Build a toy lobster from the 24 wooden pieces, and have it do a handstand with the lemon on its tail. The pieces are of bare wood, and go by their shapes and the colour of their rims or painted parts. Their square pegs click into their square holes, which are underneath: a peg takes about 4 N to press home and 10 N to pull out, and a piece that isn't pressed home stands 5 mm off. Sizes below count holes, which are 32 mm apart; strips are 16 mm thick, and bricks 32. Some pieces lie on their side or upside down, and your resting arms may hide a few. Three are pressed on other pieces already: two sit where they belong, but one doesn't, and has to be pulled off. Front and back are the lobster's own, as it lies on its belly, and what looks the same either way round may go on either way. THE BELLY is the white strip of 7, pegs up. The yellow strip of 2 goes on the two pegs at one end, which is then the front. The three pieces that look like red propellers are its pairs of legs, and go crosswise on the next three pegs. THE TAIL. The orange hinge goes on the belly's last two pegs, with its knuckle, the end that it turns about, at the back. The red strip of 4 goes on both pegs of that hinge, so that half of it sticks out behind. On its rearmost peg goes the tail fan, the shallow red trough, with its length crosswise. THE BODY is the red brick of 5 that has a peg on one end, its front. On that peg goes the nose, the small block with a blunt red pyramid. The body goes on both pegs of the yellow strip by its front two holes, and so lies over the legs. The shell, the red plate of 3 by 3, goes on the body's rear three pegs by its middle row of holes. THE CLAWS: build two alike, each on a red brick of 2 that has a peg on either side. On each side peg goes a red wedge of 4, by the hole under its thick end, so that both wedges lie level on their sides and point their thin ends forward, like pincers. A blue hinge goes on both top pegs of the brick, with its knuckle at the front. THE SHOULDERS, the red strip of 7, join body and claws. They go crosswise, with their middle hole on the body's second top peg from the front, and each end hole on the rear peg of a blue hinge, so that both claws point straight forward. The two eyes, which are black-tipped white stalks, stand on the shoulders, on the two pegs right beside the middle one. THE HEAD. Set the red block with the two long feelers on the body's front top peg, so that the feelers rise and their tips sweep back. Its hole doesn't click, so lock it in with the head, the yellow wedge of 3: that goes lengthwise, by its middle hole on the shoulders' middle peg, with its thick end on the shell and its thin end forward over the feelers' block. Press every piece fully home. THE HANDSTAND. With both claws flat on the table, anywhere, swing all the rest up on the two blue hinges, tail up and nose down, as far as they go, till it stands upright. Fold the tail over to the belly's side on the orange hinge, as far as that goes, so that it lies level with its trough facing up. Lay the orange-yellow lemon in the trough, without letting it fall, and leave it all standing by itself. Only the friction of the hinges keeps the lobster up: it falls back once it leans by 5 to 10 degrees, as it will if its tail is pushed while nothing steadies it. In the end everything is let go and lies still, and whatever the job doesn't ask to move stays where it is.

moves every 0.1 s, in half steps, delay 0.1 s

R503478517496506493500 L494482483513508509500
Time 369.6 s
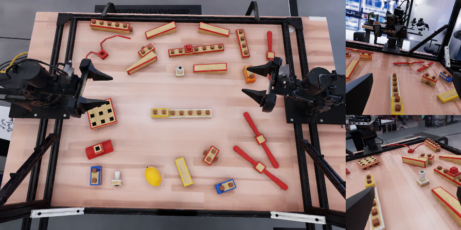C574 R558677327406519528531516594080 L454667313600501491491479403080

R508454532489514486500 L488462465526516519500
R522422550480524479500 L473438449543530527500
R534412559473530472500 L462430439553540533500
R552404560469534472500 L447424439560546531500
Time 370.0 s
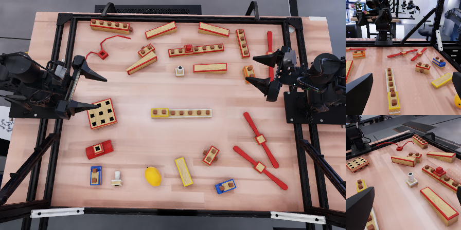C574 R562663336415535538547522586080 L449656304594522475474501403080

R562406551465534475500 L439426444561550530500
R574410536461538479500 L430430456561554526500
R582412526460540480500 L425434462560558524500
R584422509459540483500 L422438473555558520500
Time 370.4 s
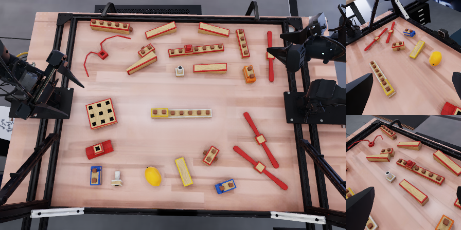C574 R574647344431556545568531566080 L437643295578548461444528422080

R582430496459538488500 L422444485551558518500
R563450487469530491500 L440460495541546512500
R546462488476524496500 L456472497529534508500
R522484493489510497500 L478488499515516505500
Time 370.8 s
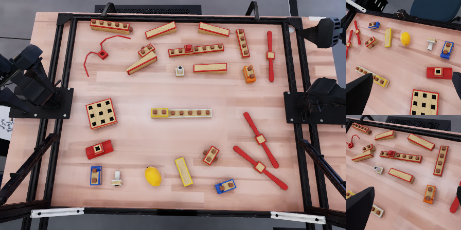C574 R590633343448573544585538536080 L422633293555571455417540461080

R508494497496504500500 L493496500506506501500
hold
hold
hold
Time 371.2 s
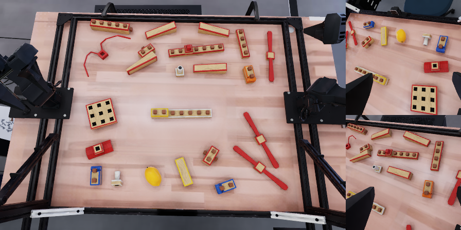C574 R591633342448574543585539535080 L421632293554572456416541464080

R490500487507482496500 L510500513493480504500
R480500475513464490500 L521500527487462510500
R471500457519440486500 L530500545480438513500
R467500443524426485500 L535500556476426515500
R469500435528418487500 L530502564471418514500
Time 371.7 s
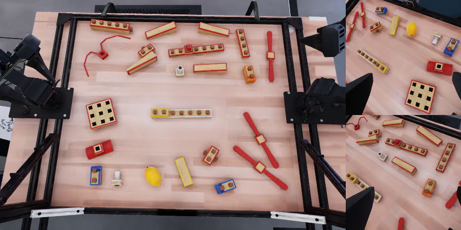C574 R586633336442574533573529562080 L426632299561572466429530437080

R474500432529418489500 L528500567470418512500
R483500431530418491500 L519500568470418509500
R486502429532418492500 L514500571469418507500
R493502429533418496500 L507500571469418503500
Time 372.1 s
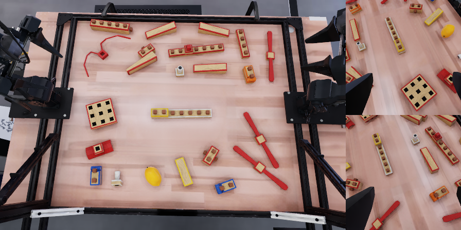C574 R581633322434574511526509596080 L430632312569572489475509404080

R497500427532416499500 L502500574469418500500
R505500429530418503500 L495500571467418497500
R511500427531418504500 L490500575468416494500
R518500430531420509500 L482500570469418491500
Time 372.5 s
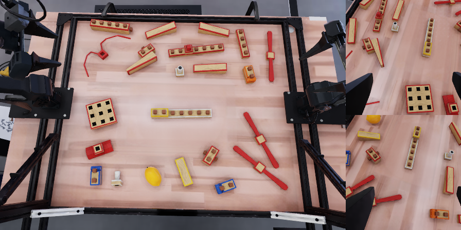C574 R581633308434574488469487594080 L430632326568572514532488406080

R523500431531418511500 L477500569470418490500
R527500438526422512500 L473500562474424488500
R531500443524428511500 L471500556475428487500
R526500458518446510500 L474500542482446490500
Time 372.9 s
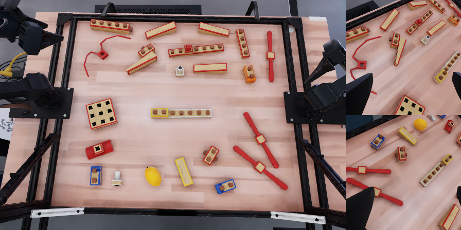C574 R586632293443574465423466554080 L425632340559572537577466446080

R520500471513460509500 L480500529487460491500
R509502487508480505500 L491500515495480496500
R504502495503492501500 L498500504496494498500
hold
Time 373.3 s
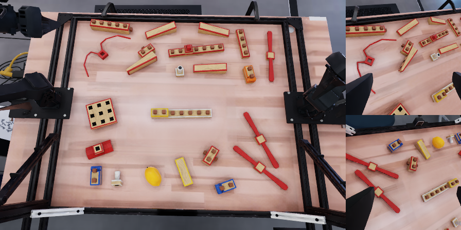C574 R589632290447574459416460537080 L423632344554572544584460463080

hold
hold
hold
R481528488514494496460 L517516494510518501500
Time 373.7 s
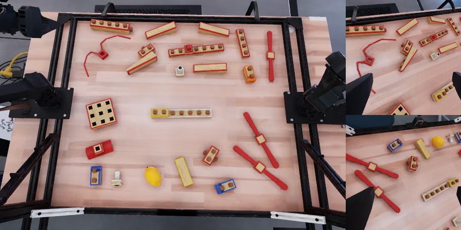C574 R589632290447574460416460538080 L423632344554572543583460462080

R461556475526488493460 L536532487517536501500
R446602466546478488464 L559556470531560500500
R442630463556472484484 L571570455538574497500
R454650475560466479494 L573582436543582494500
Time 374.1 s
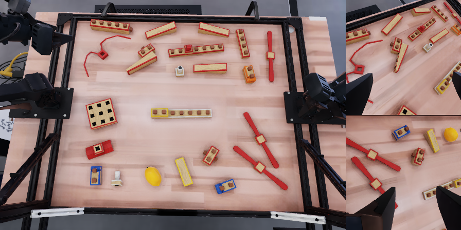C574 R581647285456585472410460520036 L431640340566567535568467434080

R464654485559464477500 L568588427544580491500
R482658502558462476500 L557588417541574486500
R496660512557460474500 L547584416537568484500
R510648527551462473500 L529566433528552487500
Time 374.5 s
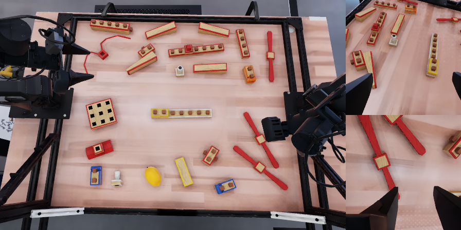C574 R575678283476597501405477481033 L444657325583554512521489403080

R517636534545464474500 L517548452520538490500
R513602532529476482500 L507522474510518494500
R506572525517486489500 L504508491503506498500
R502534511507494496500
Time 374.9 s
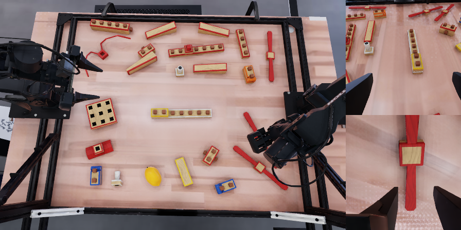C574 R578702289489597522409499458033 L447666317587549498498501400080

R502512503
hold
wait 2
R495514503
R493528507
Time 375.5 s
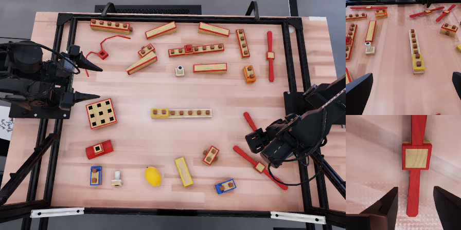C574 R578705290490597524410501457033 L447665317587549499498501400080

R492538510
R492542510501500502500
R495536508
R497528507
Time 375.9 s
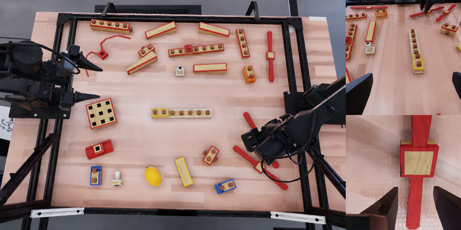C574 R577712292489596524410501457033 L447665317587549499498501400080

R497512502
R500504500
R500500500498500501468
R500500500500500500468
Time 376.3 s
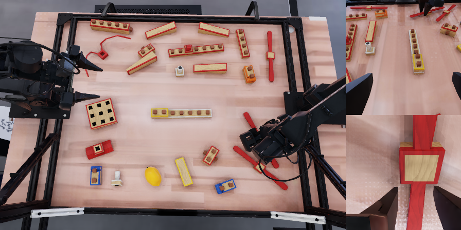C574 R577715292489596524410501456027 L447665317587549499498501400080

R500500500500500500480
R500500500500500500488
R500500500500500500488
R500500500500500500488
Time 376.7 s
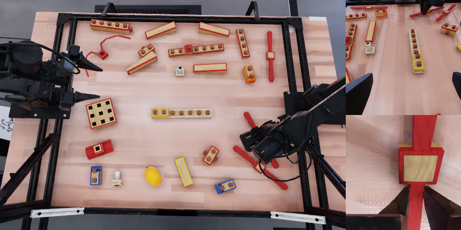C574 R577715292489596524410501456013 L447665317587549499498501400080

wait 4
R501486502
R501470502
R471442492500504500490
R443422484498508501490
R402418483498514501490
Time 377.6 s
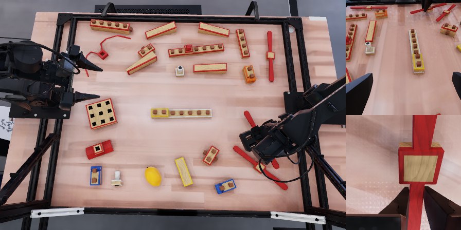C574 R573707291489596524409500458013 L447665317587549499498501400080

R380428485500516500490
R361440497499518503490
R361450507501520502490
R358464530500520500490
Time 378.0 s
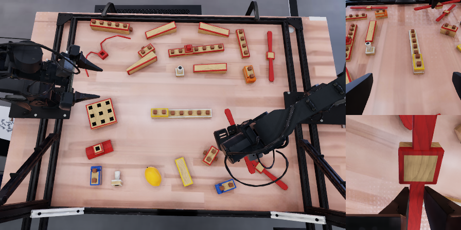C574 R545693289492597525404499471013 L447665317587549499498501400080

R358474541500520500490
R368492564500522500490
R371502573501522502490
R385520588502520499490
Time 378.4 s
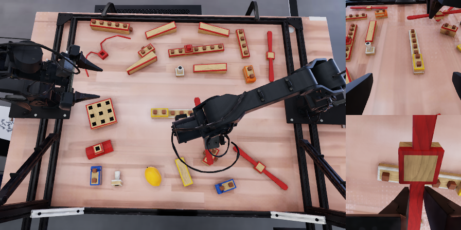C574 R518691300496597526401499486013 L447665317587549499498501400080

R397534600502520499490
R429552579501516497490
R455564556501510497490
R479550523
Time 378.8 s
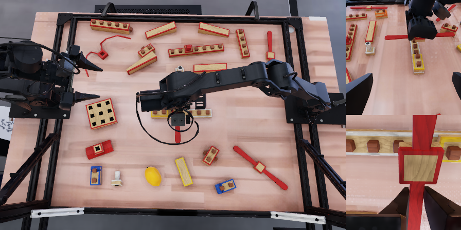C574 R503699315500596527400501496013 L447665317587549499498501400080

R493534507
R499514498
R501506497
hold
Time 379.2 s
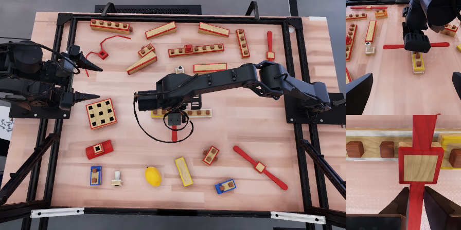C574 R502706317501596527400502497013 L447665317587549499498501400080

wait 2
R498504501
R498508501
R496510498
R496510498
R496508498
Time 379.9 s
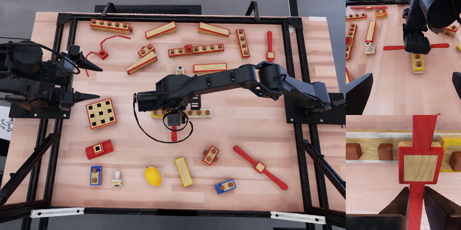C574 R501707317501596527400502497013 L447665317587549499498501400080

R496504500
hold
hold
R500504500
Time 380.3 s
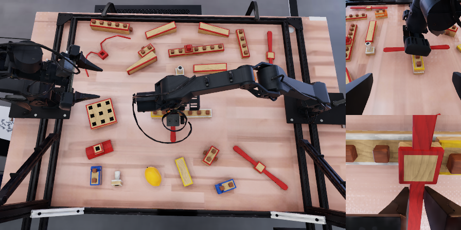C574 R501708317501596527400502497013 L447665317587549499498501400080

R499508498
R500510500
R502510499
R500508500
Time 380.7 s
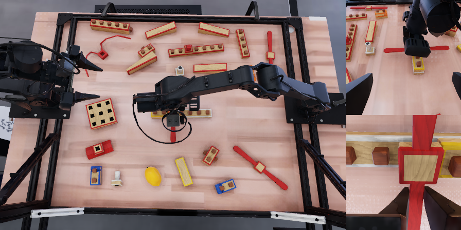C574 R501709317501596527400502497013 L447665317587549499498501400080

R502506499
R502506499
R502510499
R503512501502500499490
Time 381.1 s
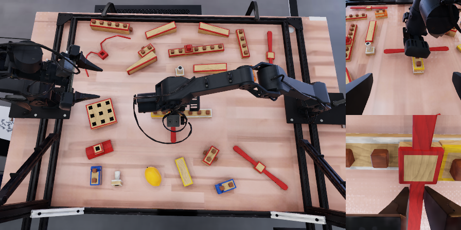C574 R501710317500596527400501497013 L447665317587549499498501400080

R503512501
R503512501
R503510501501500497490
R503508501
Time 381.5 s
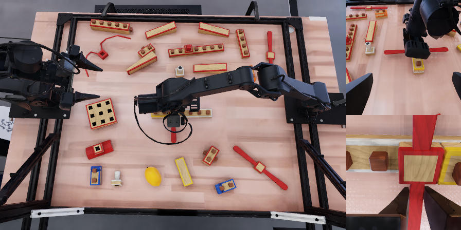C574 R501711317500596527400501497013 L447665317587549499498501400080

R502508499
R503508498
R503508501
R503508501
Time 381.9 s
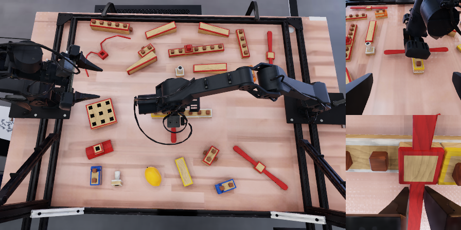C574 R501711317500596528400501497013 L447665317587549499498501400080

R503506501
R503508501
R503508501
R500500500500500500514
R497494499498500501514
R497496499498500501512
hold
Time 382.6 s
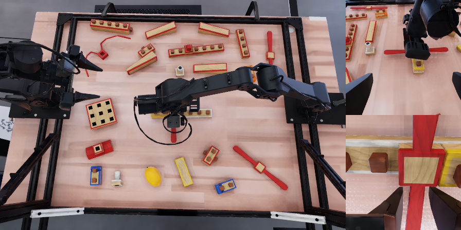C574 R501711317501596527400502497025 L447665317587549499498501400080

hold
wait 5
R500484496
R500470493
R506450468499496503500
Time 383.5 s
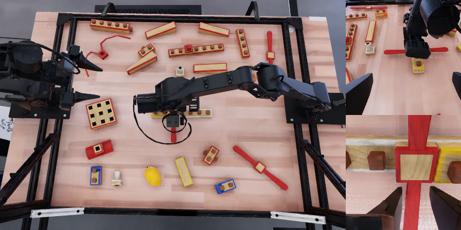C574 R500708316500596527400501497025 L447665317587549499498501400080

R515436448499492503500
R538444406498480501506
R554456379498472501506
R578472369500466500500
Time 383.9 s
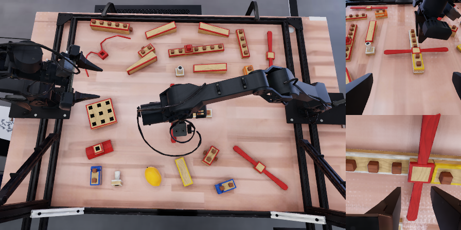C574 R507697300496596526401500485030 L447665317587549499498501400080

R585478376499464503500
R600488388500464500500
R610492393500464500500
R624502408500464500500
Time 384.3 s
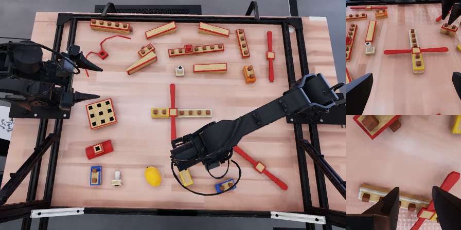C574 R523693279490596524407500463031 L447665317587549499498501400080

R630506421500462500500
R638518442500460500500
R641526454500460500500
R637538474502462499500
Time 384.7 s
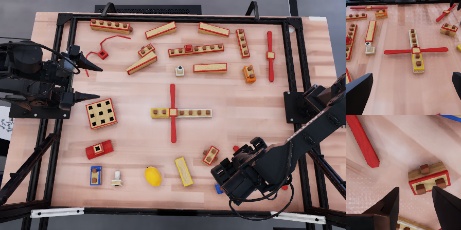C574 R550695265484596521420499440031 L447665317587549499498501400080

R626544490502464499500
R586544503502474499500
R550542509502484499500
R519522507
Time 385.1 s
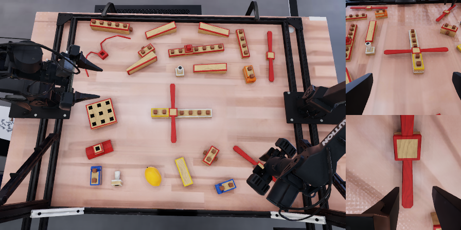C574 R571702263480596517435500424031 L447665317587549499498501400080

R507508503
hold
hold
hold
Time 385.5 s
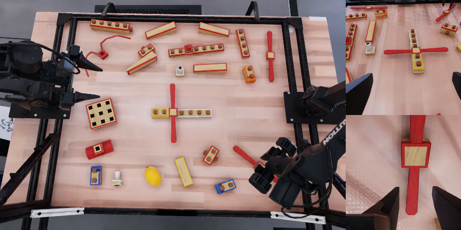C574 R573704264480596517436500423031 L447665317587549499498501400080

hold
R497514502
R494530501
R490540504
R489544505
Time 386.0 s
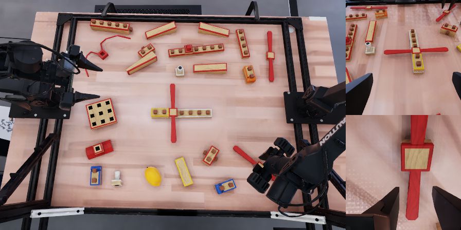C574 R572708264480596517436500423031 L447665317587549499498501400080

R492536505
R493526504
R496512500
R500506500
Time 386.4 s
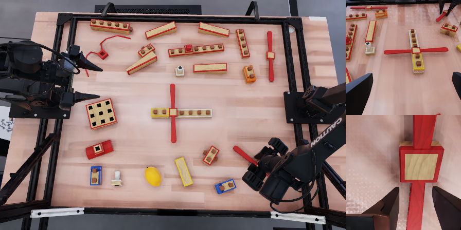C574 R571714265480596517436500423031 L447665317587549499498501400080

R499500498498500501470
R500500500498500501470
R500500500498500501482
R500500500500500500488
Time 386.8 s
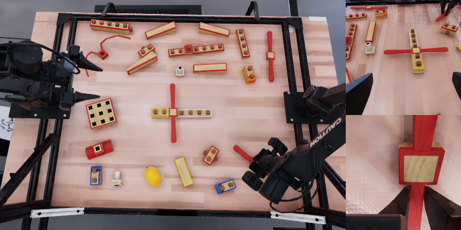C574 R571715265479596517436500423013 L447665317587549499498501400080

R500500500500500500488
R499500498498500501488
hold
hold
hold
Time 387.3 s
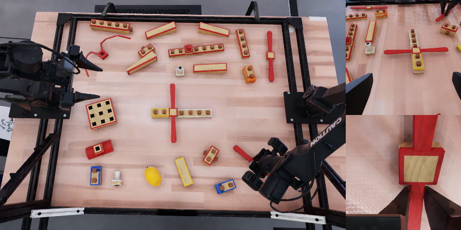C574 R571715265479596516436499423013 L447665317587549499498501400080

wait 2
R501486502
R500470500
R469446503500510500490
R440430509500520500490
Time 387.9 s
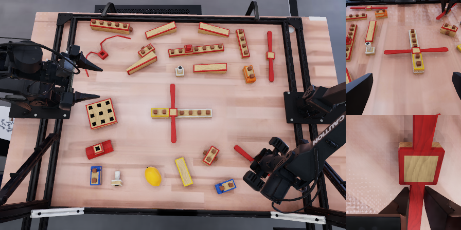C574 R569710265479596516435499424013 L447665317587549499498501400080

R401434526499532503490
R379450540501540502490
R368462557498544501490
R374468570500542500490
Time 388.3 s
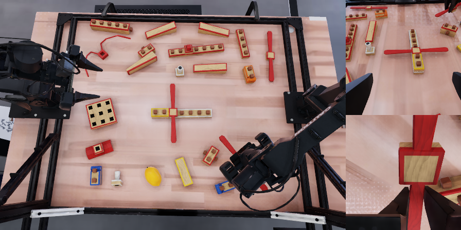C574 R550700271483596521420498441013 L447665317587549499498501400080

R383478585500540500490
R390484595501540502490
R401494606500540500490
R408496617500540500490
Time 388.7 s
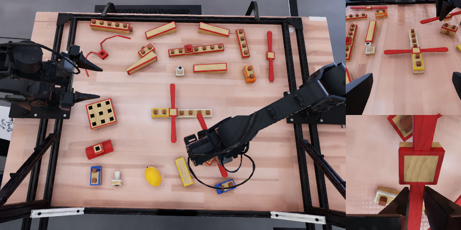C574 R527696288490596525406499466013 L447665317587549499498501400080

R422506624500538500490
R431514628500536500490
R453534598500528500490
R470548568500518500490
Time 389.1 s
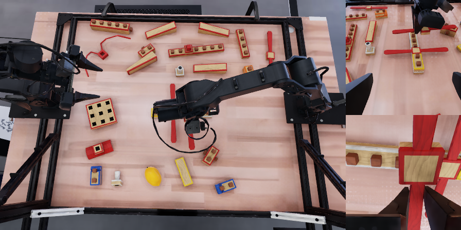C574 R511700315498596527400499494013 L447665317587549499498501400080

R488544526501508497490
R494532509
R497514499
R501506497
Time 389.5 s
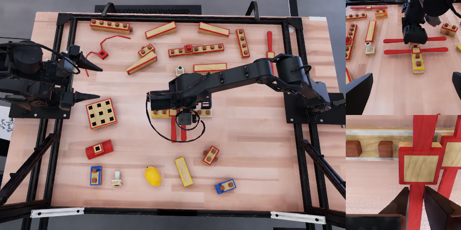C574 R510706318500596527400500497013 L447665317587549499498501400080

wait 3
R498502501
R496506500
R494506499
R496504498
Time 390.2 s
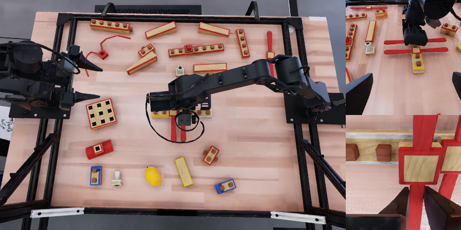C574 R509708317500596527400500497013 L447665317587549499498501400080

hold
R498504501
R498506501
R498508501
R499510498
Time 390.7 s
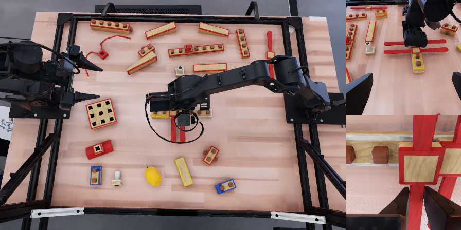C574 R509709317499596527400500497013 L447665317587549499498501400080

R500508500
R501508502
R503506501
R502508499
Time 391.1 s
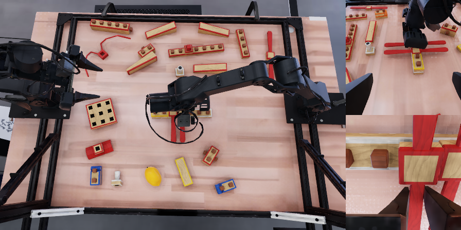C574 R509710317499596527400500497013 L447665317587549499498501400080

R502510499502500499490
R503512501
R503514501
R503510501
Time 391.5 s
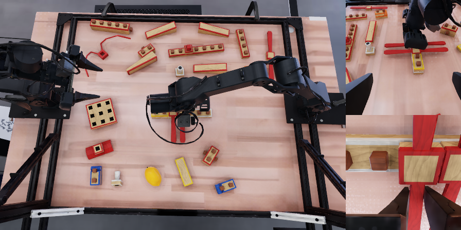C574 R509711317499596528400500497013 L447665317587549499498501400080

R503506501
R503508501
R503506501
R503506501
R503506501
R503506501
R503506501
R503506501
R500500500499500498514
R497494499498500501514
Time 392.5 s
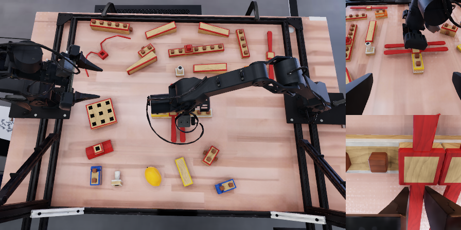C574 R509711317499596528400500497014 L447665317587549499498501400080

R497496499498500501512
R498498501
hold
hold
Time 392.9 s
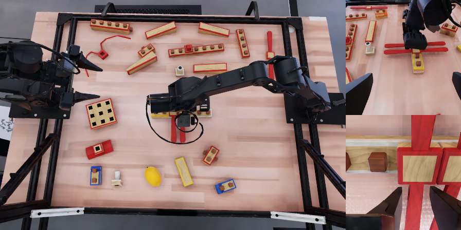C574 R509711317499596527400499497026 L447665317587549499498501400080

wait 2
R501484497
R502468492
R510450513497516502500
R522442536495534503500
R546454585493564504506
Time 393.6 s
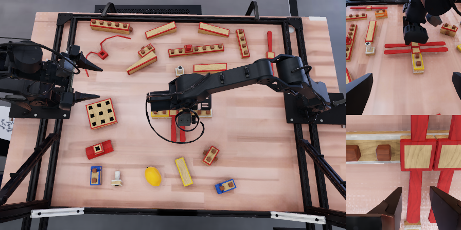C574 R510704318500597526400499503026 L447665317587548499498501400080

R562470614490584506506
R578486626490596506500
R584490615490596506500
R590494599492594505500
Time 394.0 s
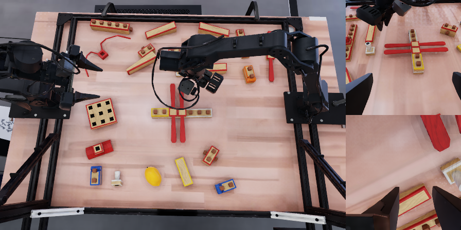C574 R523698340509598519419496558031 L447665317587548499498501400080

R594496594492596505500
R600498581492596503500
R602498573492596503500
R606502561494596501500
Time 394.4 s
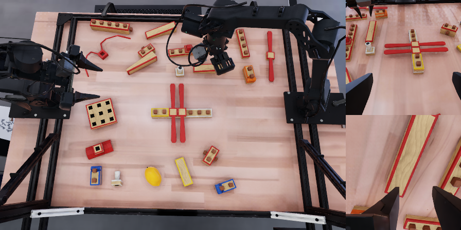C574 R544696360516599505481498598031 L447665317587548499498501400080

R606502552494594501500
R605506540493596500500
R603506530493596500500
R604510520494596499500
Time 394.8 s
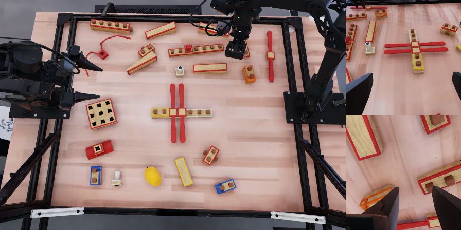C574 R564696368516598493538500592031 L447665317587548499498501400080

R602512512494596499500
R597514501492596498500
R595516493491596496500
R583520486491590496500
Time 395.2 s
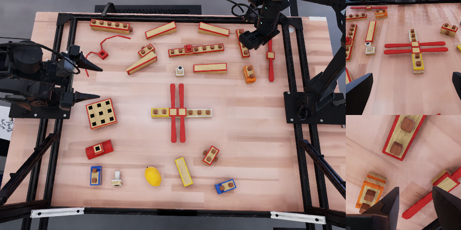C574 R584698369510598480588501548031 L447665317587548499498501400080

R575524481491586496500
R554526481493562497500
R533530482494542499500
R513518490497518499500
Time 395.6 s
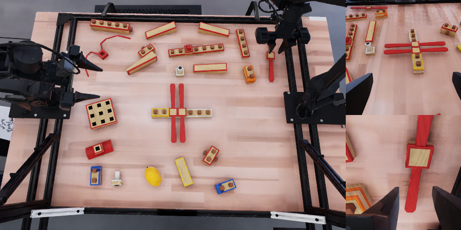C574 R597704364501596472600498497031 L447665317587548499498501400080

R503506498
hold
hold
hold
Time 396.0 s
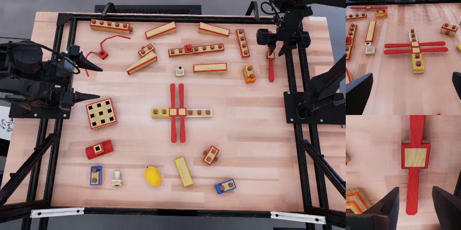C574 R598704364499596472600499493031 L447665317587548499498501400080

hold
R501514497
R502530492
R501542487
R500546488
R499538491
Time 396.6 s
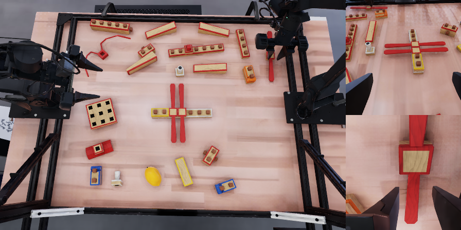C574 R598711362500596472600498493031 L447665317587548499498501400080

R500528493
R500514496
R501506497
R502500499500500500470
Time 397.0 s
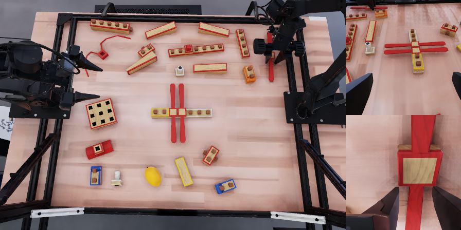C574 R598715361500596472600498493031 L447665317587548499498501400080

R502500499500500500470
R500500500500500500481
R499500498500500500488
R500500500500500500488
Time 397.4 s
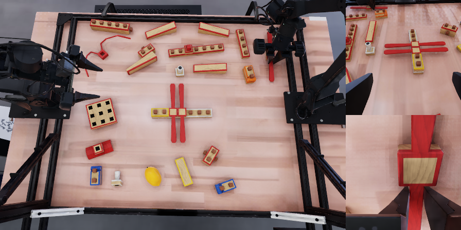C574 R598715361500596472600498493013 L447665317587548499498501400080

R500500500502500499488
hold
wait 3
R500484500
R500468500
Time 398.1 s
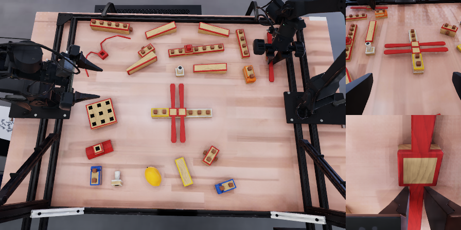C574 R598715361500596473600498493013 L447665317587548499498501400080

R467434504503500501490
R435410505
R388418499506498501490
R362436487504496502490
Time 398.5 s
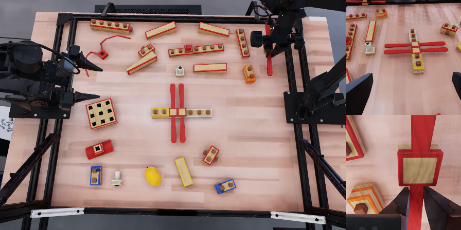C574 R587700362501597474600497494013 L447665317587548499498501400080

R347456466504496502490
R348464453503498505490
R358474428500496504490
R364480415
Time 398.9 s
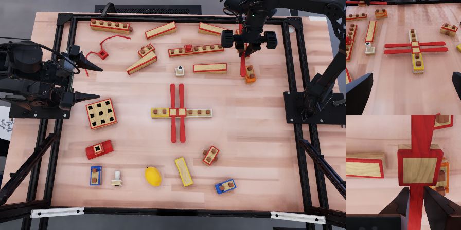C574 R560693355501597477600499496013 L447665317587548499498501400080

R376488400497498502490
R383492389495496503490
R398500375494496501490
R408504369496496500490
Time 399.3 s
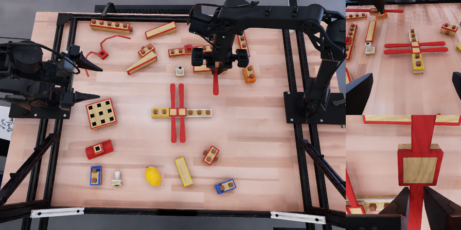C574 R533692332500597476600500500013 L447665317587548499498501400080

R422516360494498499490
R432526356493496500490
R453548388494498499490
R469564420496498498490
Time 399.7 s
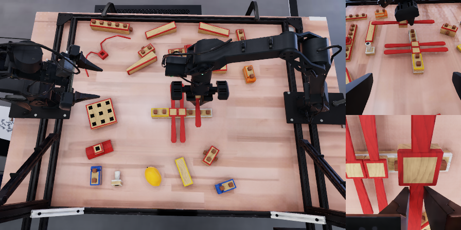C574 R521697309502596473600498501013 L447665317587548499498501400080

R487558464
R496540486
R500516500
R500506500
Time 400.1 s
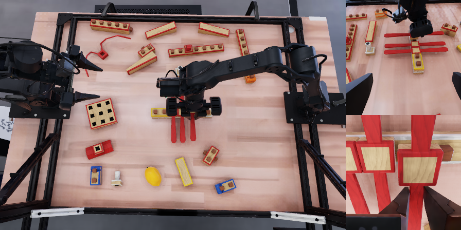C574 R519706302503596472600497502013 L447665317587548499498501400080

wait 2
R499502498
R495504496499500503490
R495504496
R497504499
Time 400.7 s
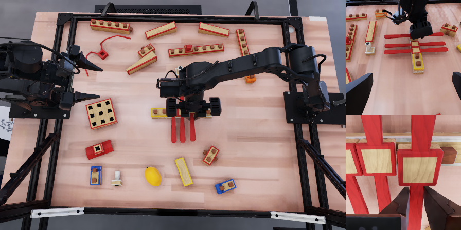C574 R518707301502596472600498502013 L447665317587548499498501400080

hold
hold
R500506500
R499508498
R499510498
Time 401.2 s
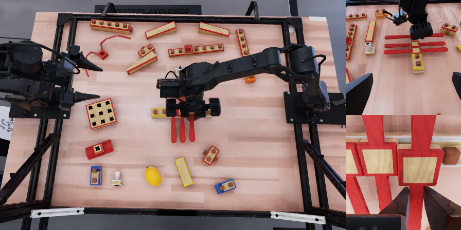C574 R518708301502596472600499502013 L447665317587548499498501400080

R500510500
R500508500
R501508502
R501508502
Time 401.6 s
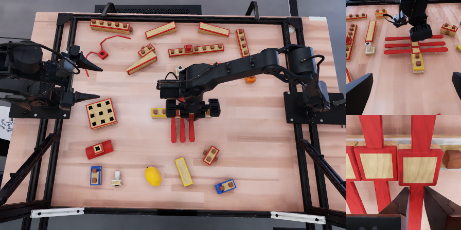C574 R518710301502596472600499502013 L447665317587548499498501400080

R501506502
R501508502499500498490
R503510501
R504512500
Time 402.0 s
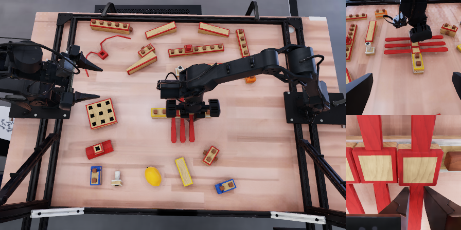C574 R518710301502596471600499502013 L447665317587548499498501400080

R504510500
R503506501
R503504501
R503504501
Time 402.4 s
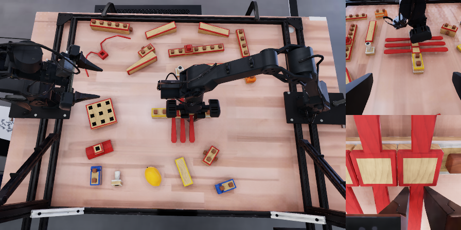C574 R518711301501596471600499502013 L447665317587548499498501400080

R503504501
hold
R502504499
R503504501
hold
R498498501502500499514
R497494499503500501514
R497496499501500502512
R497496499
hold
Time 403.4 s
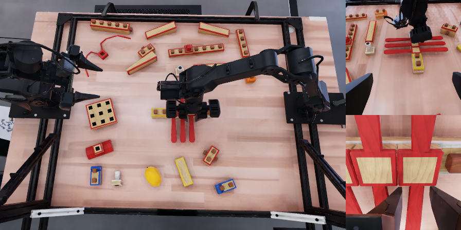C574 R518711301502596472600499502026 L447665317587548499498501400080

hold
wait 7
R502486503
R503472508
R506450525503500501500
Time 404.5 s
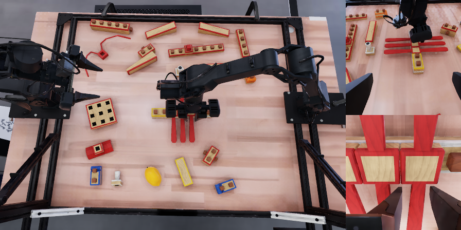C574 R518709302501596472600499502026 L447665317587548499498501400080

R510438539504498502500
R538442575509496506524
R561452606513496509524
R585470617516496507515
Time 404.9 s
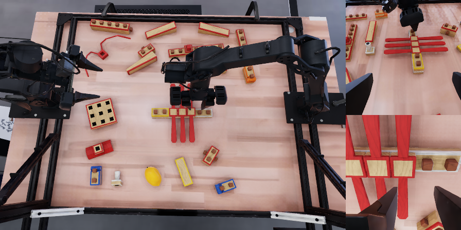C574 R523698312500597475600501503041 L447665317587548499498501400080

R594480613517494504500
R607494600517492501500
R615500593519492500500
R623512579518492498500
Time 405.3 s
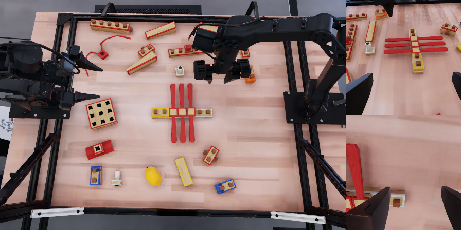C574 R542694333498599485600504508049 L447665317587548499498501400080

R626520570517492497500
R622534551516492495500
R614540539515494493500
R578542522508496495500
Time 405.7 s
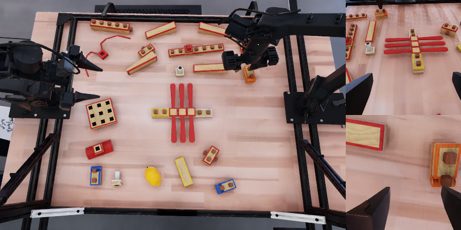C574 R569699346501600496599500515049 L447665317587548499498501400080

R545538512505496497500
R515522502
R506506501
hold
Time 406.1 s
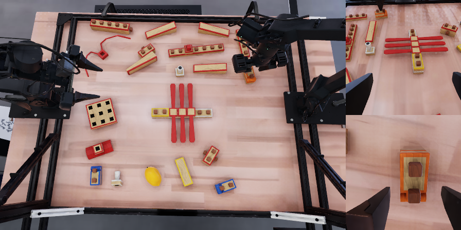C574 R575704347502600498599499516049 L447665317587548499498501400080

hold
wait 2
R499516503
R498532504
R499544503
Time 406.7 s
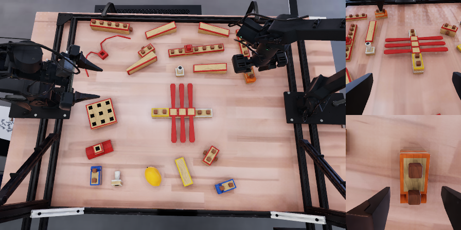C574 R575706347502600498599499516049 L447665317587548499498501400080

R501546502
R500540500
R500530500
R500516500
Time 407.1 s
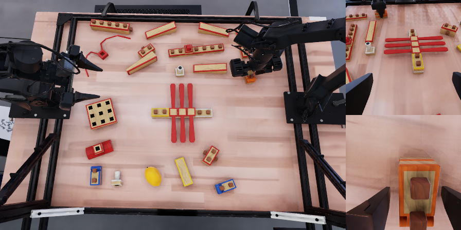C574 R575714348502600498599499516049 L447665317587548499498501400080

R502506499
R500500500501500502460
R500500500501500502460
R502502499500500500463
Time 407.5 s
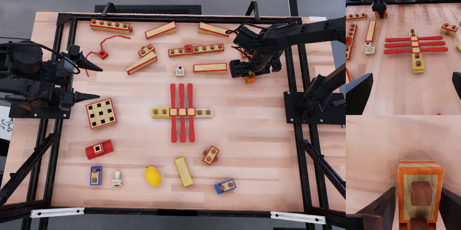C574 R575715348501600499599499516034 L447665317587548499498501400080

R502502499500500500470
R502502499500500500470
R502500499500500500470
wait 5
R500484500
R500468500
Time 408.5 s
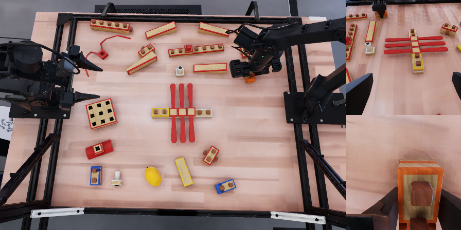C574 R575715348501600499599500516031 L447665317587548499498501400080

R465440489503472501490
R430420478503446501490
R397426456503420501490
R387446441501408502490
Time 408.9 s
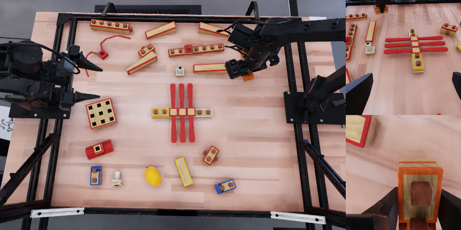C574 R566703345502600499592499540031 L447665317587548499498501400080

R384464419501402502490
R388472407501402502490
R395488389503402501490
R403498379503404501490
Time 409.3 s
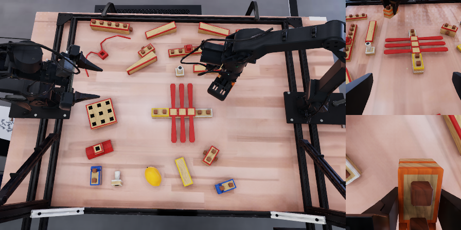C574 R544697329501600500546500589031 L447665317587548499498501400080

R428524396503424501490
R449546419501444502490
R476546461500472500490
R490534487500490500490
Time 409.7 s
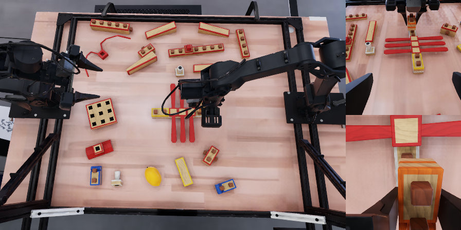C574 R531705309501600500497500600031 L447665317587548499498501400080

R498516501
R497504499
R497498499
R497498499
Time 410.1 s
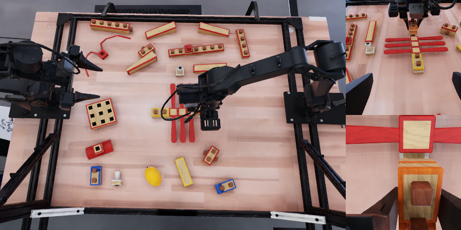C574 R531707310502600500497500600031 L447665317587548499498501400080

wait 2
R497500499
R496502500
R494504499
R496506500
R498502501
R498500501
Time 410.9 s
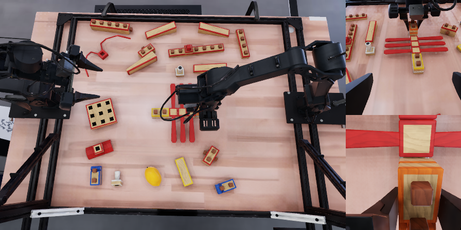C574 R530707310501600500497500600031 L447665317587548499498501400080

R500504500
R500506500
R500510500
R500510500
R500508500
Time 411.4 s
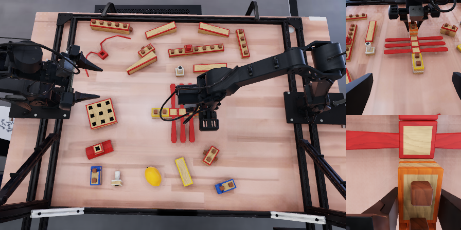C574 R530709310501600500497500600031 L447665317587548499498501400080

R502508499501500497490
R504508500
R503508501
R503508501
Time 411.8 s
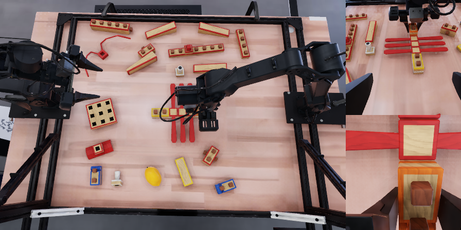C574 R530710310502600500498500600031 L447665317587548499498501400080

R506512501500500496490
R506512501
R507514500
R507512500
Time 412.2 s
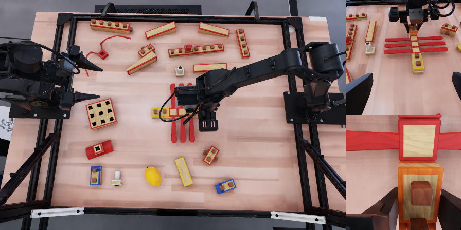C574 R530711310502600500498500600031 L447665317587548499498501400080

R506508501
R506506501
R506506501
R503506501
R506506501
R503506501
R506506501
R506506501
R506506501
R506506501
R506506501
R500500500500502500514
R497494499501502502514
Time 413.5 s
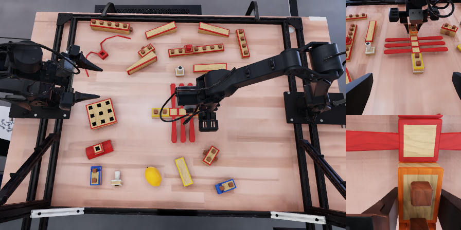C574 R530711310502600500498500600031 L447665317587548499498501400080

R497494499500500500512
hold
hold
hold
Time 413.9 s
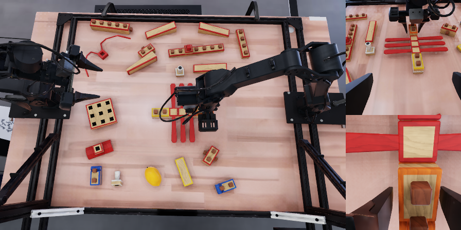C574 R530710310502600500498500600043 L447665317587548499498501400080

hold
hold
R501484502 L503516479505514511469
R501468502 L507532458512530523469
R504432502501500509500 L501552431522550536480
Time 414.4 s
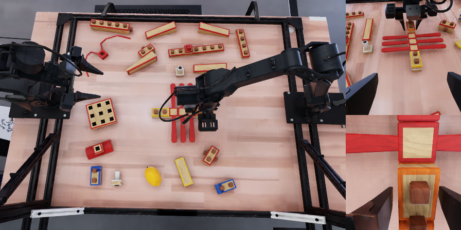C574 R530709310502600500498500600043 L448667315585553495492503400061

R512408504500500514500 L496562415526562542500
R527392509499502529500 L483570409530570545500
R542388511498502539500 L474570410529572543500
R552398512497502544500 L462572413530572540500
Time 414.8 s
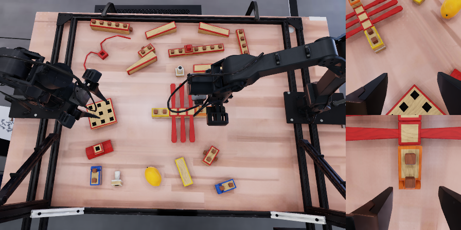C574 R534687311485599500499500600043 L445682297553581474443512419050

R558412513499502543500 L455572417530572540500
R563430515499502543500 L450572427527568535500
R566438511500502545500 L448574436524564535500
R565454509500502545500 L465564456517544523500
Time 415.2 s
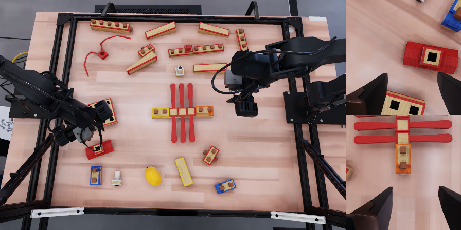C574 R546672314455589499500501600043 L436697282517595474410504456050

R563464510501504547500 L482550471508526514500
R559476511501504547500 L493528488503508505500
R556482510501504547500 L497508495
R547490508501502544500
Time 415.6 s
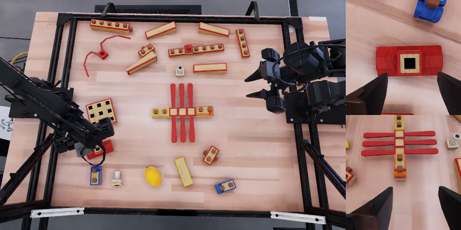C574 R557666315432573501502500600043 L434703278508597476406500467050

R542496507502502541500
R529500505500502531500
R519502504500502523500
R508502502500502512500
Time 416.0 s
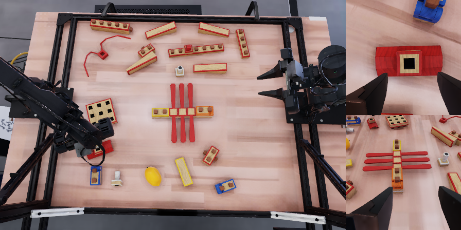C574 R564665317414551503504500600043 L434703278508597476406500467050

hold
hold
hold
hold
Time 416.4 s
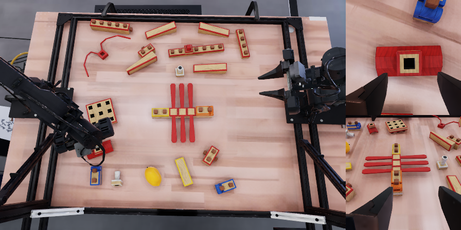C574 R565665317413549503504500600043 L434703278508597476406500467050

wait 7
L502514496
L506528494499500498500
L505538490
L506540487
L504534491497500499500
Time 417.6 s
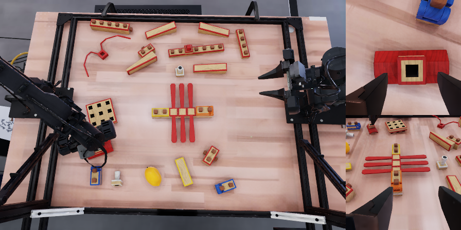C574 R565665317413549503504500600043 L435708277509597476406501467050

L503526493
L501512497
hold
L500500500500500500460
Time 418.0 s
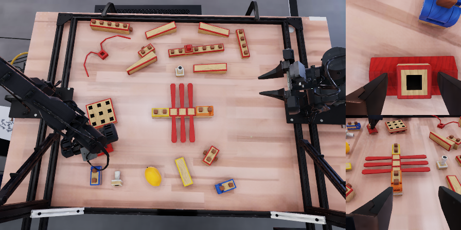C574 R565665317413549503504500600043 L435713276510596475406501466050

L500500500500500500460
L500500500500500500462
L500500500500500500469
L500500500500500500469
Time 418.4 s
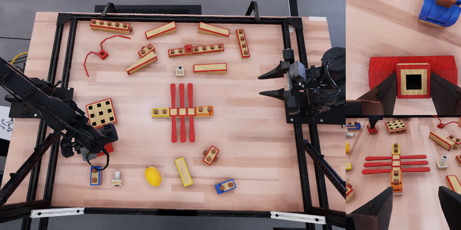C574 R565665317413549503504500600043 L435713276510596475406501466031

L500500500500500500469
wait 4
R485478491497494499513 L500486500
R469460484495488496513 L500472500
R441436473492480495509 L536454494500504481490
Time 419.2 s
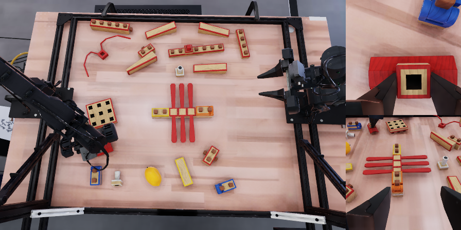C574 R563663316413550501502501600051 L435711276510596475406501466031

R422428469490476495500 L571444489497508462490
R404430468488476496500 L612444487499508437490
R394440470488476496500 L635450489500508425490
R385454475486474497500 L640440497506504419490
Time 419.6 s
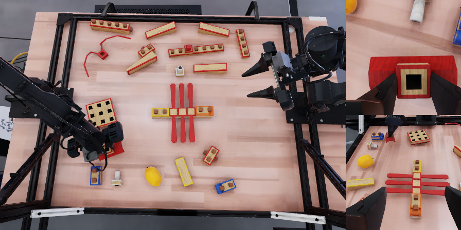C574 R547650310417553484487510599056 L451701274536589473409528471031

R379464479486474497500 L635430508509498416490
R374478484486476497500 L620414522512490417490
R371492486486476497500 L612402536512482417490
R378510489487480499500 L589388553514474421490
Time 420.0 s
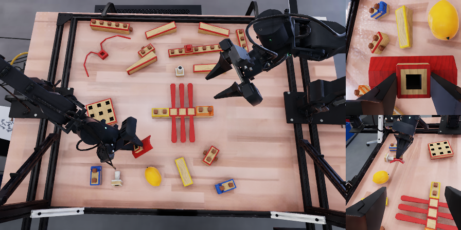C574 R522645306423553465471521594056 L477687276580556478440575473031

R384518485487480499500 L570384567515466422490
R413522486490486499500 L539388574511462432490
R441522485496492500500 L519396580510458440490
R473512491 L504422566505466459490
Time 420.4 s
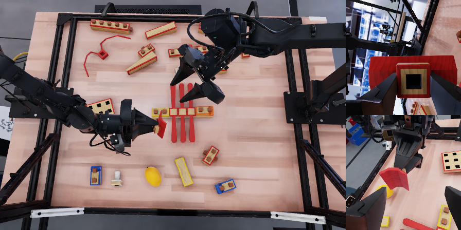C574 R500650304428551452461528588056 L491662290600505506497597474031

R491502496 L494446551501474471490
L494476525500488486490
L498492508500496496490
hold
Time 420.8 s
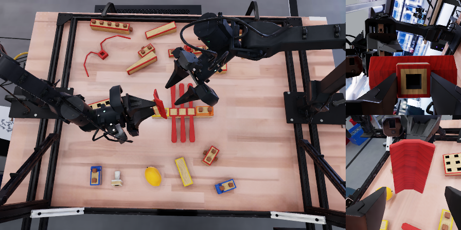C574 R499651303429551452461528588056 L490655297598491518513596476031

hold
hold
hold
R489508490
R477518479
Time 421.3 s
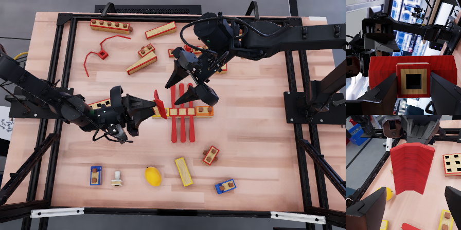C574 R499651303429551452461528588056 L490655297598492518512596476031

R469522472501500502500
R464522473
R470518479
R477512486
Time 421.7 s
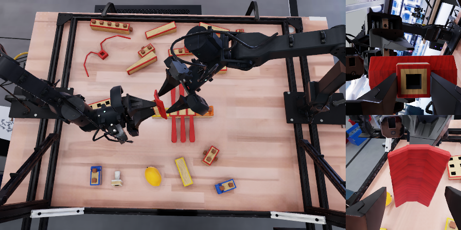C574 R493655298428551452461527588056 L490655297598492518512596476031

R489506493
R495502496
R499500498500500500460
R500500500500500500460
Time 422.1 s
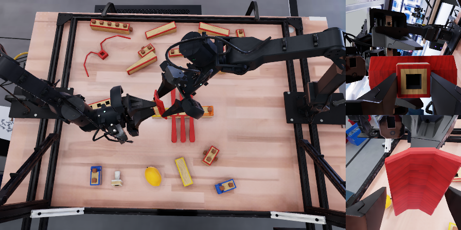C574 R491657297428551452461527588050 L490655297598492518512596476031

R500500500500500500460
R500500500500500500460
R500500500500500500460
R500500500500500500460
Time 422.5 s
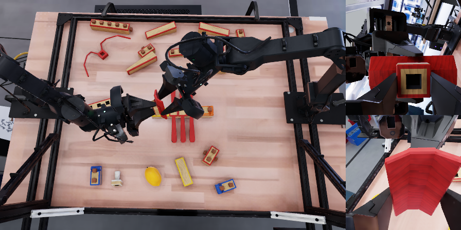C574 R491657297428551452461527588044 L490655297598492518512596476031

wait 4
L502500499500500500514
L500500500500500500513
L500500500500500500511
hold
hold
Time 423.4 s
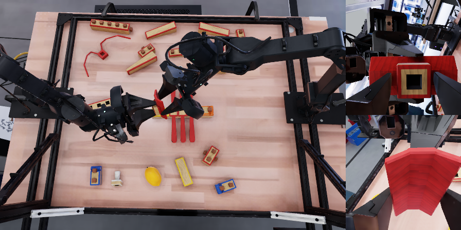C574 R491657297428551452461527588043 L490655297598492518512596476042

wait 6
L486502497
L472504494
L454506491
L444506493
R502524529507508493490 L456504516478506507500
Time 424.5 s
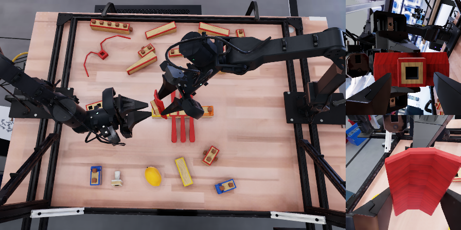C574 R491657297428551452461527588043 L484655295598492517512596476042

R504548559514514484490 L475498539459512514500
R515574596524522474490 L482504554443512519500
R525588616529526468490 L478508556439510524500
R542588624531526462490 L462512559432504526500
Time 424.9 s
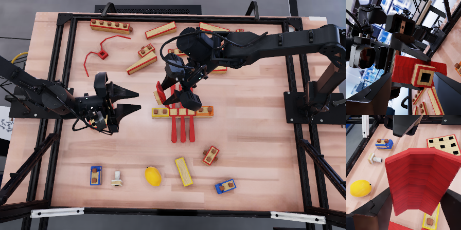C574 R494667310432564466473522594043 L478655303599506512501586449042

R556588623528522459490 L447520559426500529500
R571578618527518457490 L429530549423494532500
R582576616528518454490 L417532545421488533500
R596568608527514453490 L410536530426486532500
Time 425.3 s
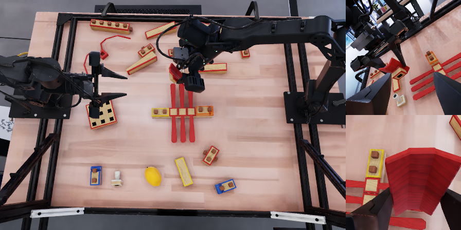C574 R506684334451586490491507599043 L466660314595530506490548413042

R606562601525512449490 L411534520431482529500
R618550594519508448490 L429528507449486520500
R627544590517506444490 L447520502463488516500
R635532581513502442490 L474510500484494508500
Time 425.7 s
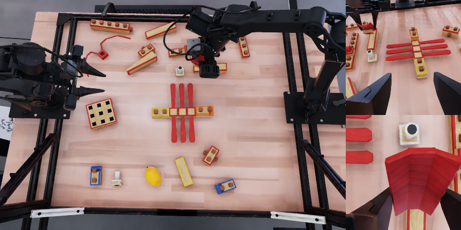C574 R529694353484598506498494600043 L450665317589546499496506400042

R642526572510500440490 L491502501494498501500
R645514563504498439490
R650508555500494436490
R634516541495492442490
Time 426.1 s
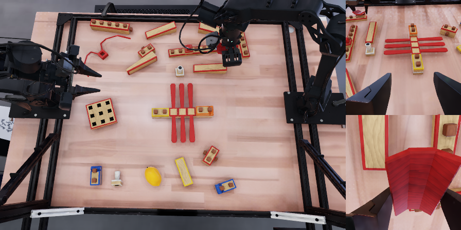C574 R560698368529595510492492599043 L447665317588548498498500400042

R614526532492492449490
R563528517494496471490
R519526504496498490490
R498514501
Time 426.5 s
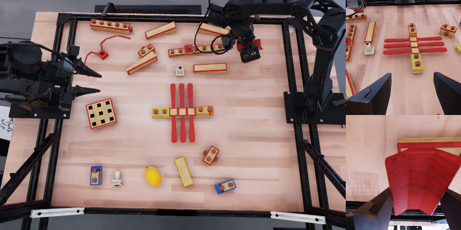C574 R575702372550586508486499599043 L447665317588548498498500400042

R498506501
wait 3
R500502500
R504508500
R502506499503500501490
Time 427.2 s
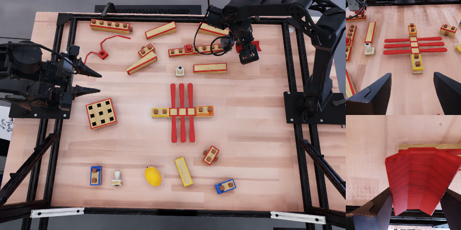C574 R575704372549587508486499599043 L447665317588548498498500400042

R500506500
R500508500
R500510500
R500510500
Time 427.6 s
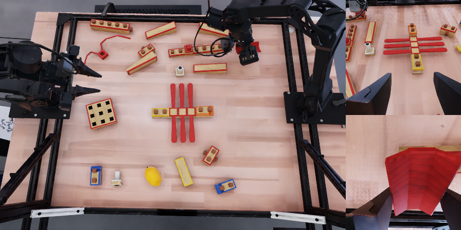C574 R575706372549587509486498599043 L447665317588548498498500400042

R498506501
R500506500
R500506500
R500506500
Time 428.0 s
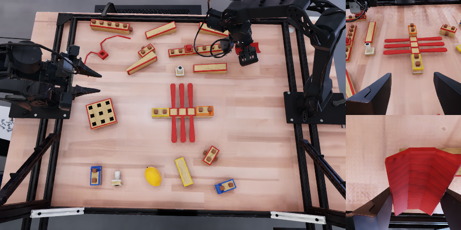C574 R575707372549587509486497599043 L447665317588548498498500400042

R500506500
R499508498
R501510497497500499490
R502506499
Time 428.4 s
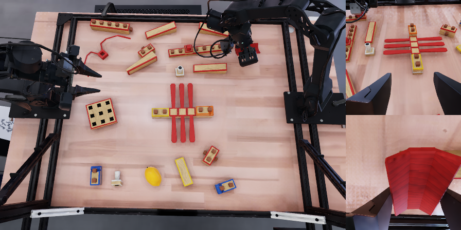C574 R575708372549587509486497599043 L447665317588548498498500400042

hold
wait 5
R500498500500500500514
R500496500502500499514
R498498501502500499512
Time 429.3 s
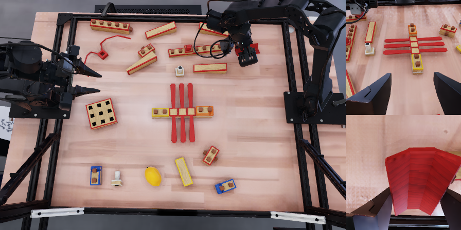C574 R575708372549587509486498599049 L447665317588548498498500400042

hold
hold
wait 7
R494488499
R489476497
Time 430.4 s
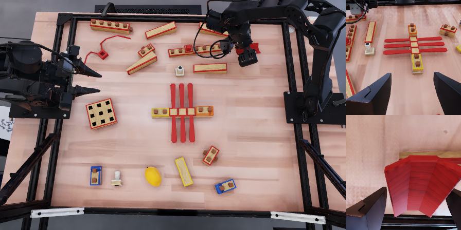C574 R575707372550586509486498599055 L447665317588548498498500400042

R482466497
R479462497
R496486498
R513510501
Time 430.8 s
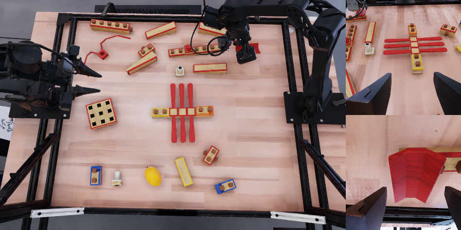C574 R572702371550586509486498599055 L447665317588548498498500400042

R514516503498500501460
R503504501498500501460
R500500500500500500460
R500500500500500500476
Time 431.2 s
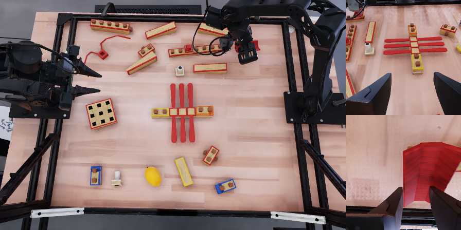C574 R574704372549587508486498599017 L447665317588548498498500400042

R500500500500500500491
hold
hold
hold
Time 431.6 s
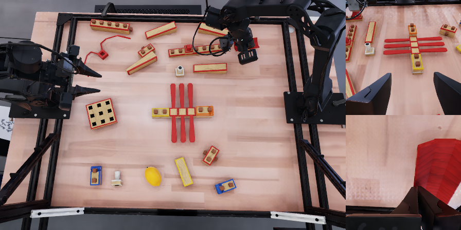C574 R573704372549587508486498599000 L447665317588548498498500400042

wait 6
R500504500
R500508500
R500510500
R500510500
R500510500
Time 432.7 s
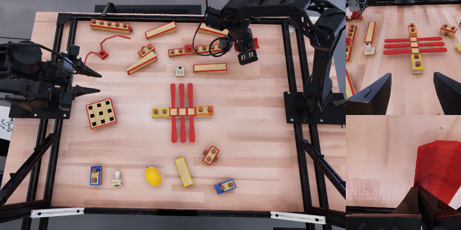C574 R574704371550586509486498599000 L447665317588548498498500400042

R500512500
R500500500
R500500500
R498502501
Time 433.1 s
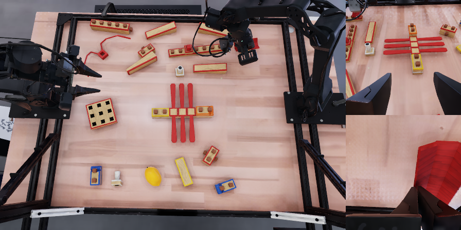C574 R574704371550586509486498599000 L447665317588548498498500400042

R499500498
R500498500
hold
R500490500
R498478501503498501500
R497484502
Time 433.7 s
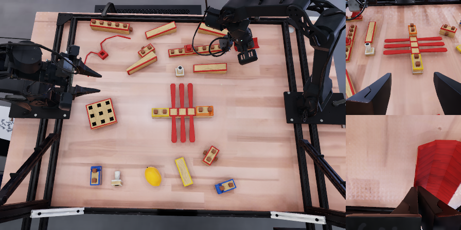C574 R573702372549587509486498599000 L447665317588548498498500400042

R501494502
hold
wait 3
R502490499
R502480499
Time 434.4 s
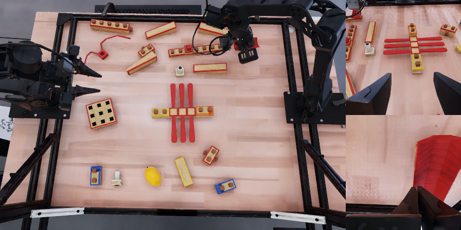C574 R573701372549587510486497599000 L447665317588548498498500400042

R498480515
R497482533
R499498532
R498514520
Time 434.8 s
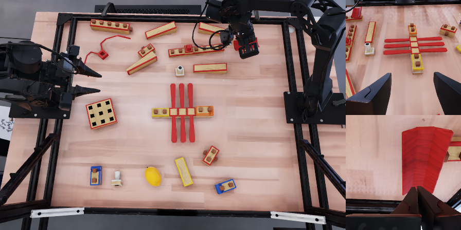C574 R573698376549587510486497599000 L447665317588548498498500400042

R498514508
R500504504
hold
hold
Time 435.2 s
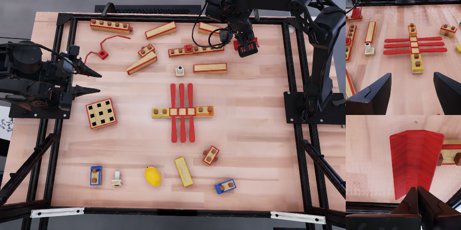C574 R573700377549587510486497599000 L447665317588548498498500400042

hold
R500504500
R500508500
R500510500
R500510500
R500510500
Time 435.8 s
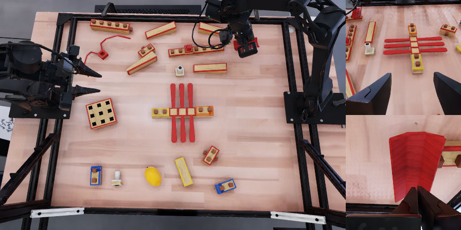C574 R573701377549587510486497599000 L447665317588548498498500400042

R502512499
R502512499
R500510500498502501500
R500510500
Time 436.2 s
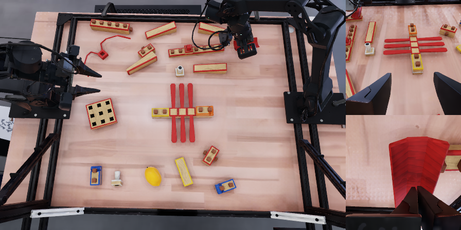C574 R573703377549587510486497599000 L447665317588548498498500400042

R500508500
R500508500
R501508497
R501510497
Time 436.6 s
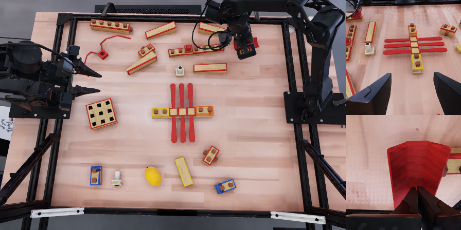C574 R573705377549587509487497599000 L447665317588548498498500400042

R502510499
R500508500
R500506500
R501504497
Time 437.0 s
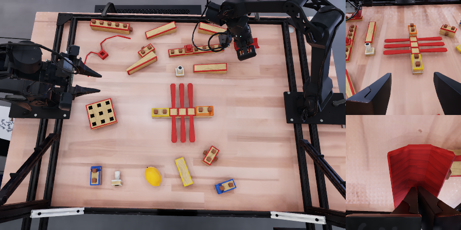C574 R573706377549587509486497599000 L447665317588548498498500400042

R501500497
R500494500
R500492500
R500490500
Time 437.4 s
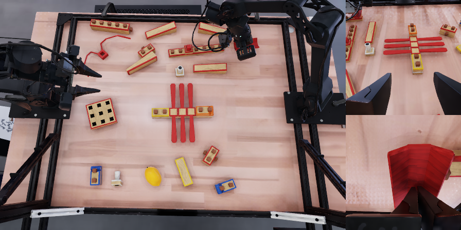C574 R573705377549587509486497599000 L447665317588548498498500400042

R500490500
R500490500
R500494500
hold
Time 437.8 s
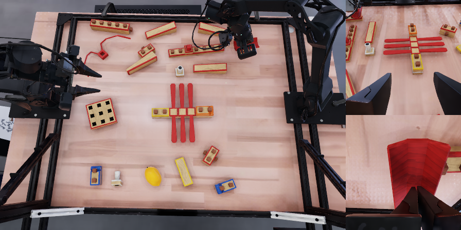C574 R573704377549587509487497599000 L447665317588548498498500400042

hold
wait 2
R500488500
R499476498
R500488500
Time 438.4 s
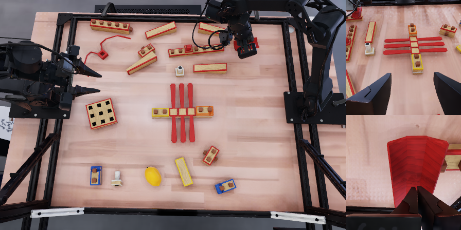C574 R573702377549587509487497599000 L447665317588548498498500400042

R499506498
R499510498
R500504500
hold
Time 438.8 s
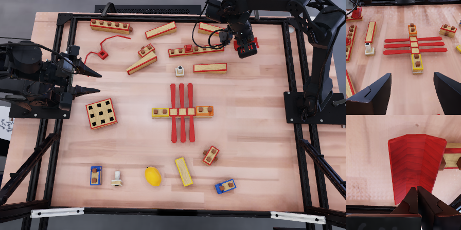C574 R573702377548587509486497599000 L447665317588548498498500400042

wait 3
R500504500
R500508500
R500510500
R500510500
R500510500499500498500
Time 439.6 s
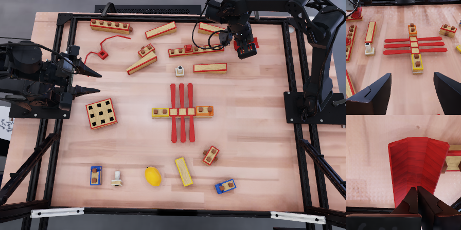C574 R573704377549587509486497599000 L447665317588548498498500400042

R499510498
R499506498
R500506500
R500506500
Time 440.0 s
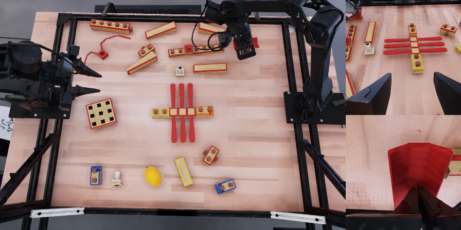C574 R573705377549587509486498599000 L447665317588548498498500400042

R502508499
R502508499
R502508499
R501508497
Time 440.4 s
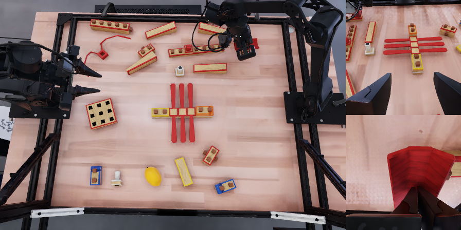C574 R573706377549586509486498599000 L447665317588548498498500400042

R502508499
R502504499
R500498500
R500494500
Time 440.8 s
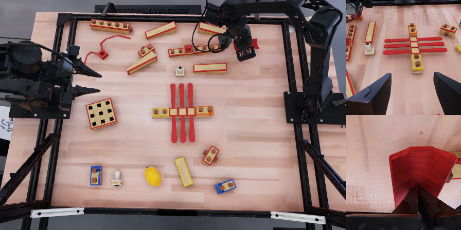C574 R573707377550586509486498599000 L447665317588548498498500400042

R500492500
R498490501
R499490503
R501490502
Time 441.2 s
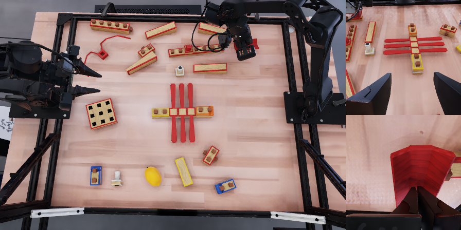C574 R573706377549587508486498599000 L447665317588548498498500400042

R500492500
hold
hold
hold
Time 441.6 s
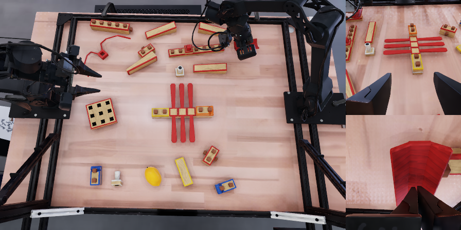C574 R573705377549587508486498599000 L447665317588548498498500400042

hold
R500486500
R500472500
R497462511510530513500
R497460518520560525500
R496476528525578532540
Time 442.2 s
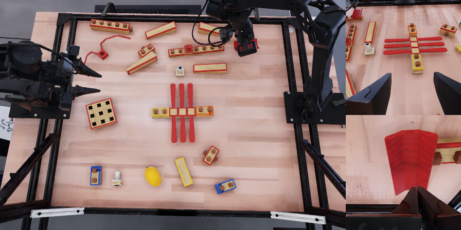C574 R573699378546588507498493600000 L447665317588548498498500400042

R493492530523582533540
R492500533520584532540
R490502537517586532521
R489506540515584531507
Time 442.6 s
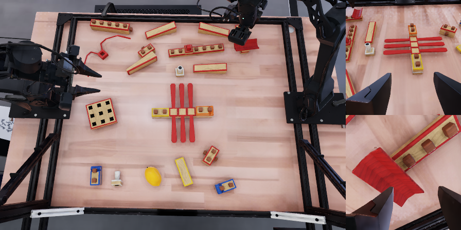C574 R572697384529596500555483582045 L447665317588548498498500400042

R492508543513584532500
R493512545509580530500
R493516542508576528500
R496524531504554518500
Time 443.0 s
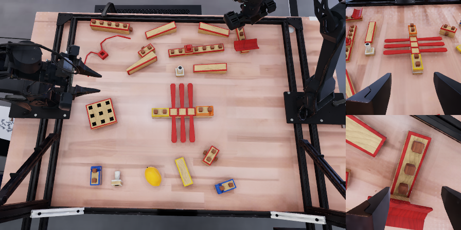C574 R571700394507600499595493530049 L447665317588548498498500400042

R497530521501534513500
R498520508499514506500
R503508501498506501500
hold
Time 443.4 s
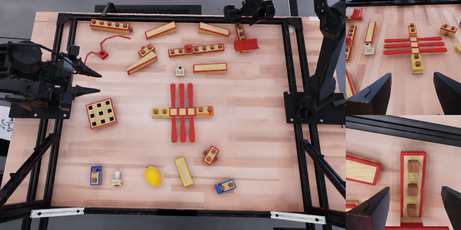C574 R570704396502600499599498514049 L447665317588548498498500400042

hold
hold
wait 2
R500518500
R498534504501502502500
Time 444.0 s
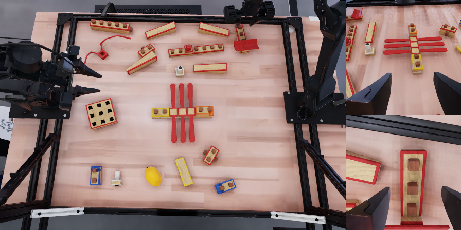C574 R570704396502600498599498514049 L447665317588548498498500400042

R499546503
R499550503
R501542502
R500532500
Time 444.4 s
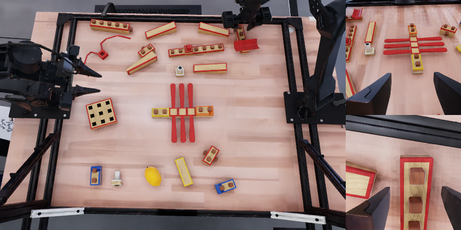C574 R570713396502600499599499514049 L447665317588548498498500400042

R500514500
R500506500
R498500501500500500460
R500500500500500500460
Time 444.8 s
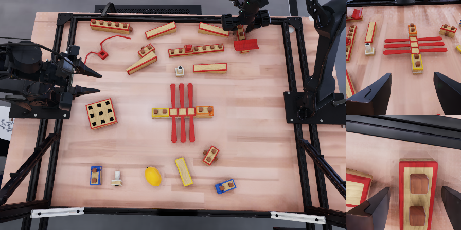C574 R570716396502600499599499514037 L447665317588548498498500400042

R500500500500500500464
R501500502500500500470
R500500500500500500470
R500500500500500500470
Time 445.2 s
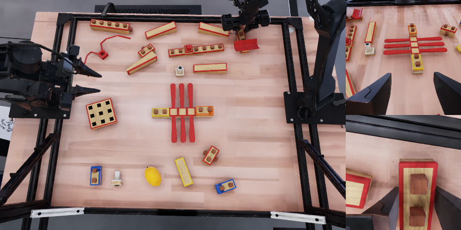C574 R570716396502600499599499514031 L447665317588548498498500400042

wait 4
R500484500
R500468500
R465446475500484500490
R435434444500466500490
R406442410501448502490
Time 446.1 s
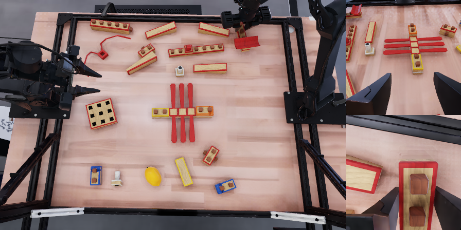C574 R567709393502600499598498520031 L447665317588548498498500400042

R398454397501440502490
R401468380500436500490
R406468372500436500490
R421474363500436500490
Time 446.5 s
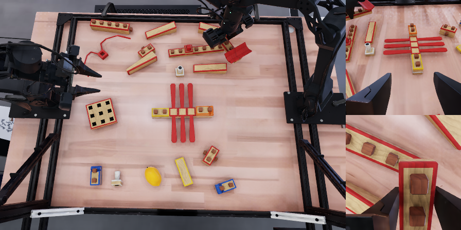C574 R547700373501600500582499558031 L447665317588548498498500400042

R431474359500436500490
R444478351500434500490
R454482347500434500490
R471486344500434500490
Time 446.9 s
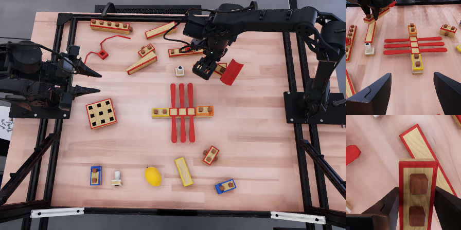C574 R533695345501600500548500588031 L447665317588548498498500400042

R480490343500434500490
R492508359500440500490
R500526375501448497490
R503532432501472497490
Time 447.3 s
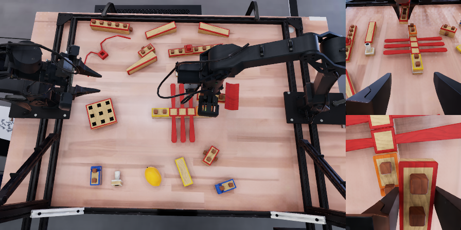C574 R530695315501600500506500600031 L447665317588548498498500400042

R501528478500490500490
R502518503
R500506500
hold
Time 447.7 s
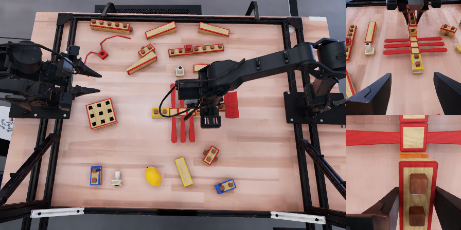C574 R530699310502600500498500600031 L447665317588548498498500400042

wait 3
R500504500
R501508502499498498490
R501510502
R498510501
R497508499
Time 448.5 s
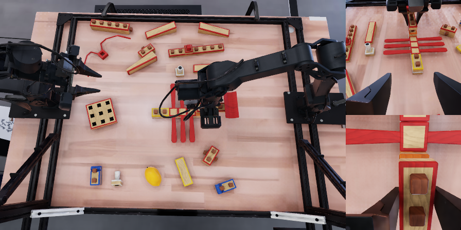C574 R530700310502600500497500600031 L447665317588548498498500400042

R500510500
R502508499
R503510501
R506512501500500496490
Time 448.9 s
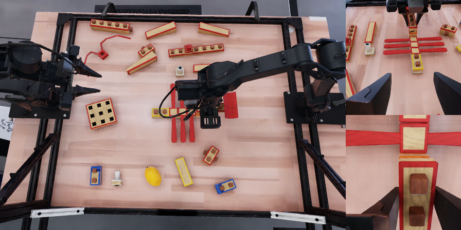C574 R530701310502600500497501600031 L447665317588548498498500400042

R506512501
R504514500
R501510502
R503512501
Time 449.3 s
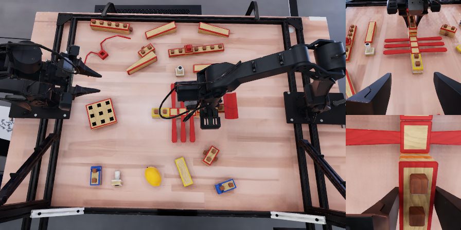C574 R530703310503600499497501600031 L447665317588548498498500400042

R504514500501500497490
R506510501
R503504501
R503506501
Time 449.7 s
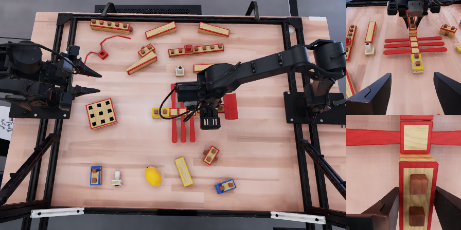C574 R530704310503600499497501600031 L447665317588548498498500400042

R503506501
R503506501
R503506501
R503506501
R503506501
R503506501
R500500500500500500514
R496492500499500503514
R496494500501500502512
R498496501
hold
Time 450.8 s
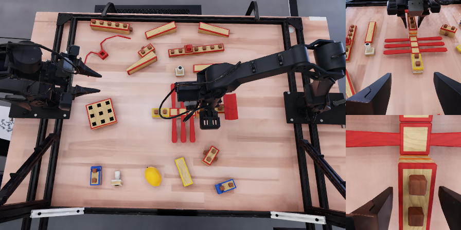C574 R530703310503600499497501600043 L447665317588548498498500400042

hold
hold
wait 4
R500486500 L515488509509500506460
R500472500 L532480518519502512460
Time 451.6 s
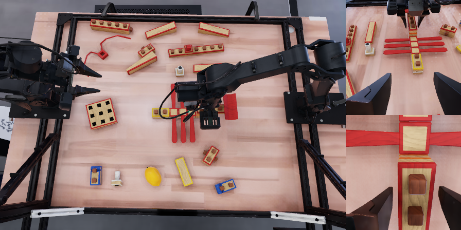C574 R530703310503600500497501600043 L448665317588548499498501400036

R496442505496502505500 L557470535528502515470
R496424509494502506500 L575468545533504519489
R469436557480506529507 L592478556534506524500
R445462600468508546507 L598488562533506527500
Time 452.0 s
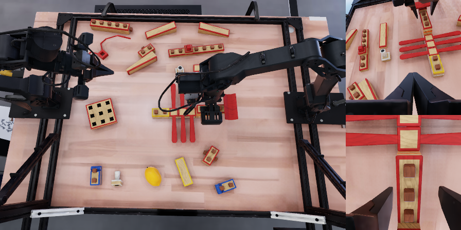C574 R529692312498600496499504600044 L460660325581558507495520402000

R442492633471506559500 L603508570530508526500
R450508635480504562500 L606518575530510526500
R471516638492502562500 L605540585529510527500
R486516643499500562500 L606554590527512528500
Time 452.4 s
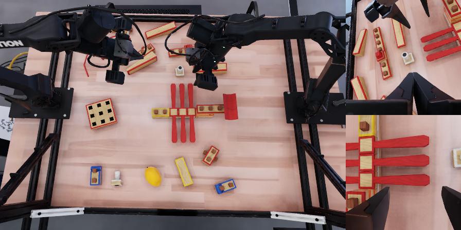C574 R519691337460589479498522598049 L480663339569571516482537409000

R510520645510500562500 L597574595522512528500
R527520641519498564500 L590586595521512527500
R539532619524498553500 L574602593518512524500
R542540601528498544500 L565610589516514525500
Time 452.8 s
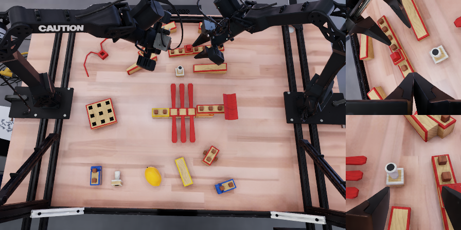C574 R521696365425565485491513599049 L499679358556580522466545418000

R522544557519498526500 L548618576512512523500
R503544527510498513500 L536618565509510518500
R494526506 L518582536504504510500
R498510501 L506544513
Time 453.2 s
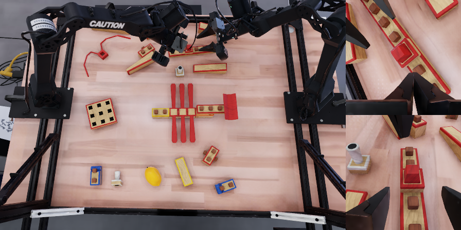C574 R525704375415553490489500599049 L507702372545586523453545424000

L503514501
L502506499
hold
hold
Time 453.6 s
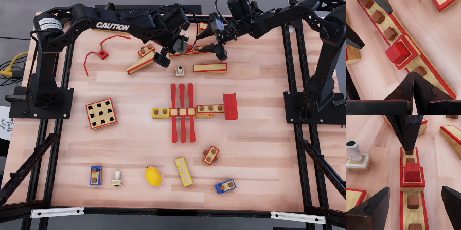C574 R525704375415552491489499599049 L508706372545586523453545424000

hold
R487506499 L499510503
R474514495498500504500 L500520504499498503500
R462520493 L499520503
R460522497 L499512503
R467518497 L500508500
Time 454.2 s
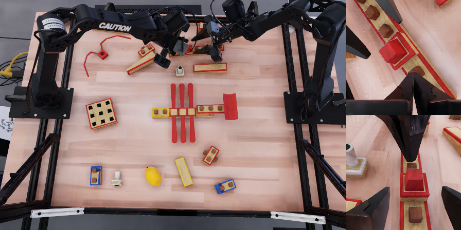C574 R519707375414551490489500599049 L508708373544587523453544423000

R474514495 L502506499
R487506499 L500506500
R497502499 L500508500
R500502500500500500460 L500508500
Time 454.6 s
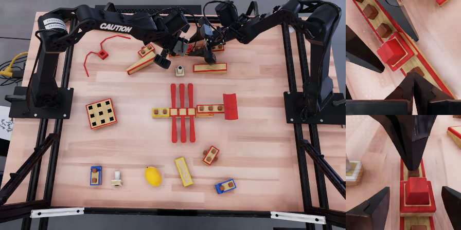C574 R515710374415551490488500599049 L508709373544587524453544424000

R500500500500500500460 L497510499
R500500500500500500463 L497510499
R500500500500500500470 L499512498
R500500500500500500471 L497512499
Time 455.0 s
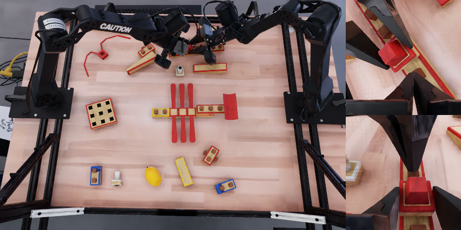C574 R515710374415551490488500599031 L508709373545586524454545424000

R500500500500500500471 L496512500
L496510498
L496510498
L497510499
L496510500
L496510498
L496510498
L496516498
L496522500
R500494500 L496524500
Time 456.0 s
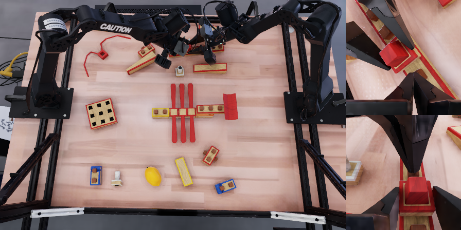C574 R515710374415551490488500599031 L509709374546585525454546424000

R500488500 L494526499
R500484500 L492526495
R500482500 L491524496
R497478499 L489522497
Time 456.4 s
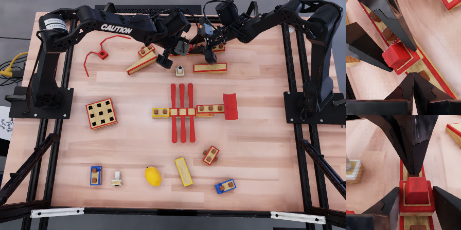C574 R516710374416553490490501599031 L510709374548584526455548425000

R497476499 L489522497499500506500
R496472500 L489522497499500506500
R497478499 L488520496497500507500
R500482500 L488522496497500507500
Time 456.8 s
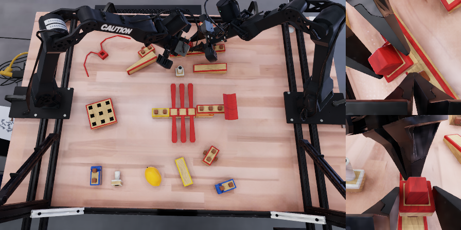C574 R515705374415551490488500599031 L510710374548584526455549425000

R500480500 L491520496499500506500
R500478500 L491522496497500507500
R500480500 L489522497497500507500
R500488500 L489500497497500507500
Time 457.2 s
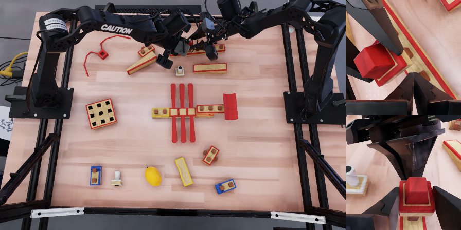C574 R515701374415551490488500599031 L510710374548584526455548425000

R500494500 L487478499
L489484497
L497494499
hold
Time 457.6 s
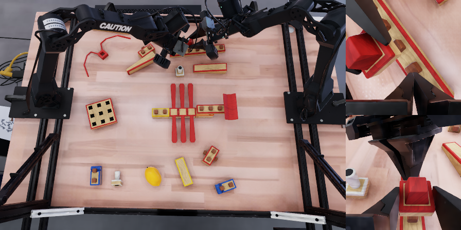C574 R515700374415551490488500599031 L507709373543587524453544423000

hold
hold
L500486500
L500472500
L480454517499494503500
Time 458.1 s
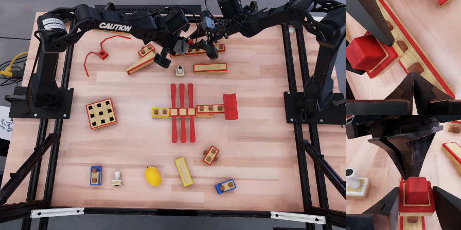C574 R515700374415551490488500599031 L508707373543587524453544424000

L460446534495490508500
L419462560492482517500
L392484577486476523500
L373500577483472525540
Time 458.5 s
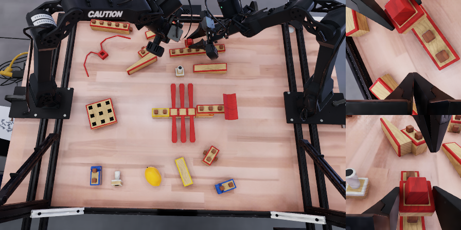C574 R515700374415551490488500599031 L497699381534591524457538418000

L369502570481472526540
L365506556478472525540
L363506548477472524520
L370512534475472520507
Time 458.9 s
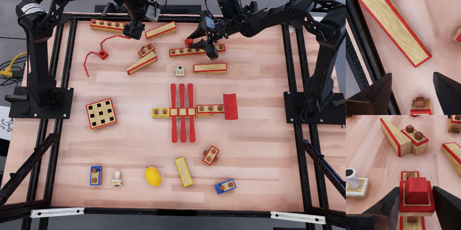C574 R515700374415551490488500599031 L467699396511598513472516405047

L379514526476474518500
L419522513482482513500
L450528507489490509500
L482520502495496503500
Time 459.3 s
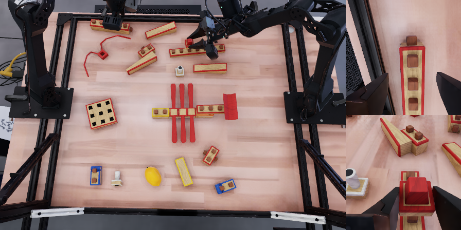C574 R515700374415551490488500599031 L450702399501600502483503401048

L493508500
hold
hold
hold
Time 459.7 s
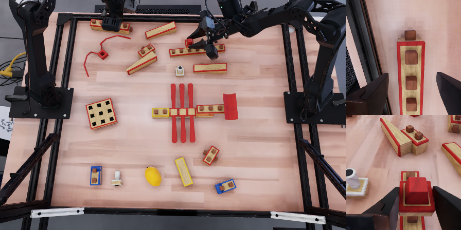C574 R515700374415551490488500599031 L448704399500600501485501401048

hold
L500516500
L501532502
L498544501
L498546501
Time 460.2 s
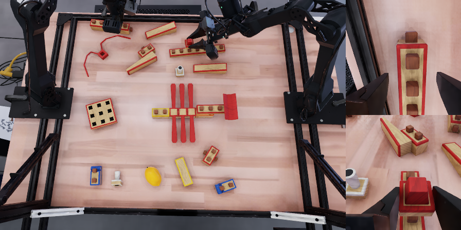C574 R515700374415551490488500599031 L448708399500600501485501401048

L500538500
L502530499
L500516500
L500506500
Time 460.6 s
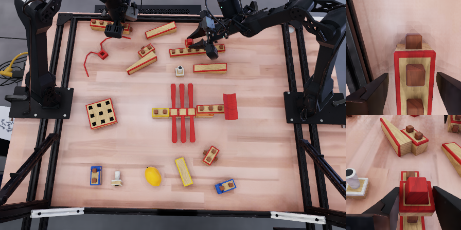C574 R515700374414551490488500599031 L448714399500600501485501401048

L500500500499500503460
L499502498499498503460
L500500500500500500463
L500500500500500500469
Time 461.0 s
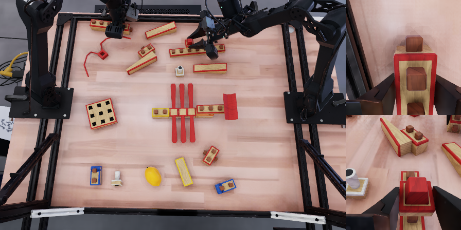C574 R515700374414551490489500599031 L448715399500600500485500401031

L500500500500500500469
L500500500500500500469
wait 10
L500486500
L499472498
L505430497502498496490
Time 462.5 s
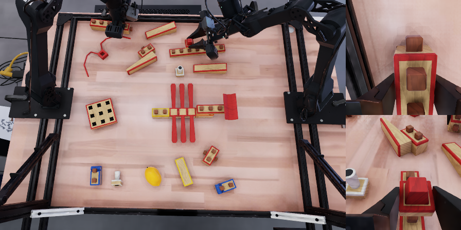C574 R515700374414551490489500599031 L448714399500600501485501401031

L511398495506498494490
L544380484512494478490
L572382472517490466490
L602400460515488453490
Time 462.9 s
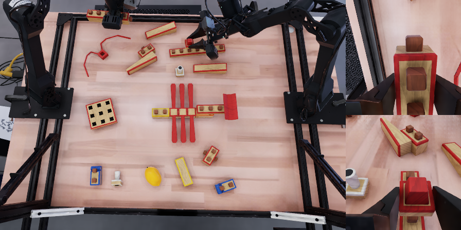C574 R515700374414551490489500599031 L456691396512599508489509401031

L617418453513490445490
R493468493502504511490 L624436442507492439490
R484432489504510521490 L626446433501496438490
R485390472502512537490 L619458419494502438490
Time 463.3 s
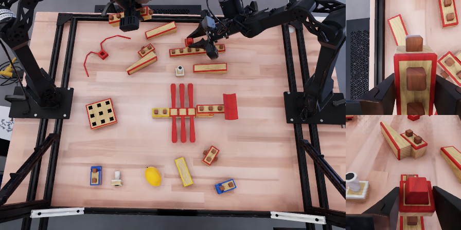C574 R514696373412547492490498600031 L477679387544589516500517401031

R489360464501514547490 L614464407490506438490
R503352451497512552490 L597482399484510444490
R512354443495508553490 L583494399480512449490
R506400449494504544490 L553510419485512465490
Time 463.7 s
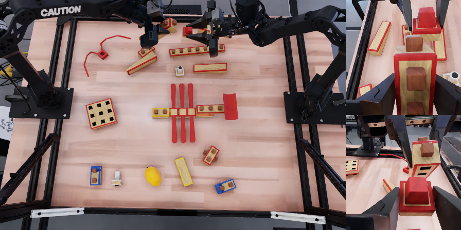C574 R512669366402517501501496600031 L499674369576565508502509400031

R496442455494500536490 L531516440488510477490
R488488477496500519490 L513510471495506489490
R486514492497500507490 L505502490
R492514503
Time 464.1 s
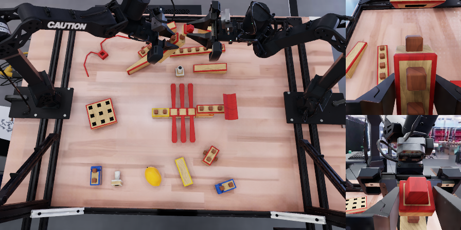C574 R511659359400497502502499600031 L505677359584553499498501400031

R497506499
hold
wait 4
R500504500
R497508499
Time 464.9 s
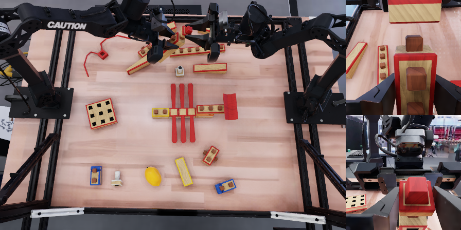C574 R510660359400497502502500600031 L505677359584553499498502400031

R497510499499502498490
R497510499
R498506501
R498506501
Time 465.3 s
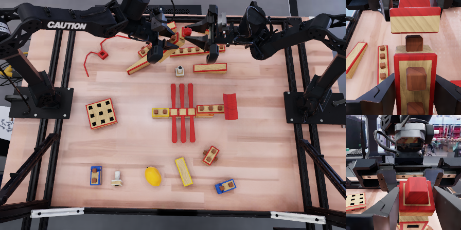C574 R510662359400498503503500600031 L505677359585553499498502400031

hold
hold
R498502501
R497504499
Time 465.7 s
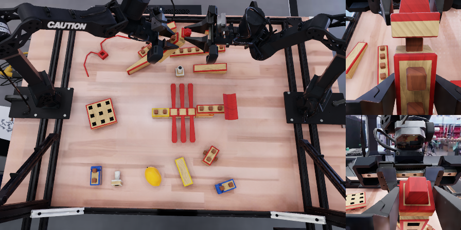C574 R510663359400498503503500600031 L505677359585553499498502400031

R496508500
R494508499
R496506500
R498506501 L500496500
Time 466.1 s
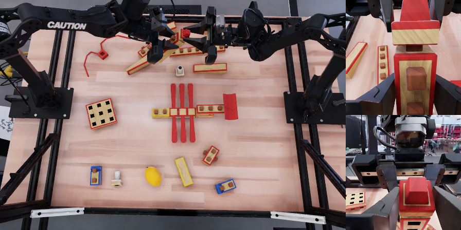C574 R509664359400498503503500600031 L505677359585553499498502400031

R497508499499500498490 L503492501501500497490
R499506498 L503492501
R497508499 L503494501
R497512499 L503492501
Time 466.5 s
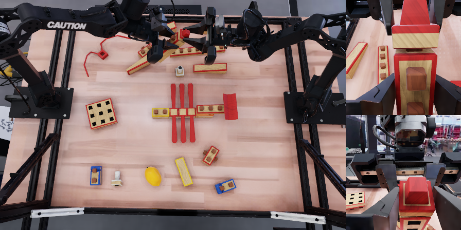C574 R509664359400497503503500600031 L505677359585553499498502400031

R497512499499500498490 L503488501
R497514499498498497490 L506486501502500496490
R498516497 L507482500503500493490
R499514498 L504486500
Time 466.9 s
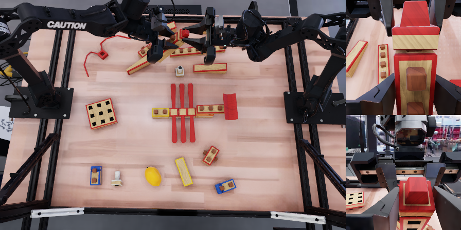C574 R508665360400497503503499600031 L505677359584554500499502400031

R499512498 L504484500
R498510497 L506484501
R499510498 L504486500
R499510498 L506486501
R499512498 L506488501
R499510498 L506486501
R499510498 L504486500
R499510498 L506486501
R499506498498500497514 L504490500
R500504500499500498512 L502496499502500499490
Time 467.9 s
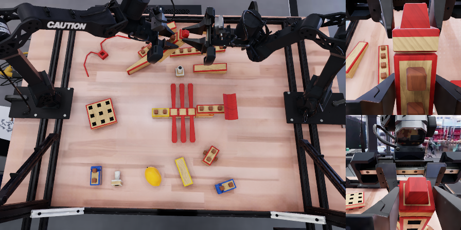C574 R508665359400497503503499600031 L505677359584554500499502400031

R499504498499500498510 L500498500500500500490
R500494500 L498508501
R500492500501500502500 L497510502498500504490
R501490502 L496512500
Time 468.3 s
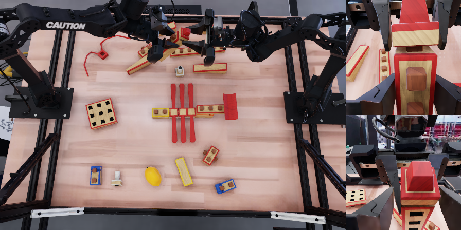C574 R508666359400499503503500600041 L505675359585552500499503400031

R500494500 L498506501
L500504500
hold
hold
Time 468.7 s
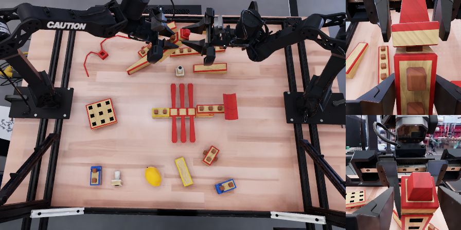C574 R508665359400498503503500600041 L505676359585553500499502400031

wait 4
R501502502501500502460
R501500502501500502460
R500500500500500500470
R500502500500500500470
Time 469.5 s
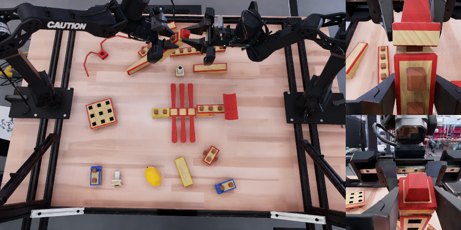C574 R508665359400498503503500600031 L505676359585553500498502400031

R500500500500500500470
hold
hold
hold
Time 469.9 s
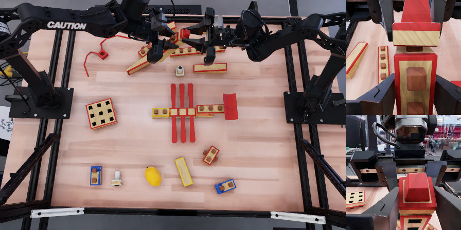C574 R508665359400498503503500600031 L505676359585553500498502400031

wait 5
R500500500499500498490
R498502501497500495490
R498504501 L500496500
R499508498498500497490 L502494499
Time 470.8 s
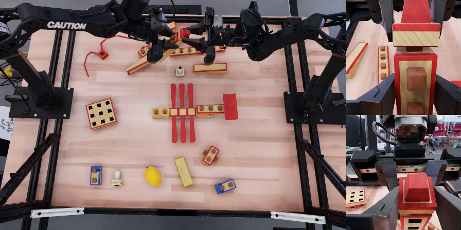C574 R508665359400500503503501600031 L505677359584554500499502400031

R499506498 L503494501
R497508499 L503494501501500497490
R497512499 L502494499
R497512499498500497490 L502492499502500496490
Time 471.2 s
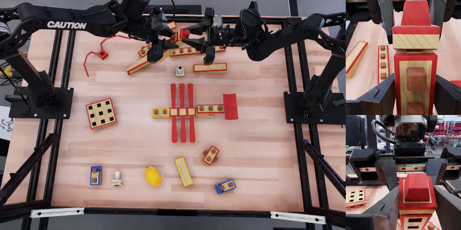C574 R508666359400499503503501600031 L505676359584554500498502400031

R499512498 L504486500
R499516498497500495490 L506484501502500496490
R499516498 L507480500501502494490
R499518498497500495490 L507480500503502493490
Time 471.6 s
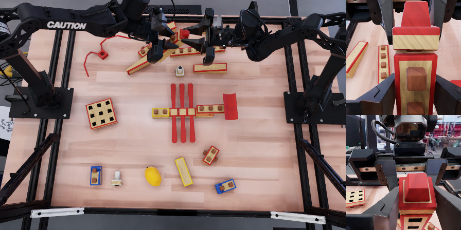C574 R508666359400499503503500600031 L505676359584554500499502400031

R498518497496500493490 L507480500503502493490
R499518498496500493490 L506480501503500493490
R498516497 L506482501
R499514498 L506482501
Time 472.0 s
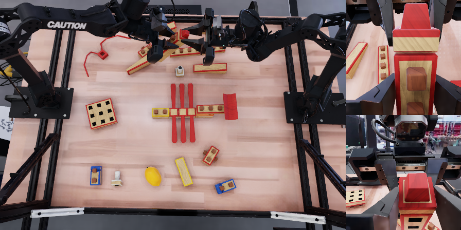C574 R507666359400500503503500600031 L505676359585553500498502400031

R499514498 L507482500
R499514498 L507482500
R499512498 L504482500
R499514498 L506480501
R501516497 L506482501
R501514497 L507482500
R499512498498500497514 L504484500
R499510498499500498512 L503490501501500497490
R500508500499500498510 L502492499
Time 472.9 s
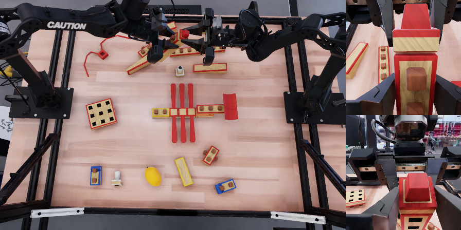C574 R507669359400503503503502600041 L506673359587550500498504400031

R501496502 L497506499499500503490
R501488502 L494516499497500507490
R498490501501500502500 L497512499
R498490501 L497510499
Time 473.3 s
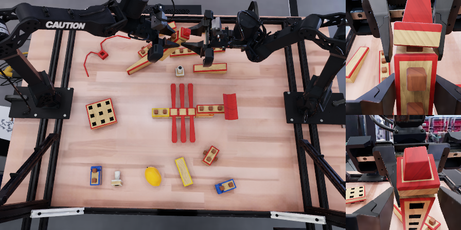C574 R507668359400502504504502600041 L506674359585552500498503400031

R500492500 L497512499498500504490
R500490500501500502500 L496514500
R500494500 L497508499
L499504498
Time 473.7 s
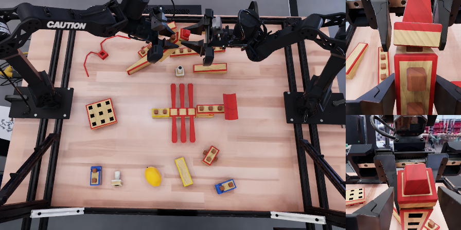C574 R507667359400501504504501600041 L505676359585553500498502400031

hold
hold
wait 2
R500500500500500500460
R498502501500500500460
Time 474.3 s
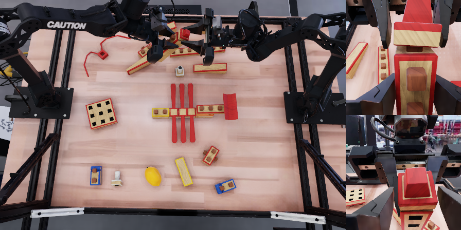C574 R507666359400500504504501600037 L505676359585553499498502400031

R500500500500500500470
R500500500500500500470
R500500500500500500470
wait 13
R500500500493496497490
R498502501486492492490
R497504499489494493490 L502498499
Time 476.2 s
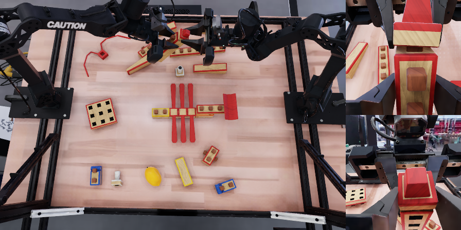C574 R507667359400502502502504600032 L505676359585553500498502400031

R499506498 L503492501501500497490
R499510498 L503490501
R496512498 L503492501
R497512499 L504488500502500496490
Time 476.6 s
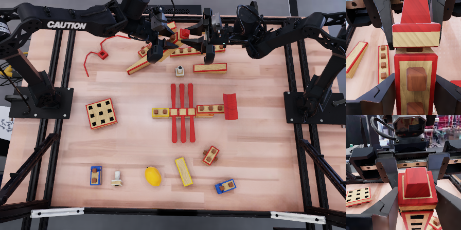C574 R507667360400503500500507600032 L505677359584554499499501400031

R499512498498500497490 L504486500
R499514498 L507482500503502493490
R498516497497500495490 L509480499503502493490
R498518497497500495490 L507476500503500493490
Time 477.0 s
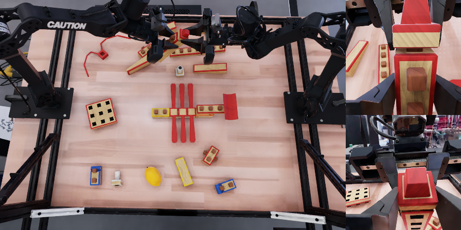C574 R507667360400503500501507600032 L505677359584554500499502400031

R500520496497498495490 L508474497503502493490
R500520496497498495490 L509472499504502491490
R498522497496500493490 L512470500504502491490
R500522496496500493490 L511470498504502491490
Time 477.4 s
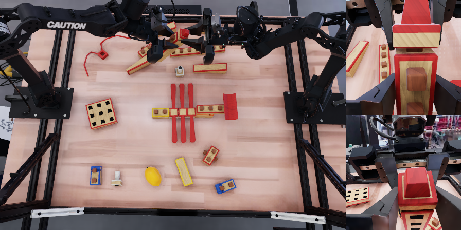C574 R507667360400503501501506600032 L505677359584554500499502400031

R500520496497498495490 L509472499505502492490
R499518494495498496490 L509474499503502493490
R500520496495500496490 L509472499503502493490
R500520496497500495490 L509472499505502492490
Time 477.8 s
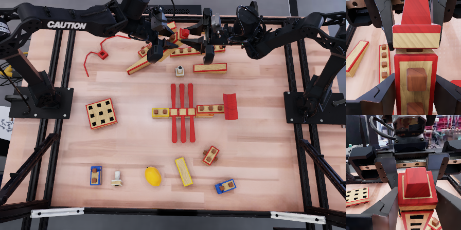C574 R507667360400502501501506600032 L505677359584554500499501400031

R500520496496498493490 L509474499505502492490
R499518494496498493490 L508474497502502492490
R500518496497500495490 L509474499502502492490
R500520496 L509472499505502492490
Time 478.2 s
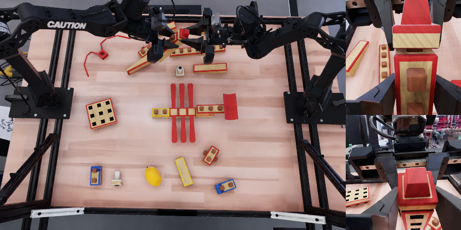C574 R507667360400503501501506600032 L505677359584554500499501400031

R500520496497498495490 L509472499505502492490
R500518496497498495490 L509472499505502492490
R500518496495498496490 L509474499503502493490
R500520496495500496490 L509474499502502492490
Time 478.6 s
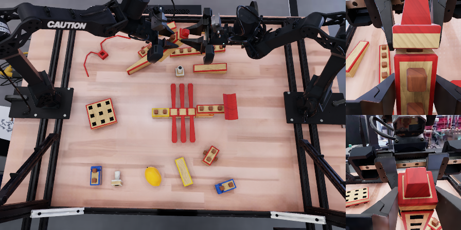C574 R507667360400503501501506600032 L505677359584554500499501400031

R500520496497500495490 L509472499504502491490
R499520494496498493490 L508474497505502492490
R500518496496498493490 L508474497505502492490
R500518496497500495490 L509472499503502493490
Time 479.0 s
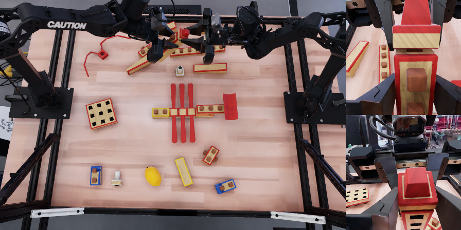C574 R507667360400503501501506600032 L505677359584554500499501400031

R500520496 L508474497503502493490
R500520496497498495490 L509472499505502492490
R500520496497498495490 L509474499504502491490
R498518497495500496490 L509472499504502491490
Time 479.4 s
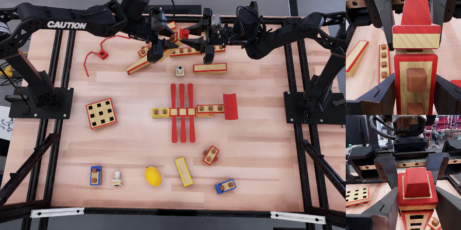C574 R507667360400503501501506600032 L505677359584554500499501400031

R500520496495500496490 L508474497503502493490
R500520496497498495490 L508474497503502493490
R499520494496498493490 L509472499505502492490
R500518496496500493490 L509472499505502492490
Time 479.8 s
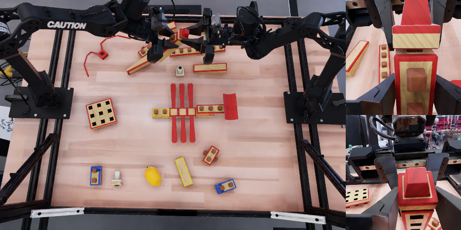C574 R507667360400502501501506600032 L505677359584554500499501400031

R500520496497500495490 L510472496502502492490
R500520496497498495490 L511472498502502492490
R500520496497498495490 L509472499505502492490
R500518496497500495490 L509472499505502492490
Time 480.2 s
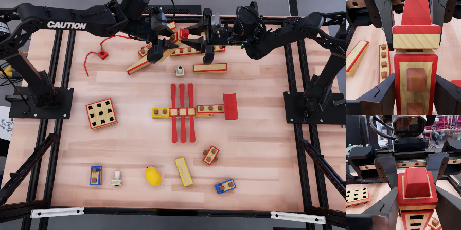C574 R507667360400503501501506600032 L505677359584554500500501400031

R500520496497500495490 L509474499505502492490
R500520496495498496490 L509474499504502491490
R499518494495498496490 L508474497502502492490
R499518494497498495490 L509474499503502493490
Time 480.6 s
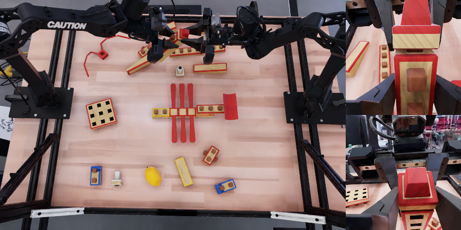C574 R507667360400502501501506600032 L505677359584554501500502400031

R499518494496498493490 L509472499503502493490
R500520496496500493490 L509472499505502492490
R500520496497500495490 L509472499505502492490
R500520496497500495490 L509474499504502491490
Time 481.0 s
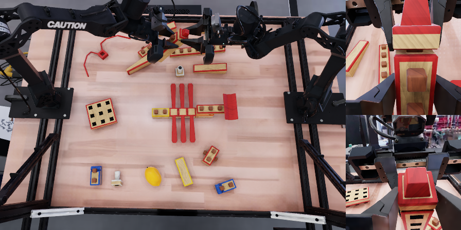C574 R507667360400503501501506600032 L505677359584554500499501400031

R500520496497498495490 L509472499504502491490
R499520494497498495490 L507474500503502493490
R500520496495500496490 L508474497503502493490
R500518496495500496490 L509472499503502493490
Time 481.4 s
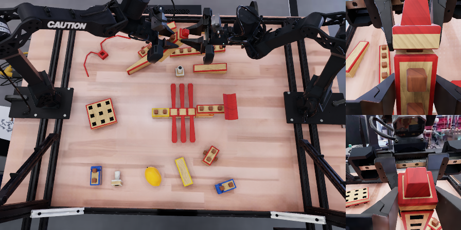C574 R507667360400502501501506600032 L505677359584554500499501400031

R500518496496498493490 L509472499505502492490
R500518496496498493490 L509472499504502491490
R500520496497498495490 L508474497504502491490
R500520496 L509474499503502493490
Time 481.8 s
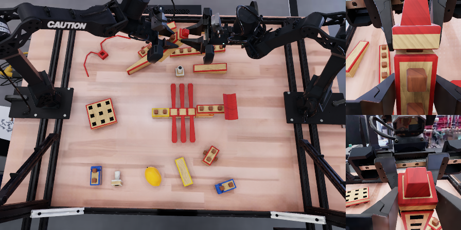C574 R507667360400503501501506600032 L505677359584554500499502400031

R500518496 L509474499503502493490
R500518496497500495490 L509472499503502493490
R499520494497500495490 L508474497505502492490
R500520496496500493490 L509474499504502491490
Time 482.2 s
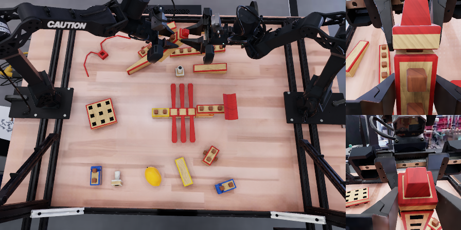C574 R507667360400503501501506600032 L505677359584554500499501400031

R500520496496498493490 L508474497504502491490
R500518496495498496490 L509472499505502492490
R500520496495500496490 L509474499503502493490
R500520496497500495490 L509472499503502493490
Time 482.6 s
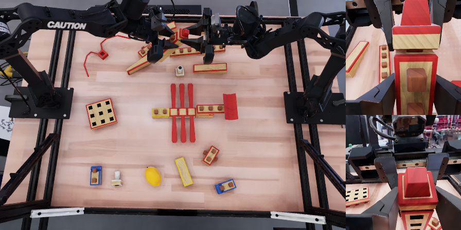C574 R507667360400503501501506600031 L505677359584554500499501400031

R500520496497498495490 L509472499505502492490
R499518494497498495490 L509472499505502492490
R500518496497500495490 L508474497502502492490
R500520496497500495490 L509474499502502492490
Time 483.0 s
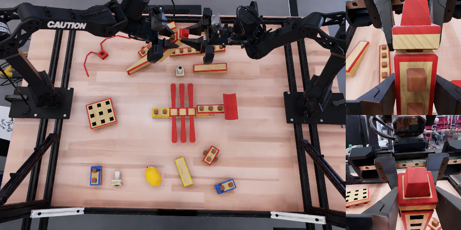C574 R507667360400503501501506600031 L505677359584554500499502400031

R500520496496498493490 L508474497505502492490
R500520496496498493490 L509474499505502492490
R500520496497498495490 L509474499503502493490
R500518496 L509472499503502493490
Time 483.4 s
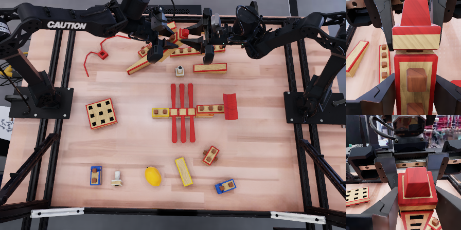C574 R507667360400503501501506600031 L505677359584554500500502400031

R500516496495500496514 L506478499503502493490
R500514496495500496513 L506482499503502493490
R500514496498500497512 L505484497501502494490
R500500500 L500500500
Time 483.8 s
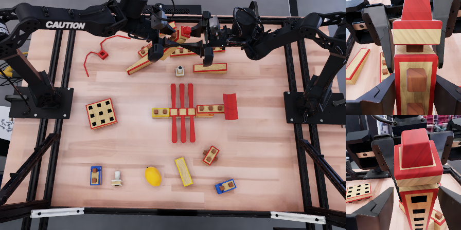C574 R507670359400506500501509600042 L506674359586551500498503400031

R501498502 L499504498499500503490
R501498502 L497506499
R500496500501500502500 L498506501
R500494500 L496510500498498504490
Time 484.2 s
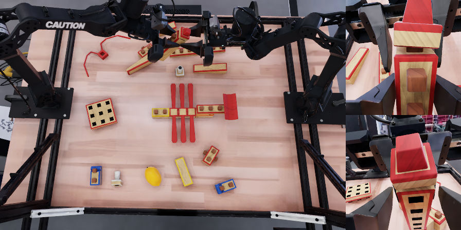C574 R507670359400506500501509600043 L506674359586551500498503400031

R500492500502500503500 L496510500
R501494502 L497510499
R501494502 L497510499498500504490
R500496500 L498508501
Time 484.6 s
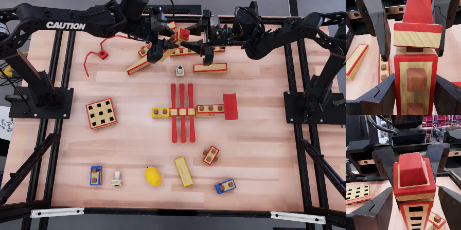C574 R507669360400505500501508600043 L505676359585553500498502400031

hold
hold
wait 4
R517502501
R534500502
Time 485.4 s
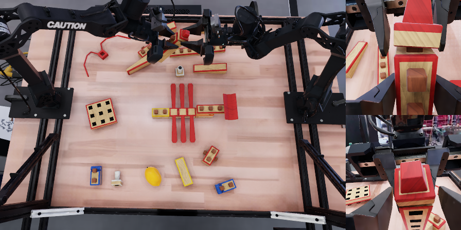C574 R508668360400505500501508600043 L505677359584554499498501400031

R544470503
R545438505500502500500
R524414511502504492500
R501404516502506480500
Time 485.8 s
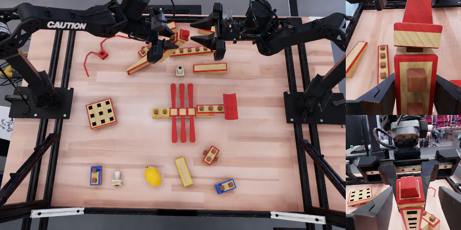C574 R515659361400505501502508600043 L505677359584554499498501400031

R489410512503506470460
R492428505502506466460
R500456493504504457470
R507474484507500451490
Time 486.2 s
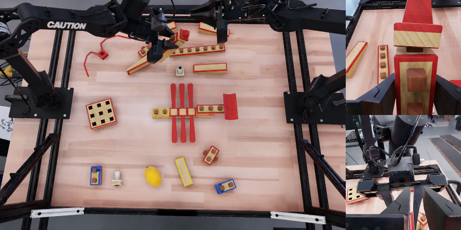C574 R513643363404529505507505600000 L505677359584554499498501400031

R501540483507496451500
R492598484505494452500
R486596492503496470500
R487558499500498488500
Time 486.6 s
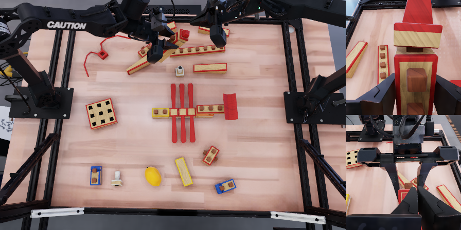C574 R513653359416555503503499600000 L505677359584554499498501400031

R494524501
R497508499
hold
hold
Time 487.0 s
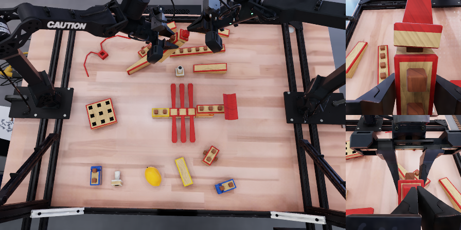C574 R512658359418557503503499600000 L505677359584554499498501400031

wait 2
R497506499
R495510496
R496508498
R497506499
R496506500
R497510499 L500498500
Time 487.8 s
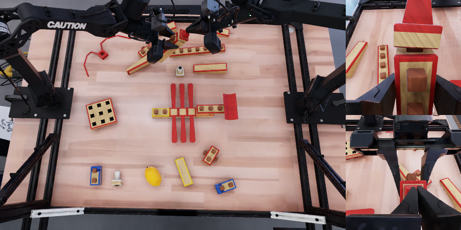C574 R511659359418557503503499600000 L505677359584554499498501400031

R497514499 L502494499501500497490
R499512498 L502492499
R499512498498502497500 L501492502
R499514498 L504490502502500496490
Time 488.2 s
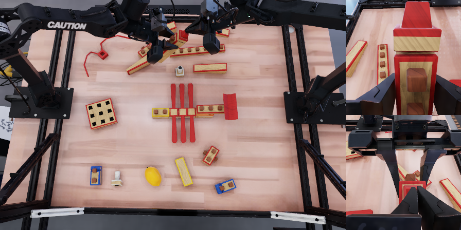C574 R511660359417556503503499600000 L505677359584554499498501400031

R499510498 L504490502
R499512498 L503488501
R501514497 L503484501
R501516497498498497500 L506482501504502495490
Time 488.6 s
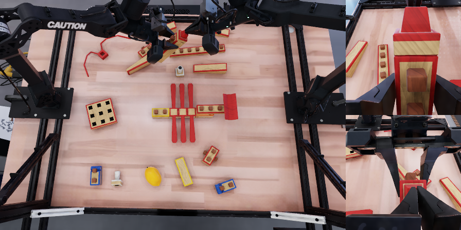C574 R511661359418557504504499600000 L505677359584554499499501400031

R500516496 L506480501503502493490
R500514496 L506480501503500493490
R501516497500500496500 L506480501501500494490
R501516497 L507480500503500493490
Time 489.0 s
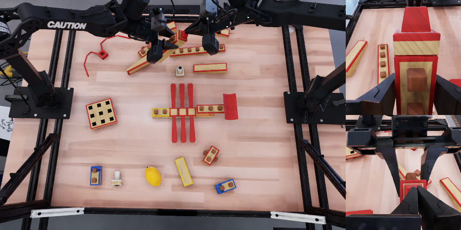C574 R511661359417556504504499600000 L505677359584554499498501400031

R501514497 L507480503503500493490
R500516496 L506482501
R501514497 L506480501
R501514497 L506480501
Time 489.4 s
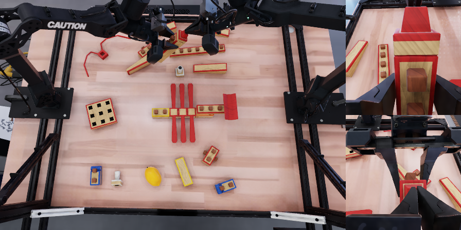C574 R511661359418557504504499600000 L505677359584554500499501400031

R501514497 L506480501
R501514497 L506482501
R501514497 L506480501
R501500497499500498500 L500496500500500500490
R500488500501500502500 L496512500498500504490
R504486500 L498506501
R509486499
R507490500
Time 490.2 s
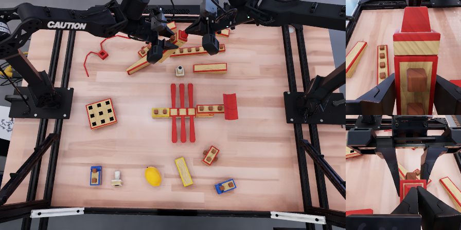C574 R511660359418557504504499600000 L505677359585553499498501400031

R502496499
hold
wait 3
R509488499
R516476499
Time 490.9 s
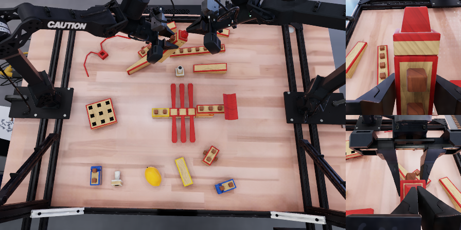C574 R512659359418557504504499600000 L505677359585553499498501400031

R547458459 L503510486516512507490
R575448416 L507518474532524513490
R595462391499498503500 L512526455549542519490
R600482388 L511530446559554522490
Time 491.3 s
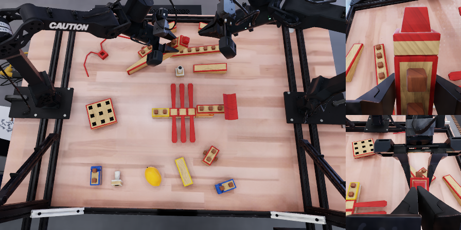C574 R522650348418557504503498600000 L506679355581559497486515402031

R604508395499500503500 L506530442563562522490
R608520402 L503528441561564523490
R608542421498500504500 L499524442558566521490
R606550432497500507500 L496522444555568520490
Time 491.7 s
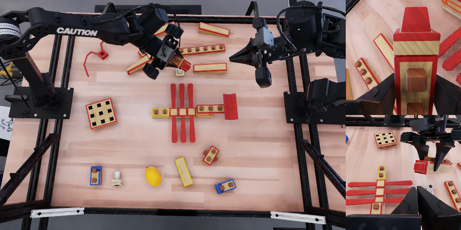C574 R543651328416555504503498600000 L507685344568573491443544431031

R591562450497502507500 L493522443552572519490
R579564460497500507500 L489520445551572518490
R556554477 L485516446548576517490
R538540486498500504500 L482514445546578516490
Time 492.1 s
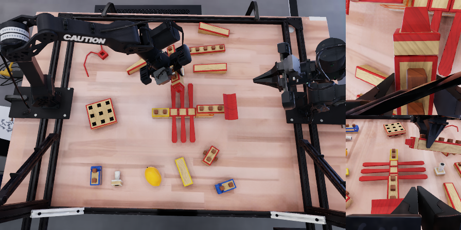C574 R561661318414551503503499600000 L505689333552585488415550485031

R517518494 L480512449541578517490
R506508499 L476512451539580518490
L472512451537582517490
L471510454536582515490
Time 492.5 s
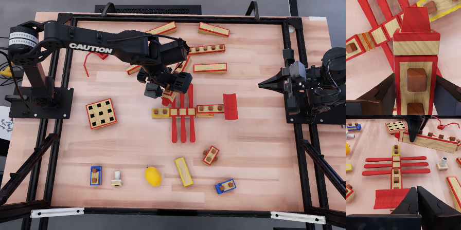C574 R564665317413549503504500600000 L500692323534593488418535546031

L471508454531584516490
L471506457529584517490
L467508459526584519490
L467512462524586520490
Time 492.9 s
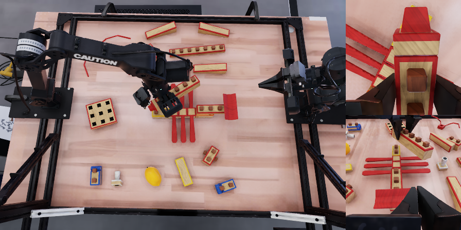C574 R564665317413549503504500600000 L495693314516598493457514589031

L474528469518568517490
L481542481512548511490
L490540492506522506490
L498530497501508502490
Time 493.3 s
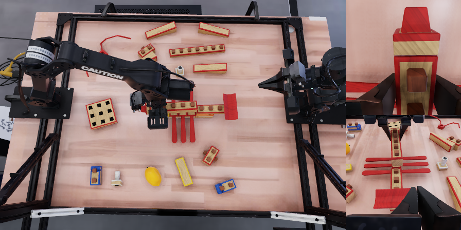C574 R564665317413549503504500600000 L490699308504600498497502600031

L502514499
L500504500
hold
hold
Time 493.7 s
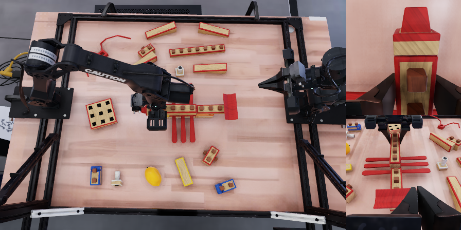C574 R564665317413549503504500600000 L490702308503600499499502600031

hold
hold
L501504502
L505508504501498502490
L506508501
L506504501
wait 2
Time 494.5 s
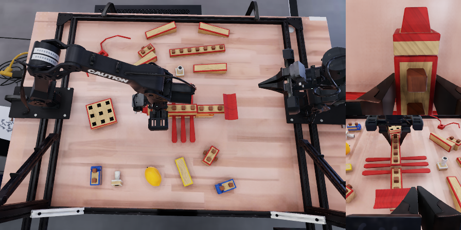C574 R564665317413549503504500600000 L491703309502600499498501600031

L500504500
L501508502
L500512500
L500512500
L497512499
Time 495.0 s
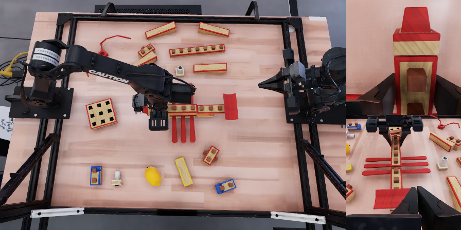C574 R564665317413549503504500600000 L491704309503600499498501600031

L496512500
L497508499
L497508499499500503490
L496512500
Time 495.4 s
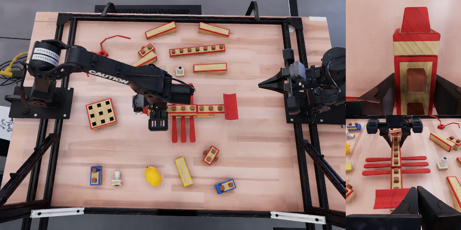C574 R564665317413549503504500600000 L491705309503600499498501600031

L496514500
L493516500500500504490
L494512499
L496508500
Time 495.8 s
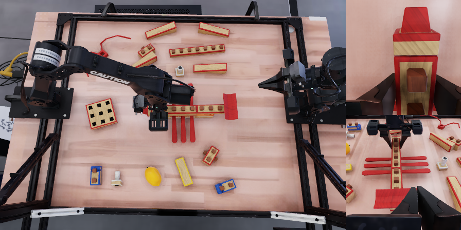C574 R564665317413549503504500600000 L491707309503600499498501600031

L496506500
L496508500
L496508500
L496508500
L496508500
L496508500
L496508500
L500500500500500500514
L503492501501500497512
L504494500501500497511
hold
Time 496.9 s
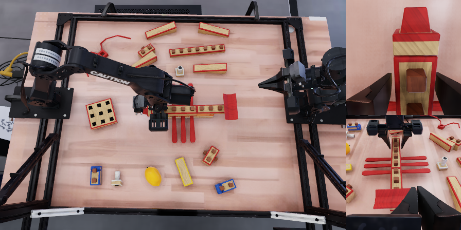C574 R564665317413549503504500600000 L491706309503600499498501600041

hold
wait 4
L498484501
L497466499
L491436482498490501500
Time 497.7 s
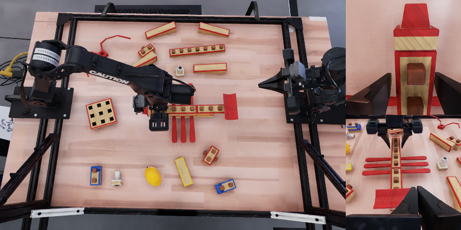C574 R564665317413549503504500600000 L491703309504600499498501600042

L479418463497480499500
L454428415496452500506
L432446380492430503506
L415470367492418505500
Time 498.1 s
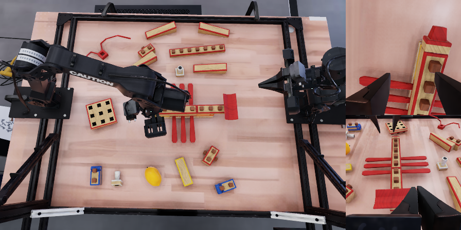C574 R564665317413549503504500600000 L485690297504600499476502597046

L408482376492416505500
L397498385494416506500
L393504392494416506500
L388514407495416508500
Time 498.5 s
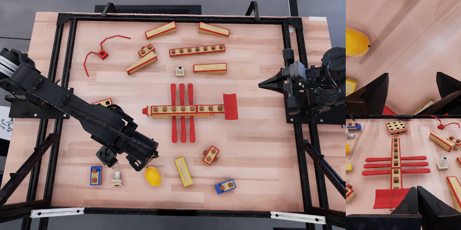C574 R564665317413549503504500600000 L466687273503600497426504567048

L386520416495416508500
L387536432498418508500
L389550442500424507500
L426554464500448504500
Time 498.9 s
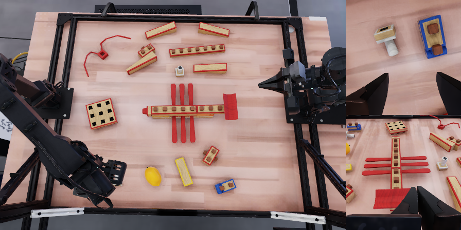C574 R564665317413549503504500600000 L443692257501600498401501516048

L460552480501472502500
L487532494501492502500
L494512499
hold
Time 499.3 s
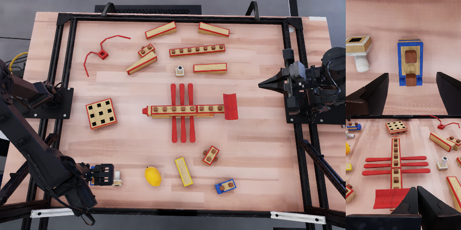C574 R564665317413549503504500600000 L435700253500600499400500498048

hold
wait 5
L500516500500498500500
L499530503
L498542501502498499500
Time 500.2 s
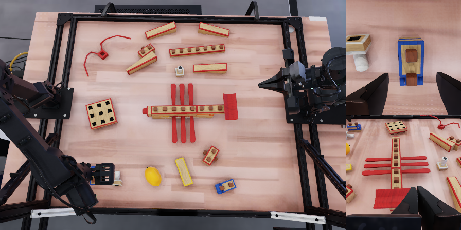C574 R564665317413549503504500600000 L435702253500600499400500497048

L500546500
L500540500
L500528500
L502514499
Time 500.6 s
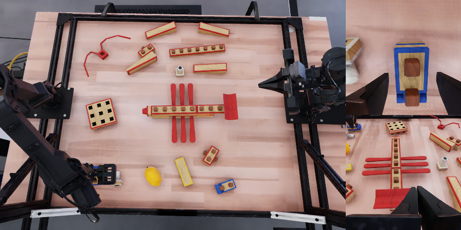C574 R564665317413549503504500600000 L435711253500600499400500497048

L500506500
L500500500500500500460
L500500500500500500460
L500500500500500500464
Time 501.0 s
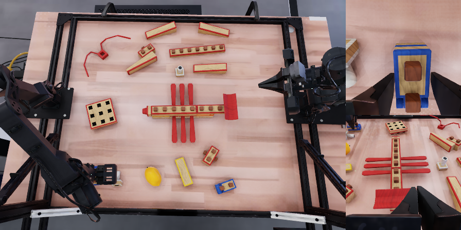C574 R564665317413549503504500600000 L435712253500600499400500497033

L500500500500500500469
L500500500500500500469
L500500500500500500469
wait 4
L500484500
L500470500
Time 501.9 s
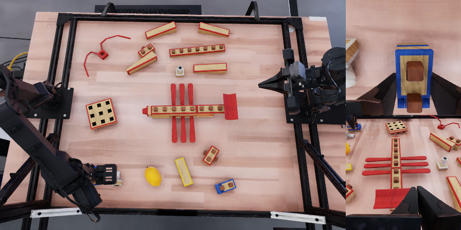C574 R564665317413549503504500600000 L435711253501600499400500497031

L528442515497482499490
L557422531497466499490
L590428557497446499490
L609446576500434500490
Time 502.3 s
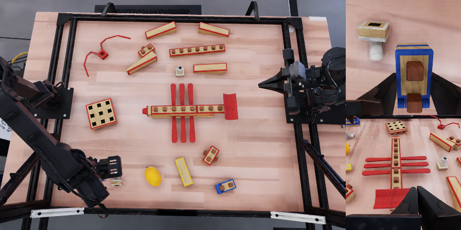C574 R564665317413549503504500600000 L444698259501600499403501477031

L613460597500426500490
L608466605499426498490
L594474616498428501490
L586476623498428501490
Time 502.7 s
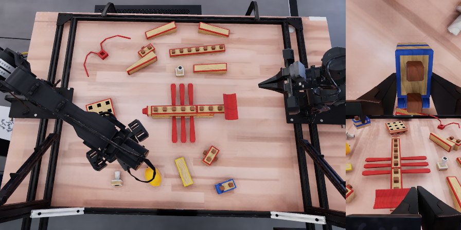C574 R564665317413549503504500600000 L464692277502600499423501436031

L573482631500428500490
L564484637499430498490
L550488641499430498490
L540490647498430501490
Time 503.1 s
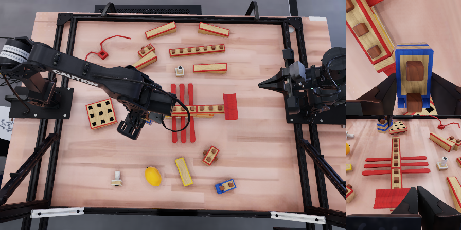C574 R564665317413549503504500600000 L478688303502600500463501407031

L525494649498432501490
L515496653498432501490
L501500653500432500490
L491504652500434500490
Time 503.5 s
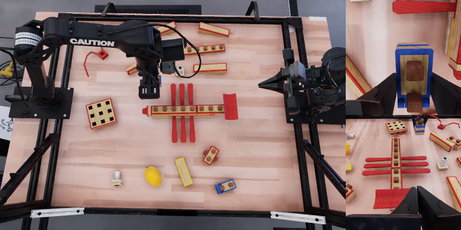C574 R564665317413549503504500600000 L482688337501600501516501401031

L477512649500436500490
L469518647497436499490
L466538623498446501490
L470554599498458501490
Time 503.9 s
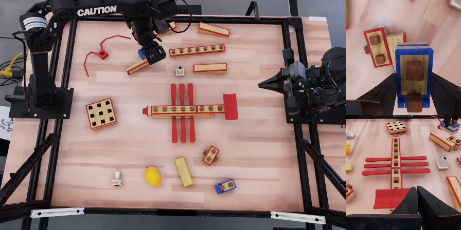C574 R564665317413549503504500600000 L477691362501600501552500414031

L485550547498478501490
L496534517500492500490
L503514498
L500504500
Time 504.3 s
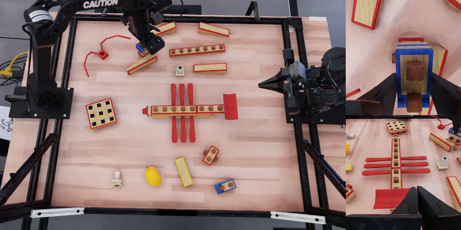C574 R564665317413549503504500600000 L475699371500600501563501422031

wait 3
L500504500
L501510502501502502490
L500510500
L501508502
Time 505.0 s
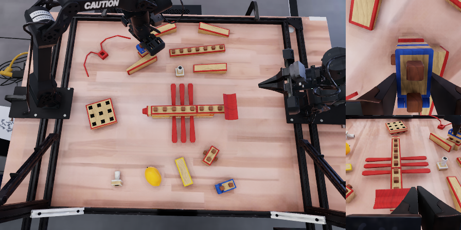C574 R564665317413549503504500600000 L474701371499600501563501422031

L499510503
L498512501
L499512498
L496510498498500501490
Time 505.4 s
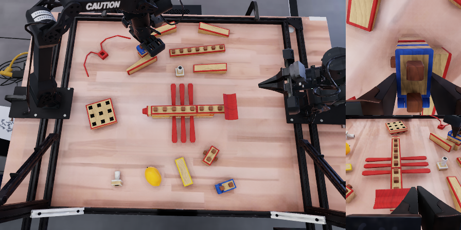C574 R564665317413549503504500600000 L475702371500600501563501422031

L497508499
L497510499
L496514498499500503490
L495516496498500504490
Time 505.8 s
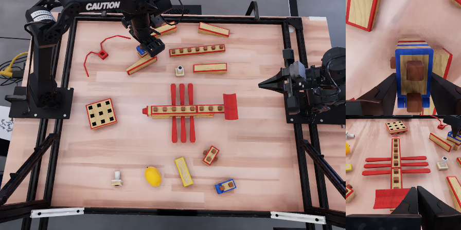C574 R564665317413549503504500600000 L474703371500600501563501422031

L493516497
L494512499
L494508499
L496508498
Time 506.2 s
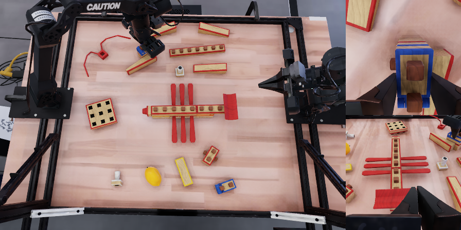C574 R564665317413549503504500600000 L474704371500600501563501422031

L496510498
L496510498
L495510496
L496508498
L494508499
L494508499
L496508498
L496508498
L496508498
L496508498
L496508498
R486492511503502493540 L496508498
R472486527508506486540 L496508498
R453480549511508479540 L496508498
R440482563511508476521 L496508498
R430492581509508473507 L496508498
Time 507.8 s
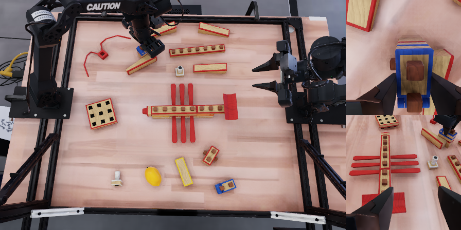C574 R558662323419558509508494600045 L474704371500600501563501422031

R430502591506508472500 L496508498
R430518607503508475500 L496508498
R433528615501506476500 L496508498
R443542628500506477500 L496508498
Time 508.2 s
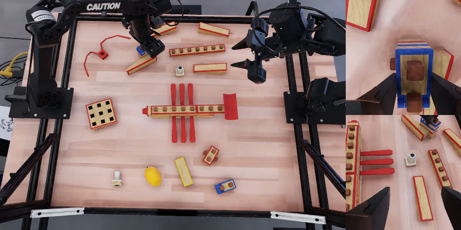C574 R544664343432572515511490599049 L474704371500600501563501422031

R451552632496506479500 L496508498
R464566635494506483500 L496508498
R472572633493506485500 L496508498
R488584628493504485500 L496508498
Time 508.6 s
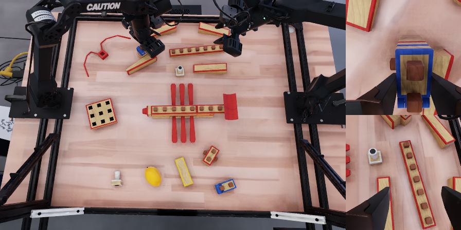C574 R535678372445582514515493599049 L474704371500600501563501422031

R497590624492504486500 L496508498
R505594610492504491500 L496508498
R508594599491504494500 L496508498
R502576567494502494500 L496508498
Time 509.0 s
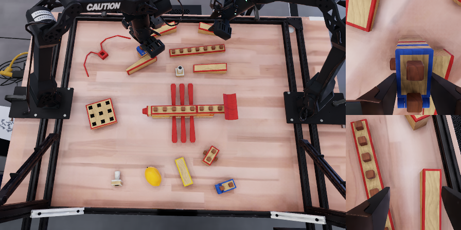C574 R536695392451586511517497598049 L474704371500600501563501422031

R498556542 L496508498
R496526517 L496508498
R499510506 L496508498
L496508498
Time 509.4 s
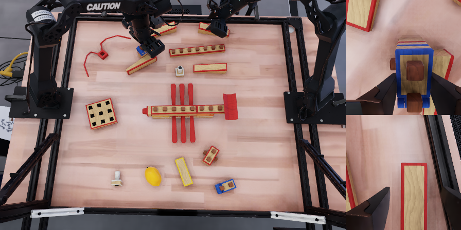C574 R536705399453587510518499598049 L474704371500600501563501422031

L496508498
L496508498
L496508498
L496508498
L496508498
R491512501498502501500 L496508498
R483526503 L496508498
R477536505 L496508498
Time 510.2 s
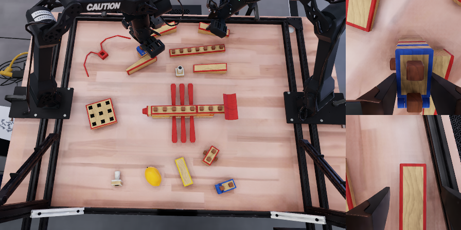C574 R535706400452587510518499598049 L474704371500600501563501422031

R475540506 L496508498
R479532504 L496508498
R485526502 L496508498
R491512501 L496508498
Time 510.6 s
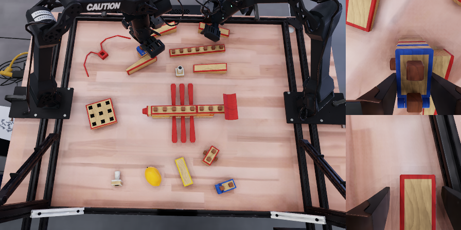C574 R531713400452587509518499598049 L474704371500600501563501422031

R498504501 L496508498
R500500500498500501460 L496508498
R500500500498500501460 L496508498
R500500500500500500463 L496508498
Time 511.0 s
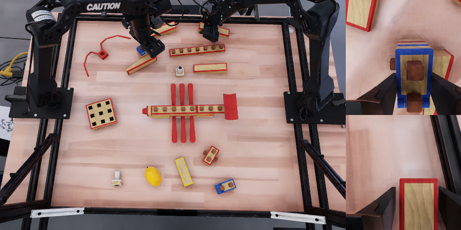C574 R530714400452587509518500598034 L474704371500600501563501422031

R500502500500500500470 L496508498
R500502500500500500470 L496508498
R500500500500500500470 L496508498
L496508498
L496508498
L496508498
L496508498
L496508498
L496508498
L496508498
L496508498
R500484500 L496492498
R502468499 L496476498
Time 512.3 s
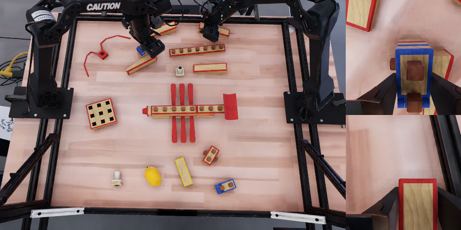C574 R530714400452587509518500598031 L474704371500600501563501422031

R473438479505494508490 L499432491500502500490
R444418455509486518490 L501392487503504493490
R412420423513478528490 L514370463503520479490
R400434404515472531490 L526368436504534469490
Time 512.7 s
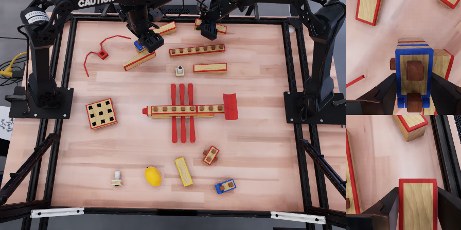C574 R523702395445583509512497599031 L474689368501600501561500420031

R398444387514468534490 L543382407505550459490
R406446380512468535490 L552400390506560454490
R419450371511468536490 L555424373508570448490
R429450363509468537490 L557436365510574444490
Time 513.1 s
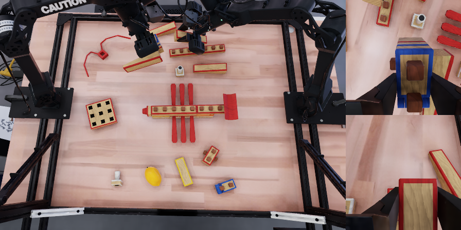C574 R503691373426567503493488599031 L483667350530595499527490404031

R442452355506466536490 L549454356510576444490
R453450353505464535490 L541464354510578444490
R470452349503464536490 L527480354510578444490
R480454347502464534490 L516488351512578443490
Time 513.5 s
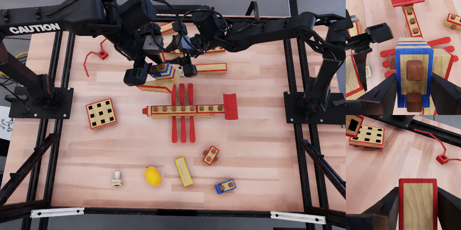C574 R491681344413546486474479594031 L492659322559578479471496404031

R496454347501464535490 L498506350512576440490
R507454345500464533490 L487516350511576439490
R522458347498462534490 L468538362512570443490
R532458348497462533490 L458552376509564447490
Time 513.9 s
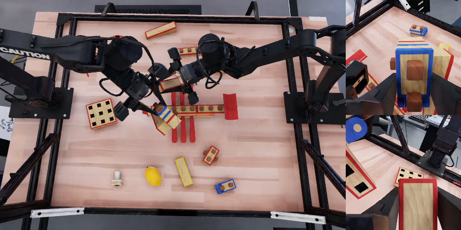C574 R491671310411522461455470584031 L491662289566552446427528437031

R548464350497462533490 L458554411508548460490
R555466355496462531490 L466544441506534472490
R542488375495468526490 L481524474503514486490
R521506395496474519490 L492508491
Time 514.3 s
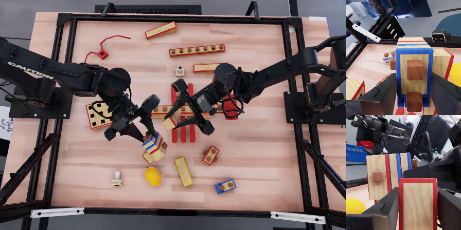C574 R499665284420504441444462573031 L485670276561541432422545457031

R500516439498488508490
R485512472
R485506495
R494502499
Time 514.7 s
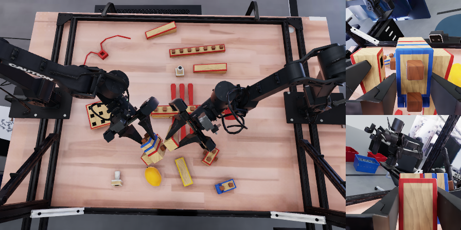C574 R498667273424499434440460569031 L484671275561540432422546458031

hold
hold
R497502499
R494504499502500499490
R494504499
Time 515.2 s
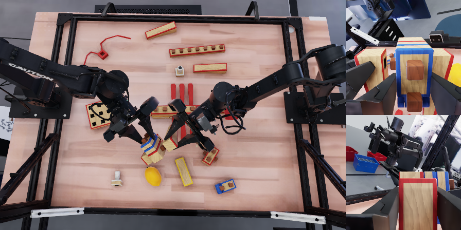C574 R498667273425499434440460569031 L484671275561540432422546458031

R496502498
R496502498
R496502498
R495502496
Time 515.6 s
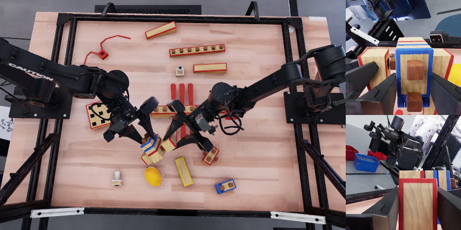C574 R497668273425500434440460569031 L484671275561540432422546458031

R492504495
R491504496
R493502497
R496504498 L504498502
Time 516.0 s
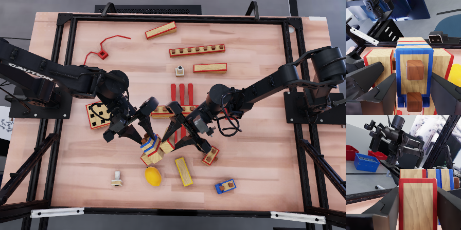C574 R496669272425500434440460569031 L484671275561540432422546458031

R497504499 L504496502
R496504498 L505496504
R495504496 L504496502
R494508499501500497490 L507492503500498496490
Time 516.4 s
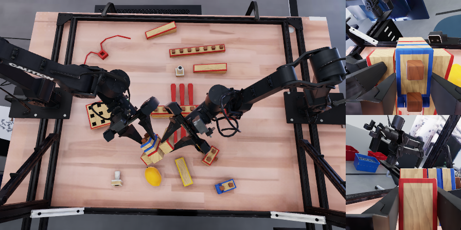C574 R495669271425499434440459569031 L484671275560541431421545458031

R494508499 L508490505500496496490
R497508499 L506492506
L505492504
L505492504
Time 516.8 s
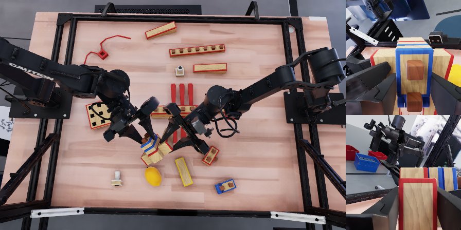C574 R495670271425499434440459569031 L485671275560540431421545458031

R500504500 L505492504
R500504500 L505492504
R500506500 L505494504
R500506500 L505494504
L505494504
L505494504
R498502501502500499514 L504496502
R498500501500500500511 L501498502501500497490
R500498500500500500510 L500500500500500500490
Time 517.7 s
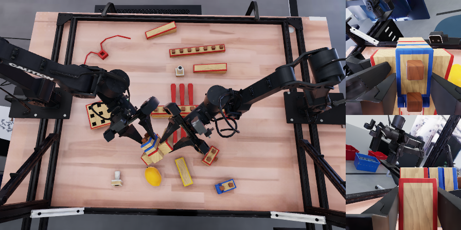C574 R495670271425500434439460568041 L486670276562540433423547456031

R500494500 L495504496
R501496502 L495506496499502503490
L496504498
hold
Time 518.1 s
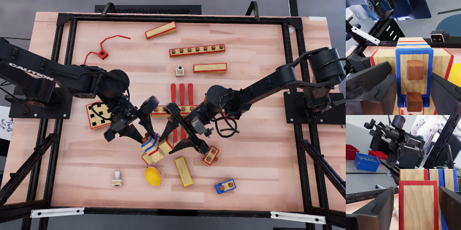C574 R495669271425500434440459569041 L485671275561541432422545457031

hold
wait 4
R511502510
R524504520
R542498540499504498500
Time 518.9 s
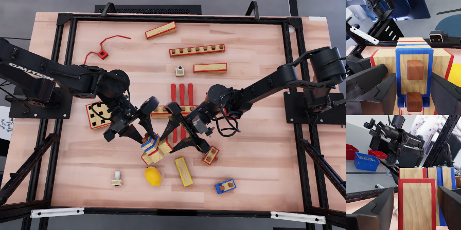C574 R496670273425500434440459569041 L485671275561541432422545457031

R551490551500506496500
R552464560494516483500 L514510500499490517490
R549442564490526473500 L525520499496482535490
R555442562487532468500 L539532502494470555490
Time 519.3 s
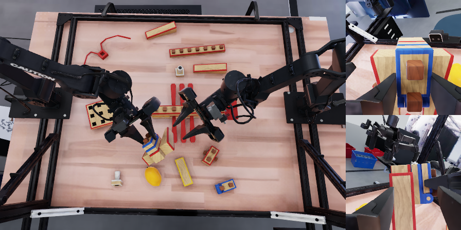C574 R506664283420504440443465574041 L486672275560544433420540455031

R563452562487534468500 L544542506494460570490
R576468561487534468500 L539542509499452574490
R585478560487536468500 L530542510501450573490
R598494559488536470500 L519542512506446570490
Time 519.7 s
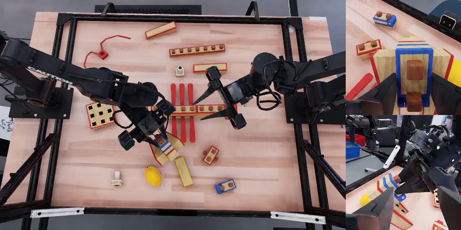C574 R521655296410521462459485590041 L494681276548573451430498429031

R605504559491536470500 L511540514511444566490
R614522558491538470500 L500538519519442564490
R620530557492538472500 L492534524522440562490
R618542553494538475500 L482534528529440557490
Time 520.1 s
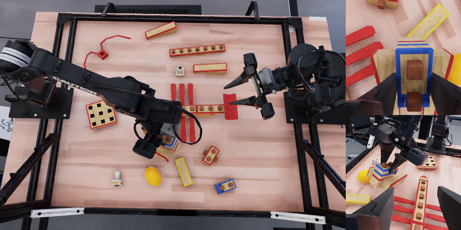C574 R541656306408536482479495598041 L494688279528592473463484408031

R614550551495536477500 L476536529534440554490
R587546538497526483500 L482548523528458537490
R565536528497520488500 L490558514517476520490
R532518513499510494500 L497552507507492507490
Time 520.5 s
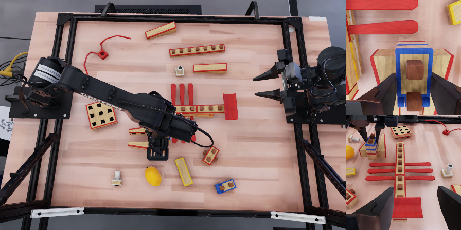C574 R562664315412547501500499600041 L490696284503600497500497400031

R510506505 L500534500
L500516500
L500504500
hold
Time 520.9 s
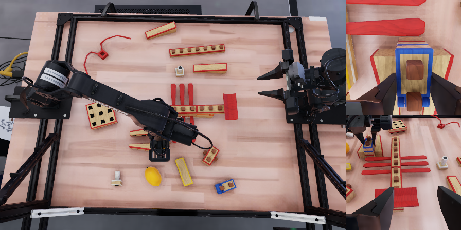C574 R564665317413549503504500600041 L490702284501600499502499400031

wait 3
L498504501
L498506504503500501490
L498506501
L500506500
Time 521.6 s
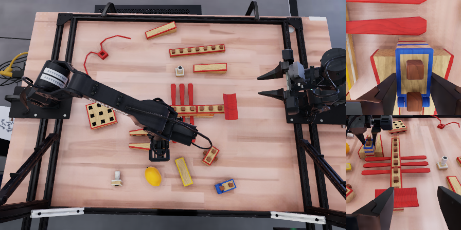C574 R564665317413549503504500600041 L490703284501600500502500400031

L500504500
hold
hold
hold
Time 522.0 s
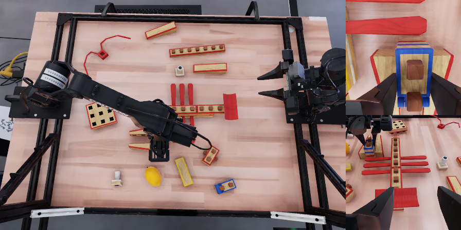C574 R564665317413549503504500600041 L490703284501600500502500400031

L500500500500500500514
L500500500500500500513
L500500500500500500511
hold
hold
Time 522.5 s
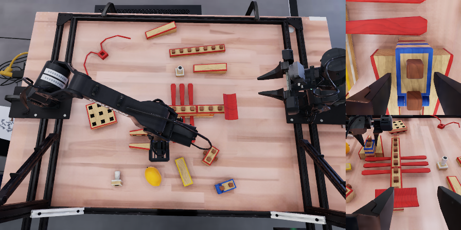C574 R564665317413549503504500600041 L490703284501600500502500400042

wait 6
R490498485496494490509 L500486500
R479494466492488484509 L500470500
R466496441490484473505 L497438507497500495500
R455500424490482466500 L492414514496500490500
R451506410493480462500 L476394534493500478500
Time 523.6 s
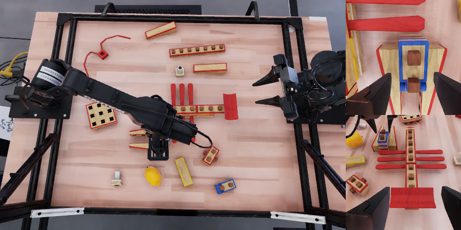C574 R559665308421561493495504600049 L489695285503600500502500400042

R451516403496480463500 L464386548492502468500
R457530390500480462500 L451398557491502463500
R460534383503482463500 L443412557493502462500
R469552375507484465500 L434432553494500461500
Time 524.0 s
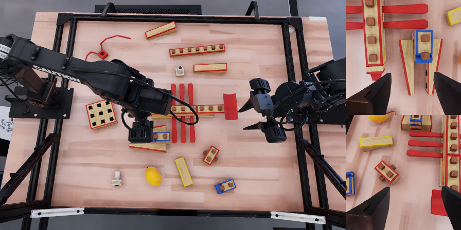C574 R550670288443580483483509598049 L482674294524597494500494400042

R477562373510484468500 L433442551496500460500
R492576370514484470500 L432458550499500461500
R499582373514486473500 L430468546501500460500
R508590389514488477500 L430482543502500461500
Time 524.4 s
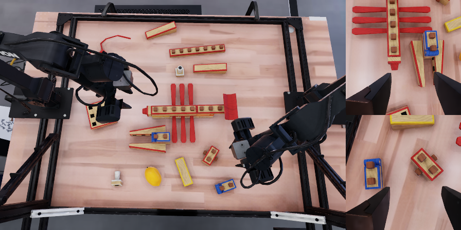C574 R547684263464592485474505596049 L468663304550586491498491400042

R514590402514490482500 L431492541503500460500
R511574434511494488500 L438504536505498459500
R503554460506496494500 L443514533506498461500
R498526485 L453520530507496462500
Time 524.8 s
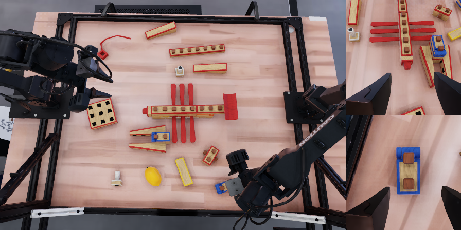C574 R549700247476597492468500595049 L455661312572569493496494400042

R499508494 L459524525508496464500
L473520517506498472500
L482516513504498481500
L493508507503500489500
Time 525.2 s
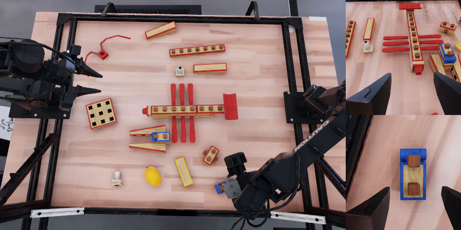C574 R549702246477597492468500595049 L448665317586550498498500400042

L498504501
hold
hold
hold
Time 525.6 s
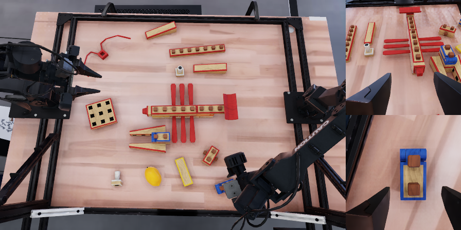C574 R549702246477597492468500595049 L447665317588547498497501400042

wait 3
R497516499
R492530495
R489540497
R488542496
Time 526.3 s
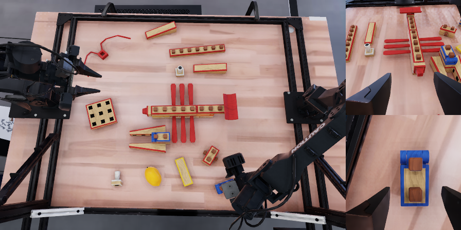C574 R548706245477597492468500595049 L447665317588547498497501400042

R491536496
R493528497
R496514498
R497506499
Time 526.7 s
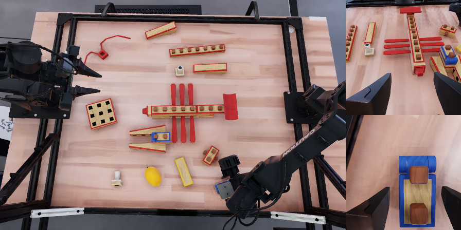C574 R546712245477597492468500595049 L447665317588547498497501400042

R498500501502500499460
R500500500502500499460
R500498500500500500463
R500498500500500500470
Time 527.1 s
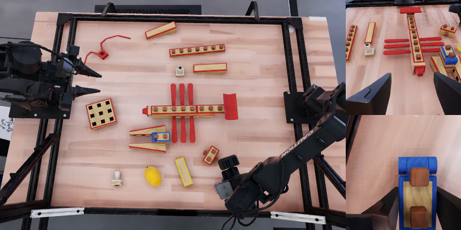C574 R546713245477597493468500595031 L447665317588547498497501400042

R500500500500500500470
R500500500500500500470
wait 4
R500484500
R500470500
R486440527502484499490
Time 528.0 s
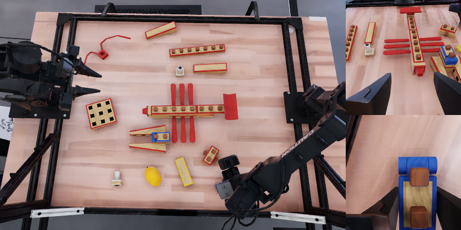C574 R546711245477597493468500595031 L447665317588547498497501400042

R473418555504468500490
R457426598504446500490
R452444620504430500490
R456474622502428503490
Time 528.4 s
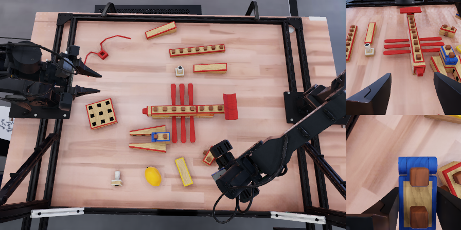C574 R539696261483598487438500579031 L447665317588547498497501400042

R466492611500432507490
R480516567500460504490
R492530529501482502490
R499522503
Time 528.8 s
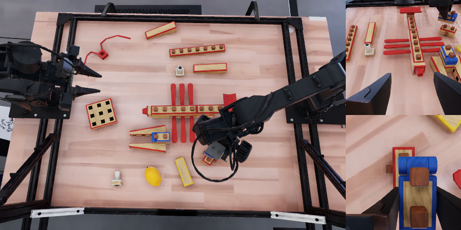C574 R534697275486597480417500556031 L447665317588547498497501400042

R499508503
hold
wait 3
R501502490
R502506480
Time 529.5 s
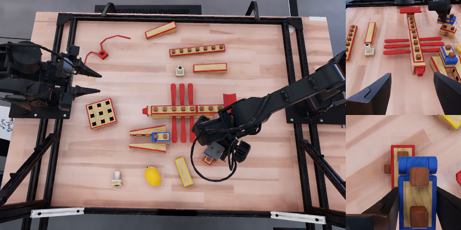C574 R534699275486597480417499555031 L447665317588547498497501400042

R502508473
R500508474
R499506484
R499506494
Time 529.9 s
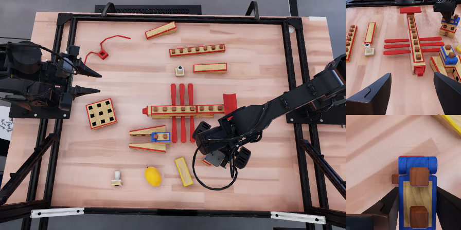C574 R535700270486597480417499555031 L447665317588547498497501400042

R498504501
hold
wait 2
R500504500
R502508499
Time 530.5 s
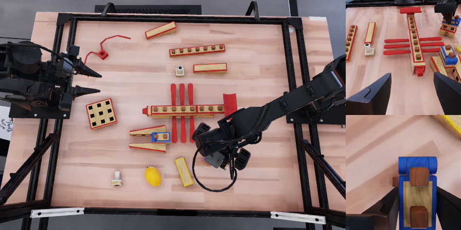C574 R534701270486597480417499555031 L447665317588547498497501400042

R502510499
R500510500
R498508501
R498510501
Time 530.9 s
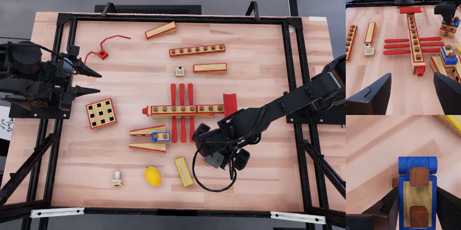C574 R534702270486597480417499555031 L447665317588547498497501400042

R501508502
R504510502
R504508502
R504508502501500497490
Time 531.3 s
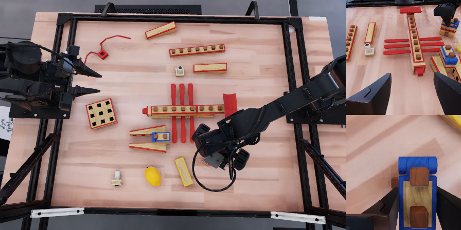C574 R534704270486597480417499555031 L447665317588547498497501400042

R504510502
R504514502
R504512502
R507512503
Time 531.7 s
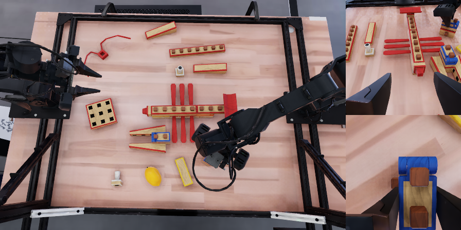C574 R534705270486597480417499555031 L447665317588547498497501400042

R509514504502500496490
R507514503
R506510501
R505508504
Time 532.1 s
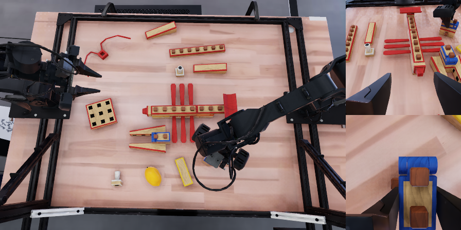C574 R535705270486597480417499555031 L447665317588547498497501400042

R505508504
R504508502
R504508502
R507510503
R507510503
R507508503
R507510503 L518486503502500503506
R504508502 L538466507503498505506
R507510503 L566452511501498506500
R507508503 L587448514501500509500
R507508503 L605458521502500511500
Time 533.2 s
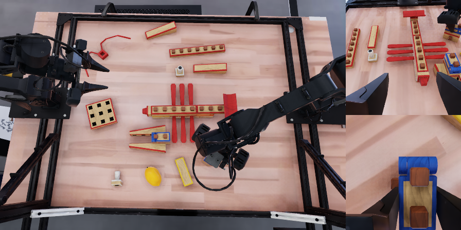C574 R535705270486597480417499555031 L459657319585552500499502400048

R504508502 L616470527502500511500
R504508502 L624488533502500511500
R504508502 L630500539503500508500
R507510503 L634520544501500509500
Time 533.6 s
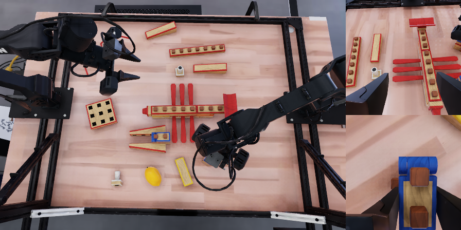C574 R535705270486597480417500555031 L480655325581559501499503400048

R507510503 L634536548501500509500
R507508503 L630554553501500509500
R507510503 L627566555500500507500
R504508502 L616580557500500507500
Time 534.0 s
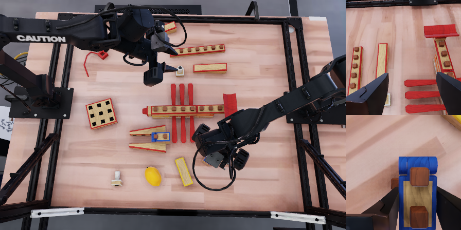C574 R535705270486597480417499555031 L507664335576564501499503400048

R504508502 L607590558500500507500
R507508503 L597600557499500506500
R507510503 L590608557499500506500
R507510503 L577610551499500506500
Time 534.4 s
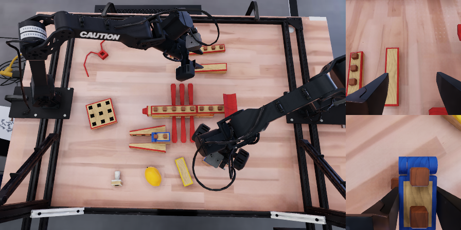C574 R535705270486597480417499555031 L527684346573568501499502400048

R507510503 L567610548
R507510503 L550582530499500503500
R507510503 L537558517
R507510503 L519524507
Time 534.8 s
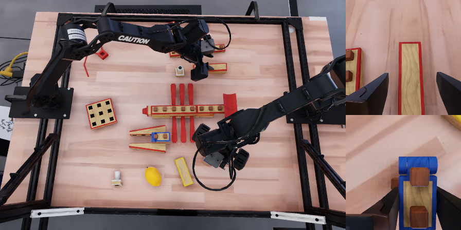C574 R535705270486597480417499555031 L539704354571571500499501400048

R507510503 L507508500
R507510503
R507510503
R507510503
R507510503
R507510503
R507510503
R507510503 L512512500
R507510503 L522520498
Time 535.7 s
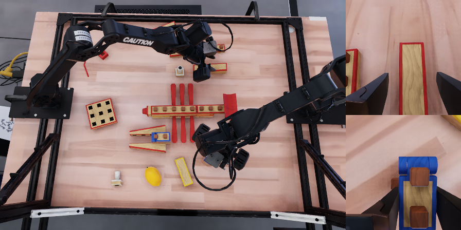C574 R535705270486597480417499555031 L540707355571571500499501400048

R507510503 L531530497
R507510503 L534534498
R507510503 L528526499
R507510503 L522520501
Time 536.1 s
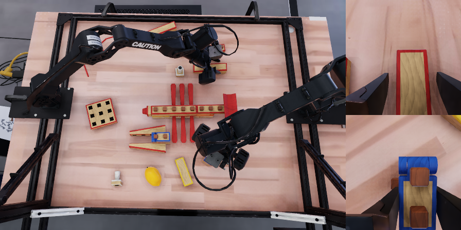C574 R535705270486597480417499555031 L546712354571571500499501400048

R507510503 L512510500
R507510503 L504504500
R507510503 L500500500498502501460
R507510503 L500502500498502501460
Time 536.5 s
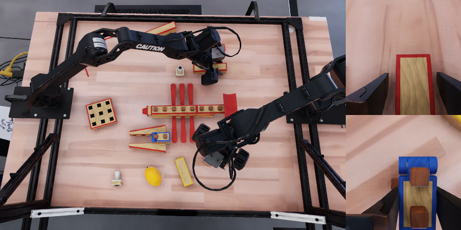C574 R535705270486597480417499555031 L548714354571571500499501400042

R507510503 L500502500500500500463
R507510503 L498502501500500500469
R507510503 L499500498500500500469
R507510503 L499500498500500500469
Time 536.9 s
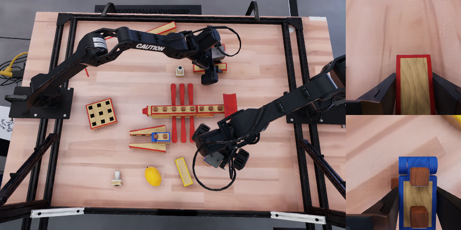C574 R535705270486597480417499555031 L548714354571571499498501400031

R507510503
R504508502
R507510503
R504508502
R507510503
R507508503
R507510503
R504508502
R507510503
R507508503
R507508503
R504508502
R507494503
R507478503
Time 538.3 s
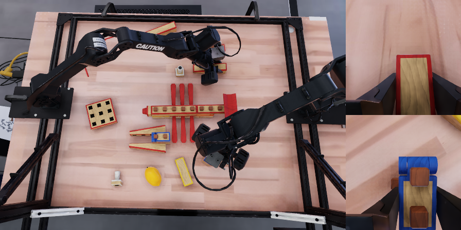C574 R535705270486597480417500555031 L548714354571571500498501400031

R500440512501504502490 L502486499
R494404520500506507490 L500472500
R472396560499520524490 L483438506481490500490
R459406596497532537490 L467410507463482502490
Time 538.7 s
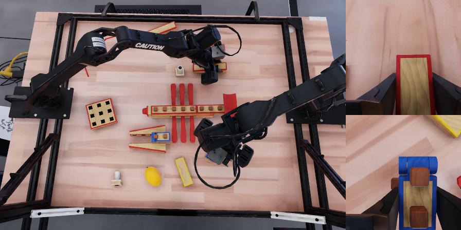C574 R534692274483597481419497558031 L547711354570571499499499400031

R452434627500542545490 L444410509439472505490
R452452638501546547490 L430418508427464508490
R463474648505550546490 L420432500419460513490
R470484653505550546490 L420436496420460515490
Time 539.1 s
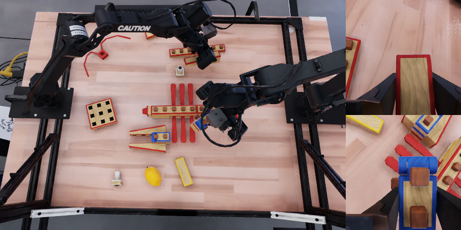C574 R524679302447584494447472580031 L534692356569571483526454415031

R489500644508548542490 L422440485421462517490
R499510635508546540490 L423446479420464519490
R509518601506536529490 L441468462436472519490
R512520573504526518490 L460488447453480515490
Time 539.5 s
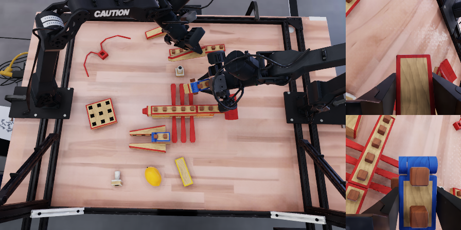C574 R523681326429569516479459589031 L521682352567566466549426453031

R508512532503512508490 L484502451476492508490
R504504510 L498504471491496501490
L501504487
hold
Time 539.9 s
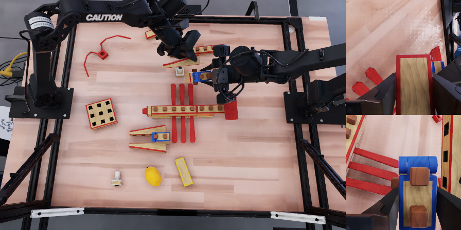C574 R524683332427564522489456589031 L518682344567564461555423469031

hold
L501496502
hold
L502500496
L503502493500502500490
L502504492
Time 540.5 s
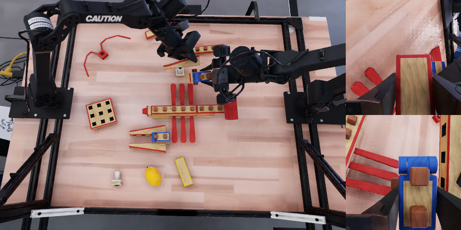C574 R524683332427564522489456589031 L518682344567563461555423468031

L501502494
L500504496
L501502497
L500502496
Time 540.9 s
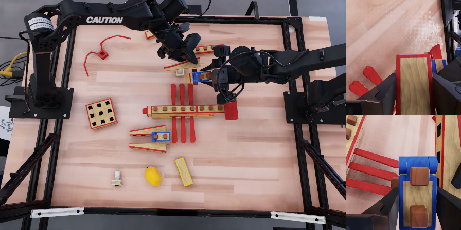C574 R524682332427564522489456589031 L518683343566564461555423468031

L501502494
L502502492
L502504492
L501502494
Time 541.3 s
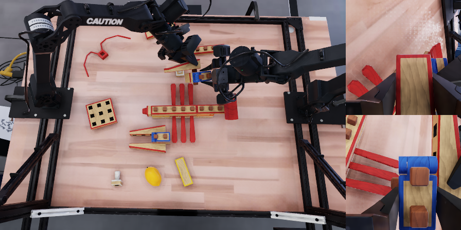C574 R524683332427564522489456589031 L519684341566564461555423468031

R499500503 L499504494498502501490
R498496504 L500504493
R498496504 L500502496
R499496503501502502490 L500504493
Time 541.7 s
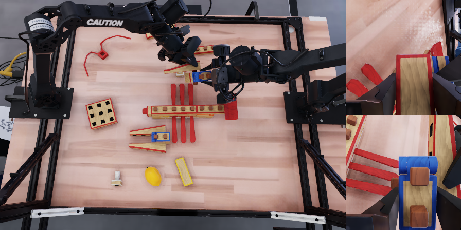C574 R524683332427565522489457589031 L519684341566564460555423468031

R499496503 L501504490
R499496506 L500506488
R498492508502502503490 L498508489498502501490
R498490508 L497508488
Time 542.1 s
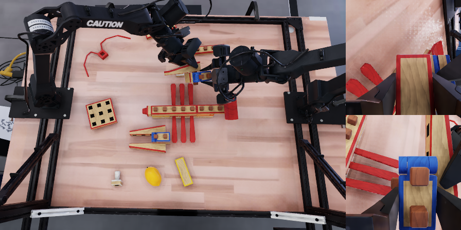C574 R524683332427564522489457589031 L519684340566564461555423468031

R499492506 L499506491
R497494507 L500506493
R497496507 L499504491
R499494506 L499504491
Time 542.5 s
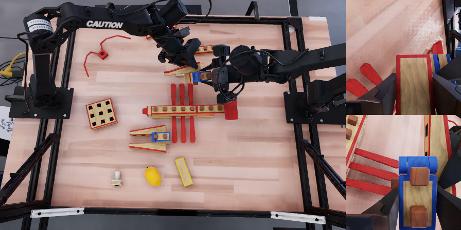C574 R524683332427564522488457589031 L519685339567563461555423468031

R499494506 L499504491
R499494506 L499504494
R499494506 L499504494
R499494506 L499504491
R499494506 L499504491
R499494506 L499504494
R499496503 L500502496498502501514
R500498500500502500490 L500500500498502501511
R500500500 L501498502500500500509
R501506497499498498490 L501494509
R501506494 L501496509
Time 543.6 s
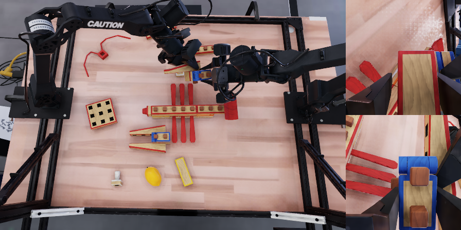C574 R524682333426563524490456589031 L519685339566563459555423468041

R501504494 L500498504
hold
hold
hold
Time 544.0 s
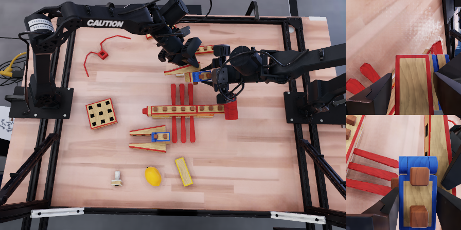C574 R524683332427564523489456589031 L519684340566563460555423468041

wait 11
L490492506
L481480512
L468470525503500498500
L458464531506500499500
L457492579536504497508
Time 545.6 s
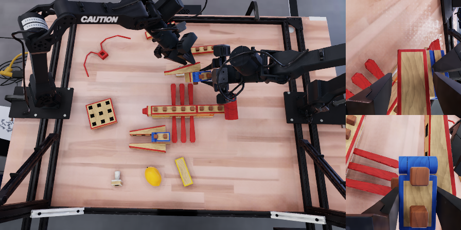C574 R524683332427564523489456589031 L514680343566564460554423467041

L461522619562510494508
L463544641577518499505
L464552638579520505500
L459556631575524514500
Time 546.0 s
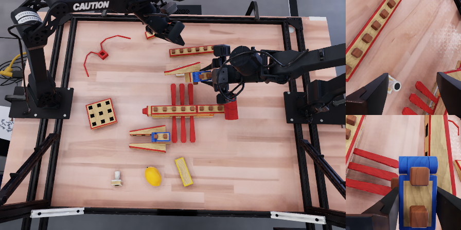C574 R524683332427564523489456589031 L506685366565574482548442434048

L456560634574526520500
L458558621564528524500
L462560609556526526500
L480550574537518517500
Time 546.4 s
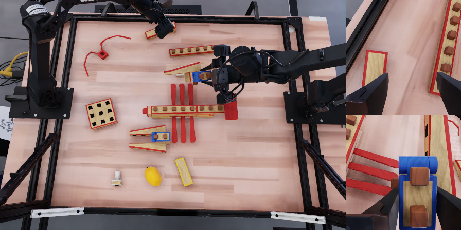C574 R524683332427564523489456589031 L496699393551586510535491407048

L495540545521512511500
L502520518508504505500
L500504507
hold
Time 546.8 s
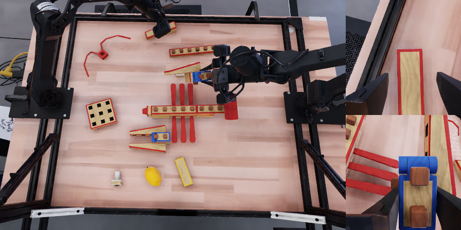C574 R524683332427564523489456589031 L495704398547587515530501405048

hold
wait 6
L508514502
L518528503
L525538506
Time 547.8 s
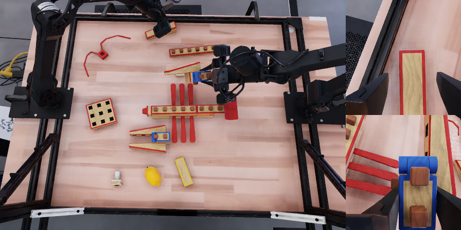C574 R524683332427564523489456589031 L496706399547587516530501405048

L524540508
L520532506
L515524505
L507512503
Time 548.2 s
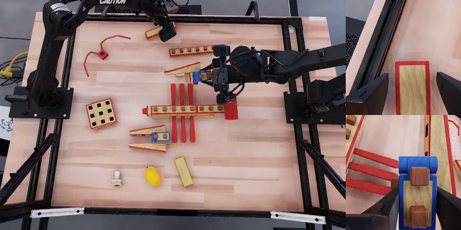C574 R524683332427564523489456589031 L500713400547587516530501405048

L501506502
L500502500499498498460
L500500500499498498460
L500500500500500500463
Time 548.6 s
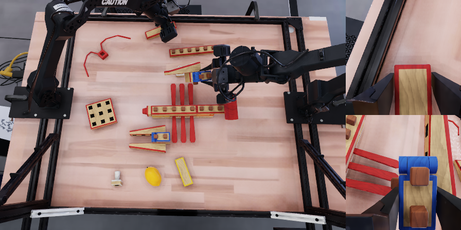C574 R524683332427564523489456589031 L501714400547587516531501405034

L500500500500502500469
L500500500500500500469
L501500502500500500469
hold
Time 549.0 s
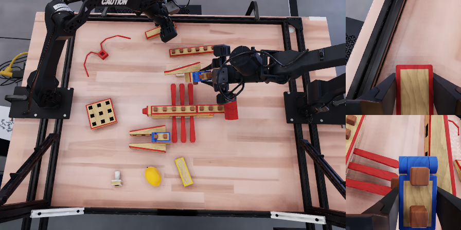C574 R524683332427564523489456589031 L501714400547587516530501405031

hold
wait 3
R497480511487504501490 L500488500
R494464525475508501490 L497478499
R493456542459516502490 L497456499
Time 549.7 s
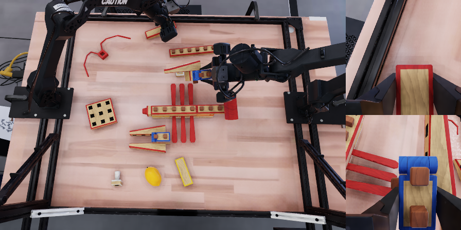C574 R524680334427565521491460591031 L501713400547587515530500405031

R495458553448520504490 L498440497
R497472559441522504490 L481424481504508502490
R498486560441522504490 L465414470508514505490
R500504564441524504490 L447436446512528511490
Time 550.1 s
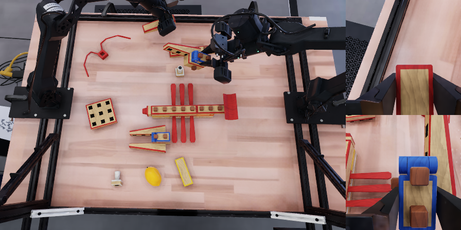C574 R523674345427568508507495600031 L498700398547587515528502404031

R502512567441524504490 L438460430516538518490
R505528565446522503490 L450484420524548520490
R508536561450520503490 L467488421531552519490
R507538545462514503490 L496486429537552514490
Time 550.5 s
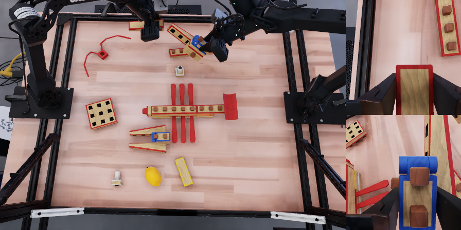C574 R524677358426567495524534591031 L488692385542590514499516401031

R507532533473510503490 L515482434541550510490
R502518515487504501490 L535472438544548506490
R500506504 L545468439545546505490
L556460435549544500490
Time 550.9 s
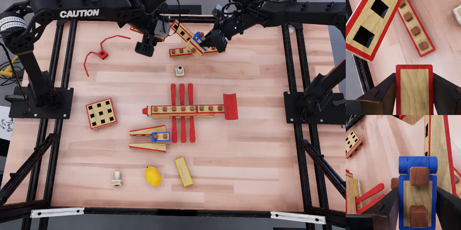C574 R525682363424564489530549582031 L492687372543587524464541416031

L561456431550542497490
L564454429549538495490
L563454428548536494490
L565478426545534493490
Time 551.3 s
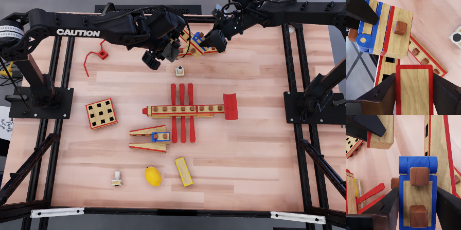C574 R525682363424564489529549582031 L505679358553576538445565448031

L567498430542530492490
L546524469526516496490
L526536507511506498490
L510530524
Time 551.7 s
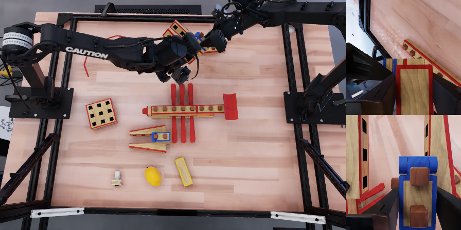C574 R525682363424564489529549582031 L516679349563564544441577475031

L507518519
L503504508
hold
hold
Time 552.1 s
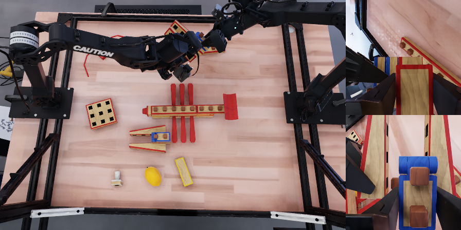C574 R525682363424564489529549582031 L517683352564564544441577475031

hold
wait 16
L502502503503500501490
L505502508504498500490
L503502508
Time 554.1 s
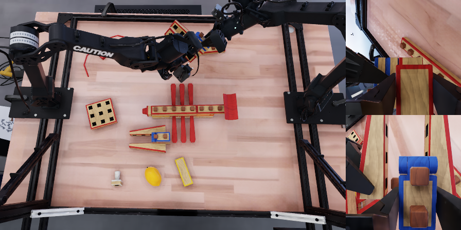C574 R525682363424564489529549582031 L517683352564563545441577476031

L501502506
L503504508
L503506508
L503506508
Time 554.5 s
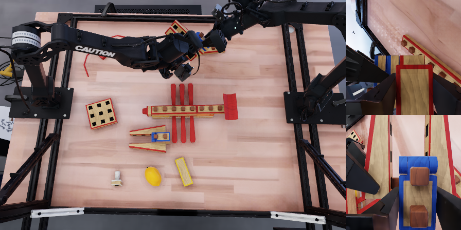C574 R525682363424564489530549582031 L518683354563563546441577476031

L503504508
R499500498 L501502506
R499498498 L500502504
R498498497 L500506507
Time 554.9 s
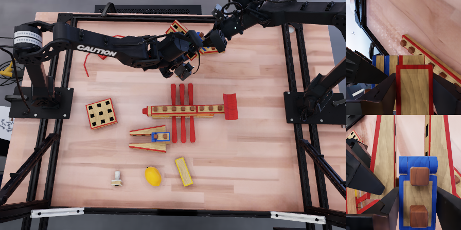C574 R525682363424564489530549582031 L518684355563563545441577476031

R500496496501498502490 L499506510
R499496494 L499506510
R496496490499496503490 L497508511501498502490
R495496492 L497506511
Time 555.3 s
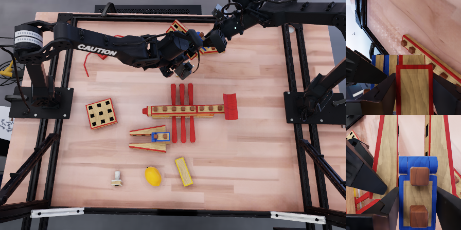C574 R525682363424565490530548582031 L518685355564562545441577476031

R497496495 L497504507
R497496495 L499502506
R497496495 L497504507
R497496495 L497504507
R499496494 L499504506
R499496494 L497502507
R497496495 L497504507
R497498495 L497504507
R497496495 L497504507
R497496495 L497504507
R497496495 L497504507
R499496494 L497504507
R499496494 L498504504
R497496495 L498504504
R497496495 L497504507
R499498498 L499502503500498500514
R500500500500500500490 L500500500500498500510
R501502502 L502498499500500500509
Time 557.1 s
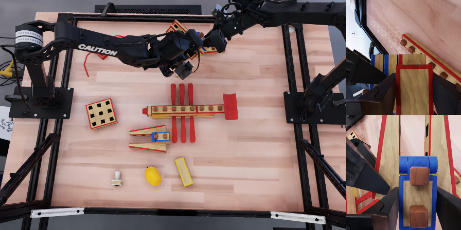C574 R525682363424564489529549582031 L518685356564562546441577476036

R503502505501502497490 L501496494
R503502505 L502498496
hold
hold
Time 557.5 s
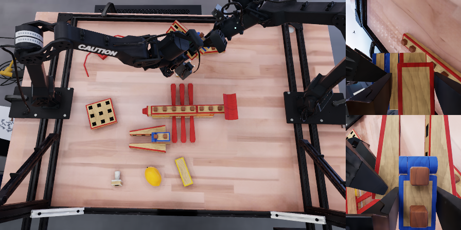C574 R525683363425565489530549582031 L518684356564562546441578476040

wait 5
L490490492
L479482485
L465470475499500498500
L456462471
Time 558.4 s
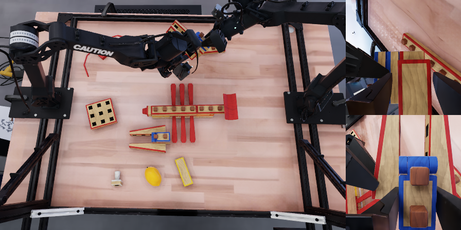C574 R525682363425565489530549582031 L516682354564562546441577476040

R472504494505494492490 L430440456480494487500
R442506487508488483490 L408424447464488476500
R411510466517480471490 L395426441449484468500
R397516451523474462490 L390438441445484468500
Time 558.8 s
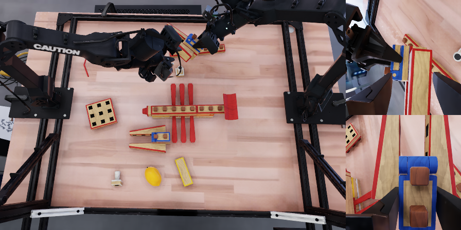C574 R517683361431571487528543586031 L501669345569561540453579461040

R398520432529470460490 L387454441443484469500
R407524419531466462490 L387466443441484471500
R423536404534464460490 L387484448438484473500
R436544389537460461490 L388494450437486475500
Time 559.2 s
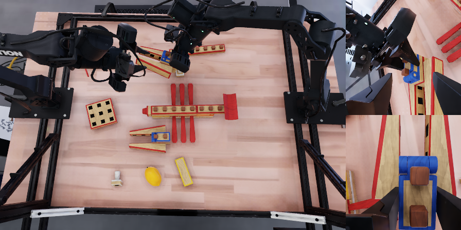C574 R498688347455589490515518597031 L479659333578558525476564427040

R459560419529470470490 L394508448435488479500
R479572452517482482490 L400518449434488482500
R492558486506494491490 L411530456438488484500
R498540497 L422536462443490488500
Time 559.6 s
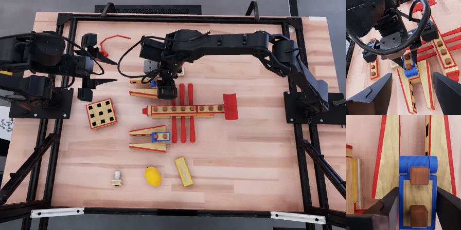C574 R490700333474596498497501600031 L458661323584553509492529405040

R498516501 L446530470457494492500
R501506502 L463522478468496494500
L482514490485498498500
L493506497
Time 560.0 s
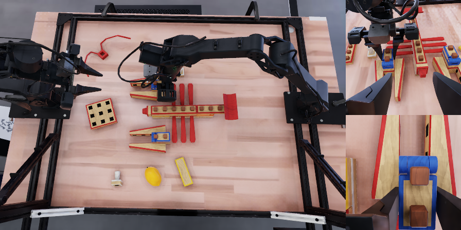C574 R490703333475597499497500600031 L448665318588548499498502400040

hold
hold
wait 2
R500508500
R500512500
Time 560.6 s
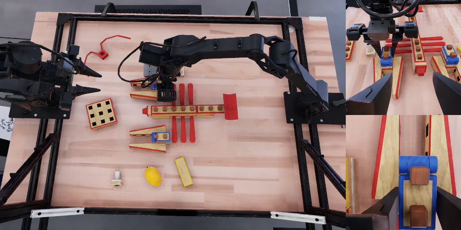C574 R490704333475597499497500600031 L447665317588548499498501400040

R500512500
R500508500
R500504500
hold
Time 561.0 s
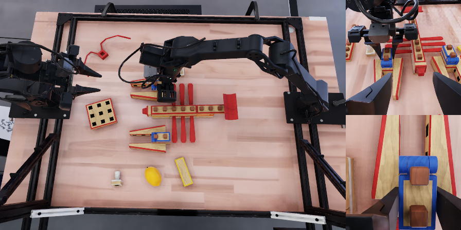C574 R490705333475597499497500600031 L447665317588548499498501400040

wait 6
R500500500500500500514
R502500499500500500514
R500500500500500500512
hold
hold
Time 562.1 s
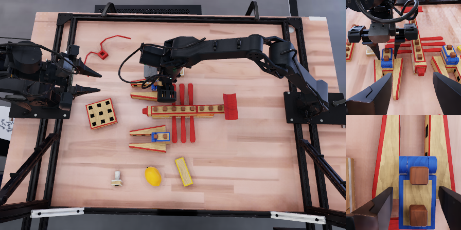C574 R490705333474597499497500600043 L447665317588548499498501400040

hold
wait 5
R504484500
R510470501
R524450516499514498500
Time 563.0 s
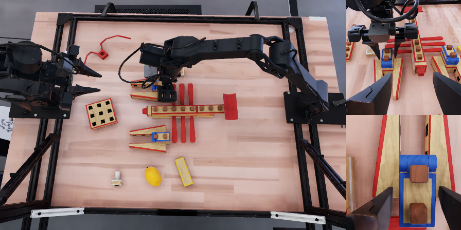C574 R491704333475597499497500600043 L447665317588548499498501400040

R536438532499528498500
R550454561496560498500
R562478584494584494500
R568500594494594494488
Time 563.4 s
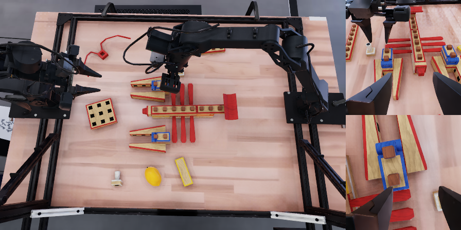C574 R498694341477597505524501597043 L447665317588548499498501400040

R569504591495594496488
R573510587497594499492
R574512584498594501500
R572522578501590502500
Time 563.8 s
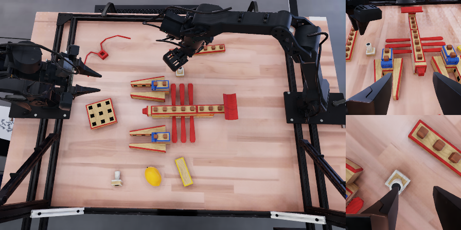C574 R513695358487598516579500562032 L447665317588548499498501400040

R568526571501584502500
R549532552501560502500
R529534536501538502500
R513522518502514499500
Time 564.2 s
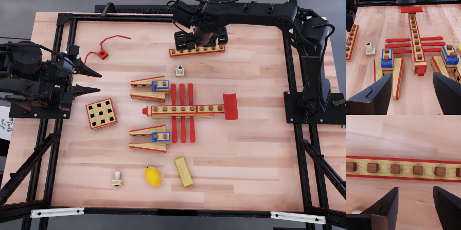C574 R525700372497597524599500514032 L447665317588548499498501400040

R503508505
hold
hold
hold
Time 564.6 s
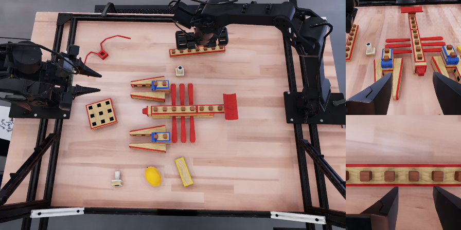C574 R525701372498597524599499512032 L447665317588548499498501400040

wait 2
R501514506
R502530511
R500544512
R497546511500502500500
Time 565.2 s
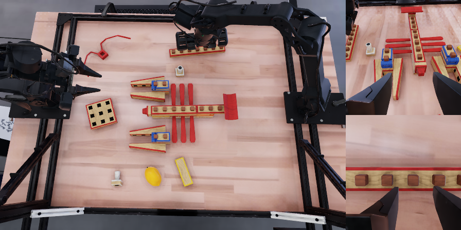C574 R526705373498597524599499512032 L447665317588548499498501400040

R496536509
R500528507
R500514504
R500506500
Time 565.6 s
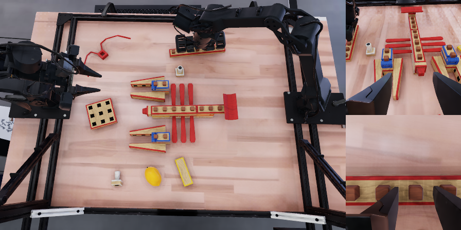C574 R526712375499597524599499511032 L447665317588548499498501400040

R500500500500500500468
R500500500500500500468
R500500500500500500481
R500500500500500500488
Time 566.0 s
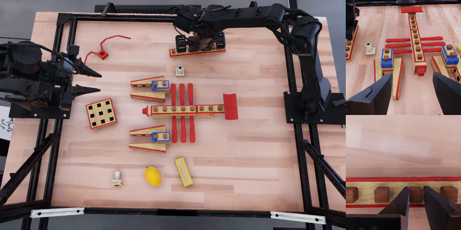C574 R526712375499597524599499511013 L447665317588548499498501400040

R500500500500500500488
R500500500500500500488
R500500500
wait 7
R500486500
R500470500
R483434480501484502490
R466406460501468502490
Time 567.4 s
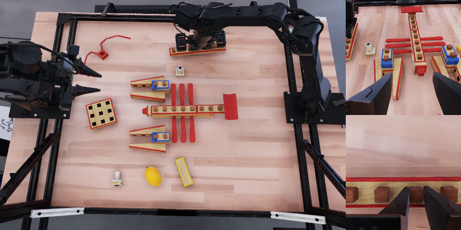C574 R525708375499597524599499512013 L447665317588548499498501400041

R440406422501444502490
R428422399500428500490
R424438378500418500490
R428446373502416499490
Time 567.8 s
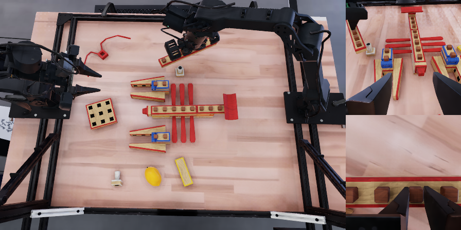C574 R513691359488597521587500550013 L447665317588548499498501400041

R437460365503414501490
R443466359503414501490
R452480355506414501490
R459486351506414501490
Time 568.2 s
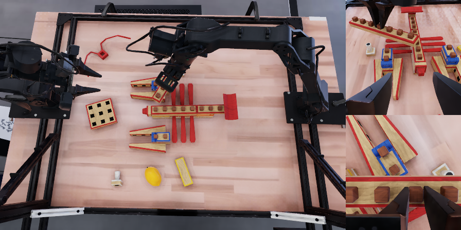C574 R499683329477597508537501593013 L447665317588548499498501400041

R470522377504430500490
R476552402503444498490
R489552453502472499490
R497538483502490499490
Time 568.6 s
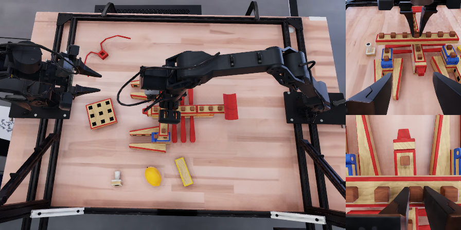C574 R494689310476597500500500600013 L447665317588548499498501400041

R500514500
hold
hold
hold
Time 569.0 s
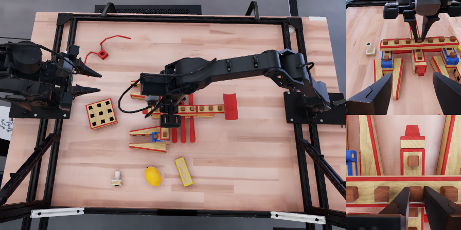C574 R494692309476597500498500600013 L447665317588548499498501400041

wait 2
R498506501
R498510501
R499512503
R501512502
R501512502
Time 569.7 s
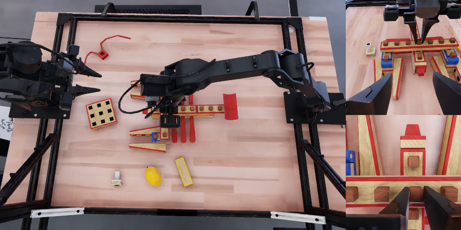C574 R494693309475597500498500600013 L447665317588548499498501400041

R500512500
R501514502
R504516502501500497490
R506516501
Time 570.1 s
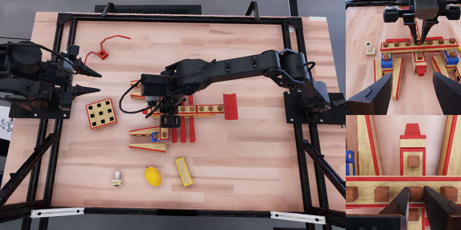C574 R494694309475597499498500600013 L447665317588548499498501400041

R506516501500500496490
R507520500500500493490
R506518501
R504518500
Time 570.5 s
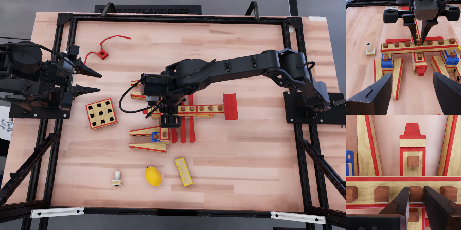C574 R493694309475597499498500600013 L447665317588548499498501400041

R507522500
R508526502501500494490
R508526502501500494490
R508526502500500493490
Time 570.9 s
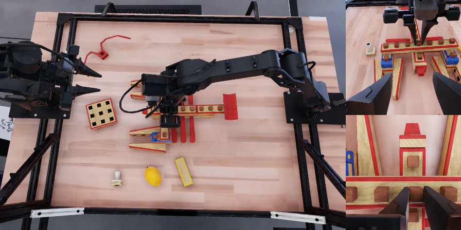C574 R493694309474597499498500600013 L447665317588548499498501400041

R510528501502500492490
R510530501502500492490
R510530501500500493490
R510528501500500493490
R500500500500500500490
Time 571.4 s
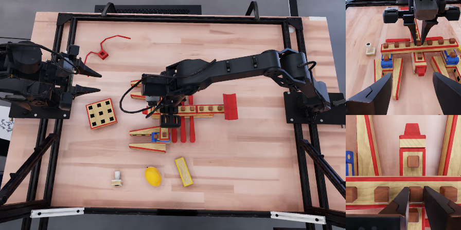C574 R493694309474597499498500600013 L447665317588548499498501400041

R500500500
R503512501
R506514501
R503504501
R503498501
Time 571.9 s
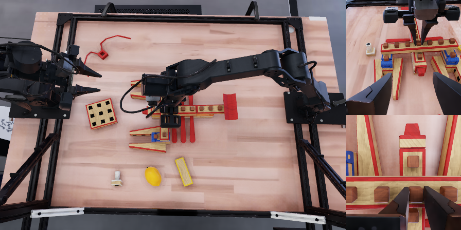C574 R493694309474597499498500600013 L447665317588548499498501400041

R501492502
R503490501
R501494502
hold
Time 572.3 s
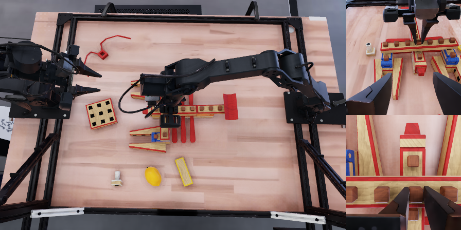C574 R494693309476597499498500600013 L447665317588548499498501400041

R501502502
R500506500
R500510500
R500512500
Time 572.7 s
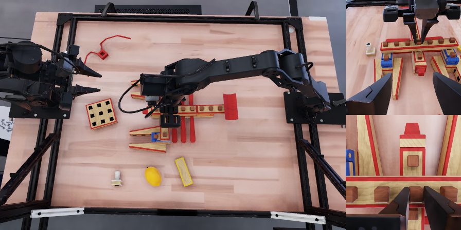C574 R494694309476597500498500600013 L447665317588548499498501400041

R503514501
R503512501
R506512501501500497490
R506514501
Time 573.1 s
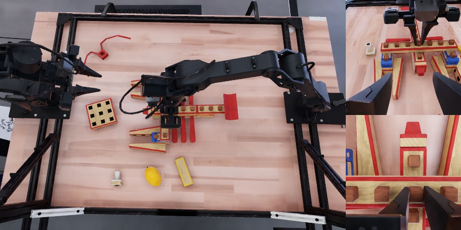C574 R494695309475597500498500600013 L447665317588548499498501400041

R506516501501498494490
R506514501
R504516500
R507520500
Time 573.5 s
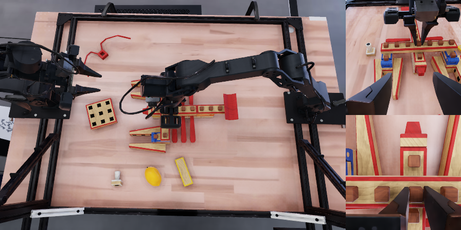C574 R494695309476597500498500600013 L447665317588548499498501400041

R508522502500500493490
R508520502500500493490
R506520501
R507524500
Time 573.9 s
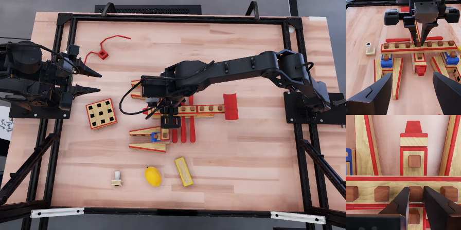C574 R494696309476597500498500600013 L447665317588548499498501400041

R507522500
R510522501500502493490
R508520502500502493490
R506518501
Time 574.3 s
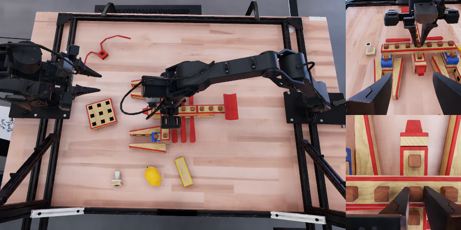C574 R494696309476597500498500600013 L447665317588548499498501400041

R507520503
R507520503
R507520500
R507520500
R507520500
R508520502
R508520502
R507518503
R501502502500500500514
R493484500500500504513
R496492500499500503511
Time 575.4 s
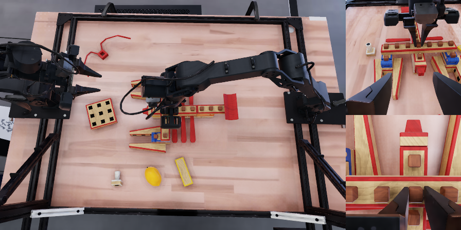C574 R494696309476597500498499600019 L447665317588548499498501400041

hold
hold
hold
hold
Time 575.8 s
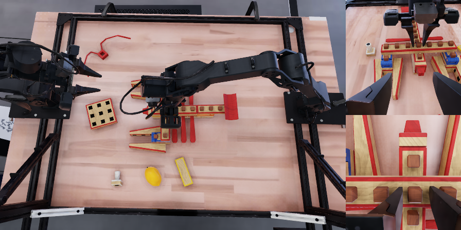C574 R494696309476597500498499600025 L447665317588548499498501400041

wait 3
R504486500 L499534487488498519517
R510468501 L499566475478494537517
R523434502500500504500 L482602464475482563511
R534410505501500509500 L466626457479474579500
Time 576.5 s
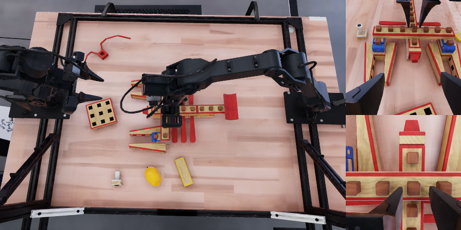C574 R496690309475597500498500600025 L446676313575567496503490401057

R560388510499500517500 L452626464495468579500
R578380512499502524500 L445616473507470568500
R594392514499502529500 L459588488510480543500
R599406516499502529500 L476566496509488522500
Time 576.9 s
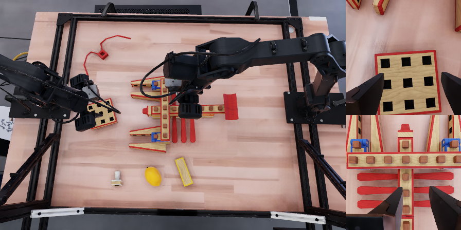C574 R507669311463593500499500600025 L437698308538592507526497404057

R606428514499502529500 L492534498505496508500
R608440515499502529500 L497510499
R609464512499502529500
R610476509500502531500
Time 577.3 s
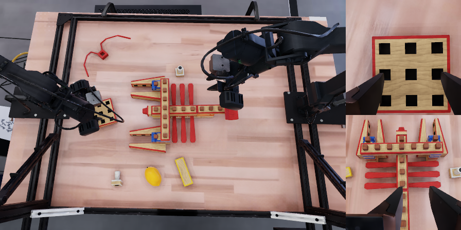C574 R531654314442582500501500600025 L435704307531594511529501404057

R605496510500502531500
R600508509500502531500
R590528508501502528500
R584538506501502528500
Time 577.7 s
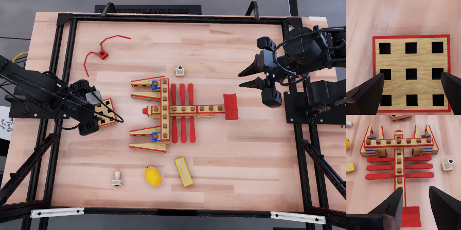C574 R549654315428570501502501600025 L435704307531594511529501404057

R570546506501502528500
R558548506502502529500
R537542503500502523500
R523534502501502516500
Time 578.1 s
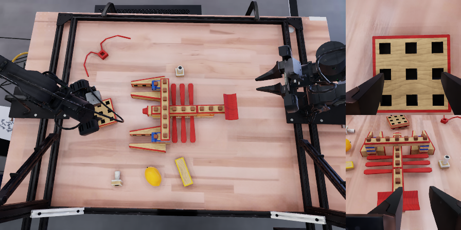C574 R563663316414552502503500600025 L435704307531594511529501404057

R510516501500500507500
R503506501
hold
hold
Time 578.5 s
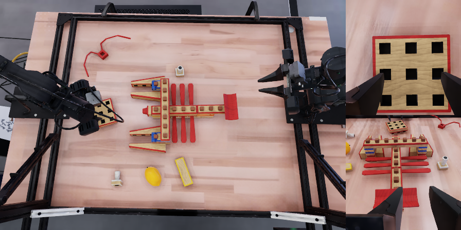C574 R564665317413549503503500600025 L435704307531594511529501404057

hold
hold
L503504501
L504508500499500498500
L503510501
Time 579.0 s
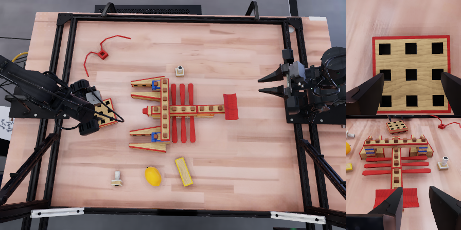C574 R564665317413549503503500600025 L436704307531594511529501404057

L500510500
L498510501
L498512501
L498512501
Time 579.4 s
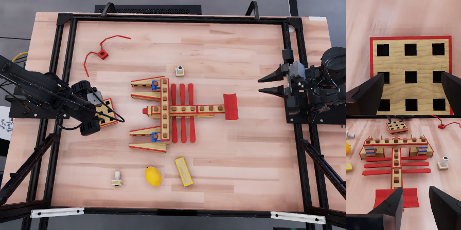C574 R564665317413549503503500600025 L436706307532594510530500404057

L500510500
L500510500
L500512500
L500512500
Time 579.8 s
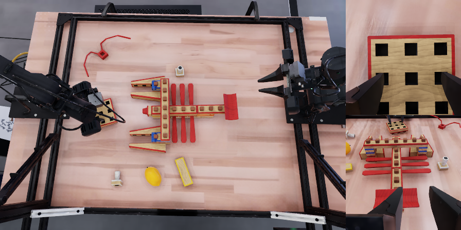C574 R564665317413549503503500600025 L436708307532594510530500404057

L498512501
L498510501
L498510501
L500508500
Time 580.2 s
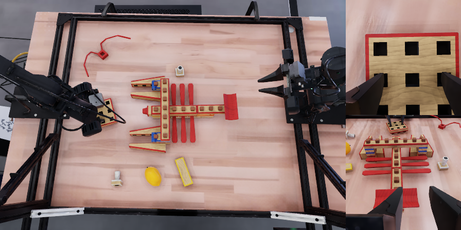C574 R564665317413549503503500600025 L436710307532594510530500404057

L498508501
L500500500
L500500500
hold
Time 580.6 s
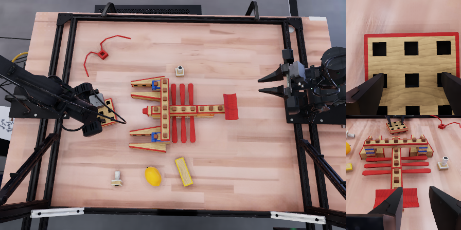C574 R564665317413549503503500600025 L436710307532594510530500404057

hold
hold
L500500500499500498460
L500500500499500498460
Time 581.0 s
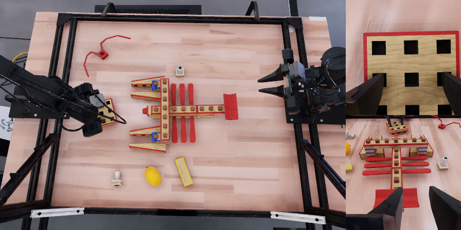C574 R564665317413549503503500600025 L436710307532594510530500404053

L498500501500500500460
L500500500500500500460
L500500500500500500460
hold
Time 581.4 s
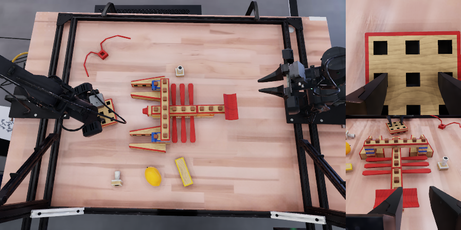C574 R564665317413549503503500600025 L436710307532594510530500404049

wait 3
L500494500
L500488500
L502480499
L502476499
L502476499
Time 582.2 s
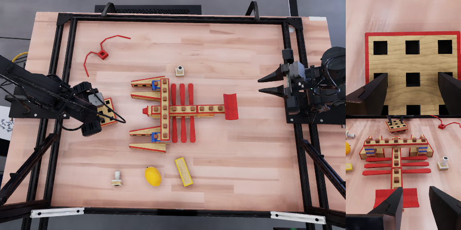C574 R564665317413549503503500600025 L436708307532594510530500404049

L500476500
L500486500
L502494499
hold
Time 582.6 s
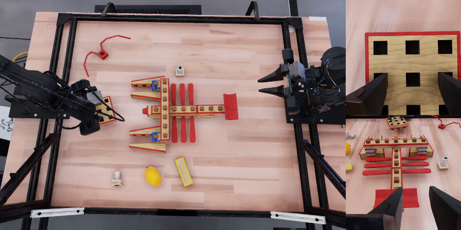C574 R564665317413549503503500600025 L436704307532594510530500404049

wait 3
R472488504504504510500 L517480494496494493490
R442480505507504519500 L536462489492488486490
R418470501508508532500 L584448480479474471490
R407466499508512540500 L619446475472464459490
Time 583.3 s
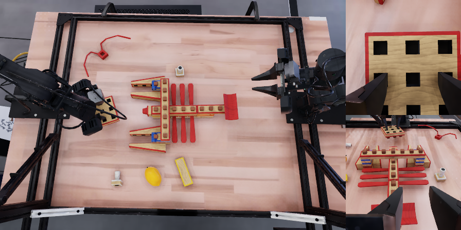C574 R557662317409541506505497600025 L442700306538592508535494406049

R416468491505514542500 L641440476465458451490
R432472489500514542500 L639440481462458451490
R448476488497512537500 L639436493459460450490
R457480492495512534500 L638432499458462448490
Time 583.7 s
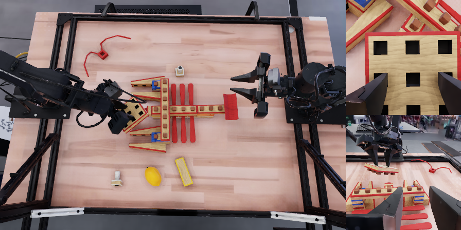C574 R541657315402514515514496599025 L469689302564576502552459425049

R463486497494508520500 L634426511455462448490
R469494500496504509500 L631422517454464446490
R482500502 L623414531451466441490
R494500501 L617408540448468436490
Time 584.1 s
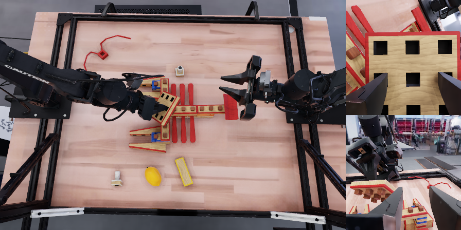C574 R534655315402502520520500598025 L496674304587548503545422456049

L597412550449472437490
L582414552453476440490
L554436544466484453490
L535450533475490464490
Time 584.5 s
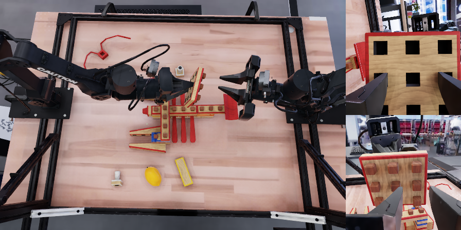C574 R533655315402502520520500598025 L516658313599511512512401492049

L515476517488496484490
L505492504495498496490
hold
hold
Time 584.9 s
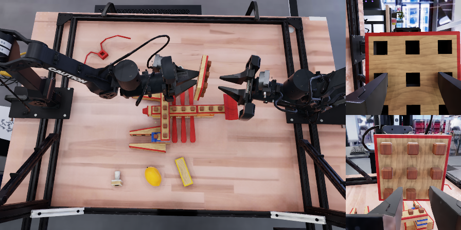C574 R533655315402502520520500598025 L519653317599501515501400501049

hold
hold
R485498502
R471494502499500503500
R458494505
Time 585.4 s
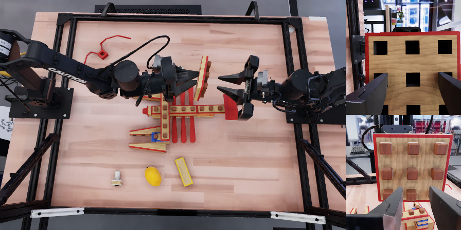C574 R531655315402502520520500598025 L519653317599501515501400501049

R455496507
R462498507
R471498506
R485500502
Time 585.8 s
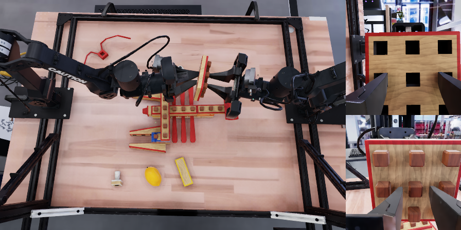C574 R523654316402501520520501598025 L519653317599501515501400501049

R496500500
R500500500500500500476
R500502500500500500476
R500500500500500500487
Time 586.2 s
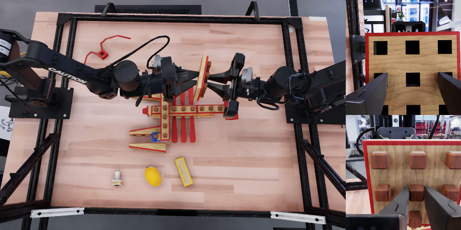C574 R522654316402501520520501598014 L519653316599501515501400501050

R498500501500500500488
R500500500500500500488
R500500500500500500488
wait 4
L498504501500500500514
R501500502 L498500501500500500513
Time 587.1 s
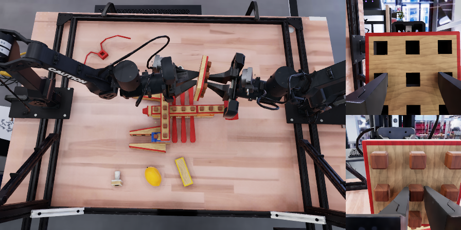C574 R522654316402501520520501598013 L519653316599501515501400501050

L500502500500500500511
hold
hold
hold
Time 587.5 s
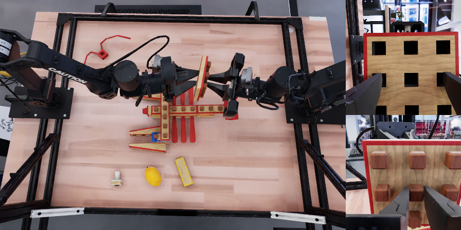C574 R522654316402501520520501598013 L519653317599501515501400501061

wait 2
L485502498
L469502496
L446502493504500502500
L432500493508502505500
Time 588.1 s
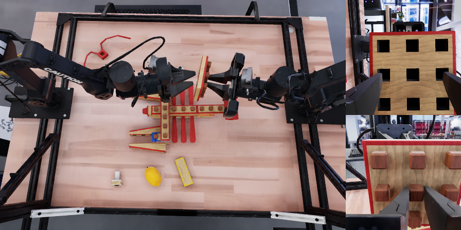C574 R522654316402501520520501598013 L513653316599501515501400500061

R467512492502498485490 L418494497537506517500
R434526485504494469490 L411490504565508528500
R407544480505490447490 L404494508582514534500
R397554479505490436490 L402502509583518535500
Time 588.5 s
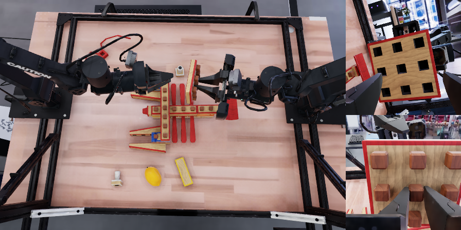C574 R514658315403516517517497598013 L498652316599510512513405470061

R410560481503490430490 L397510508583522535500
R430562482500490429490 L393518506582524534500
R458556489498492428490 L386532505581530532500
R478556490498492428490 L380540504581534532500
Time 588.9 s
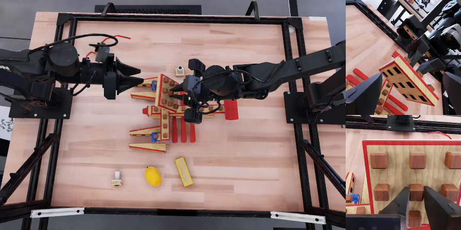C574 R498670311421560511507490599013 L477654318596528506522442422061

R503550493495494428490 L381548499575538529500
R522546493494494426490 L386552496568538526500
R547538496493498424490 L412546496549530519500
R562534497490498424490 L435536494535524514500
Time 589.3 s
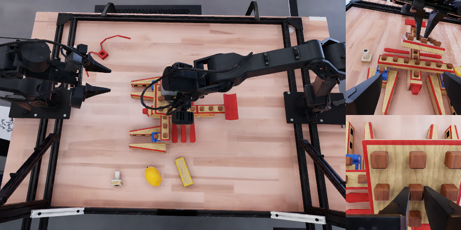C574 R500680310460592506499493600013 L453662318590544500505489401061

R562544497490500435490 L467516497518512506500
R553554498492502449490 L489506497506504501500
R528548499497500473490
R507534500499500491490
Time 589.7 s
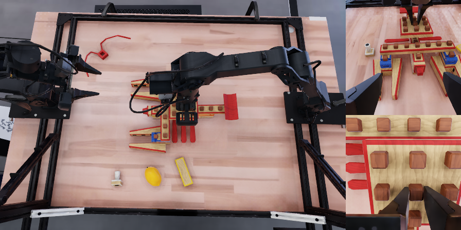C574 R511689309500600500498500600013 L447665317588547498497501400061

R497516499
R499506498
hold
hold
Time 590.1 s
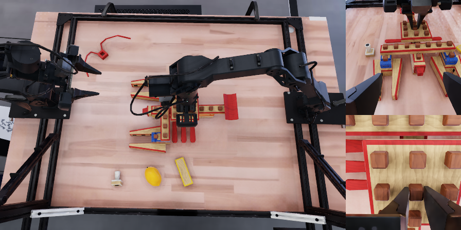C574 R511692309502600500498500600013 L447665317588547498497501400061

R498504501
R497508499
R497508499
hold
R500504500
R500506500
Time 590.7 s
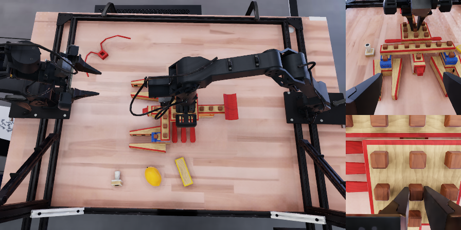C574 R511693309502600500498500600013 L447665317588547498497501400061

R500510500
R500510500
R500506500
R502506499
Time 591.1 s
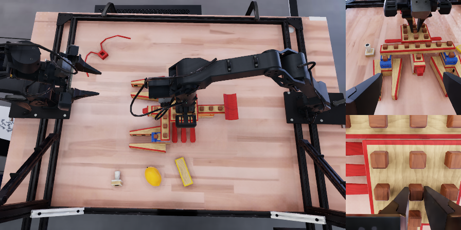C574 R511695309502600500498500600013 L447665317588547498497501400061

R503508501501498497490
R504512500
R504510500
R506514499
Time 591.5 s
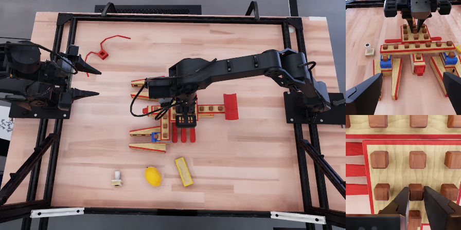C574 R511695309501600500498500600013 L447665317588547498497501400061

R504516500500500496490
R506518501
R506518501
R507520500500500493490
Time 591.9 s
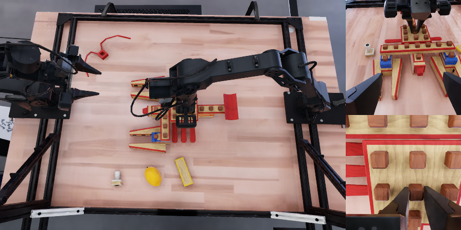C574 R511696309501600500498500600013 L447665317588547498497501400061

R507518500500500493490
R504514500
R506512501
R506512501
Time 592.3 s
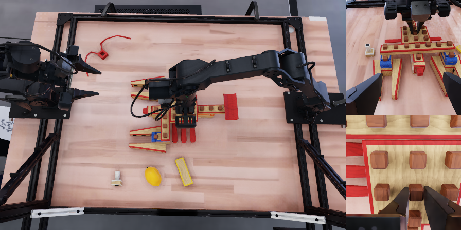C574 R511696309502600500498500600013 L447665317588547498497501400061

R506512501
R506512501
R506512501
R506514501
R506514501
R500502500500500500514
R497488499499500503513
R498492501501500502511
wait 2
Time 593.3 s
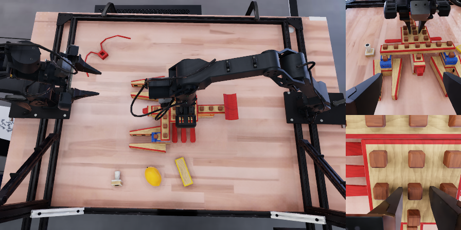C574 R511696309502600500498500600025 L447665317588547498497501400061

hold
hold
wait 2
R500484500 L506512520516498514486
R502468499 L510522543530498526486
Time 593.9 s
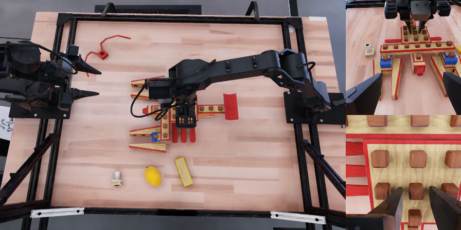C574 R511696309502600500498500600025 L447665318588548499498502400059

R507430503498500508500 L511536574545502542491
R518404506500500514500 L508544592554506556500
R537386510498502527500 L496550604549512564500
R555382513499502536500 L489554606540518567500
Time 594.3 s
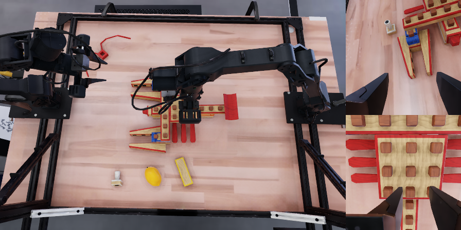C574 R514678310493600499498501600025 L448674335565574519488534407048

R571400512498502539500 L477558606525524570500
R577412513500502538500 L470560603516528568500
R585436511500502538500 L457566600503532562500
R587448511500502538500 L448570594492534559500
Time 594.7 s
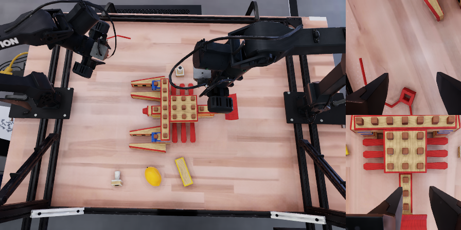C574 R527661312469595499499501600025 L443685354532593519458532415048

R587466511500502538500 L442574581483532548500
R587480511500502538500 L445574567478532540500
R586498510501502539500 L459562544483520525500
R582508507501502539500 L477548524489512512500
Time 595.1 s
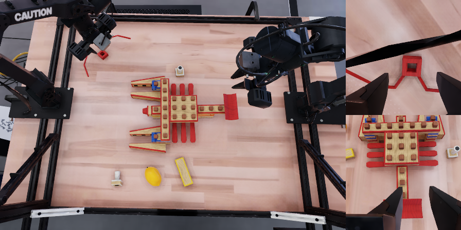C574 R544654314444583500501501600025 L432699368504600504434505425048

R575524507500502538500 L493526507495504503500
R568532507500502538500 L497510502
R554542507502502537500
R544546506501502535500
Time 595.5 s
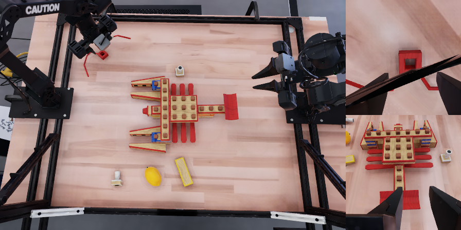C574 R559658316424565501502501600025 L430704370500600500431500428048

R528540504501502528500
R518530503501502521500
R507516500501500509500
R503506501
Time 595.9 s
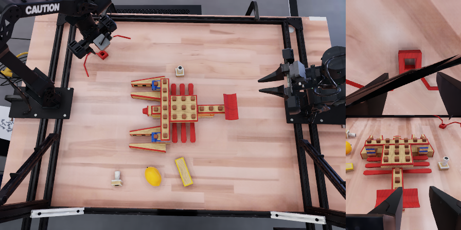C574 R564665316413549502503500600025 L430704370500600500431500428048

hold
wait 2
L500516500
L503530501501498502500
L503542501
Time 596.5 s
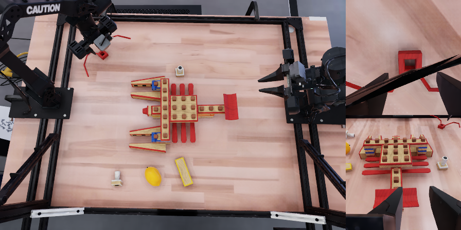C574 R565665317413549503503500600025 L430707370500600500431500427048

L500546500
L500540500
L500530500
L500514500
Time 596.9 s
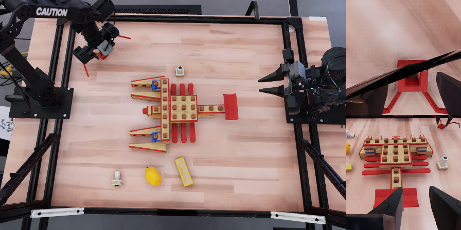C574 R565665317413549503503500600025 L431715370500600500432500427048

L498504501
L498500501500500500460
L500500500500500500460
L500500500500500500464
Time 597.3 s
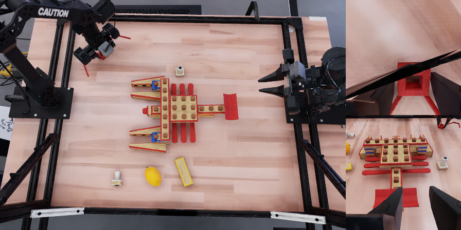C574 R565665317413549503503500600025 L431715370500600500432500427029

L500500500500500500471
L500500500500500500471
L500500500500500500471
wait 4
L500486500
L500472500
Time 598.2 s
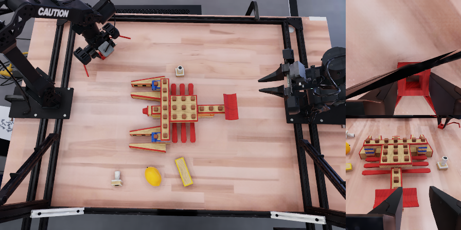C574 R565665317413549503503500600025 L431715371500600501432500427029

L531446493502492499490
L560426483502482499490
L597426463501470497490
L614436445500462496490
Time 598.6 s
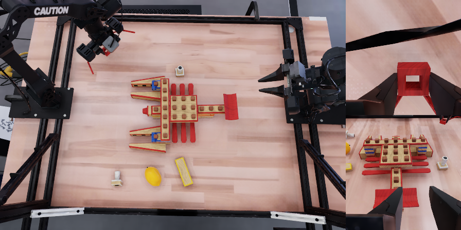C574 R565665317413549503503500600025 L439704368500600501438501422029

L620448428500460496490
L615452416498460497490
L603460400496462498490
L596462390497464495490
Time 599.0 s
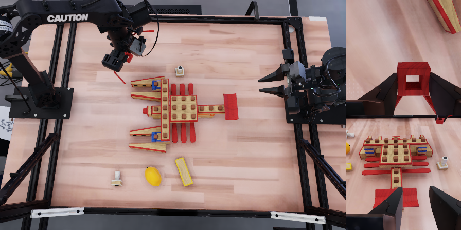C574 R565665317413549503503500600025 L464693351501600502464502407029

L585470379495462496490
L575472371496462498490
L561482363494464499490
L553488358494466499490
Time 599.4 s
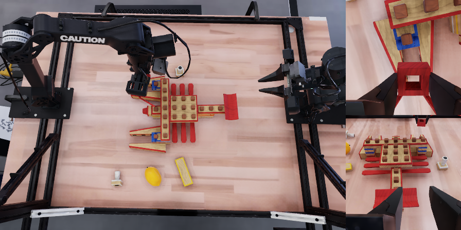C574 R565665317413549503503500600025 L478688329503600501485501401029

L533514390496474500490
L520534422498480501490
L509538466498490501490
L503530489
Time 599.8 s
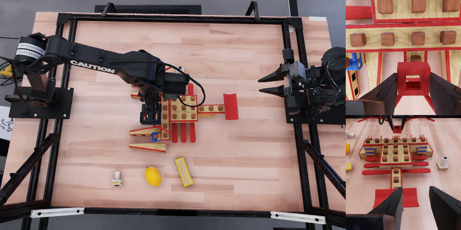C574 R565665317413549503503500600025 L485692309503600500502500400029

L501514502
L501506502
hold
hold
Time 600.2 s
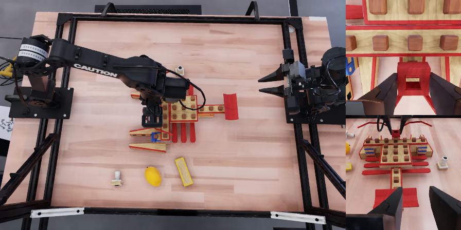C574 R565665317413549503503500600025 L485694308503600500503500400030

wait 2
L502504499502500496490
L502508496503502493490
L502508496
L504504500
hold
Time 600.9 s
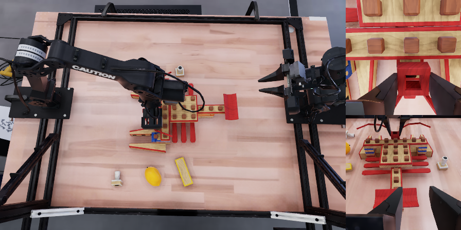C574 R565665317413549503503500600025 L485696308505600500501500400030

hold
L502502499
L502506499
L500510500
L498512501
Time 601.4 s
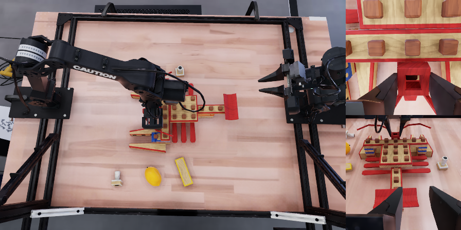C574 R565665317413549503503500600025 L486696308506600500502500400030

L500508500
L497508499
L497508499499500503490
L497508499
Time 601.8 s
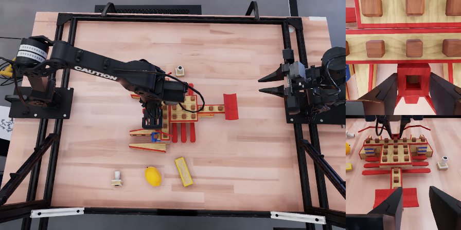C574 R565665317413549503503500600025 L485698308505600501502501400030

L498508501
L497508499
L497506499
L497506499
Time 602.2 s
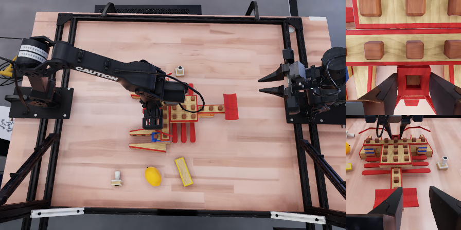C574 R565665317413549503503500600025 L486699308505600500502500400029

L497504499
L497504499
L497504499
L497504499
L497504499
L497504499
L497504499
hold
L497504499
L500500500500500500514
L500498500500500500513
L500498500500500500511
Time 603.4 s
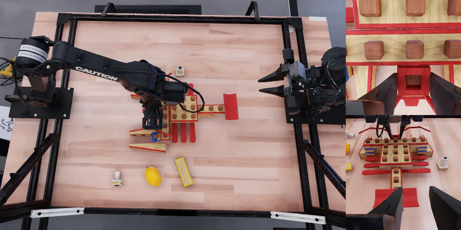C574 R565665317413549503503500600025 L485699308505600500502500400035

hold
hold
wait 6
L500486500
L499470498
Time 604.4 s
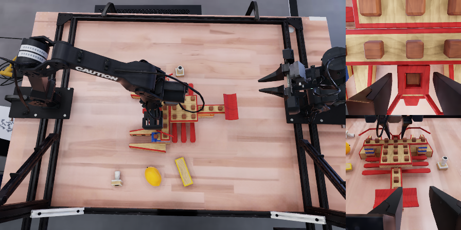C574 R565665317413549503503500600025 L486699308505600500502500400041

L496438498499502498500
L495414496500504496500
L513394464492528486508
L529390433486552481508
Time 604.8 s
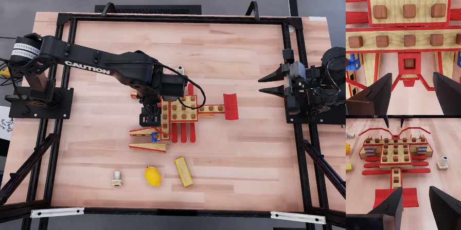C574 R565665317413549503503500600025 L486683306509600498496499400043

L549426401481574474505
L559466387482582471500
L564510375484586470500
L566528372484586467500
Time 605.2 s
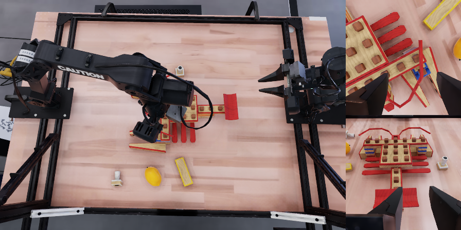C574 R565665317413549503503500600025 L497674284520595476443492418048

L559558376485576469500
L553574382487568472500
L541594406492552479500
L532604426495538484500
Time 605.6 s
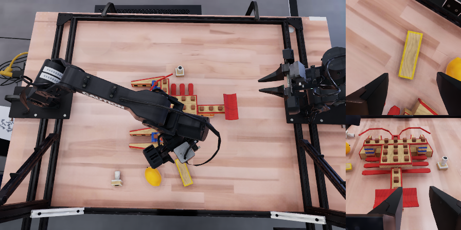C574 R565665317413549503503500600025 L507686264521588459413498451048

L518588458497520492500
L510566478499510498500
L505532492
L502512499
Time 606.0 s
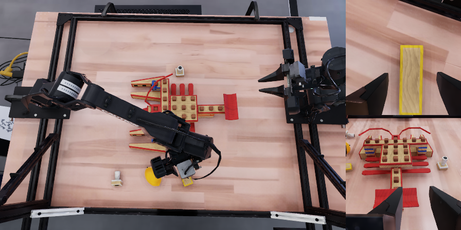C574 R565665317413549503503500600025 L510702256520587454407501463048

hold
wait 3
L502514492500502500500
L504528483501506502500
L507538477
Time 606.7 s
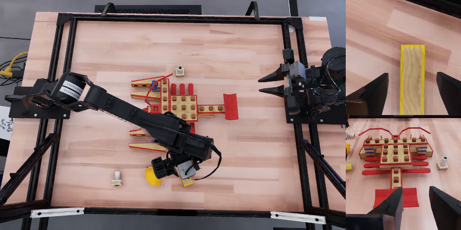C574 R565665317413549503503500600025 L511704255519587454407501464048

L508542476
L507534481
L505526485
L505512492
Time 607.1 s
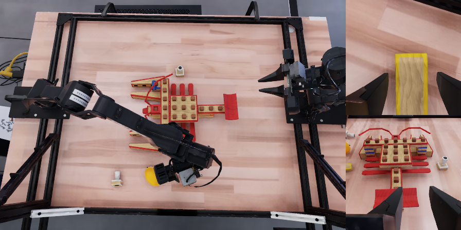C574 R565665317413549503503500600025 L512711250517587454406501466048

L503504498
L503500501499500498460
L500500500500500500460
L498500501500500500463
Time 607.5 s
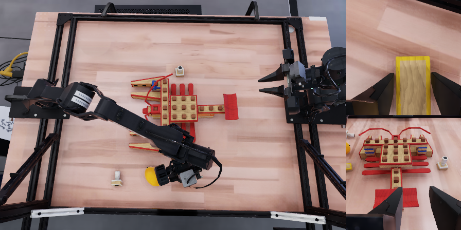C574 R565665317413549503503500600025 L512712250518587453406501466034

L500500500500500500469
L500500500500500500469
L500500500500500500469
hold
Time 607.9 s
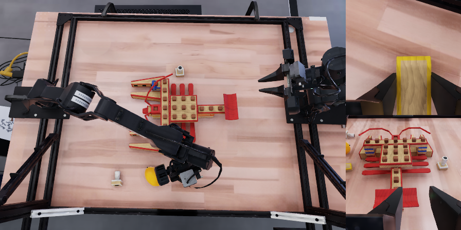C574 R565665317413549503503500600025 L512712250518587453406501466031

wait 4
L500484500
L500468500
L498420508499496498490
L495378515498492497490
L490358537498480497490
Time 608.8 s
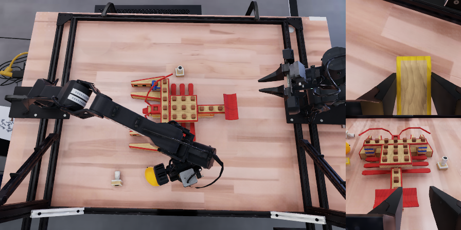C574 R565665317413549503503500600025 L512702251518587454406501465031

L486354556501470497490
L479370584502456499490
L476378598501446502490
L472402617499434503490
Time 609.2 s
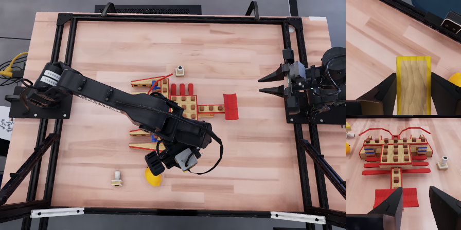C574 R565665317413549503503500600025 L509674263530586460417503444031

L467416632498424501490
L466458646496412500490
L467490651496406500490
L477556630496416500490
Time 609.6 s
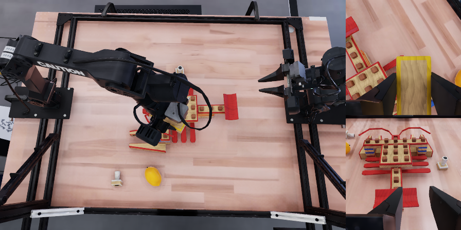C574 R565665317413549503503500600025 L503660289547586480459502409031

L490600608496426500490
L498628565497454502490
L502630534498476504490
L504588510499494503490
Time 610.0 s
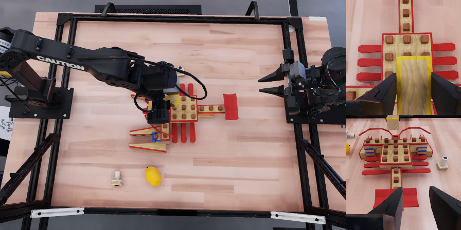C574 R565665317413549503503500600025 L501683308550586501502500400031

L501548502
L500514500
L500506500
hold
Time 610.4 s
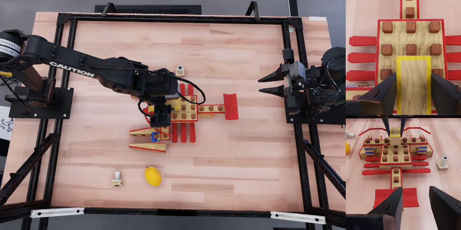C574 R565665317413549503503500600025 L501689308550587501503500400031

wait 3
L499502498
L499506498501500502490
L498510501
L500508500
L500510500
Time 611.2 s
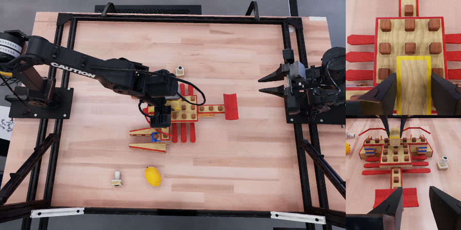C574 R565665317413549503503500600025 L501690308549587501502500400031

L500510500
L496516500502500503490
L493518500
L496510500
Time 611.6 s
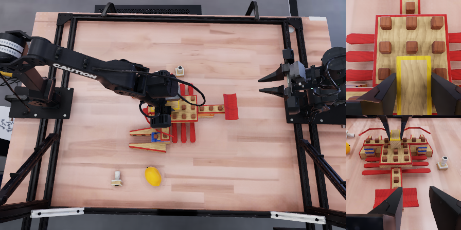C574 R565665317413549503503500600025 L501691308549587502503501400031

L493514500500500504490
L494516501
L493516500
L491518501499500506490
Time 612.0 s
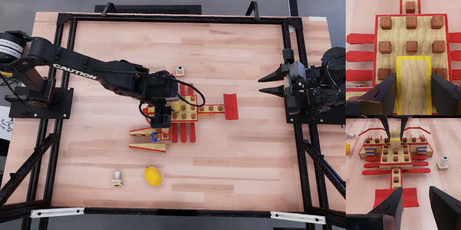C574 R565665317413549503503500600025 L501692308549587502503501400031

L491520501500500507490
L491520501501500506490
L493514500
L493514500
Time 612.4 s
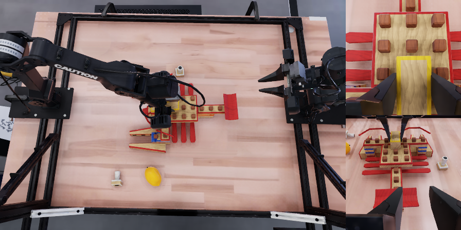C574 R565665317413549503503500600025 L501693308549587502503501400031

L493514500
L493514500
L493514500
L492514498
L492514498
L493514500
L493514500
L493514500
L497502499500500500514
L504490500499500498513
L502494499499500498511
L502494499
hold
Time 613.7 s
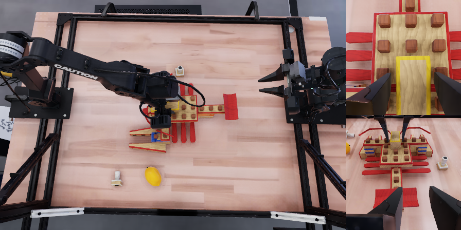C574 R565665317413549503503500600025 L501692308549587502502501400042

hold
hold
hold
R490490506503500493513 L493488500
R480482510506500487513 L484474501
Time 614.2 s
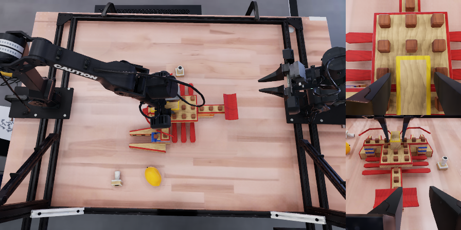C574 R564665317413550503503500600027 L500692308549587502503501400042

R461474517508500479508 L465448501501500497500
R449474520508500471500 L451426505500500496500
R436480530509500469500 L425414512499502487500
R430486532508498467500 L409410521498502478500
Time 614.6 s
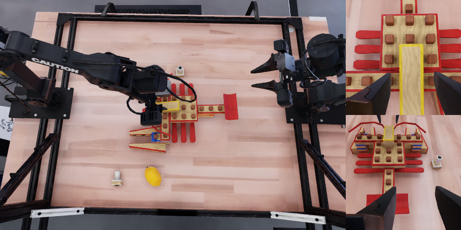C574 R556660321422562506503494600037 L493681309552586501503500400042

R425500538506498468500 L401426522497504473500
R419514541505498466500 L401440522497504473500
R415524549504498469500 L401460519500502474500
R413534550501496468500 L405470517501502471500
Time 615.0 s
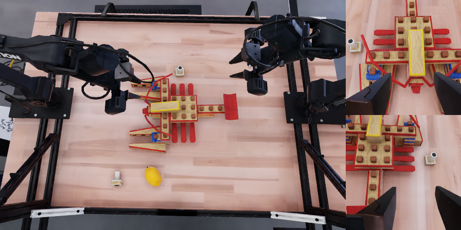C574 R541661328439579507500490600037 L473666313566575499501498400042

R416552555500496469500 L408488515501502471500
R417564559498496471500 L416496512501502471500
R422582560495496470500 L428508510502502473500
R426594563494494471500 L439514508503502475500
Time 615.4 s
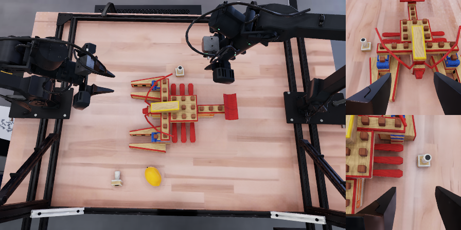C574 R524673339457590505495492600037 L456663316580560499499499400042

R439602557494494475500 L457518506503502482500
R449604551495496477500 L472514504502502485500
R466582533495498484500 L487506501502500492500
R478560518497498492500 L496502500
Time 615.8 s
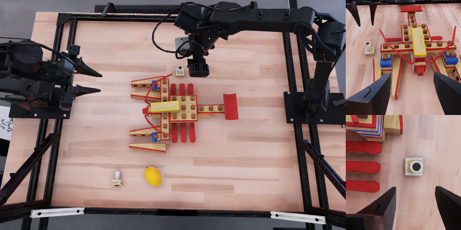C574 R513695351475597499491499600037 L447666317588548498497501400042

R490530506
R497510502
hold
hold
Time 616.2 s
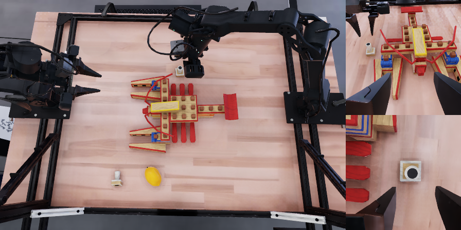C574 R512698352475597499490499600037 L447665317588548499498501400042

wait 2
R494516499499502498500
R490530499
R486542497498502501500
R485546498
R487538499
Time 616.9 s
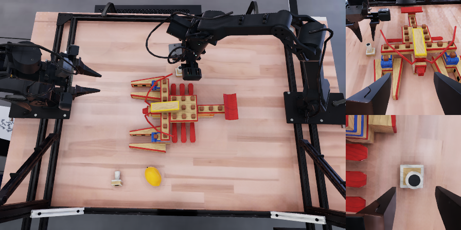C574 R510704352475597498491499600037 L447665317588548499498501400042

R493528500
R497514499
R500506500
R498500501500500500464
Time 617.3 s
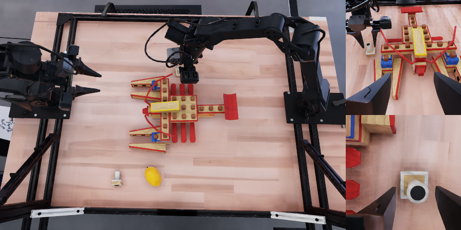C574 R509709351475597498491500600037 L447665317588548499498501400042

R498500501500500500464
R500500500500500500476
R500502500500500500483
R500502500500500500484
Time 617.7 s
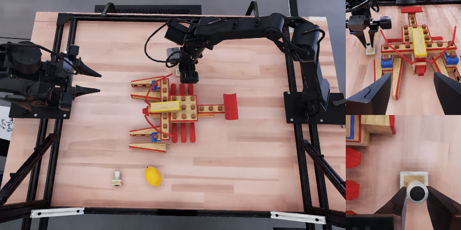C574 R508709351475597498491500600018 L447665317588548499498501400042

R500502500500500500484
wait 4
R502484499
R502470499
R500420496
R500382493500502504490
R499354479503502508490
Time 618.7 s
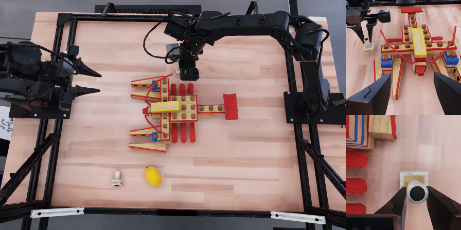C574 R508699351475597498492500600018 L447665317588548499498501400042

R500350467504502510490
R497350446502502511490
R494356433499504510490
R505432410496506490490
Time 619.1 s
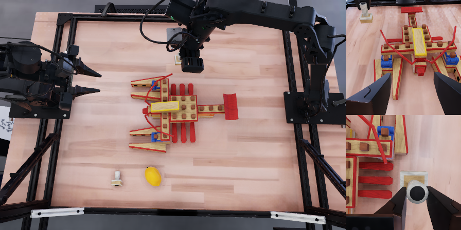C574 R507667342469595500494498600018 L447665317588548499498501400042

R518504392492506472490
R489568396493506474490
R456590407498506485490
R429574443501504506490
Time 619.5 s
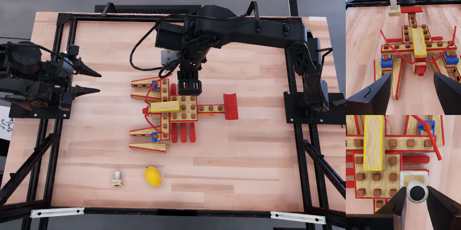C574 R506672323483599498497502600018 L447665317588548499498501400042

R419550473502502522490
R447530495500500519490
R481528500500500507490
R502516499
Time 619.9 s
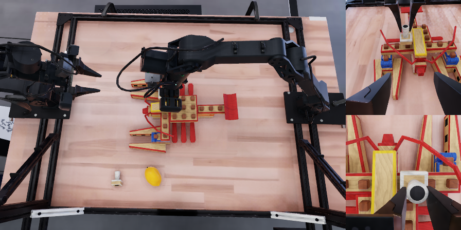C574 R494683318474597499499500600018 L447665317588548499498501400042

hold
R499494498
R499496498
R500496500
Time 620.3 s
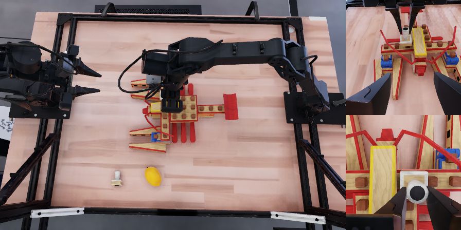C574 R495685318475597499499500600018 L447665317588548499498501400042

hold
hold
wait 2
R501502497501498497490
R500506496
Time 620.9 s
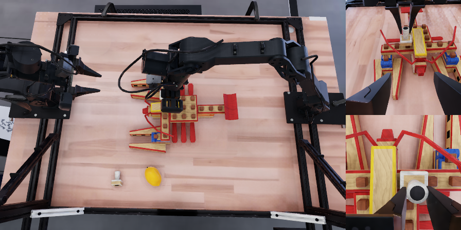C574 R495685318475597499499500600018 L447665317588548499498501400042

R500504496
R500506493
R501506494
R500502496
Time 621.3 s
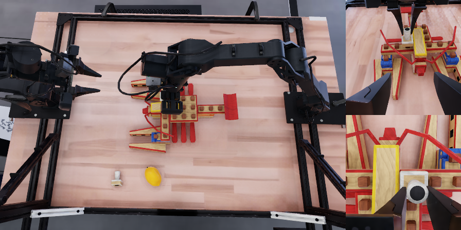C574 R495686317476597499498500600018 L447665317588548499498501400042

hold
R498502501
R500508500
R502510499
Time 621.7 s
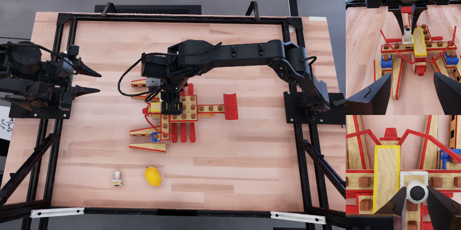C574 R495686317475597499498500600018 L447665317588548499498501400042

R501510502
R500508500
R500508500499498498490
R502508499
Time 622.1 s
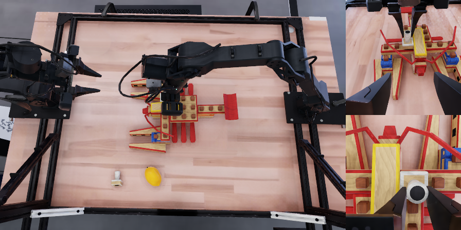C574 R495687317475597499498500600018 L447665317588548499498501400042

R502506499
R503510501501500497490
R503512501
R503514501
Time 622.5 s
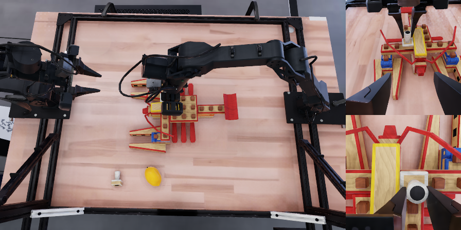C574 R495688317475597499497501600018 L447665317588548499498501400042

R503516498500500496490
R504516500
R503510501
R504508500
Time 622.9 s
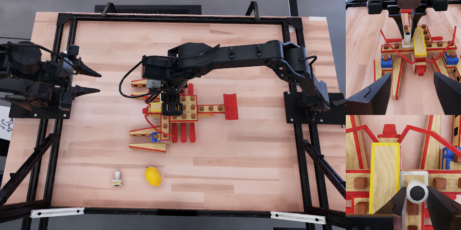C574 R495689317476597499497500600018 L447665317588548499498501400042

R503508501
R503510501
R502510499
R502510499
R503510501
R503508501
R503510498
R501500497502500499515
R497492499501500502515
R497496499500500500513
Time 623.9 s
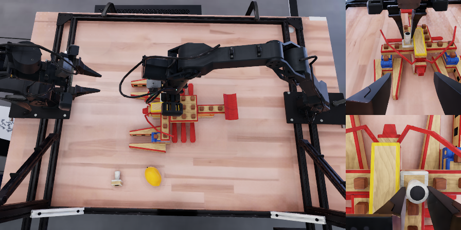C574 R495689317476597499497500600024 L447665317588548499498501400042

R497496499
hold
hold
hold
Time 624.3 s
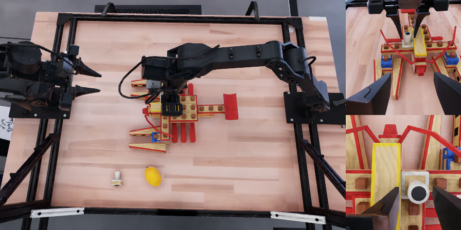C574 R495689317476597499497500600031 L447665317588548499498501400042

hold
R506484501 L511508479506516506493
R510468501 L523518457513534513493
R523436502500500504500 L533532428520556521495
R536412501501500509500 L538542410523570526500
R562394501500500519500 L532552397522578524500
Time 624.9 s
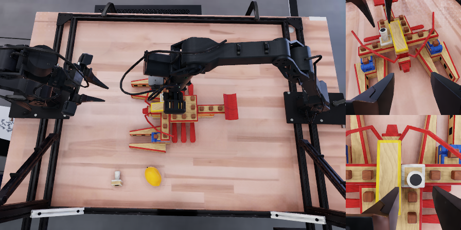C574 R499677317473596499498500600031 L453671305576561477464510407036

R581386501500502526500 L525558397520580521500
R594400500499502529500 L513566395516580518500
R600414499502502529500 L508568396511580517500
R606440500501502528500 L496574396506578513500
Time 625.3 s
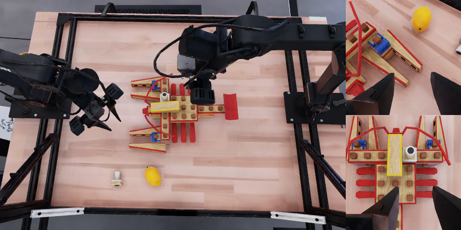C574 R514658317458591500499500600031 L456683287549573453424510436036

R609454500499502529500 L489578399500574512500
R608474499500502531500 L482578407498566508500
R606488500500502531500 L480576416495558508500
R603508499499502529500 L485562439496538505500
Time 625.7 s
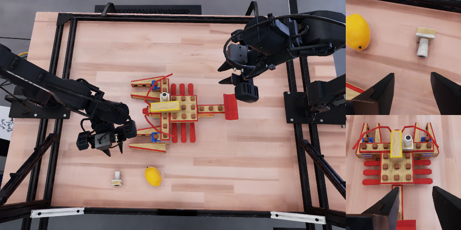C574 R537649316438578501500499600031 L453701266511576436401502485036

R599520500499502529500 L491544459498520504500
R587536500501502528500 L497522480501508502500
R580546500502502529500 L500506493
R565558502501502528500
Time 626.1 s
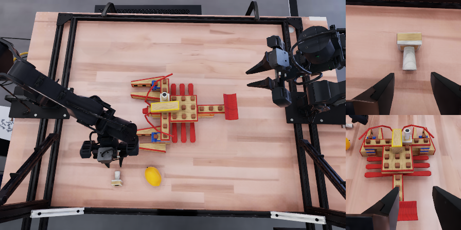C574 R556655316423564502502499600031 L452706260504576435400501495036

R553562502498502527500
R535550499499500522500
R522538498499500517500
R509520499500500507500
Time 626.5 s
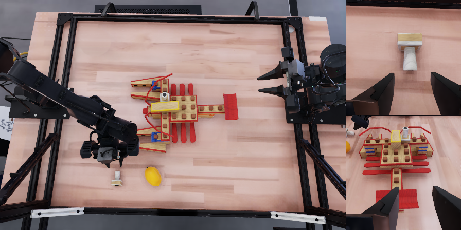C574 R564664316414551502502500600031 L452706260504576435400501495036

R504508502
hold
hold
hold
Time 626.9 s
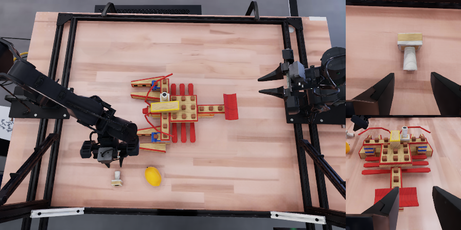C574 R564665317413549503503500600031 L452706260504576435400501495036

hold
L500510488497500499500
L501522478
L503532470
L503534467
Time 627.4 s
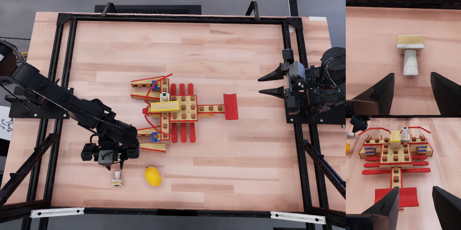C574 R564665317413549503503500600031 L452709258504575434400501495036

L502528473
L502520480
L504510491
L501504497
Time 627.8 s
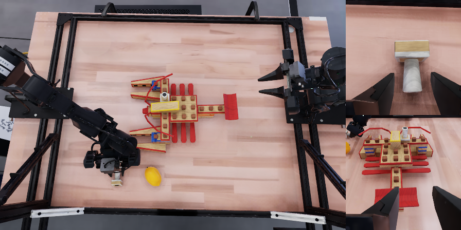C574 R564665317413549503503500600031 L453714253504575434400501495036

L500500500500498500463
L502498499500498500463
L500500500500500500476
L500500500500500500482
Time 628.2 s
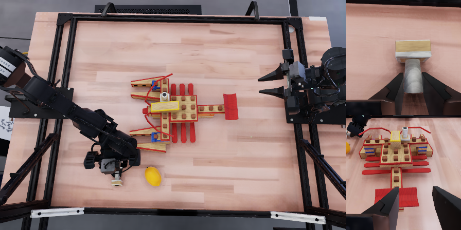C574 R565665317413549503503500600031 L453715253504575434400501494018

L500498500500500500483
L500498500500500500482
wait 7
L500484500
L500470500
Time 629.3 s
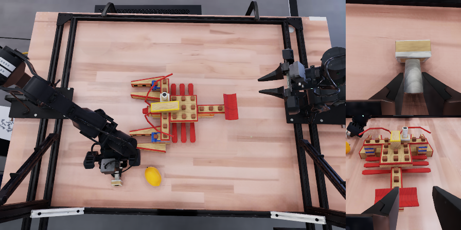C574 R565665317413549503503500600031 L453714253504575434400501494018

L515428509503508479490
L532396520507514458490
L551400536517526433490
L565420547526532420490
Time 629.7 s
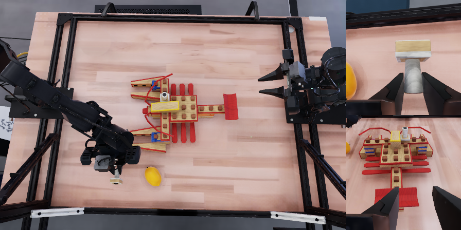C574 R565665317413549503503500600031 L458697256517576437403525504018

L570436555537534416490
L570440555542532417490
L567446562551532423490
L566446565557530425490
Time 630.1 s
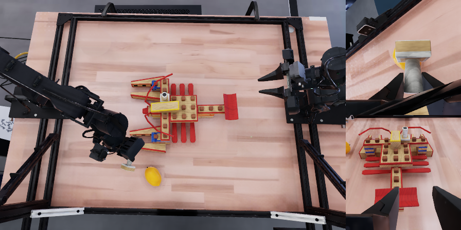C574 R565665317413549503503500600031 L473685268546574451436566540018

L565448570563528430490
L560452573567526434490
L555456577576524441490
L554456579581520445490
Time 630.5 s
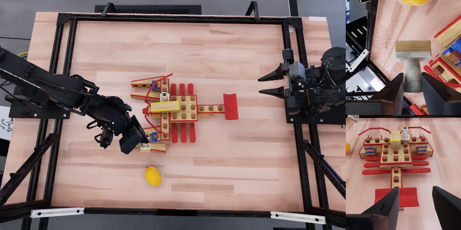C574 R565665317413549503503500600031 L485675282570565471479558579018

L549468582585516454490
L546480585588512459490
L534524566571508474490
L524564546551504487490
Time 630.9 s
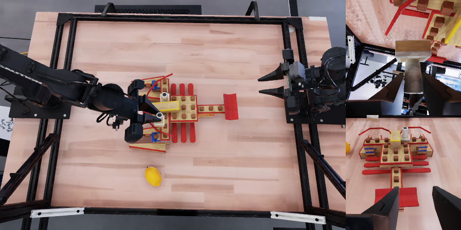C574 R565665317413549503503500600031 L494671296584554494498515599018

L511562521524500497490
L503540508509500499490
L501516502
L498508501
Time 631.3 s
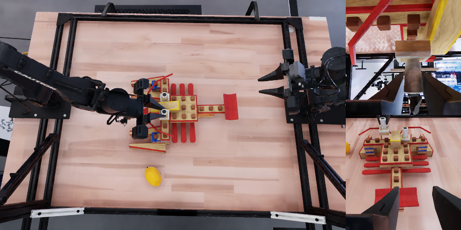C574 R565665317413549503503500600031 L496680300586552501500498600018

hold
hold
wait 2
L501504502
L501510502
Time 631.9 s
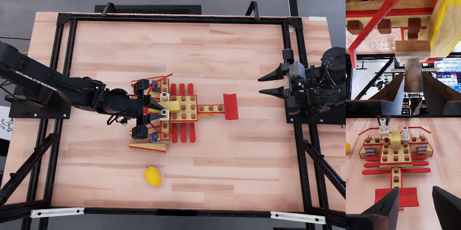C574 R565665317413549503503500600031 L496681300586552501500499600018

L501512502
L501512502
L501510502
L499510503
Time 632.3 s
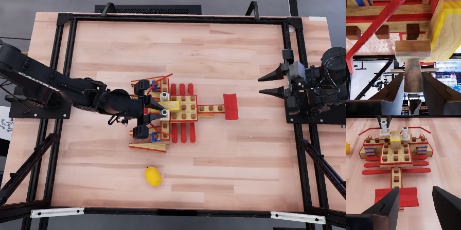C574 R565665317413549503503500600031 L496683301586552501499499600018

L499508503
L499508503
hold
hold
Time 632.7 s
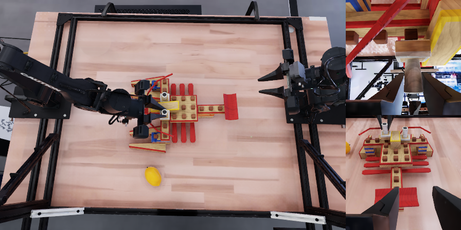C574 R565665317413549503503500600031 L496684301586552501500499600018

L500504500
L500506500
L500510500
L500510500
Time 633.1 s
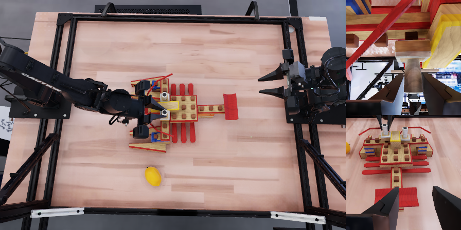C574 R565665317413549503503500600031 L496685301586552501500499600018

L498508501
L498508501
L496510500
L496510500
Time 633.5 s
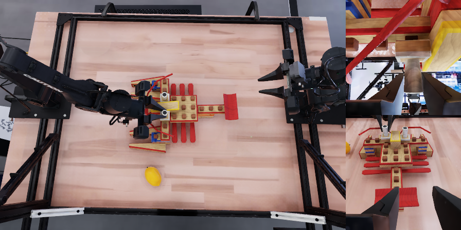C574 R565665317413549503503500600031 L496686301586551501500499600018

L498510501499500503490
L497514502
L497514502500500504490
L496516500
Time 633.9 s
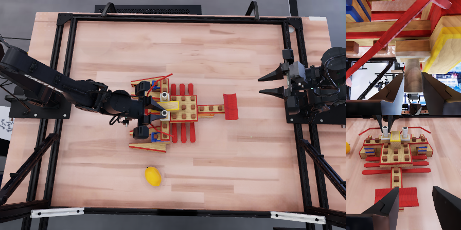C574 R565665317413549503503500600031 L496687301586551500500499600018

L494518501
L494518501503500505490
L494514501
L497510502
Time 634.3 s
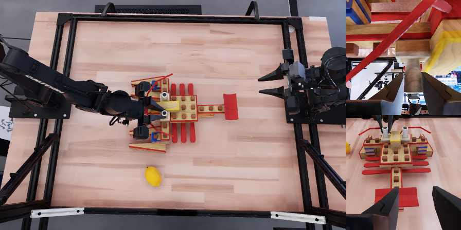C574 R565665317413549503503500600031 L496687301586551501500499600018

L496512500
L496512500
L497510502
L497512502
L496510500
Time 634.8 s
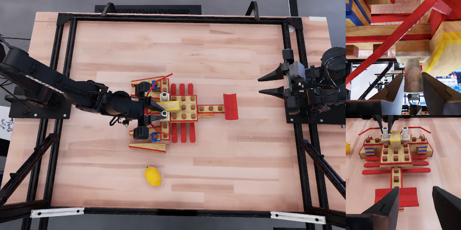C574 R565665317413549503503500600031 L496688301586551501500499600018

L496508500
L497510502
L501498502499500498514
L504488500498500497513
L503494501499498498511
L503496501
hold
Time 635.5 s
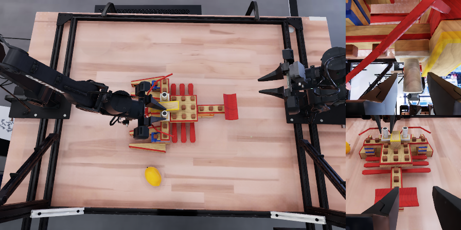C574 R565665317413549503503500600031 L496687301586551501500499600029

hold
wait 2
L486492500
L471486499
L467466500488494503500
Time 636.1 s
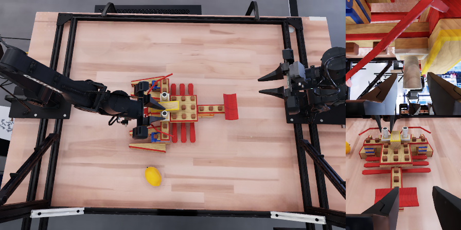C574 R565665317413549503503500600031 L494686301586551501499499600029

L468454499474486504500
L497452499448468507518
L525462499428454510518
L542470502420446512511
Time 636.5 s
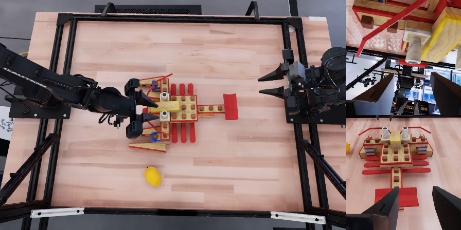C574 R565665317413549503503500600031 L492677301583555502478529593045

L543478501421446514500
L544486503423446513500
L545488505425444512500
L545492505426440513500
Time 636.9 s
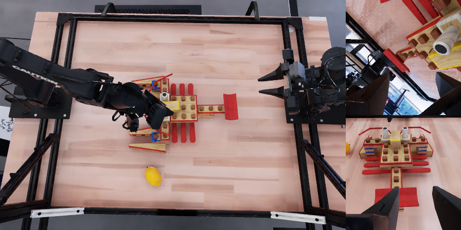C574 R565665317413549503503500600031 L500675302578563502448563558046

L545494505429438514500
L544500506430438513500
L543504508430436513500
L544508510432434512500
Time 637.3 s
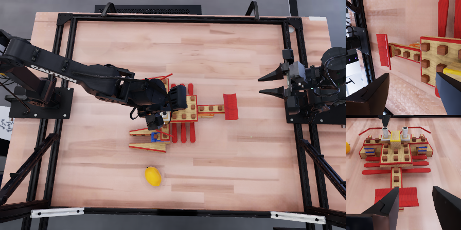C574 R565665317413549503503500600031 L508675303571571503430571496046

L544510510435432512500
L542516511436430514500
L543518513437428513500
L542528514439426515500
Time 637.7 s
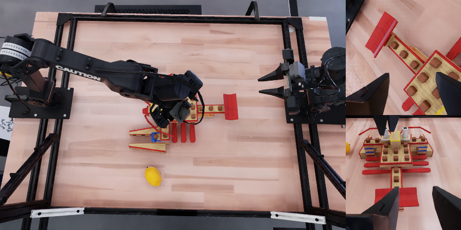C574 R565665317413549503503500600031 L516678305562578503442549435046

L543532513440426514500
L542540514446430512500
L542548514451432512500
L532550510466452510500
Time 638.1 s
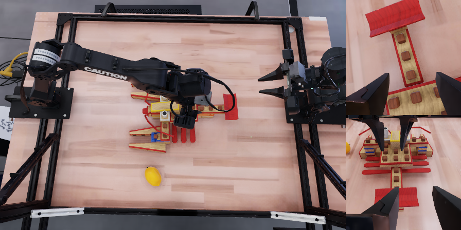C574 R565665317413549503503500600031 L525686308554584502483514402046

L526548507478470507500
L514528503492488503500
L507508500
L502496499
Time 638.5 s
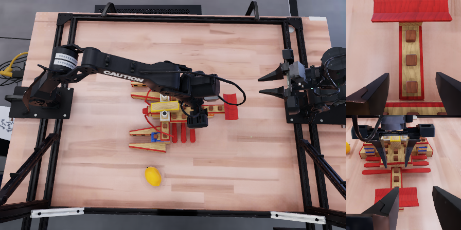C574 R565665317413549503503500600031 L528694309549587501502500400046

hold
hold
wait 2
L509514499
L516528499
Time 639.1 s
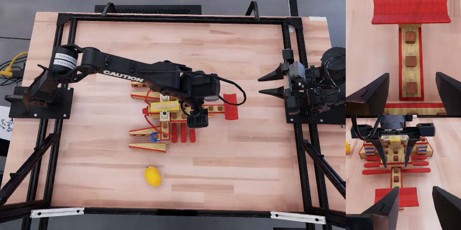C574 R565665317413549503503500600031 L529694309550587501502500400046

L523538500
L526540500
L523532500
L517526501
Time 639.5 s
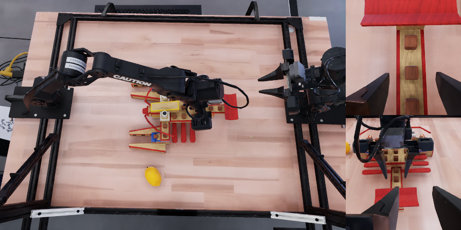C574 R565665317413549503503500600031 L533702309550587501502500400046

L509514499
L504504500
L502500499500500500460
L500500500500500500460
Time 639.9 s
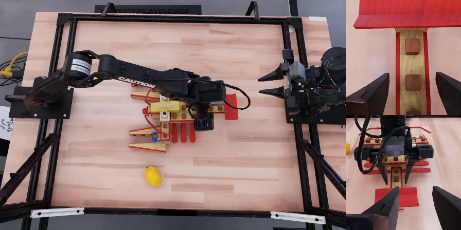C574 R565665317413549503503500600031 L535703309550587501502500400040

L500500500500500500465
L500502500500500500469
L500500500500500500469
L500500500500500500469
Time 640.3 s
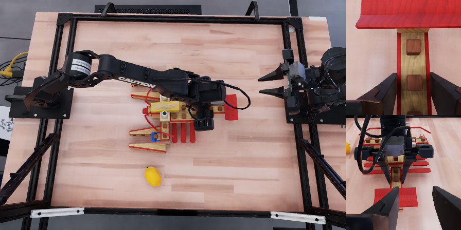C574 R565665317413549503503500600031 L535703309550587501502500400031

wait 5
L500496500
L500494500
L500490500
L500488500
L502482499
L502478499
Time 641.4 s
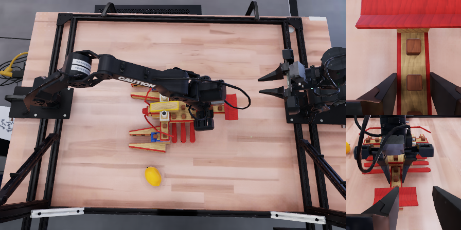C574 R565665317413549503503500600031 L535702309549587501502500400031

L500472500
L500468500
L500458500
L497454499
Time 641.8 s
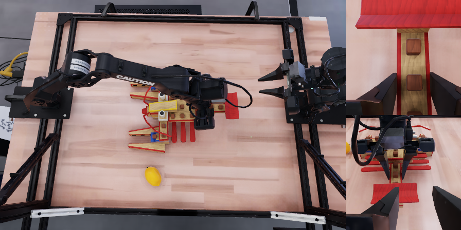C574 R565665317413549503503500600031 L534697309549587501502500400031

L496446500
L493442500
L488436500
L483432499
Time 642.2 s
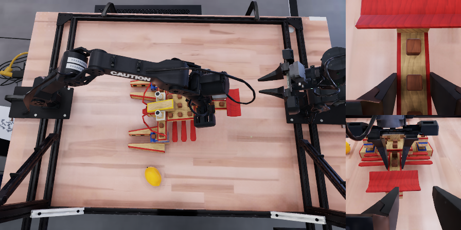C574 R565665317413549503503500600031 L533687309549587501502500400031

L477430500
L472428501
L462430500
L457430499
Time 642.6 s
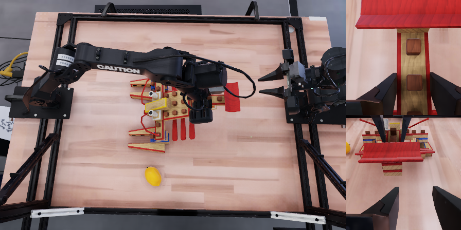C574 R565665317413549503503500600031 L527674309549587501502500400031

L450434499
L446436501
L441444499
L438448499501500502490
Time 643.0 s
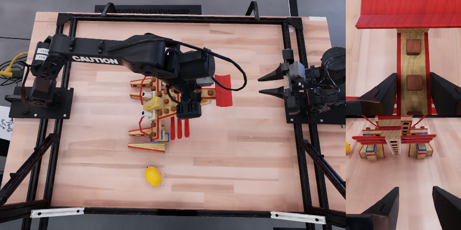C574 R565665317413549503503500600031 L519662308550587501502501400031

L436456500
L436462500
L438470499
L439474500
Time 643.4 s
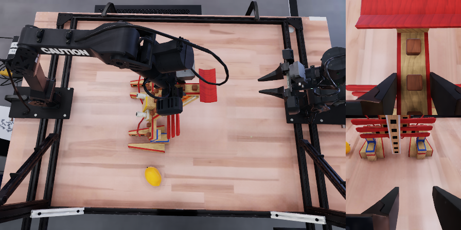C574 R565665317413549503503500600031 L507653308550587501502501400031

L442480501
L445486499
L452490499
L456492501
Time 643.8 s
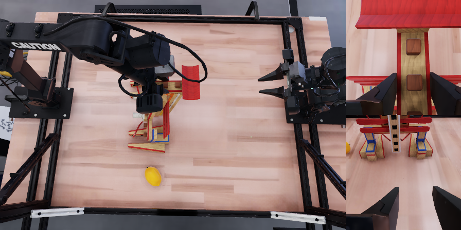C574 R565665317413549503503500600031 L496649308550586501502501400031

L462498500
L467498500
L474500500
L478500499
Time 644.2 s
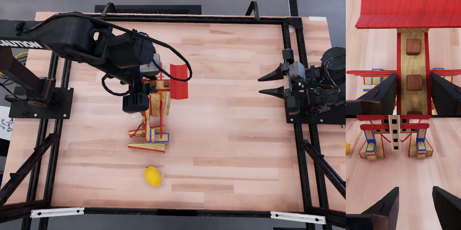C574 R565665317413549503503500600031 L489647308551586501502501400031

L483502499
L486504500
L488502500
L491504501499500503490
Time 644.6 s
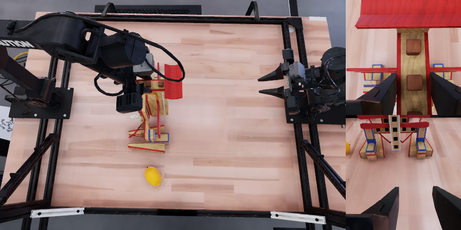C574 R565665317413549503503500600031 L485647308551586502502501400031

L494502501
L496502500
hold
hold
hold
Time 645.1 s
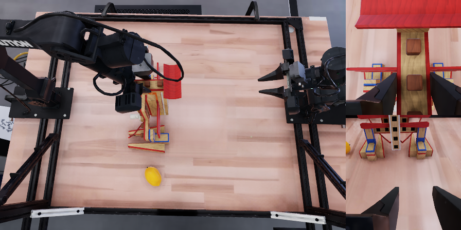C574 R565665317413549503503500600031 L485647308551586501502501400031

L502502499
L504502500
L506502501
L506504501499500503490
L504502500
hold
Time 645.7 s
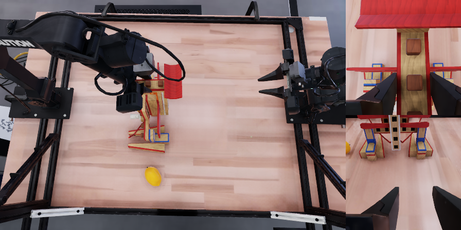C574 R565665317413549503503500600031 L486647308550587501502500400031

hold
hold
L500502500500500500514
L500502500500500500514
L500502500501500502513
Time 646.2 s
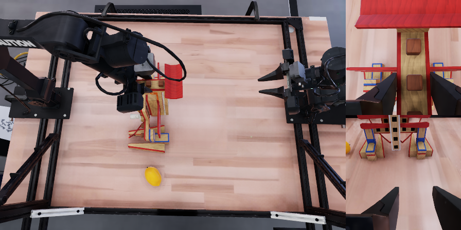C574 R565665317413549503503500600031 L485648308548588501502501400042

hold
hold
hold
hold
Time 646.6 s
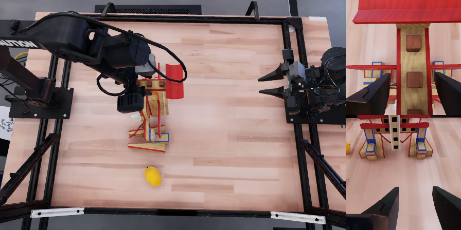C574 R565665317413549503503500600031 L486648308548588501502501400044

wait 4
L490486499
L484474501
L476442496501504497500
L473418491502506496500
L487446442515528502524
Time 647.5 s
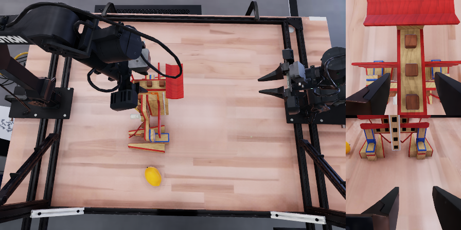C574 R565665317413549503503500600031 L482640307549587501500501400044

L504490396530548510524
L516546374536556515515
L517576376536554515500
L512600384534548517500
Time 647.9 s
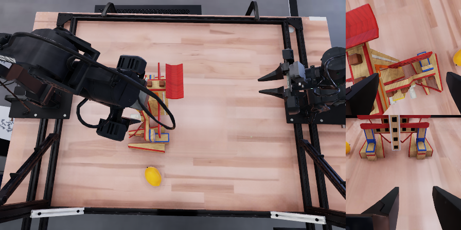C574 R565665317413549503503500600031 L483640288544590502469518407068

L507606390533546515500
L497614398531542511500
L491618402530540510500
L485628412528536511500
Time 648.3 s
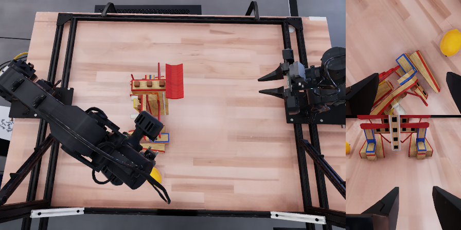C574 R565665317413549503503500600031 L483665264537592511437533430068

L482632422525534510500
L486632443521526508500
L487630456518520506500
L493602478510510505500
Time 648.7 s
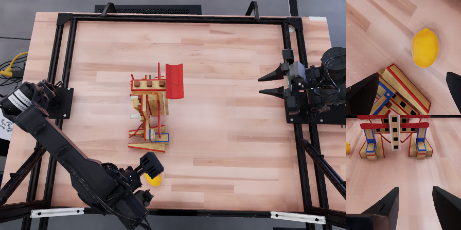C574 R565665317413549503503500600031 L480691251534592518423538450068

L499574491507504503500
L504532500
L501512502
hold
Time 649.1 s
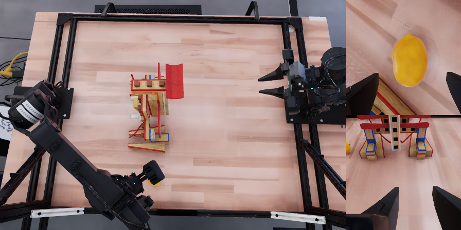C574 R565665317413549503503500600031 L480701251533592520421539452068

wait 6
L507516503
L514530508498502501500
L518542510
L517546508
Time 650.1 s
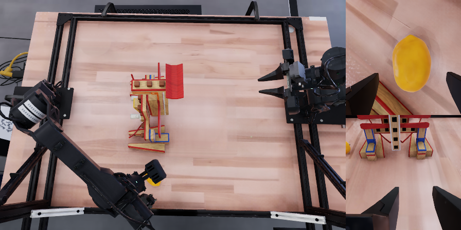C574 R565665317413549503503500600031 L482705252533592519420538453068

L513538509
L509528506
L506514501
L502506499
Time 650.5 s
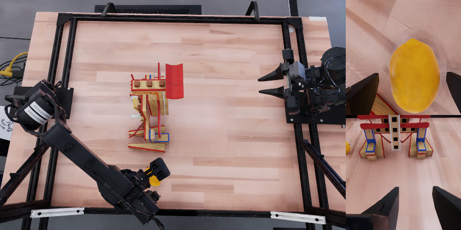C574 R565665317413549503503500600031 L484711253533592519421538453068

L502500499500500500460
L500500500500500500460
L502498499500500500460
L500498500500500500460
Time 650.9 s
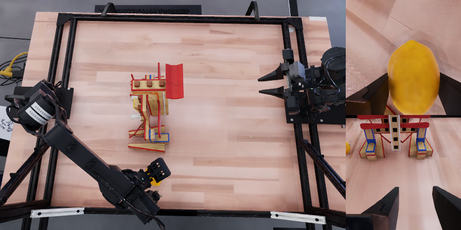C574 R565665317413549503503500600031 L484711253533592519421538453044

L500500500500500500460
L500502500500500500460
hold
hold
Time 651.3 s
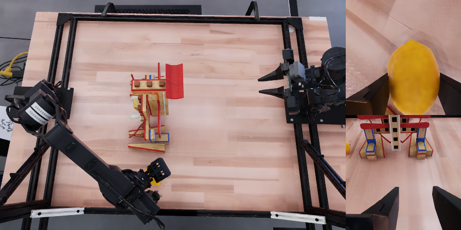C574 R565665317413549503503500600031 L484711253533592519421538453043

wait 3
L498484501
L500468500
L511422498493498493490
L520386494487498487490
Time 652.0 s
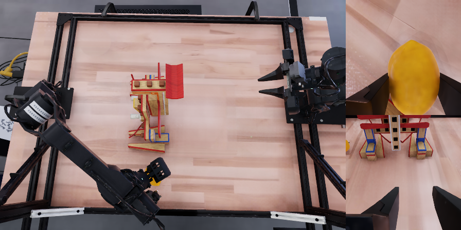C574 R565665317413549503503500600031 L484707253533592519421538452043

L533356496482496478490
L537348498477496474490
L534346509476496473490
L529346517478496472490
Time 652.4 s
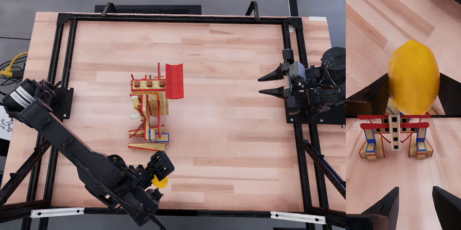C574 R565665317413549503503500600031 L491679252547588508428543445043

L522346528480498472490
L519346538480500472490
L514352553486502473490
L510356562490504473490
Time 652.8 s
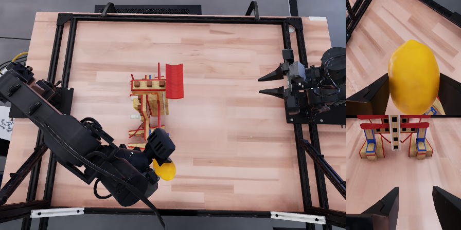C574 R565665317413549503503500600031 L496645259565576495439548437043

L508370585503510475490
L508380599512516478490
L513440626536528494490
L515494644554536507490
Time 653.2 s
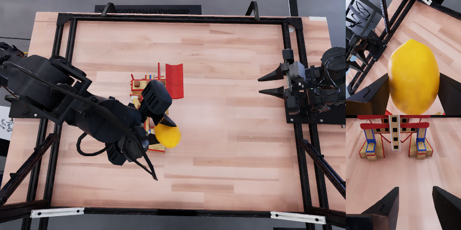C574 R565665317413549503503500600031 L498623276573568494441559445043

L516530643560544517490
L515534634558546518490
L515516599540534508490
L512498565524524497490
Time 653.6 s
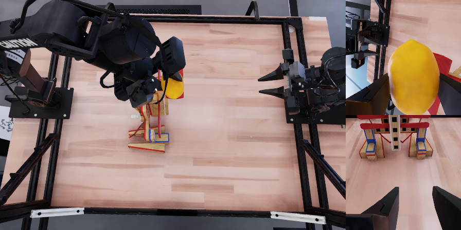C574 R565665317413549503503500600031 L501627304565576500425565489043

L506496525510512496490
L501498506
hold
hold
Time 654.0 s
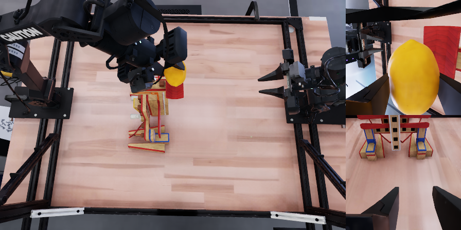C574 R565665317413549503503500600031 L503626310566575499425566500043

hold
L500508500499504503490
L499512503499510506490
L499522503501508509490
L500526500502504511490
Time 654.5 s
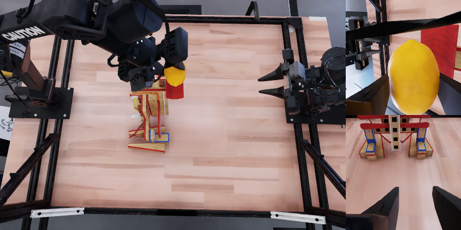C574 R565665317413549503503500600031 L502628310564577496423564503043

L499522498501500509490
L500516500500500507490
L500510500
L502508499
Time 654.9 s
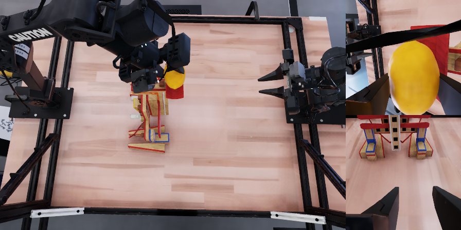C574 R565665317413549503503500600031 L502632310560580497420560504043

L500506500
hold
hold
hold
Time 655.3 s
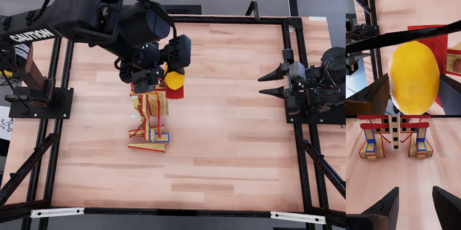C574 R565665317413549503503500600031 L502633310560580497420560504043

L500500500500500500514
L500502500501500502509
L500500500500500500507
hold
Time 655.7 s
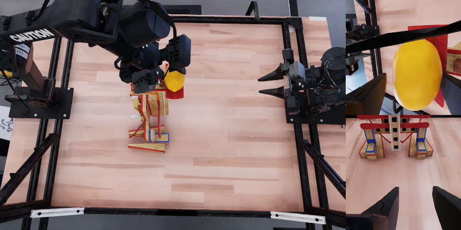C574 R565665317413549503503500600031 L502632310560580497420560504052

hold
hold
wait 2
L497496499
L493492500
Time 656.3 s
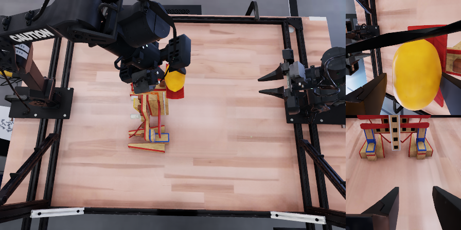C574 R565665317413549503503500600031 L502632310560580497420560504051

L488486500
L484480501500500496500
L472468501500500493500
L466462502500500493500
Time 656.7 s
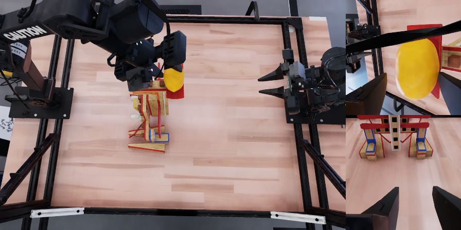C574 R565665317413549503503500600031 L500629310561579497421561504051

L478472502
L491490501
L502502499
hold
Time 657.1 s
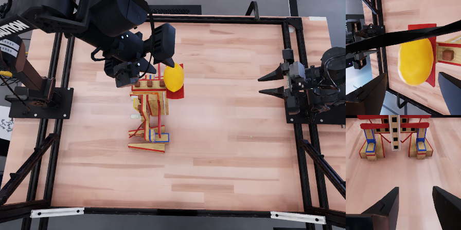C574 R565665317413549503503500600031 L496624310563577497423563504051

hold
hold
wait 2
L475498506486486497518
L453494511474472493518
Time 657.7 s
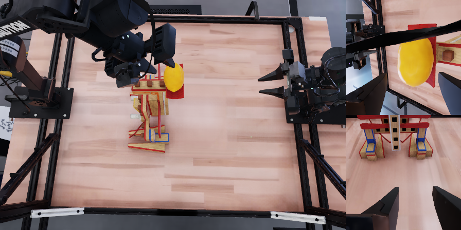C574 R565665317413549503503500600031 L495625310563577497423563502054

L424500514459458488512
L406508516449448487500
L399528516444446486500
L398542514442448487500
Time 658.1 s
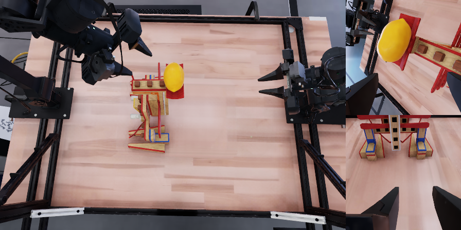C574 R565665317413549503503500600031 L480626313571571497434564461069

L404564513442450487500
L409576512441450485500
L419594510438452484500
L428604510437454485500
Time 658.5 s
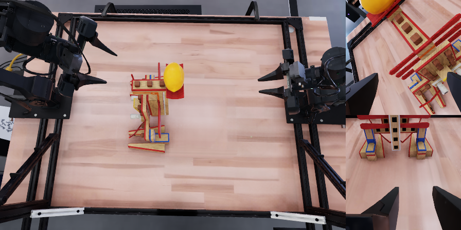C574 R565665317413549503503500600031 L460638316579561497462545419069

L440612507439460486500
L454614505442464487500
L469592503455472488500
L482568502466480491500
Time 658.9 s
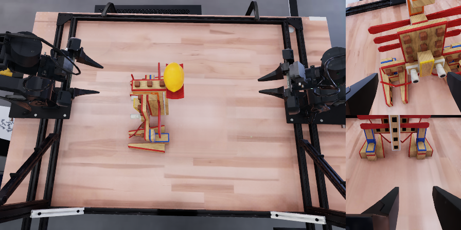C574 R565665317413549503503500600031 L449660317586552498491511401069

L493532500482492494500
L498512501
hold
hold
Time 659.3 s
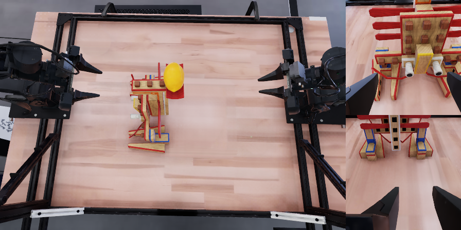C574 R565665317413549503503500600031 L447666317588548498497500400069

hold
hold
hold
hold
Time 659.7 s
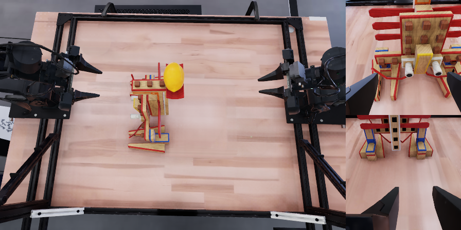C574 R565665317413549503503500600031 L447665317588548498497500400069

hold
hold
hold
hold
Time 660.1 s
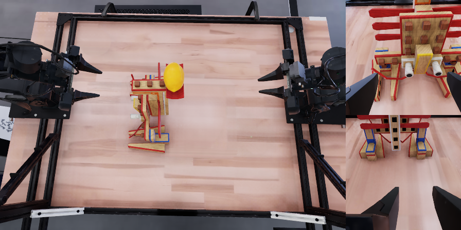C574 R565665317413549503503500600031 L447665317588548498497500400069

hold
hold
hold
hold
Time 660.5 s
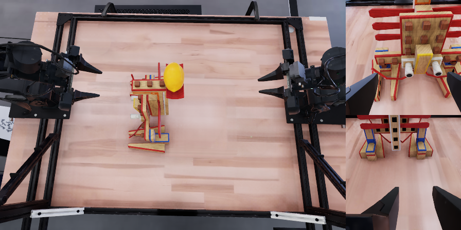C574 R565665317413549503503500600031 L447665317588548498497500400069

done
